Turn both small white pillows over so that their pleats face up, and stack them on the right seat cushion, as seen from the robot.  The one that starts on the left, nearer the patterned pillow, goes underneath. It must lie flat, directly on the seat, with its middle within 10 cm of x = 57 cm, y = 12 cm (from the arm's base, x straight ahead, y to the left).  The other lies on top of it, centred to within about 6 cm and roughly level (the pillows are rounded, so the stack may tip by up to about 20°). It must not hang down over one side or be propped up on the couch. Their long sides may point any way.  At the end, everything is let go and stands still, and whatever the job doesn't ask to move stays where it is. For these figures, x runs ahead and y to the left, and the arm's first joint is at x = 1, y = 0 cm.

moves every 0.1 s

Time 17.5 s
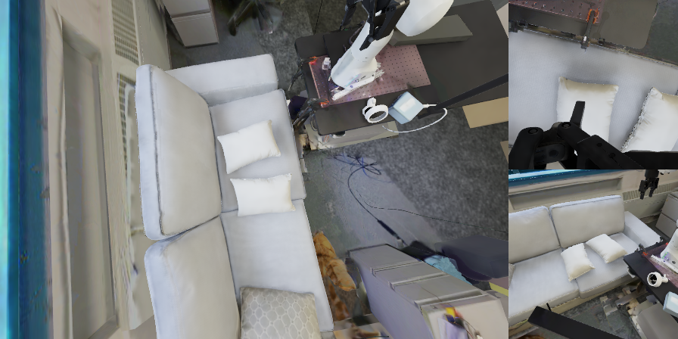C584 R569588347513599496538491408083e663525410

R484524493501511500460
R467549485501521501460
R453571479502530501460
R446583476502535500460
R443586476502537499460
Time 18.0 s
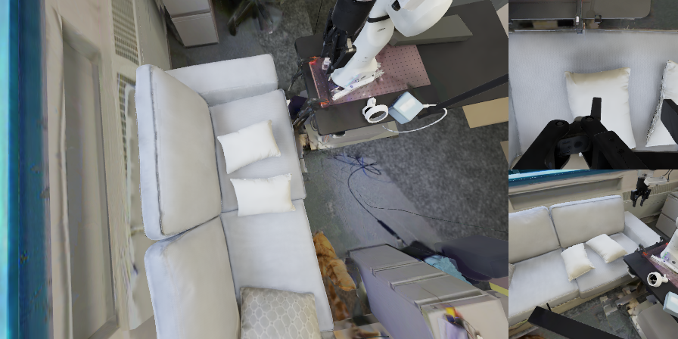C584 R556606342508600494512494401050e655521403

R443585475502537499460
R443584473502537499460
R443583472501537499463
R442583470501537499471
R440583470501537499479
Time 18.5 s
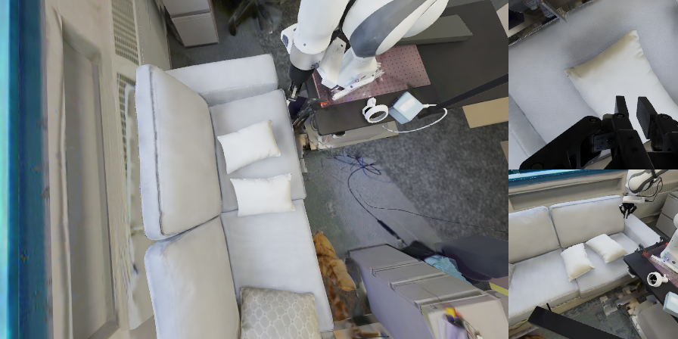C584 R537637335503600495466496406008e626514389

R438582469501537499488
R437584467500537499500
R436586465500537499500
R436588465499537499500
R435589466500538500500
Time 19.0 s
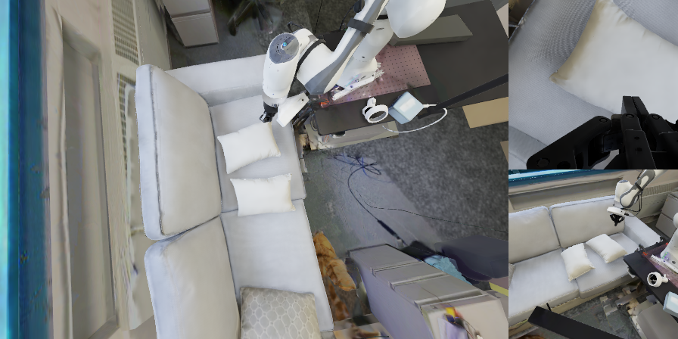C584 R517666326500600496427497431000e586523383

R435590467500537500500
R435590468502537501500
R434589468502537502500
R440589472503532502500
R446589475502527503500
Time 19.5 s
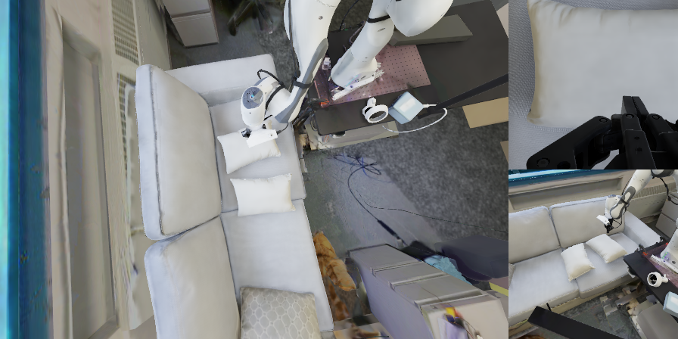C584 R498698317499600498405498470000e561548370

R460587482502518503500
R472586487501511502500
R481584491500506502500
R485582493499503502500
R486557494499502502500
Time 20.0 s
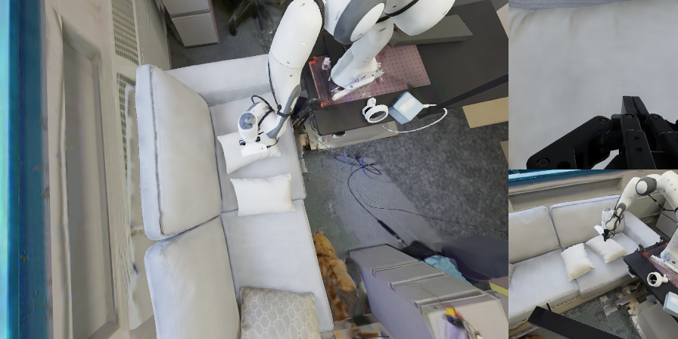C584 R493728315498600500402499480000e552573361

R487533494
R486512493
R487499494
R489496495
R493497497
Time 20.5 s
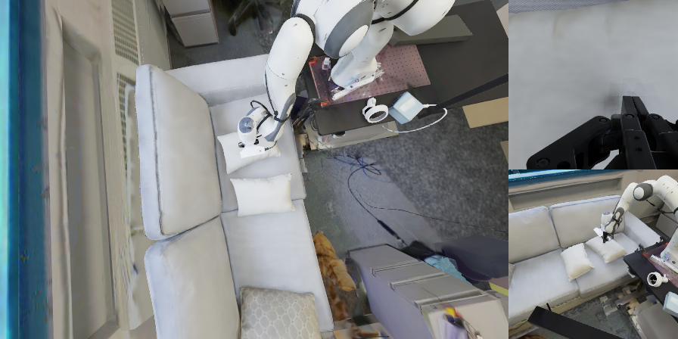C584 R490734314497600499402497481000e550580359

R496499499
hold
hold
R501501502
R501501502
hold
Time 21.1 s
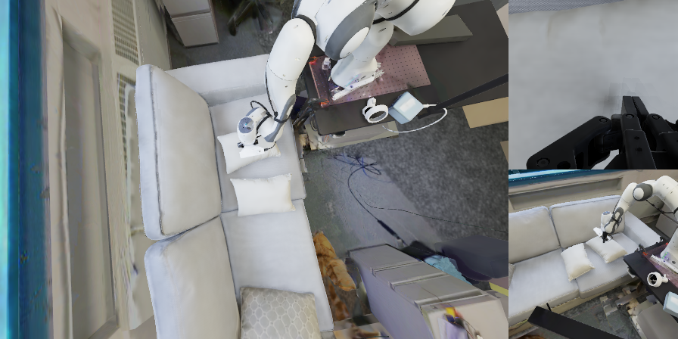C584 R489734313496600499402496482000e551581358

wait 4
R500502500
R500505500
R500508499
R500511499
R499512499
R499509499
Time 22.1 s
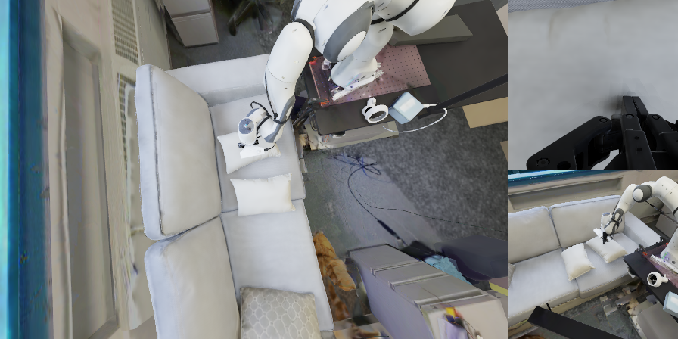C584 R490737314497600500402497482000e551583358

R498509498
R498509498
R497509498
R498511498
R498513498
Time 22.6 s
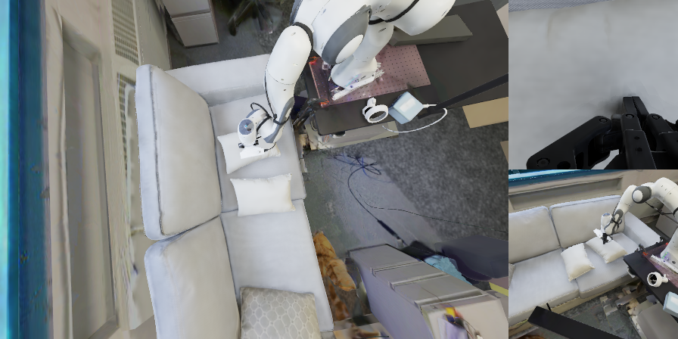C584 R490738314497600500402497482000e550584358

R500500500500500500500
R500500500
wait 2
R503508501
R506516503
R507516517
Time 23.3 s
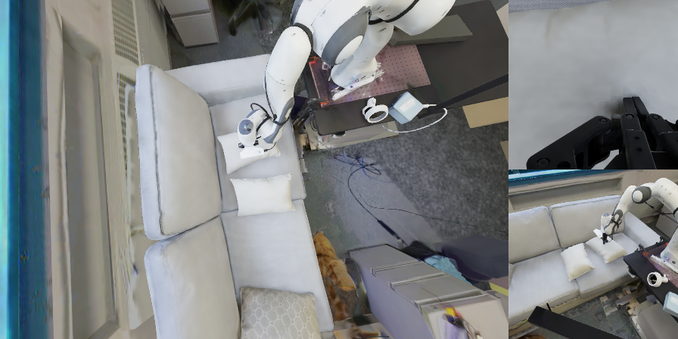C584 R490739314498600500402498483000e550584358

R509515531
R511514545
R513513559501499499500
R515511571502499497500
R517511566502500496500
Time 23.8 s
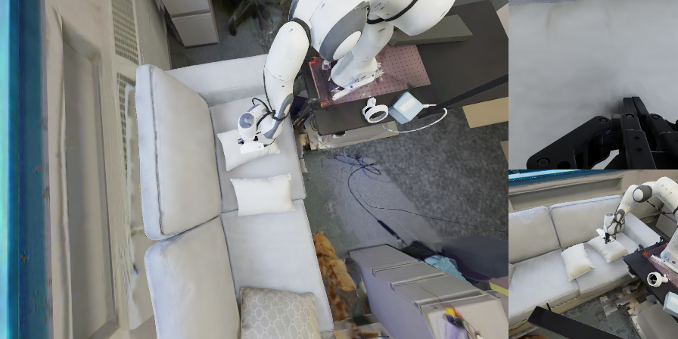C584 R489739322496600498402496482000e549583361

R520511567502500496500
R524511567502499496500
R526511569502499496500
R526511559502499496500
R527511561502499496500
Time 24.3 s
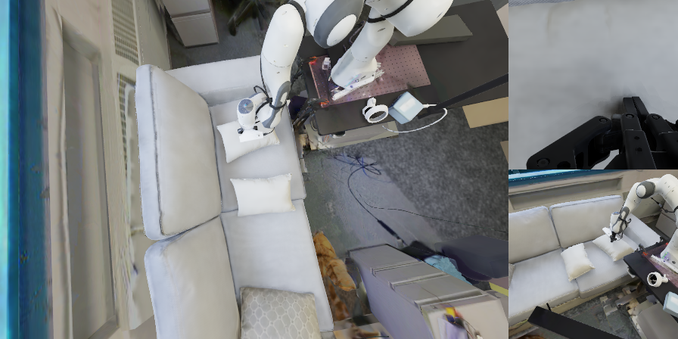C584 R489739338497600499402497482000e546579369

R528511563502499496500
R529511568502499496500
R528511559502499496500
R529511561502499496500
R530511563502499496500
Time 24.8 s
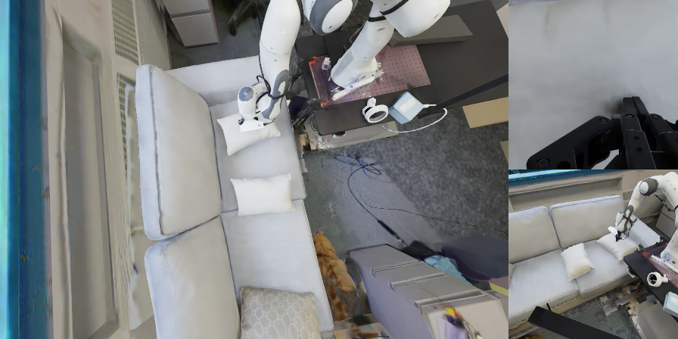C584 R490738353497600499402497483000e545576376

R530511567502498496500
R529511558502498496500
R530511559501498495500
R530512561501498495500
R530511563501498496500
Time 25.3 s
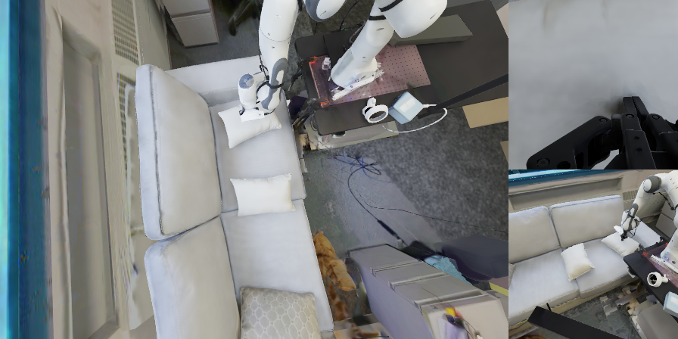C584 R492737368499600499402499482000e544574384

R530512555501499496500
R530512551501499496500
R530512545501498496500
R529512541501498496500
R528512537501498496500
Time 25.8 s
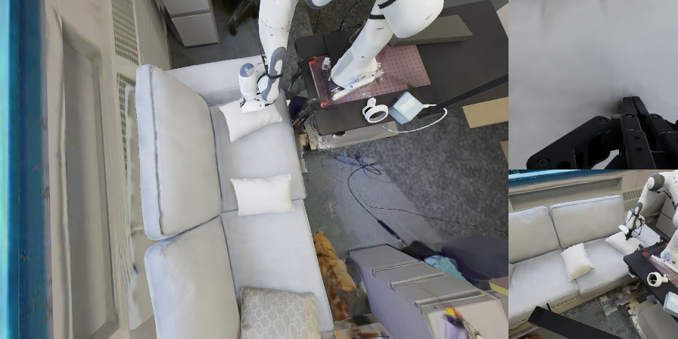C584 R493737381500600499402500483000e543572391

R527512534501498496500
R527512531501498496500
R526512528501498497500
R526512527501498497500
R526511526501498497500
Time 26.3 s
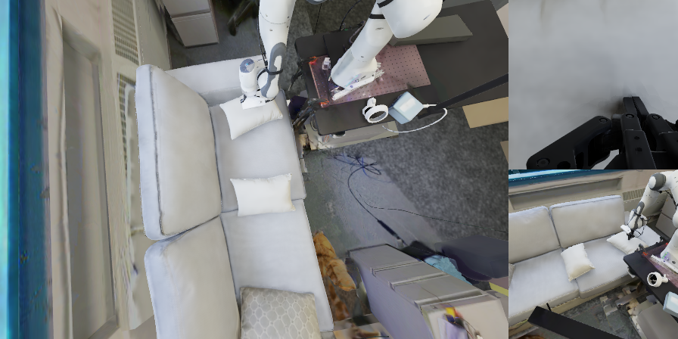C584 R494737386500600500402500482000e543572394

R525512526501498497500
R525512524501498497500
R525512521501498497500
R525512519501498497500
R525512517501498497500
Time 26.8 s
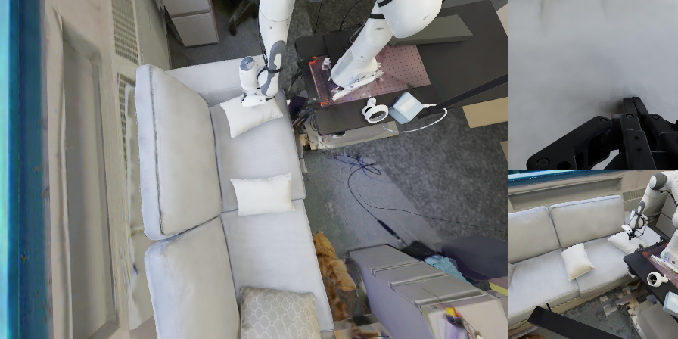C584 R494737388500600500402500482000e543571396

R525512516501498497500
R524512516501498497500
R524512516501498497500
R524512515501498497500
R524512515501498497500
R512485507501498497500
R500458498501498497500
R499446472499498498500
R498438444496498500500
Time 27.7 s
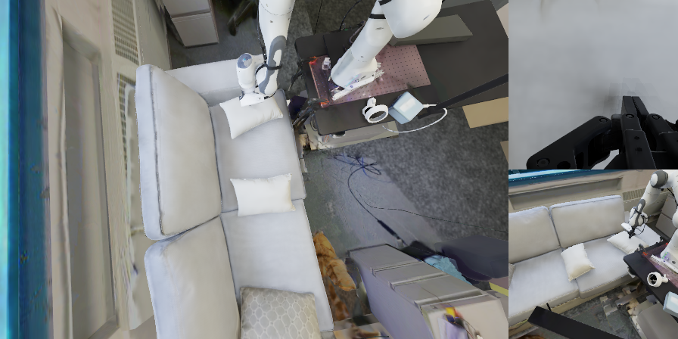C584 R492730386501600500402501481000e545567394

R509449417493498501500
R521465403492499502500
R529480399492500502500
R531488400492501503500
R527491401492501504500
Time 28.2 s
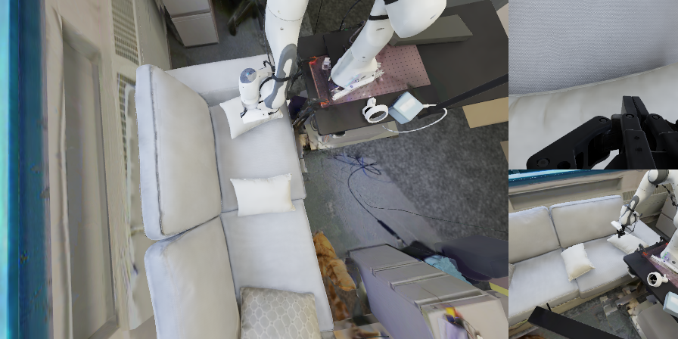C584 R496721350499600491402497478000e549560382

R524492403491501505500
R521493403491501505500
R519495403490502505500
R516497401490502506500
R514499400490502506500
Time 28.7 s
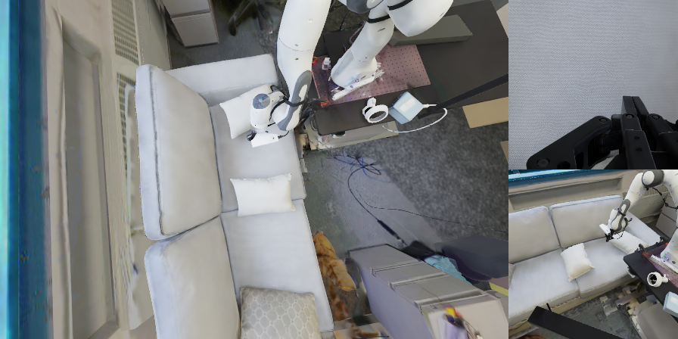C584 R505718312495598481403490477000e554562365

R514500399490502506500
R513501398490502505500
R512501397490502505500
R511501396489502505500
R510501396489502506500
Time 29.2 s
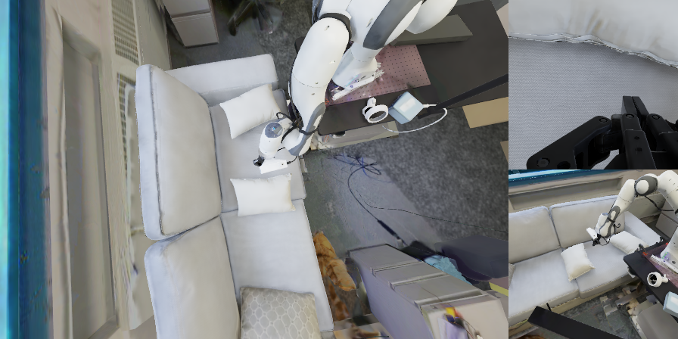C584 R513717274490595470404483477000e562569348

R510502396489502506500
R509503397489502506500
R507505397489502506500
R505527407491502505500
R502549418494503504500
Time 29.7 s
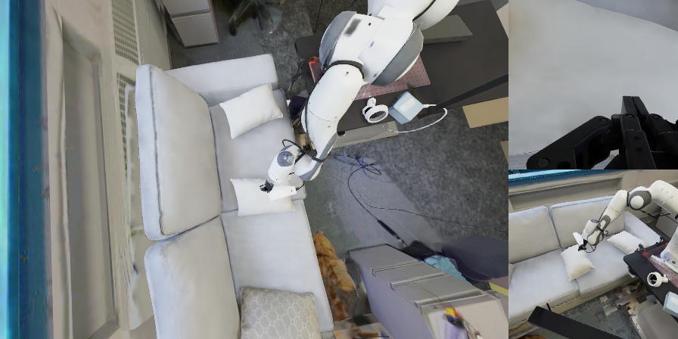C584 R520718238486591460405476479000e572583334

R497547446496503503500
R491536468497503503500
R488519484497503502500
R486505492498503501500
R487498494498503500500
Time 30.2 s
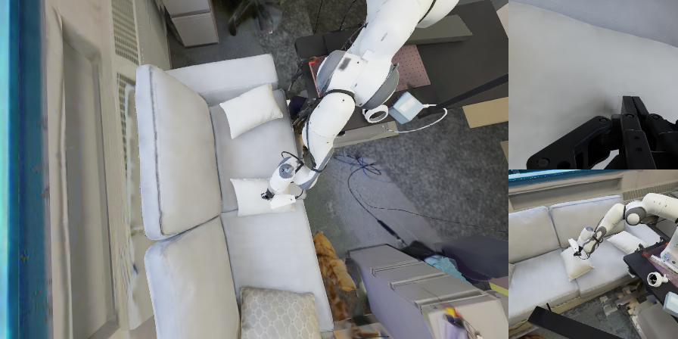C584 R521729228484589458406473480000e577601329

R491496496
R495498498
hold
R501503502
R502503502
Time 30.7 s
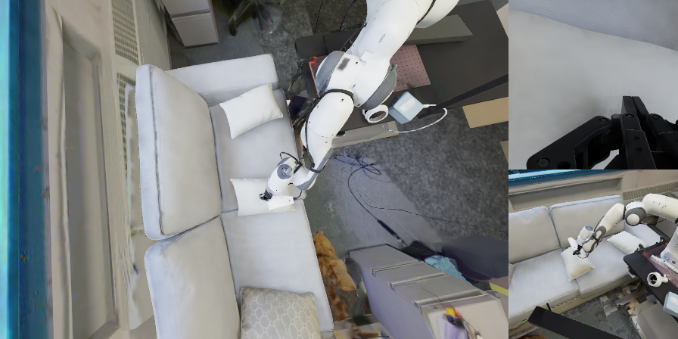C584 R519728227483589457405474482000e577602329

R502501501
hold
hold
R501498499
R501498499
R501498499
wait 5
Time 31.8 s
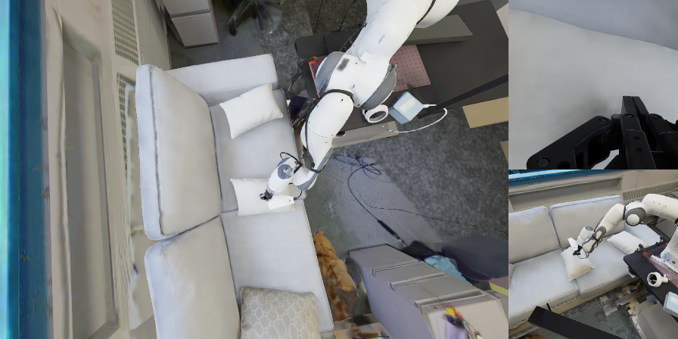C584 R519729227483589457405474482000e577602329

hold
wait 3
R501508501
R501516501
R501516501
R500521500
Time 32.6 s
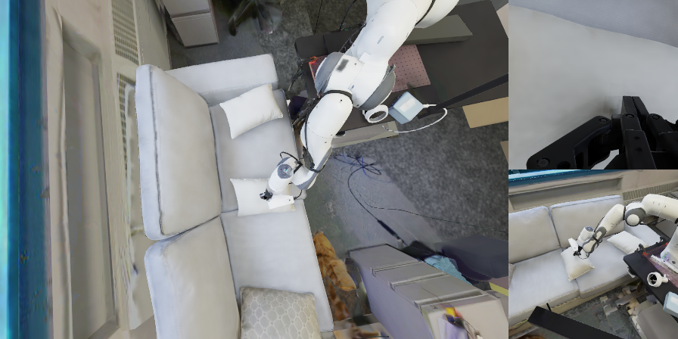C584 R519730228484589458405474482000e577603329

R499522498
R498522497
R498519496
R499520498
R500522500
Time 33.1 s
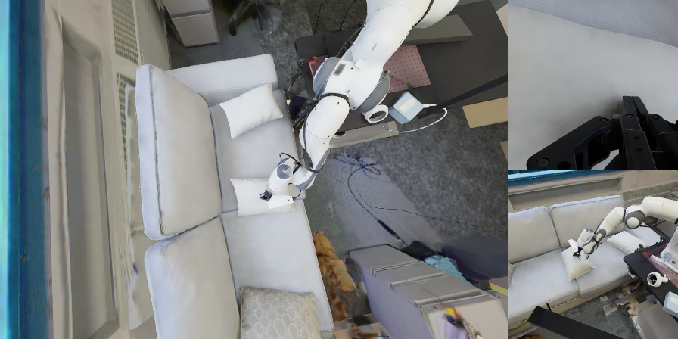C584 R519733227483588456405473483000e577608330

R501524502
R501526503
R502528504
R503529506503499500500
R504528507503499499500
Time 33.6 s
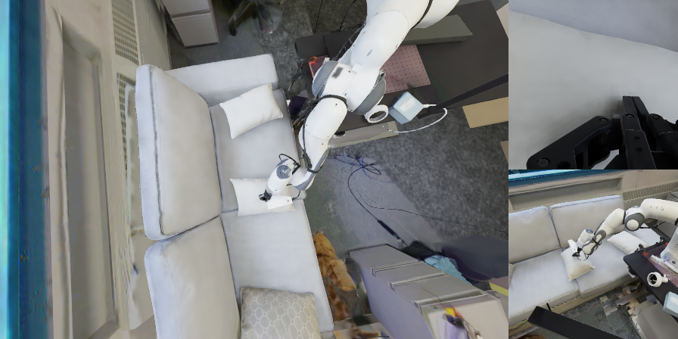C584 R518734225482587455405472484000e578611330

R505527509504499499500
R505526510504499499500
R506525510504499499500
R506525511504499499500
R506525511504498499500
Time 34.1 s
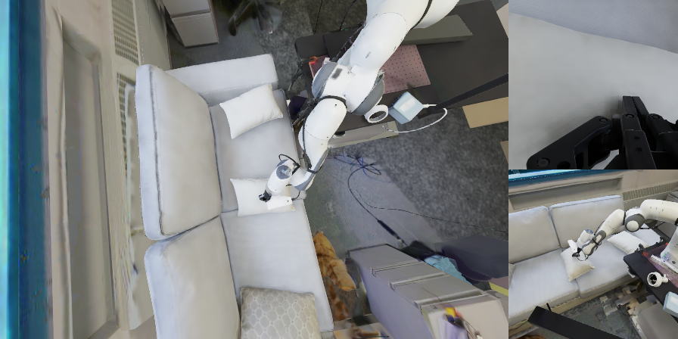C584 R517735225482587454405472484000e578612330

R506525511504498499500
R506525511504499499500
R505524526507499498500
R504523541509500497500
R503522556512500497500
R503521557512500496500
R503521567514500496500
R504522575515500496500
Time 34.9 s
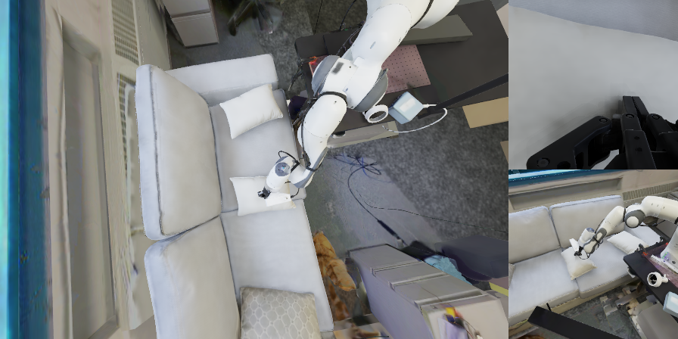C584 R516734231482589458405474485000e576606331

R505523568514499496500
R504523574515500496500
R504525568513500496500
R502525576515500496500
R501526569513500497500
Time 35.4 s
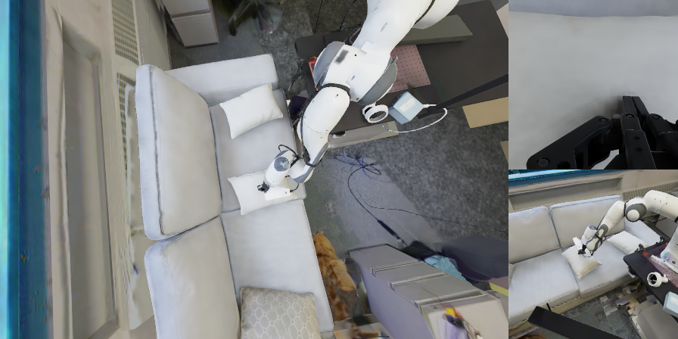C584 R516732242483592464404476484000e573597331

R503525574514500496500
R505525579515500496500
R506526570513500496500
R508526562512500496500
R509526566513500495500
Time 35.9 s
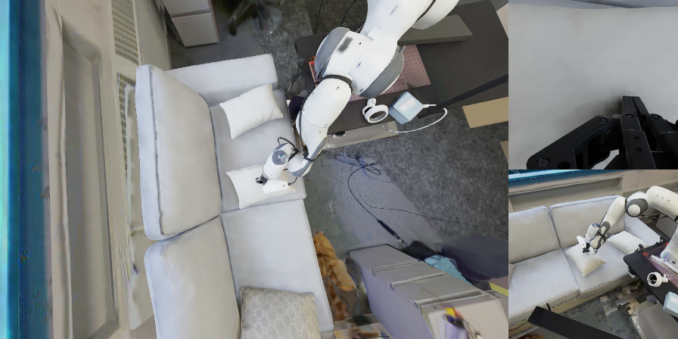C584 R514732253483594470404478484000e571590333

R508525574514500495500
R509526567513500495500
R509525574514500494500
R509526566513500494500
R509525573513500493500
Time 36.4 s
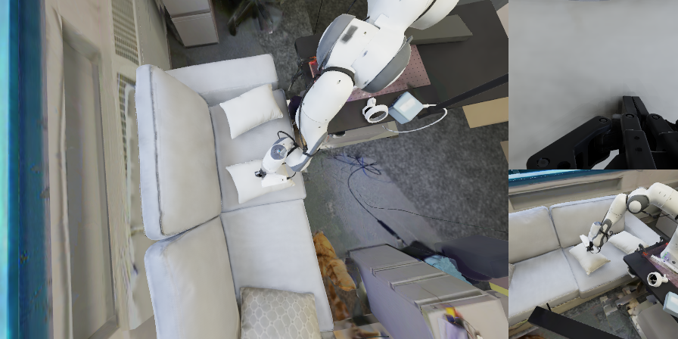C584 R512731264484596476404480483000e570585334

R509525579513500493500
R510526571512499493500
R510525575512499493500
R511526567511499493500
R511526572512500493500
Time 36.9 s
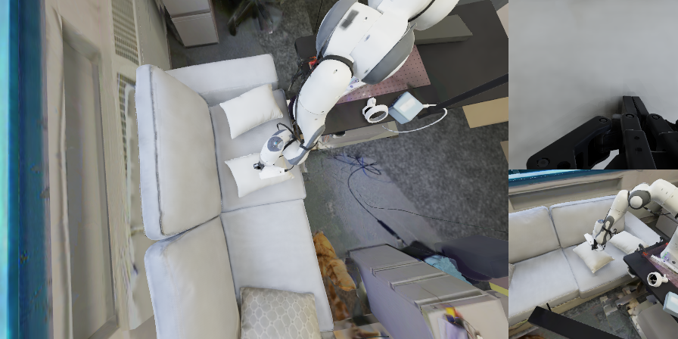C584 R511731277486597481403483482000e567580338

R511525577512500492500
R512525568511500493500
R512525573511499492500
R512525564510499493500
R512525570511499492500
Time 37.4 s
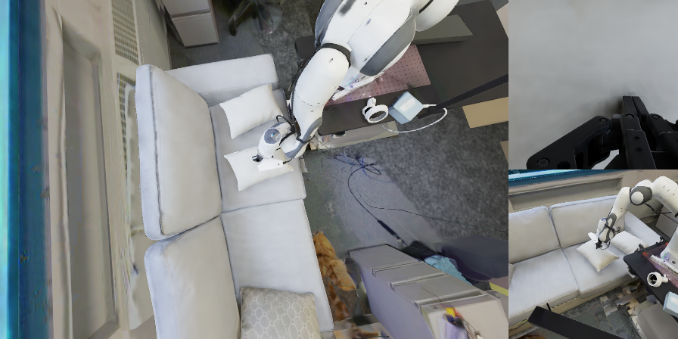C584 R510731289489598485403486482000e565576341

R511524575511500492500
R512524567510500492500
R512524570510500492500
R513524563510499493500
R512524565510499493500
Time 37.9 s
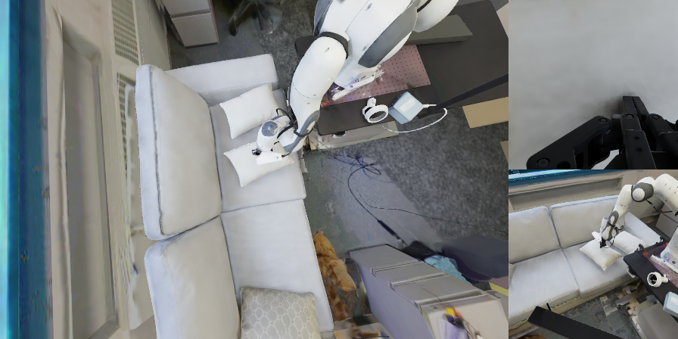C584 R510730299492599489402490482000e563572345

R509524568510500493500
R507524570510500493500
R504524570510500493500
R502525567510500494500
R500525564509500495500
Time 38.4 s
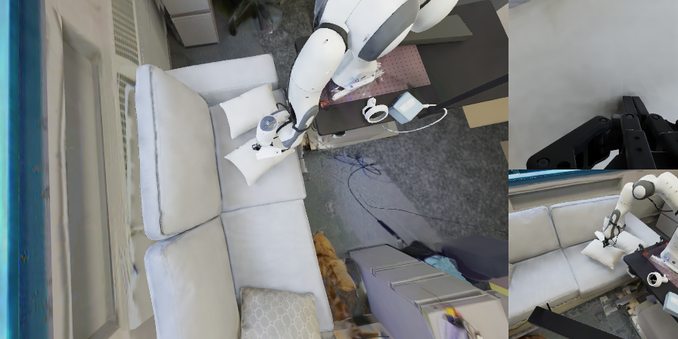C584 R511730308494600493402493481000e562570347

R504525555508500495500
R507525549508500495500
R509525546508499495500
R510525546508499494500
R510525544507499494500
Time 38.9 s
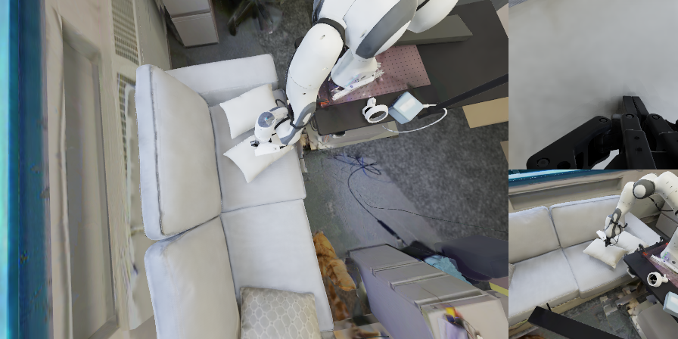C584 R509730313495600494402494482000e561569348

R511525541507499494500
R511525539507499495500
R512525537507499495500
R512524536506499495500
R512524536506499495500
R512524536506499495500
R512524536506499495500
R512524535506499495500
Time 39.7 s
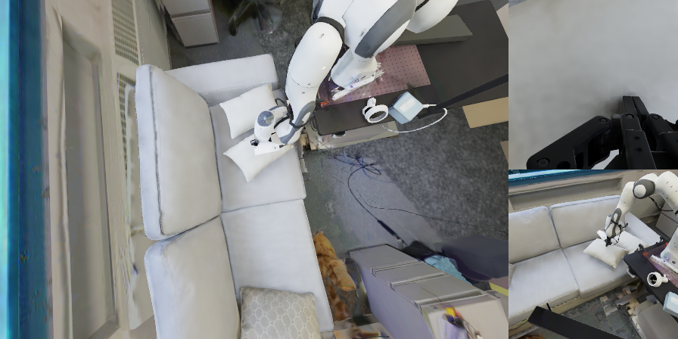C584 R509730315495600495402494482000e561569348

R508501521509500497540
R504479507511500498540
R505469483512498500540
R506461455510497503540
R510469429506494504540
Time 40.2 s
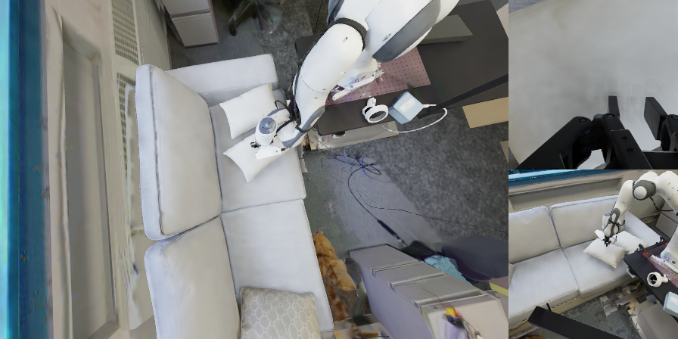C584 R511723309494600503403495478030e569566341

R512481417504492504540
R512495415503491504540
R509505417503491504540
R504522422503490505532
R502536424503490506524
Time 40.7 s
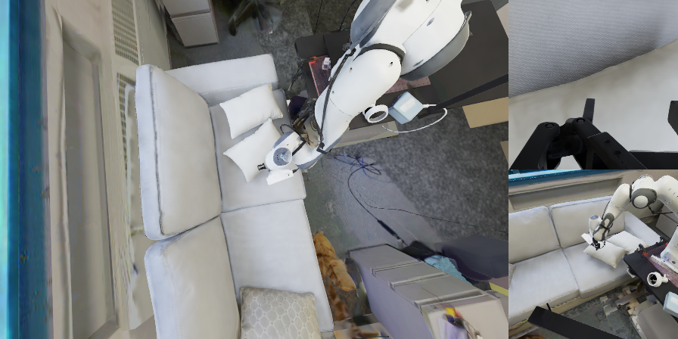C584 R520719277490599503406492466070e582570330

R497553442503493505517
R494566458503496505509
R489574477504498505500
R486577489504498505500
R486577494503499504500
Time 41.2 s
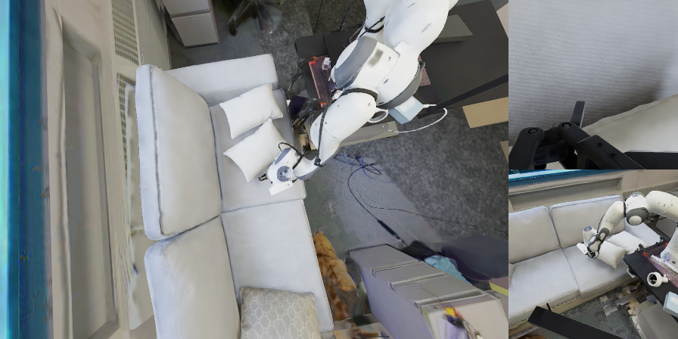C584 R521741267487599505408490462082e584593325

R488576495503499504500
R490554492502499503500
R491533490501498502500
R492515489
R493504489
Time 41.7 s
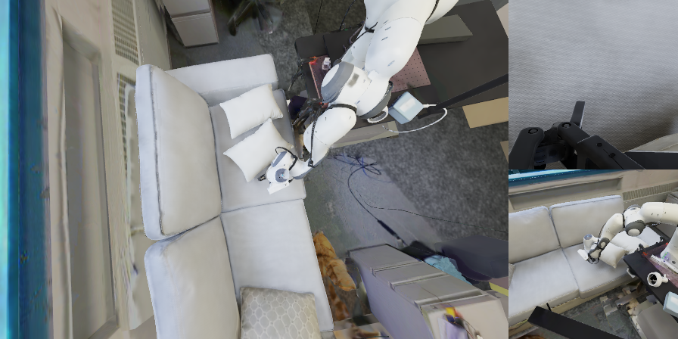C584 R520757267485599506408488462082e584611326

R494500491
R495500494
R497501495
R498502496
R500502497
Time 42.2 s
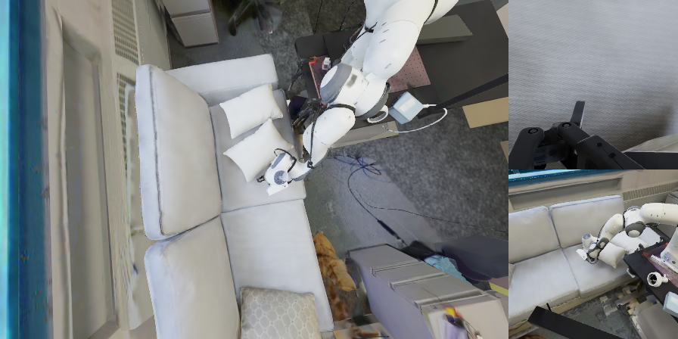C584 R518757266484599507409488461082e584613327

R500501498
hold
hold
hold
R501499501
R502499501
R502499501
R501499501
R501499502
R501499502
R501499502
R501499501
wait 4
R498502513502504501500
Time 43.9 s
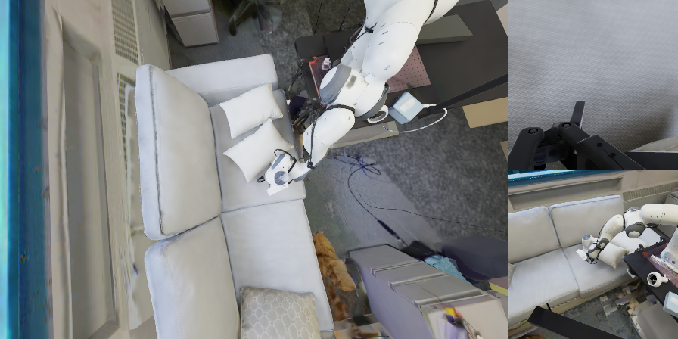C584 R518758266484598507409488461082e584614327

R495506526505507502500
R492509538508510503500
R491509543509511503500
R490507545510512504500
R490506546510512504500
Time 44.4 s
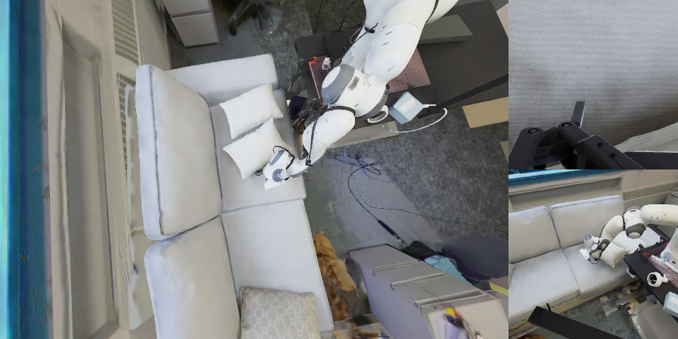C584 R515760280482597519405488471082e585614327

R489505547511512504500
R490505546510511503500
R493505533507507502500e494502504
R494506531506504501500e492501504
R494506530506502501500
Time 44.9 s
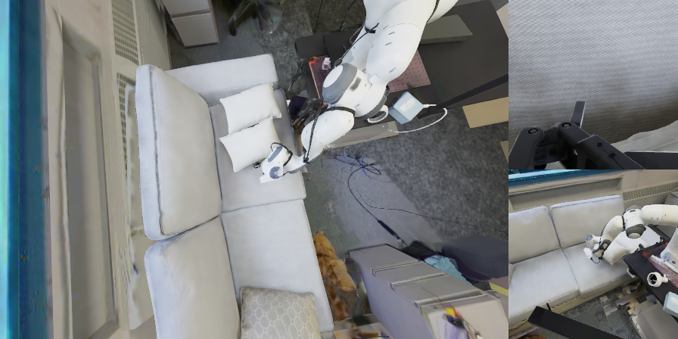C584 R512760293482594530403488480082e585614326

R493506530506501500500
R494504523504501500500
R494503521504500500500
R494503519504500500500
R494503518504500500500
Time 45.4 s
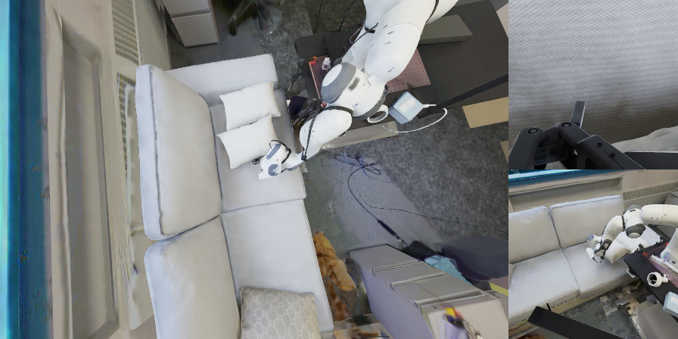C584 R511761300483592535402489482082e584614327

R495503517503500500500
R494503516503499500500e488498506
R495503516503499500500e488498506
R496503516
R498503514502501499500
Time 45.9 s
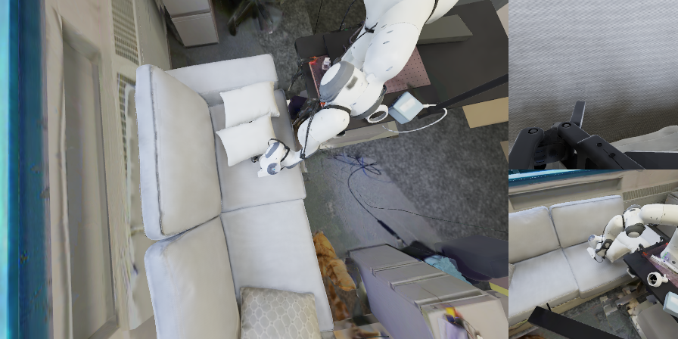C584 R509762305482591538403489480082e583614328

R500503510
R501503507
R502503506
R502503505
R502503505
R502503505
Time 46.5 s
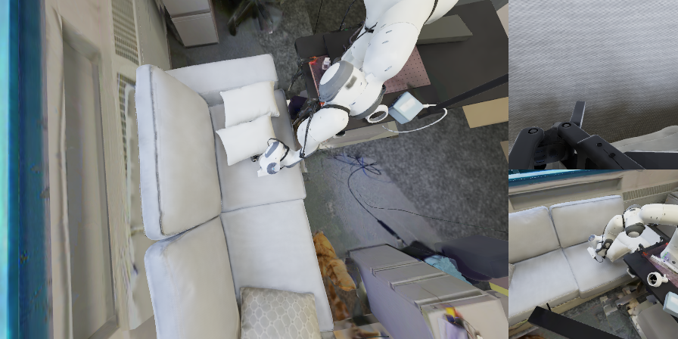C584 R509762306482591538403488481082e582614328

R502502505
R501501504
R500500502
hold
hold
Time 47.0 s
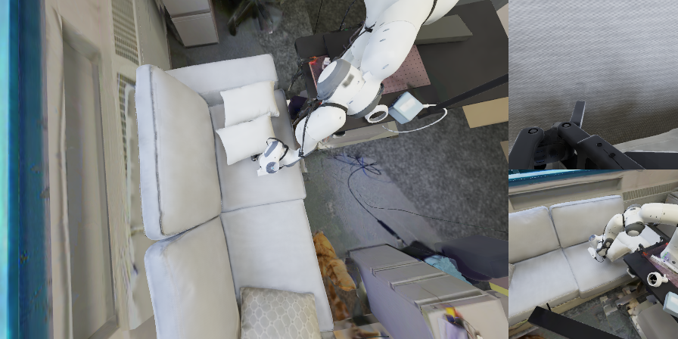C584 R509763307483591539402490481082e581613329

hold
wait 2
R499481491495499500500
R498463483491498499500
R495445479486498498460
R492431479483497497460
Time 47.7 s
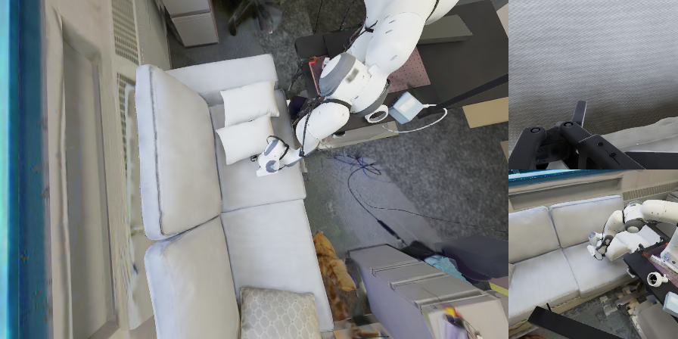C584 R507755303483593533402488482076e579604328

R486423491483496497460
R482420502483496497460
R476424513482496498460
R471428519482496499460
R461444528484496500460
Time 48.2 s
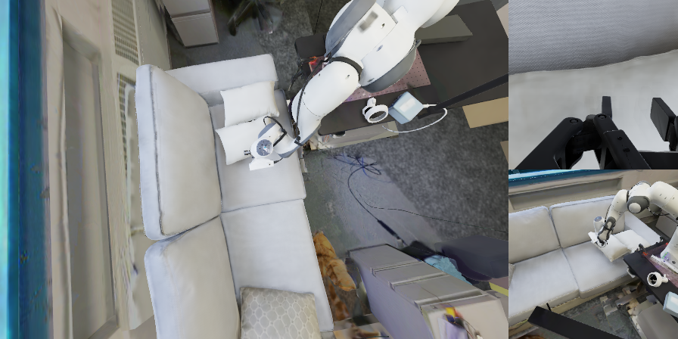C584 R497729305484598515402487483033e571579335

R453458534486496500463
R445475538488496501471
R440487539489496502479
R439500536489496503488
R439509532490496504500
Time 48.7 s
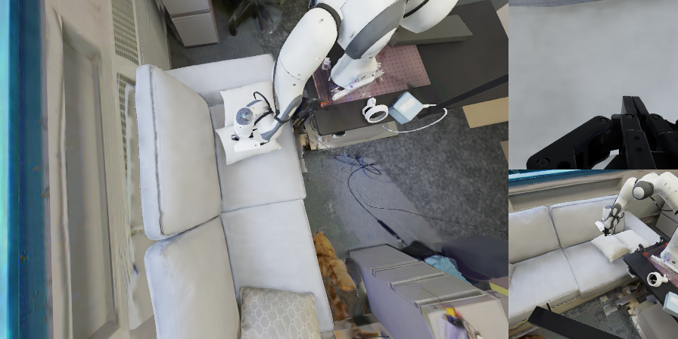C584 R478720323486599503402487483000e558571352

R453525518492496504500
R465541507495497504500
R478539496497497505500
R484532489498497505500
R486521488498497505500
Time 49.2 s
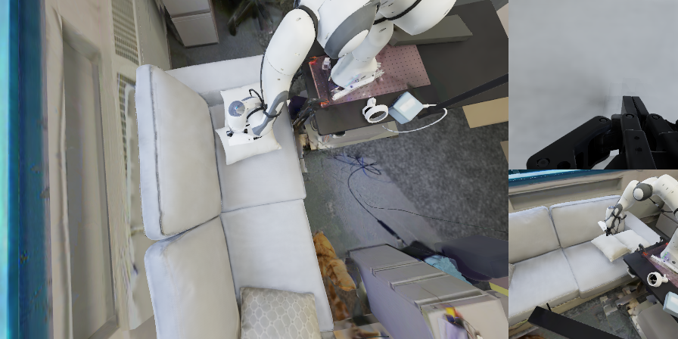C584 R472728328487599499402487483000e551578359

R485511490498497505500
R484506493498497505500
R485505495499497505500
R488507497499498504500
R492507499
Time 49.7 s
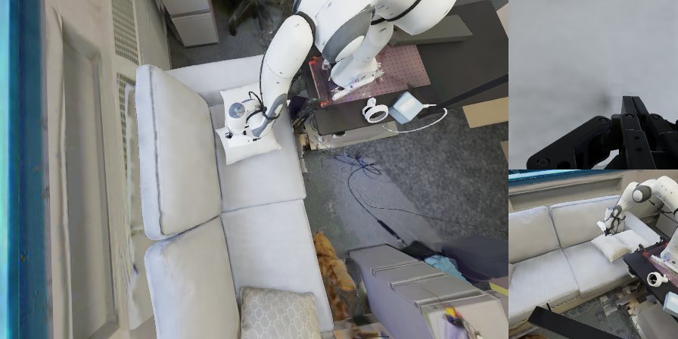C584 R469729326483599497403483481000e551581358

R495505501
R497502501
hold
R500497500
R502497500
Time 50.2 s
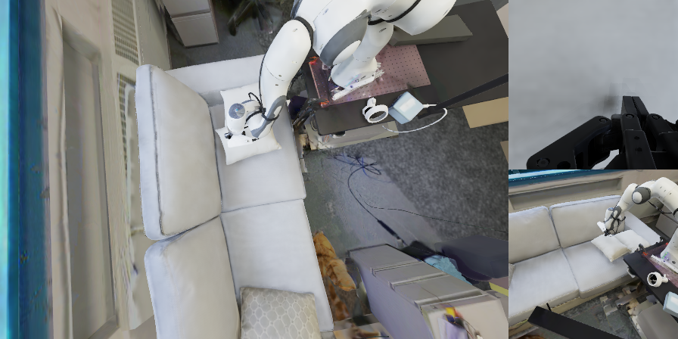C584 R467730326482598496404482481000e550583358

R503498500
R503498500
R503498501
R503498502
R502499502
R503499502
R503499502
R503499501
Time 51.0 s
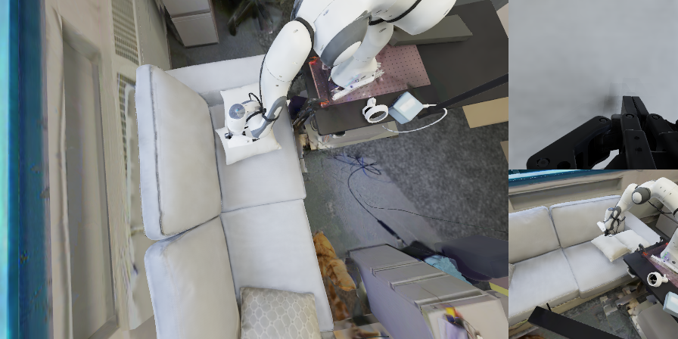C584 R467730326482598497404482481000e551583358

R502498501
R502498501
R501497500
R501498500
R501505500
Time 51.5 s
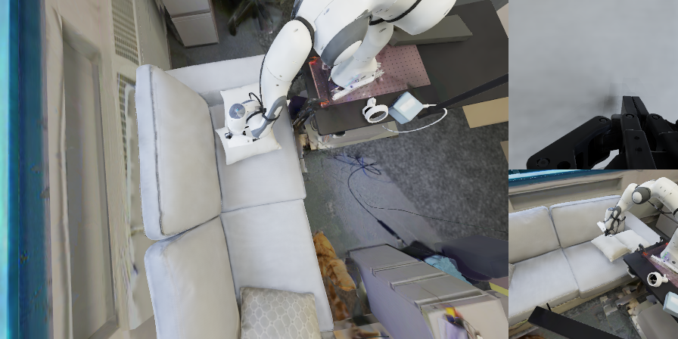C584 R468730326482598497403482481000e551583358

R501514500
R500514500
R499519499
R498522498
R496523497
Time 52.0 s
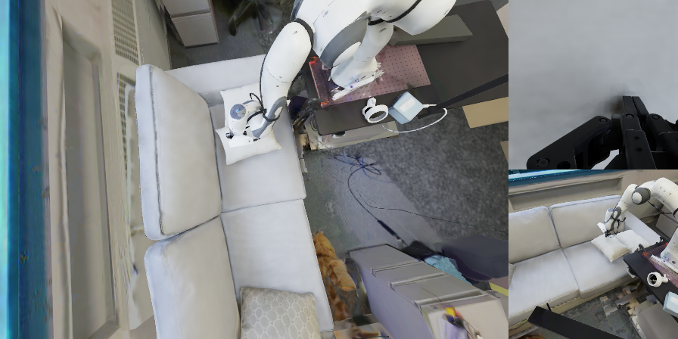C584 R470732327483599498403483481000e551584358

R494520496
R492519495
R492520495
R493522496
R494524497
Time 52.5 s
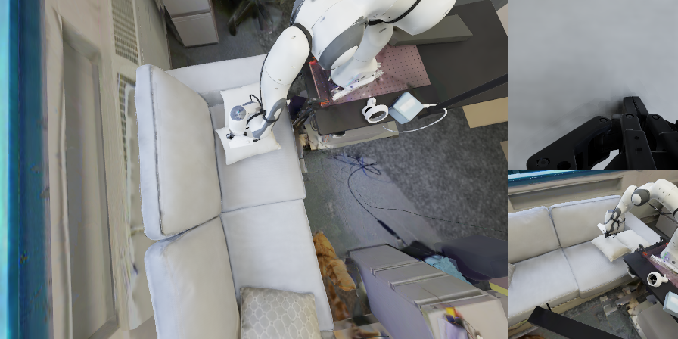C584 R469735327483599498403483481000e550586357

R494525497
R495524498
R496524498
R497523499
R497523500
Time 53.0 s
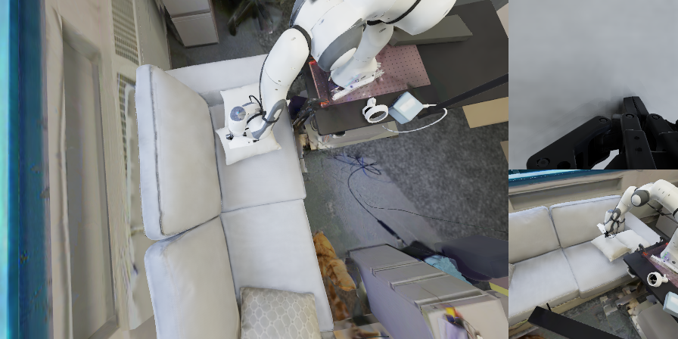C584 R468735326483598497403483481000e550587357

R498522500
R498522500
R498522500
R498522500
R507522503500501499500
R517522505500501498500
R526521508500501497500
R536521510500501495500
R545520512501501494500
R552520514501501492500
R556521514502501491500
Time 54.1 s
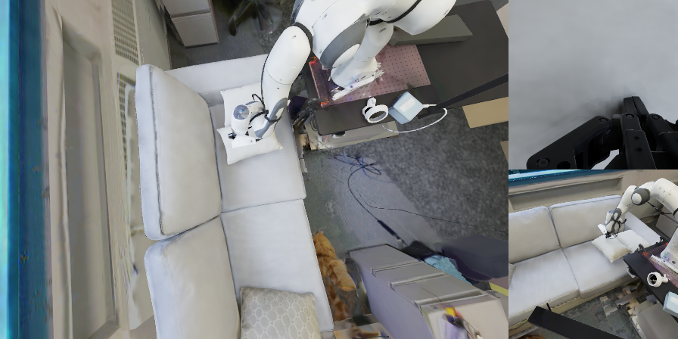C584 R473735327483598497403483481000e551584357

R555521515502501491500
R552522515502501492500
R544522514502501493500
R542523514502501493500
R539523514502501493500
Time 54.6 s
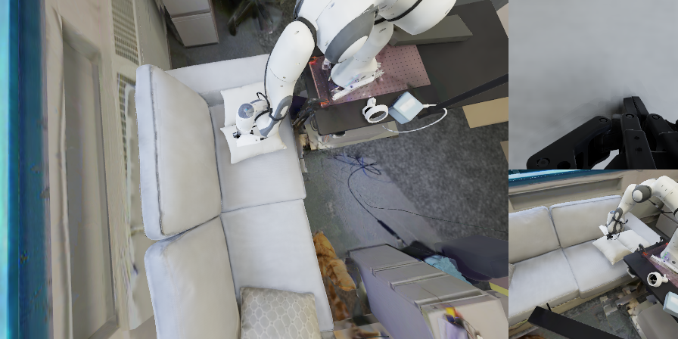C584 R480734329486599497403485480000e552580357

R538524514502501493500
R538524514502501493500
R537524514502501493500
R537524514502501493500
R535524513501501493500
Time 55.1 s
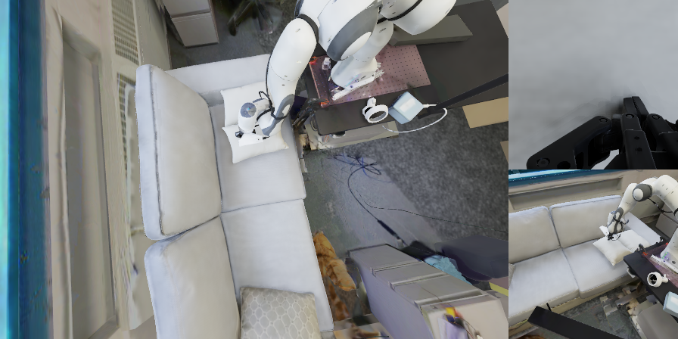C584 R484734329487599498403487480000e552578357

R532524513501501494500
R529525512501501494500
R527525511501501494500
R526525511501501494500
R525525511501501494500
R525525511501501494500
R525525511501501494500
R525525511501501494500
R523504508502501495500
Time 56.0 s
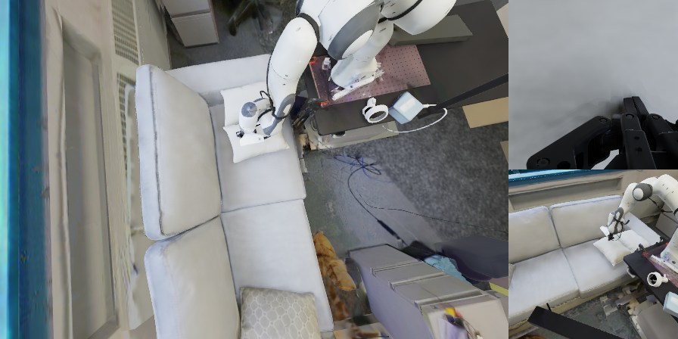C584 R485734330488599498403488480000e553576357

R521483505503501495500
R523468493505502495540
R522456480507502497540
R524463457509502500540
R530477439510502502540
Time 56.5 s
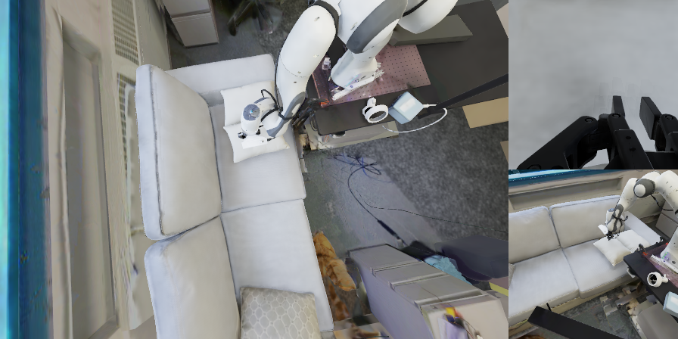C584 R492723324491600504402492480022e560569351

R535494429511502503540
R535507426512503504540
R528522430512503505540
R520535434512503507540
R508553451511502507532e529573460
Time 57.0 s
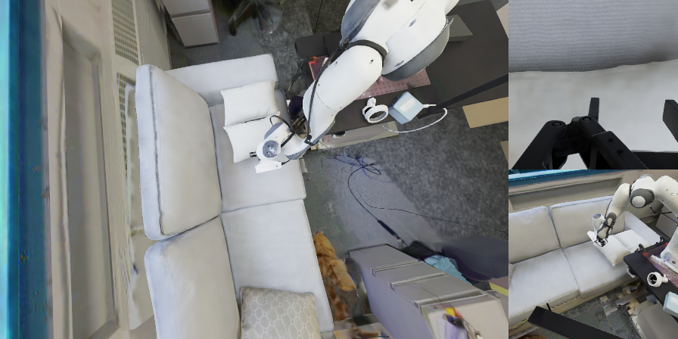C584 R509723298489598517402492481062e577572333

R500566465510501506524
R493575480508501506517
R488579488507501505509
R487580492506501505500
R488579492506501505500
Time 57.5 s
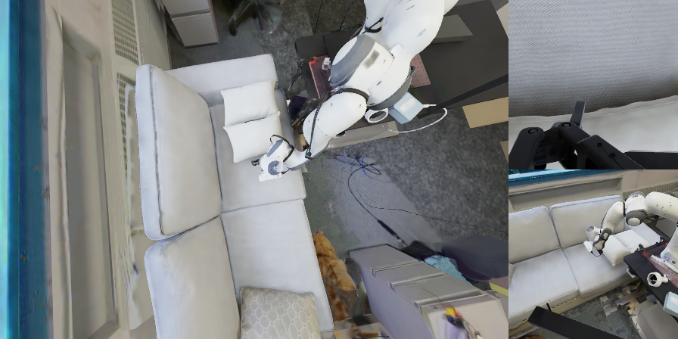C584 R511744294485595528402490481082e582594326

R490560490504501504500
R492541489502500503500
R493524489
R493513490
R494509492
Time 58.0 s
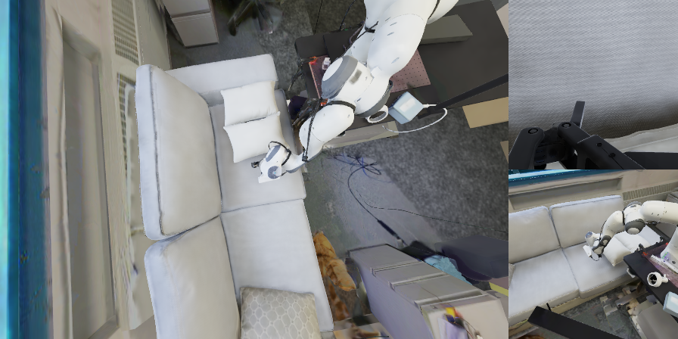C584 R510755292483594530403489480082e582608327

R496509494
R496509494
R496507493
R496503492
R497499493
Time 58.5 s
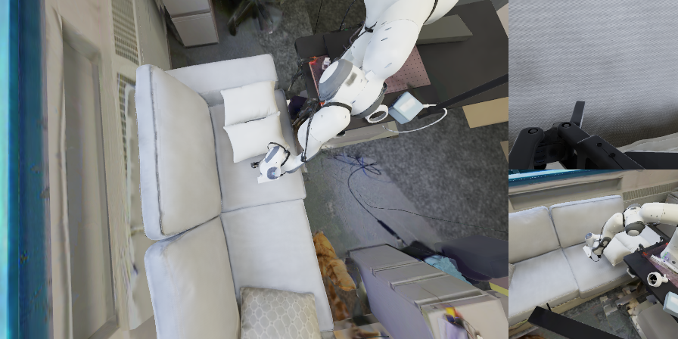C584 R509758292483594530403488481082e582612328

R498496495
R499496498
R500497501
R501498502
R501498503
R501498503
R501498502
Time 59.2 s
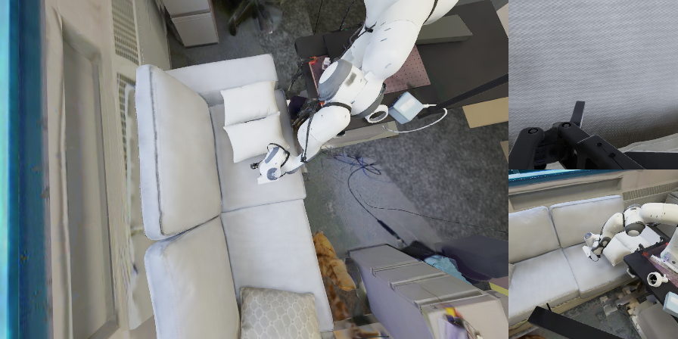C584 R509757291482594530403487481082e582613328

R501498502
R501498502
R502498502
R502498501
R501498500
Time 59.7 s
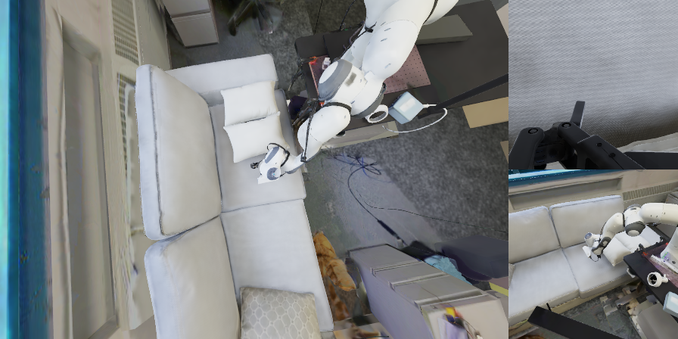C584 R509758291482594530403488481082e582612328

R501498499
R501498499
R501499499
R500506509501500500500
R498513518503500500500
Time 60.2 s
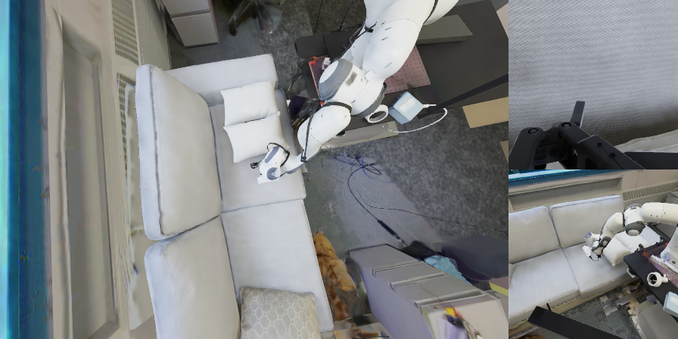C584 R509757292482593531403488481082e581612328

R498513517
R495513520503500501500
R493513520503500501500
R492513521503500501500
R493512515
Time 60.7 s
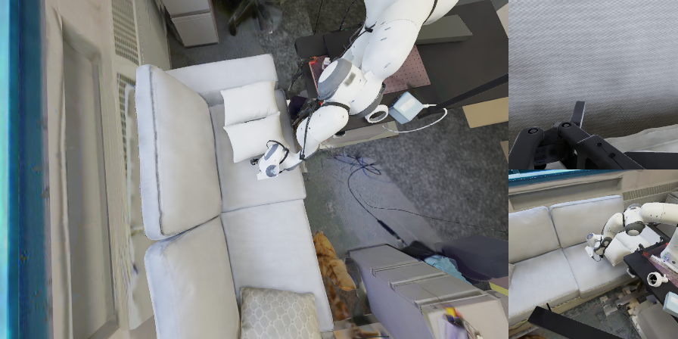C584 R508760300483592535402489481082e581612328

R493511513
R493509511502499501500e492508507
R493508511e492507507
R494509510
R495508510500501500500
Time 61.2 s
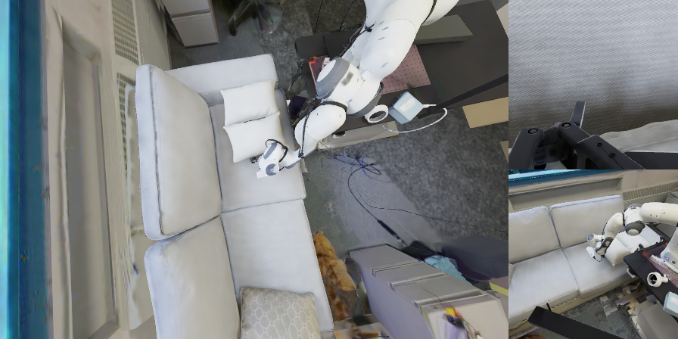C584 R507760303482591537403489480082e580613329

R495508512
R495508514501501500500
R495508513
R496508511
R496508511
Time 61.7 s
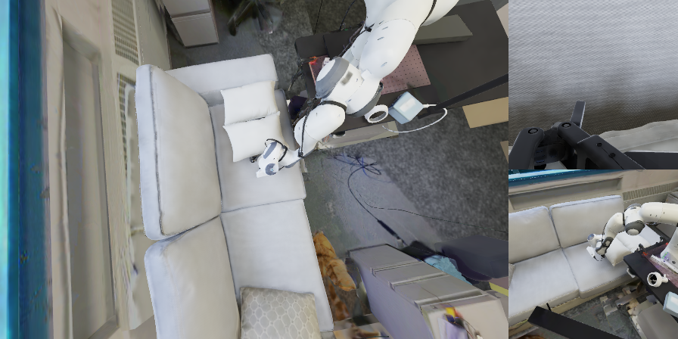C584 R507760304482591538403489480082e579613330

R496508510
R496508510
R496508510
R497508509
R498507508
R498507508
R498507507
R498507507
R498507506
R498506506
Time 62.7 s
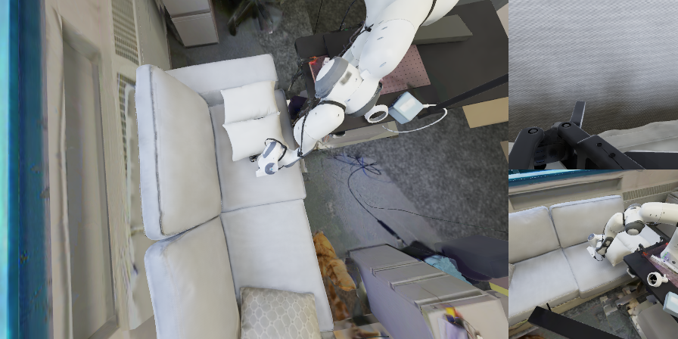C584 R506761305482591538403489480082e579612330

R498506506
R497493510501501499500
R496481515502501498500
R496467517502501498500
R497455519502501498500
R498448523
R499446526
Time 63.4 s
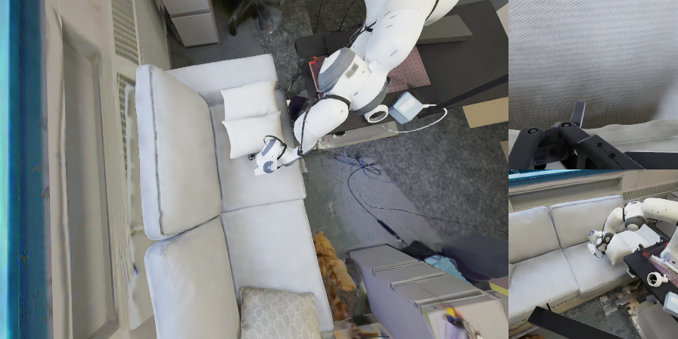C584 R504751308483590539402490482082e578603329

R500446529
R501448532500499498500
R501450536
R501452541499498498500
R499454543498498498500
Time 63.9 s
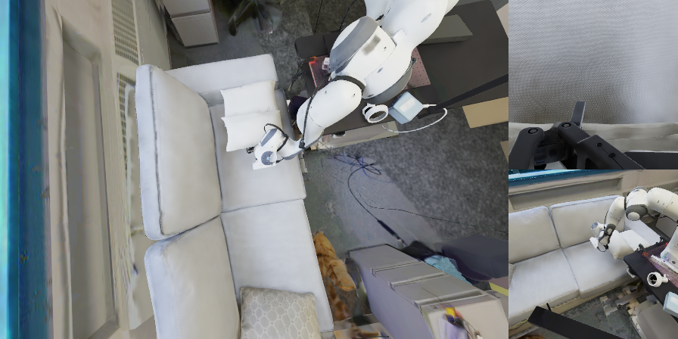C584 R503735315484591538402490483082e578586329

R498456543497498498500
R499467535498497498500
R499479529500497498500
R500489517500496499500
R499494507500496500500
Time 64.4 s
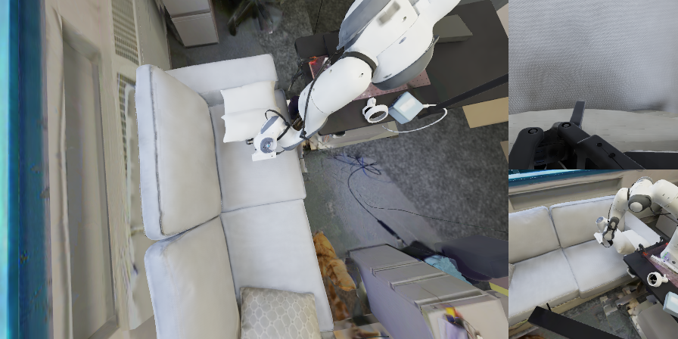C584 R503727324486592536402491484082e577574332

R497496503499496500500
R497496503500496500500
R497496503500497500500
R497496503
R497497502
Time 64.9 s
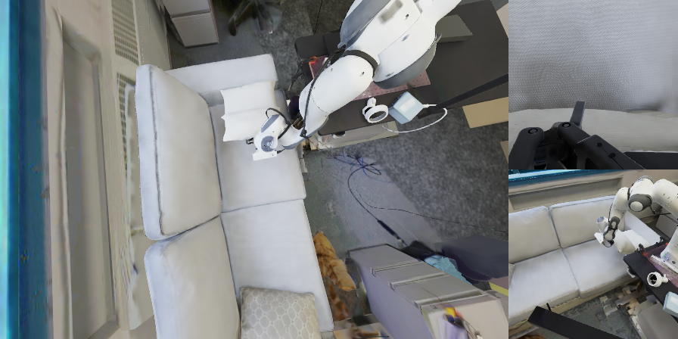C584 R503726325485592536402491481082e577573332

R497498500
R498500499
R499500498
R499501497
R499501497
R499501497
R499501497
R499501498
R499501498
R499501498
R499501498
R500501498
R500501498
R500501498
R500501498
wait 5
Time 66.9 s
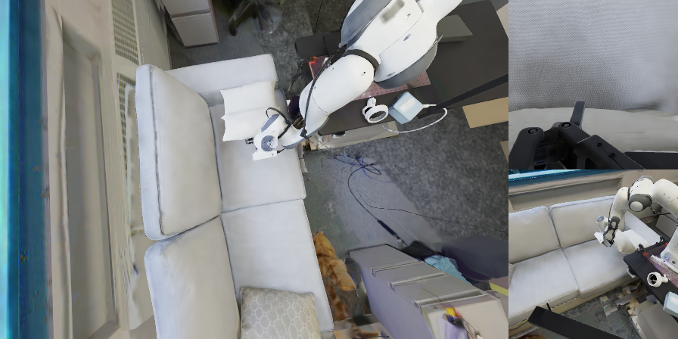C584 R503725325484592535402491481082e577573332

hold
R498491511
R496480521499500500500
R494472532498500499500
R495465541497500498500
R498465548496499497500
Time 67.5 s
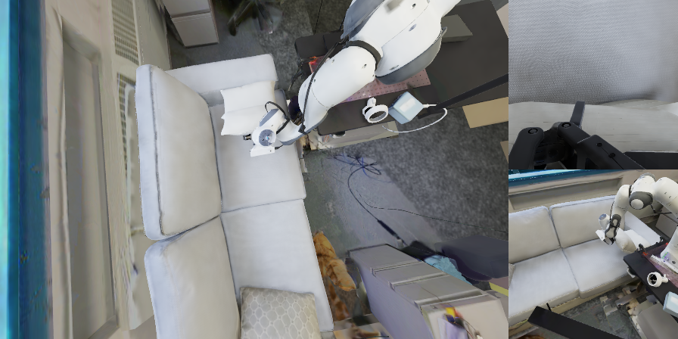C584 R499720330483592534402489482082e576569334

R500467553496499497500
R503473556495498496500
R504479558494498496500
R504484557493498496500
R503486553492497496500
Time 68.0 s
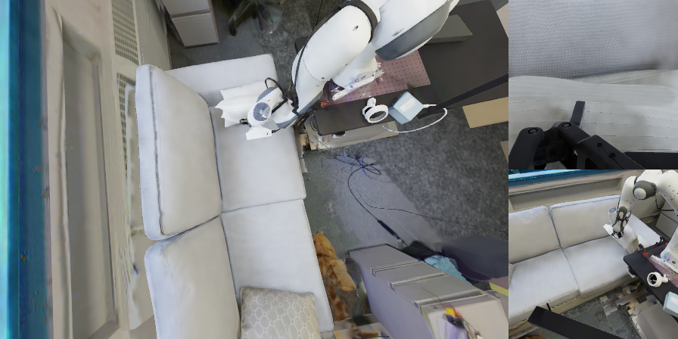C584 R495714350484594530402489483082e571560343

R504489546491497496500
R505491539491497496500
R506492527492497497500
R506493521493497497500
R506494515494497498500
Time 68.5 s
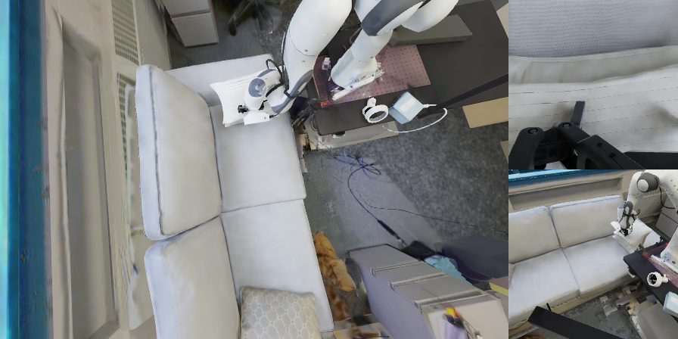C584 R493714366487596523402490483082e563557355

R506495511494497498500
R507494505495497499500
R506494504495497499500
R506493502496497499500
R506494503496497499500
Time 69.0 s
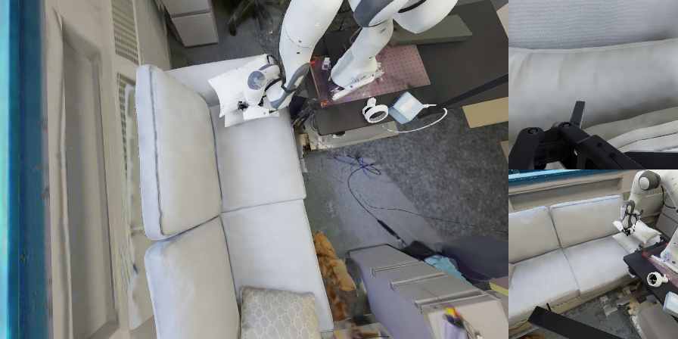C584 R492714371487597520402490483082e560556360

R505493503496497499500
R505493503496497499500
R505493504496497499500
R505493502496497499500
R506492499496497499500
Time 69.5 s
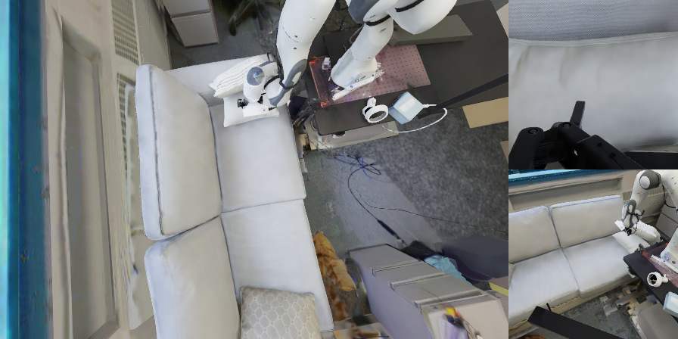C584 R492715374487597519402491483082e558556363

R506492496496497499500
R506491494497497499500
R507491493497497499500
R507491493497497499500
R506492495
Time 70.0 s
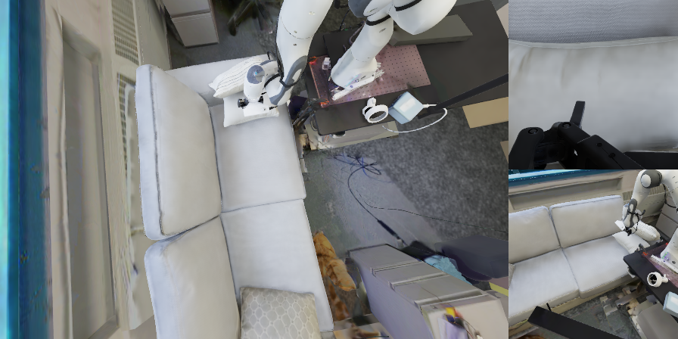C584 R493714373488598517402491481082e558555365

R504493498
R502496500
Re502500497
R500502500
R500503499
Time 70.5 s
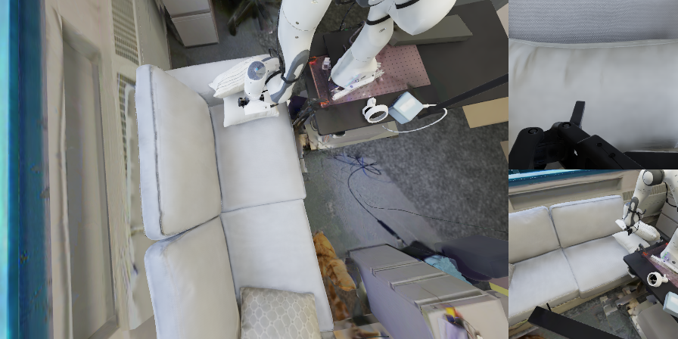C584 R494712373488598515402491480082e558553367

R499503499
R499503499
R499503499
R499503500
R499504502
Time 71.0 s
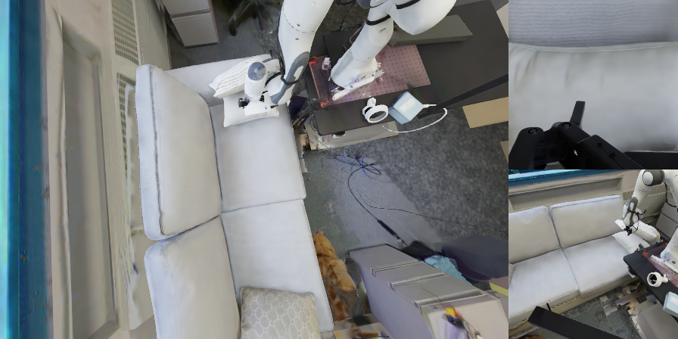C584 R494712372488598514402491481082e559553366

R498503503
R498503504
R497502503
R497501501
R497500499
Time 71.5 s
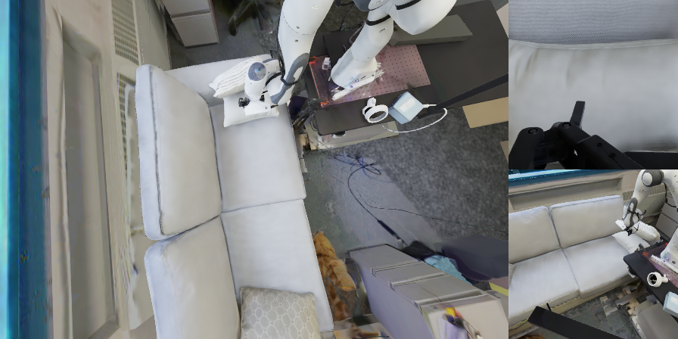C584 R494713373488598515402491481082e558553365

R497500499
R498500499
hold
hold
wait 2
R500509512503501500500
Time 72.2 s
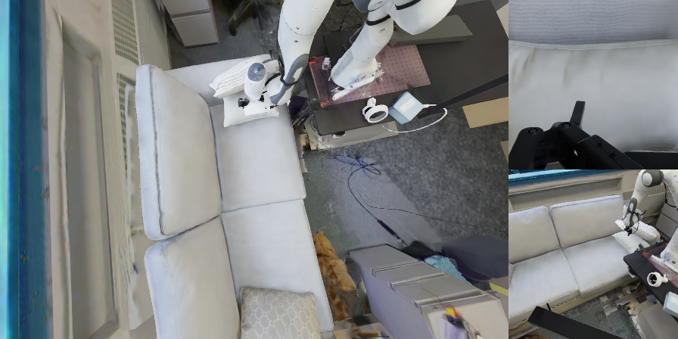C584 R493713373488598515402491480082e558554365

R499519523506501500500
R498526531507501500500
R497532534508501500500
R496534535508501501500
R496533534508501501500
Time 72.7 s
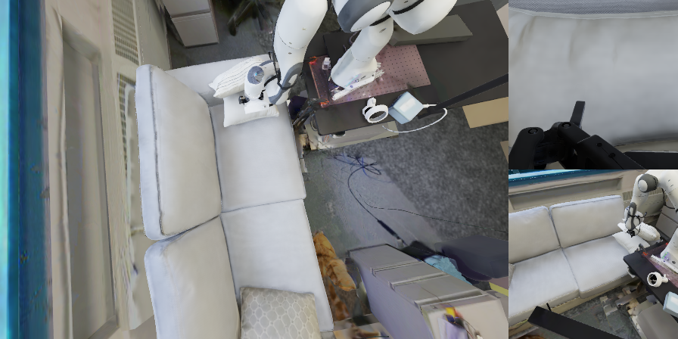C584 R494722385489596524402494480082e555562362

R496535532508501501500
R496535530507502501500
R495533526506502502500
R495532519504502502500
R496529512502502502500
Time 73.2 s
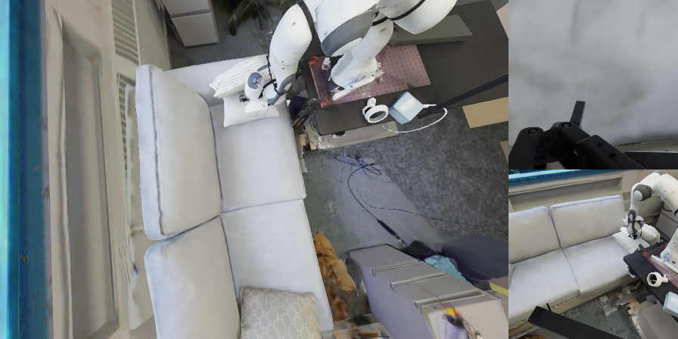C584 R493733396489594532402496479082e552575359

R497525507
R498518503
R498515502500503501500
R498513502499503501500
R498512502499503501500
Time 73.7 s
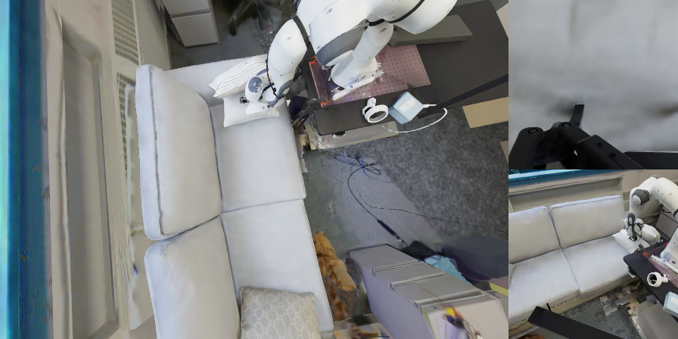C584 R493738397489594533402496478082e551581359

R499513502499503501500
R499515503499503501500
R500517504499503501500
R500517504499503501500
R500516504499503501500
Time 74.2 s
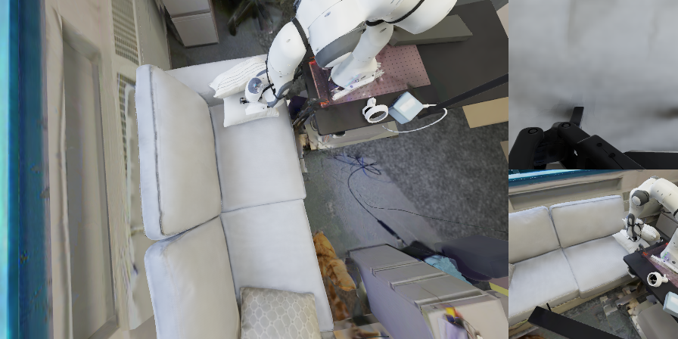C584 R493740397488593534403496478083e550582359

R500515504499503501500
R501515504499503501500
R501515504499503501500
R501515504499503501500
R501515504499503501500
R501515504499503501500
R501515504499503501500
R504515489496503500500
R508515474494503500500
R511515460491503499500
R512514460491503499500
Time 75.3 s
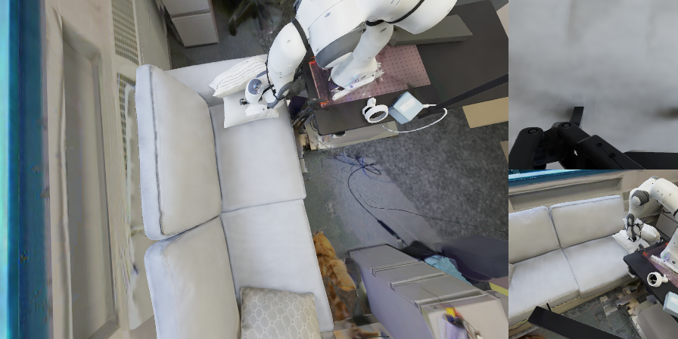C584 R493740395488594532403496477083e551582358

R515513450490503498500
R519513442488504497500
R522514436487504496500
R522513443488504496500
R525513441488504496500
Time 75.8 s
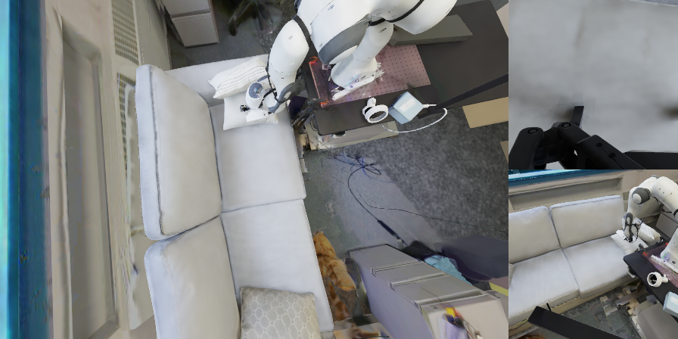C584 R494740382488596525403494477083e551580358

R528513439488504495500
R530512437488505494500
R529512444490505494500
R529511448490505494500
R528511454491504494500
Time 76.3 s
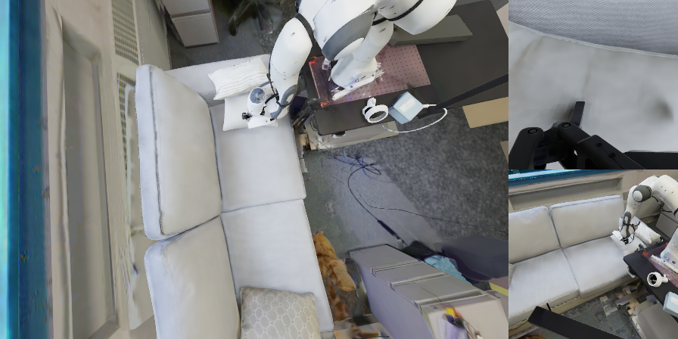C584 R497741366491598516403495477083e551578359

R526510459492505494500
R523508468494505494500
R515504478495504495500
R509501484496504496500
R506499487497504496500
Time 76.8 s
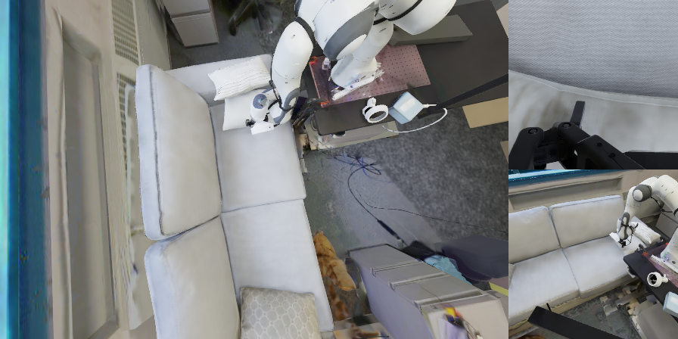C584 R503743356494599510403497478082e551578358

R506499488497504496500
R506498487497504496500
R507498486497504496500
R506498489497503497500
R505498492498503497500
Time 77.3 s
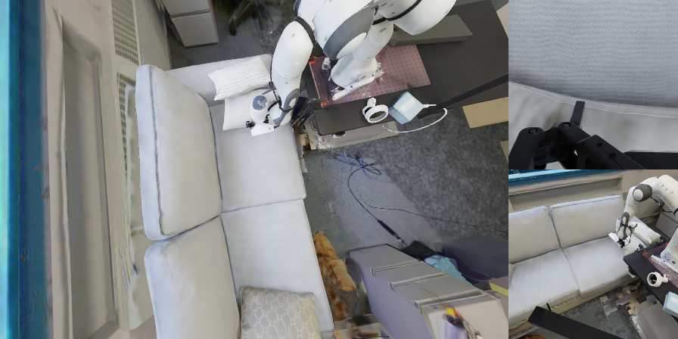C584 R504744353496600508402498478082e551578359

R505497494498503497500
R504497495498503497500
R504497496498503497500
R504497496498503497500e499496503
R503497497499503498500e500496502
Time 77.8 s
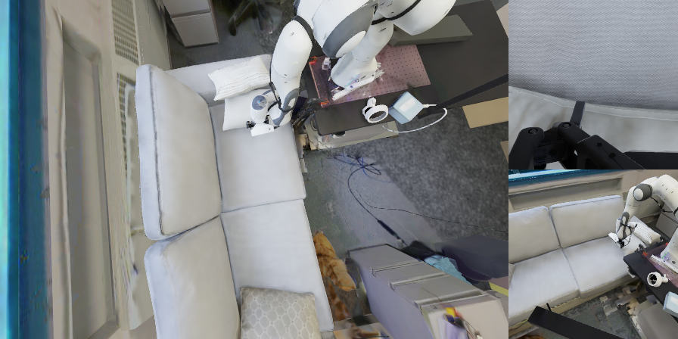C584 R505744352497600507402499480082e551578360

R502496497
R502496498
R501496500
R501497501
R501498502
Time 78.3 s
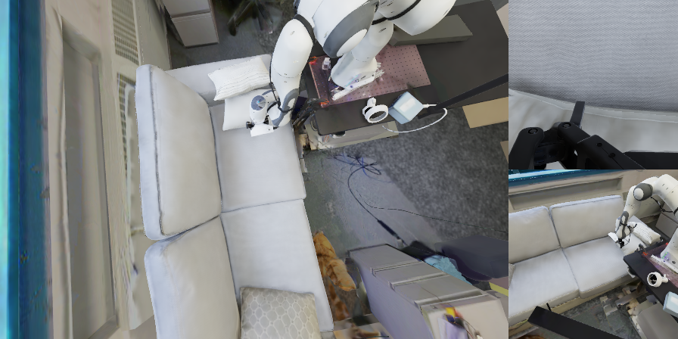C584 R505743351498600507402500481082e551578360

R502499502
R502499501
R502499501
R502499501
hold
hold
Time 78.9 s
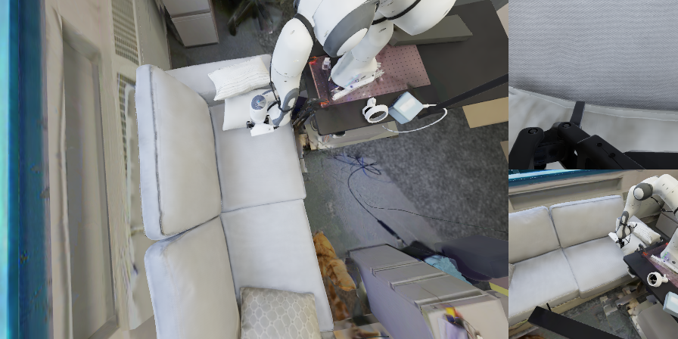C584 R505743352499600507402500481082e551577360

hold
hold
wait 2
R494483511505501502500
R490465522511503504500
R484454538516505506500
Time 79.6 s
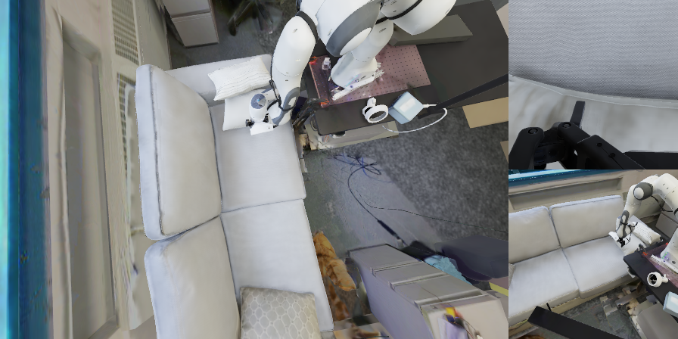C584 R503739356497599512402499481082e553575358

R483448546520507506500
R482459553520508505500
R482472559519508504500
R480485565518507504500
R477493569518506504500
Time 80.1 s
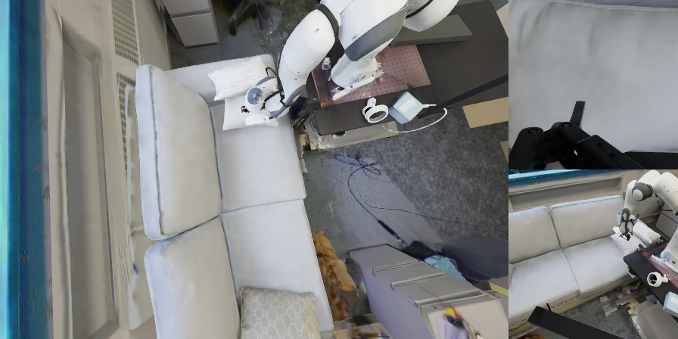C584 R497726377494594534401498488082e560569349

R474502569518506504500
R472508567519505504500
R472519554515503504500
R473527543511500504500e492552493
R476535533508499503500e490554497
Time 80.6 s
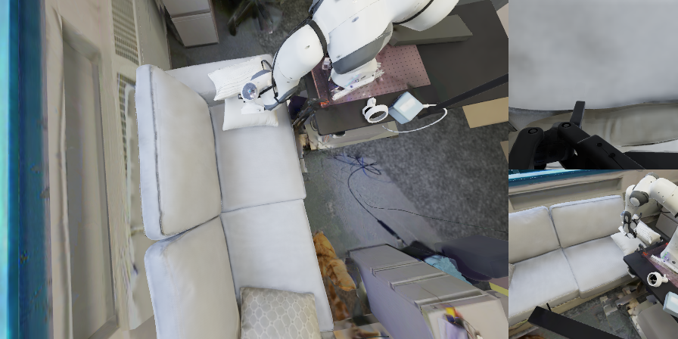C584 R493727399496587549400499494082e559577348

R478541527506499503500
R480533517504499503500
R481524509502499503500
R481515502501499504500
R482508498500499504500
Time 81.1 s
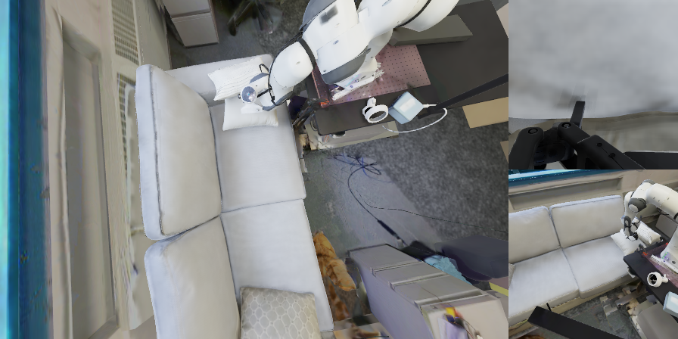C584 R491735406496585553400500493082e556587348

R484506497500499504500
R485505498500499504500
R488506499500500503500
R492505500
R496504501
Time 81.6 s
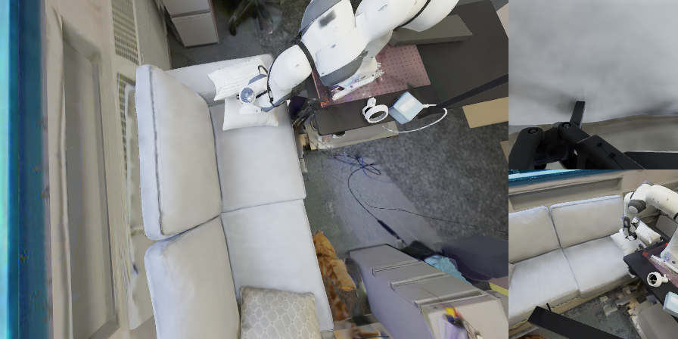C584 R488736405494585553400497493082e556589348

R498502501
hold
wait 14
R500508503
R500517506
R499525509
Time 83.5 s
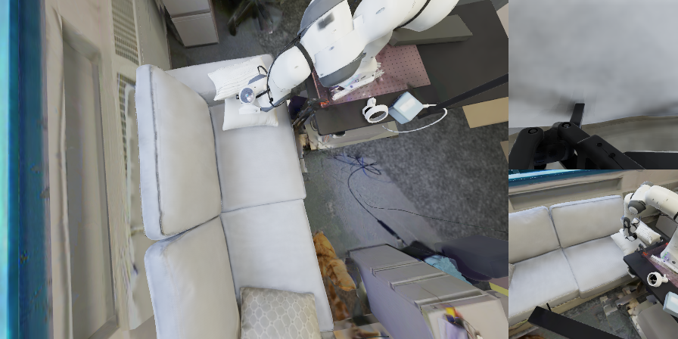C584 R487737406494585553400496494082e556590349

R498533510
R500532500
R501529489
R504526473497497500500
R507525460495496500500
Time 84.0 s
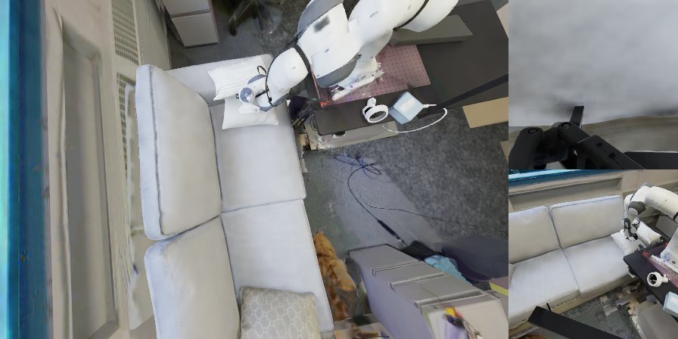C584 R487739408494584553400497494083e555592350

R510524446492495499500
R513524434489494498500
R516525426486493498500
R520526422484494497500
R523526422484494497500
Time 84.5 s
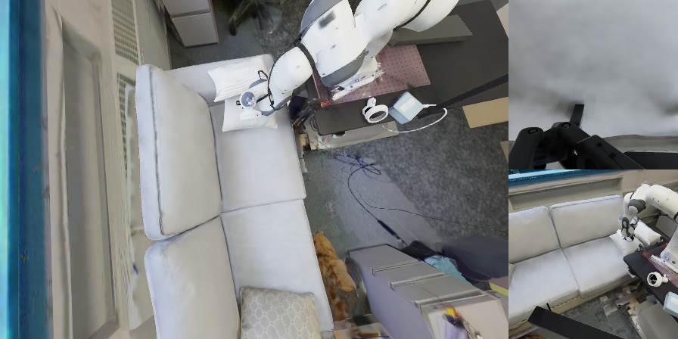C584 R487739394492588547401498487083e556589348

R525525423483495497500
R523525439486496497500
R524524440486497497500
R524524440487497496500
R523523447489497496500
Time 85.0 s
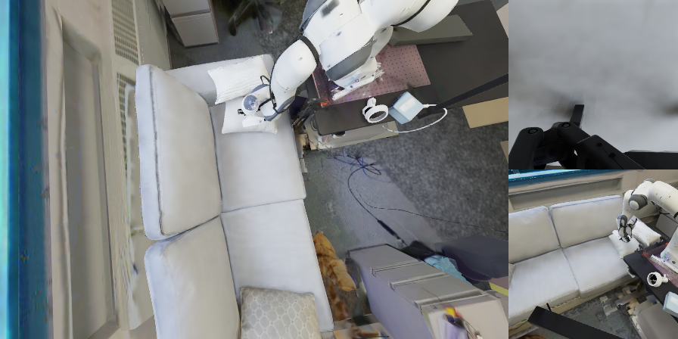C584 R490740377492593535402498483083e556584349

R524522445488497496500
R525522447489497496500
R524522450489497496500
R522520461492497497500
R520519466492497497500
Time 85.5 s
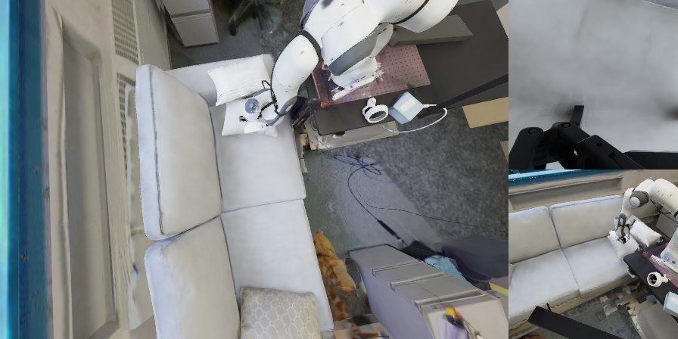C584 R493741365493596526402498480083e556581350

R520519469493498497500
R520519470493498497500
R519518472494498497500
R518518474495498497500
R517518476495498497500
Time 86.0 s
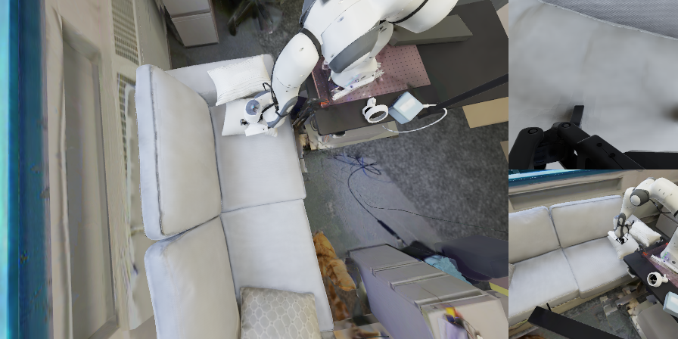C584 R495741358494597522402498479083e555580351

R517518478495498497500
R516517479496498497500
R515517481496498498500e499511498
R514517484497498498500
R513517486497499498500
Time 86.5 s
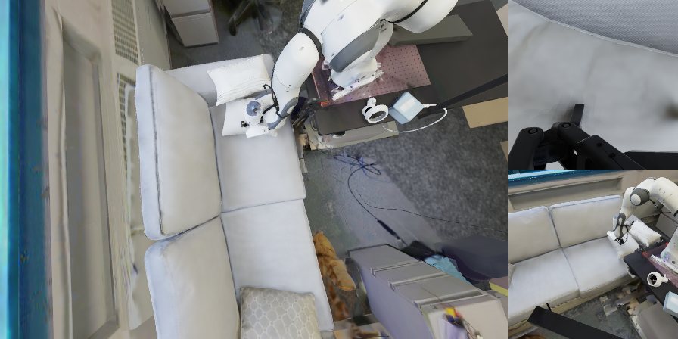C584 R496741355494598519402498478083e555580351

R513516488498499498500
R512516489498499498500
R512516489
R512516490
R512516490
R512516490
R509498498501501499500
R506479507503504500500
R502464521506507501500
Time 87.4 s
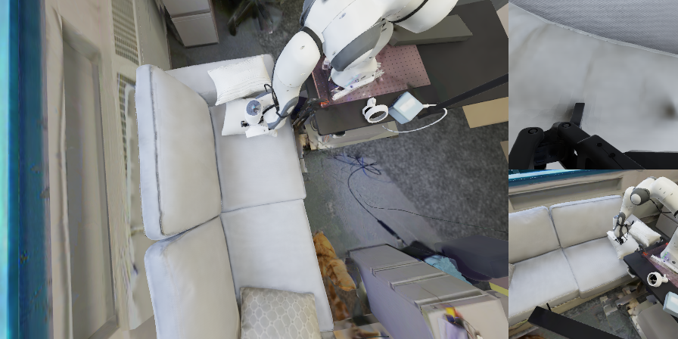C584 R495739355494598519402498480082e556578351

R499453533509509502500
R499458549514510501500
R500468560517511500500
R500482566519511500500
R499492569520510501500
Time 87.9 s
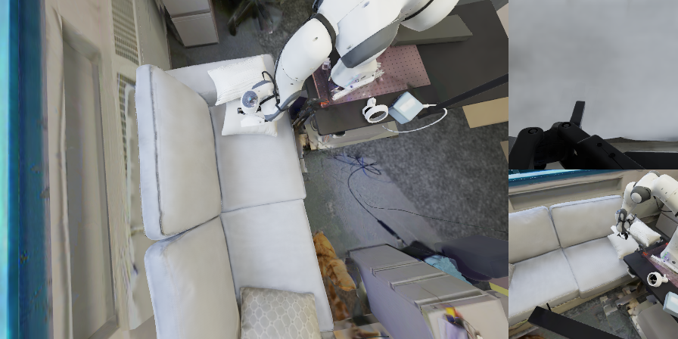C584 R492727374494594535400497492082e560572348

R496503566519509501500
R494512564519508501500
R493523553515505501500
R490530544511502501500
R490536535508500500500
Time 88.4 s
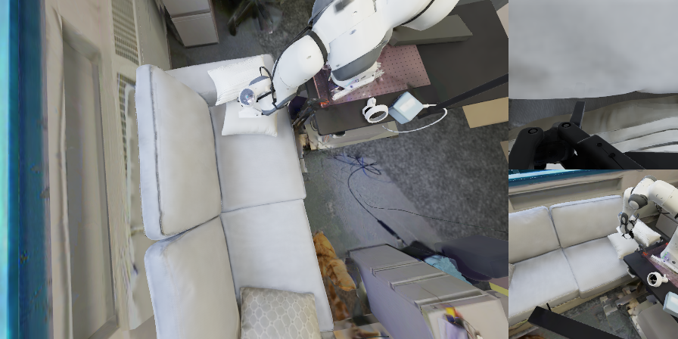C584 R491730395497587550400497501082e560580346

R489539531506499500500
R489531521504499500500
R489522513503499501500
R491513505
R492508500
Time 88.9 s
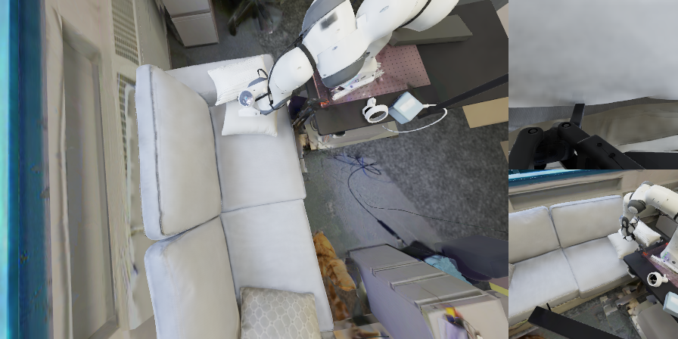C584 R490737402498585553400497501082e557589347

R493506499
R494506499
R495506500
R496505500
R498504500
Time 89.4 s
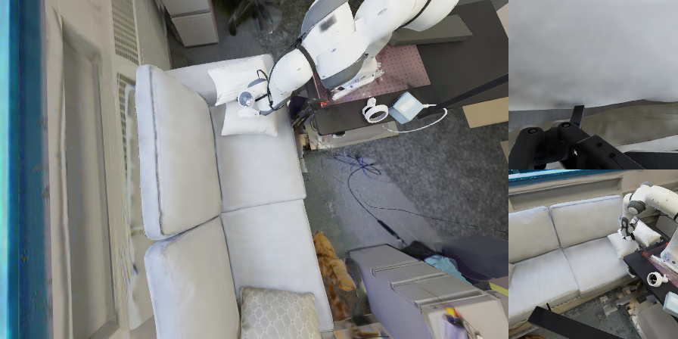C584 R489738401497585553400497501083e557590347

R498503500
R498511505
R497520509
R497528512
R497535514499499500500
R498541510496500500500
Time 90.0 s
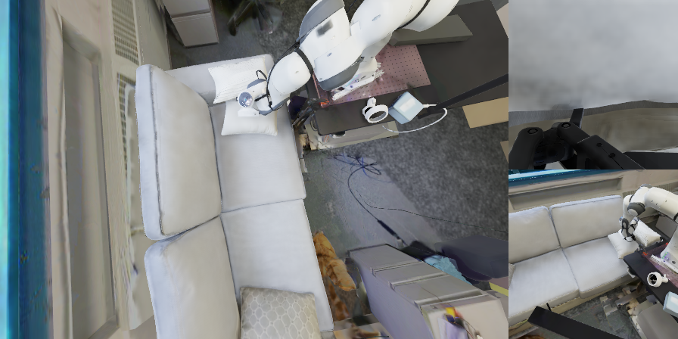C584 R488741405497584554400497500083e556593348

R500545503493500500500
R504543487488497500500
R508542470484494499500
R511538454480492499500
R515535440478491498500
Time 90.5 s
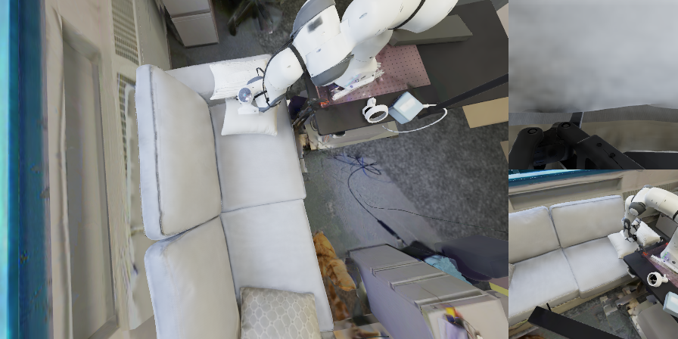C584 R487745408496587549400498495083e552596354

R519533426475490498500
R519532427478492498500
R520532432482495499500
R500500500500500500500
R500500500500500500500
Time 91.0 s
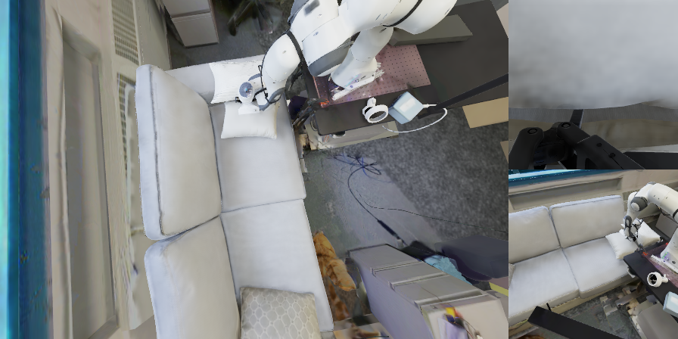C584 R485745403492591540401496490083e549592359

R502498506
R504500503
R504500502
R504500502
R506502495
R508504487501500497500
R510506479501500497500
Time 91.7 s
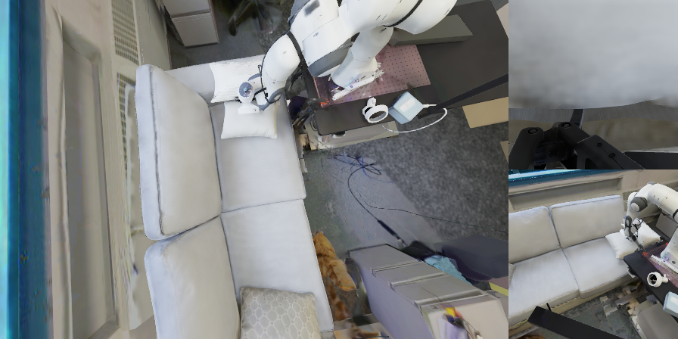C584 R484745403493591540401496490082e549592359

R512507472501500496500
R514509464497498496500
R517511459494496496500
R520513456491494496500
R523513452488493496500
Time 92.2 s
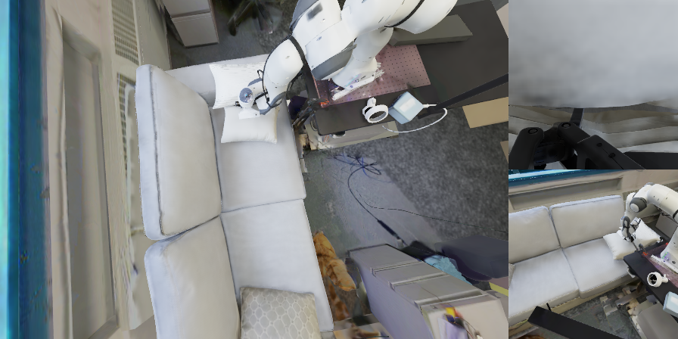C584 R485746395492592539401497488083e551592357

R527513446485492495500
R531513441483491494500
R535512441483491492500
R536511444485491491500
R536510450487491491500
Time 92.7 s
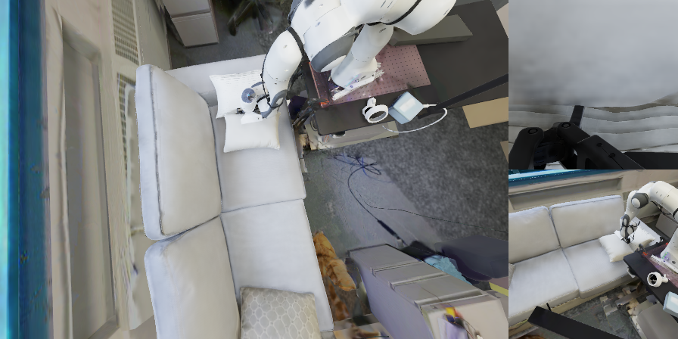C584 R488748380492597524401496483083e549588360

R532509461490492493500
R531509466491493493500
R531509469492493494500
R531509471493493494500
R531508472493493494500
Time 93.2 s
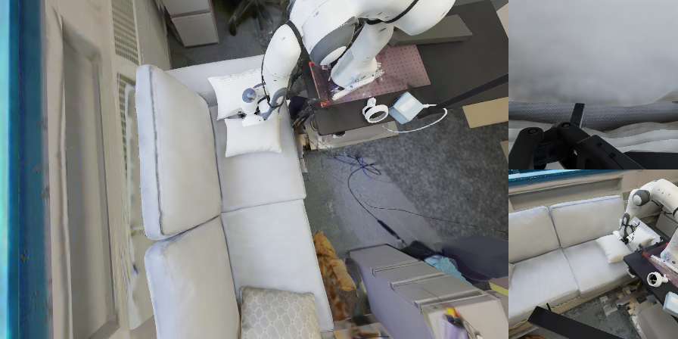C584 R490749373493598517402497481083e547587363

R531508473494493494500
R531508474494494494500
R531508475494494494500
R531508476494494494500
R530508479495494494500
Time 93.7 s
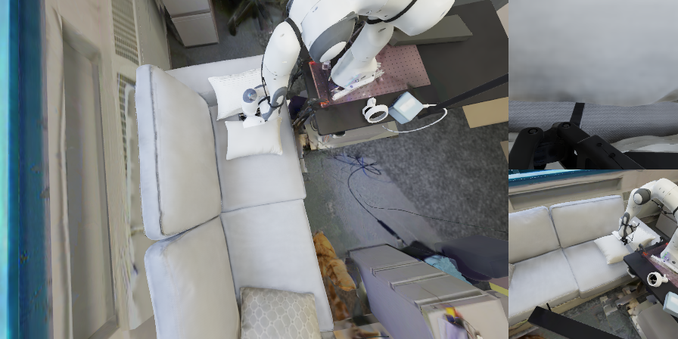C584 R491749369494599513402497480083e547586365

R529508482496494494500
R528508484497494494500
R528508485497494494500
R528508485497494494500
R527508486497494495500
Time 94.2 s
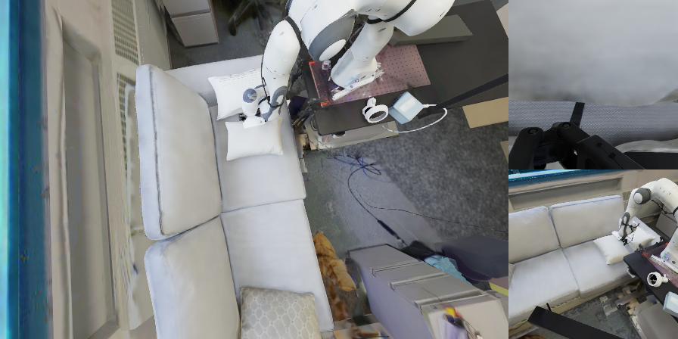C584 R491749368495599511402497479083e546585366

R527507487498495495500
R527507487498495495500
R527507487498495495500
R526478490496496494500
R525448494494498494500
R524420498493499494500
R520397505492500494500
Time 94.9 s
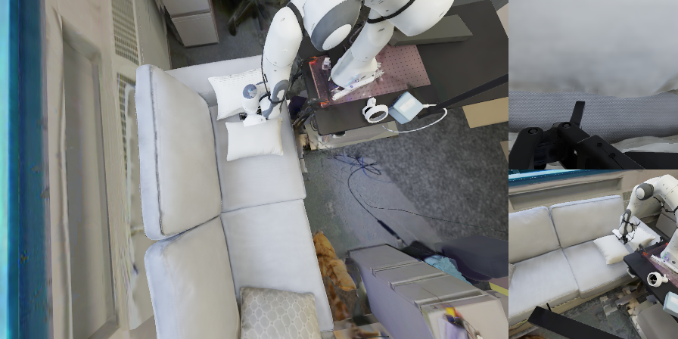C584 R493741367496600507402498481082e547577370

R511391525492500494500
R507394542491500495500
R501420565490499495500
R496446580490498496500
R491469588491497497500e508478576
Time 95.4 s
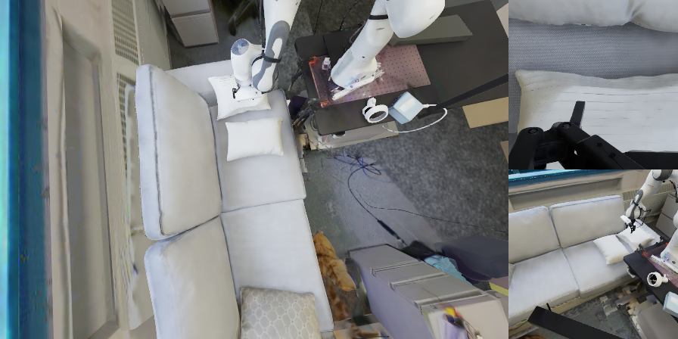C584 R487712387499600498401499485082e551554392

R486483588491496498500e505494570
R481489582491496498500
R475490577490496499500
R469493575489496499500
R467496576489496499500
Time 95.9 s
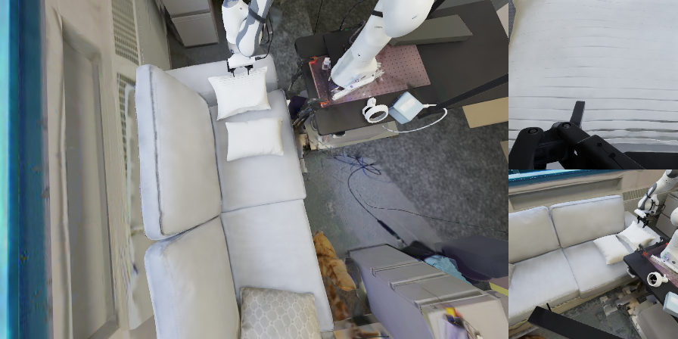C584 R479708424501599489401499484082e553555416

R467509572488497499500
R467521568488497500500
R473546547488497500500
R479566529489497500500
R484557508491497500500
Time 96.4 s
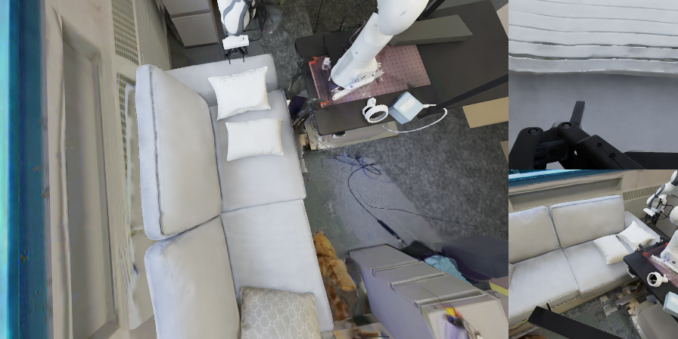C584 R472718449503598479401499484082e552571432

R487539496494497501500
R488516491495497501500
R489499491496497501500
R491492493497497501500e498499495
R495491494497497501500
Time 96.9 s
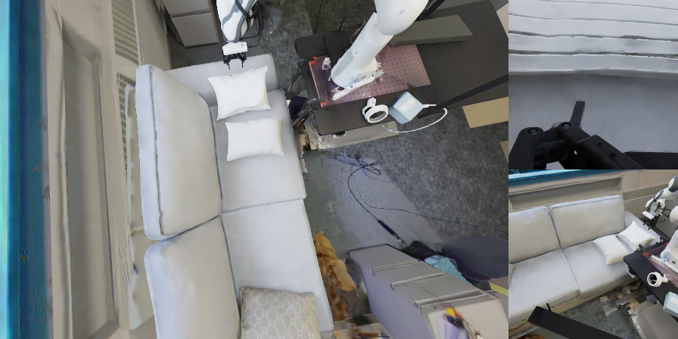C584 R469726448502597476402498483082e550582434

R498494495
R502497497
R504499499
R504499500
R504499501
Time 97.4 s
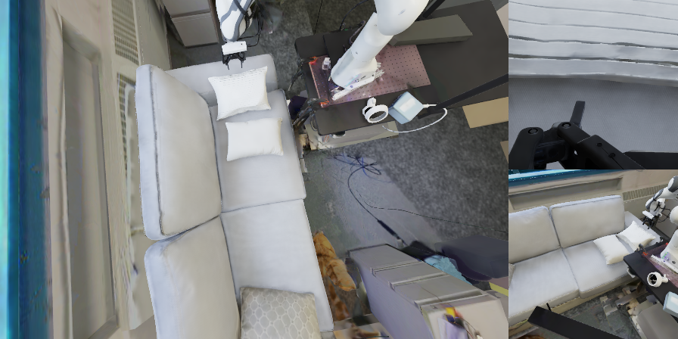C584 R468725447502596474402497481082e550582434

R504499501
R503499501
R503498500
R502498499
R502498499
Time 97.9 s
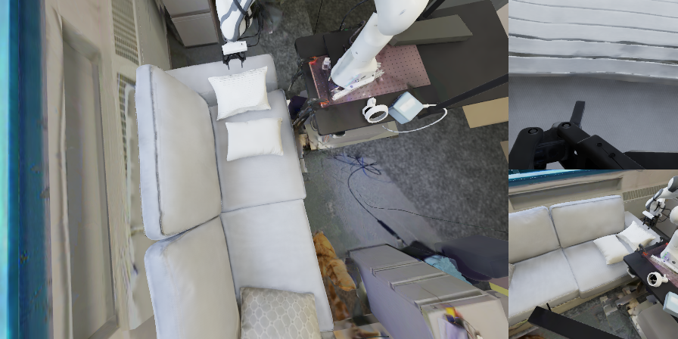C584 R469725447502597474402497481082e549581433

R502498499
R501499500
hold
hold
R501510491
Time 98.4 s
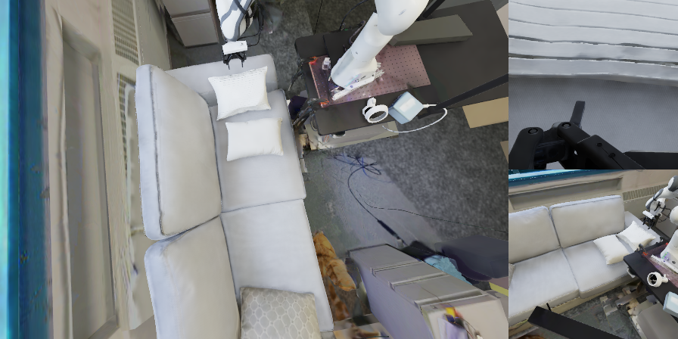C584 R470724447503597474402498481082e549581433

R503519481
R503527474
R502533470
R500536471
R499537473501502501500
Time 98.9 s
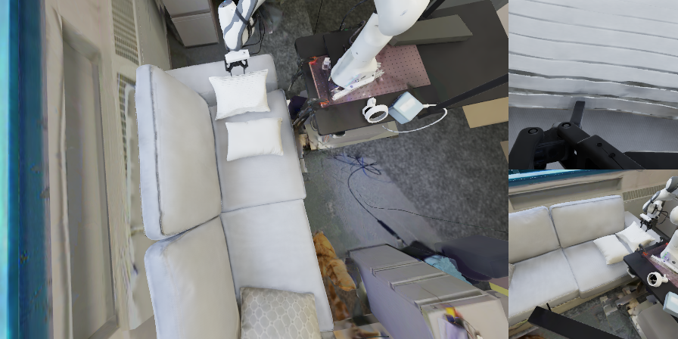C584 R473731438504596474402499478082e548582430

R499538473501503501500
R499538473501503501500
R501535472501503502500
R505534467500503501500
R503527474500503501500
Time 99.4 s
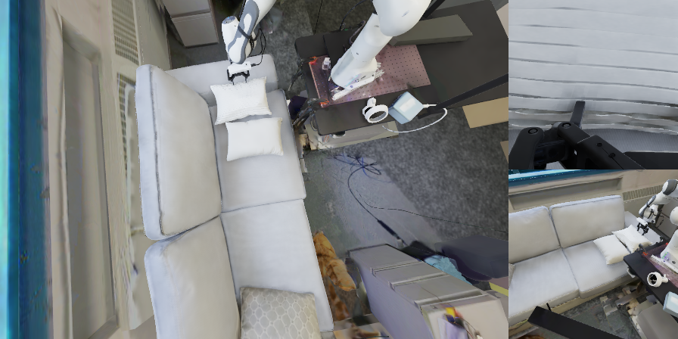C584 R475740429504597475402499478082e546587427

R503522476500503501500
R503519477499503501500
R505520475499503501500
R504519476499503501500
R505518474498503501500
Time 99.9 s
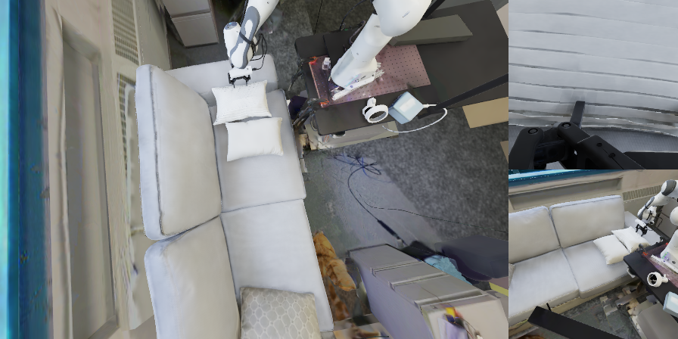C584 R476742426503597476402498479083e545588425

R507518472498503500500
R508518470498502500500
R507517471
R504515475
R502514478
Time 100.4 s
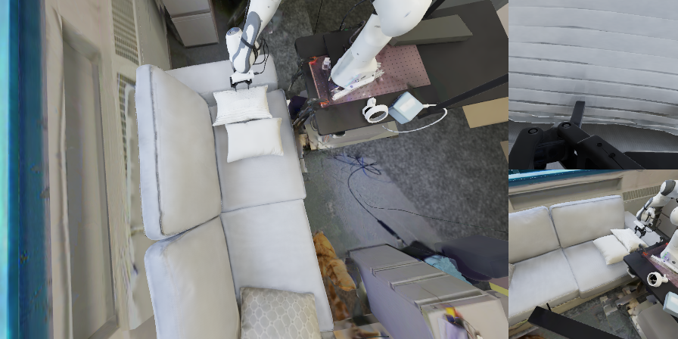C584 R479744421504597476402498479082e545588424

R502513480498503501500
R501512482498503501500
R500511484498502501500
R498510486
R497510488
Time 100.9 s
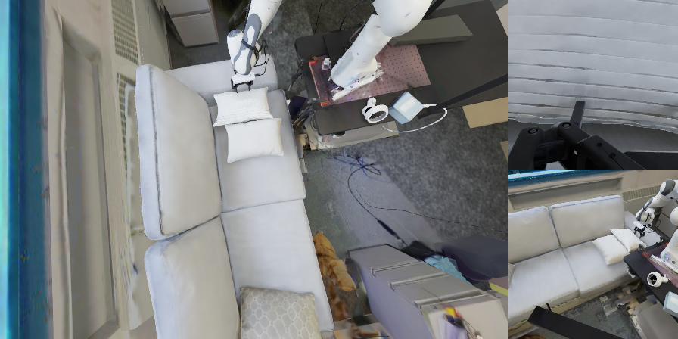C584 R480745419504597476402499479082e544588423

R496509488
R496509489
R496509490
R496507493
R497506497
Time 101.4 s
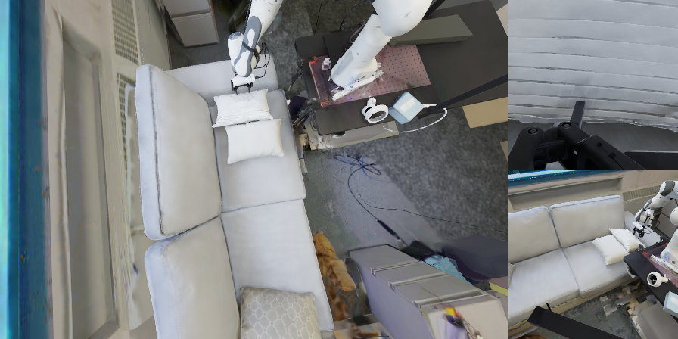C584 R480747416503597475402498480082e544589423

R497504499
R497504500
R497503500
R497503501
R498502501
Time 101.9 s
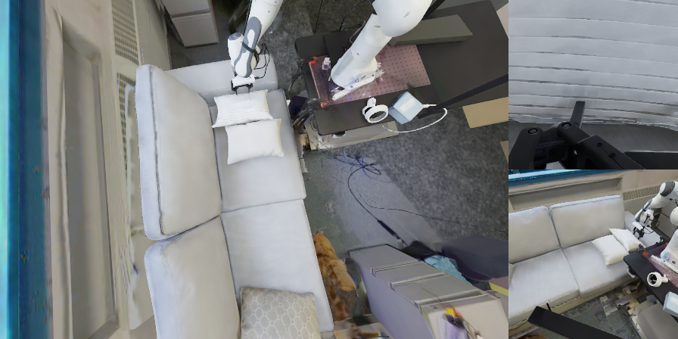C584 R479747416502597474402497481082e544590423

R498501500
hold
hold
hold
hold
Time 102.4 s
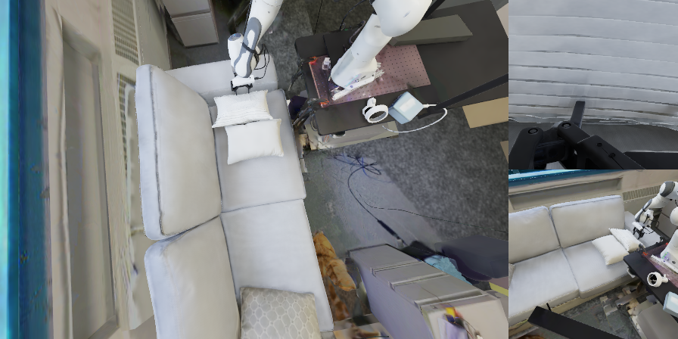C584 R479748416502597474402497481082e544590423

hold
R497482509
R494465517
R489446520502500501460
R486431522503500501460
R480423506509500506460
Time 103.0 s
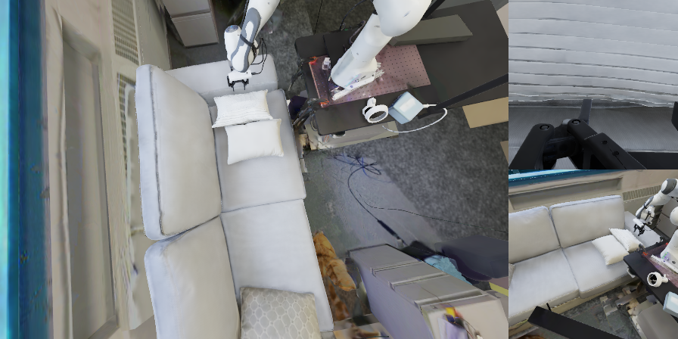C584 R472738420497597476402493482067e545585423

R476421490514501509460
R471437468514501511460
R468454452513501510460
R466473445511501509460
R463486447510501508463
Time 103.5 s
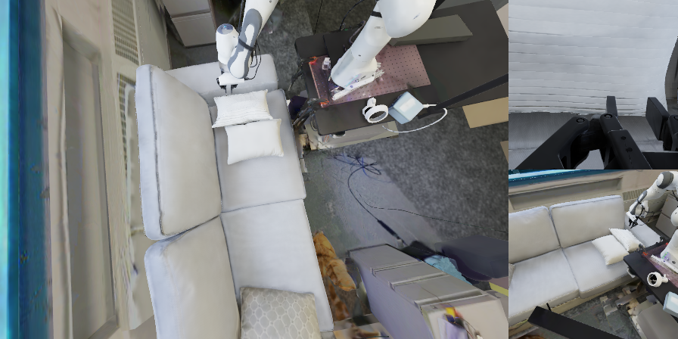C584 R457721402484598486403482482025e543574408

R459494450509502509471
R451499452509502510479
R456515465507502508488
R463530477506501507500
R473542494505501505500
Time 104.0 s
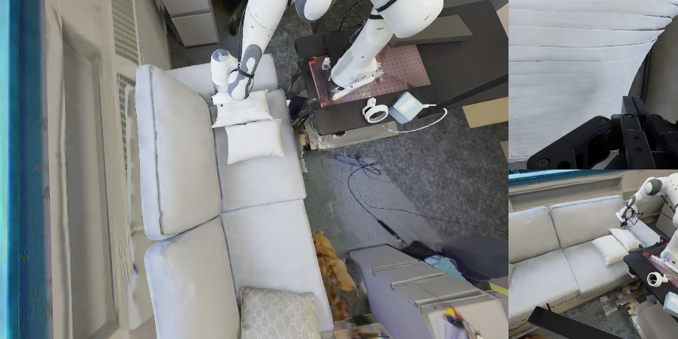C584 R445725381477597493405476482000e541582391

R480549507504501504500
R484535513503501503500
R487520513503500502500
R489507510502500502500
R493500509
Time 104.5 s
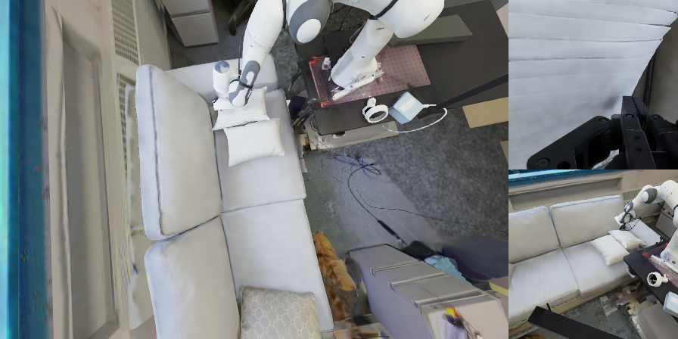C584 R442736381474596494405474483000e540595389

R496500508
R497499508
R498499507
R499498505
R499498502
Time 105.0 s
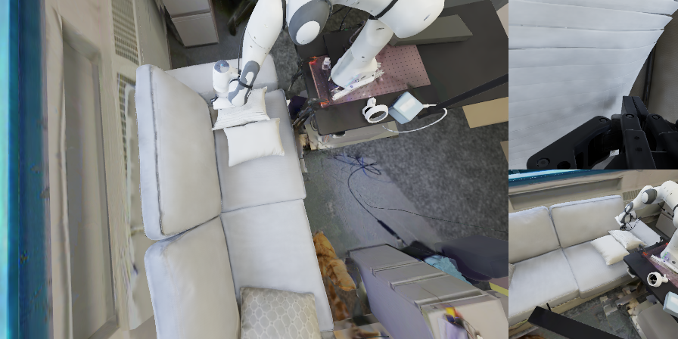C584 R441736384474596495405473483000e540596389

R500498499
R500498498
R500498498
R500498499
R500498500
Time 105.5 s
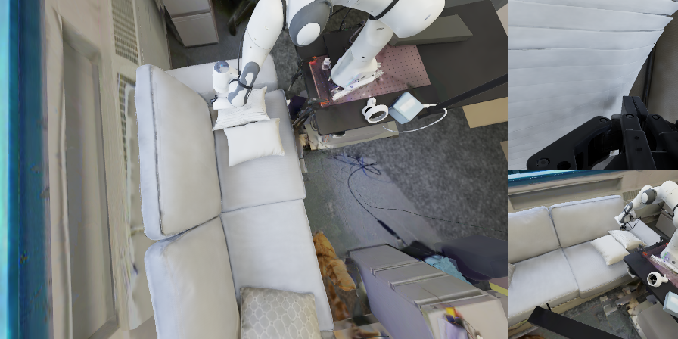C584 R441736383474596496405474482000e540596389

R500498501
R500498501
R500498501
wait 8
R501506499
R501514499
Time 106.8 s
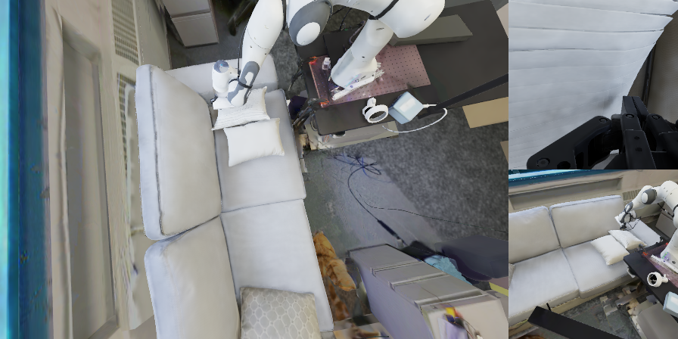C584 R441736384474597496405474482000e540596389

R501519499
R500523499
R500526499
R501526499
R503527500
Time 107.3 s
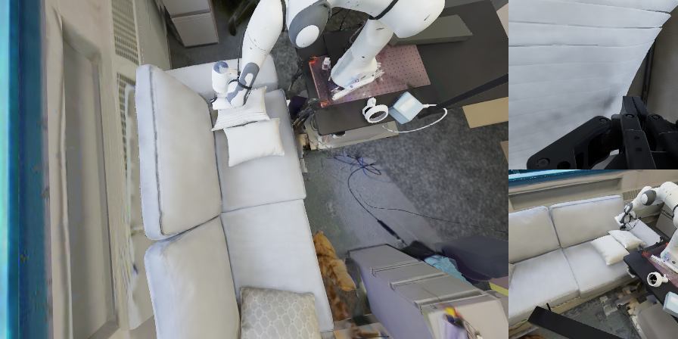C584 R440737384474596496405473482000e540598389

R504529500
R506531499
R507533499
R508534499
R510533500
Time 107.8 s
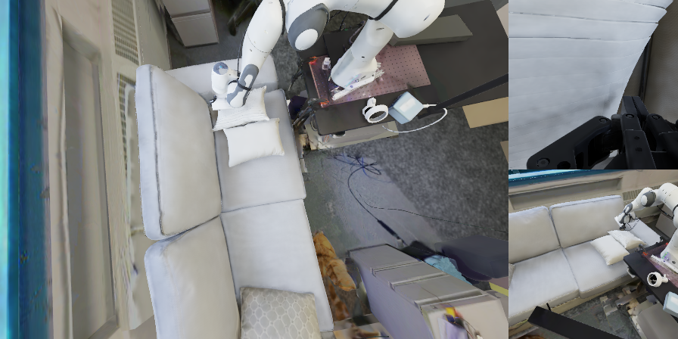C584 R438738384472596495406472482000e540600389

R511532500
R512532500
R513531500
R514531500
R514531500
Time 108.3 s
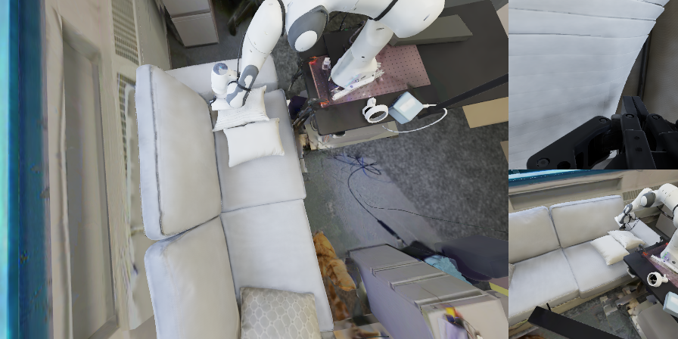C584 R437739383472596495406472482000e540601389

R514530500
R514530500
R526529503501500495500
R537528505501500492500
R537528505501500492500
R546527506502500490500
R553527507502500488500
R557527508502500487500
R555528507502500487500
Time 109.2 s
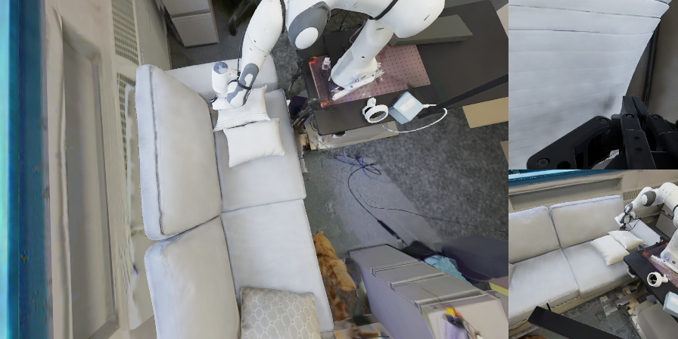C584 R440738384475597496405474482000e540599389

R555528507502500487500
R554528506502500488500
R554528505502500488500
R554529505502500488500
R553529505502499488500
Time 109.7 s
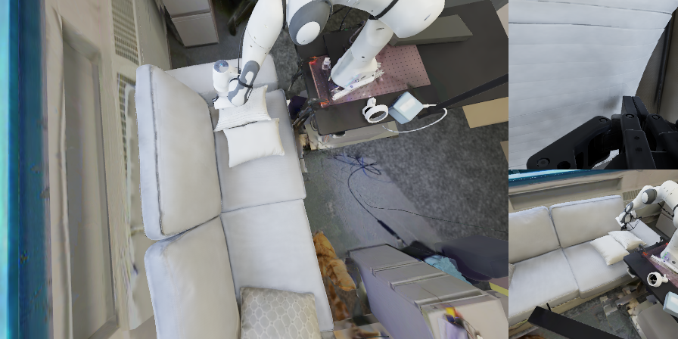C584 R444738386478598496404478482000e540595389

R553529504502499488500
R553529504502499488500
R550529503502499489500
R547530502502499490500
R545530501502499490500
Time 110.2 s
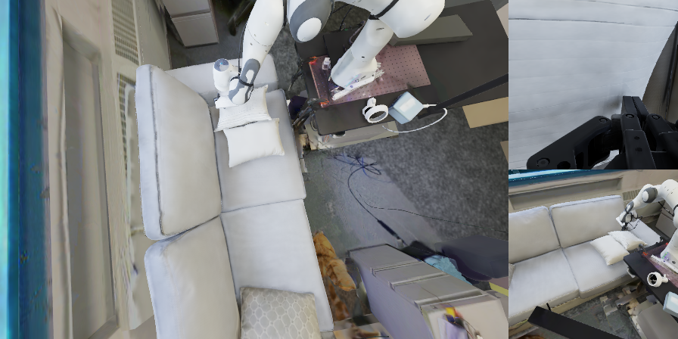C584 R447737387481598497403481482000e540593389

R543530501502499491500
R542530501502499491500
R542530501502499491500
R542530501502499491500
R542530501502499491500
R531519501502499493500
R519508501501499496500
R509498501501499498500
R498488502500499500500
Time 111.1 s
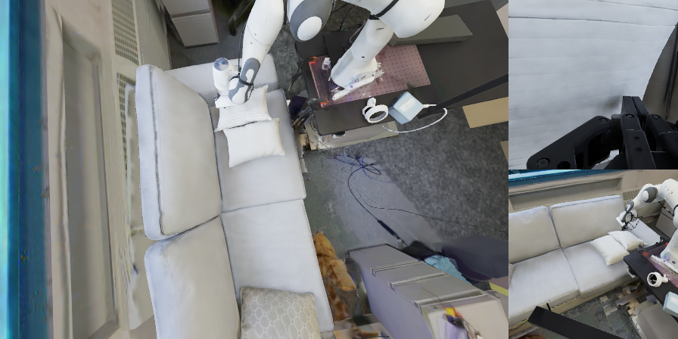C584 R448737387482598497403482482000e540592389

R485482501500500504500
R471477501499500508500
R460485499498500512500
R453495497497500517500
R463504496497500514500
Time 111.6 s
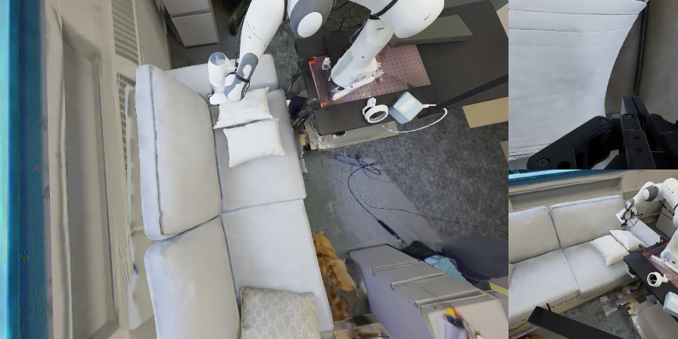C584 R437729387473596496406472482000e540592390

R468518495497500513500
R471528495497500513500
R475534495498500511500
R481538497498500509500
R485537498499501507500
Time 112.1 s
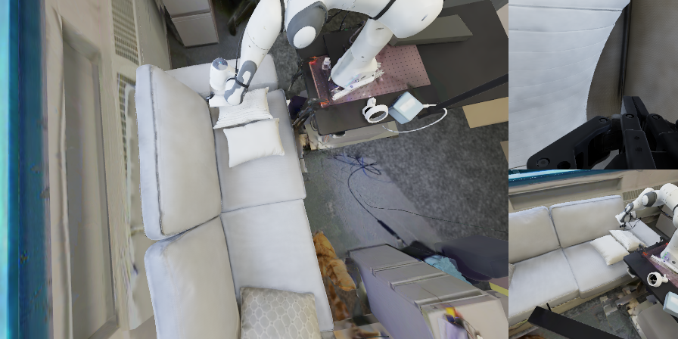C584 R432736386466594494408465482000e540603392

R487532498499501506500
R488527497499501505500
R489519497499501505500
R491516498499501504500
R493515498499501503500
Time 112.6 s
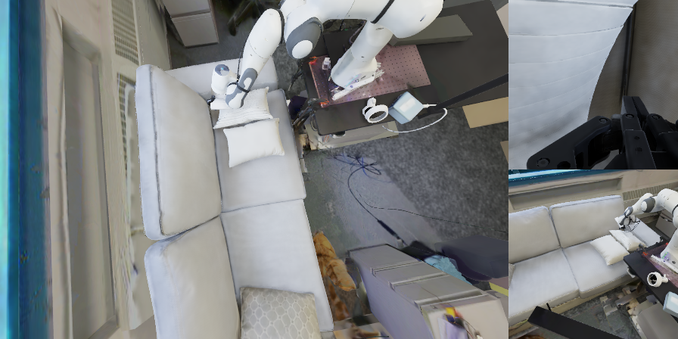C584 R430743386463593494409463482000e542613392

R494515498499501503500
R496517498
R497518498
R498518498
R500516498
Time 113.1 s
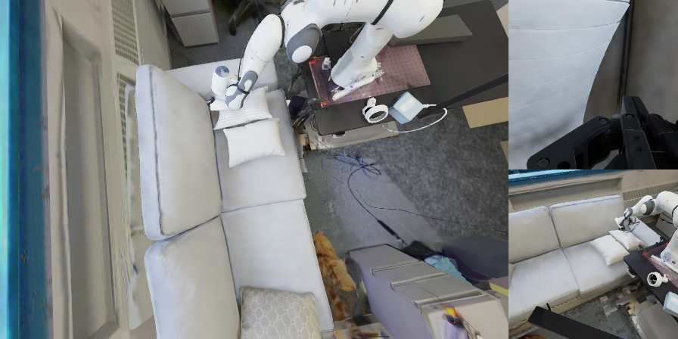C584 R428745386462592493410461482000e543617392

R501515499
R502513499
R502512499
R503512499
R503512499
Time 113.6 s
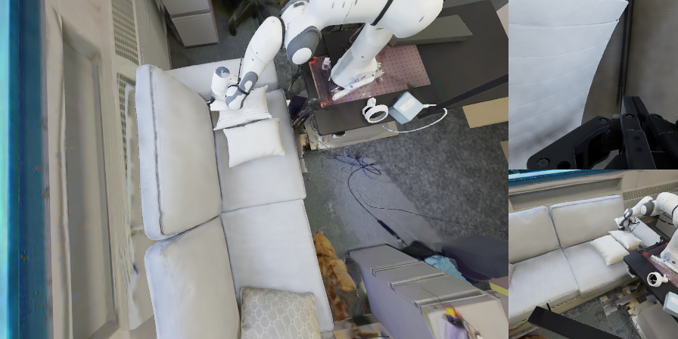C584 R428746386461592493410461482000e544619392

R503511499
R504510499
R505510498
R505509498
R506509498
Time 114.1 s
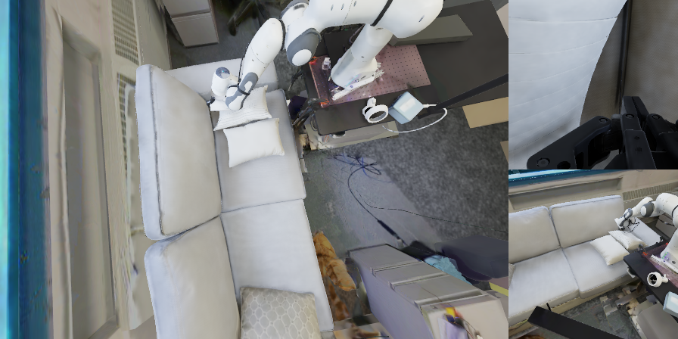C584 R427746386460592493410460482000e544620392

R506509498
R506509498
R514510500500501497500
R523512501500501496500
R532512503501501493500
R541513505501501492500
R547512506502501490500
R551511507502500489500
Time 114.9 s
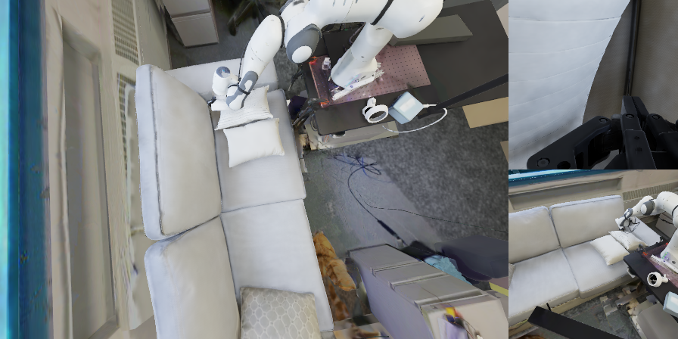C584 R430747387463593494409463482000e543617392

R551511506502500489500
R545511505502500491500
R543510505502500492500
R540510505502500493500
R538509506502500493500
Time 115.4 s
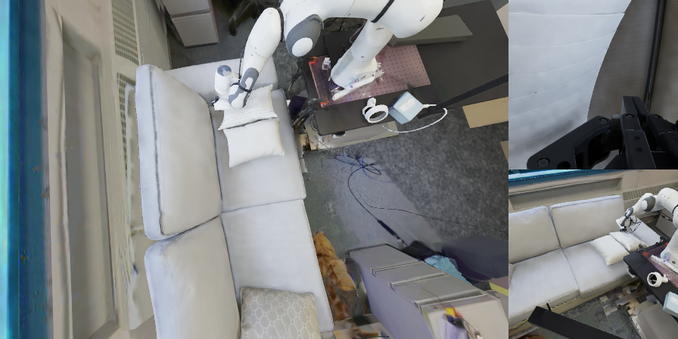C584 R437747388469595494407469482000e541610393

R536508506502500494500
R535508505502500494500
R534507505502500494500
R532507505502500495500
R529507504502500496500
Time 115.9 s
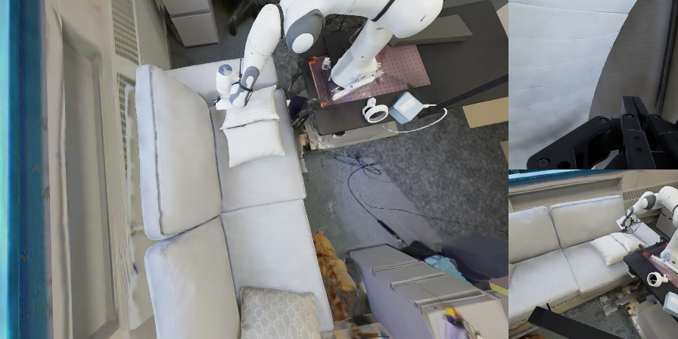C584 R442747388473596494406472482000e541607393

R526507504502500496500
R524506504502500497500
R522506503502500497500
R521506503502500497500
R521506503502500497500
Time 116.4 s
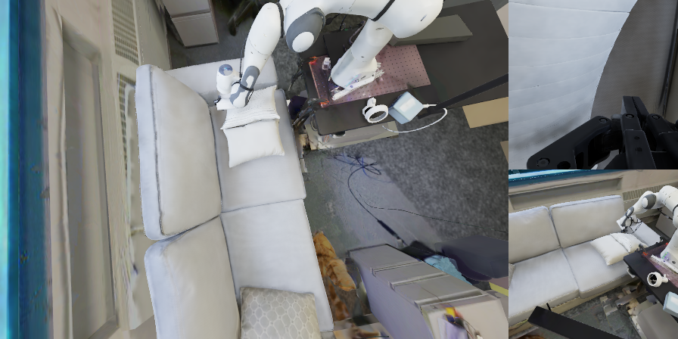C584 R443747389473596495405473482000e541605393

R520506503502500497500
R520506503502500497500
R514488501502500497500
R509469500502500497500
R506452496502500496500
R502436493502500496500
R517429481504501495540
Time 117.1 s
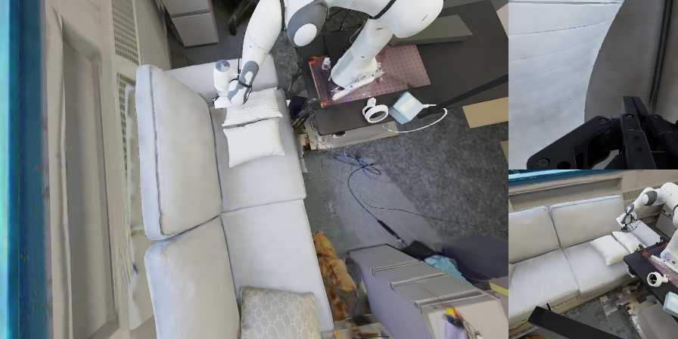C584 R441738387475597495405474481001e541597390

R536428470506502494540
R556437458508503493540
R569444451509504493540
R572456445508504494540
R571464444507504495540
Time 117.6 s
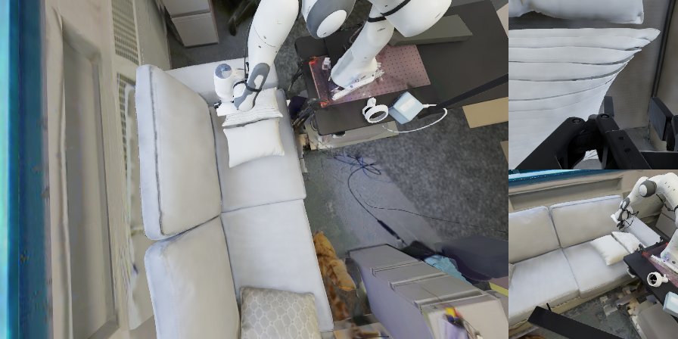C584 R455721367481598502404482479038e546576373

R566475442506504497540
R560483441505503498540
R554489440505503499532
R550492439505503499525
R546493438505503500517
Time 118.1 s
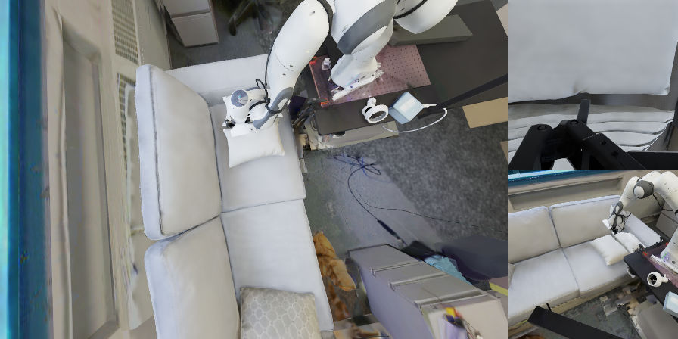C584 R475720340485599507403487478078e557570353

R544493437504503500509
R542494436504503500500
R541496436504503501500e542502457
R538498435504503501500e542507459
R535500433504503501500
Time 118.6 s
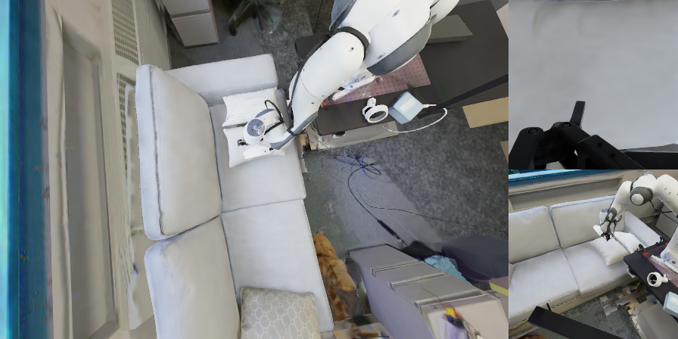C584 R494720313488599512403490478082e571570337

R533504431504503502500
R530506431504503502500
R526519437505502502500
R522530442505502503500
R511545458505502504500
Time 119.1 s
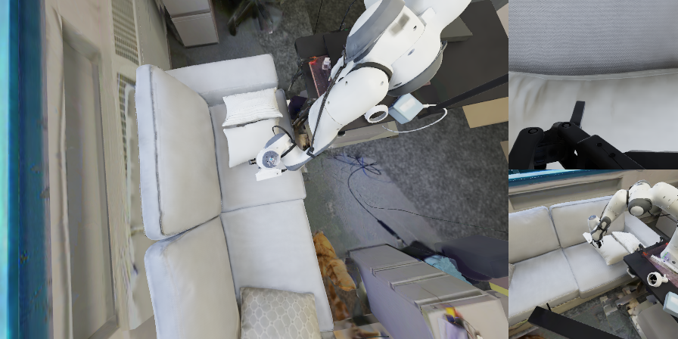C584 R509725288490598517403493478082e583579327

R502557472505502505500
R493565487505502506500
R487568495504502506500
R485568498504501506500
R485566497503501506500
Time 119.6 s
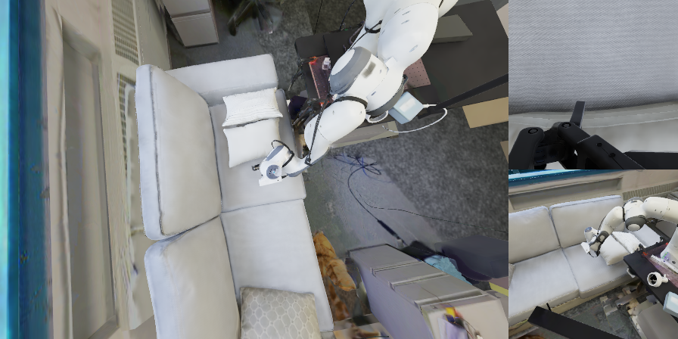C584 R512748285488597523402493479082e584601325

R486546494502501505500
R486526492501501504500
R486509491500501504500
R486498491499501504500
R487494493500501503500
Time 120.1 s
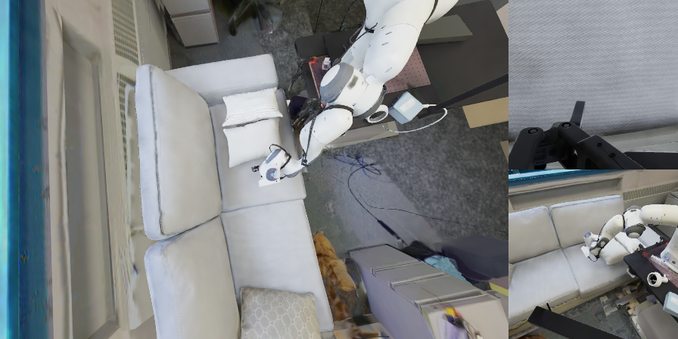C584 R511758284486596524403491480082e583615328

R490495496500501503500
R492497498
R495500500
R498501502
R500501501
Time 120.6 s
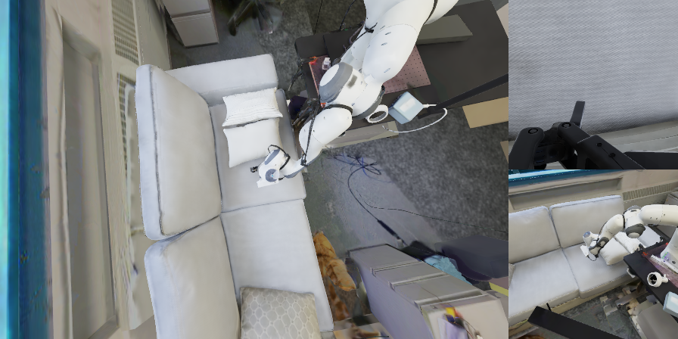C584 R509757284484596524403489480082e583615328

hold
hold
R499506510502500501500
R498513521504501501500
R496516531506502501500
R496518537507502501500
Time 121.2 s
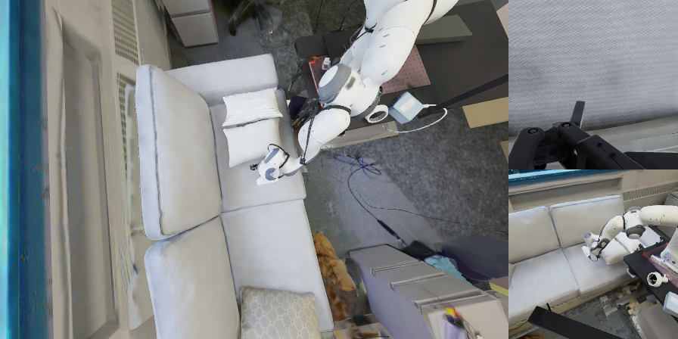C584 R508760289484595528402489481082e583617329

R495513539506502501500
R495508538505501500500
R496503539505501500500e491489501
R496500539504501500500e490484501
R498499539503501499500
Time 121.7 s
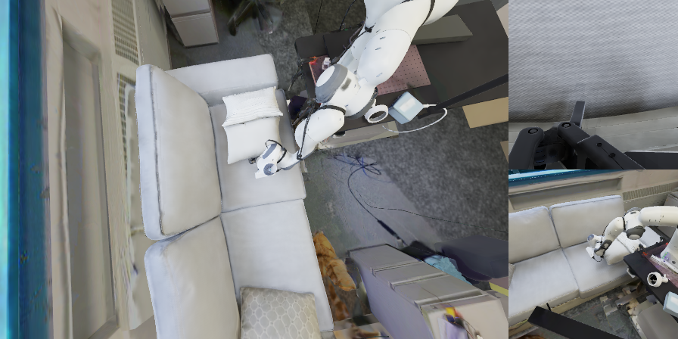C584 R504764303482592535403488481082e581619330

R502498536502502498500
R504496531501502498500
R507495521
R508494518500501497500
R508493516
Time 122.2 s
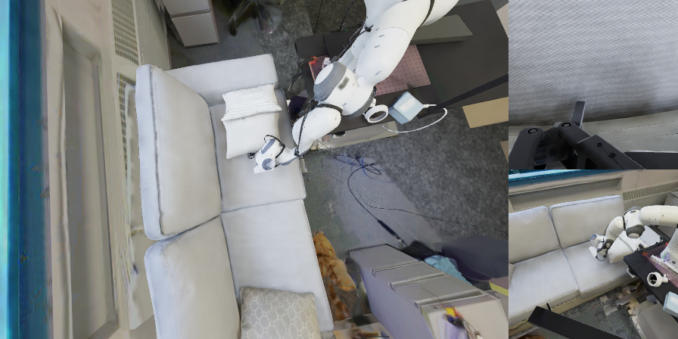C584 R503766311482591538402488482082e580618331

R507493516501500497500
R506493517
R506493519e490480500
R505493521501500497500e489480501
R504493524501501497500
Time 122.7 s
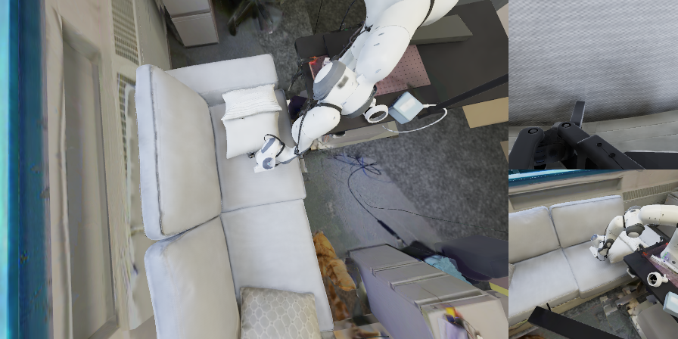C584 R503766312481591538403488481082e579617331

R504493523502501497500
R504493522502501497500
R505493522502501497500
R505493521502501497500
R505493521502501497500
R505493521502501498500
R505493521502501498500
R505493521502500497500
R503478519505501497500
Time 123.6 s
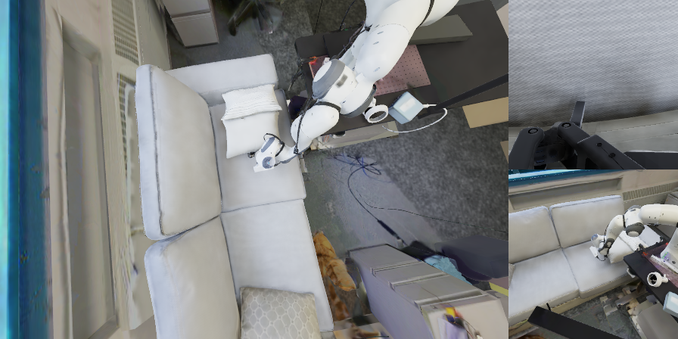C584 R503766313482591537402488482082e578616331

R501464516507501497500
R501449517509501497500
R501439518510501497500
R502433523510501497500
R505433528510501497500
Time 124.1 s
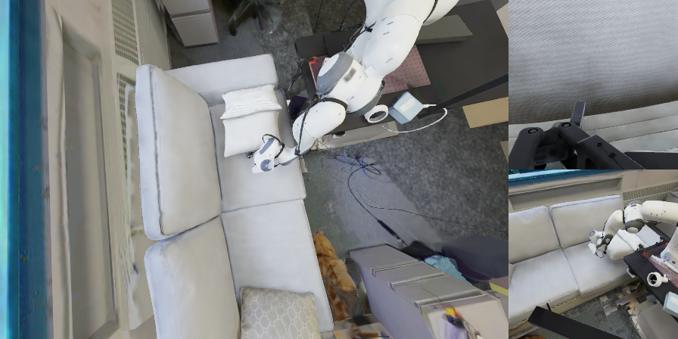C584 R501753311482589541402489482082e578607329

R507435535508501497500
R508437540507500497500
R509439546504499496500
R509441550503499495500
R509444556501498495500
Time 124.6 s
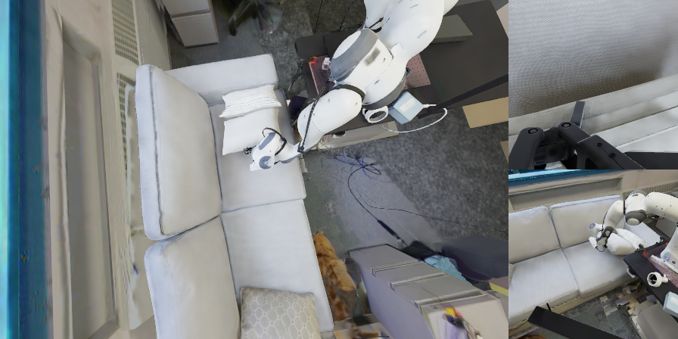C584 R498735315482588543402487484082e580590327

R509447561500497494500
R510451566499497494500
R513465561500497494500
R513467562499497494500
R515478545498497494500
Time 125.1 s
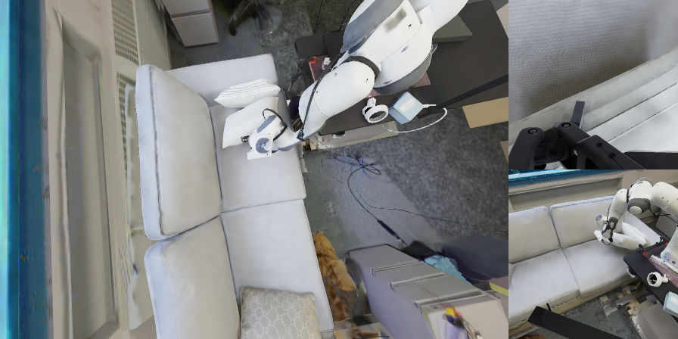C584 R496722330483589542402489484083e579575330

R515483526498497495500
R515487511497497496500
R515490501497497497500
R514492499497497497500
R514493499498497497500
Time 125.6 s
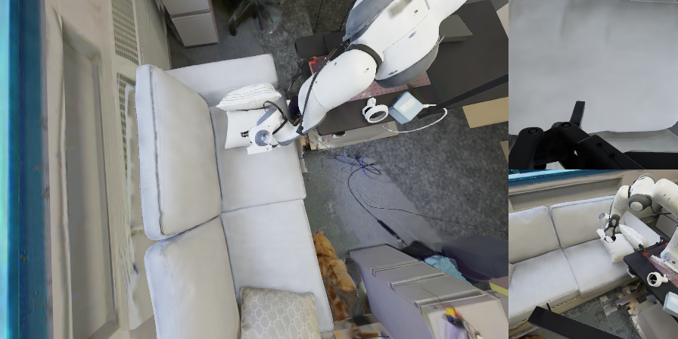C584 R497719334484590541402490483083e578571332

R513494501498498497500
R511496502
R507498503
R503500503
R500502502
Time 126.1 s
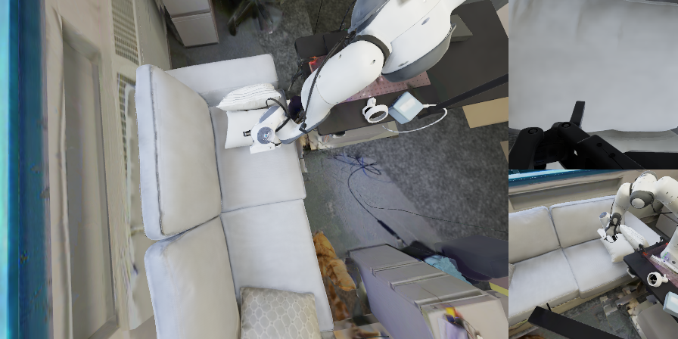C584 R500717335486591539402493482083e579567333

R499503501
R498503500
R497502499
R497502499
R497502499
R497502499
R497502499
R498502499
R498502499
R499503499
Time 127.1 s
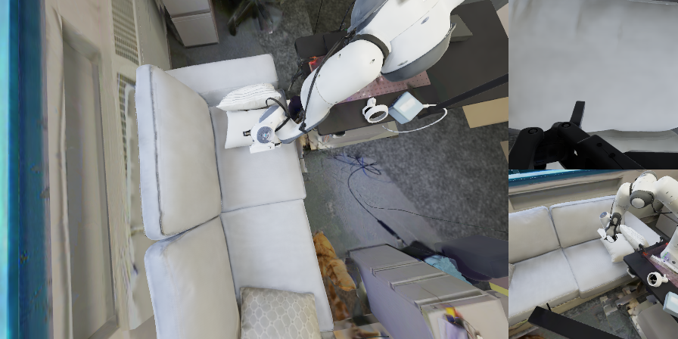C584 R500717335486591539402493482083e579567333

R499503499
R499503500
R499502500
hold
hold
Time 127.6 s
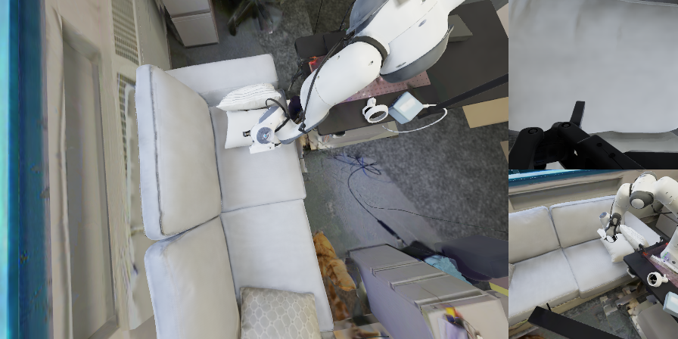C584 R500718334486591539402493481083e578568333

hold
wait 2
R499489519496501499500
R498480538492501498500
R497470555488501496500
R500461564485501494500
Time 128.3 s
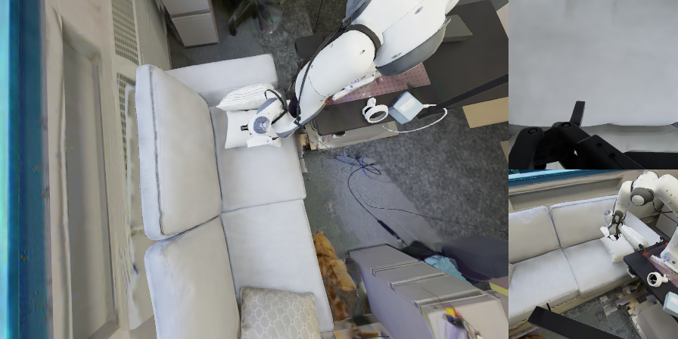C584 R496716345487593535402492483083e574564339

R504457564483501493500
R508457561482500493500
R509462559481499494500
R510467558481499495500
R509475559481499496500
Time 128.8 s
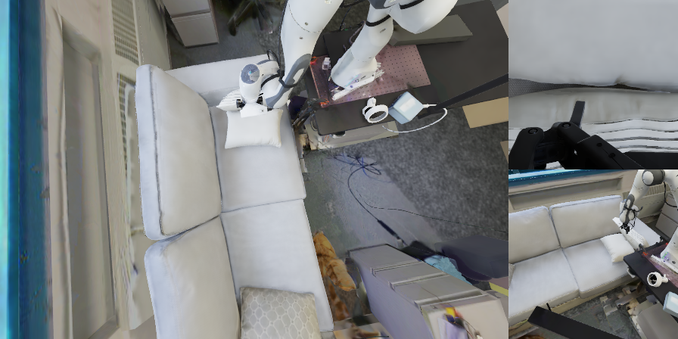C584 R493706370495599515401497487083e562550365

R507481561482499497500
R505488560482498497500
R503494560482498497500
R504507543487498499500
R505519527493498499500e489513535
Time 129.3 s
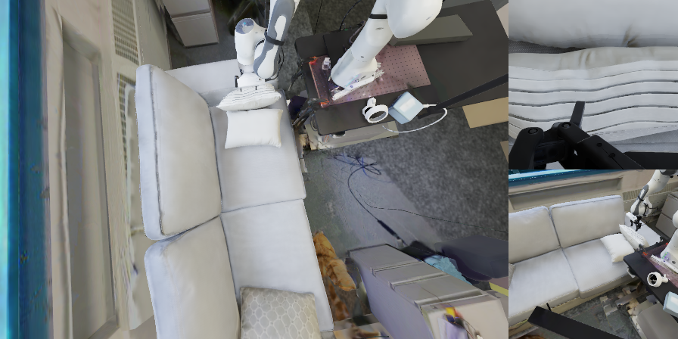C584 R492705396498600495401498489083e556546396

R505519506497498500500e491513510
R503516491
R502511486
R501506491
R501503495
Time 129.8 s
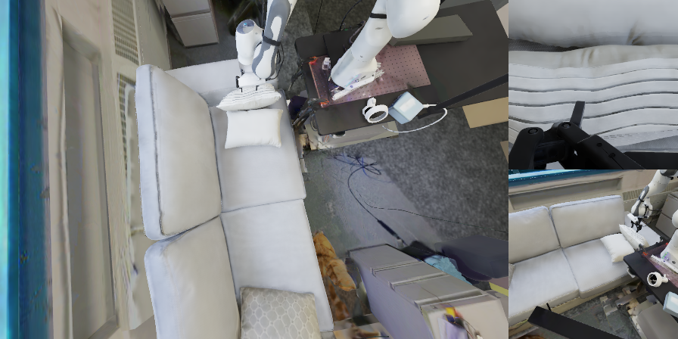C584 R492709396498600493401498488083e554548399

R502502498
R502502498
R503502499
R503501500
R503500501
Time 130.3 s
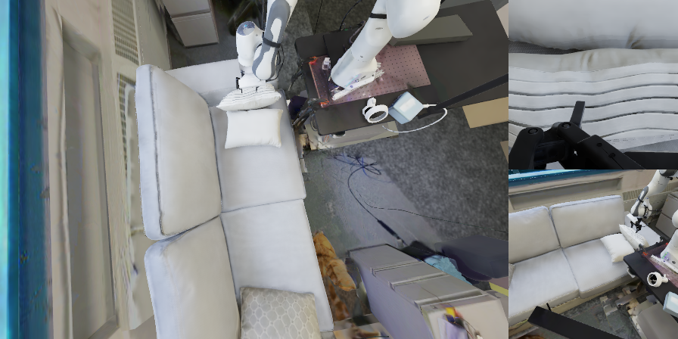C584 R492710395498600493401497487083e554549398

R502500502
R502499503
R502499502
R502499501
hold
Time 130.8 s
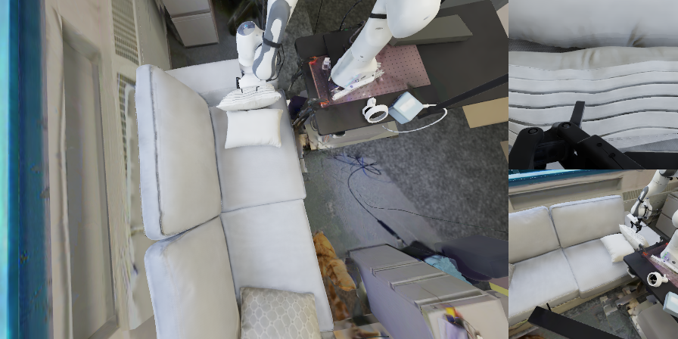C584 R493710395498600493401497487083e553549398

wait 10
R500508498
R501518496
R502526490
R502532485
R502535479
R500535475
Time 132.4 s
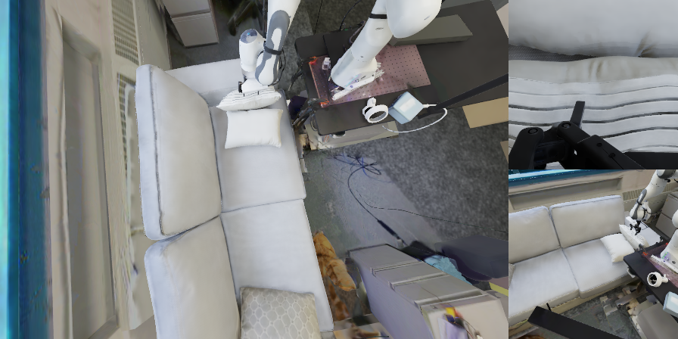C584 R496715392498600494401498485083e551553396

R498535473
R497534472
R496534472
R496534472
R497534472
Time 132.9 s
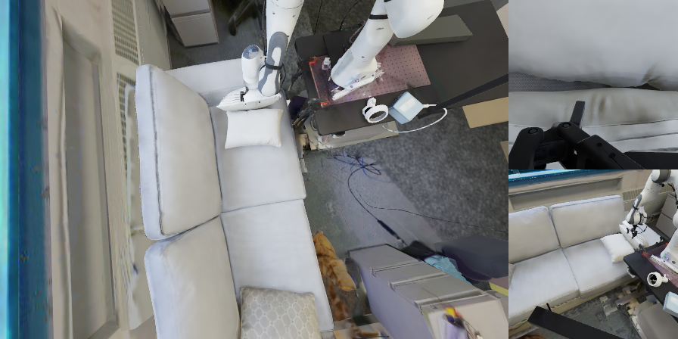C584 R497724383499600494401498484083e548559390

R497535471
R497535471
R498535470498503500500
R497528478498503500500
R497527479497503500500
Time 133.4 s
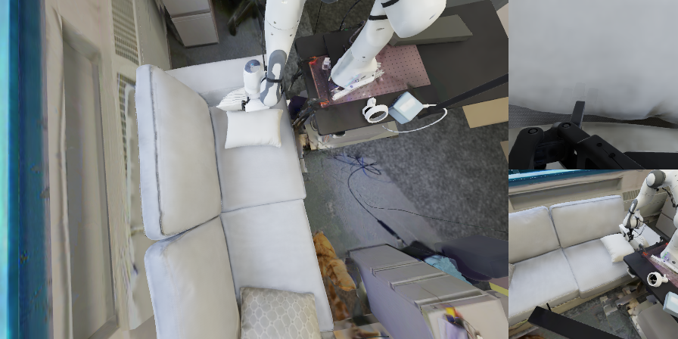C584 R499732375499600494401498484083e546566385

R496525481496503500500
R496524480495503499500
R496520484495503499500
R496519485495503500500
R496518487496503500500
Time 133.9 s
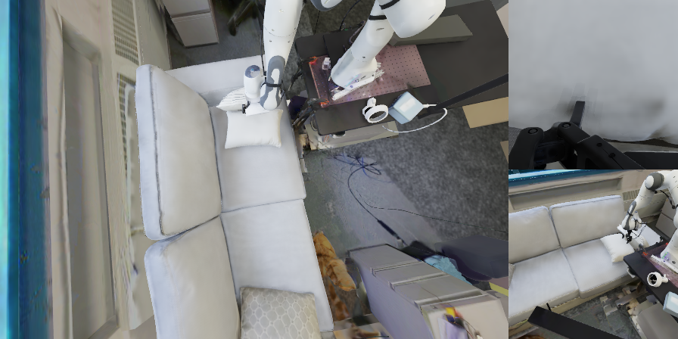C584 R499736371499600492401498484083e544570385

R497517487496503500500
R497517486495502500500
R497517485495502499500
R497517486495502499500
R497516489496502500500
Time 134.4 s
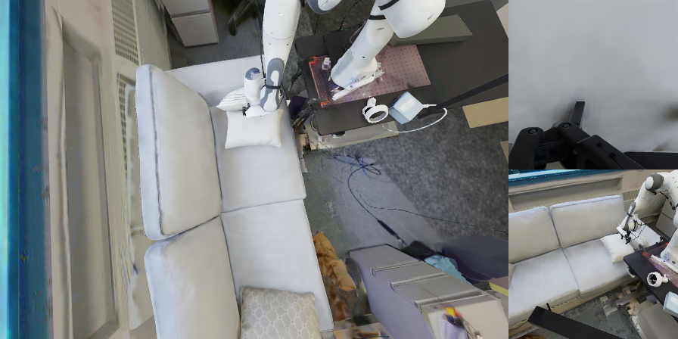C584 R499738368499599489401498485083e544573386

R497514491496502500500
R497513492497502500500
R497512492497502500500
R497512492497501500500
R497512492497501500500
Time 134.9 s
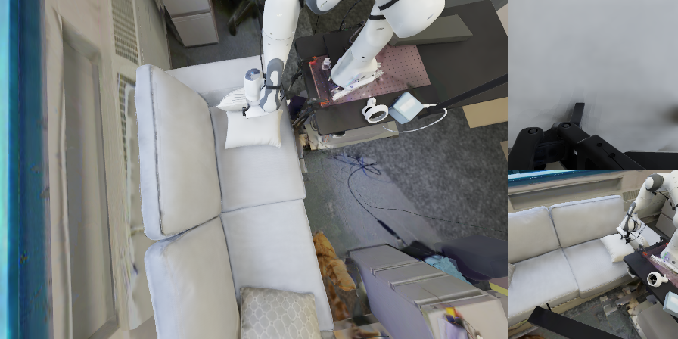C584 R499739367499599488401498485083e543573386

R497511494
R497510495
R498508495
R498508495
R498508495
R496500497506501501500
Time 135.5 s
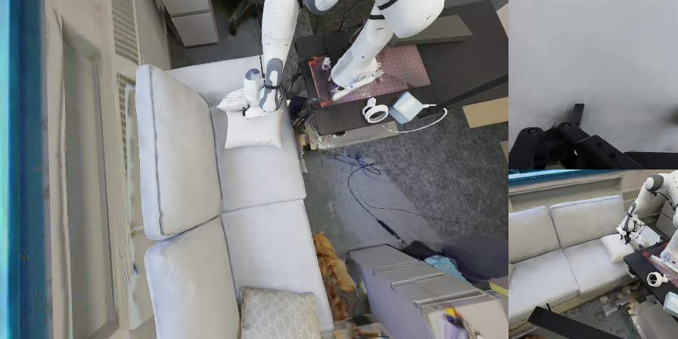C584 R499739367499599488401498487083e544574385

R494492500513503502500
R492485503520505502500
R491478505525505503500
R491478510526506502500
R492480515526507502500
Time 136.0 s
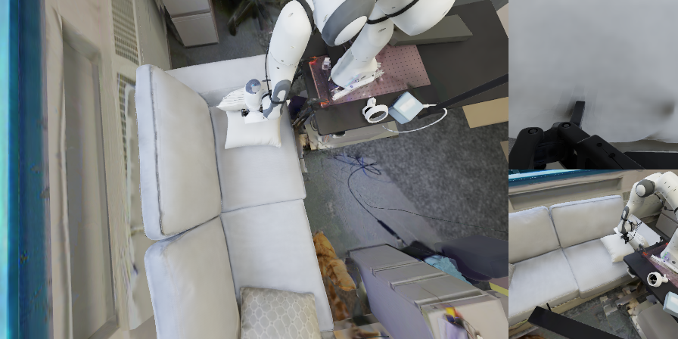C584 R497736368496599511401498490083e551574362

R492487524526508501500
R491496531526509501500
R490505533523508502500
R489512531520507502500
R490511523514504502500
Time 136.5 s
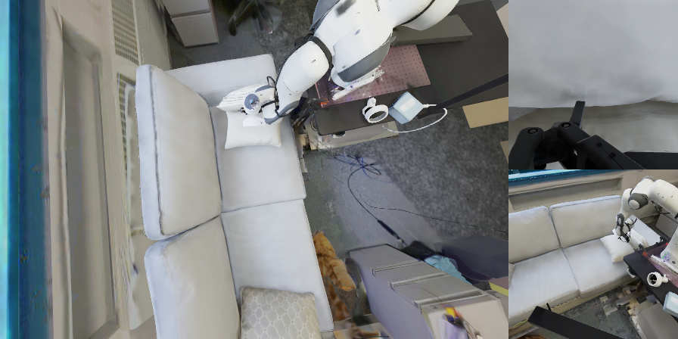C584 R496735377497593537400498497083e562580343

R491511518510503501500
R491509514506502501500
R492507512504502500500
R493503509503502500500
R493503507503502500500
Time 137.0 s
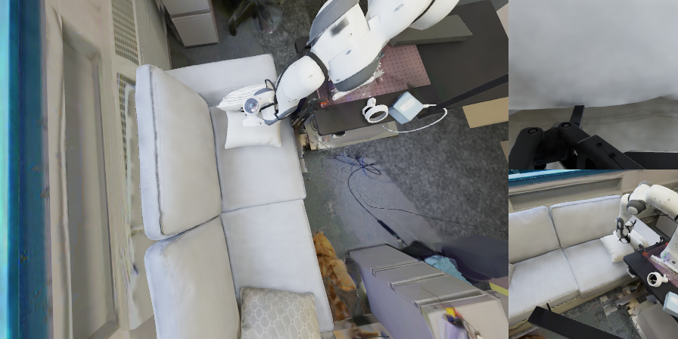C584 R495740382497591542400498497083e562587341

R494504506502502500500
R494505506502502500500
R494507508502502500500
R494507508502502500500
R495506507502502500500
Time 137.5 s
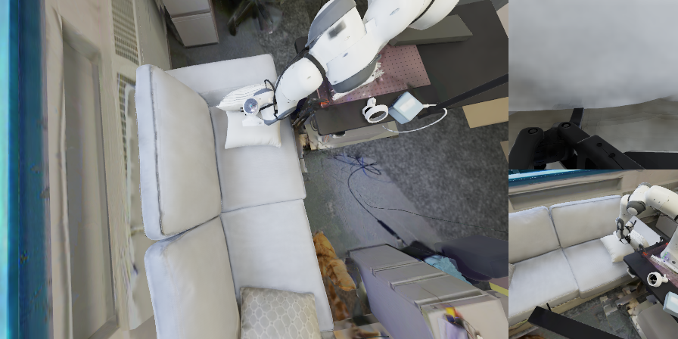C584 R495741383497590543400498497083e562589342

R495504506502502500500
R496503505
R496503505
R496503505
R496503505
R496503505
R496503505
R496505497501501500500
R497508489501499499500
R497510481500497498500
R498512473499495498500
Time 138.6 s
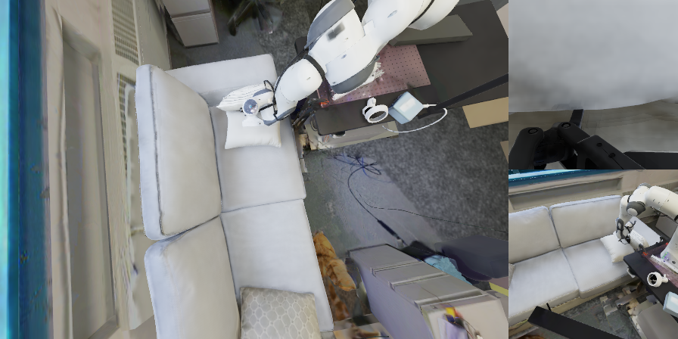C584 R494742382497590543400498496083e562589342

R501514462495493498500
R504515454492492498500
R507516450489491498500
R511516445486490498500
R514516443484491497500
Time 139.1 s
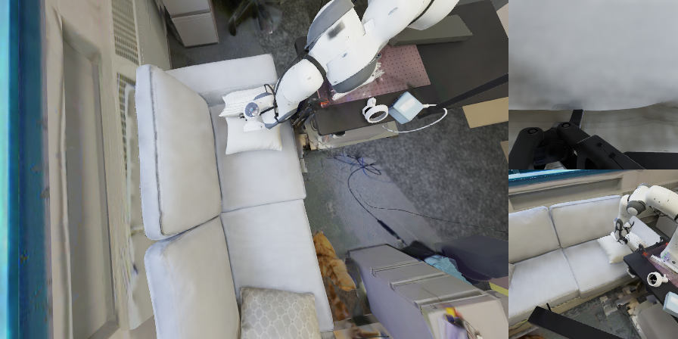C584 R493743372493593536401498486083e561589342

R517515444483492495500
R520515447484493495500
R520515456488494495500
R521515461490495495500
R521515464491495495500
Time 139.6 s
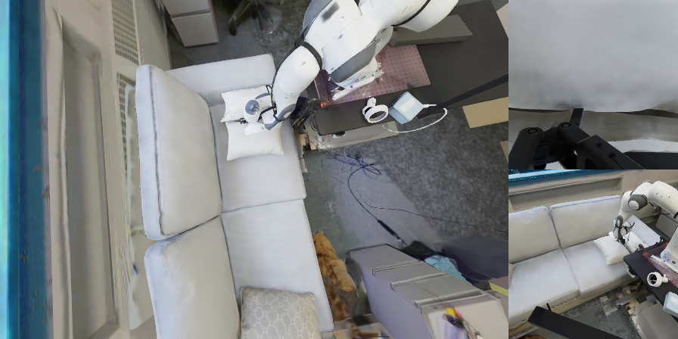C584 R494744362493597524402498480083e557585347

R522515466492495495500
R523515468492495495500
R523515470493495495500
R524515471493495495500
R524515472494495495500
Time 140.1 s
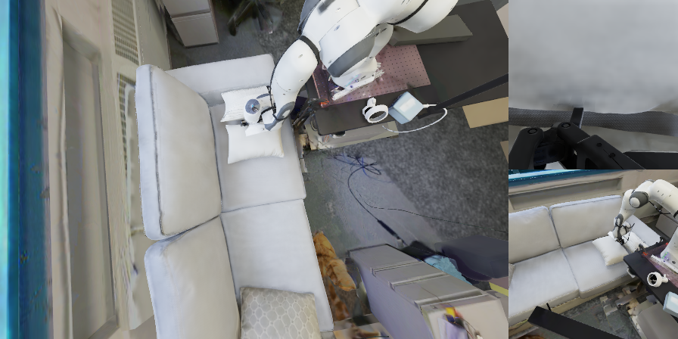C584 R494744357494598517403498477083e555583350

R524515473494495495500
R524515477496496495500
R524515480497496495500
R523515482498497495500
R523515483498497495500
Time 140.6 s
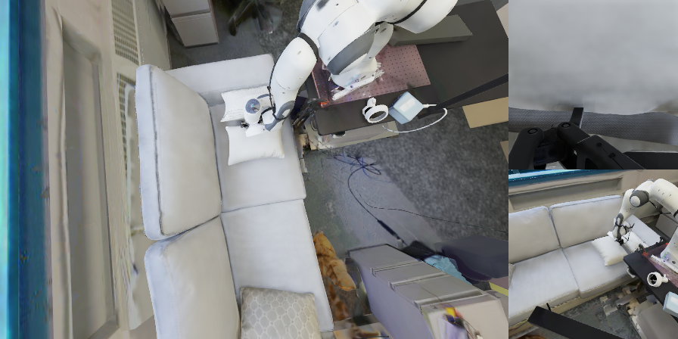C584 R494744355494599515403498476083e555583352

R523515484498497495500
R523515484498497495500
R523515484498497495500
R523515484498497495500
R519493490498498496500
R514472495498500497500
R513452490498502499500
R510436485498503500500
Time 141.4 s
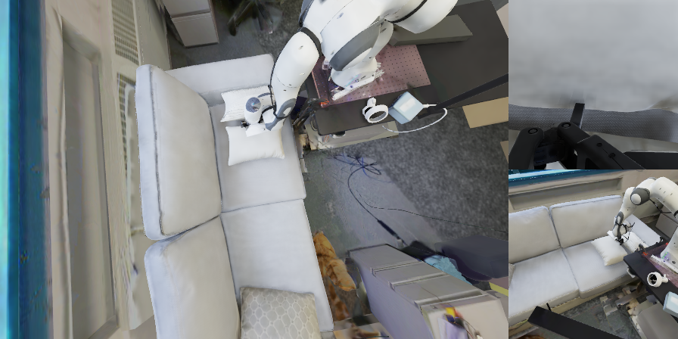C584 R495740353494599513403497476083e556579351

R513440462499504501500
R520451441501505501500
R527467425503505500500
R530479418504505501500
R527486418505505502500
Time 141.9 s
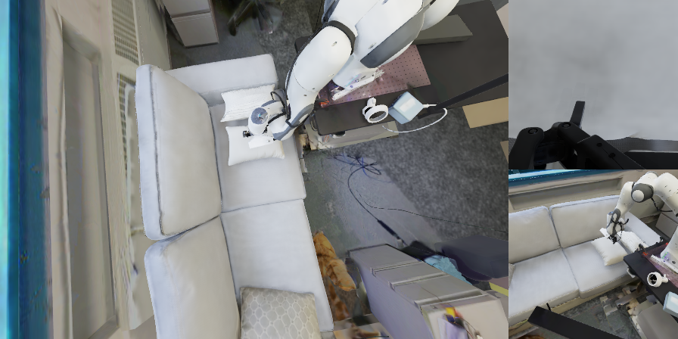C584 R501727328492599512402494479083e567569342

R521489419505506502500
R514491421504506502500
R510494421504506503500
R508504422504506503500e534536468
R507514422505506504500e530548470
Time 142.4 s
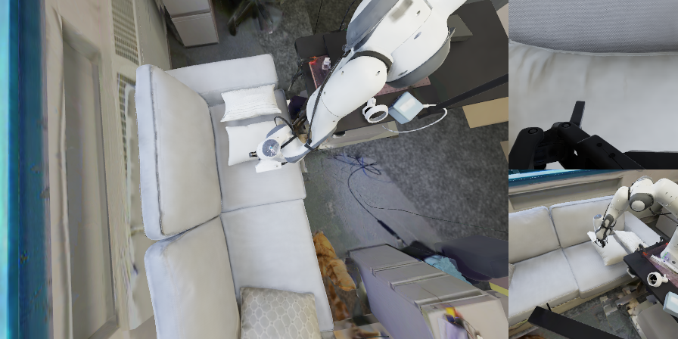C584 R510723296490598514402493484083e581574329

R504533438506505504500
R501550453507504504500
R495564476507503504500
R490571490507502504500
R487572497507501504500
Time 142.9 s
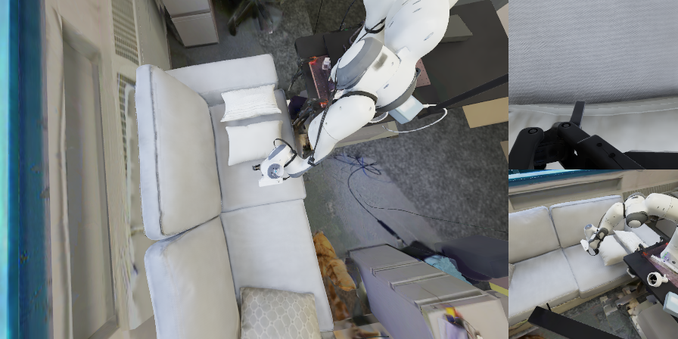C584 R513741283488597520401491486083e586595324

R488571497506501504500
R489549495504501503500
R489528493503501503500
R490509493502501502500
R491497493
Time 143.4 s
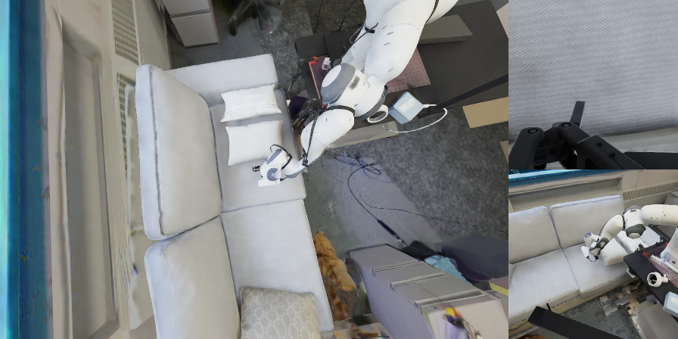C584 R512758283487596523401490486083e584614327

R492492494
R493493497503501501500
R495495499
R497499501
R499502502
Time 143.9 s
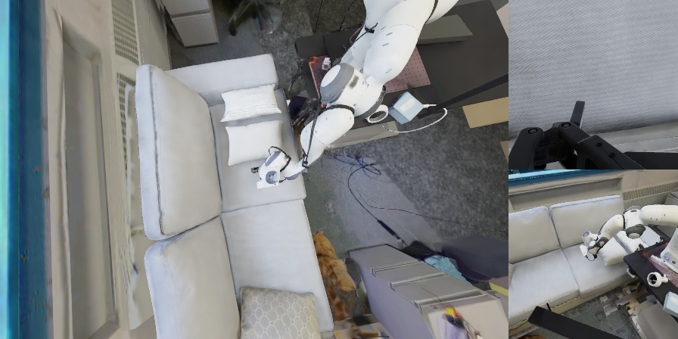C584 R510756282486596525401489487083e584615328

R500503502
R501502501
hold
hold
R500498499
R500498500
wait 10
R499507511501500501500
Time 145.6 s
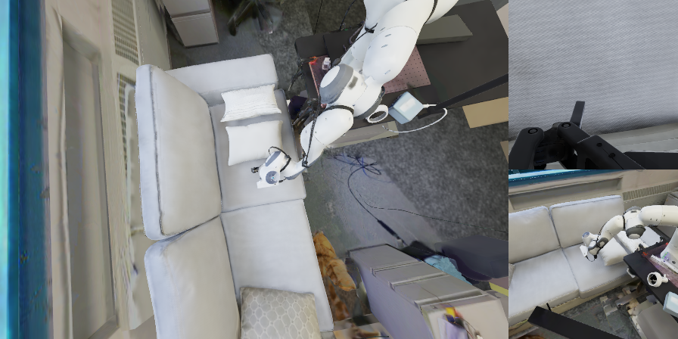C584 R510757282486596525401489487083e584616328

R497516522503500502500
R494521531505500502500
R492524535506500503500
R491521536507499504500
R491517535508499504500
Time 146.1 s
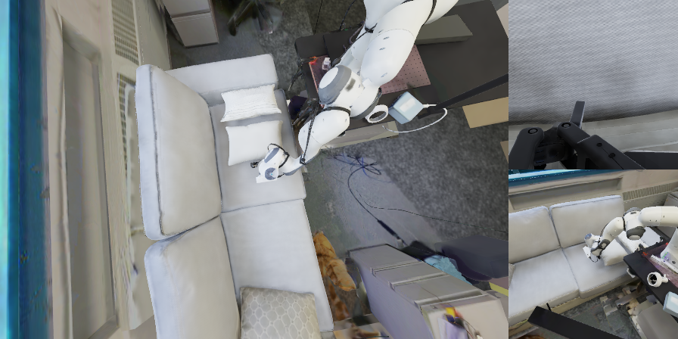C584 R509762294485593532402489487083e584618329

R492503529510499504500e496503503
R494490523511500503500e498494499
R496478519511501502500
R498470516510502501500
R498464516510502501500
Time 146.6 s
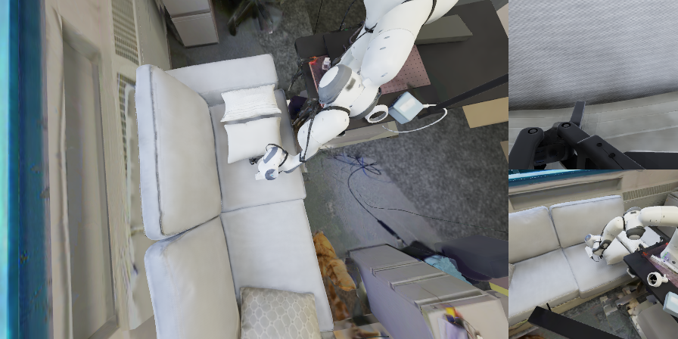C584 R506758302482588543402487485083e583617328

R499462518510502501500
R501462520510502501500
R502463521510502502500
R502464522509502502500e505466491
R502464522508501501500e504465492
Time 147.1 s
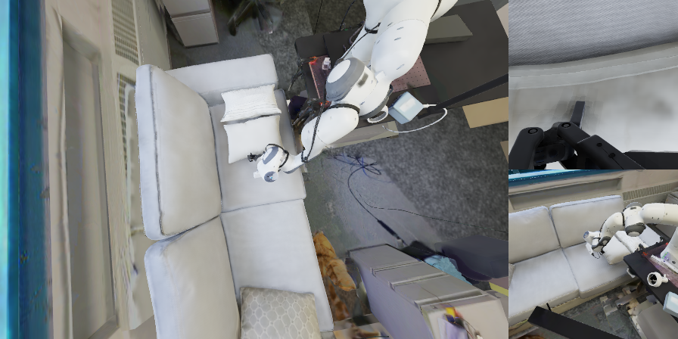C584 R504745308480582553402486485083e585608325

R503465522507501501500
R505465522506502500500
R506474516504501500500
R507483509
R506491505
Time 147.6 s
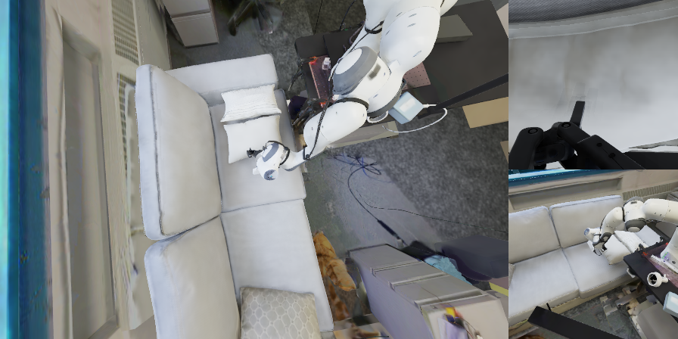C584 R503736314481579558402487486083e586600324

R505496502
R503498501
R502498500
R501498499
R500498499
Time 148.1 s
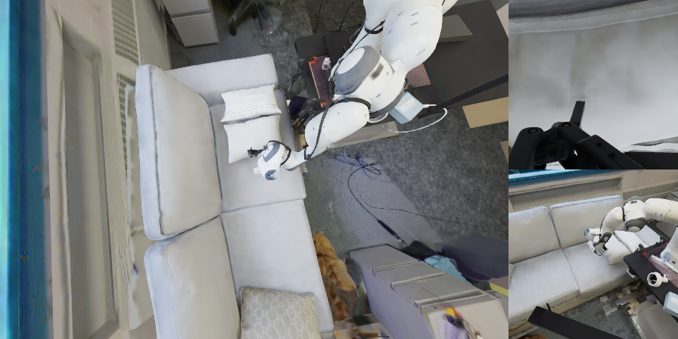C584 R505736314481579559402487485083e586599323

R500498499
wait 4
R499502499
R499502499
R499502499
hold
hold
hold
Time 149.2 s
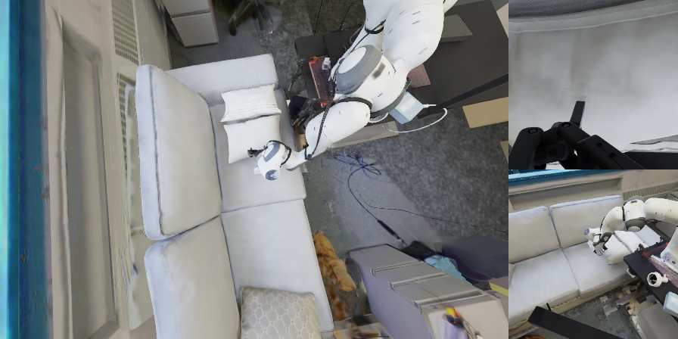C584 R505735314480579559402487485083e587598323

R503505485495499499500
R507508471490498498500
R510509464488498497500
R514515460486498496500
R515521458484499495500
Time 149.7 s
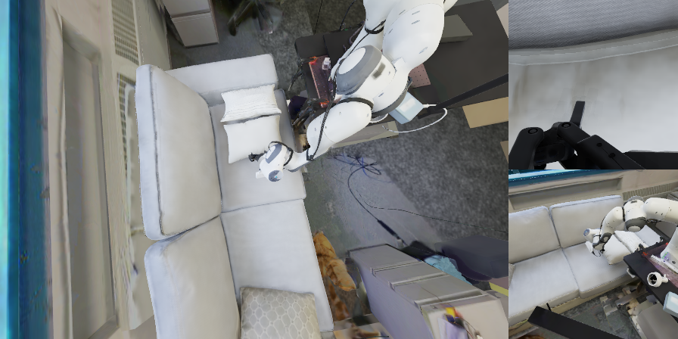C584 R506738304477584549403484482083e587598323

R513523463485499494500
R510531469485500494500
R506539472485500494500
R503540477487499494500
R500548485491498495500
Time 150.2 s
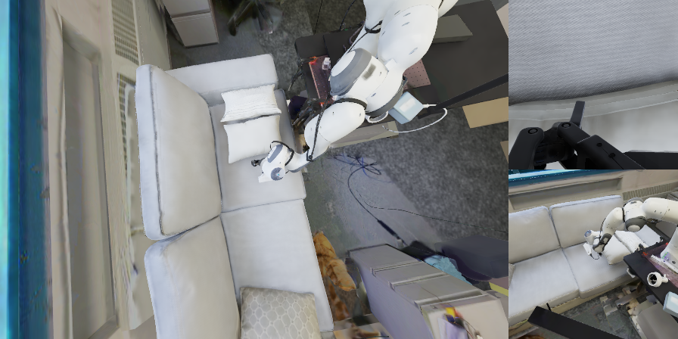C584 R510747294480592535403485483083e585602325

R498553491494498496500
R496552501497498497500
R495549508499498497500
R494538516502499498500
R492527520504500499500
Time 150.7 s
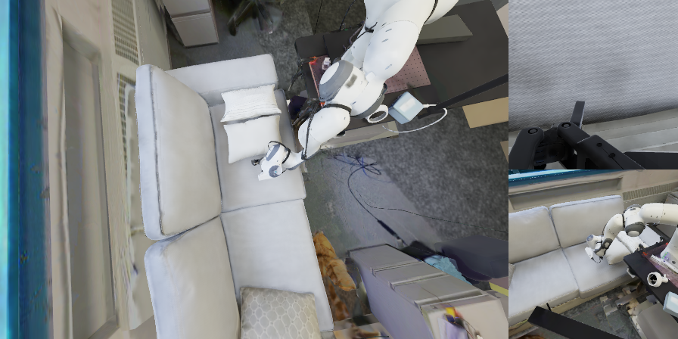C584 R510761299480592534403486482083e582613328

R491517521506500499500e491521512
R491510521507501500500e492515510
R492506519506501500500
R495505512504502499500
R497505512504502499500
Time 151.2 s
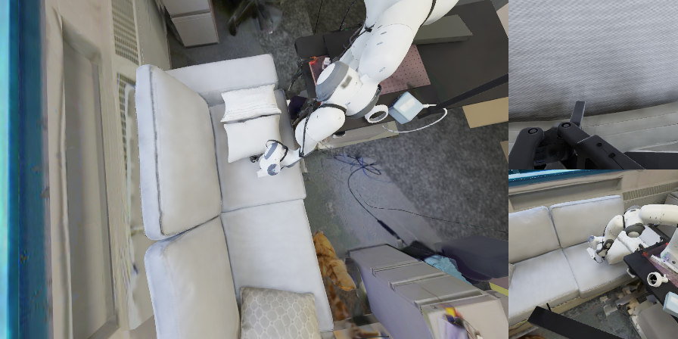C584 R507763305479590539403486481083e581616330

R498505512504502499500
R498506514505502499500
R497506515505502499500
R497505516505502500500
R496505516505502500500
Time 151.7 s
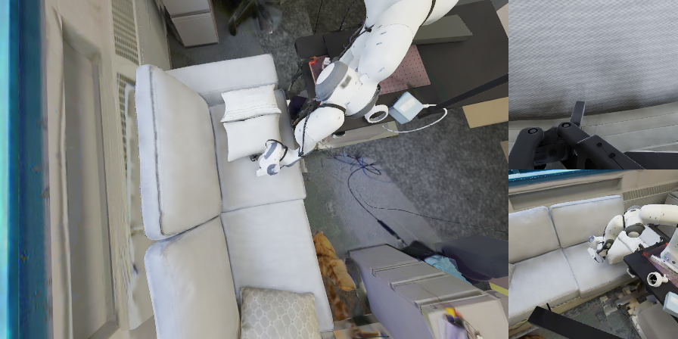C584 R507763308479588542403486481083e581616330

R496505514505502500500
R497504512504502500500
R497504509503502500500
R497504508503501500500
R497504508503501500500
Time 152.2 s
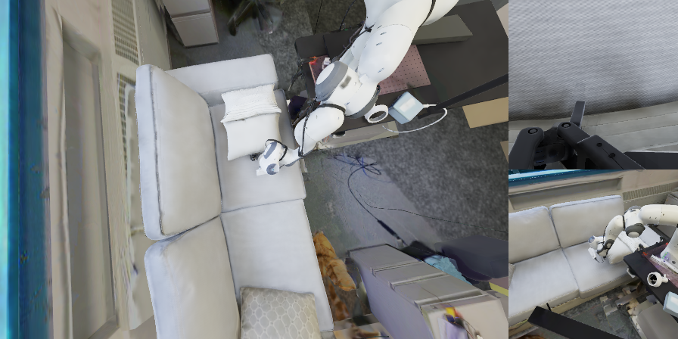C584 R507764309479588543403486481083e580617330

R497504508503501500500
R497504506
R498504504
R498503502
R499502501e495502504
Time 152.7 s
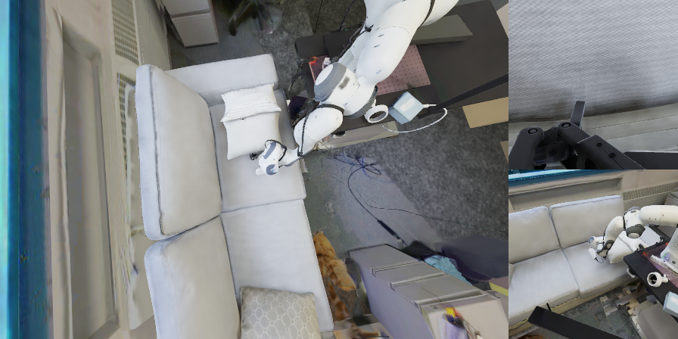C584 R506764311479587546403487482083e580618331

hold
hold
R502500499
R502499498
R503499498
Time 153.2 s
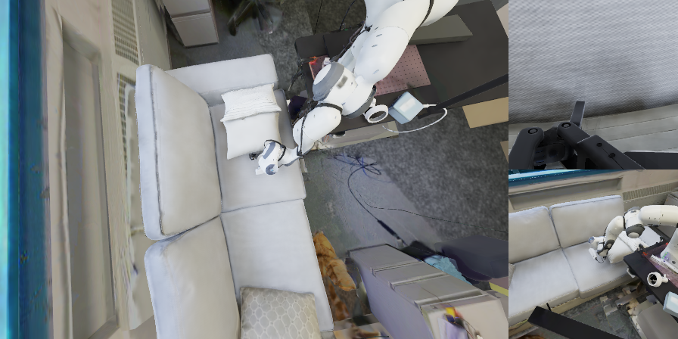C584 R505765312479586546403486482083e579619331

R503499498
R503499499
R502498498
R502498498
R501498498
R501498499
R501498499
R501498499
R501498500
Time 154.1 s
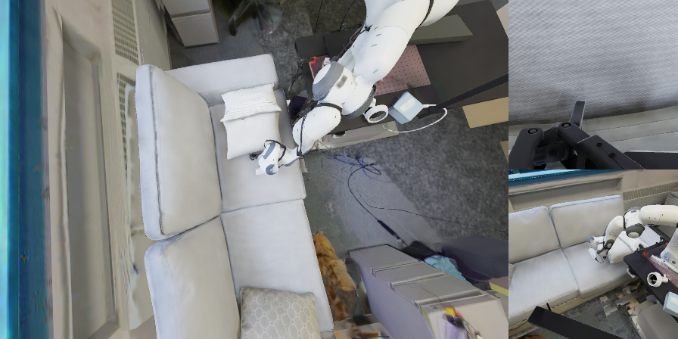C584 R506765311480587545403487482083e579619332

hold
hold
hold
hold
hold
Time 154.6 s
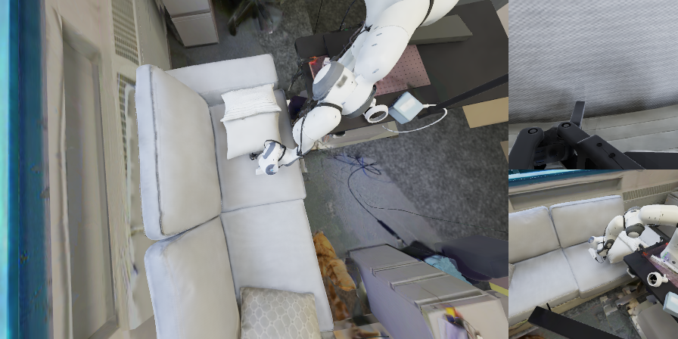C584 R506765311480587546403487482083e579618331

hold
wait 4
R499494502502500500500
R498488505504500501500
R498481506506501501500
R498476508508501501500
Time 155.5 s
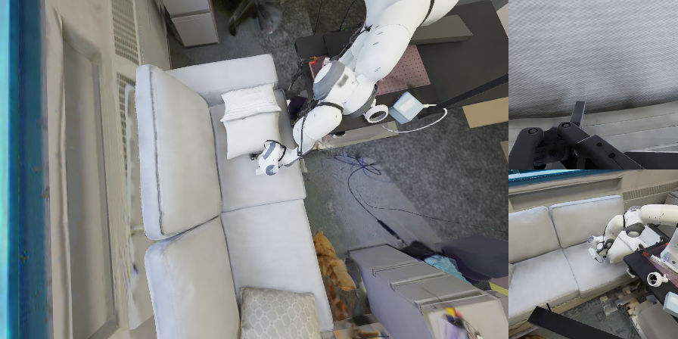C584 R506763311480586547402488482083e579617331

R498473509509501502500
R497471511509501503500
R496478512508501503500
R496484512506500502500
R496490511505500502500
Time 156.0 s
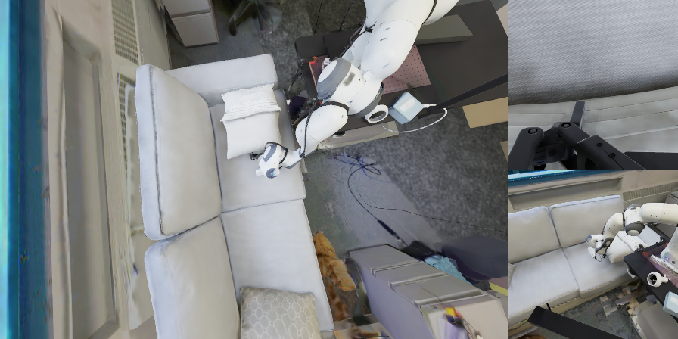C584 R507756311480584551402488483083e580613329

R495493511504500502500
R495494510504500502500
R495494510504500502500
R496495509504500501500
R496496508503500501500
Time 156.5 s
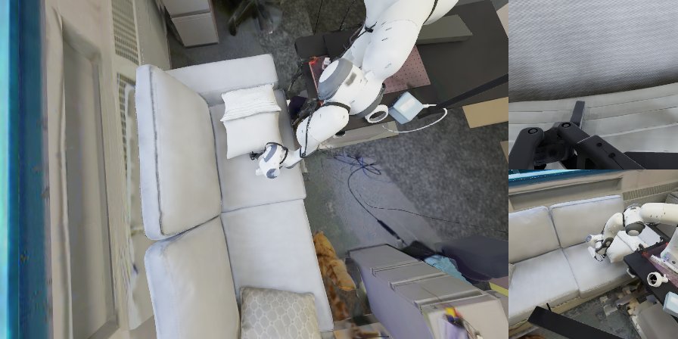C584 R507755312479582553402487482083e581612328

R496497508
R496498507
R497499507
R497499507
R497493507503500499500
R497487507504500498500
R497482507505500496500
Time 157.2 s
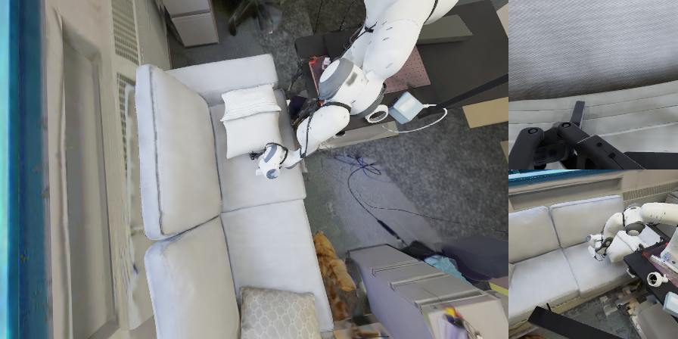C584 R506753312480581554402487483083e581611328

R497479506505499495500
R498478506505499494500
R498479506505498494500
R498486506504498495500
R499492505502498496500
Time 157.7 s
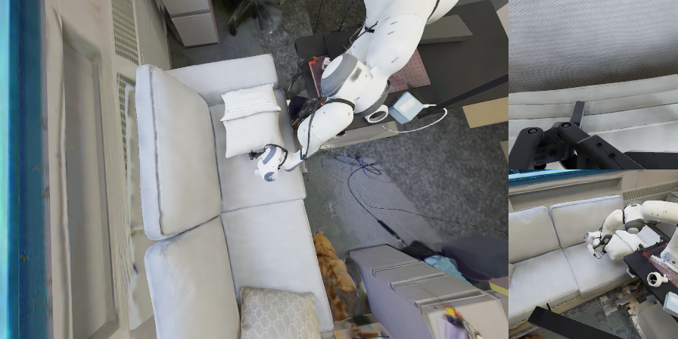C584 R506746313483579559402491484083e581607327

R499498505501498496500
R499500504501498497500
R499501504501498497500
R499501504501498497500
R499501504501498497500
R499501504501498497500
R499495505502498497500
R499488506503498496500
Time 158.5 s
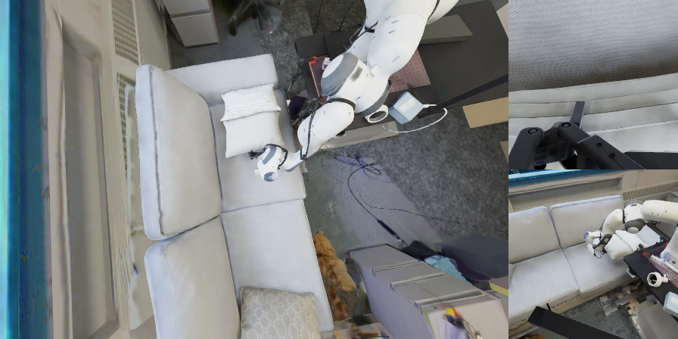C584 R506745313484579559402491484083e581606327

R498482507503498496500
R498478508504498496500
R498476510503498496500
R499476511502497496500
R499477512500497497500
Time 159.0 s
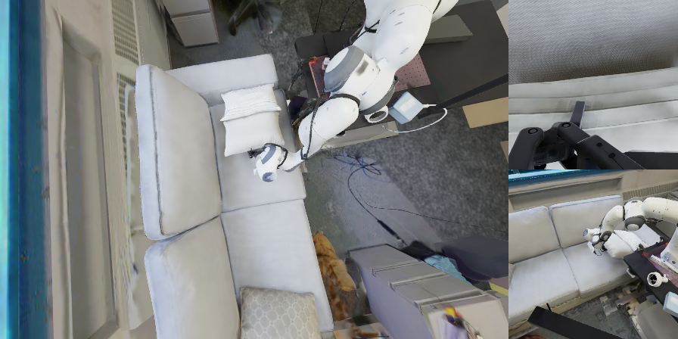C584 R505738314485578561401493485083e581601327

R499477513500497497500
R499478513499496497500
R499479514498496497500
R499487512498496497500
R499493509498496498500
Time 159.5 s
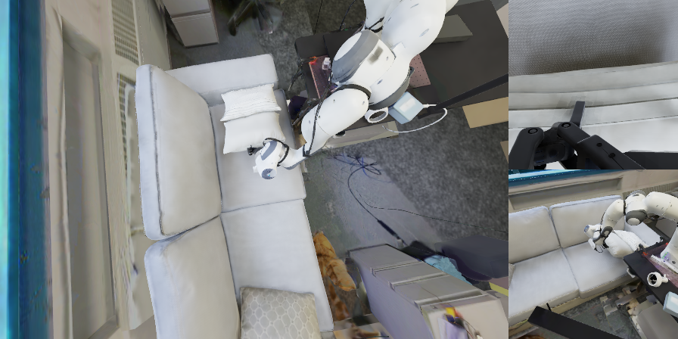C584 R505729317486578560401494485083e581591326

R499499506499496498500
R498503504499496498500
R498505503499496498500
R497506502499496499500
R497506502499496499500
R497506502499496499500
R497506502499497499500
R496506502499497499500
R496506502499497499500
R495498508497497498500
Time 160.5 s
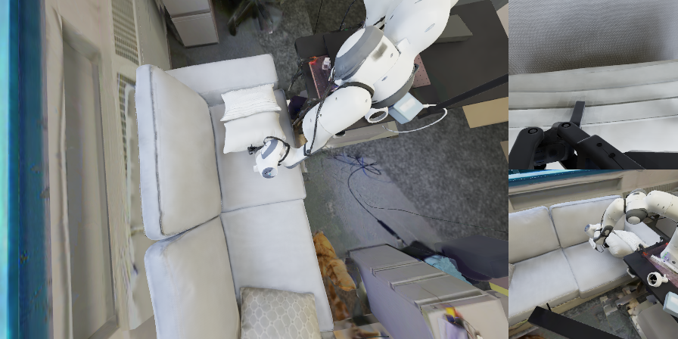C584 R506728318486579560401495485083e582588326

R494491513496497498500
R493484518495496498500
R494479522494496497500
R495477525494496497500
R495477527494497497500
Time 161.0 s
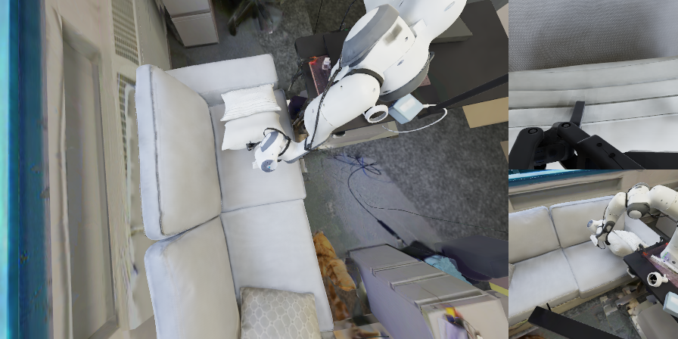C584 R504721321486582556401494484083e582579327

R495479529494497497500
R495482530494497497500
R495486531494496497500
R495488532493496497500
R494490532493496497500
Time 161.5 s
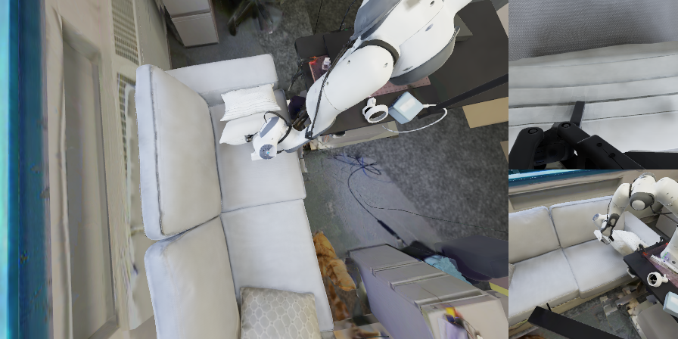C584 R503713330487585551401494484083e581568331

R493490534493497497500
R494495527495497497500
R494500519497497498500
R496506510498497499500
R496509501498497500500
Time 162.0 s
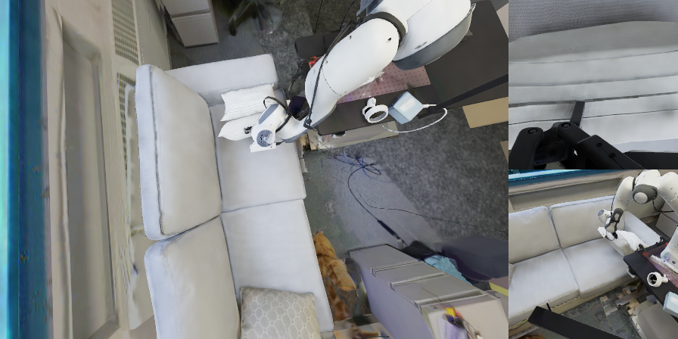C584 R502708338489587548401496485083e580561335

R496510498497496500500
R495510497497497500500
R495510497497497500500
R495510497498497500500
R495510497498497500500
R493506507496497499500
R491502518494497498500
R490498528493497498500
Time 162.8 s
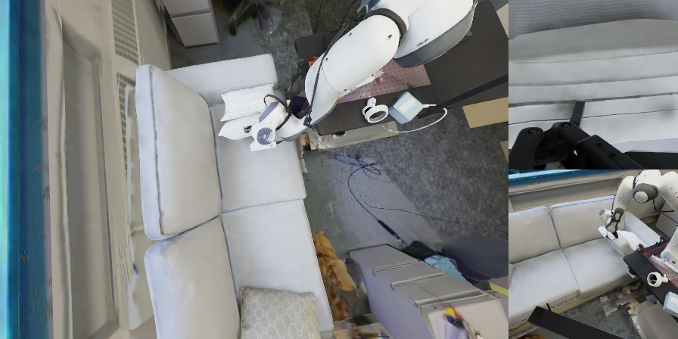C584 R502708340489587547401496484083e579559337

R489496535492497497500
R488496536492497497500
R488496534491497498500
R488497533491497499500
R487499533491497499500
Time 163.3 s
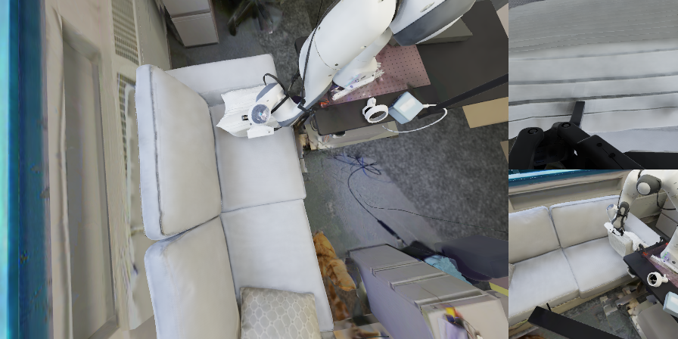C584 R500704354492591541401498484083e575553344

R487504535491497499500
R487508535491497499500
R489510524492497500500
R490514520492497500500
R490516515492497500500
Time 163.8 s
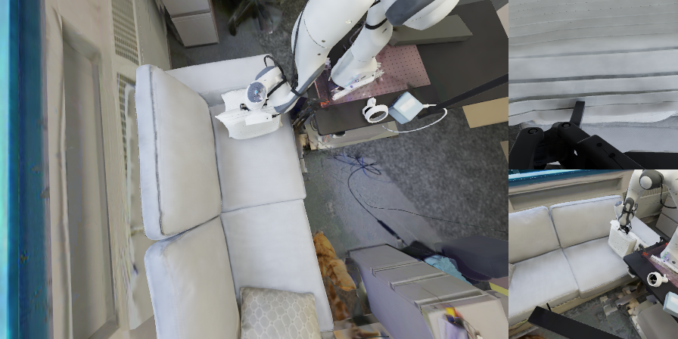C584 R498704367494593535401499484083e570550352

R489515511492497500500
R488512504493497501500
R486511501494497502500
R484509498495497502500
R483510497495497502500
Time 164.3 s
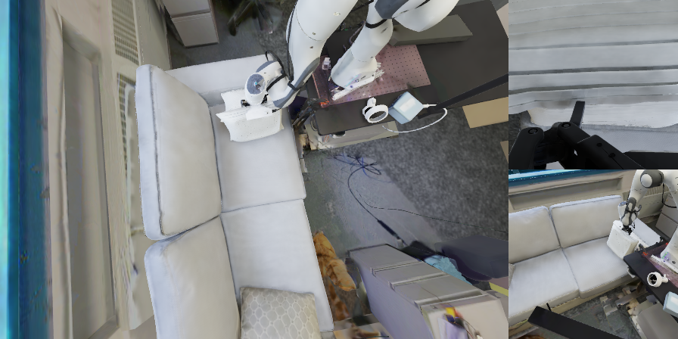C584 R499707373495595532401501484083e566550357

R482510498495497503500
R481511499496497503500
R481512500496498503500
R481512500496498503500
R481512497496497503500
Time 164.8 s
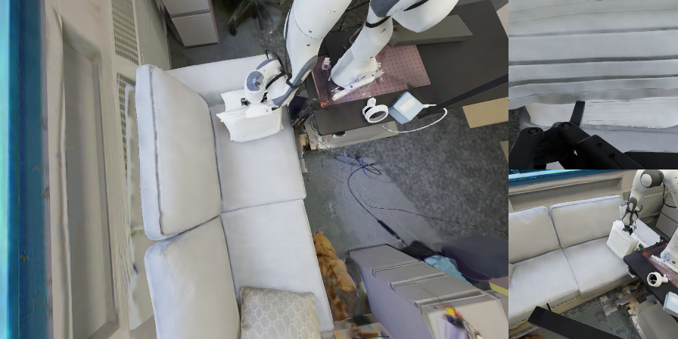C584 R499708375496595531401501484083e565550358

R481510494496497503500
R481508492496497503500
R481507490496497503500
R481506490496497504500
R480506490497498504500
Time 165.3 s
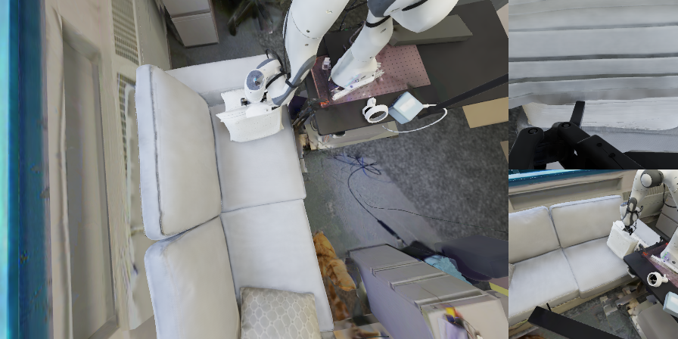C584 R498709375495596529402500483083e564551359

R482506492497498503500
R486506493
R490505495
R495504496
R498503497
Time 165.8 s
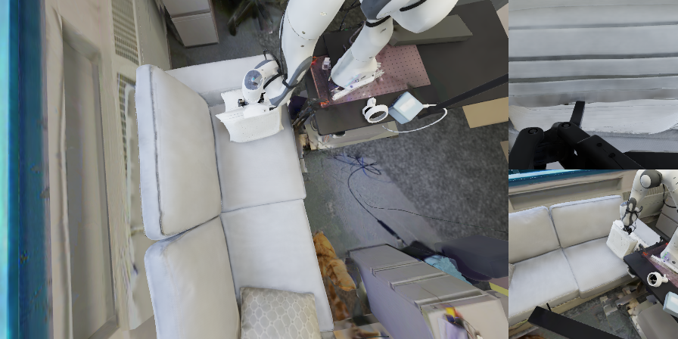C584 R494710374492596527402498481083e562553360

R501501498
hold
hold
hold
R501486504499501500500
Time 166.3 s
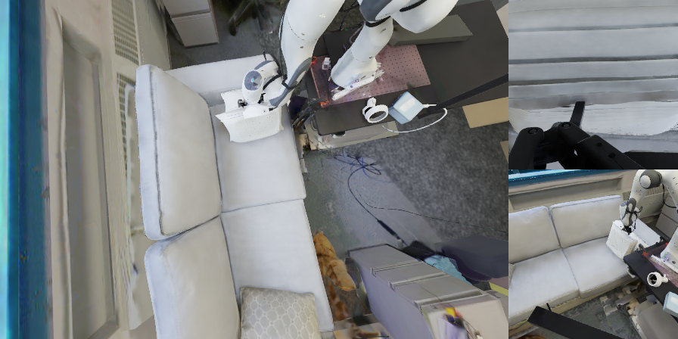C584 R494711374492596527402497481083e562553360

R500472509497500499500
R501453504497500499500
R504435499497500499500
R513439478500500498500
R523449459503500498500
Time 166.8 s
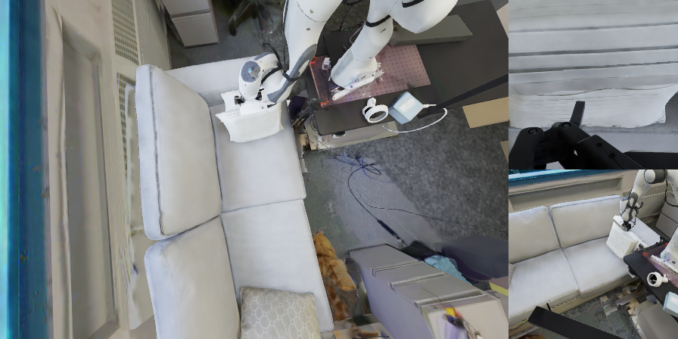C584 R491699369490597523402495481083e566546362

R529468444506500498500
R531484438508501499500
R526502445510502499500
R517514455511503500500
R506530476511503501500
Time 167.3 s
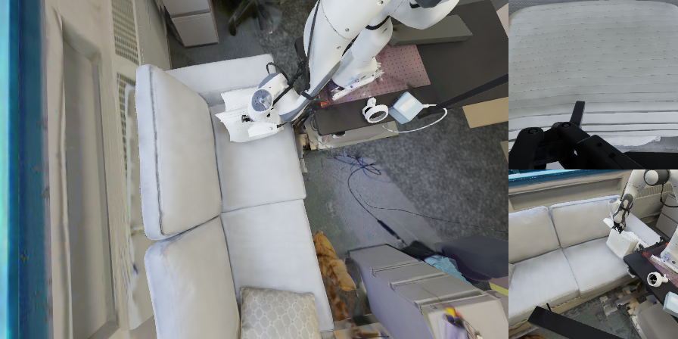C584 R501697343491596527402497479083e575545352

R499543492510503502500
R495535505508503501500
R493521510506503501500
R492506509504502501500e499511492
R492496506503502501500
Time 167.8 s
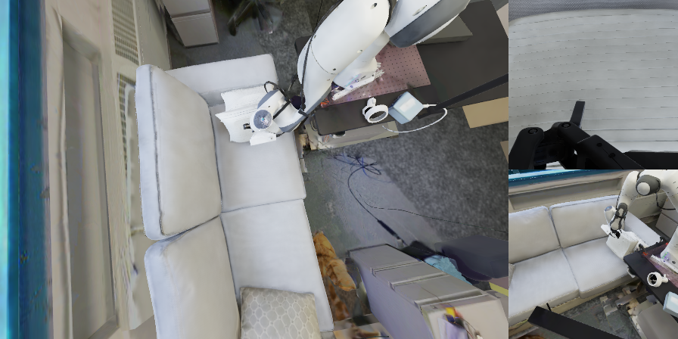C584 R502709341492594533402498480083e573555344

R494491506502502501500
R495490508503501501500
R498492508503501500500
R501494506
R503495503
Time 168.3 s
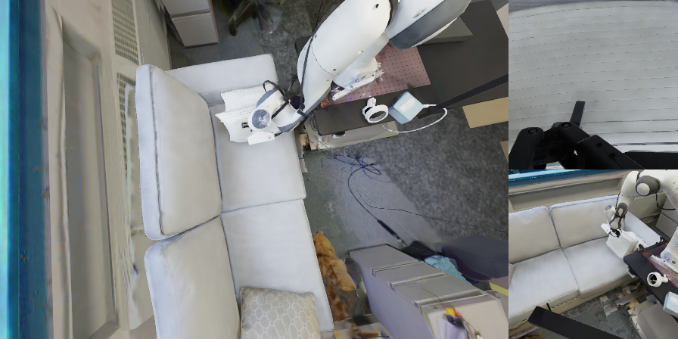C584 R500708342491593535402497481083e574555343

R503497501
R502497500
R502498500
R501498500
R501498500
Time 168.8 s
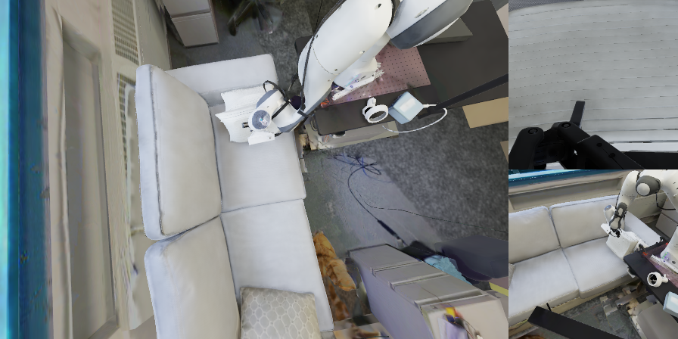C584 R500707342491593536402498481083e574555343

hold
hold
hold
hold
hold
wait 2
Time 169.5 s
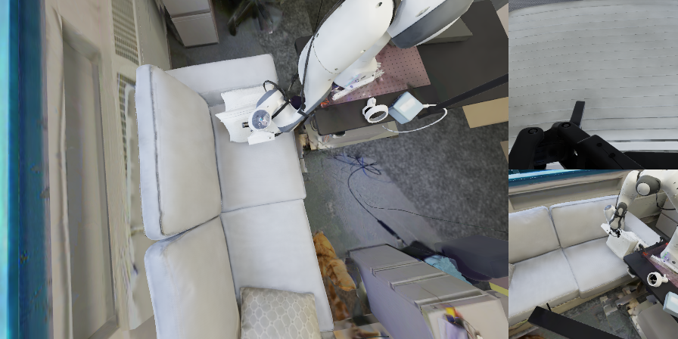C584 R500707342491593536402498482083e574555343

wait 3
R498506506
R497511513
R495514520498500500500
R493516523497499501500
R491516525495498500500
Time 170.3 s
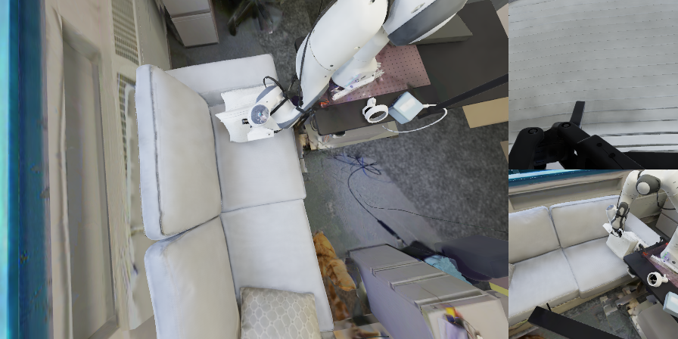C584 R500708348493593535401498484083e572555345

R491514526494497500500
R492513525494496499500
R492511524493496499500
R494509524493496499500
R495507525492497498500
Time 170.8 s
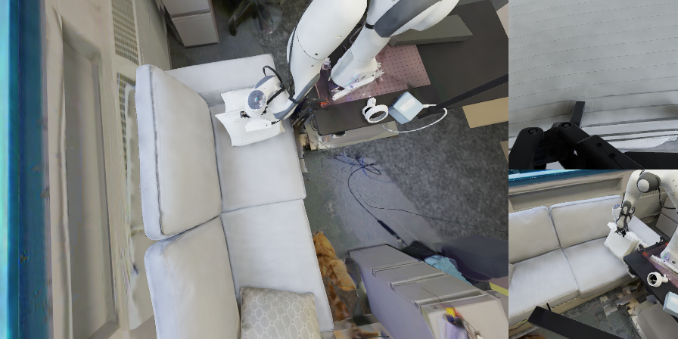C584 R497711359492595529401497484083e567555351

R497505518494497498500
R498504517494497498500
R498504518495497499500
R499506519495497499500
R500506518496497499500
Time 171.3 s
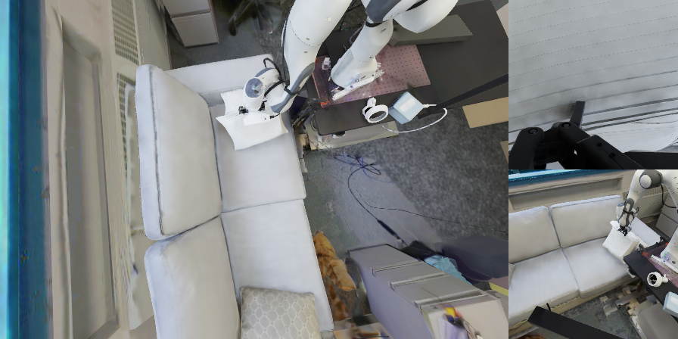C584 R495711363493597522401496485083e563553358

R500507519497496498500
R501508520498496498500
R502509520498496498500
R502510521498497498500
R503510523498497498500
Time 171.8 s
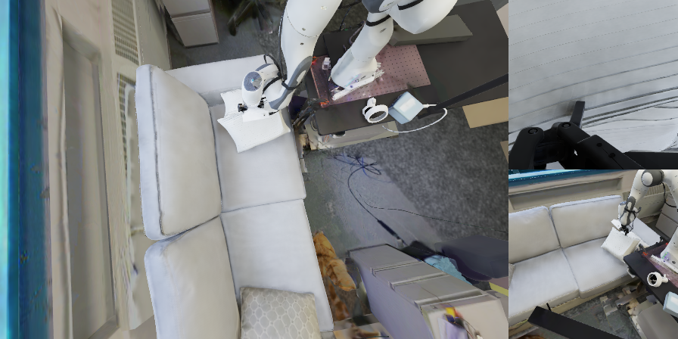C584 R494710365493598519401496484083e561552362

R503510523498497498500
R504510521499497498500
R504510518499497498500
R502509508499497499500
R499507500499496500500
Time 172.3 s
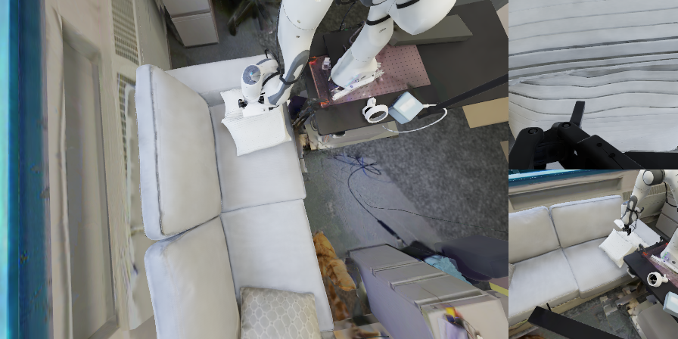C584 R495712371496598518401498485083e559552366

R499506496499496501500
R498506496499496501500
R499506498
R499506500
R499505501
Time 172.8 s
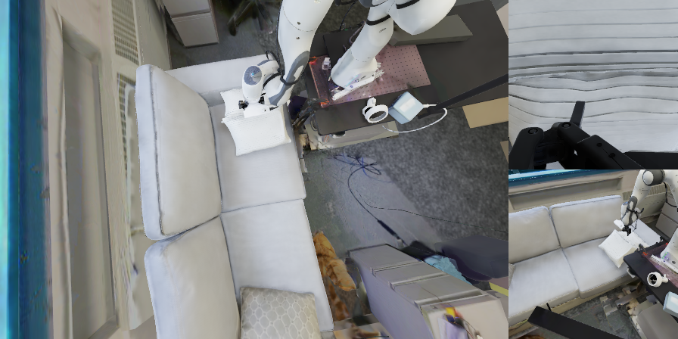C584 R496712370494598517402498481083e559552366

R498504501
R498502501
R497500500
R497500500
R497499500
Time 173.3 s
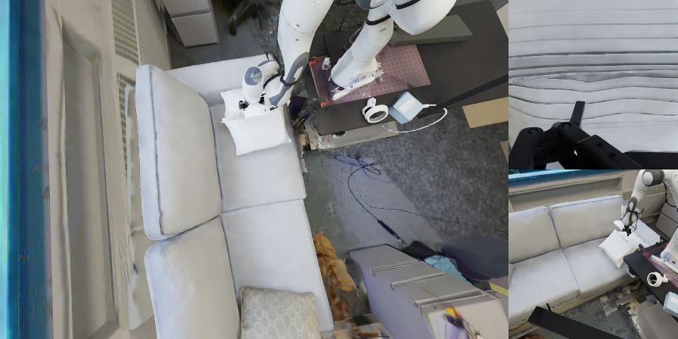C584 R496713370494598517402497481083e558553366

R498500500
hold
hold
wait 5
R507495477502501500500
R513490453504501501500
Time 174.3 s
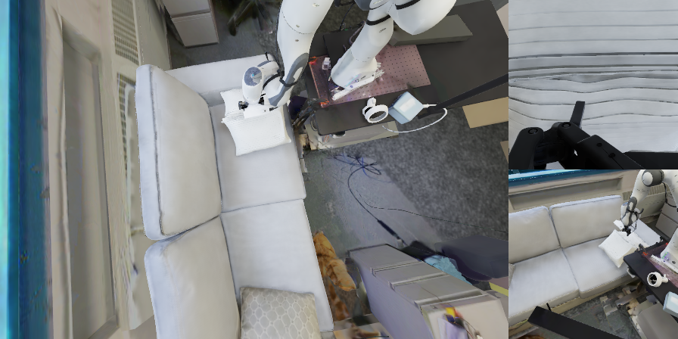C584 R495713368494598517402497481083e560553364

R520489431506501502500
R524489419508501503500
R525494418508502503500
R523501423508502503500
R518509429507502503500
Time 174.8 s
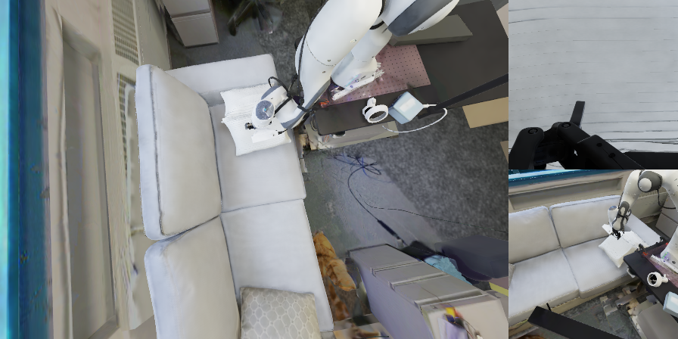C584 R505711336492597523402497479083e571554347

R515515433507502504500
R512522434507503504500e526536457
R512526433507503504500
R509537438507502505500
R506547444507501505500
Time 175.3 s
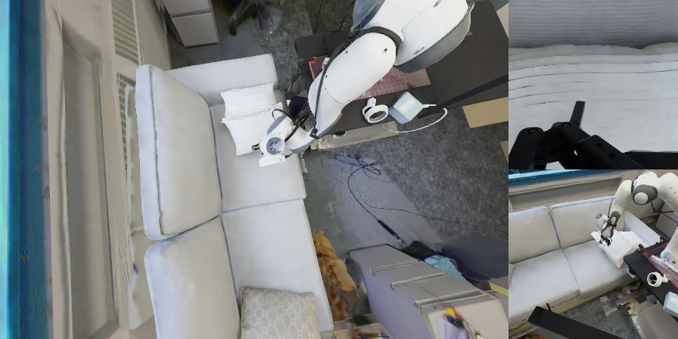C584 R514719310490596528402496479083e580566333

R501558461506502505500
R497567473506502505500
R493572486505502505500
R492574492504502505500
R492575495504502505500
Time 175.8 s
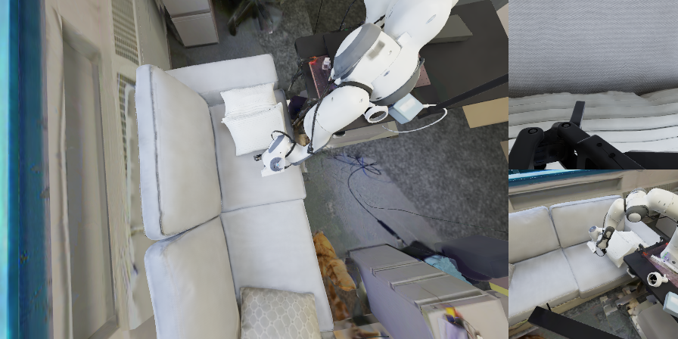C584 R515743303487593533403494478083e581589326

R492574495503502505500
R492552494502502504500
R491531494501501504500
R490511494501502503500
R490499494501502503500
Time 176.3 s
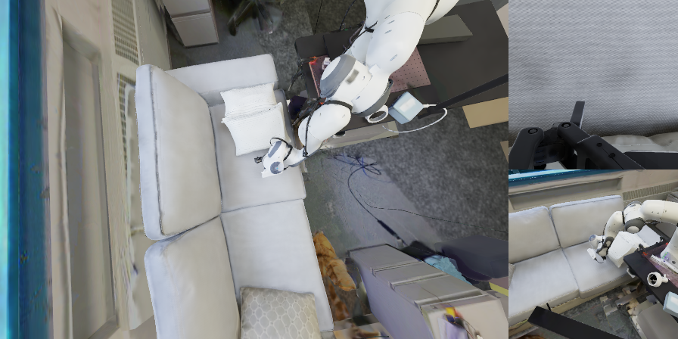C584 R515760302485593534403492478083e581607327

R491494495501502503500
R493494497501502502500
R496497500
R499499501
hold
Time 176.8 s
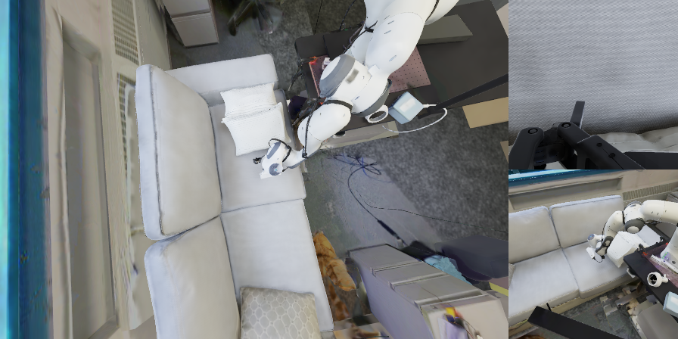C584 R513759301484592535402491480083e581608327

hold
hold
hold
hold
hold
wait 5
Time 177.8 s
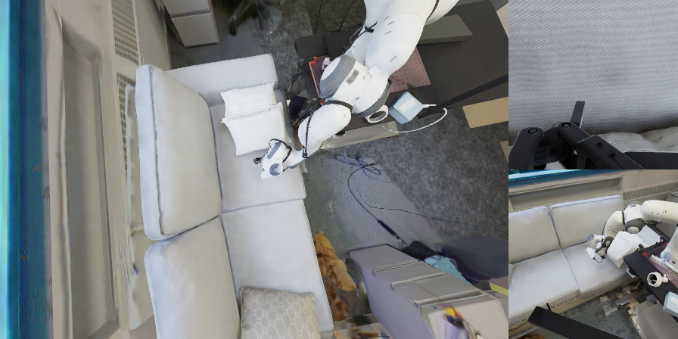C584 R514759301484592535403491479083e581608327

R498505509502500501500
R497511516503500501500
R496516523504500501500
R495519525505500501500
R495516524505501501500
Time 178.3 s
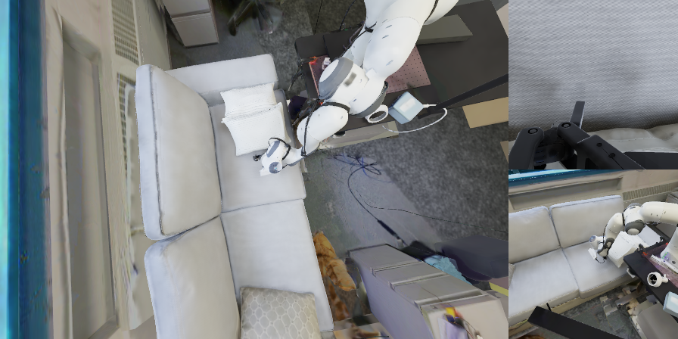C584 R513763308483590540403491479083e581611328

R494511521504501501500
R495507518503501501500
R496503511
R497501509502500500500
R498500508e493499504
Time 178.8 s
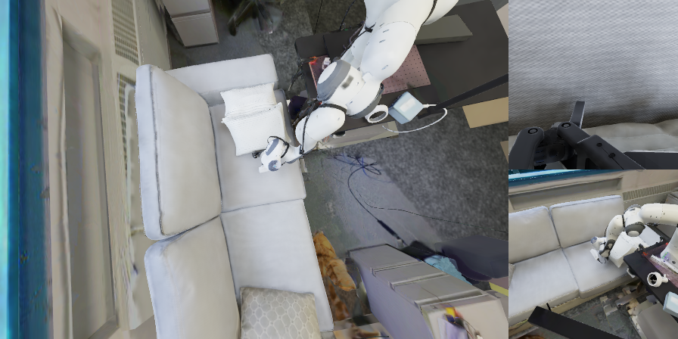C584 R511765314481588543403490479083e581614329

R498500509e492498504
R499501511502501499500
R499501513
R500501515501502498500
R500501514501503498500
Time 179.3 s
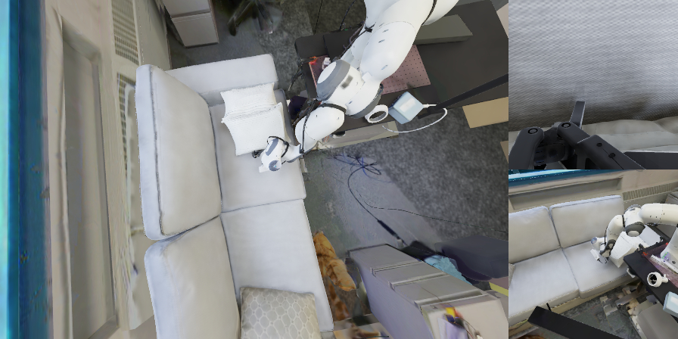C584 R510765315480587544403489477083e581614329

R501501513501503498500
R501501512501503498500
R501501512501502498500
R501501512501502498500
R501501511501503498500
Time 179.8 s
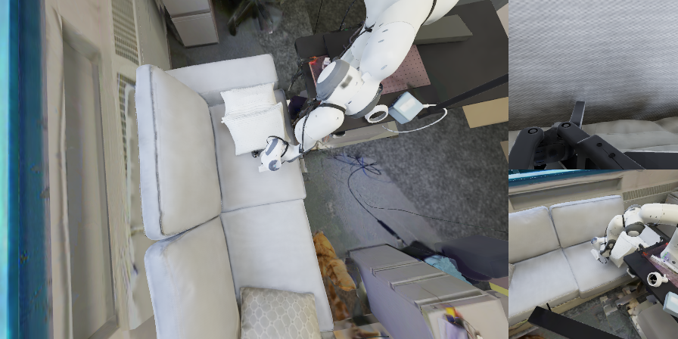C584 R510765316480587545403489477083e580614329

R502501510501503498500
R502500507
R502500502
R503499499
R503498497
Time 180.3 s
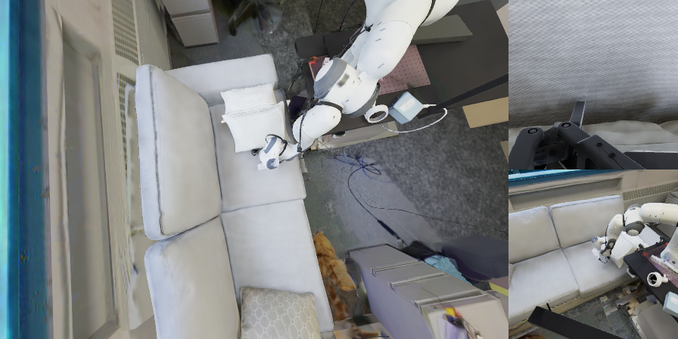C584 R510766320482587546402491480083e579614330

R503498496
R502498496
R502498496
R501497497
R500497497
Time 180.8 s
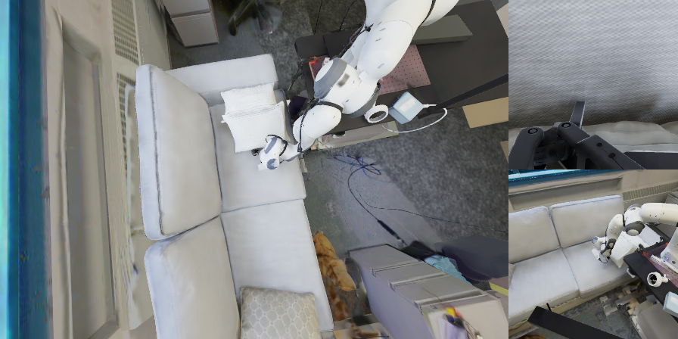C584 R510766319483587546402491480083e579614330

R500498497
R500498498
hold
hold
hold
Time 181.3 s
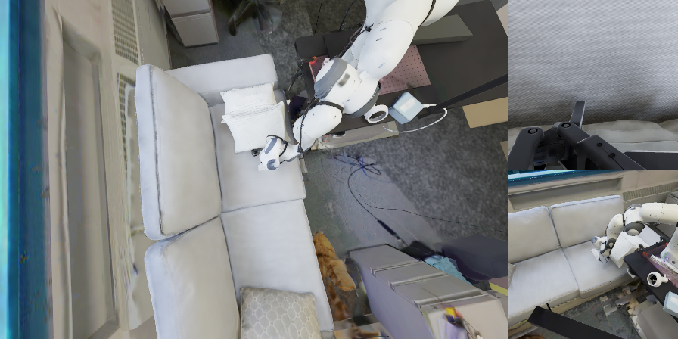C584 R510765318483587546402491480083e579613330

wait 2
R499491504502500500500
R498482507504500500500
R497474511506501500500
R496468515507501500500
R495465520507501501500
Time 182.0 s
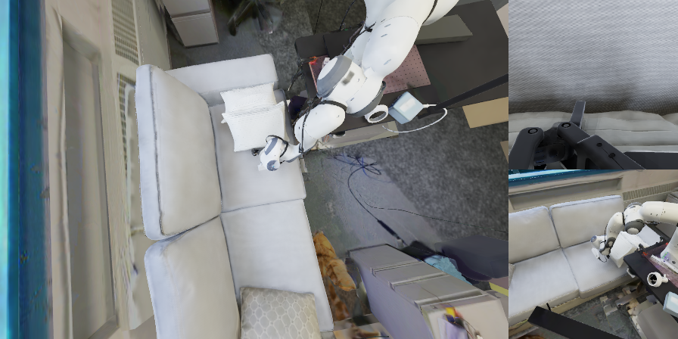C584 R510760319483586549402492480083e580609329

R495464524507501501500
R495464528507500501500
R495465529507500501500
R495465528505500501500
R495465527504500500500
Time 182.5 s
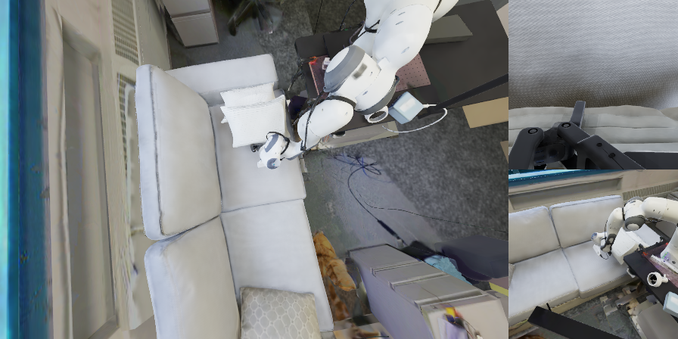C584 R509750325482582554402492481083e581601326

R496473520503500500500
R496482514
R496489509
R496494507
R495497507
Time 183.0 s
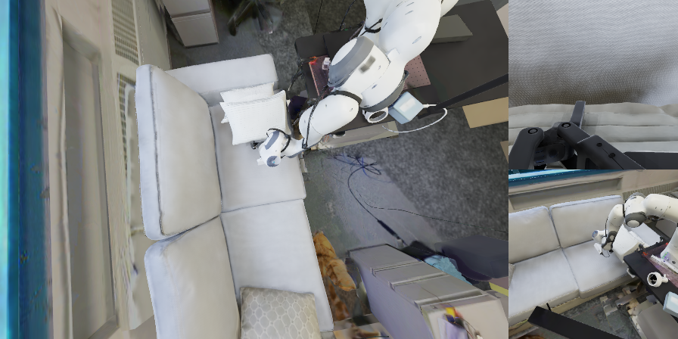C584 R510745328483582555402492482083e581595326

R494497506
R494497505
R495498503
R496499501
R498500500
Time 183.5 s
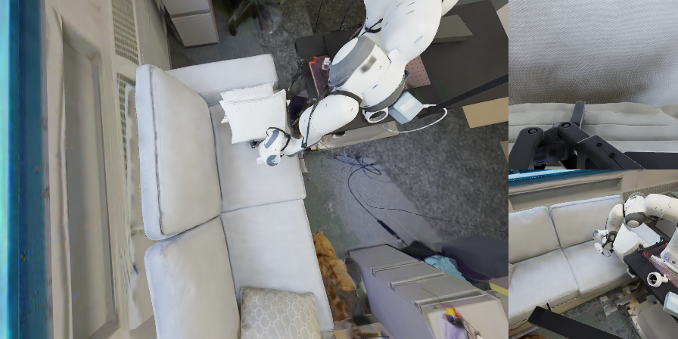C584 R508744330482581556402492481083e581595326

hold
hold
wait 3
R498493504
R497486510500500499500
R495479516
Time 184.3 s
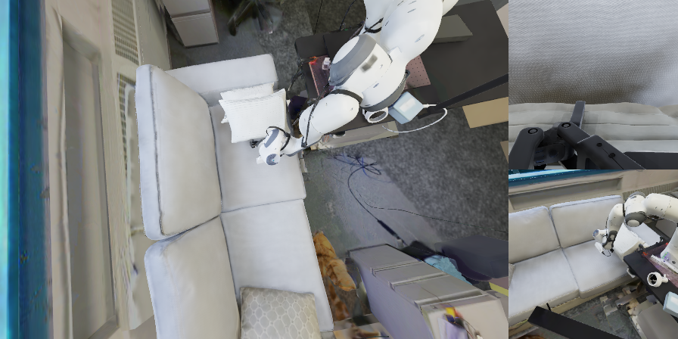C584 R508742331482581555402492480083e581593326

R495475521500500498500
R495474523499501497500
R496475522498501497500
R497478522498501497500
R497480524497501498500
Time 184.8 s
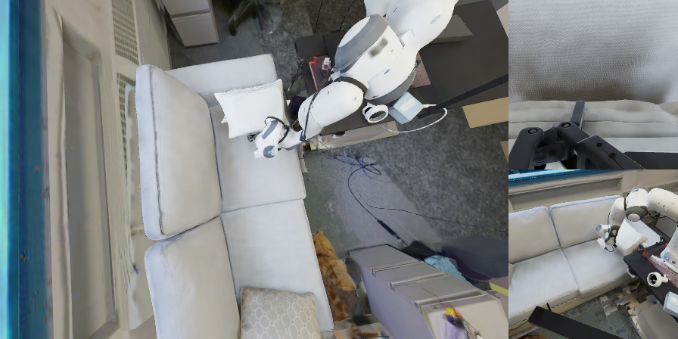C584 R504734339483582555402494479083e580585327

R497483523497501498500
R498486522497501498500
R498489519
R499493514
R500495514
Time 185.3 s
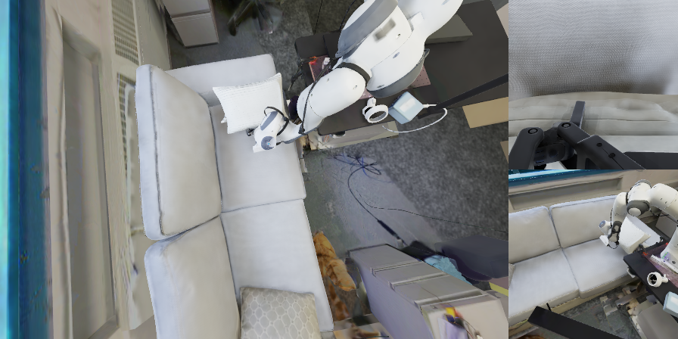C584 R503729345484583553402495479083e578579330

R500497514
R500497515
R499497516
R499497517
R499496518
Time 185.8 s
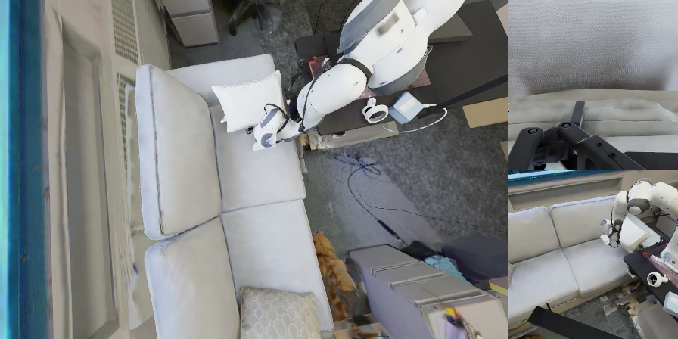C584 R502727347484584553402495479083e578577330

R499498516
R500499513
R500501511
R501502508
R501502507
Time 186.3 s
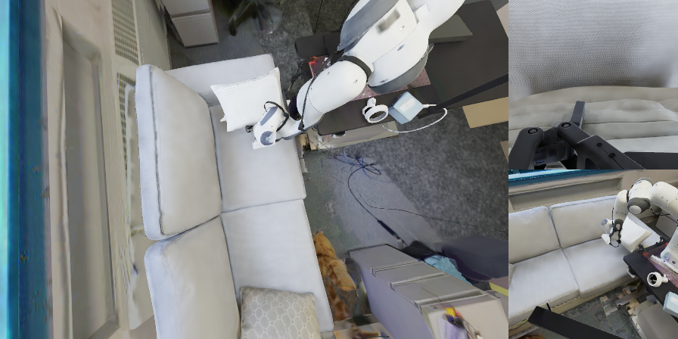C584 R502726349484583553402495479083e577576331

R501502507
R500502506
R500502506
R501502506
R500500511499502499500
R499498516
R498497519
R498497518
R498497518
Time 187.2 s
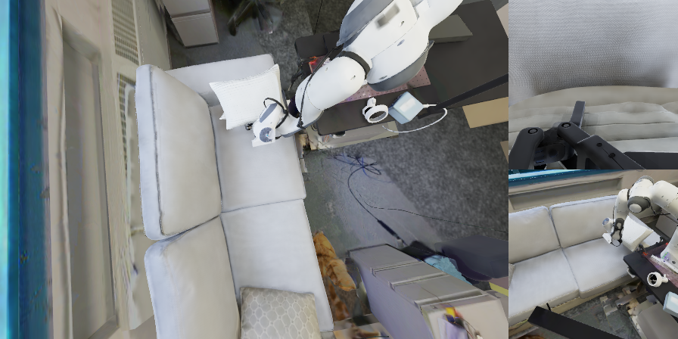C584 R502725352485584552402495479083e576574332

R498497515
R499497514
R498497513
R497497513
R496498511
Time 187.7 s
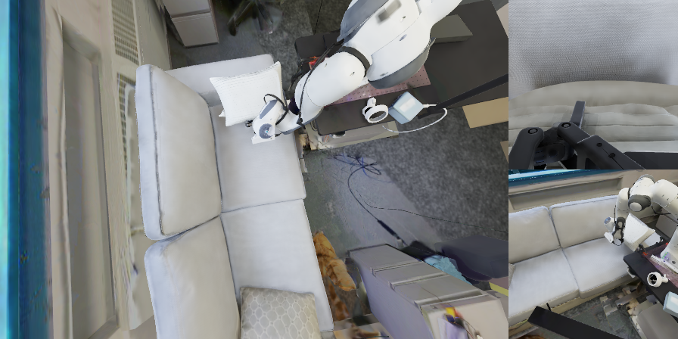C584 R502724356486584553402496480083e576573333

R496499508
R496500506
R495501504
R495501503
R495501502
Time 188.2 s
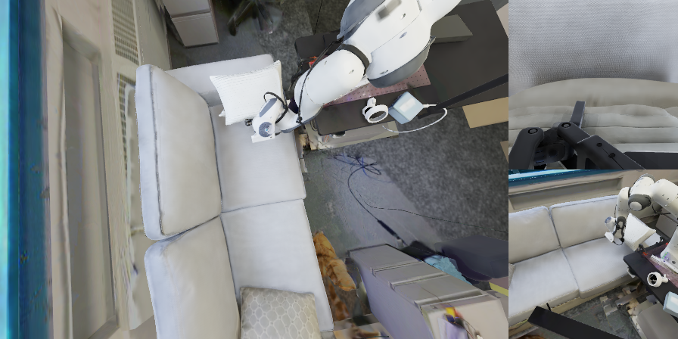C584 R502724358486584553402496480083e575572333

R496501501
R497501500
R498501499
R499501498
R499501497
R499501497
R499501497
R499501497
R499501497
R499501498
R500501498
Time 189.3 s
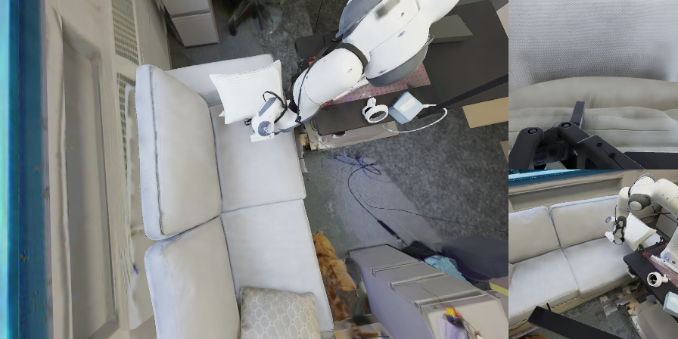C584 R501724358486584552402496480083e575572334

hold
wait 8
R499500505
R498499507501500500500
R498498510502500500500
R498497512
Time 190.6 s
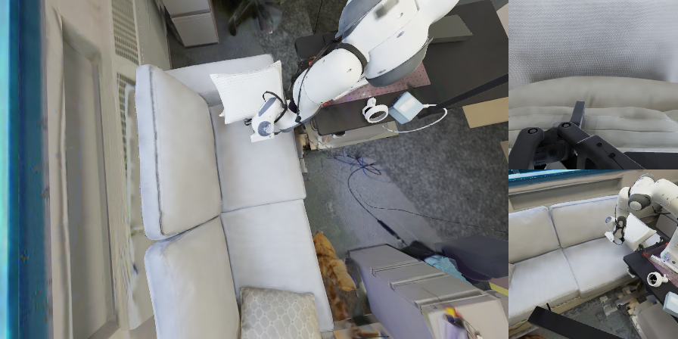C584 R501724358486584552402496480083e574573334

R497497514503500501500
R497496515504500501500
R497496514504500501500
R498496512503500501500
R499496510503500501500
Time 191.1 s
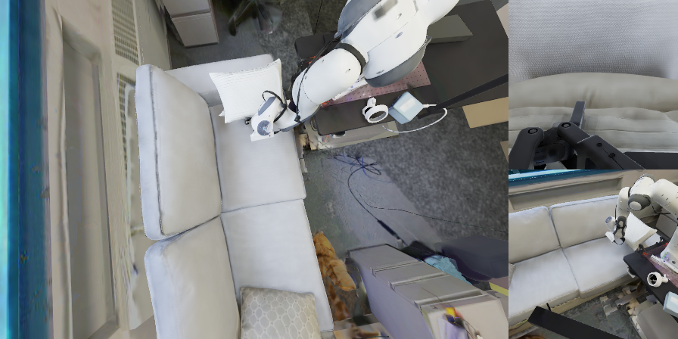C584 R500724360486583553402496480083e574573334

R499496509
R499496509
R499496509
R499497508
R500498506
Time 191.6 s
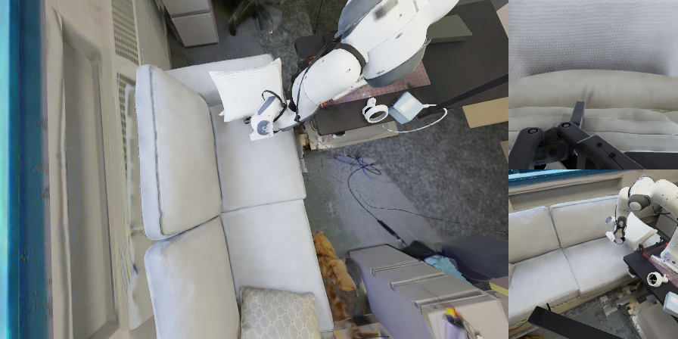C584 R500723361486583554402496480083e574573334

R501499505
R501499504
R502499502
R502499502
R502499501
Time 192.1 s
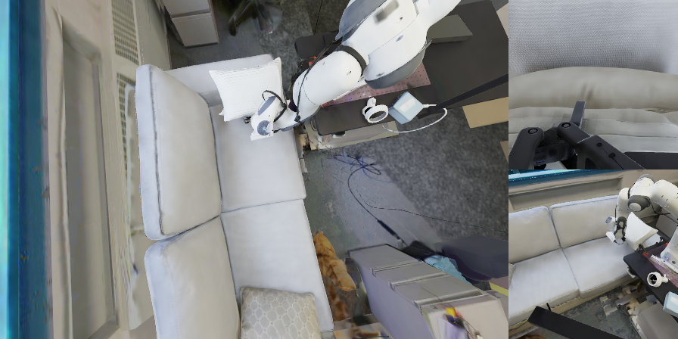C584 R500723362485582556402496480083e575574333

R502500501
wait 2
R501503501502501501500
R501506502504501501500
R501506502504501501500
R500508502506501501500
R498510502507500502500
R497509501506500502500
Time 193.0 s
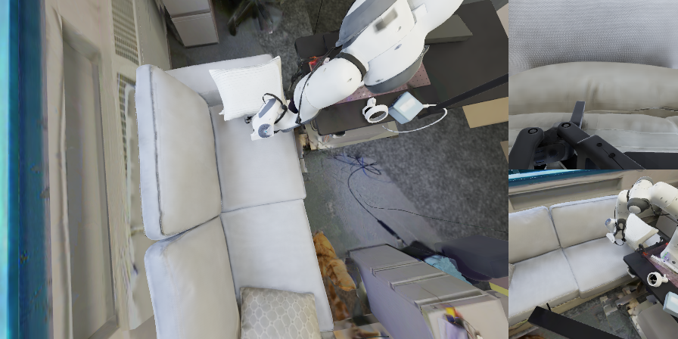C584 R501724364485578560402497480083e576576331

R496510499506500502500
R495511498506501502500
R494509495505501502500
R494507491502500502500
R494505489
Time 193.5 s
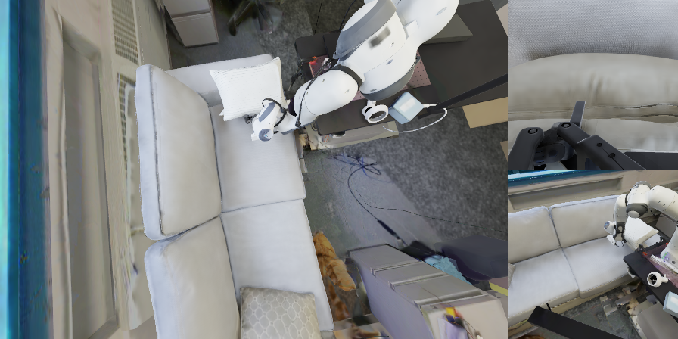C584 R501726367485574566402497480083e578581329

R495503488
R495502488
R495502488
R497502489
R499502493
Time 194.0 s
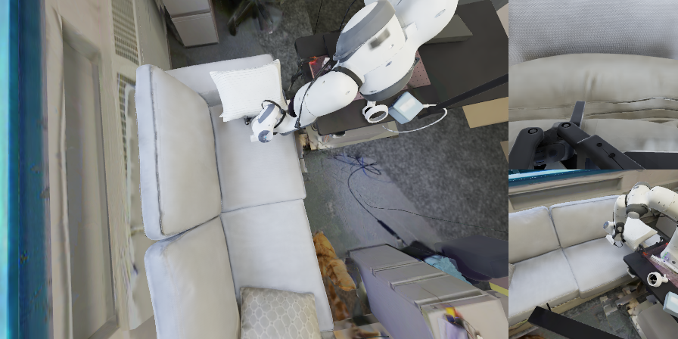C584 R499726365483574565402496480083e578582329

R501503496
R502503499
R503502500
R503502500
R502501500
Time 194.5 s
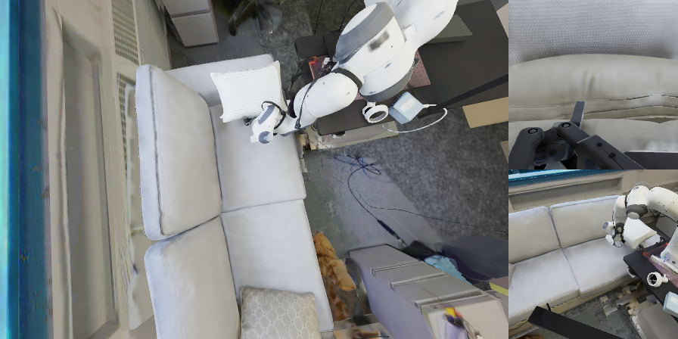C584 R499727364483574566402496480083e578583329

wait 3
R501497498
R502493496
R502490495500501500500
R502486493
R503483491
R503481489501500500500
R504481489
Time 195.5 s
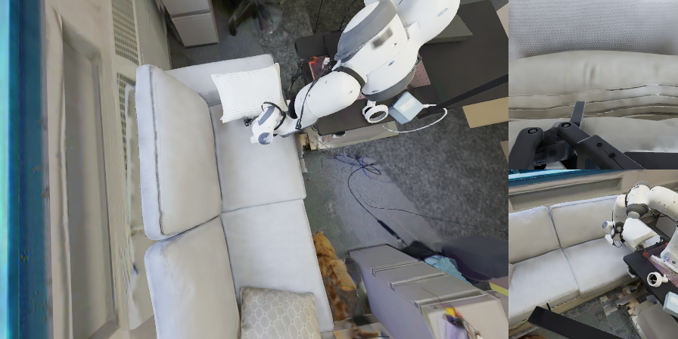C584 R500725362484573566402496480083e579581329

R504481489
R503481489501500501500
R503481489
R502481489502500501500
R502481489
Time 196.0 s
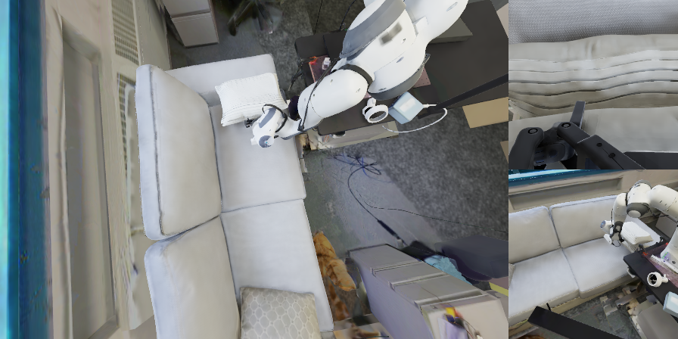C584 R501721359484572568402496481083e580579328

R501483491
R500487493
R499489495
R499491497
R499491497
R499491497
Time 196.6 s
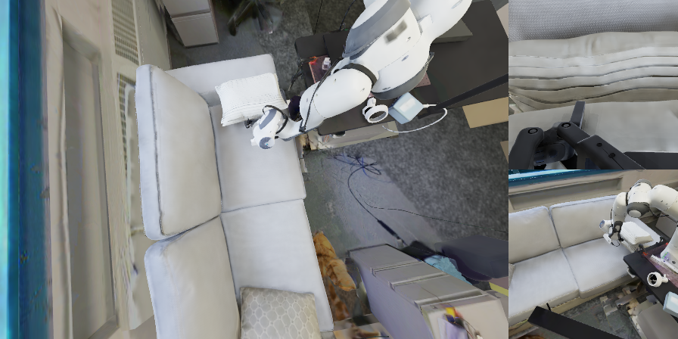C584 R501719358484571568402496481083e581578328

R500492497
R501494498
R502496500
R503498501
R502500502
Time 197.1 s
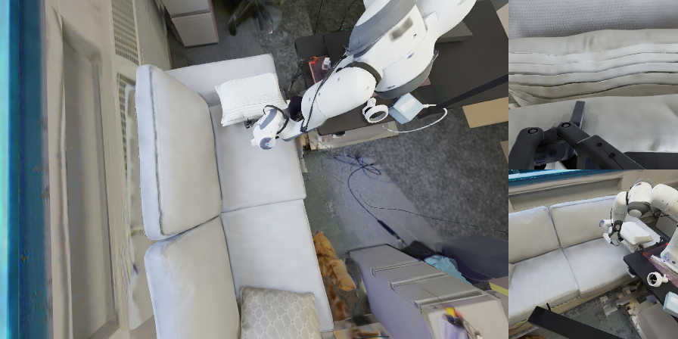C584 R501717357483571568402496481083e582577327

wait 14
R500501497
R500502495
R501502492
R501503490
R502503491
R502503493
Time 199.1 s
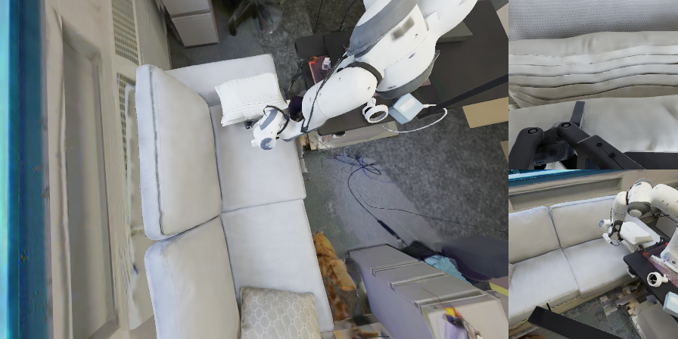C584 R501717356483572568402495480083e583576327

R503503495
R503503496
R503503497
R503503497
R503503497
R502502498
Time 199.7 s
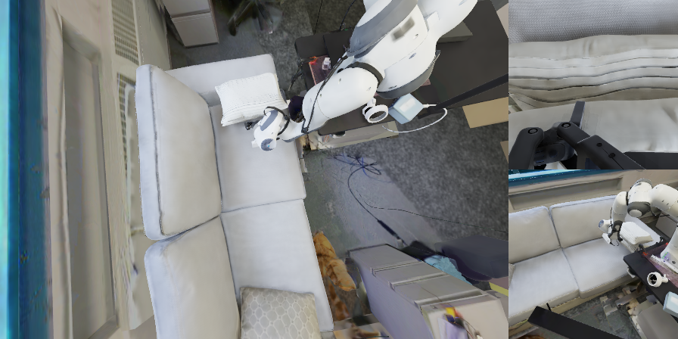C584 R501718354483572567402495480083e583576327

R501502500
hold
R499502502
R499502501
R499502501
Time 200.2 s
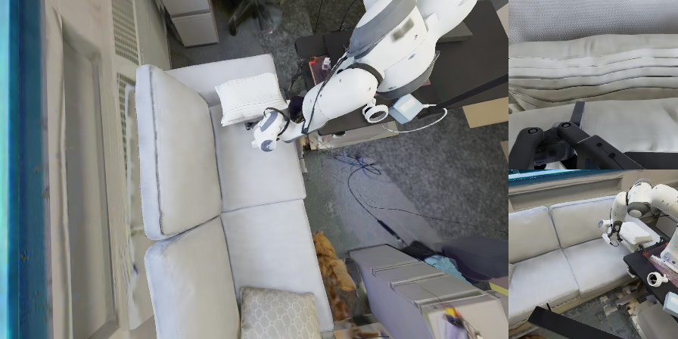C584 R502718354483571568402496480083e583577327

R499502501
hold
hold
hold
hold
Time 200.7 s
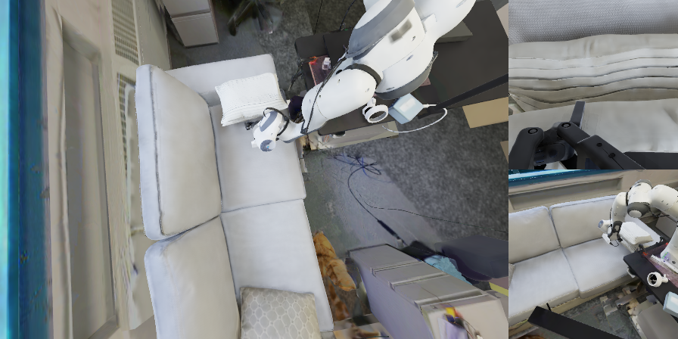C584 R501718355483571568402496481083e583577327

hold
hold
R504497484496499499500
R507494468493499498500
R509480457487499497500
R510464453483499496500
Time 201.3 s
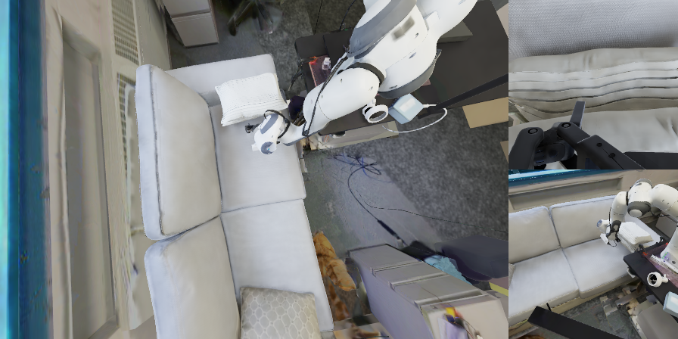C584 R502718347484575564402494481083e583574328

R509438464478498494500
R509418477474498492500
R511406495470499490500
R513401507467499489500
R512412530467498490500
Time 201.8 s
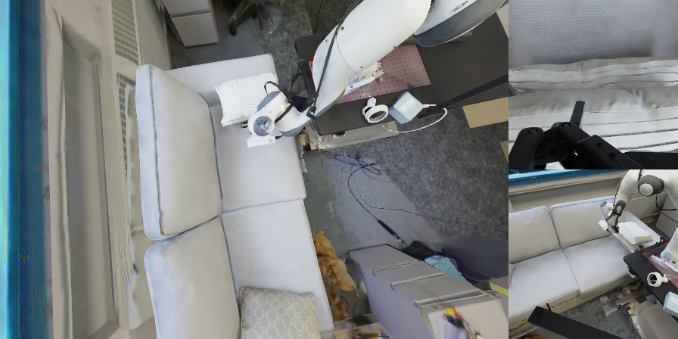C584 R498691340489591540402496483083e582549343

R511424547468497492500
R508447566471497494500
R506465576474496495500
R503477581477496496500
R499483581479496498500
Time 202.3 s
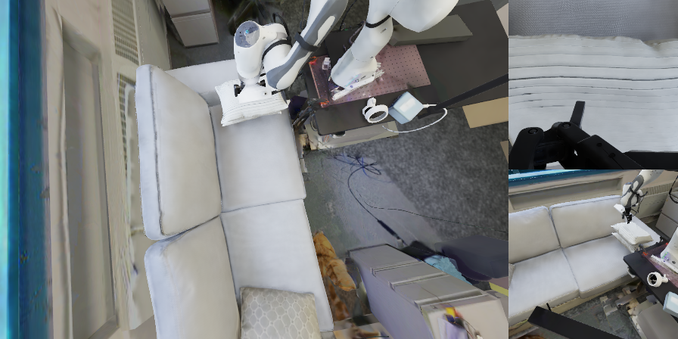C584 R495674367498600508401500484083e580529374

R495486579480496499500
R493487578480496499500
R492493578480496499500
R491497578480496498500
R488506577481496498500
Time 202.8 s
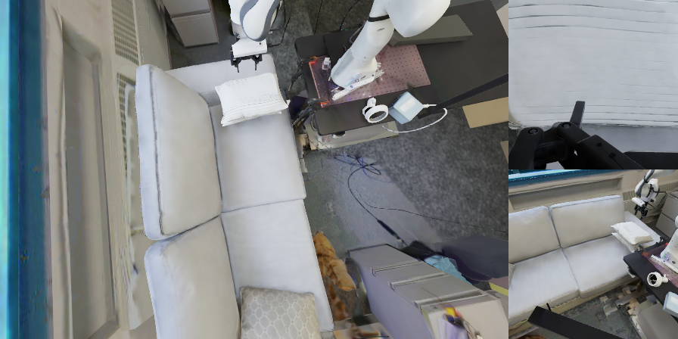C584 R491671400501598483401498484083e575528393

R484515577481496497500
R482526577482496497500
R480535578482496496500
R479541578482496496500
R478543578482497496500
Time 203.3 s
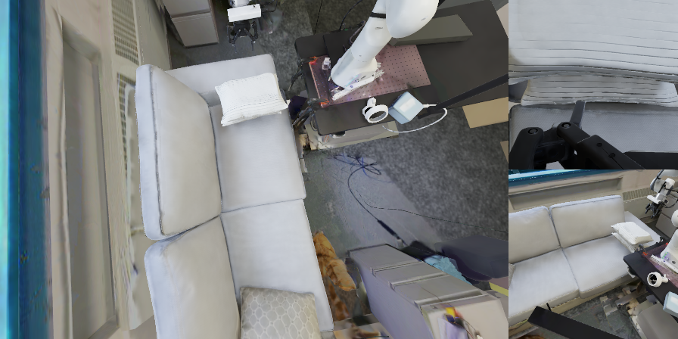C584 R487677431505591460401497483083e563540410

R478556569481497496500
R479567561479497496500
R483584536480497497500
R487597516482497497500
R492604496484497497500
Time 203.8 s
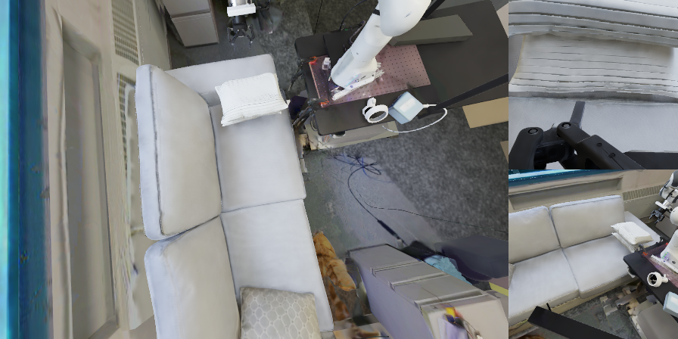C584 R484699449508578438401497483083e552570431

R494604484486496497500
R495590477489497498500
R496575476493497499500
R498558475496498499500
R500545474
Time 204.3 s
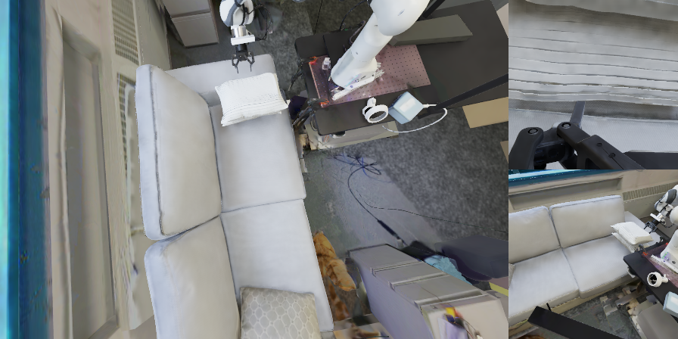C584 R484729439511569429402497482083e550600436

R502537472
R503536471
R503528480
R502521489503499500500
R502513497503499500500
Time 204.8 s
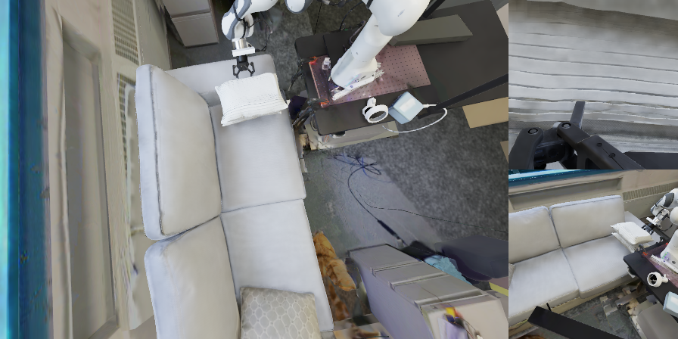C584 R485737431512568427402497481083e549606434

R501509501503499500500
R502508502503500500500
R503508502
R504508501
R504507499
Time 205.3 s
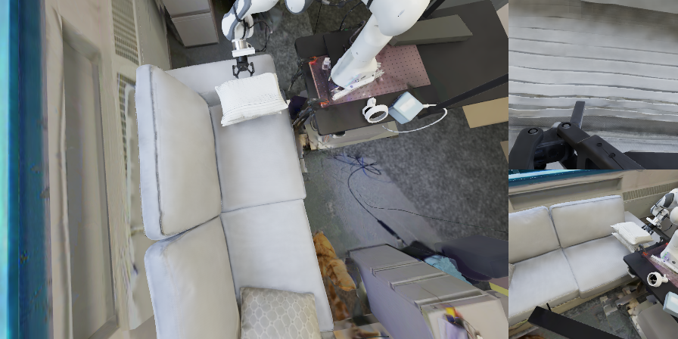C584 R484738431511569428402496482083e549607433

R504504499
R503502499
R502500500
R502498501
R501498501
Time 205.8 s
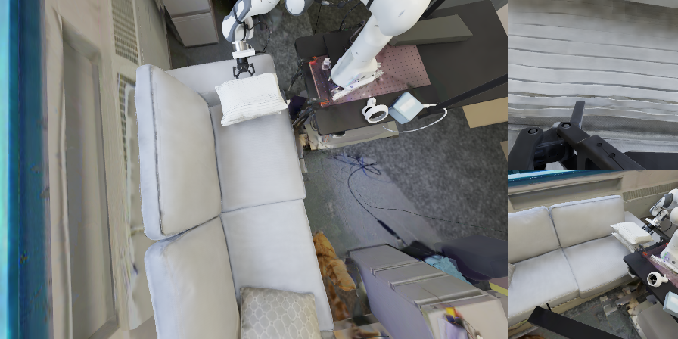C584 R485740431512570429402497481083e549607433

R501498501
R500497500
R500497500
R500497499
R500497499
R500497500
R500498500
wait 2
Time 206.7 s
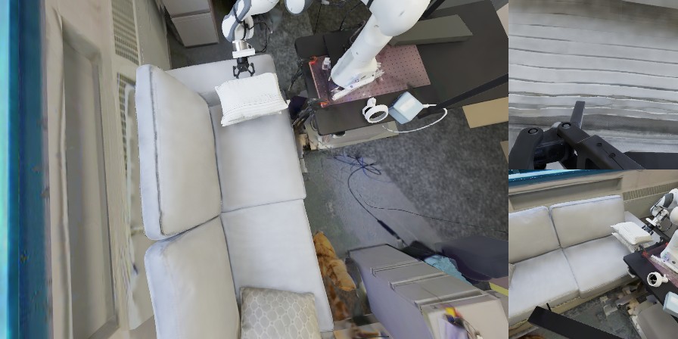C584 R485739431512570429402497481083e549607433

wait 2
R501502495
R502505491
R502507487
R501509485
R500508486
R500506488
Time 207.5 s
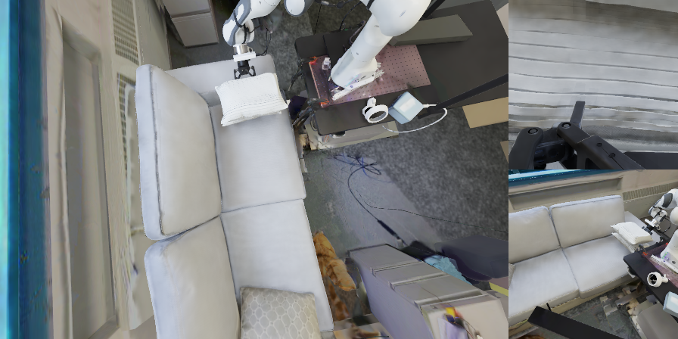C584 R487742427513570430402498480083e548607431

R499505490
R499504492
R498504492
R498504492
R498504491
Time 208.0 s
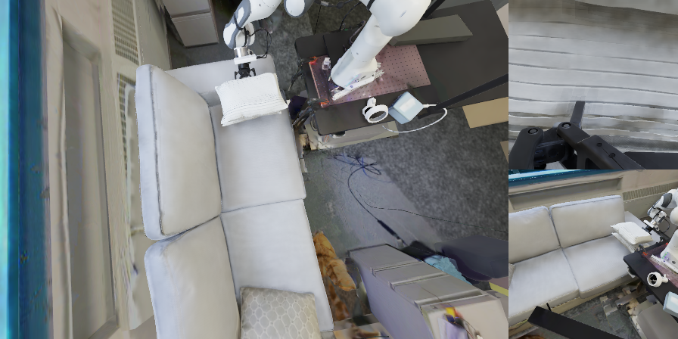C584 R487743424513570430402498480083e548607430

R498504490
R498504490
R498504490
R497503493
R497502495
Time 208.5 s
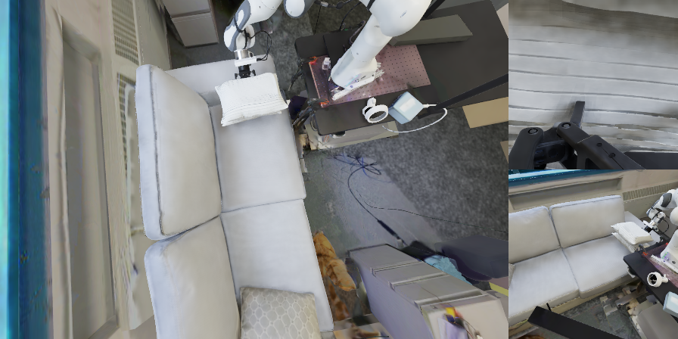C584 R488744422513570430402498480083e547607429

R497501495
R497501495
R497501495
R497502495
R497502496
R497501496
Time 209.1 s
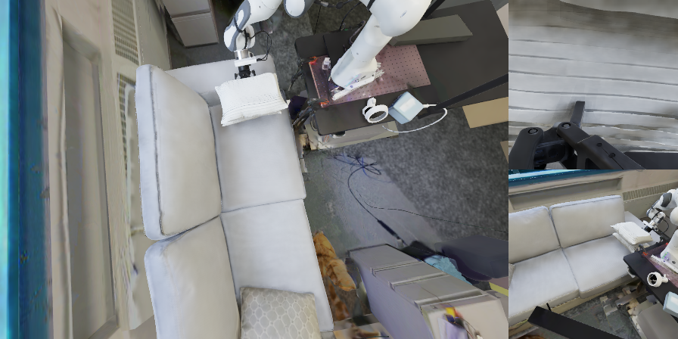C584 R487745422512570430402498481083e547606429

R498501496
R499501497
R500501498
hold
hold
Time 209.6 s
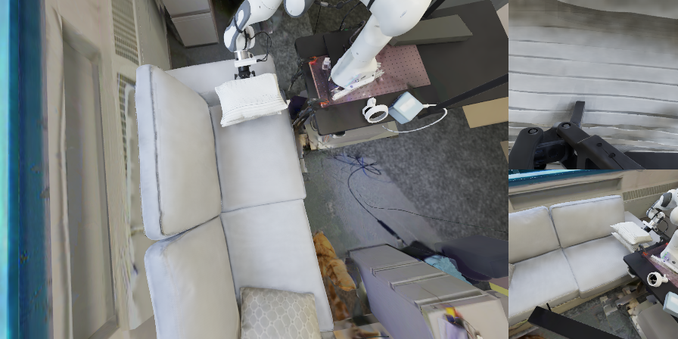C584 R487745421512570429402497481083e547606429

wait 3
R500502499
R501503496
R501504494
R501504492
R502504489
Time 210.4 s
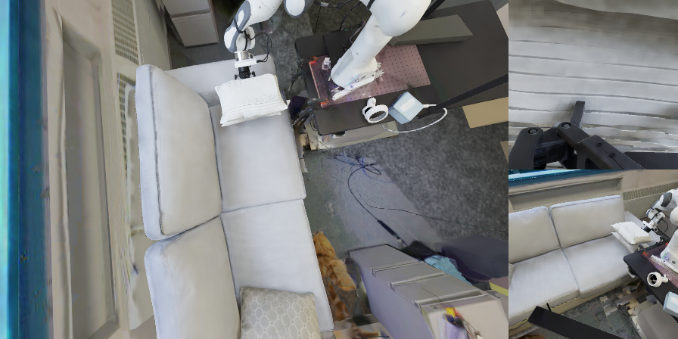C584 R487745420511569429402497482083e547606429

R502503487
R502502486
R502501485
R502499485
R502498485
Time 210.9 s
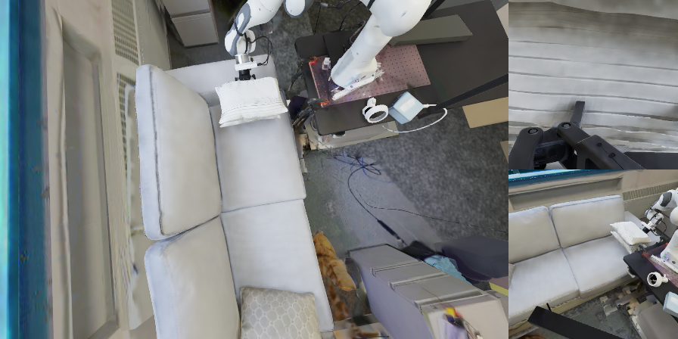C584 R487746415511569428402497482083e547606428

R503498489
R504498491
R505498492
R505498493
R505498493
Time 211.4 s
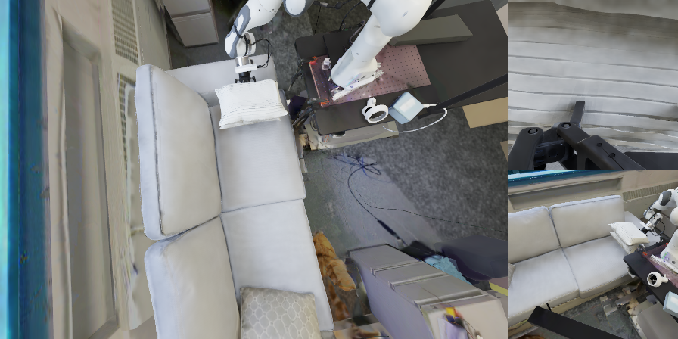C584 R487746412510569428402497482083e546604427

R505498493
R505498493
R506499492
R506499492
R506499493
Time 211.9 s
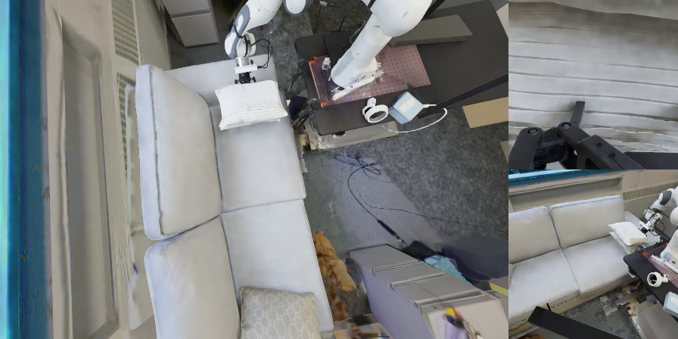C584 R487746411510570429402496482083e546603426

R506500493
R506500494
R506500494
R506500494
R505500497
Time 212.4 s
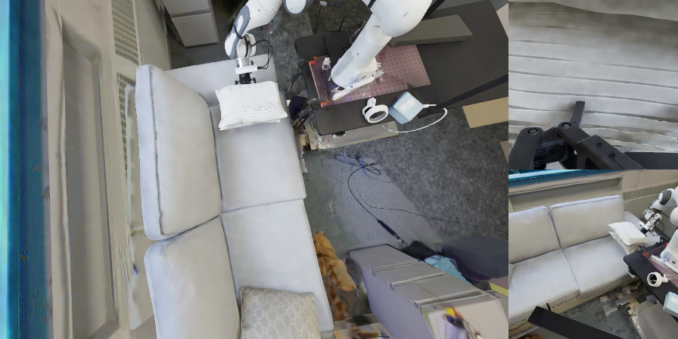C584 R488746409510569429402496482083e546603426

R504500499
R503500501
R503500502
R503500503
R503500503
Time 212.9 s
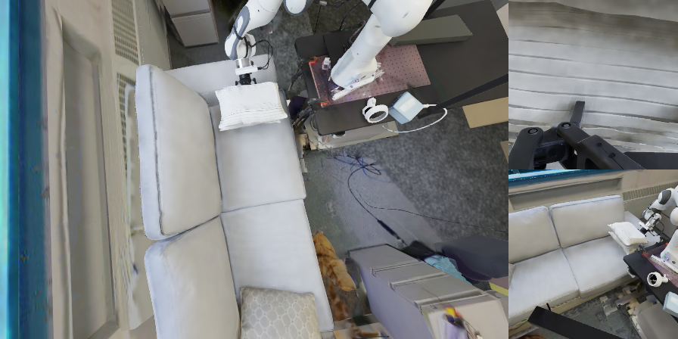C584 R488746409511570429402497482083e545602425

R502500503
R501500502
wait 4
R499499498
R499499495
R500499491
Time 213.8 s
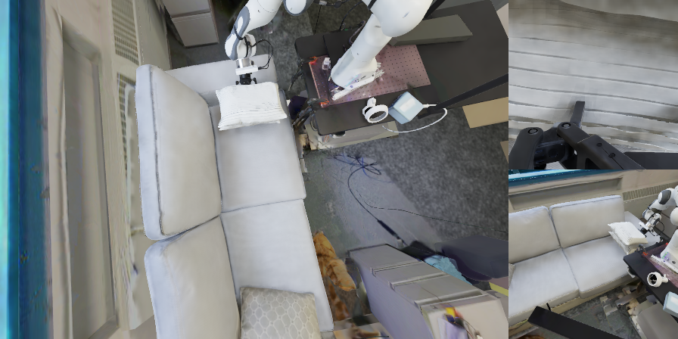C584 R489746409512570429402497481083e545602425

R501499488
R502500484
R503501481
R503501478
R503502477
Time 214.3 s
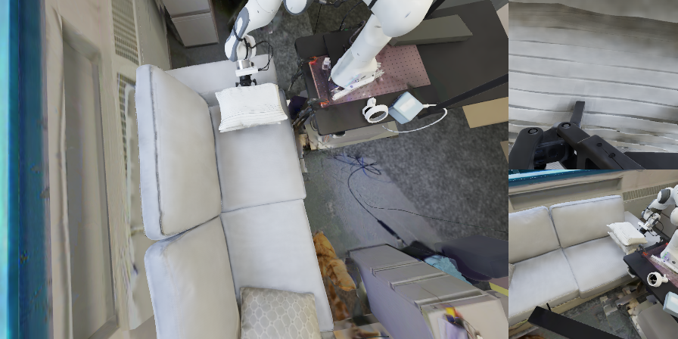C584 R489745406512570430402498481083e544600423

R503502477
R503502476
R503502478
R502502480
R502502483
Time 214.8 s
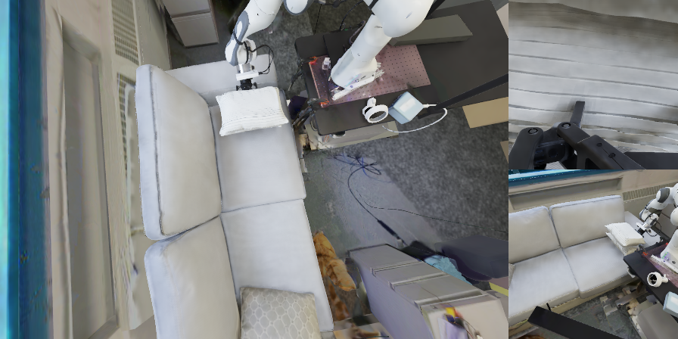C584 R490745399513570430402498481083e543599421

R501502485
R501501485
R500501486
R500501485
R499501488
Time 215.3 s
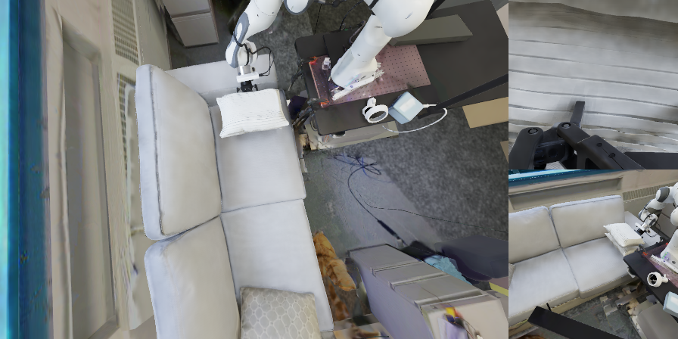C584 R491745396513570430402498481083e543598420

R499502490
R498502492
R498502493
R498502493
R498502493
R498502494
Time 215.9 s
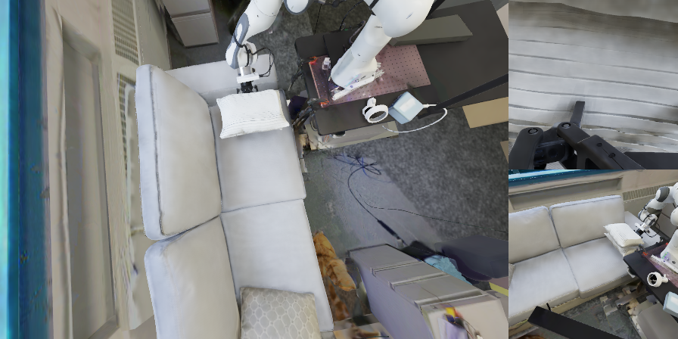C584 R491745395513570430402498480083e543597419

R498501496
R498501496
R498501497
R498501497
R498501498
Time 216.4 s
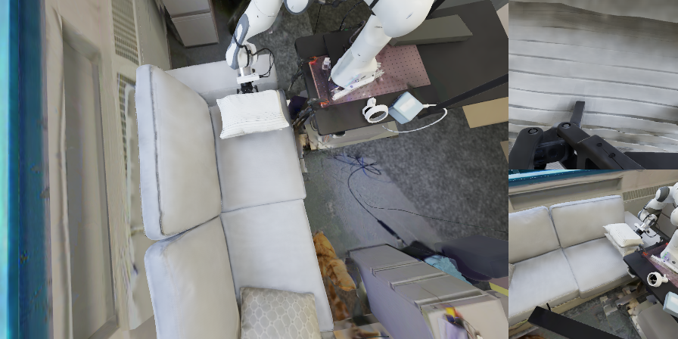C584 R491745395513570430402498480083e543597419

R498501498
R498501499
R498500499
R498500497
R499500495
R499500491
R500500488
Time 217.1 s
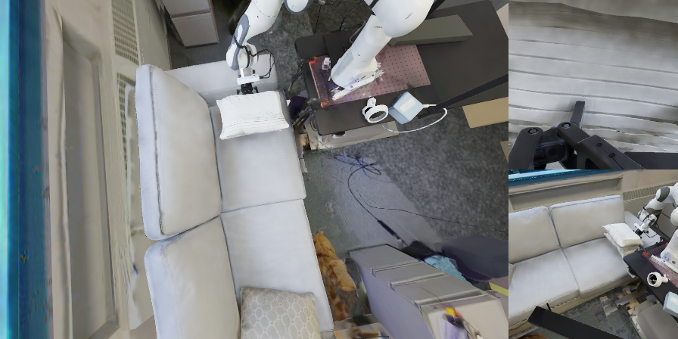C584 R491746393512570429402497481083e543597419

R501500486
R501500485
R502499486
R502499486
R503498486
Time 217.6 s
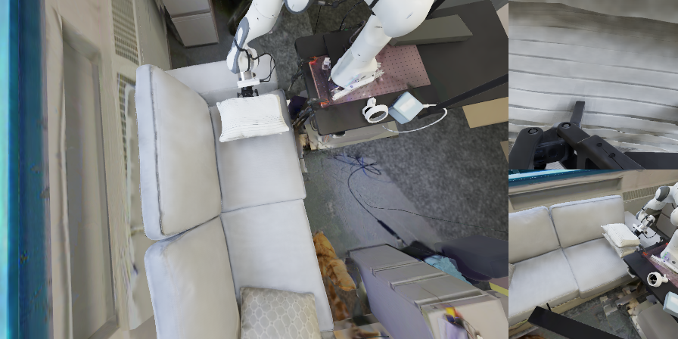C584 R491746387511569429402497482083e543597418

R503498485
R503498486
R503498487
R503498490
R503498491
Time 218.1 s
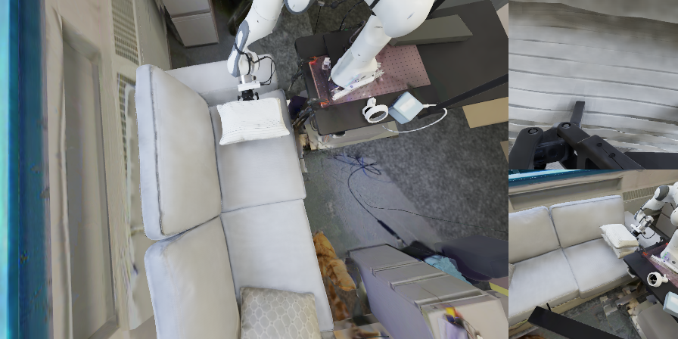C584 R492746382511569429402497482083e542596416

R502498492
R502498492
R502498492
R502498495
R502498497
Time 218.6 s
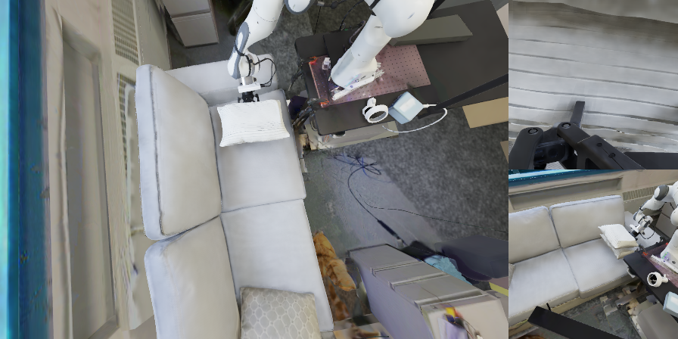C584 R493746379511569429402497482083e542596416

R501498499
hold
hold
hold
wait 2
R501500502
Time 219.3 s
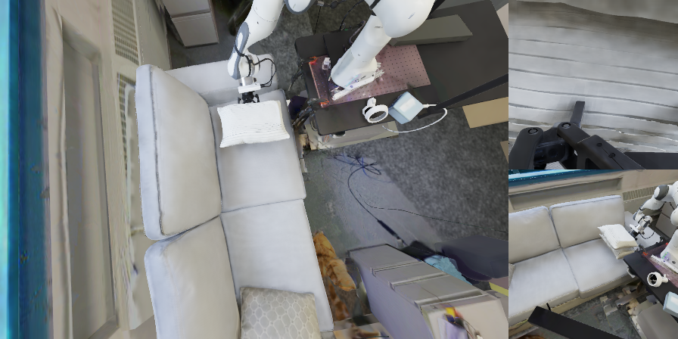C584 R493745379511570429402497481083e542595415

R501500503
R501501503
R501500503
R500500503
R500500502
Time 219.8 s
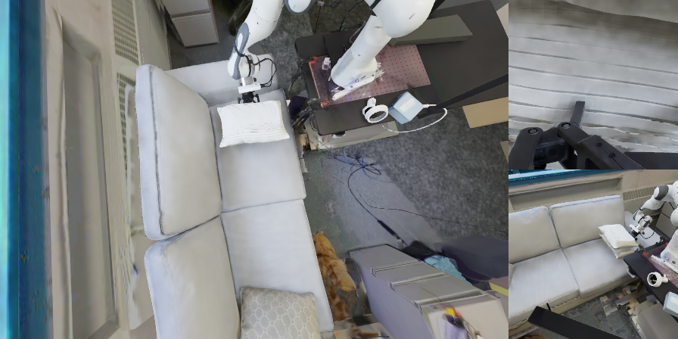C584 R493746379512570430402497481083e542595414

hold
hold
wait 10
R499499501
R499499501
R499498501
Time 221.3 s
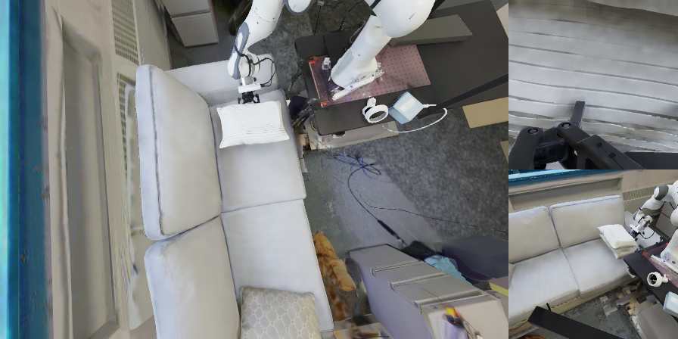C584 R493745379512570429402497481083e542595414

hold
hold
R501499501
R501499501
hold
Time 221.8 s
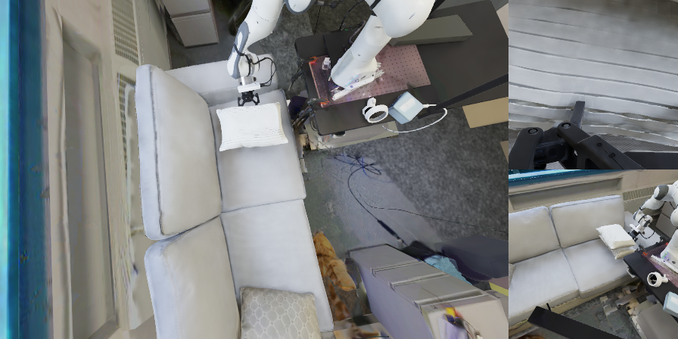C584 R492745380512570429402497481083e542594415

R501498501
R501498501
R501498500
R502498500
R502497500
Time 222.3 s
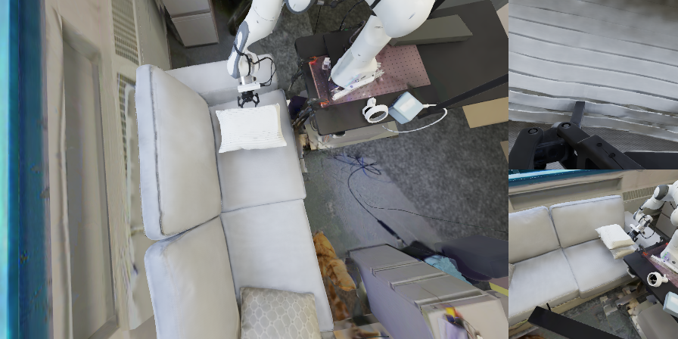C584 R492745380511570429402497481083e542594415

R502497500
R502497500
R503497500
R503498500
R503498500
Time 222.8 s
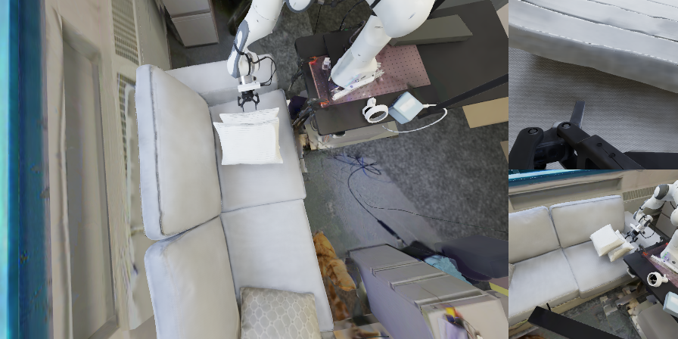C584 R493744380512570429402497481083e542594415

R502498501
R500498501
R499498501
R499498501
hold
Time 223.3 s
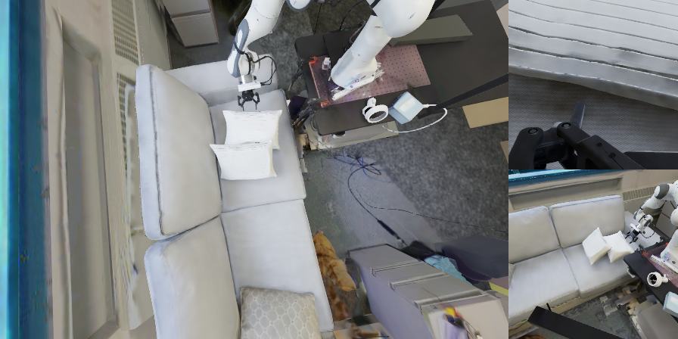C584 R493743380512570429402497481083e542593415

R500499500
hold
R500499500
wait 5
R499489512501499500500
R499478524503499501500
R498458526506500502500
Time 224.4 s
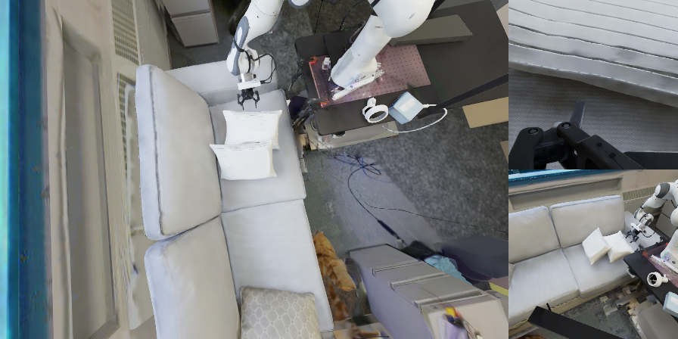C584 R492740383511571430402497481083e542588415

R499441523509502503500
R501426508513502504500
R503416495517503505500
R506417475520504506500
R507420458521506506500
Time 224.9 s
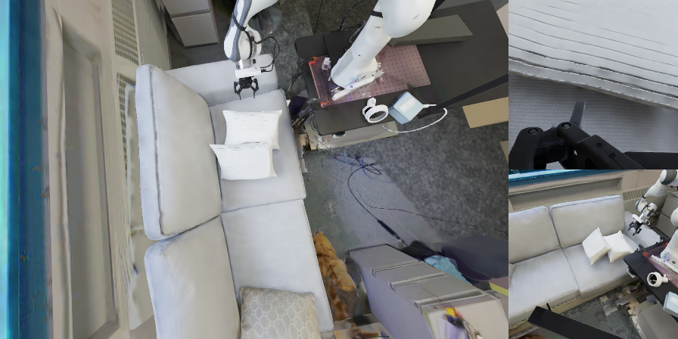C584 R489716385505581442402493482083e547564410

R511437439518506505500
R513454427515507505500
R512472422512507504500
R510485421510507504500
R506492422509507504500
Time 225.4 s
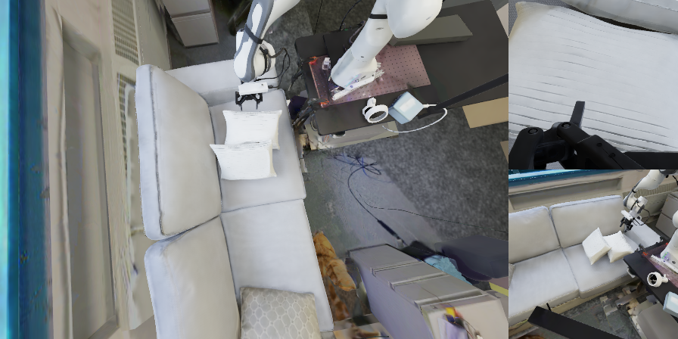C584 R493700356498590456402489484083e557545390

R502495421508507504500
R500495420507507505500
R498494418507507505500
R496494416506508505500e516509439
R494494414506508505500
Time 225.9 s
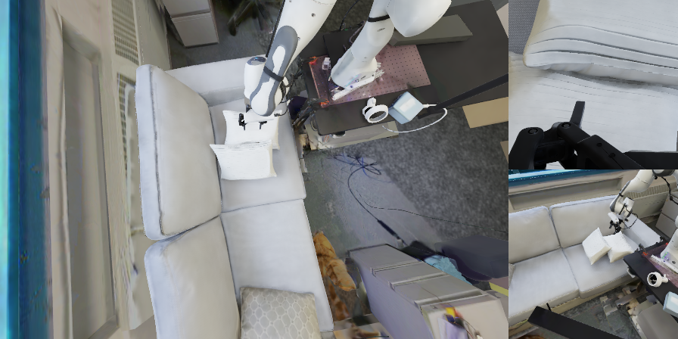C584 R497697325492593464402486487083e562545372

R492497414507507505500
R490501414508507506500
R489511415508507506500
R489520414508506507500
R488534416507505506500
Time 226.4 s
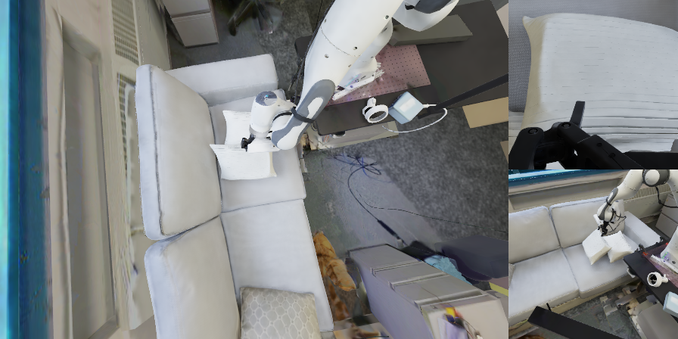C584 R500695294485595473402482492083e574550348

R487545417506505506500
R487556420505504505500
R486564423505503505500
R486570425505503506500
R487573426504502506500
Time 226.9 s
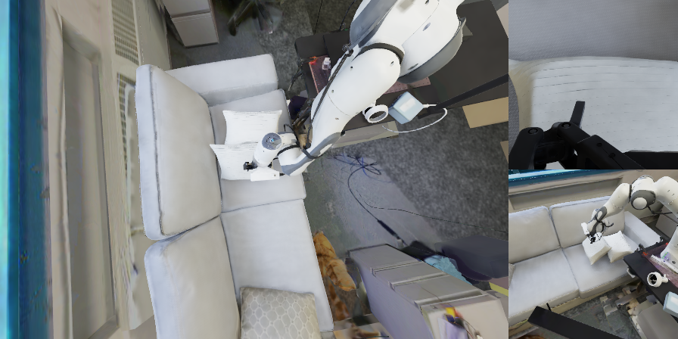C584 R500711270480596480402479495083e582572330

R489572438503501505500
R491570450501500504500
R491568464500499503500
R491566473
R493548478
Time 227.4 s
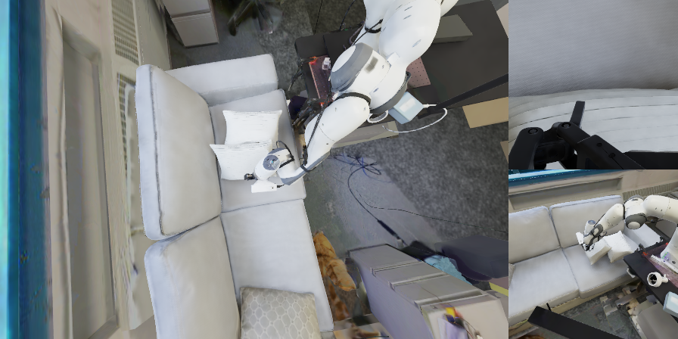C584 R499733259477596484403476496083e584598325

R495531481
R497517482
R499508482
R500505484
R501505486
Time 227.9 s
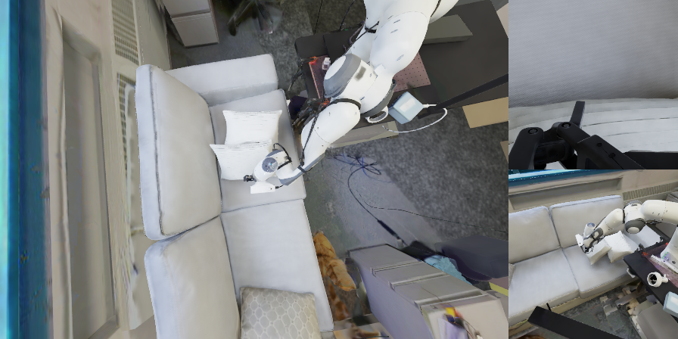C584 R498738257477596483403476495083e583606326

R501505488
R500503489
R500500491
R499498494
R499497497
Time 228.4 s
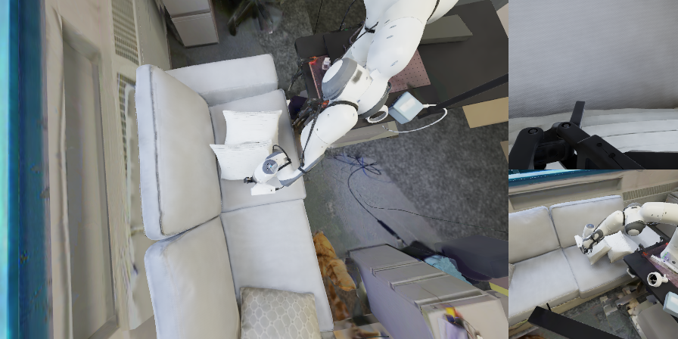C584 R498740255477596482403475495083e583610327

R500497499
R500498501
R501499502
R501499502
R502499502
R502499502
R502499502
R501499502
R501499502
R501499502
R501498501
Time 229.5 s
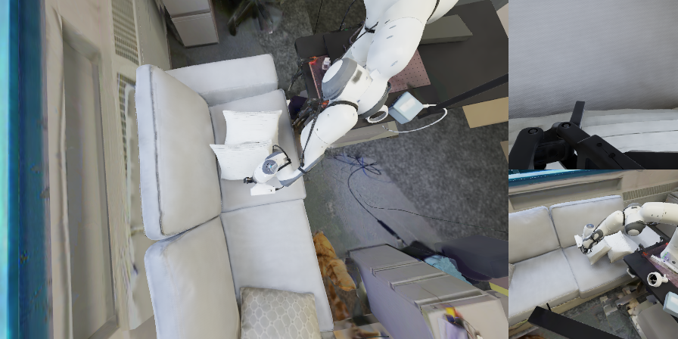C584 R498740255477596482403475495083e583610327

R501498500
R501498500
R501498500
R501505501
R501514502
R501521503
R501528503
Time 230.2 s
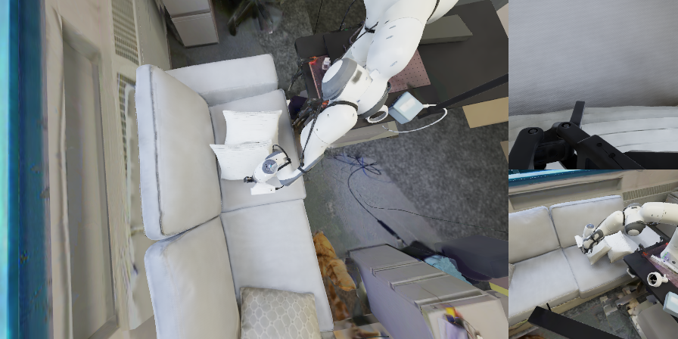C584 R498741256477596483403476495083e583610327

R499530506
R497529507500500501500
R493524510500500501500
R491519511500501501500
R489518517501500500500e487514512
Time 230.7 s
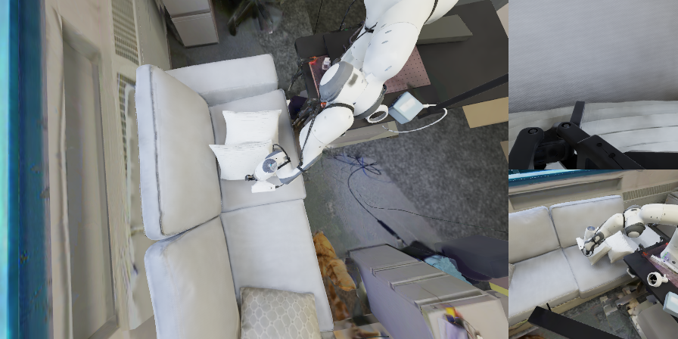C584 R499747259478596485403477495083e583614328

R489520522502500500500e486513512
R490522527503501500500
R492523529504501499500
R494524531505501499500
R497526533507501499500
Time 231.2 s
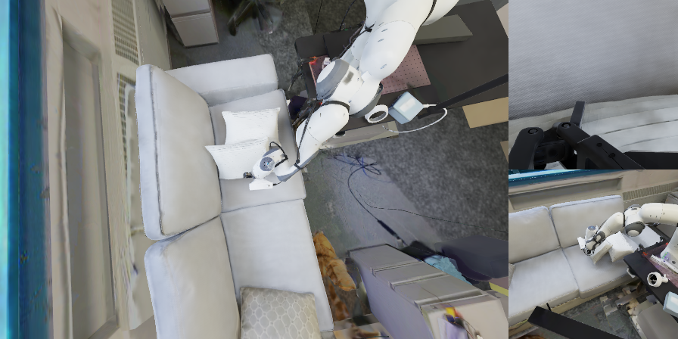C584 R497748264478597488403478496083e580614329

R497526536508501499500
R497527539509501499500
R497525535508501500500
R497525534508500500500
R498525534508500500500e494512508
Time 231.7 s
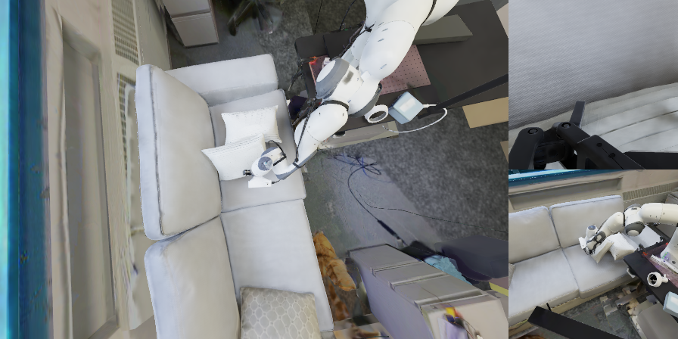C584 R496750270480598494402479496083e580614330

R499525534508500500500e493511508
R499524531506500500500
R501524530505500499500
R502524529505500498500
R502524529505501498500
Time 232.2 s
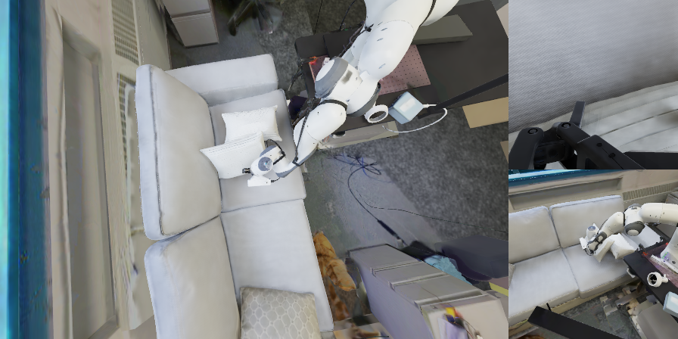C584 R495751274478598498402478496083e579614330

R502523530506501498500
R502522529505501498500
R502522526505501498500
R502521524504501498500
R502520522504500499500
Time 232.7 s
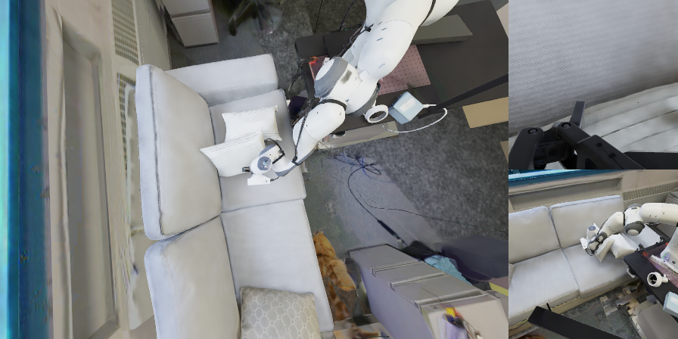C584 R495752276479598501402479496083e578614330

R502520520503500499500
R502519519503500499500
R502519518
R502518517
R502518516
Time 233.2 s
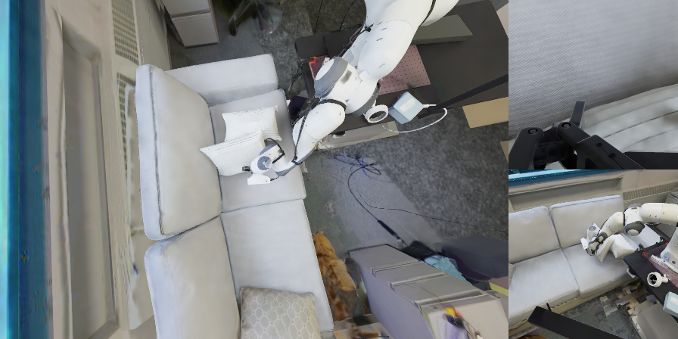C584 R495752278479598501402479495083e578614330

R502517515
R501517515
R501517514
R501517514
R501511509501501500500
R500506504499502500500
R500501499498502501500
R499496494497503502500
R495491489495504503500
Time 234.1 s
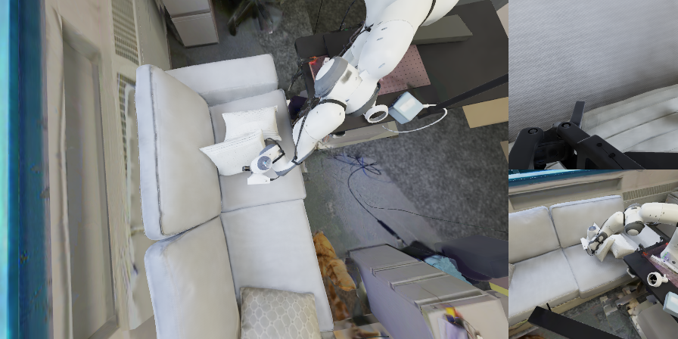C584 R495752277479598501402479497083e578613330

R491487484493505504500
R480487485491508506500
R470488487489511508500
R462491490488512509500
R456493491487513510500e486522516
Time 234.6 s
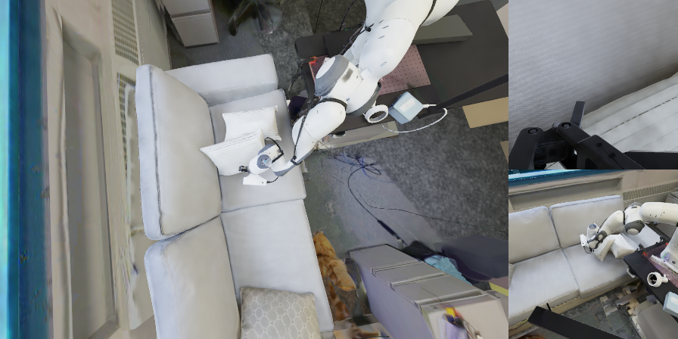C584 R487746274472596496404472510083e578612331

R458498494488511509500e485525518
R462503497489509508500
R473508501492505506500
R483511504494502504500
R491512506496501503500
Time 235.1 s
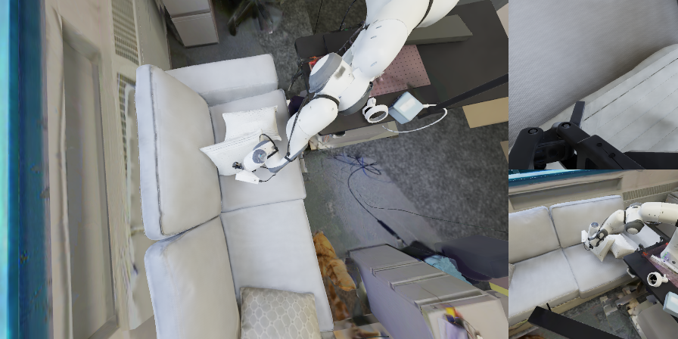C584 R477744277465594492408468522083e574614334

R495511507497501502500
R497509509498501501500
R498509512499501500500
R499509516500501500500
R499508518501501499500
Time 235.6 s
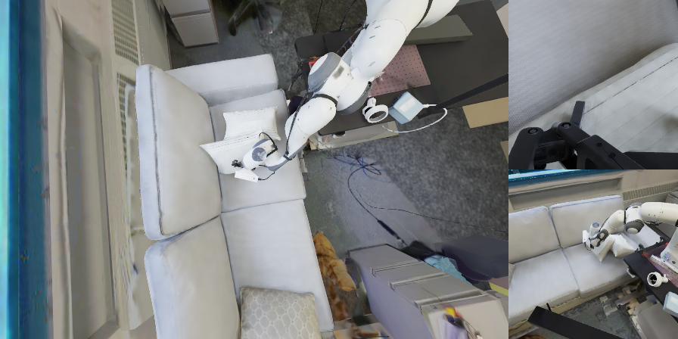C584 R476745280465593493408467523083e573615334

R500508521
R501509523502502499500
R502509523
R503510519e492495505
R503510519502501498500e491496506
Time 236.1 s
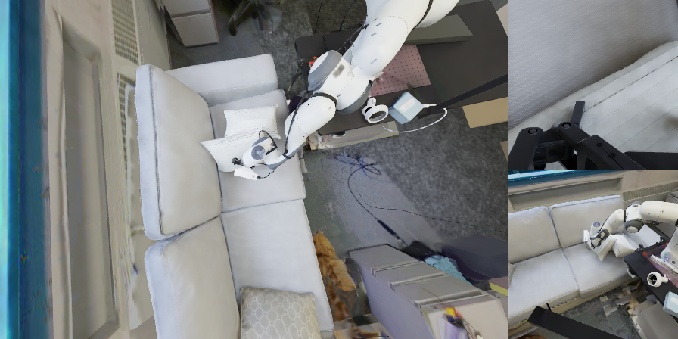C584 R475745284465593495409467524083e573613334

R503510518
R504510519501502498500
R504510518501502498500
R505510515
R505510512
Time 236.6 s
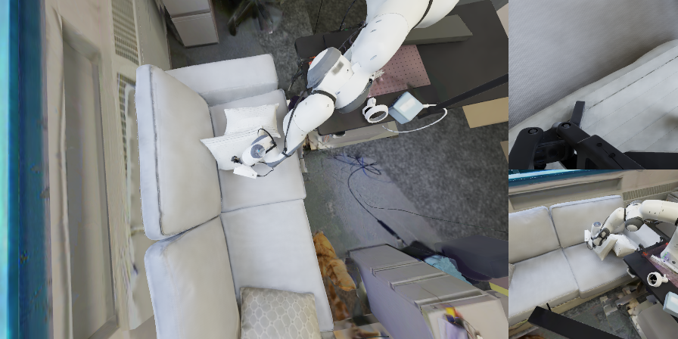C584 R475745287465594497409467524083e571611335

R505510510
R504510509
R504510509
R504509508
R504509507
R504509507
R504509507
R505509512
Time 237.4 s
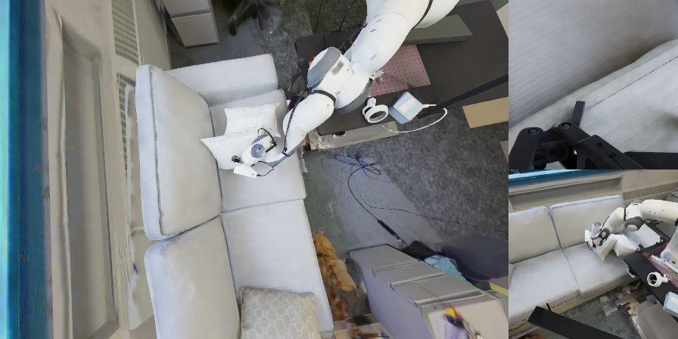C584 R475746288465594498409467524083e571611335

R507509518
R508508523501501498500
R510509527501501497500
R512509528502501497500
R513509529502500496500
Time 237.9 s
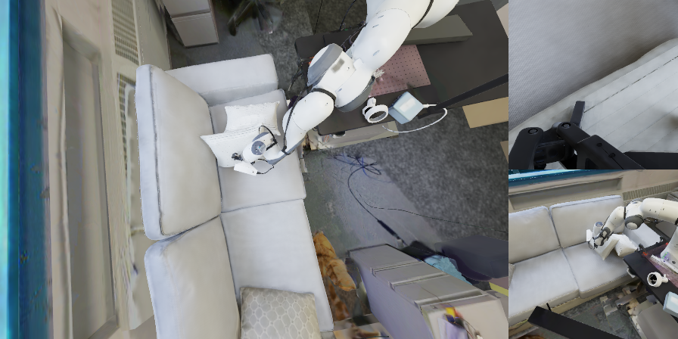C584 R476745292465594498409467526083e571608335

R514510530502500496500
R514510530502499496500
R513510531502499497500
R513510532502499497500
R513510531502500497500
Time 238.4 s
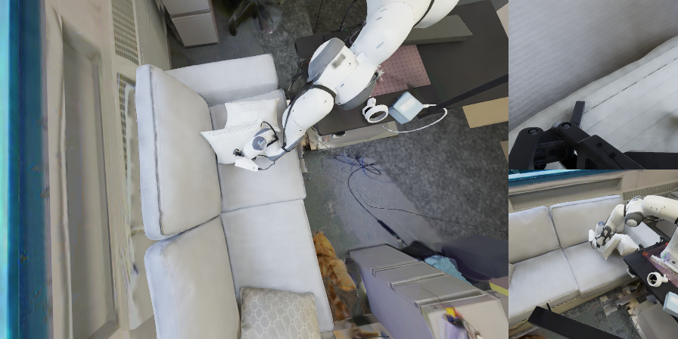C584 R478745299466594500409467526083e570604335

R513509528502500497500
R512509525502499497500
R511510520501499497500
R509510518501499497500
R508509518501500497500
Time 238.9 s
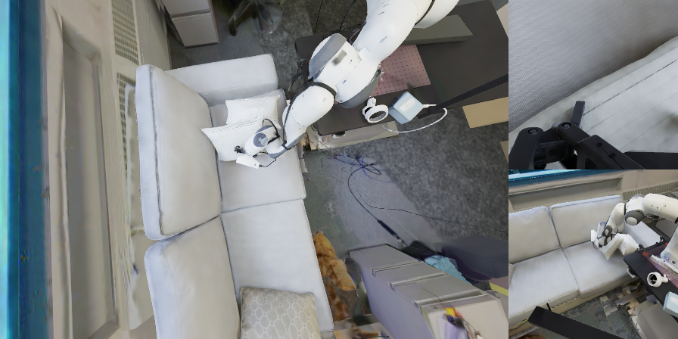C584 R480745304467594501409468525083e569601335

R508509519
R508509520
R507509517
R506510515
R505510512
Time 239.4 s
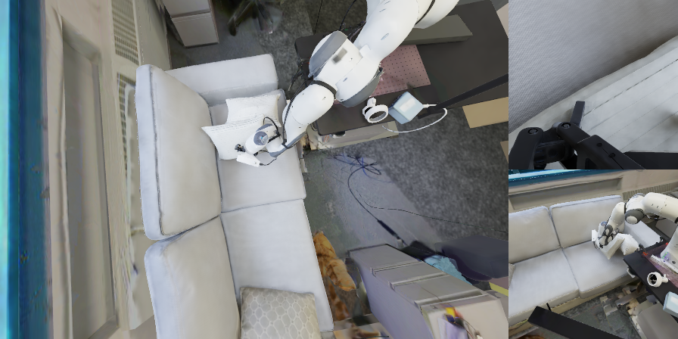C584 R481745306468595502409468526083e569600335

R504510511
R504509510
R503509510
R503509510
R503509510
R503509516501498498500
R503509522501498497500
R503509528502497496500
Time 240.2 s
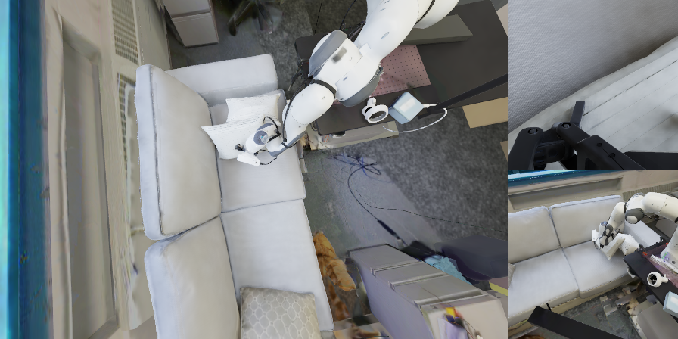C584 R481745308468595502408469525083e568599335

R503509533502497496500
R503510535502497496500
R503511536502497496500
R503511535502497496500
R504511535502497496500
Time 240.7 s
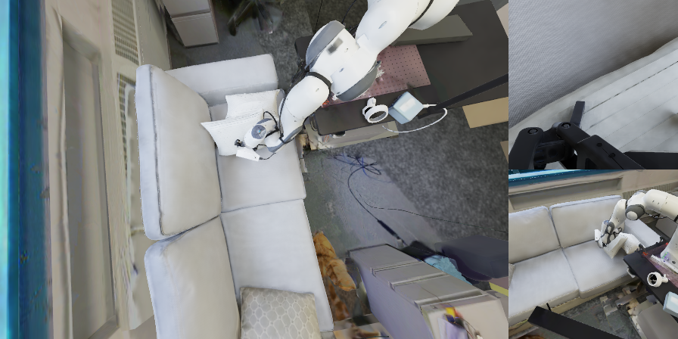C584 R481745316471596503407471522083e565596338

R504511534502497496500
R504511533502497496500
R504511530502498496500
R504512525502498497500
R504512523502499497500
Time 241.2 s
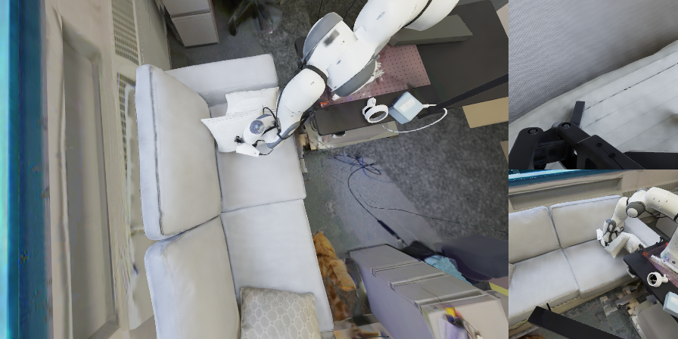C584 R481745321473596504406473519083e562594341

R504512523502499498500
R503511525502499497500
R502511527502499497500
R501511527501499497500
R501510525
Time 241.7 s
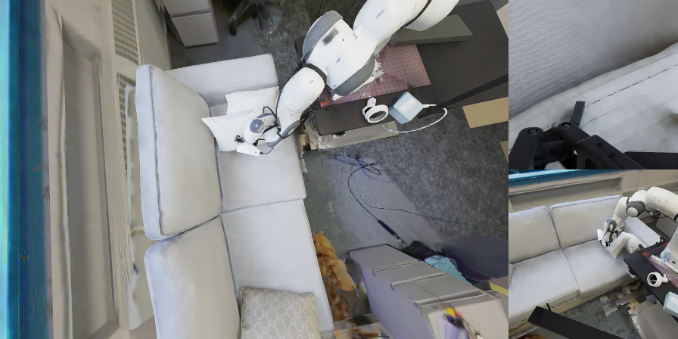C584 R482745323474597504405474517083e562594342

R500510524
R500510524
R500510523
R500510523
R499510522
R499510522
R499510522
R499506514501502499500
R500501505
R500496497500503499500
R500492489500504499500
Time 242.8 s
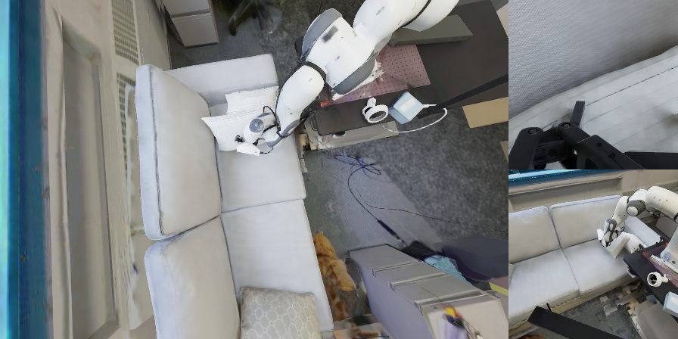C584 R483745322475597504405475518083e561593342

R486487485498506500500
R471482482496508502500
R455481485494510503500
R445483489493511503500
R450488493494510502500
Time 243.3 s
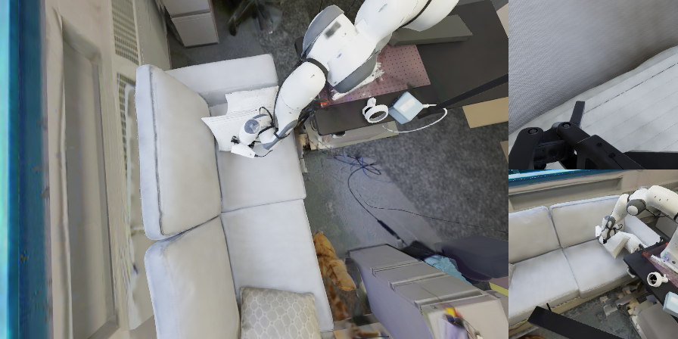C584 R475739318475597502407475527083e560592343

R447492495493510502500
R445495495493510503500
R453500494494508503500
R451504495494508503500
R450506496494508503500
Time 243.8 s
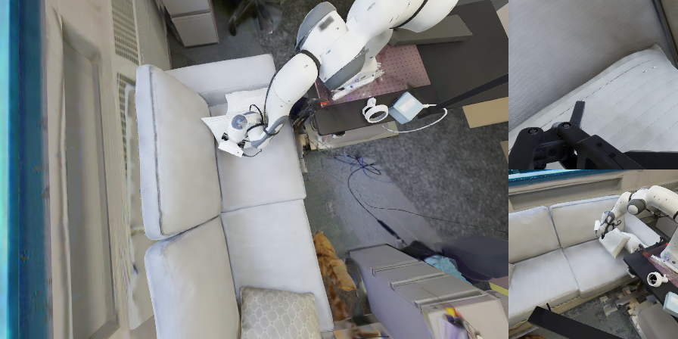C584 R461735319474597499411476538083e556595348

R448507496494507503500
R449507497495507503500
R454507497495506503500
R466507494496504503500
R471507493496503503500
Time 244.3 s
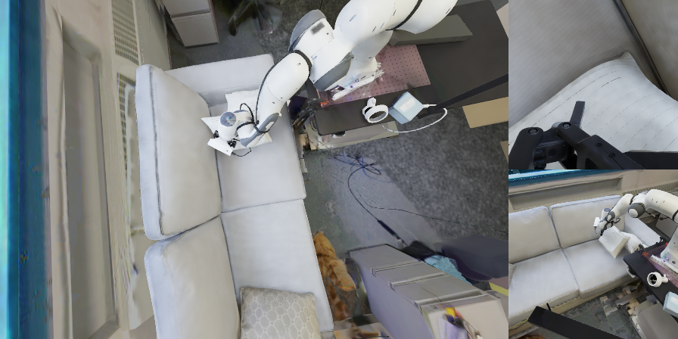C584 R449735321473596498414477546083e553603353

R475507492496502503500
R476506493497502502500
R477505494497502502500
R478505495497502502500
R479504494497502503500
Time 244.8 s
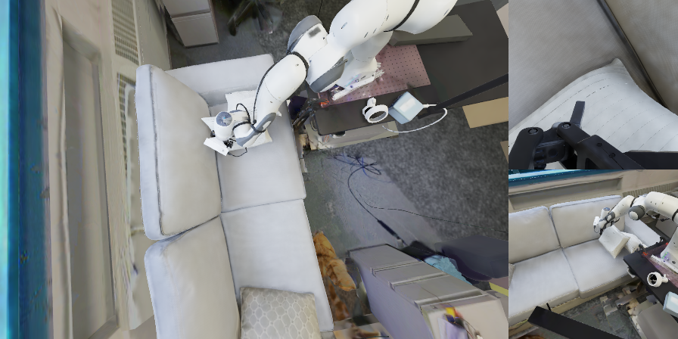C584 R444735321472596497415477548083e552608356

R480505494497502503500
R481505494497501502500
R485505494497501502500
R488504494498500502500
R491504494
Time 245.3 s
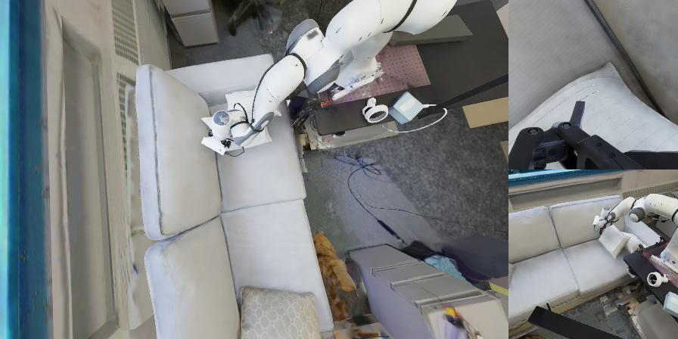C584 R440735321472596496416477550083e552613358

R492504493
R493503493
R493503494
R492501493498500502500
R491497491498500503500
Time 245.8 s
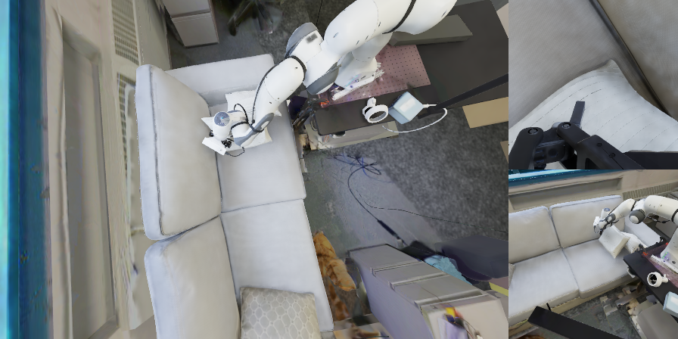C584 R441738322472596497416478550083e553616358

R490492489498499503500
R491490490498499502500
R494491493
R497494497
R499498501
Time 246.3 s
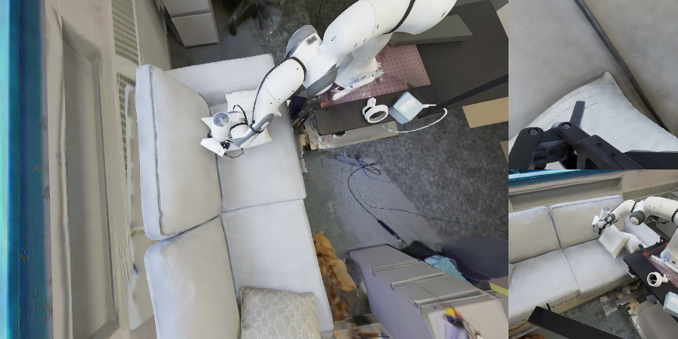C584 R438736319470595495417477550083e553618359

R501500502
R502501502
R502501501
R502501501
R502501500
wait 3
R498502504500500501500
R495504508
R494505513501500502500
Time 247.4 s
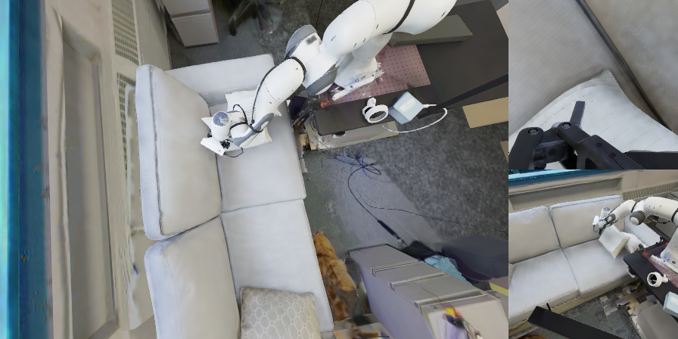C584 R438737320470595495417477551083e553618360

R492506516
R493506517
R493506517
R497505514
R502504511500499501500
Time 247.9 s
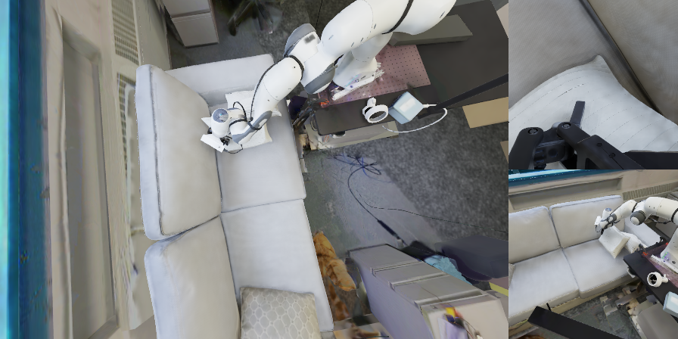C584 R438739327471595496417476551083e552619361

R507503507501500500500
R512503508
R516503509502500498500
R520503510502500497500e496474493
R523503510503501496500e496472493
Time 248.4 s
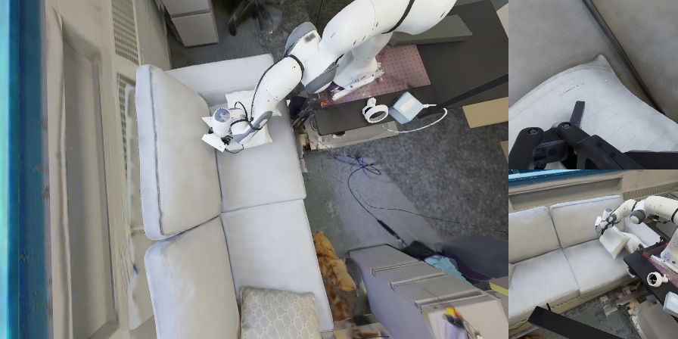C584 R439740327470595497417476550083e552616360

R525504511503501496500
R522504511503501497500
R521504511503502497500
R521504511503502497500
R521504511503502497500
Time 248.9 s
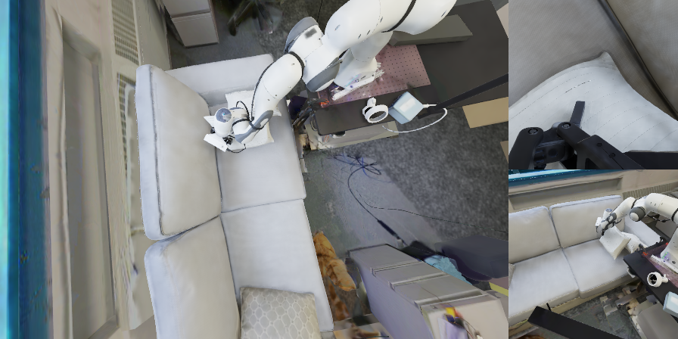C584 R443740328473596498416478550083e551611359

R522504511503502497500
R522504511504502497500
R523504511504502497500
R521505511503502497500
R519505511503502497500
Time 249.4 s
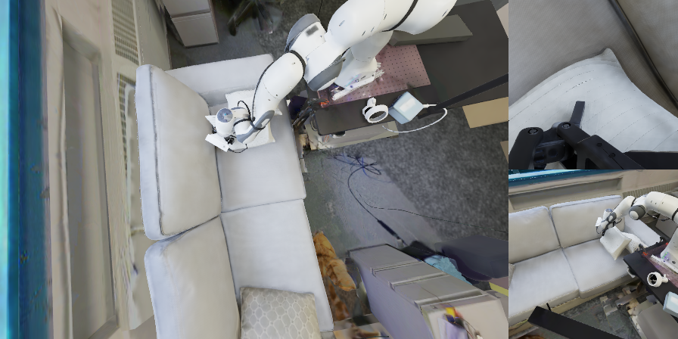C584 R446739328474597499416478550083e551608357

R516506511503502498500
R514506510503502498500
R513505510502502498500
R512505510502502499500
R512505510502502499500
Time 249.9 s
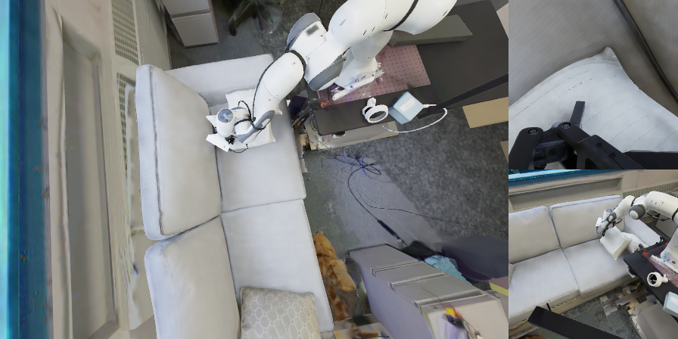C584 R447739328475597499416478550083e551607357

R512505510502502499500
R511505510502502499500
R511505510502502499500
R518505511502502498500
R524505512502502498500
R530505513503502498500
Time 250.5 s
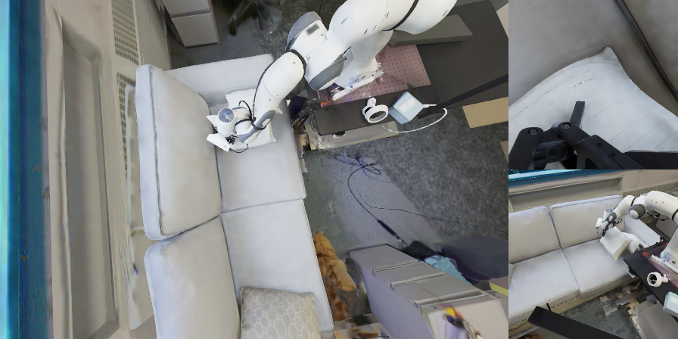C584 R448739328474597499416478550083e552606356

R535505514503502498500
R539506514503502498500
R542506515503502497500
R544507515502502497500
R544507516502502497500
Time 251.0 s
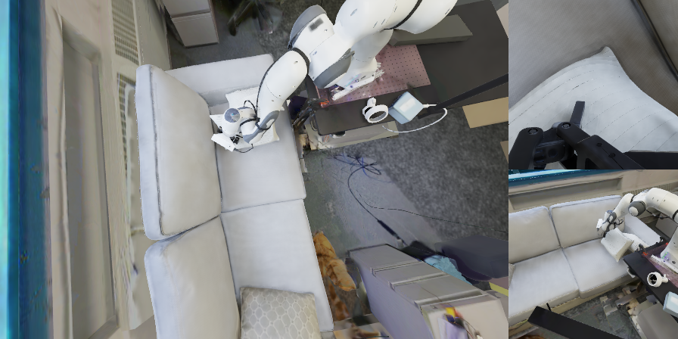C584 R454739329474596500416477549083e553600353

R543507517502502497500
R543506518503502497500
R541506517502502497500
R539506516502502497500
R536506515502502497500
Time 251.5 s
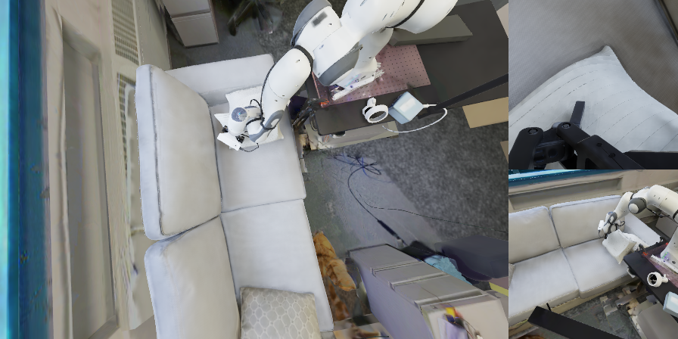C584 R462739330474597501416477549083e554594352

R531506514502502497500
R528506514502502497500
R527506514501502497500
R526505513501503498500
R526505513501503498500
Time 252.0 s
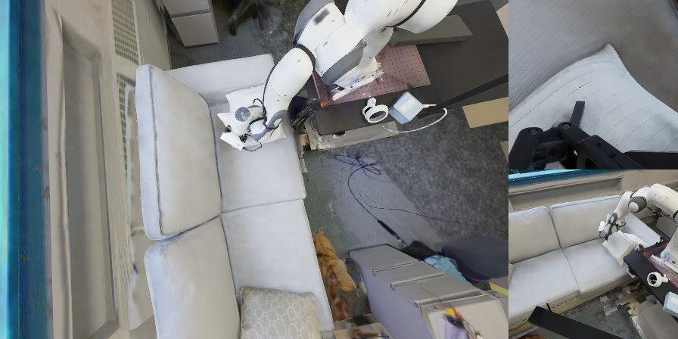C584 R467739331475597502416477549083e554592351

R525505512501502498500
R522505512501502498500
R520506511501502498500
R518506511501502498500
R516506510501502498500
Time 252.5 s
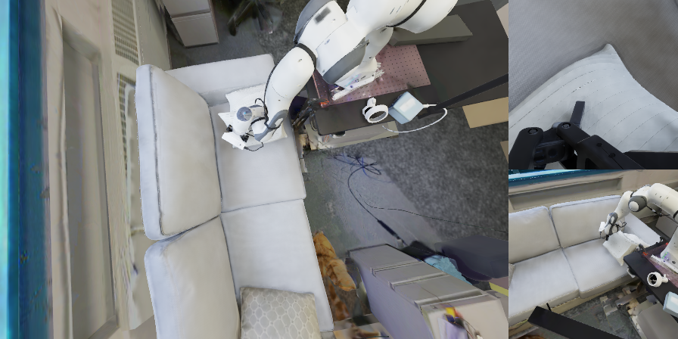C584 R469739332475597502416477549083e555591350

R516505510501502498500
R516505510501502498500
R515505510501502498500
R515505510501502498500
R521505511501502498500
R526505512501502498500
R532505512501502498500
R536505513501502498500
R536505512501502498500
R534504510501502498500
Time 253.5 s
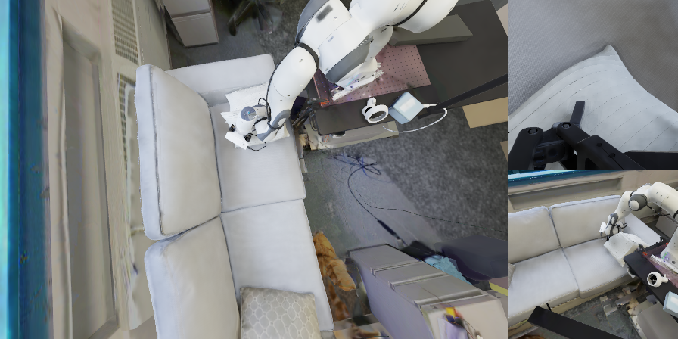C584 R473739332475597502416477549083e555589349

R525500504501502497500
R517496497501502497500
R509492492501502498500
R503488487502502498500
R504486478504499497500
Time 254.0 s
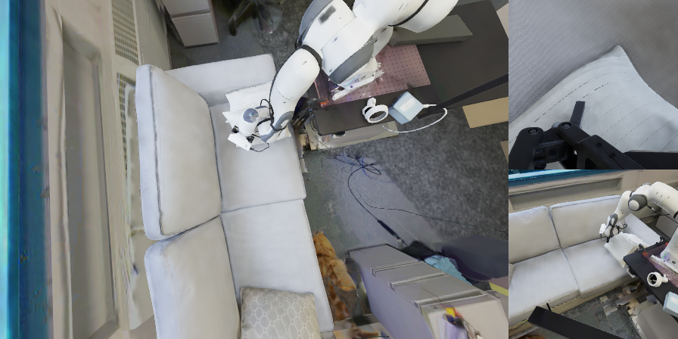C584 R478739330477597503415479548083e558587347

R506486470507497496500
R514490464509493494500
R521495462512491493500
R520498468511491494500
R520502471513491495500
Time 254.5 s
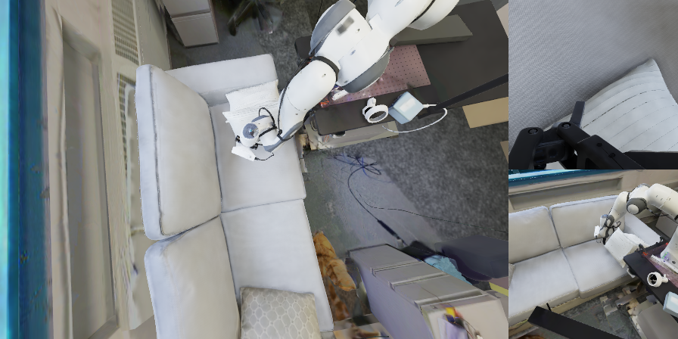C584 R486737317487599511408484536083e565587338

R520506473514490495500
R515508479513491496500
R518513480513488497500
R521517483515486497500
R513514490512489499500
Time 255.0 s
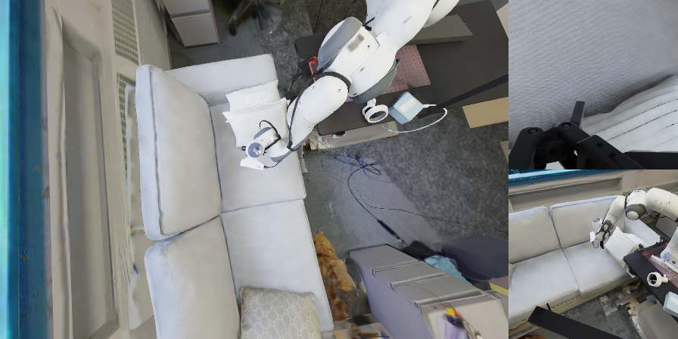C584 R498740308494597524403489520083e572591332

R515517493513488500500
R518520496514486500500
R512516498512488501500
R514518497512487501500
R513517498511487502500
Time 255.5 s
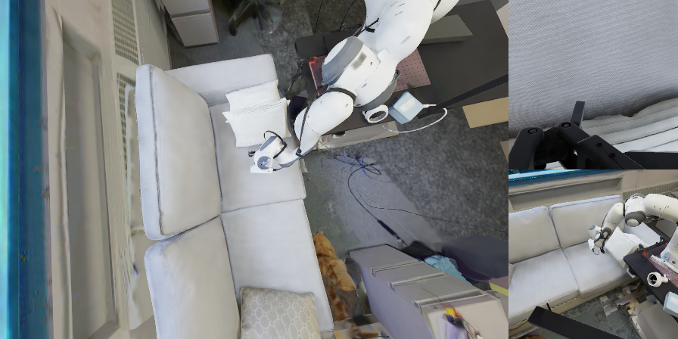C584 R508747307493593536400492503083e578598328

R513516498511487501500
R506512499508491502500
R504510498508492502500
R501508499507492502500
R500506498507492502500
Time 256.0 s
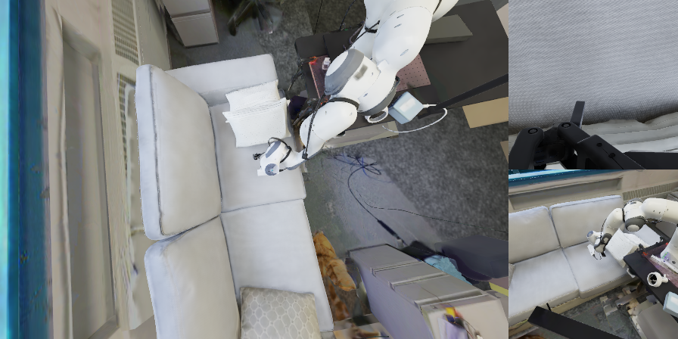C584 R515752307491590543400494492083e582603326

R500506498506493502500
R499505498505493502500
R498505498505494503500
R498504499505494502500
R498504498505494502500
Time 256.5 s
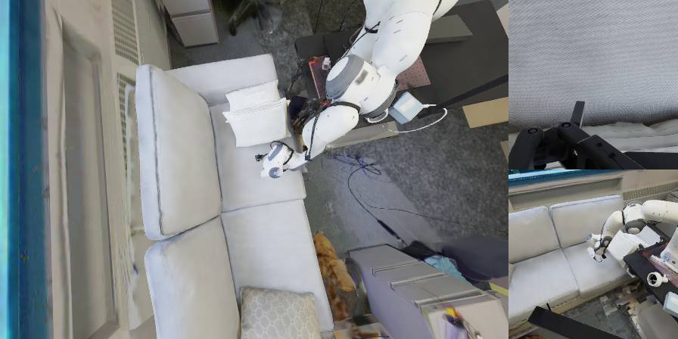C584 R518754307490588547401496487083e584605325

R496503498504494502500
R494502498503495503500
R492501498502496503500
R491499499502497503500
R490499498502497503500
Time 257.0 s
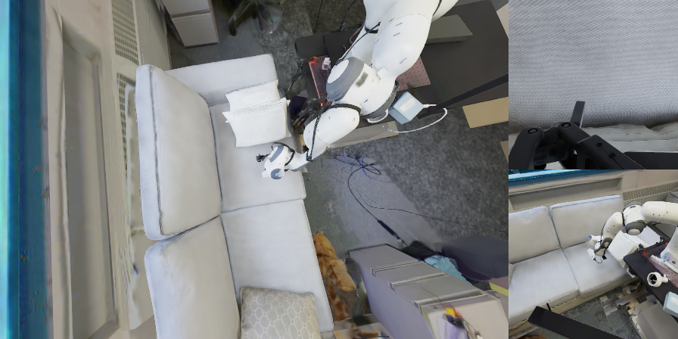C584 R519755307489587548401496484083e585607325

R491498498502497503500
R493499498501498502500
R496500499
hold
hold
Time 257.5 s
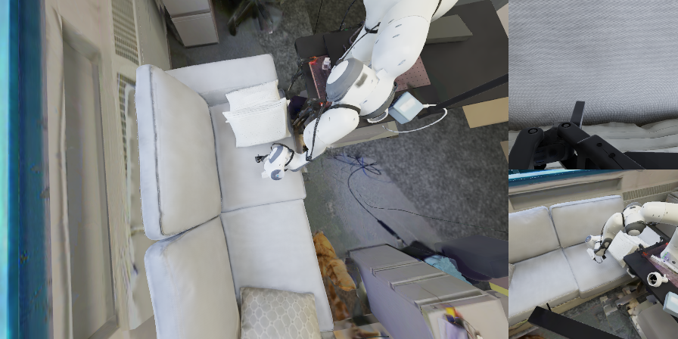C584 R517755306486586549402495481083e586608325

hold
hold
hold
hold
R499506510502500500500
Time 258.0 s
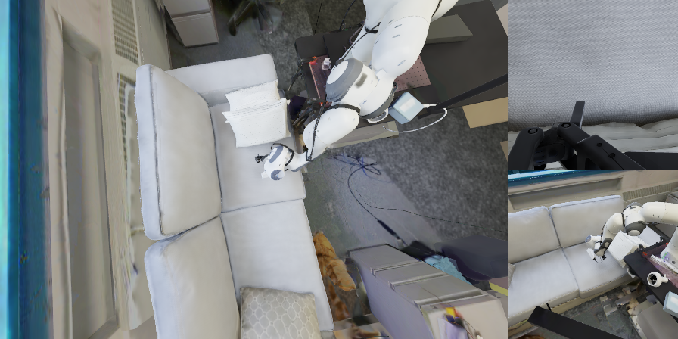C584 R517755306486586549402494482083e586608325

R498512520504500500500
R496518529506500500500
R495523532506501500500
R494522532506501500500
R493520530506501500500
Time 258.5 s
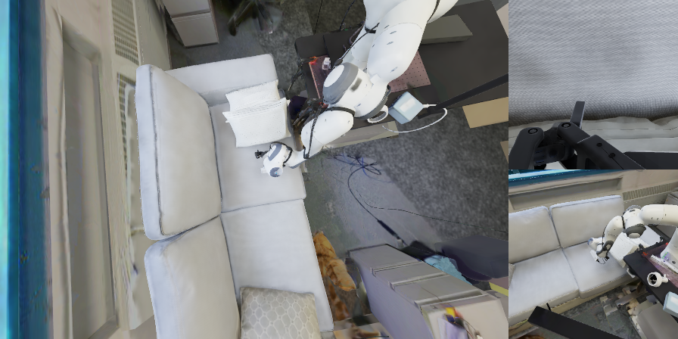C584 R517760317486582556402495482083e585613326

R492515527505500499500
R492511524504500499500e486511511
R493507521503500499500e485506510
R495506519502501498500
R498505516501502497500
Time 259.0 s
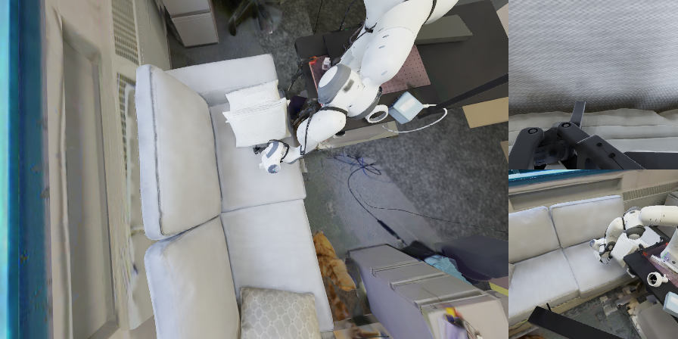C584 R513763327484577561402495480083e583617329

R500504514500502497500
R501503516
R501503519
R501499519500502498500
R501495518
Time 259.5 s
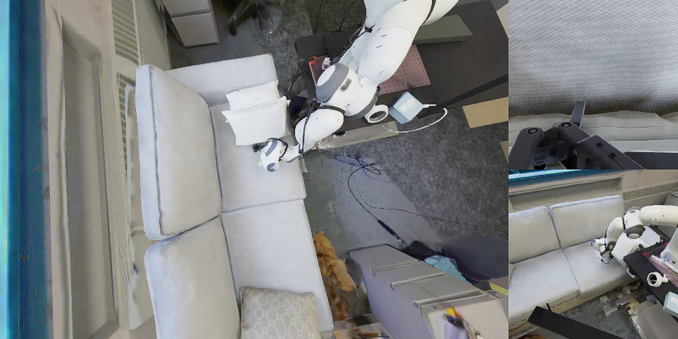C584 R512764331485577562402496481083e582617330

R501490514
R501485510
R502480508e492470497
R502476507e492467496
R504475506
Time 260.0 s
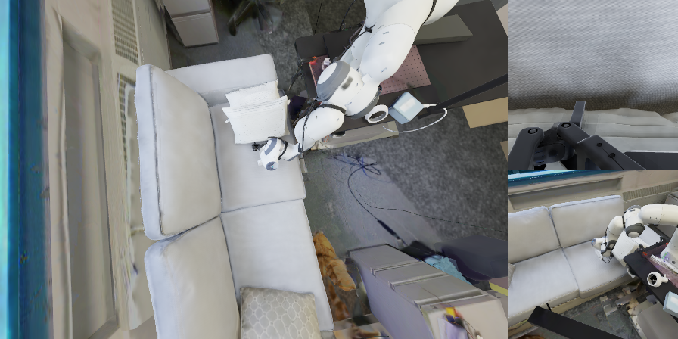C584 R511761332484576563402495481083e581615329

R507475504498502497500
R509481504498501497500
R510486504498501497500
R510490505498501497500
R510493505498501497500
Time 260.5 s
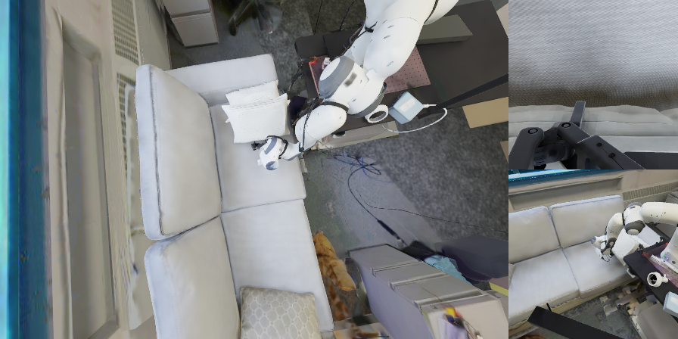C584 R511757332484576563402495481083e581610328

R509494505498501497500
R509494504498501497500
R508494504498501497500
R507496506
R505498507
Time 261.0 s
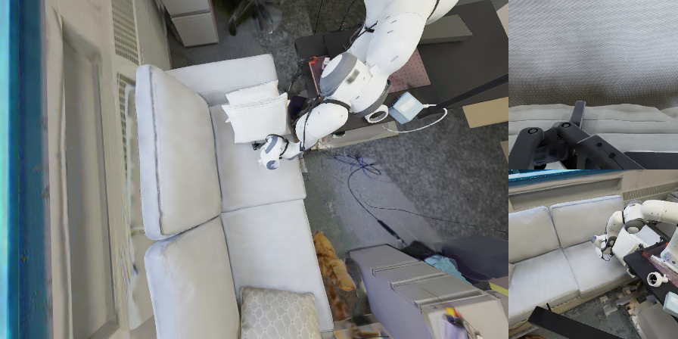C584 R512755332485577562402496482083e580607328

R503501507
R501502506
R500503503
R499502501
R498501499
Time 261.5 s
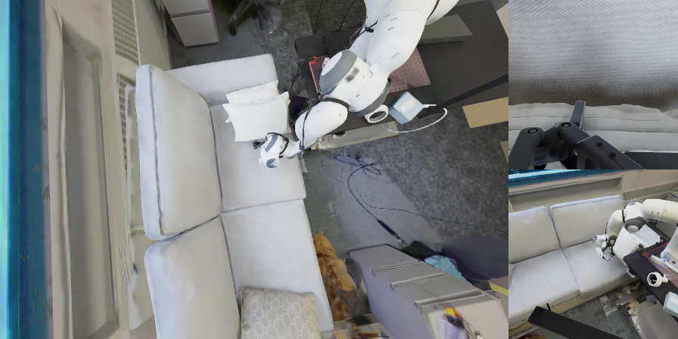C584 R513755334487578562402498482083e579606328

R498501499
R498501499
R498501499
R498501499
R498501499
R498501499
R498501499
R498501499
R498501499
R498501499
R498501500
R499501500
R499502501
R499502501
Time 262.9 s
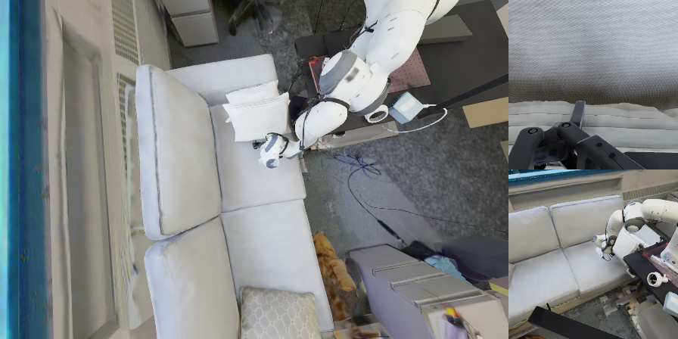C584 R513755333487578562402498482083e579606328

hold
hold
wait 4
R501493500
R501487500
R501482500
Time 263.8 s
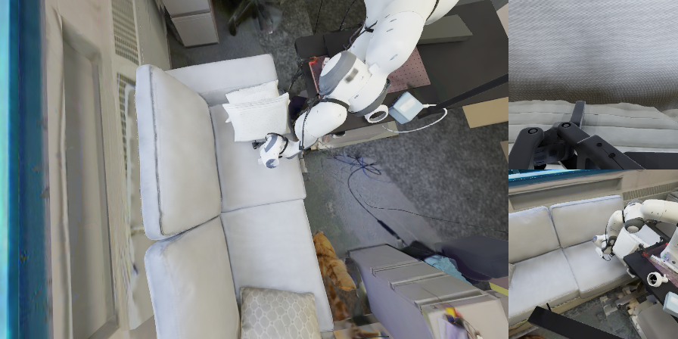C584 R512755333486578562402497482083e579606328

R502477500499500500500
R503472501
R505468503498500499500
R506466506
R507465508497500498500
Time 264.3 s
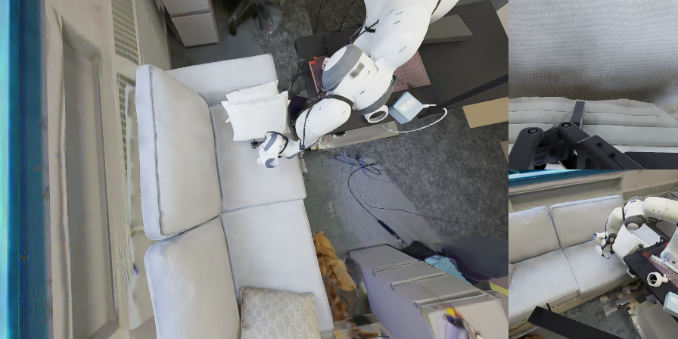C584 R510749333486578561402497482083e579601327

R507465511
R508466513
R508467516
R508468517
R508470519
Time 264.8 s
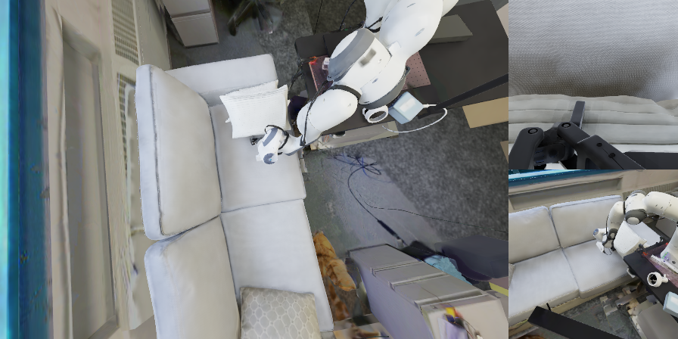C584 R509740336487579560401497483083e579591327

R507471520
R507473521
R507474522
R507476522
R506477523
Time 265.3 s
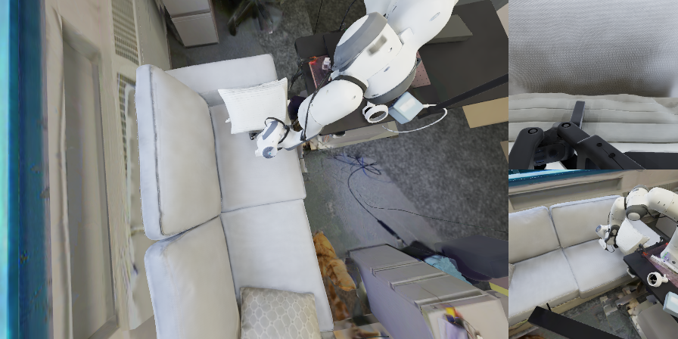C584 R508733342488579560401497483083e579584328

R506479523
R506479523
R507480523
R507480525
R507484521
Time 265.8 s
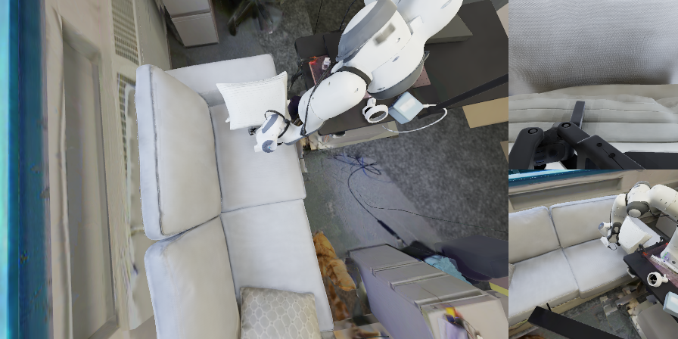C584 R507729348487579560402497483083e579580329

R508488517
R510491513
R511493510
R511494509
R511494509
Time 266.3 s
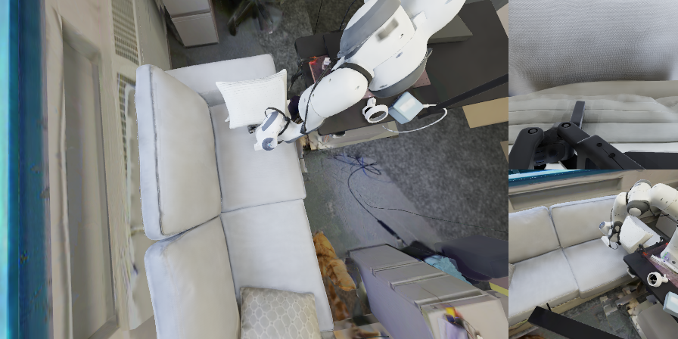C584 R507727349487579559402497482083e579578329

R510494509
R510496508
R509498508
R508499507
R507500506
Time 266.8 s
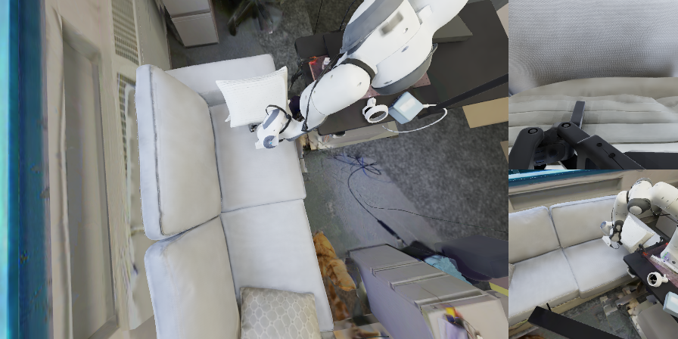C584 R508726352487579559402498482083e579576330

R504500502
R502500499
R501500498
R500501497
R499501497
R499501497
R499501498
R499501498
R499501498
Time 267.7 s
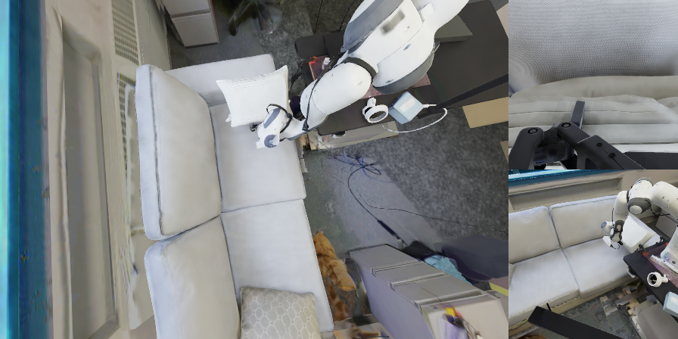C584 R509726352487579559402498482083e579575330

R499501498
R498501498
R498500499
R498500499
R498500499
R497498504
R496496510499500500500
R495494515
R495493520498500500500
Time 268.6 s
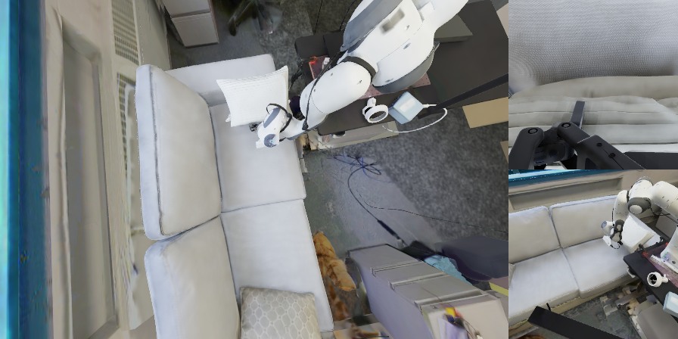C584 R509726352487580559402497482083e579575330

R495491525498499499500
R496490528498499499500
R498490528
R499490528499499498500
R500492524499498498500
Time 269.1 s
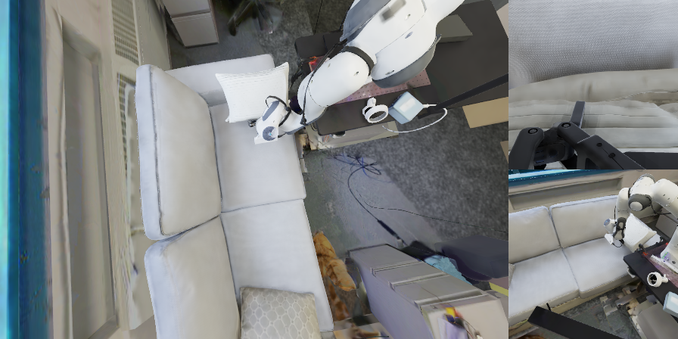C584 R507724357487582556401495484083e577572332

R500493523499498497500
R500494522500498497500
R500494521500498497500
R499494521500498498500
R499494522500498498500
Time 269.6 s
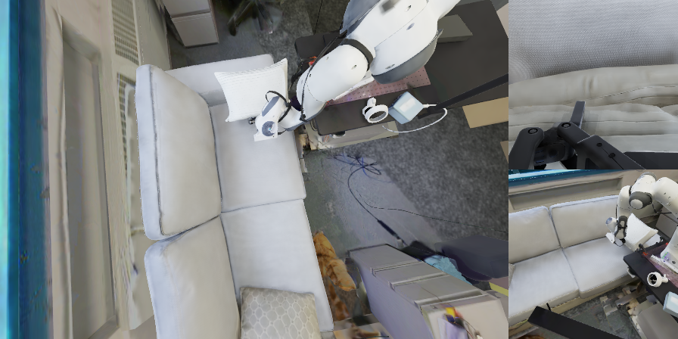C584 R507723360488583554401496484083e576570334

R499494522500498498500
R499495520500498498500
R499495517501498498500
R499496515501497498500
R500496513501497498500
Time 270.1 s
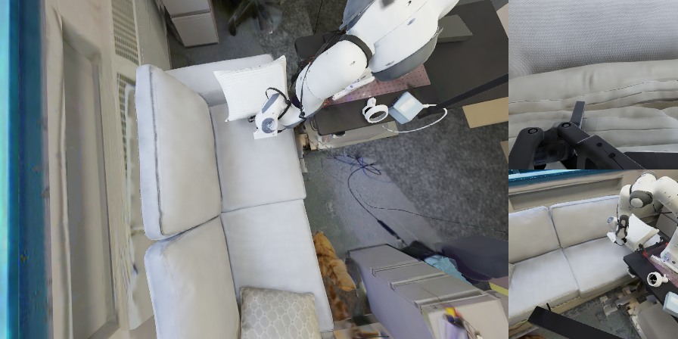C584 R507722362488584553401496484083e575569335

R500497512501497498500
R500497511501498498500
R499497510
R499498508
R500499504
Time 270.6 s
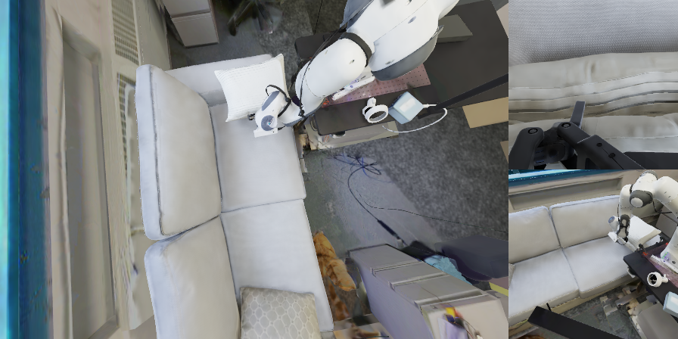C584 R507721366488583555402498482083e575568335

hold
R499501492
R499501489
R499501490
R500501491
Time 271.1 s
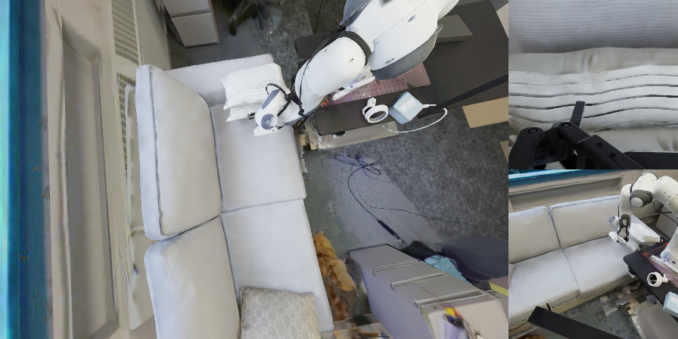C584 R507721366488583554402498482083e575568336

R500501493
R500501496
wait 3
R500501502
R500501502
R500501502
hold
hold
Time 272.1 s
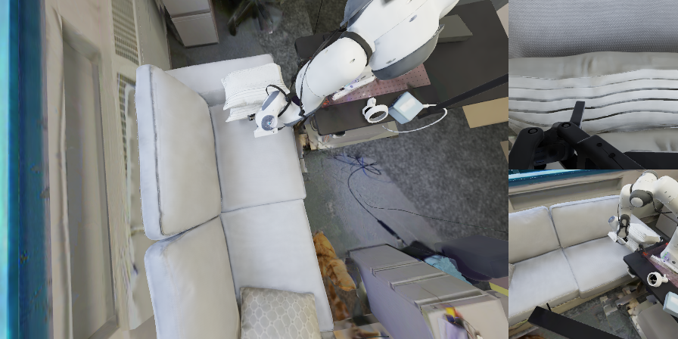C584 R507721365488584554402498481083e575568335

hold
hold
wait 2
R500485491498500500500
R501469482496500499500
R502448479492500498500
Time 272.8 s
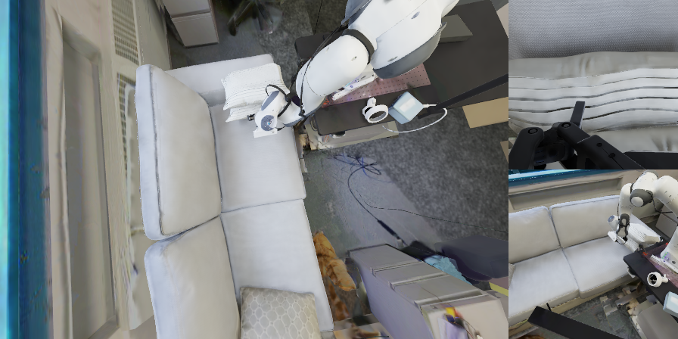C584 R505719363488584553402497482083e575565337

R505430479489499497500
R508413492483498495500
R511402505479498493500
R511404528475498491500
R510409545471498490500
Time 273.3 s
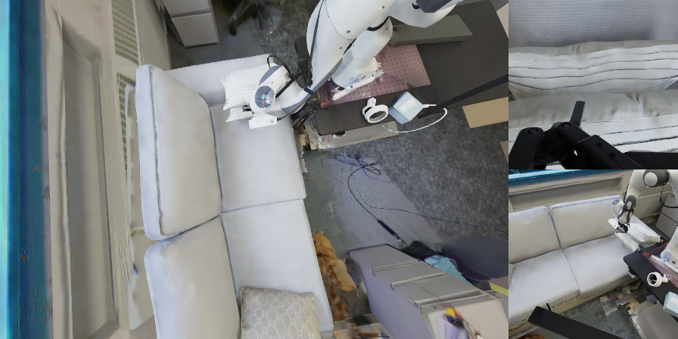C584 R501692362491593536401497484083e578541354

R508431563470498491500
R506451573471497493500
R502469578473497495500
R498482579475496497500
R495491578477496498500
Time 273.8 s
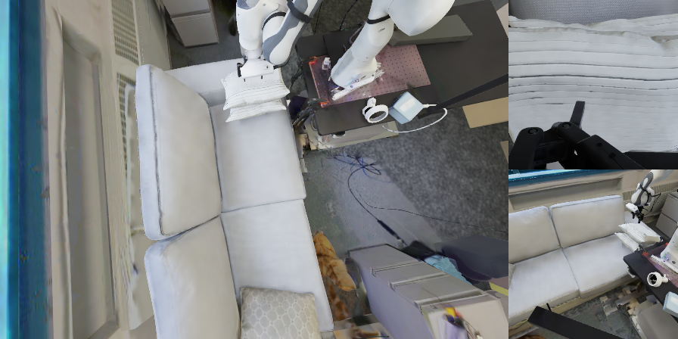C584 R499676393501600502401501486083e578526387

R493495578478496497500
R489500577478497497500
R483504577477497497500
R480515579477498498500
R478525580478498498500
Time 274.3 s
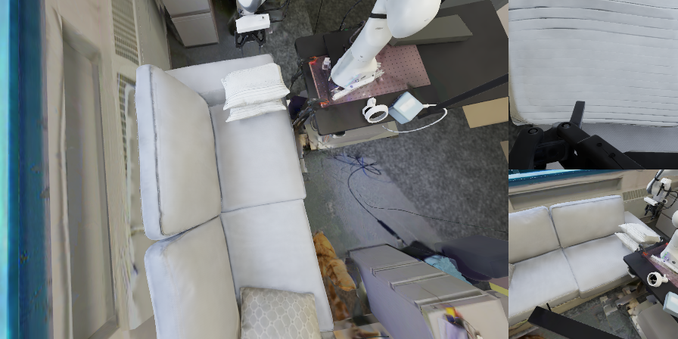C584 R497674425505596473401501486083e573530406

R477534580478499497500
R475540579478499497500
R475554572477499497500
R475567565476499497500
R479585545477498498500
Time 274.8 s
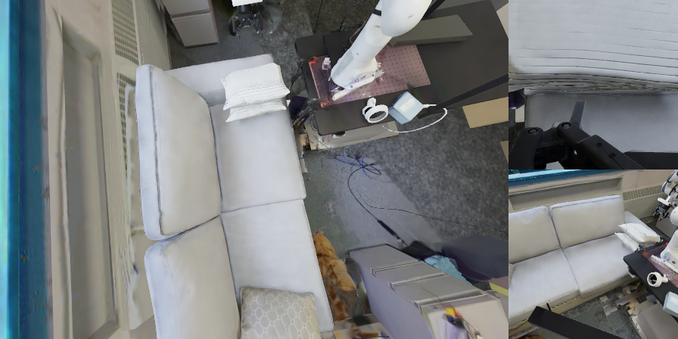C584 R492686452507584447401501488083e560553428

R482599527479498498500
R486604507481497498500
R489603495483497498500
R491588484486497499500
R493574478489498500500
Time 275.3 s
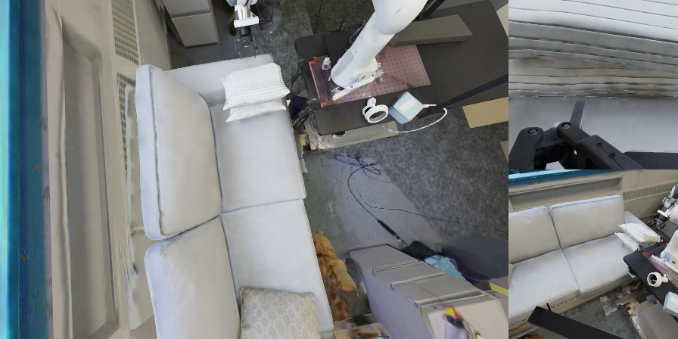C584 R491718453510569428401502487083e554592443

R496559473491498500500
R498549469493499500500
R500539470494499500500
R502534470495499500500
R504530471496499499500
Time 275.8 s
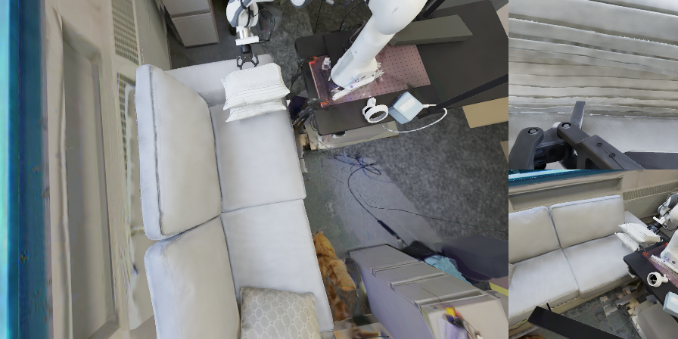C584 R491734442511561422401500486083e555610442

R505529471496499499500
R504522479
R503516487
R502511494
R501508498
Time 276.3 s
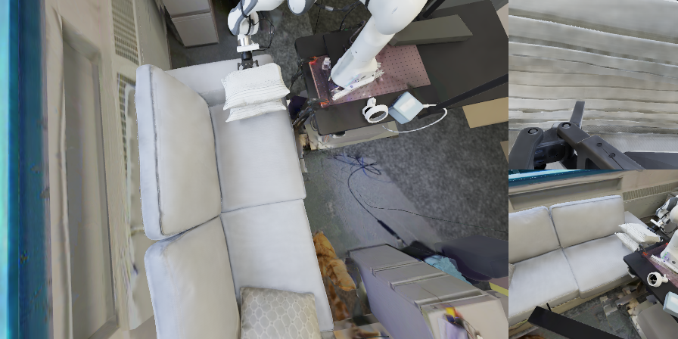C584 R492738436511558420401500486083e556615441

R502507498
R503507498
R503507497
R503506498
R502504499
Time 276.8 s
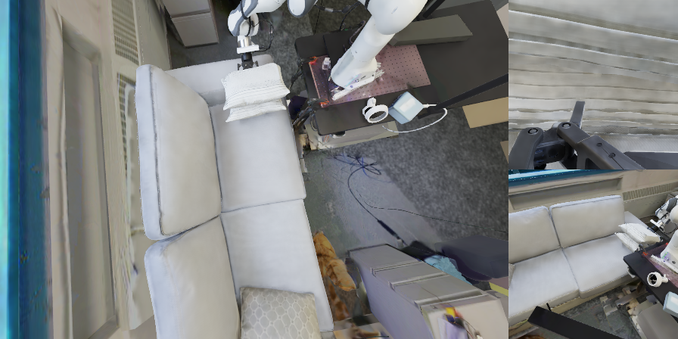C584 R492740435512558420401500486083e556616441

R501502501
R501500502
R500499503
R500499502
hold
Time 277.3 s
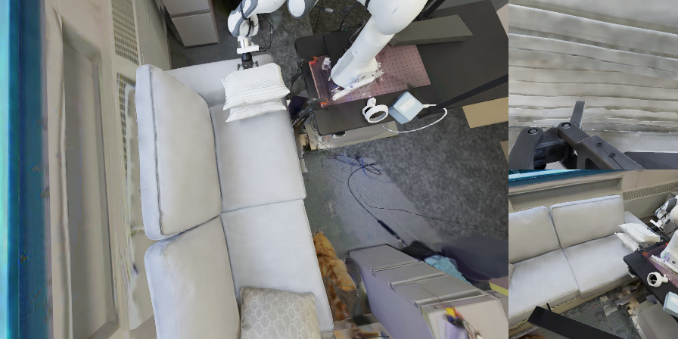C584 R492740436512559420401500485083e556617440

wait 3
R502502494
R502506490
R504509485499501499500
R504511483
R504512483499501500500
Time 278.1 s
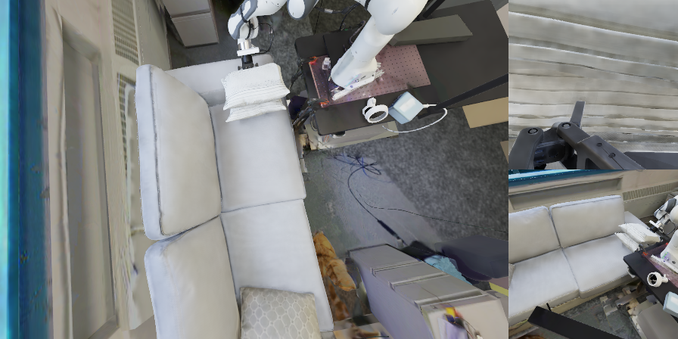C584 R493742432513558419401501485083e555618439

R503512485
R501511487
R500509488500501501500
R500508488
R499508488
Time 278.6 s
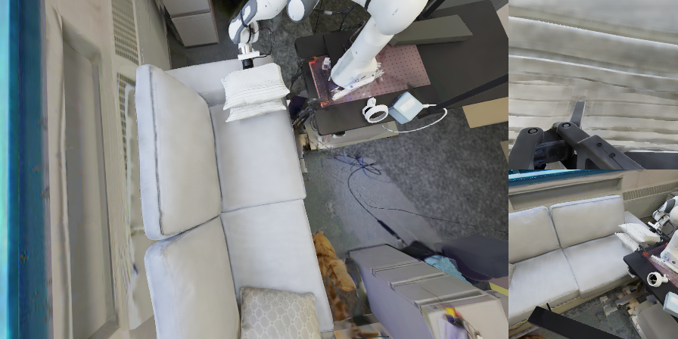C584 R495744428514557419401503485083e555619438

R499508488499501502500
R499508487
R499508487
R499507487500502503500
R498505486500501503500
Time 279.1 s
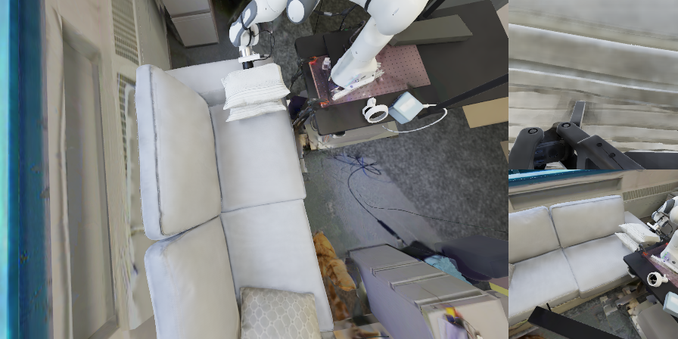C584 R495746425514556418401503485083e555619437

R498504484500501503500
R499503481
R499502479
R499502477
R500501476
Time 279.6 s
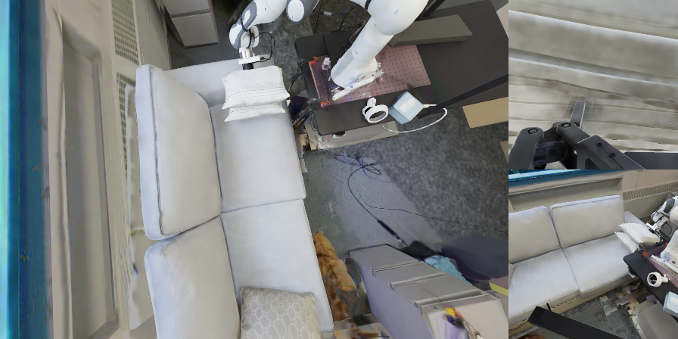C584 R495746422514556418401503485083e554618436

R500500476
R501499476
R502498476
R502498476
R503498476
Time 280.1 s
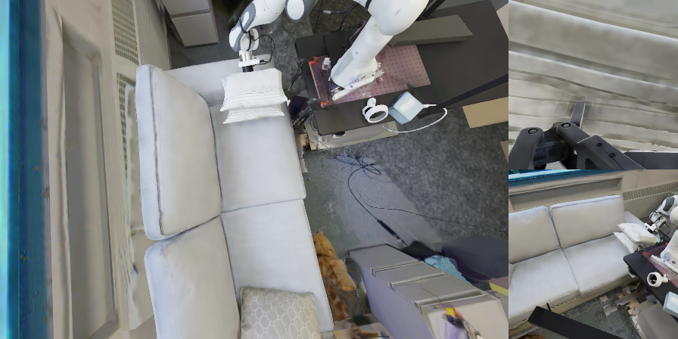C584 R495746417513556418401502486083e552616435

R503498477
R503498479
R503498479
R504498479
R504498480
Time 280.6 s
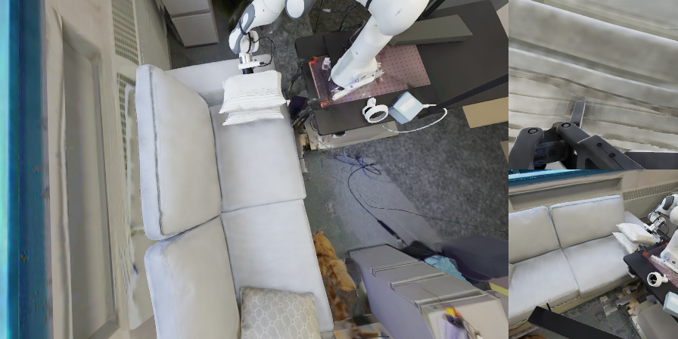C584 R495746414513556418401502486083e551614434

R503498483
R503498485
R503498487
R503498488
R503498488
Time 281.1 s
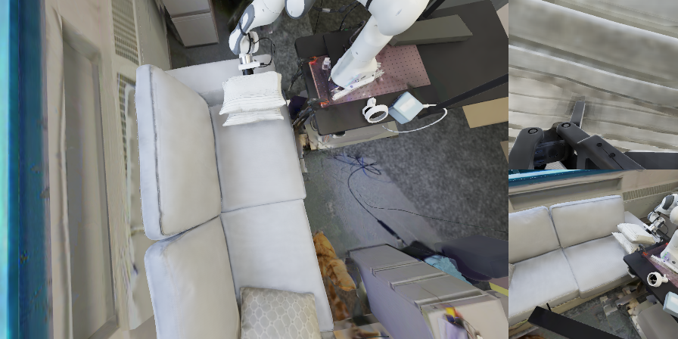C584 R495746412513556418401502486083e551612434

R503498489
R503498489
R504499491
R505500494
R505501498
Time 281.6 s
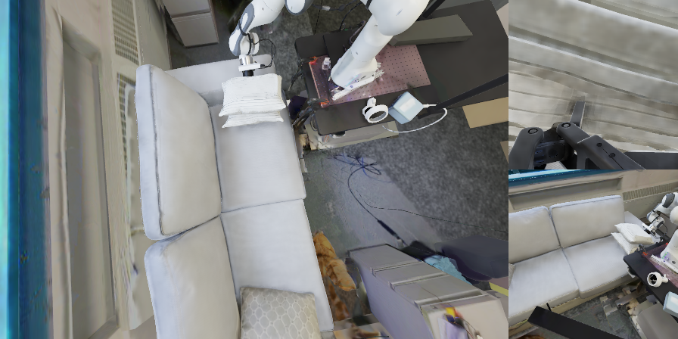C584 R494745409512556418401500486083e550610434

R504502500
R504502502
R503502502
R502501502
R502501502
R502501502
R501501502
R501501502
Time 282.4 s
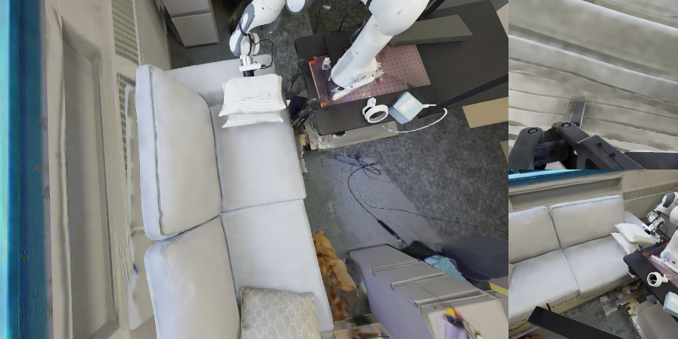C584 R495746409512556418401500486083e550609434

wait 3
R500500498
R500500495
R500500489
R500500483
R500500477
R500500472
R499500469
R499501468
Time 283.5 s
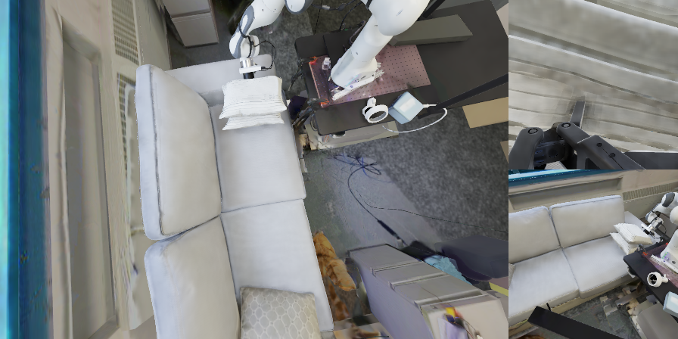C584 R496745404513555417401501485083e549608433

R499501467
R499502467
R499503467
R499503468
R499503469
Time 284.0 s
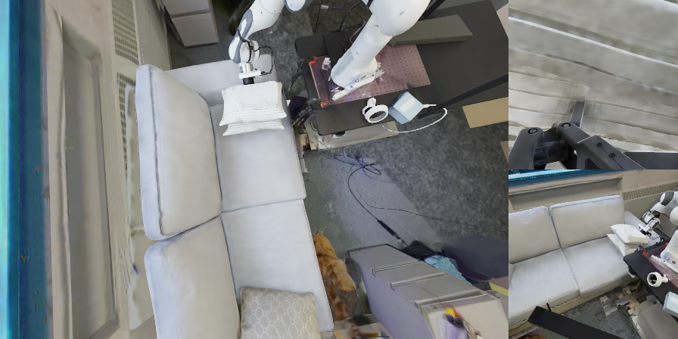C584 R496744395513554417401501485083e547606430

R499503470503502500500
R499504470503502500500
R500504470503502500500
R500504470
R499504471
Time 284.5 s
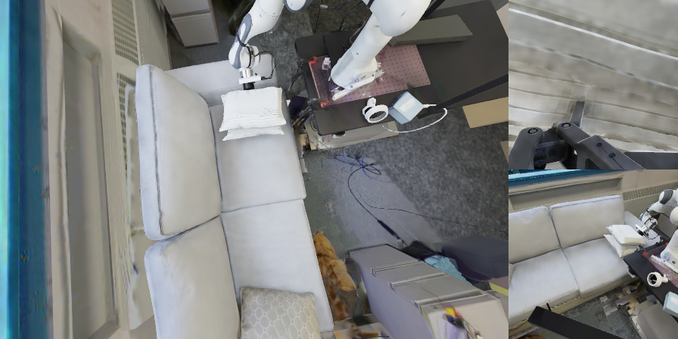C584 R496744386513554417401501485083e546604427

R499504478
R499504480
R499504481
R498503481
R498503484
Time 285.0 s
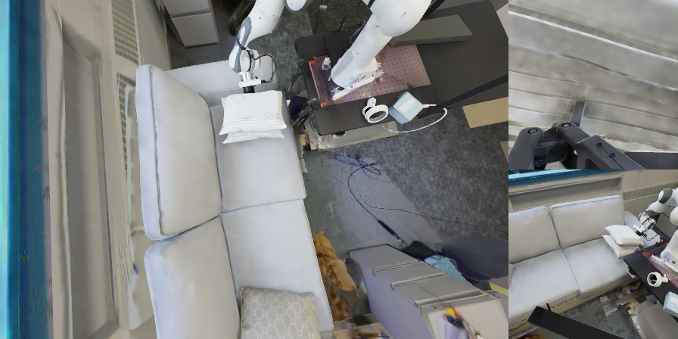C584 R496744381513555417401501485083e545603425

R498503485
R498503484
R498503485
R498503484
R498503484
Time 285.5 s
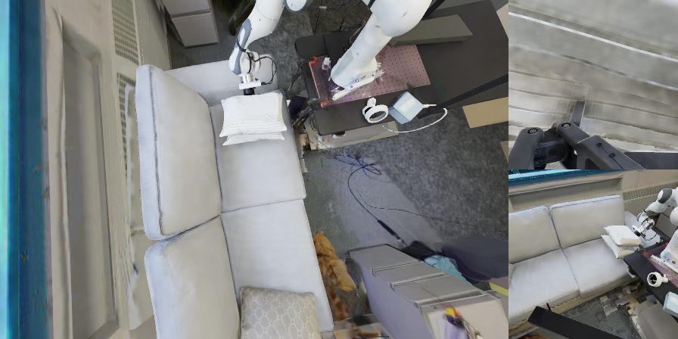C584 R496744378513555417401501485083e545603424

R498503487
R499503489
R498502492e496496490
R498502493
R498502494
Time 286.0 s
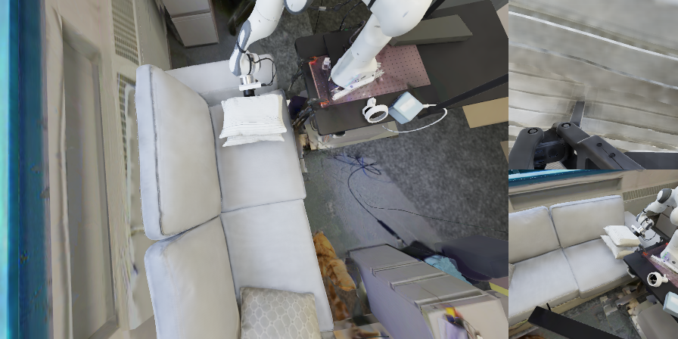C584 R496744376513554417401501486083e544603423

R499502496
R499502496
R499502497
R499502497
R499502498
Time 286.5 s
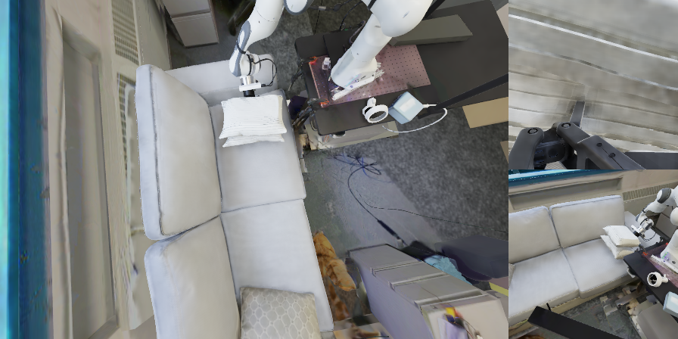C584 R496745375512555417401501486083e544602422

R499501498
R499501499
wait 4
R499501501
hold
R499500502
R499500503
R499500503
R499499504
R499499505
R498498505
R498498505
R498497505
R497497506
R497496506
R497496507
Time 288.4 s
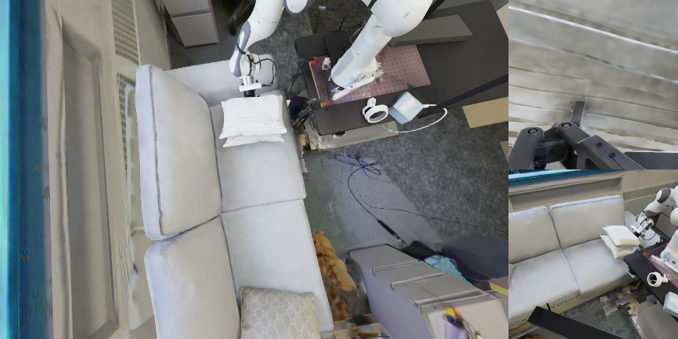C584 R496745376512556418401502486083e544602421

R497495507
R496495507
R496494507
R496493508
R495493509
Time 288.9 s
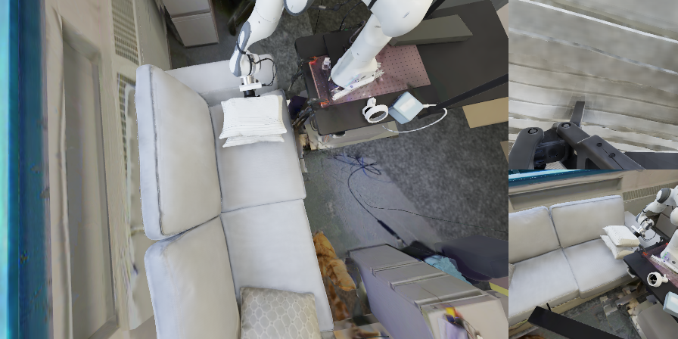C584 R496746377513557419401502486083e544602422

R495492510
R495491511
R495490511
R495489511
R495489511
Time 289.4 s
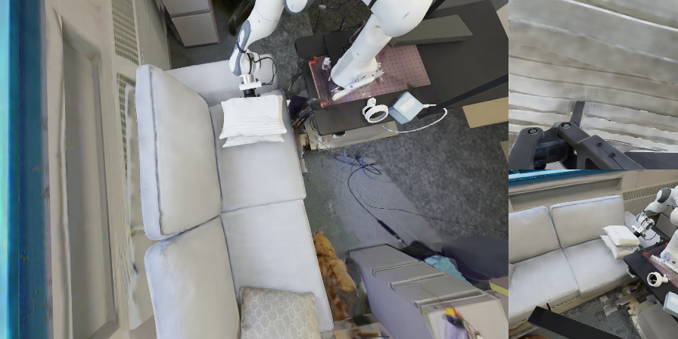C584 R496745379512558419401502486083e544601422

R496488511
R496488511
R497488510
R497489508
R498489506497499500500
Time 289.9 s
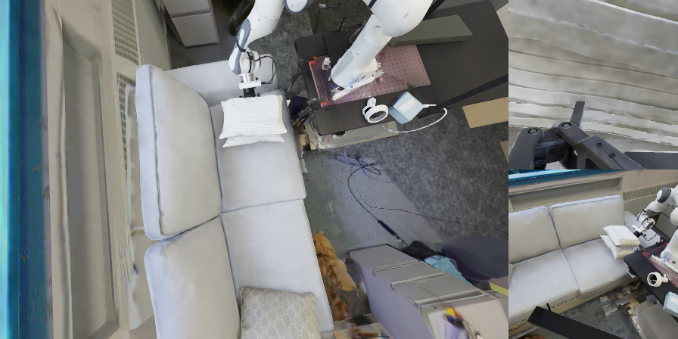C584 R496745381512558420401501486083e544601422

R498489505497499500500
R498489505497499500500
R498489505497499500500
R498490506
R498493505
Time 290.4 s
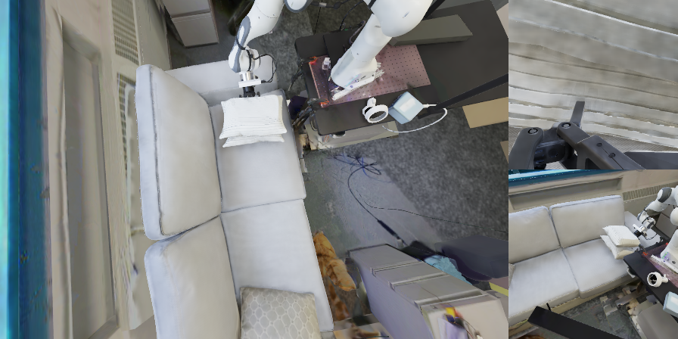C584 R495743382512557418401501486083e544600423

R499497503
hold
R500502498
R500502497
R499502497
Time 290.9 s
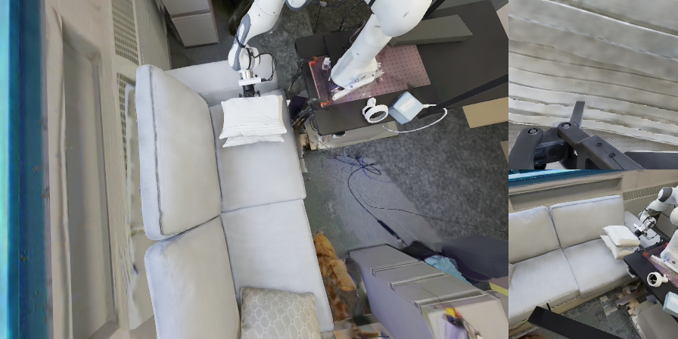C584 R495742383513556418401501485083e544600424

R499502497
R499503498
R499503499
R499503499
R499503500
R499503500
R499503500
R499503500
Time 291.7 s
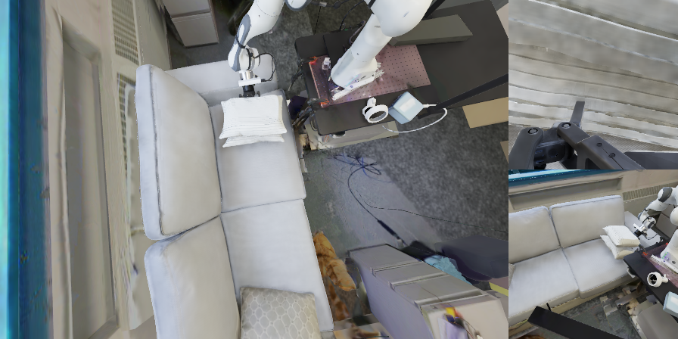C584 R495742382513556418401501485083e544600424

R499502500
hold
hold
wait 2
R498493513
R497486526
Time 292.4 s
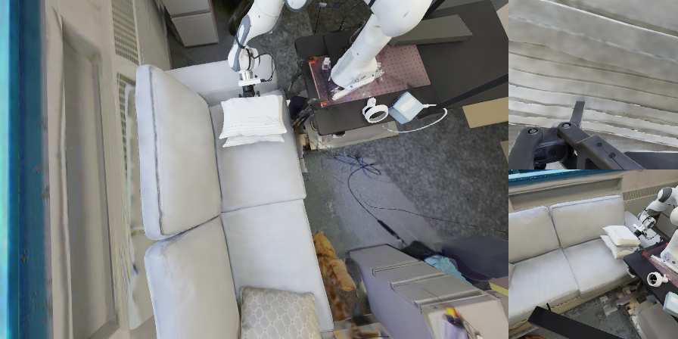C584 R495742383513556418401501485083e545600424

R497479538
R498471546
R500465547
R501461546
R502454547502500500500
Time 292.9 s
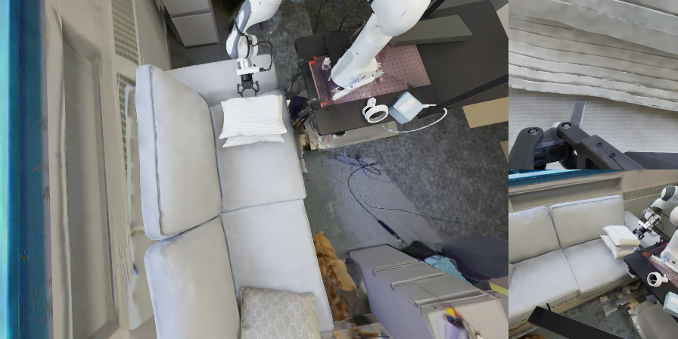C584 R492736398511558419401500486083e546596429

R503448548507500500500
R506441549511499500500
R509434547513499500500
R512432547515499500500
R514433547516500501500
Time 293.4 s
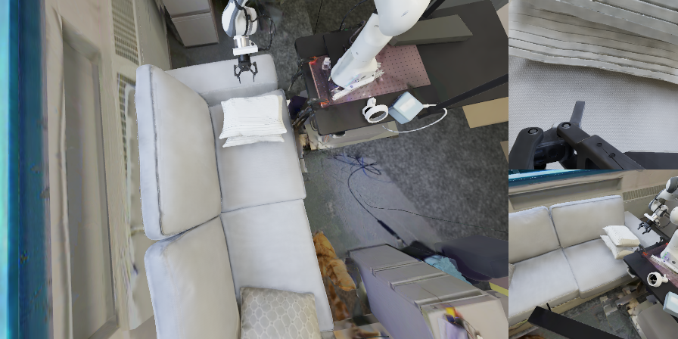C584 R489719418510569428401500486083e549580431

R516450531512500500500
R517467515508500500500
R517483503504500499500
R516494498
R514497498
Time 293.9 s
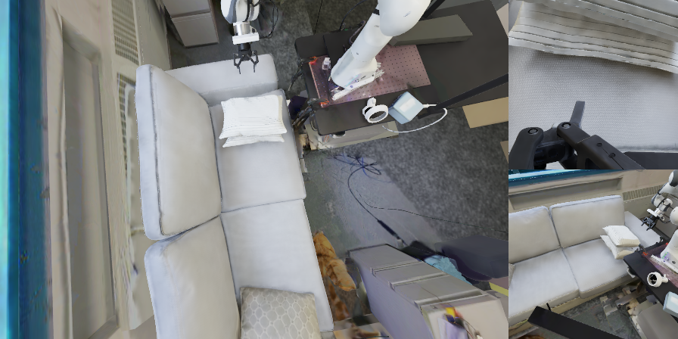C584 R490710424509574433401500486083e551568429

R511496500
R508494501
R504493501
R502494500
R500497500
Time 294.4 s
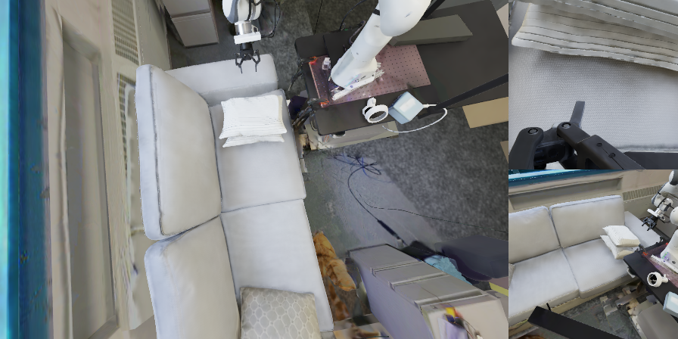C584 R493708424510575434401501487083e552566428

hold
R499502500
R499503500
R499503500
R499502500
R498502500
R498502500
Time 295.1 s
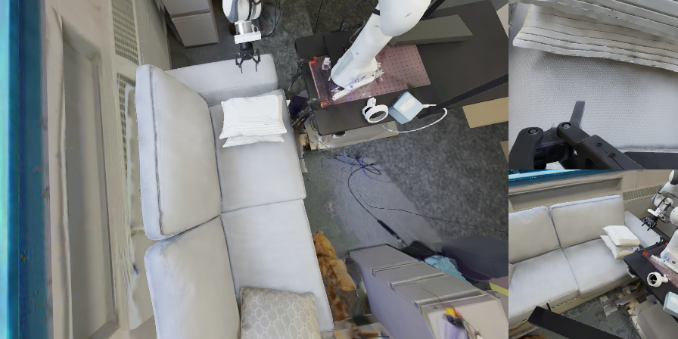C584 R493708424510575434401501486083e552565428

R498502500
R498502500
R498502500
R498502500
R498502500
R498502500
R498502500
R498501500
R498500500
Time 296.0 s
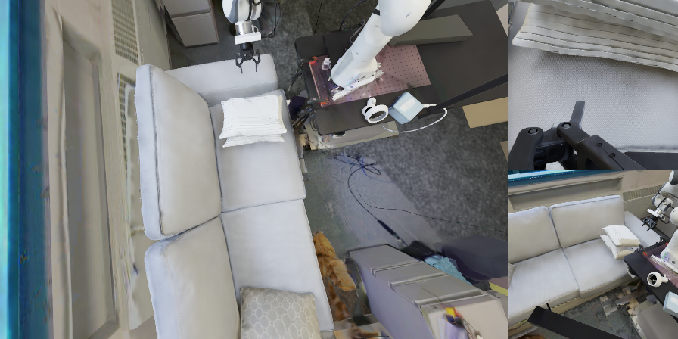C584 R493708424510575434401501486083e552565428

hold
hold
hold
hold
hold
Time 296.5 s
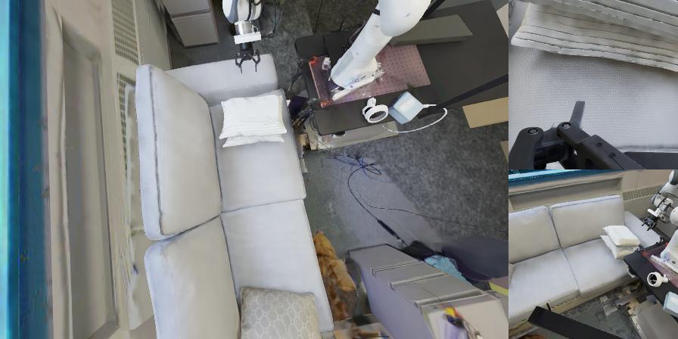C584 R493708424510575434401501486083e552566428

hold
hold
hold
hold
hold
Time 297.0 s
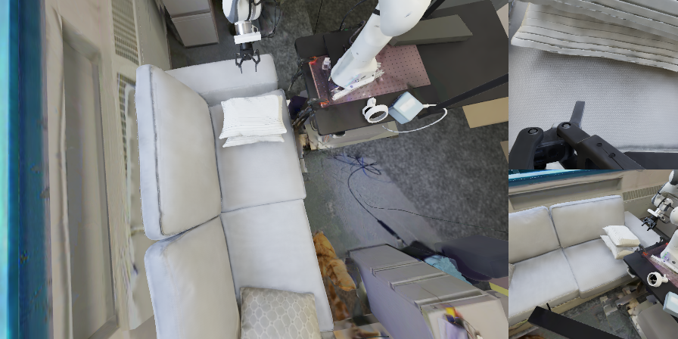C584 R493708424510575434401501486083e552566428

hold
hold
hold
hold
hold
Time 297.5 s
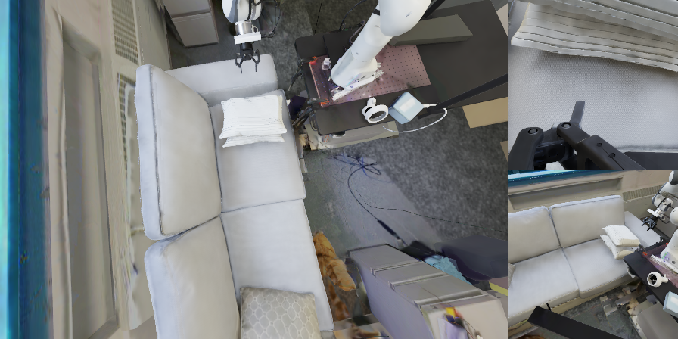C584 R493708424510575434401501486083e552566428

done
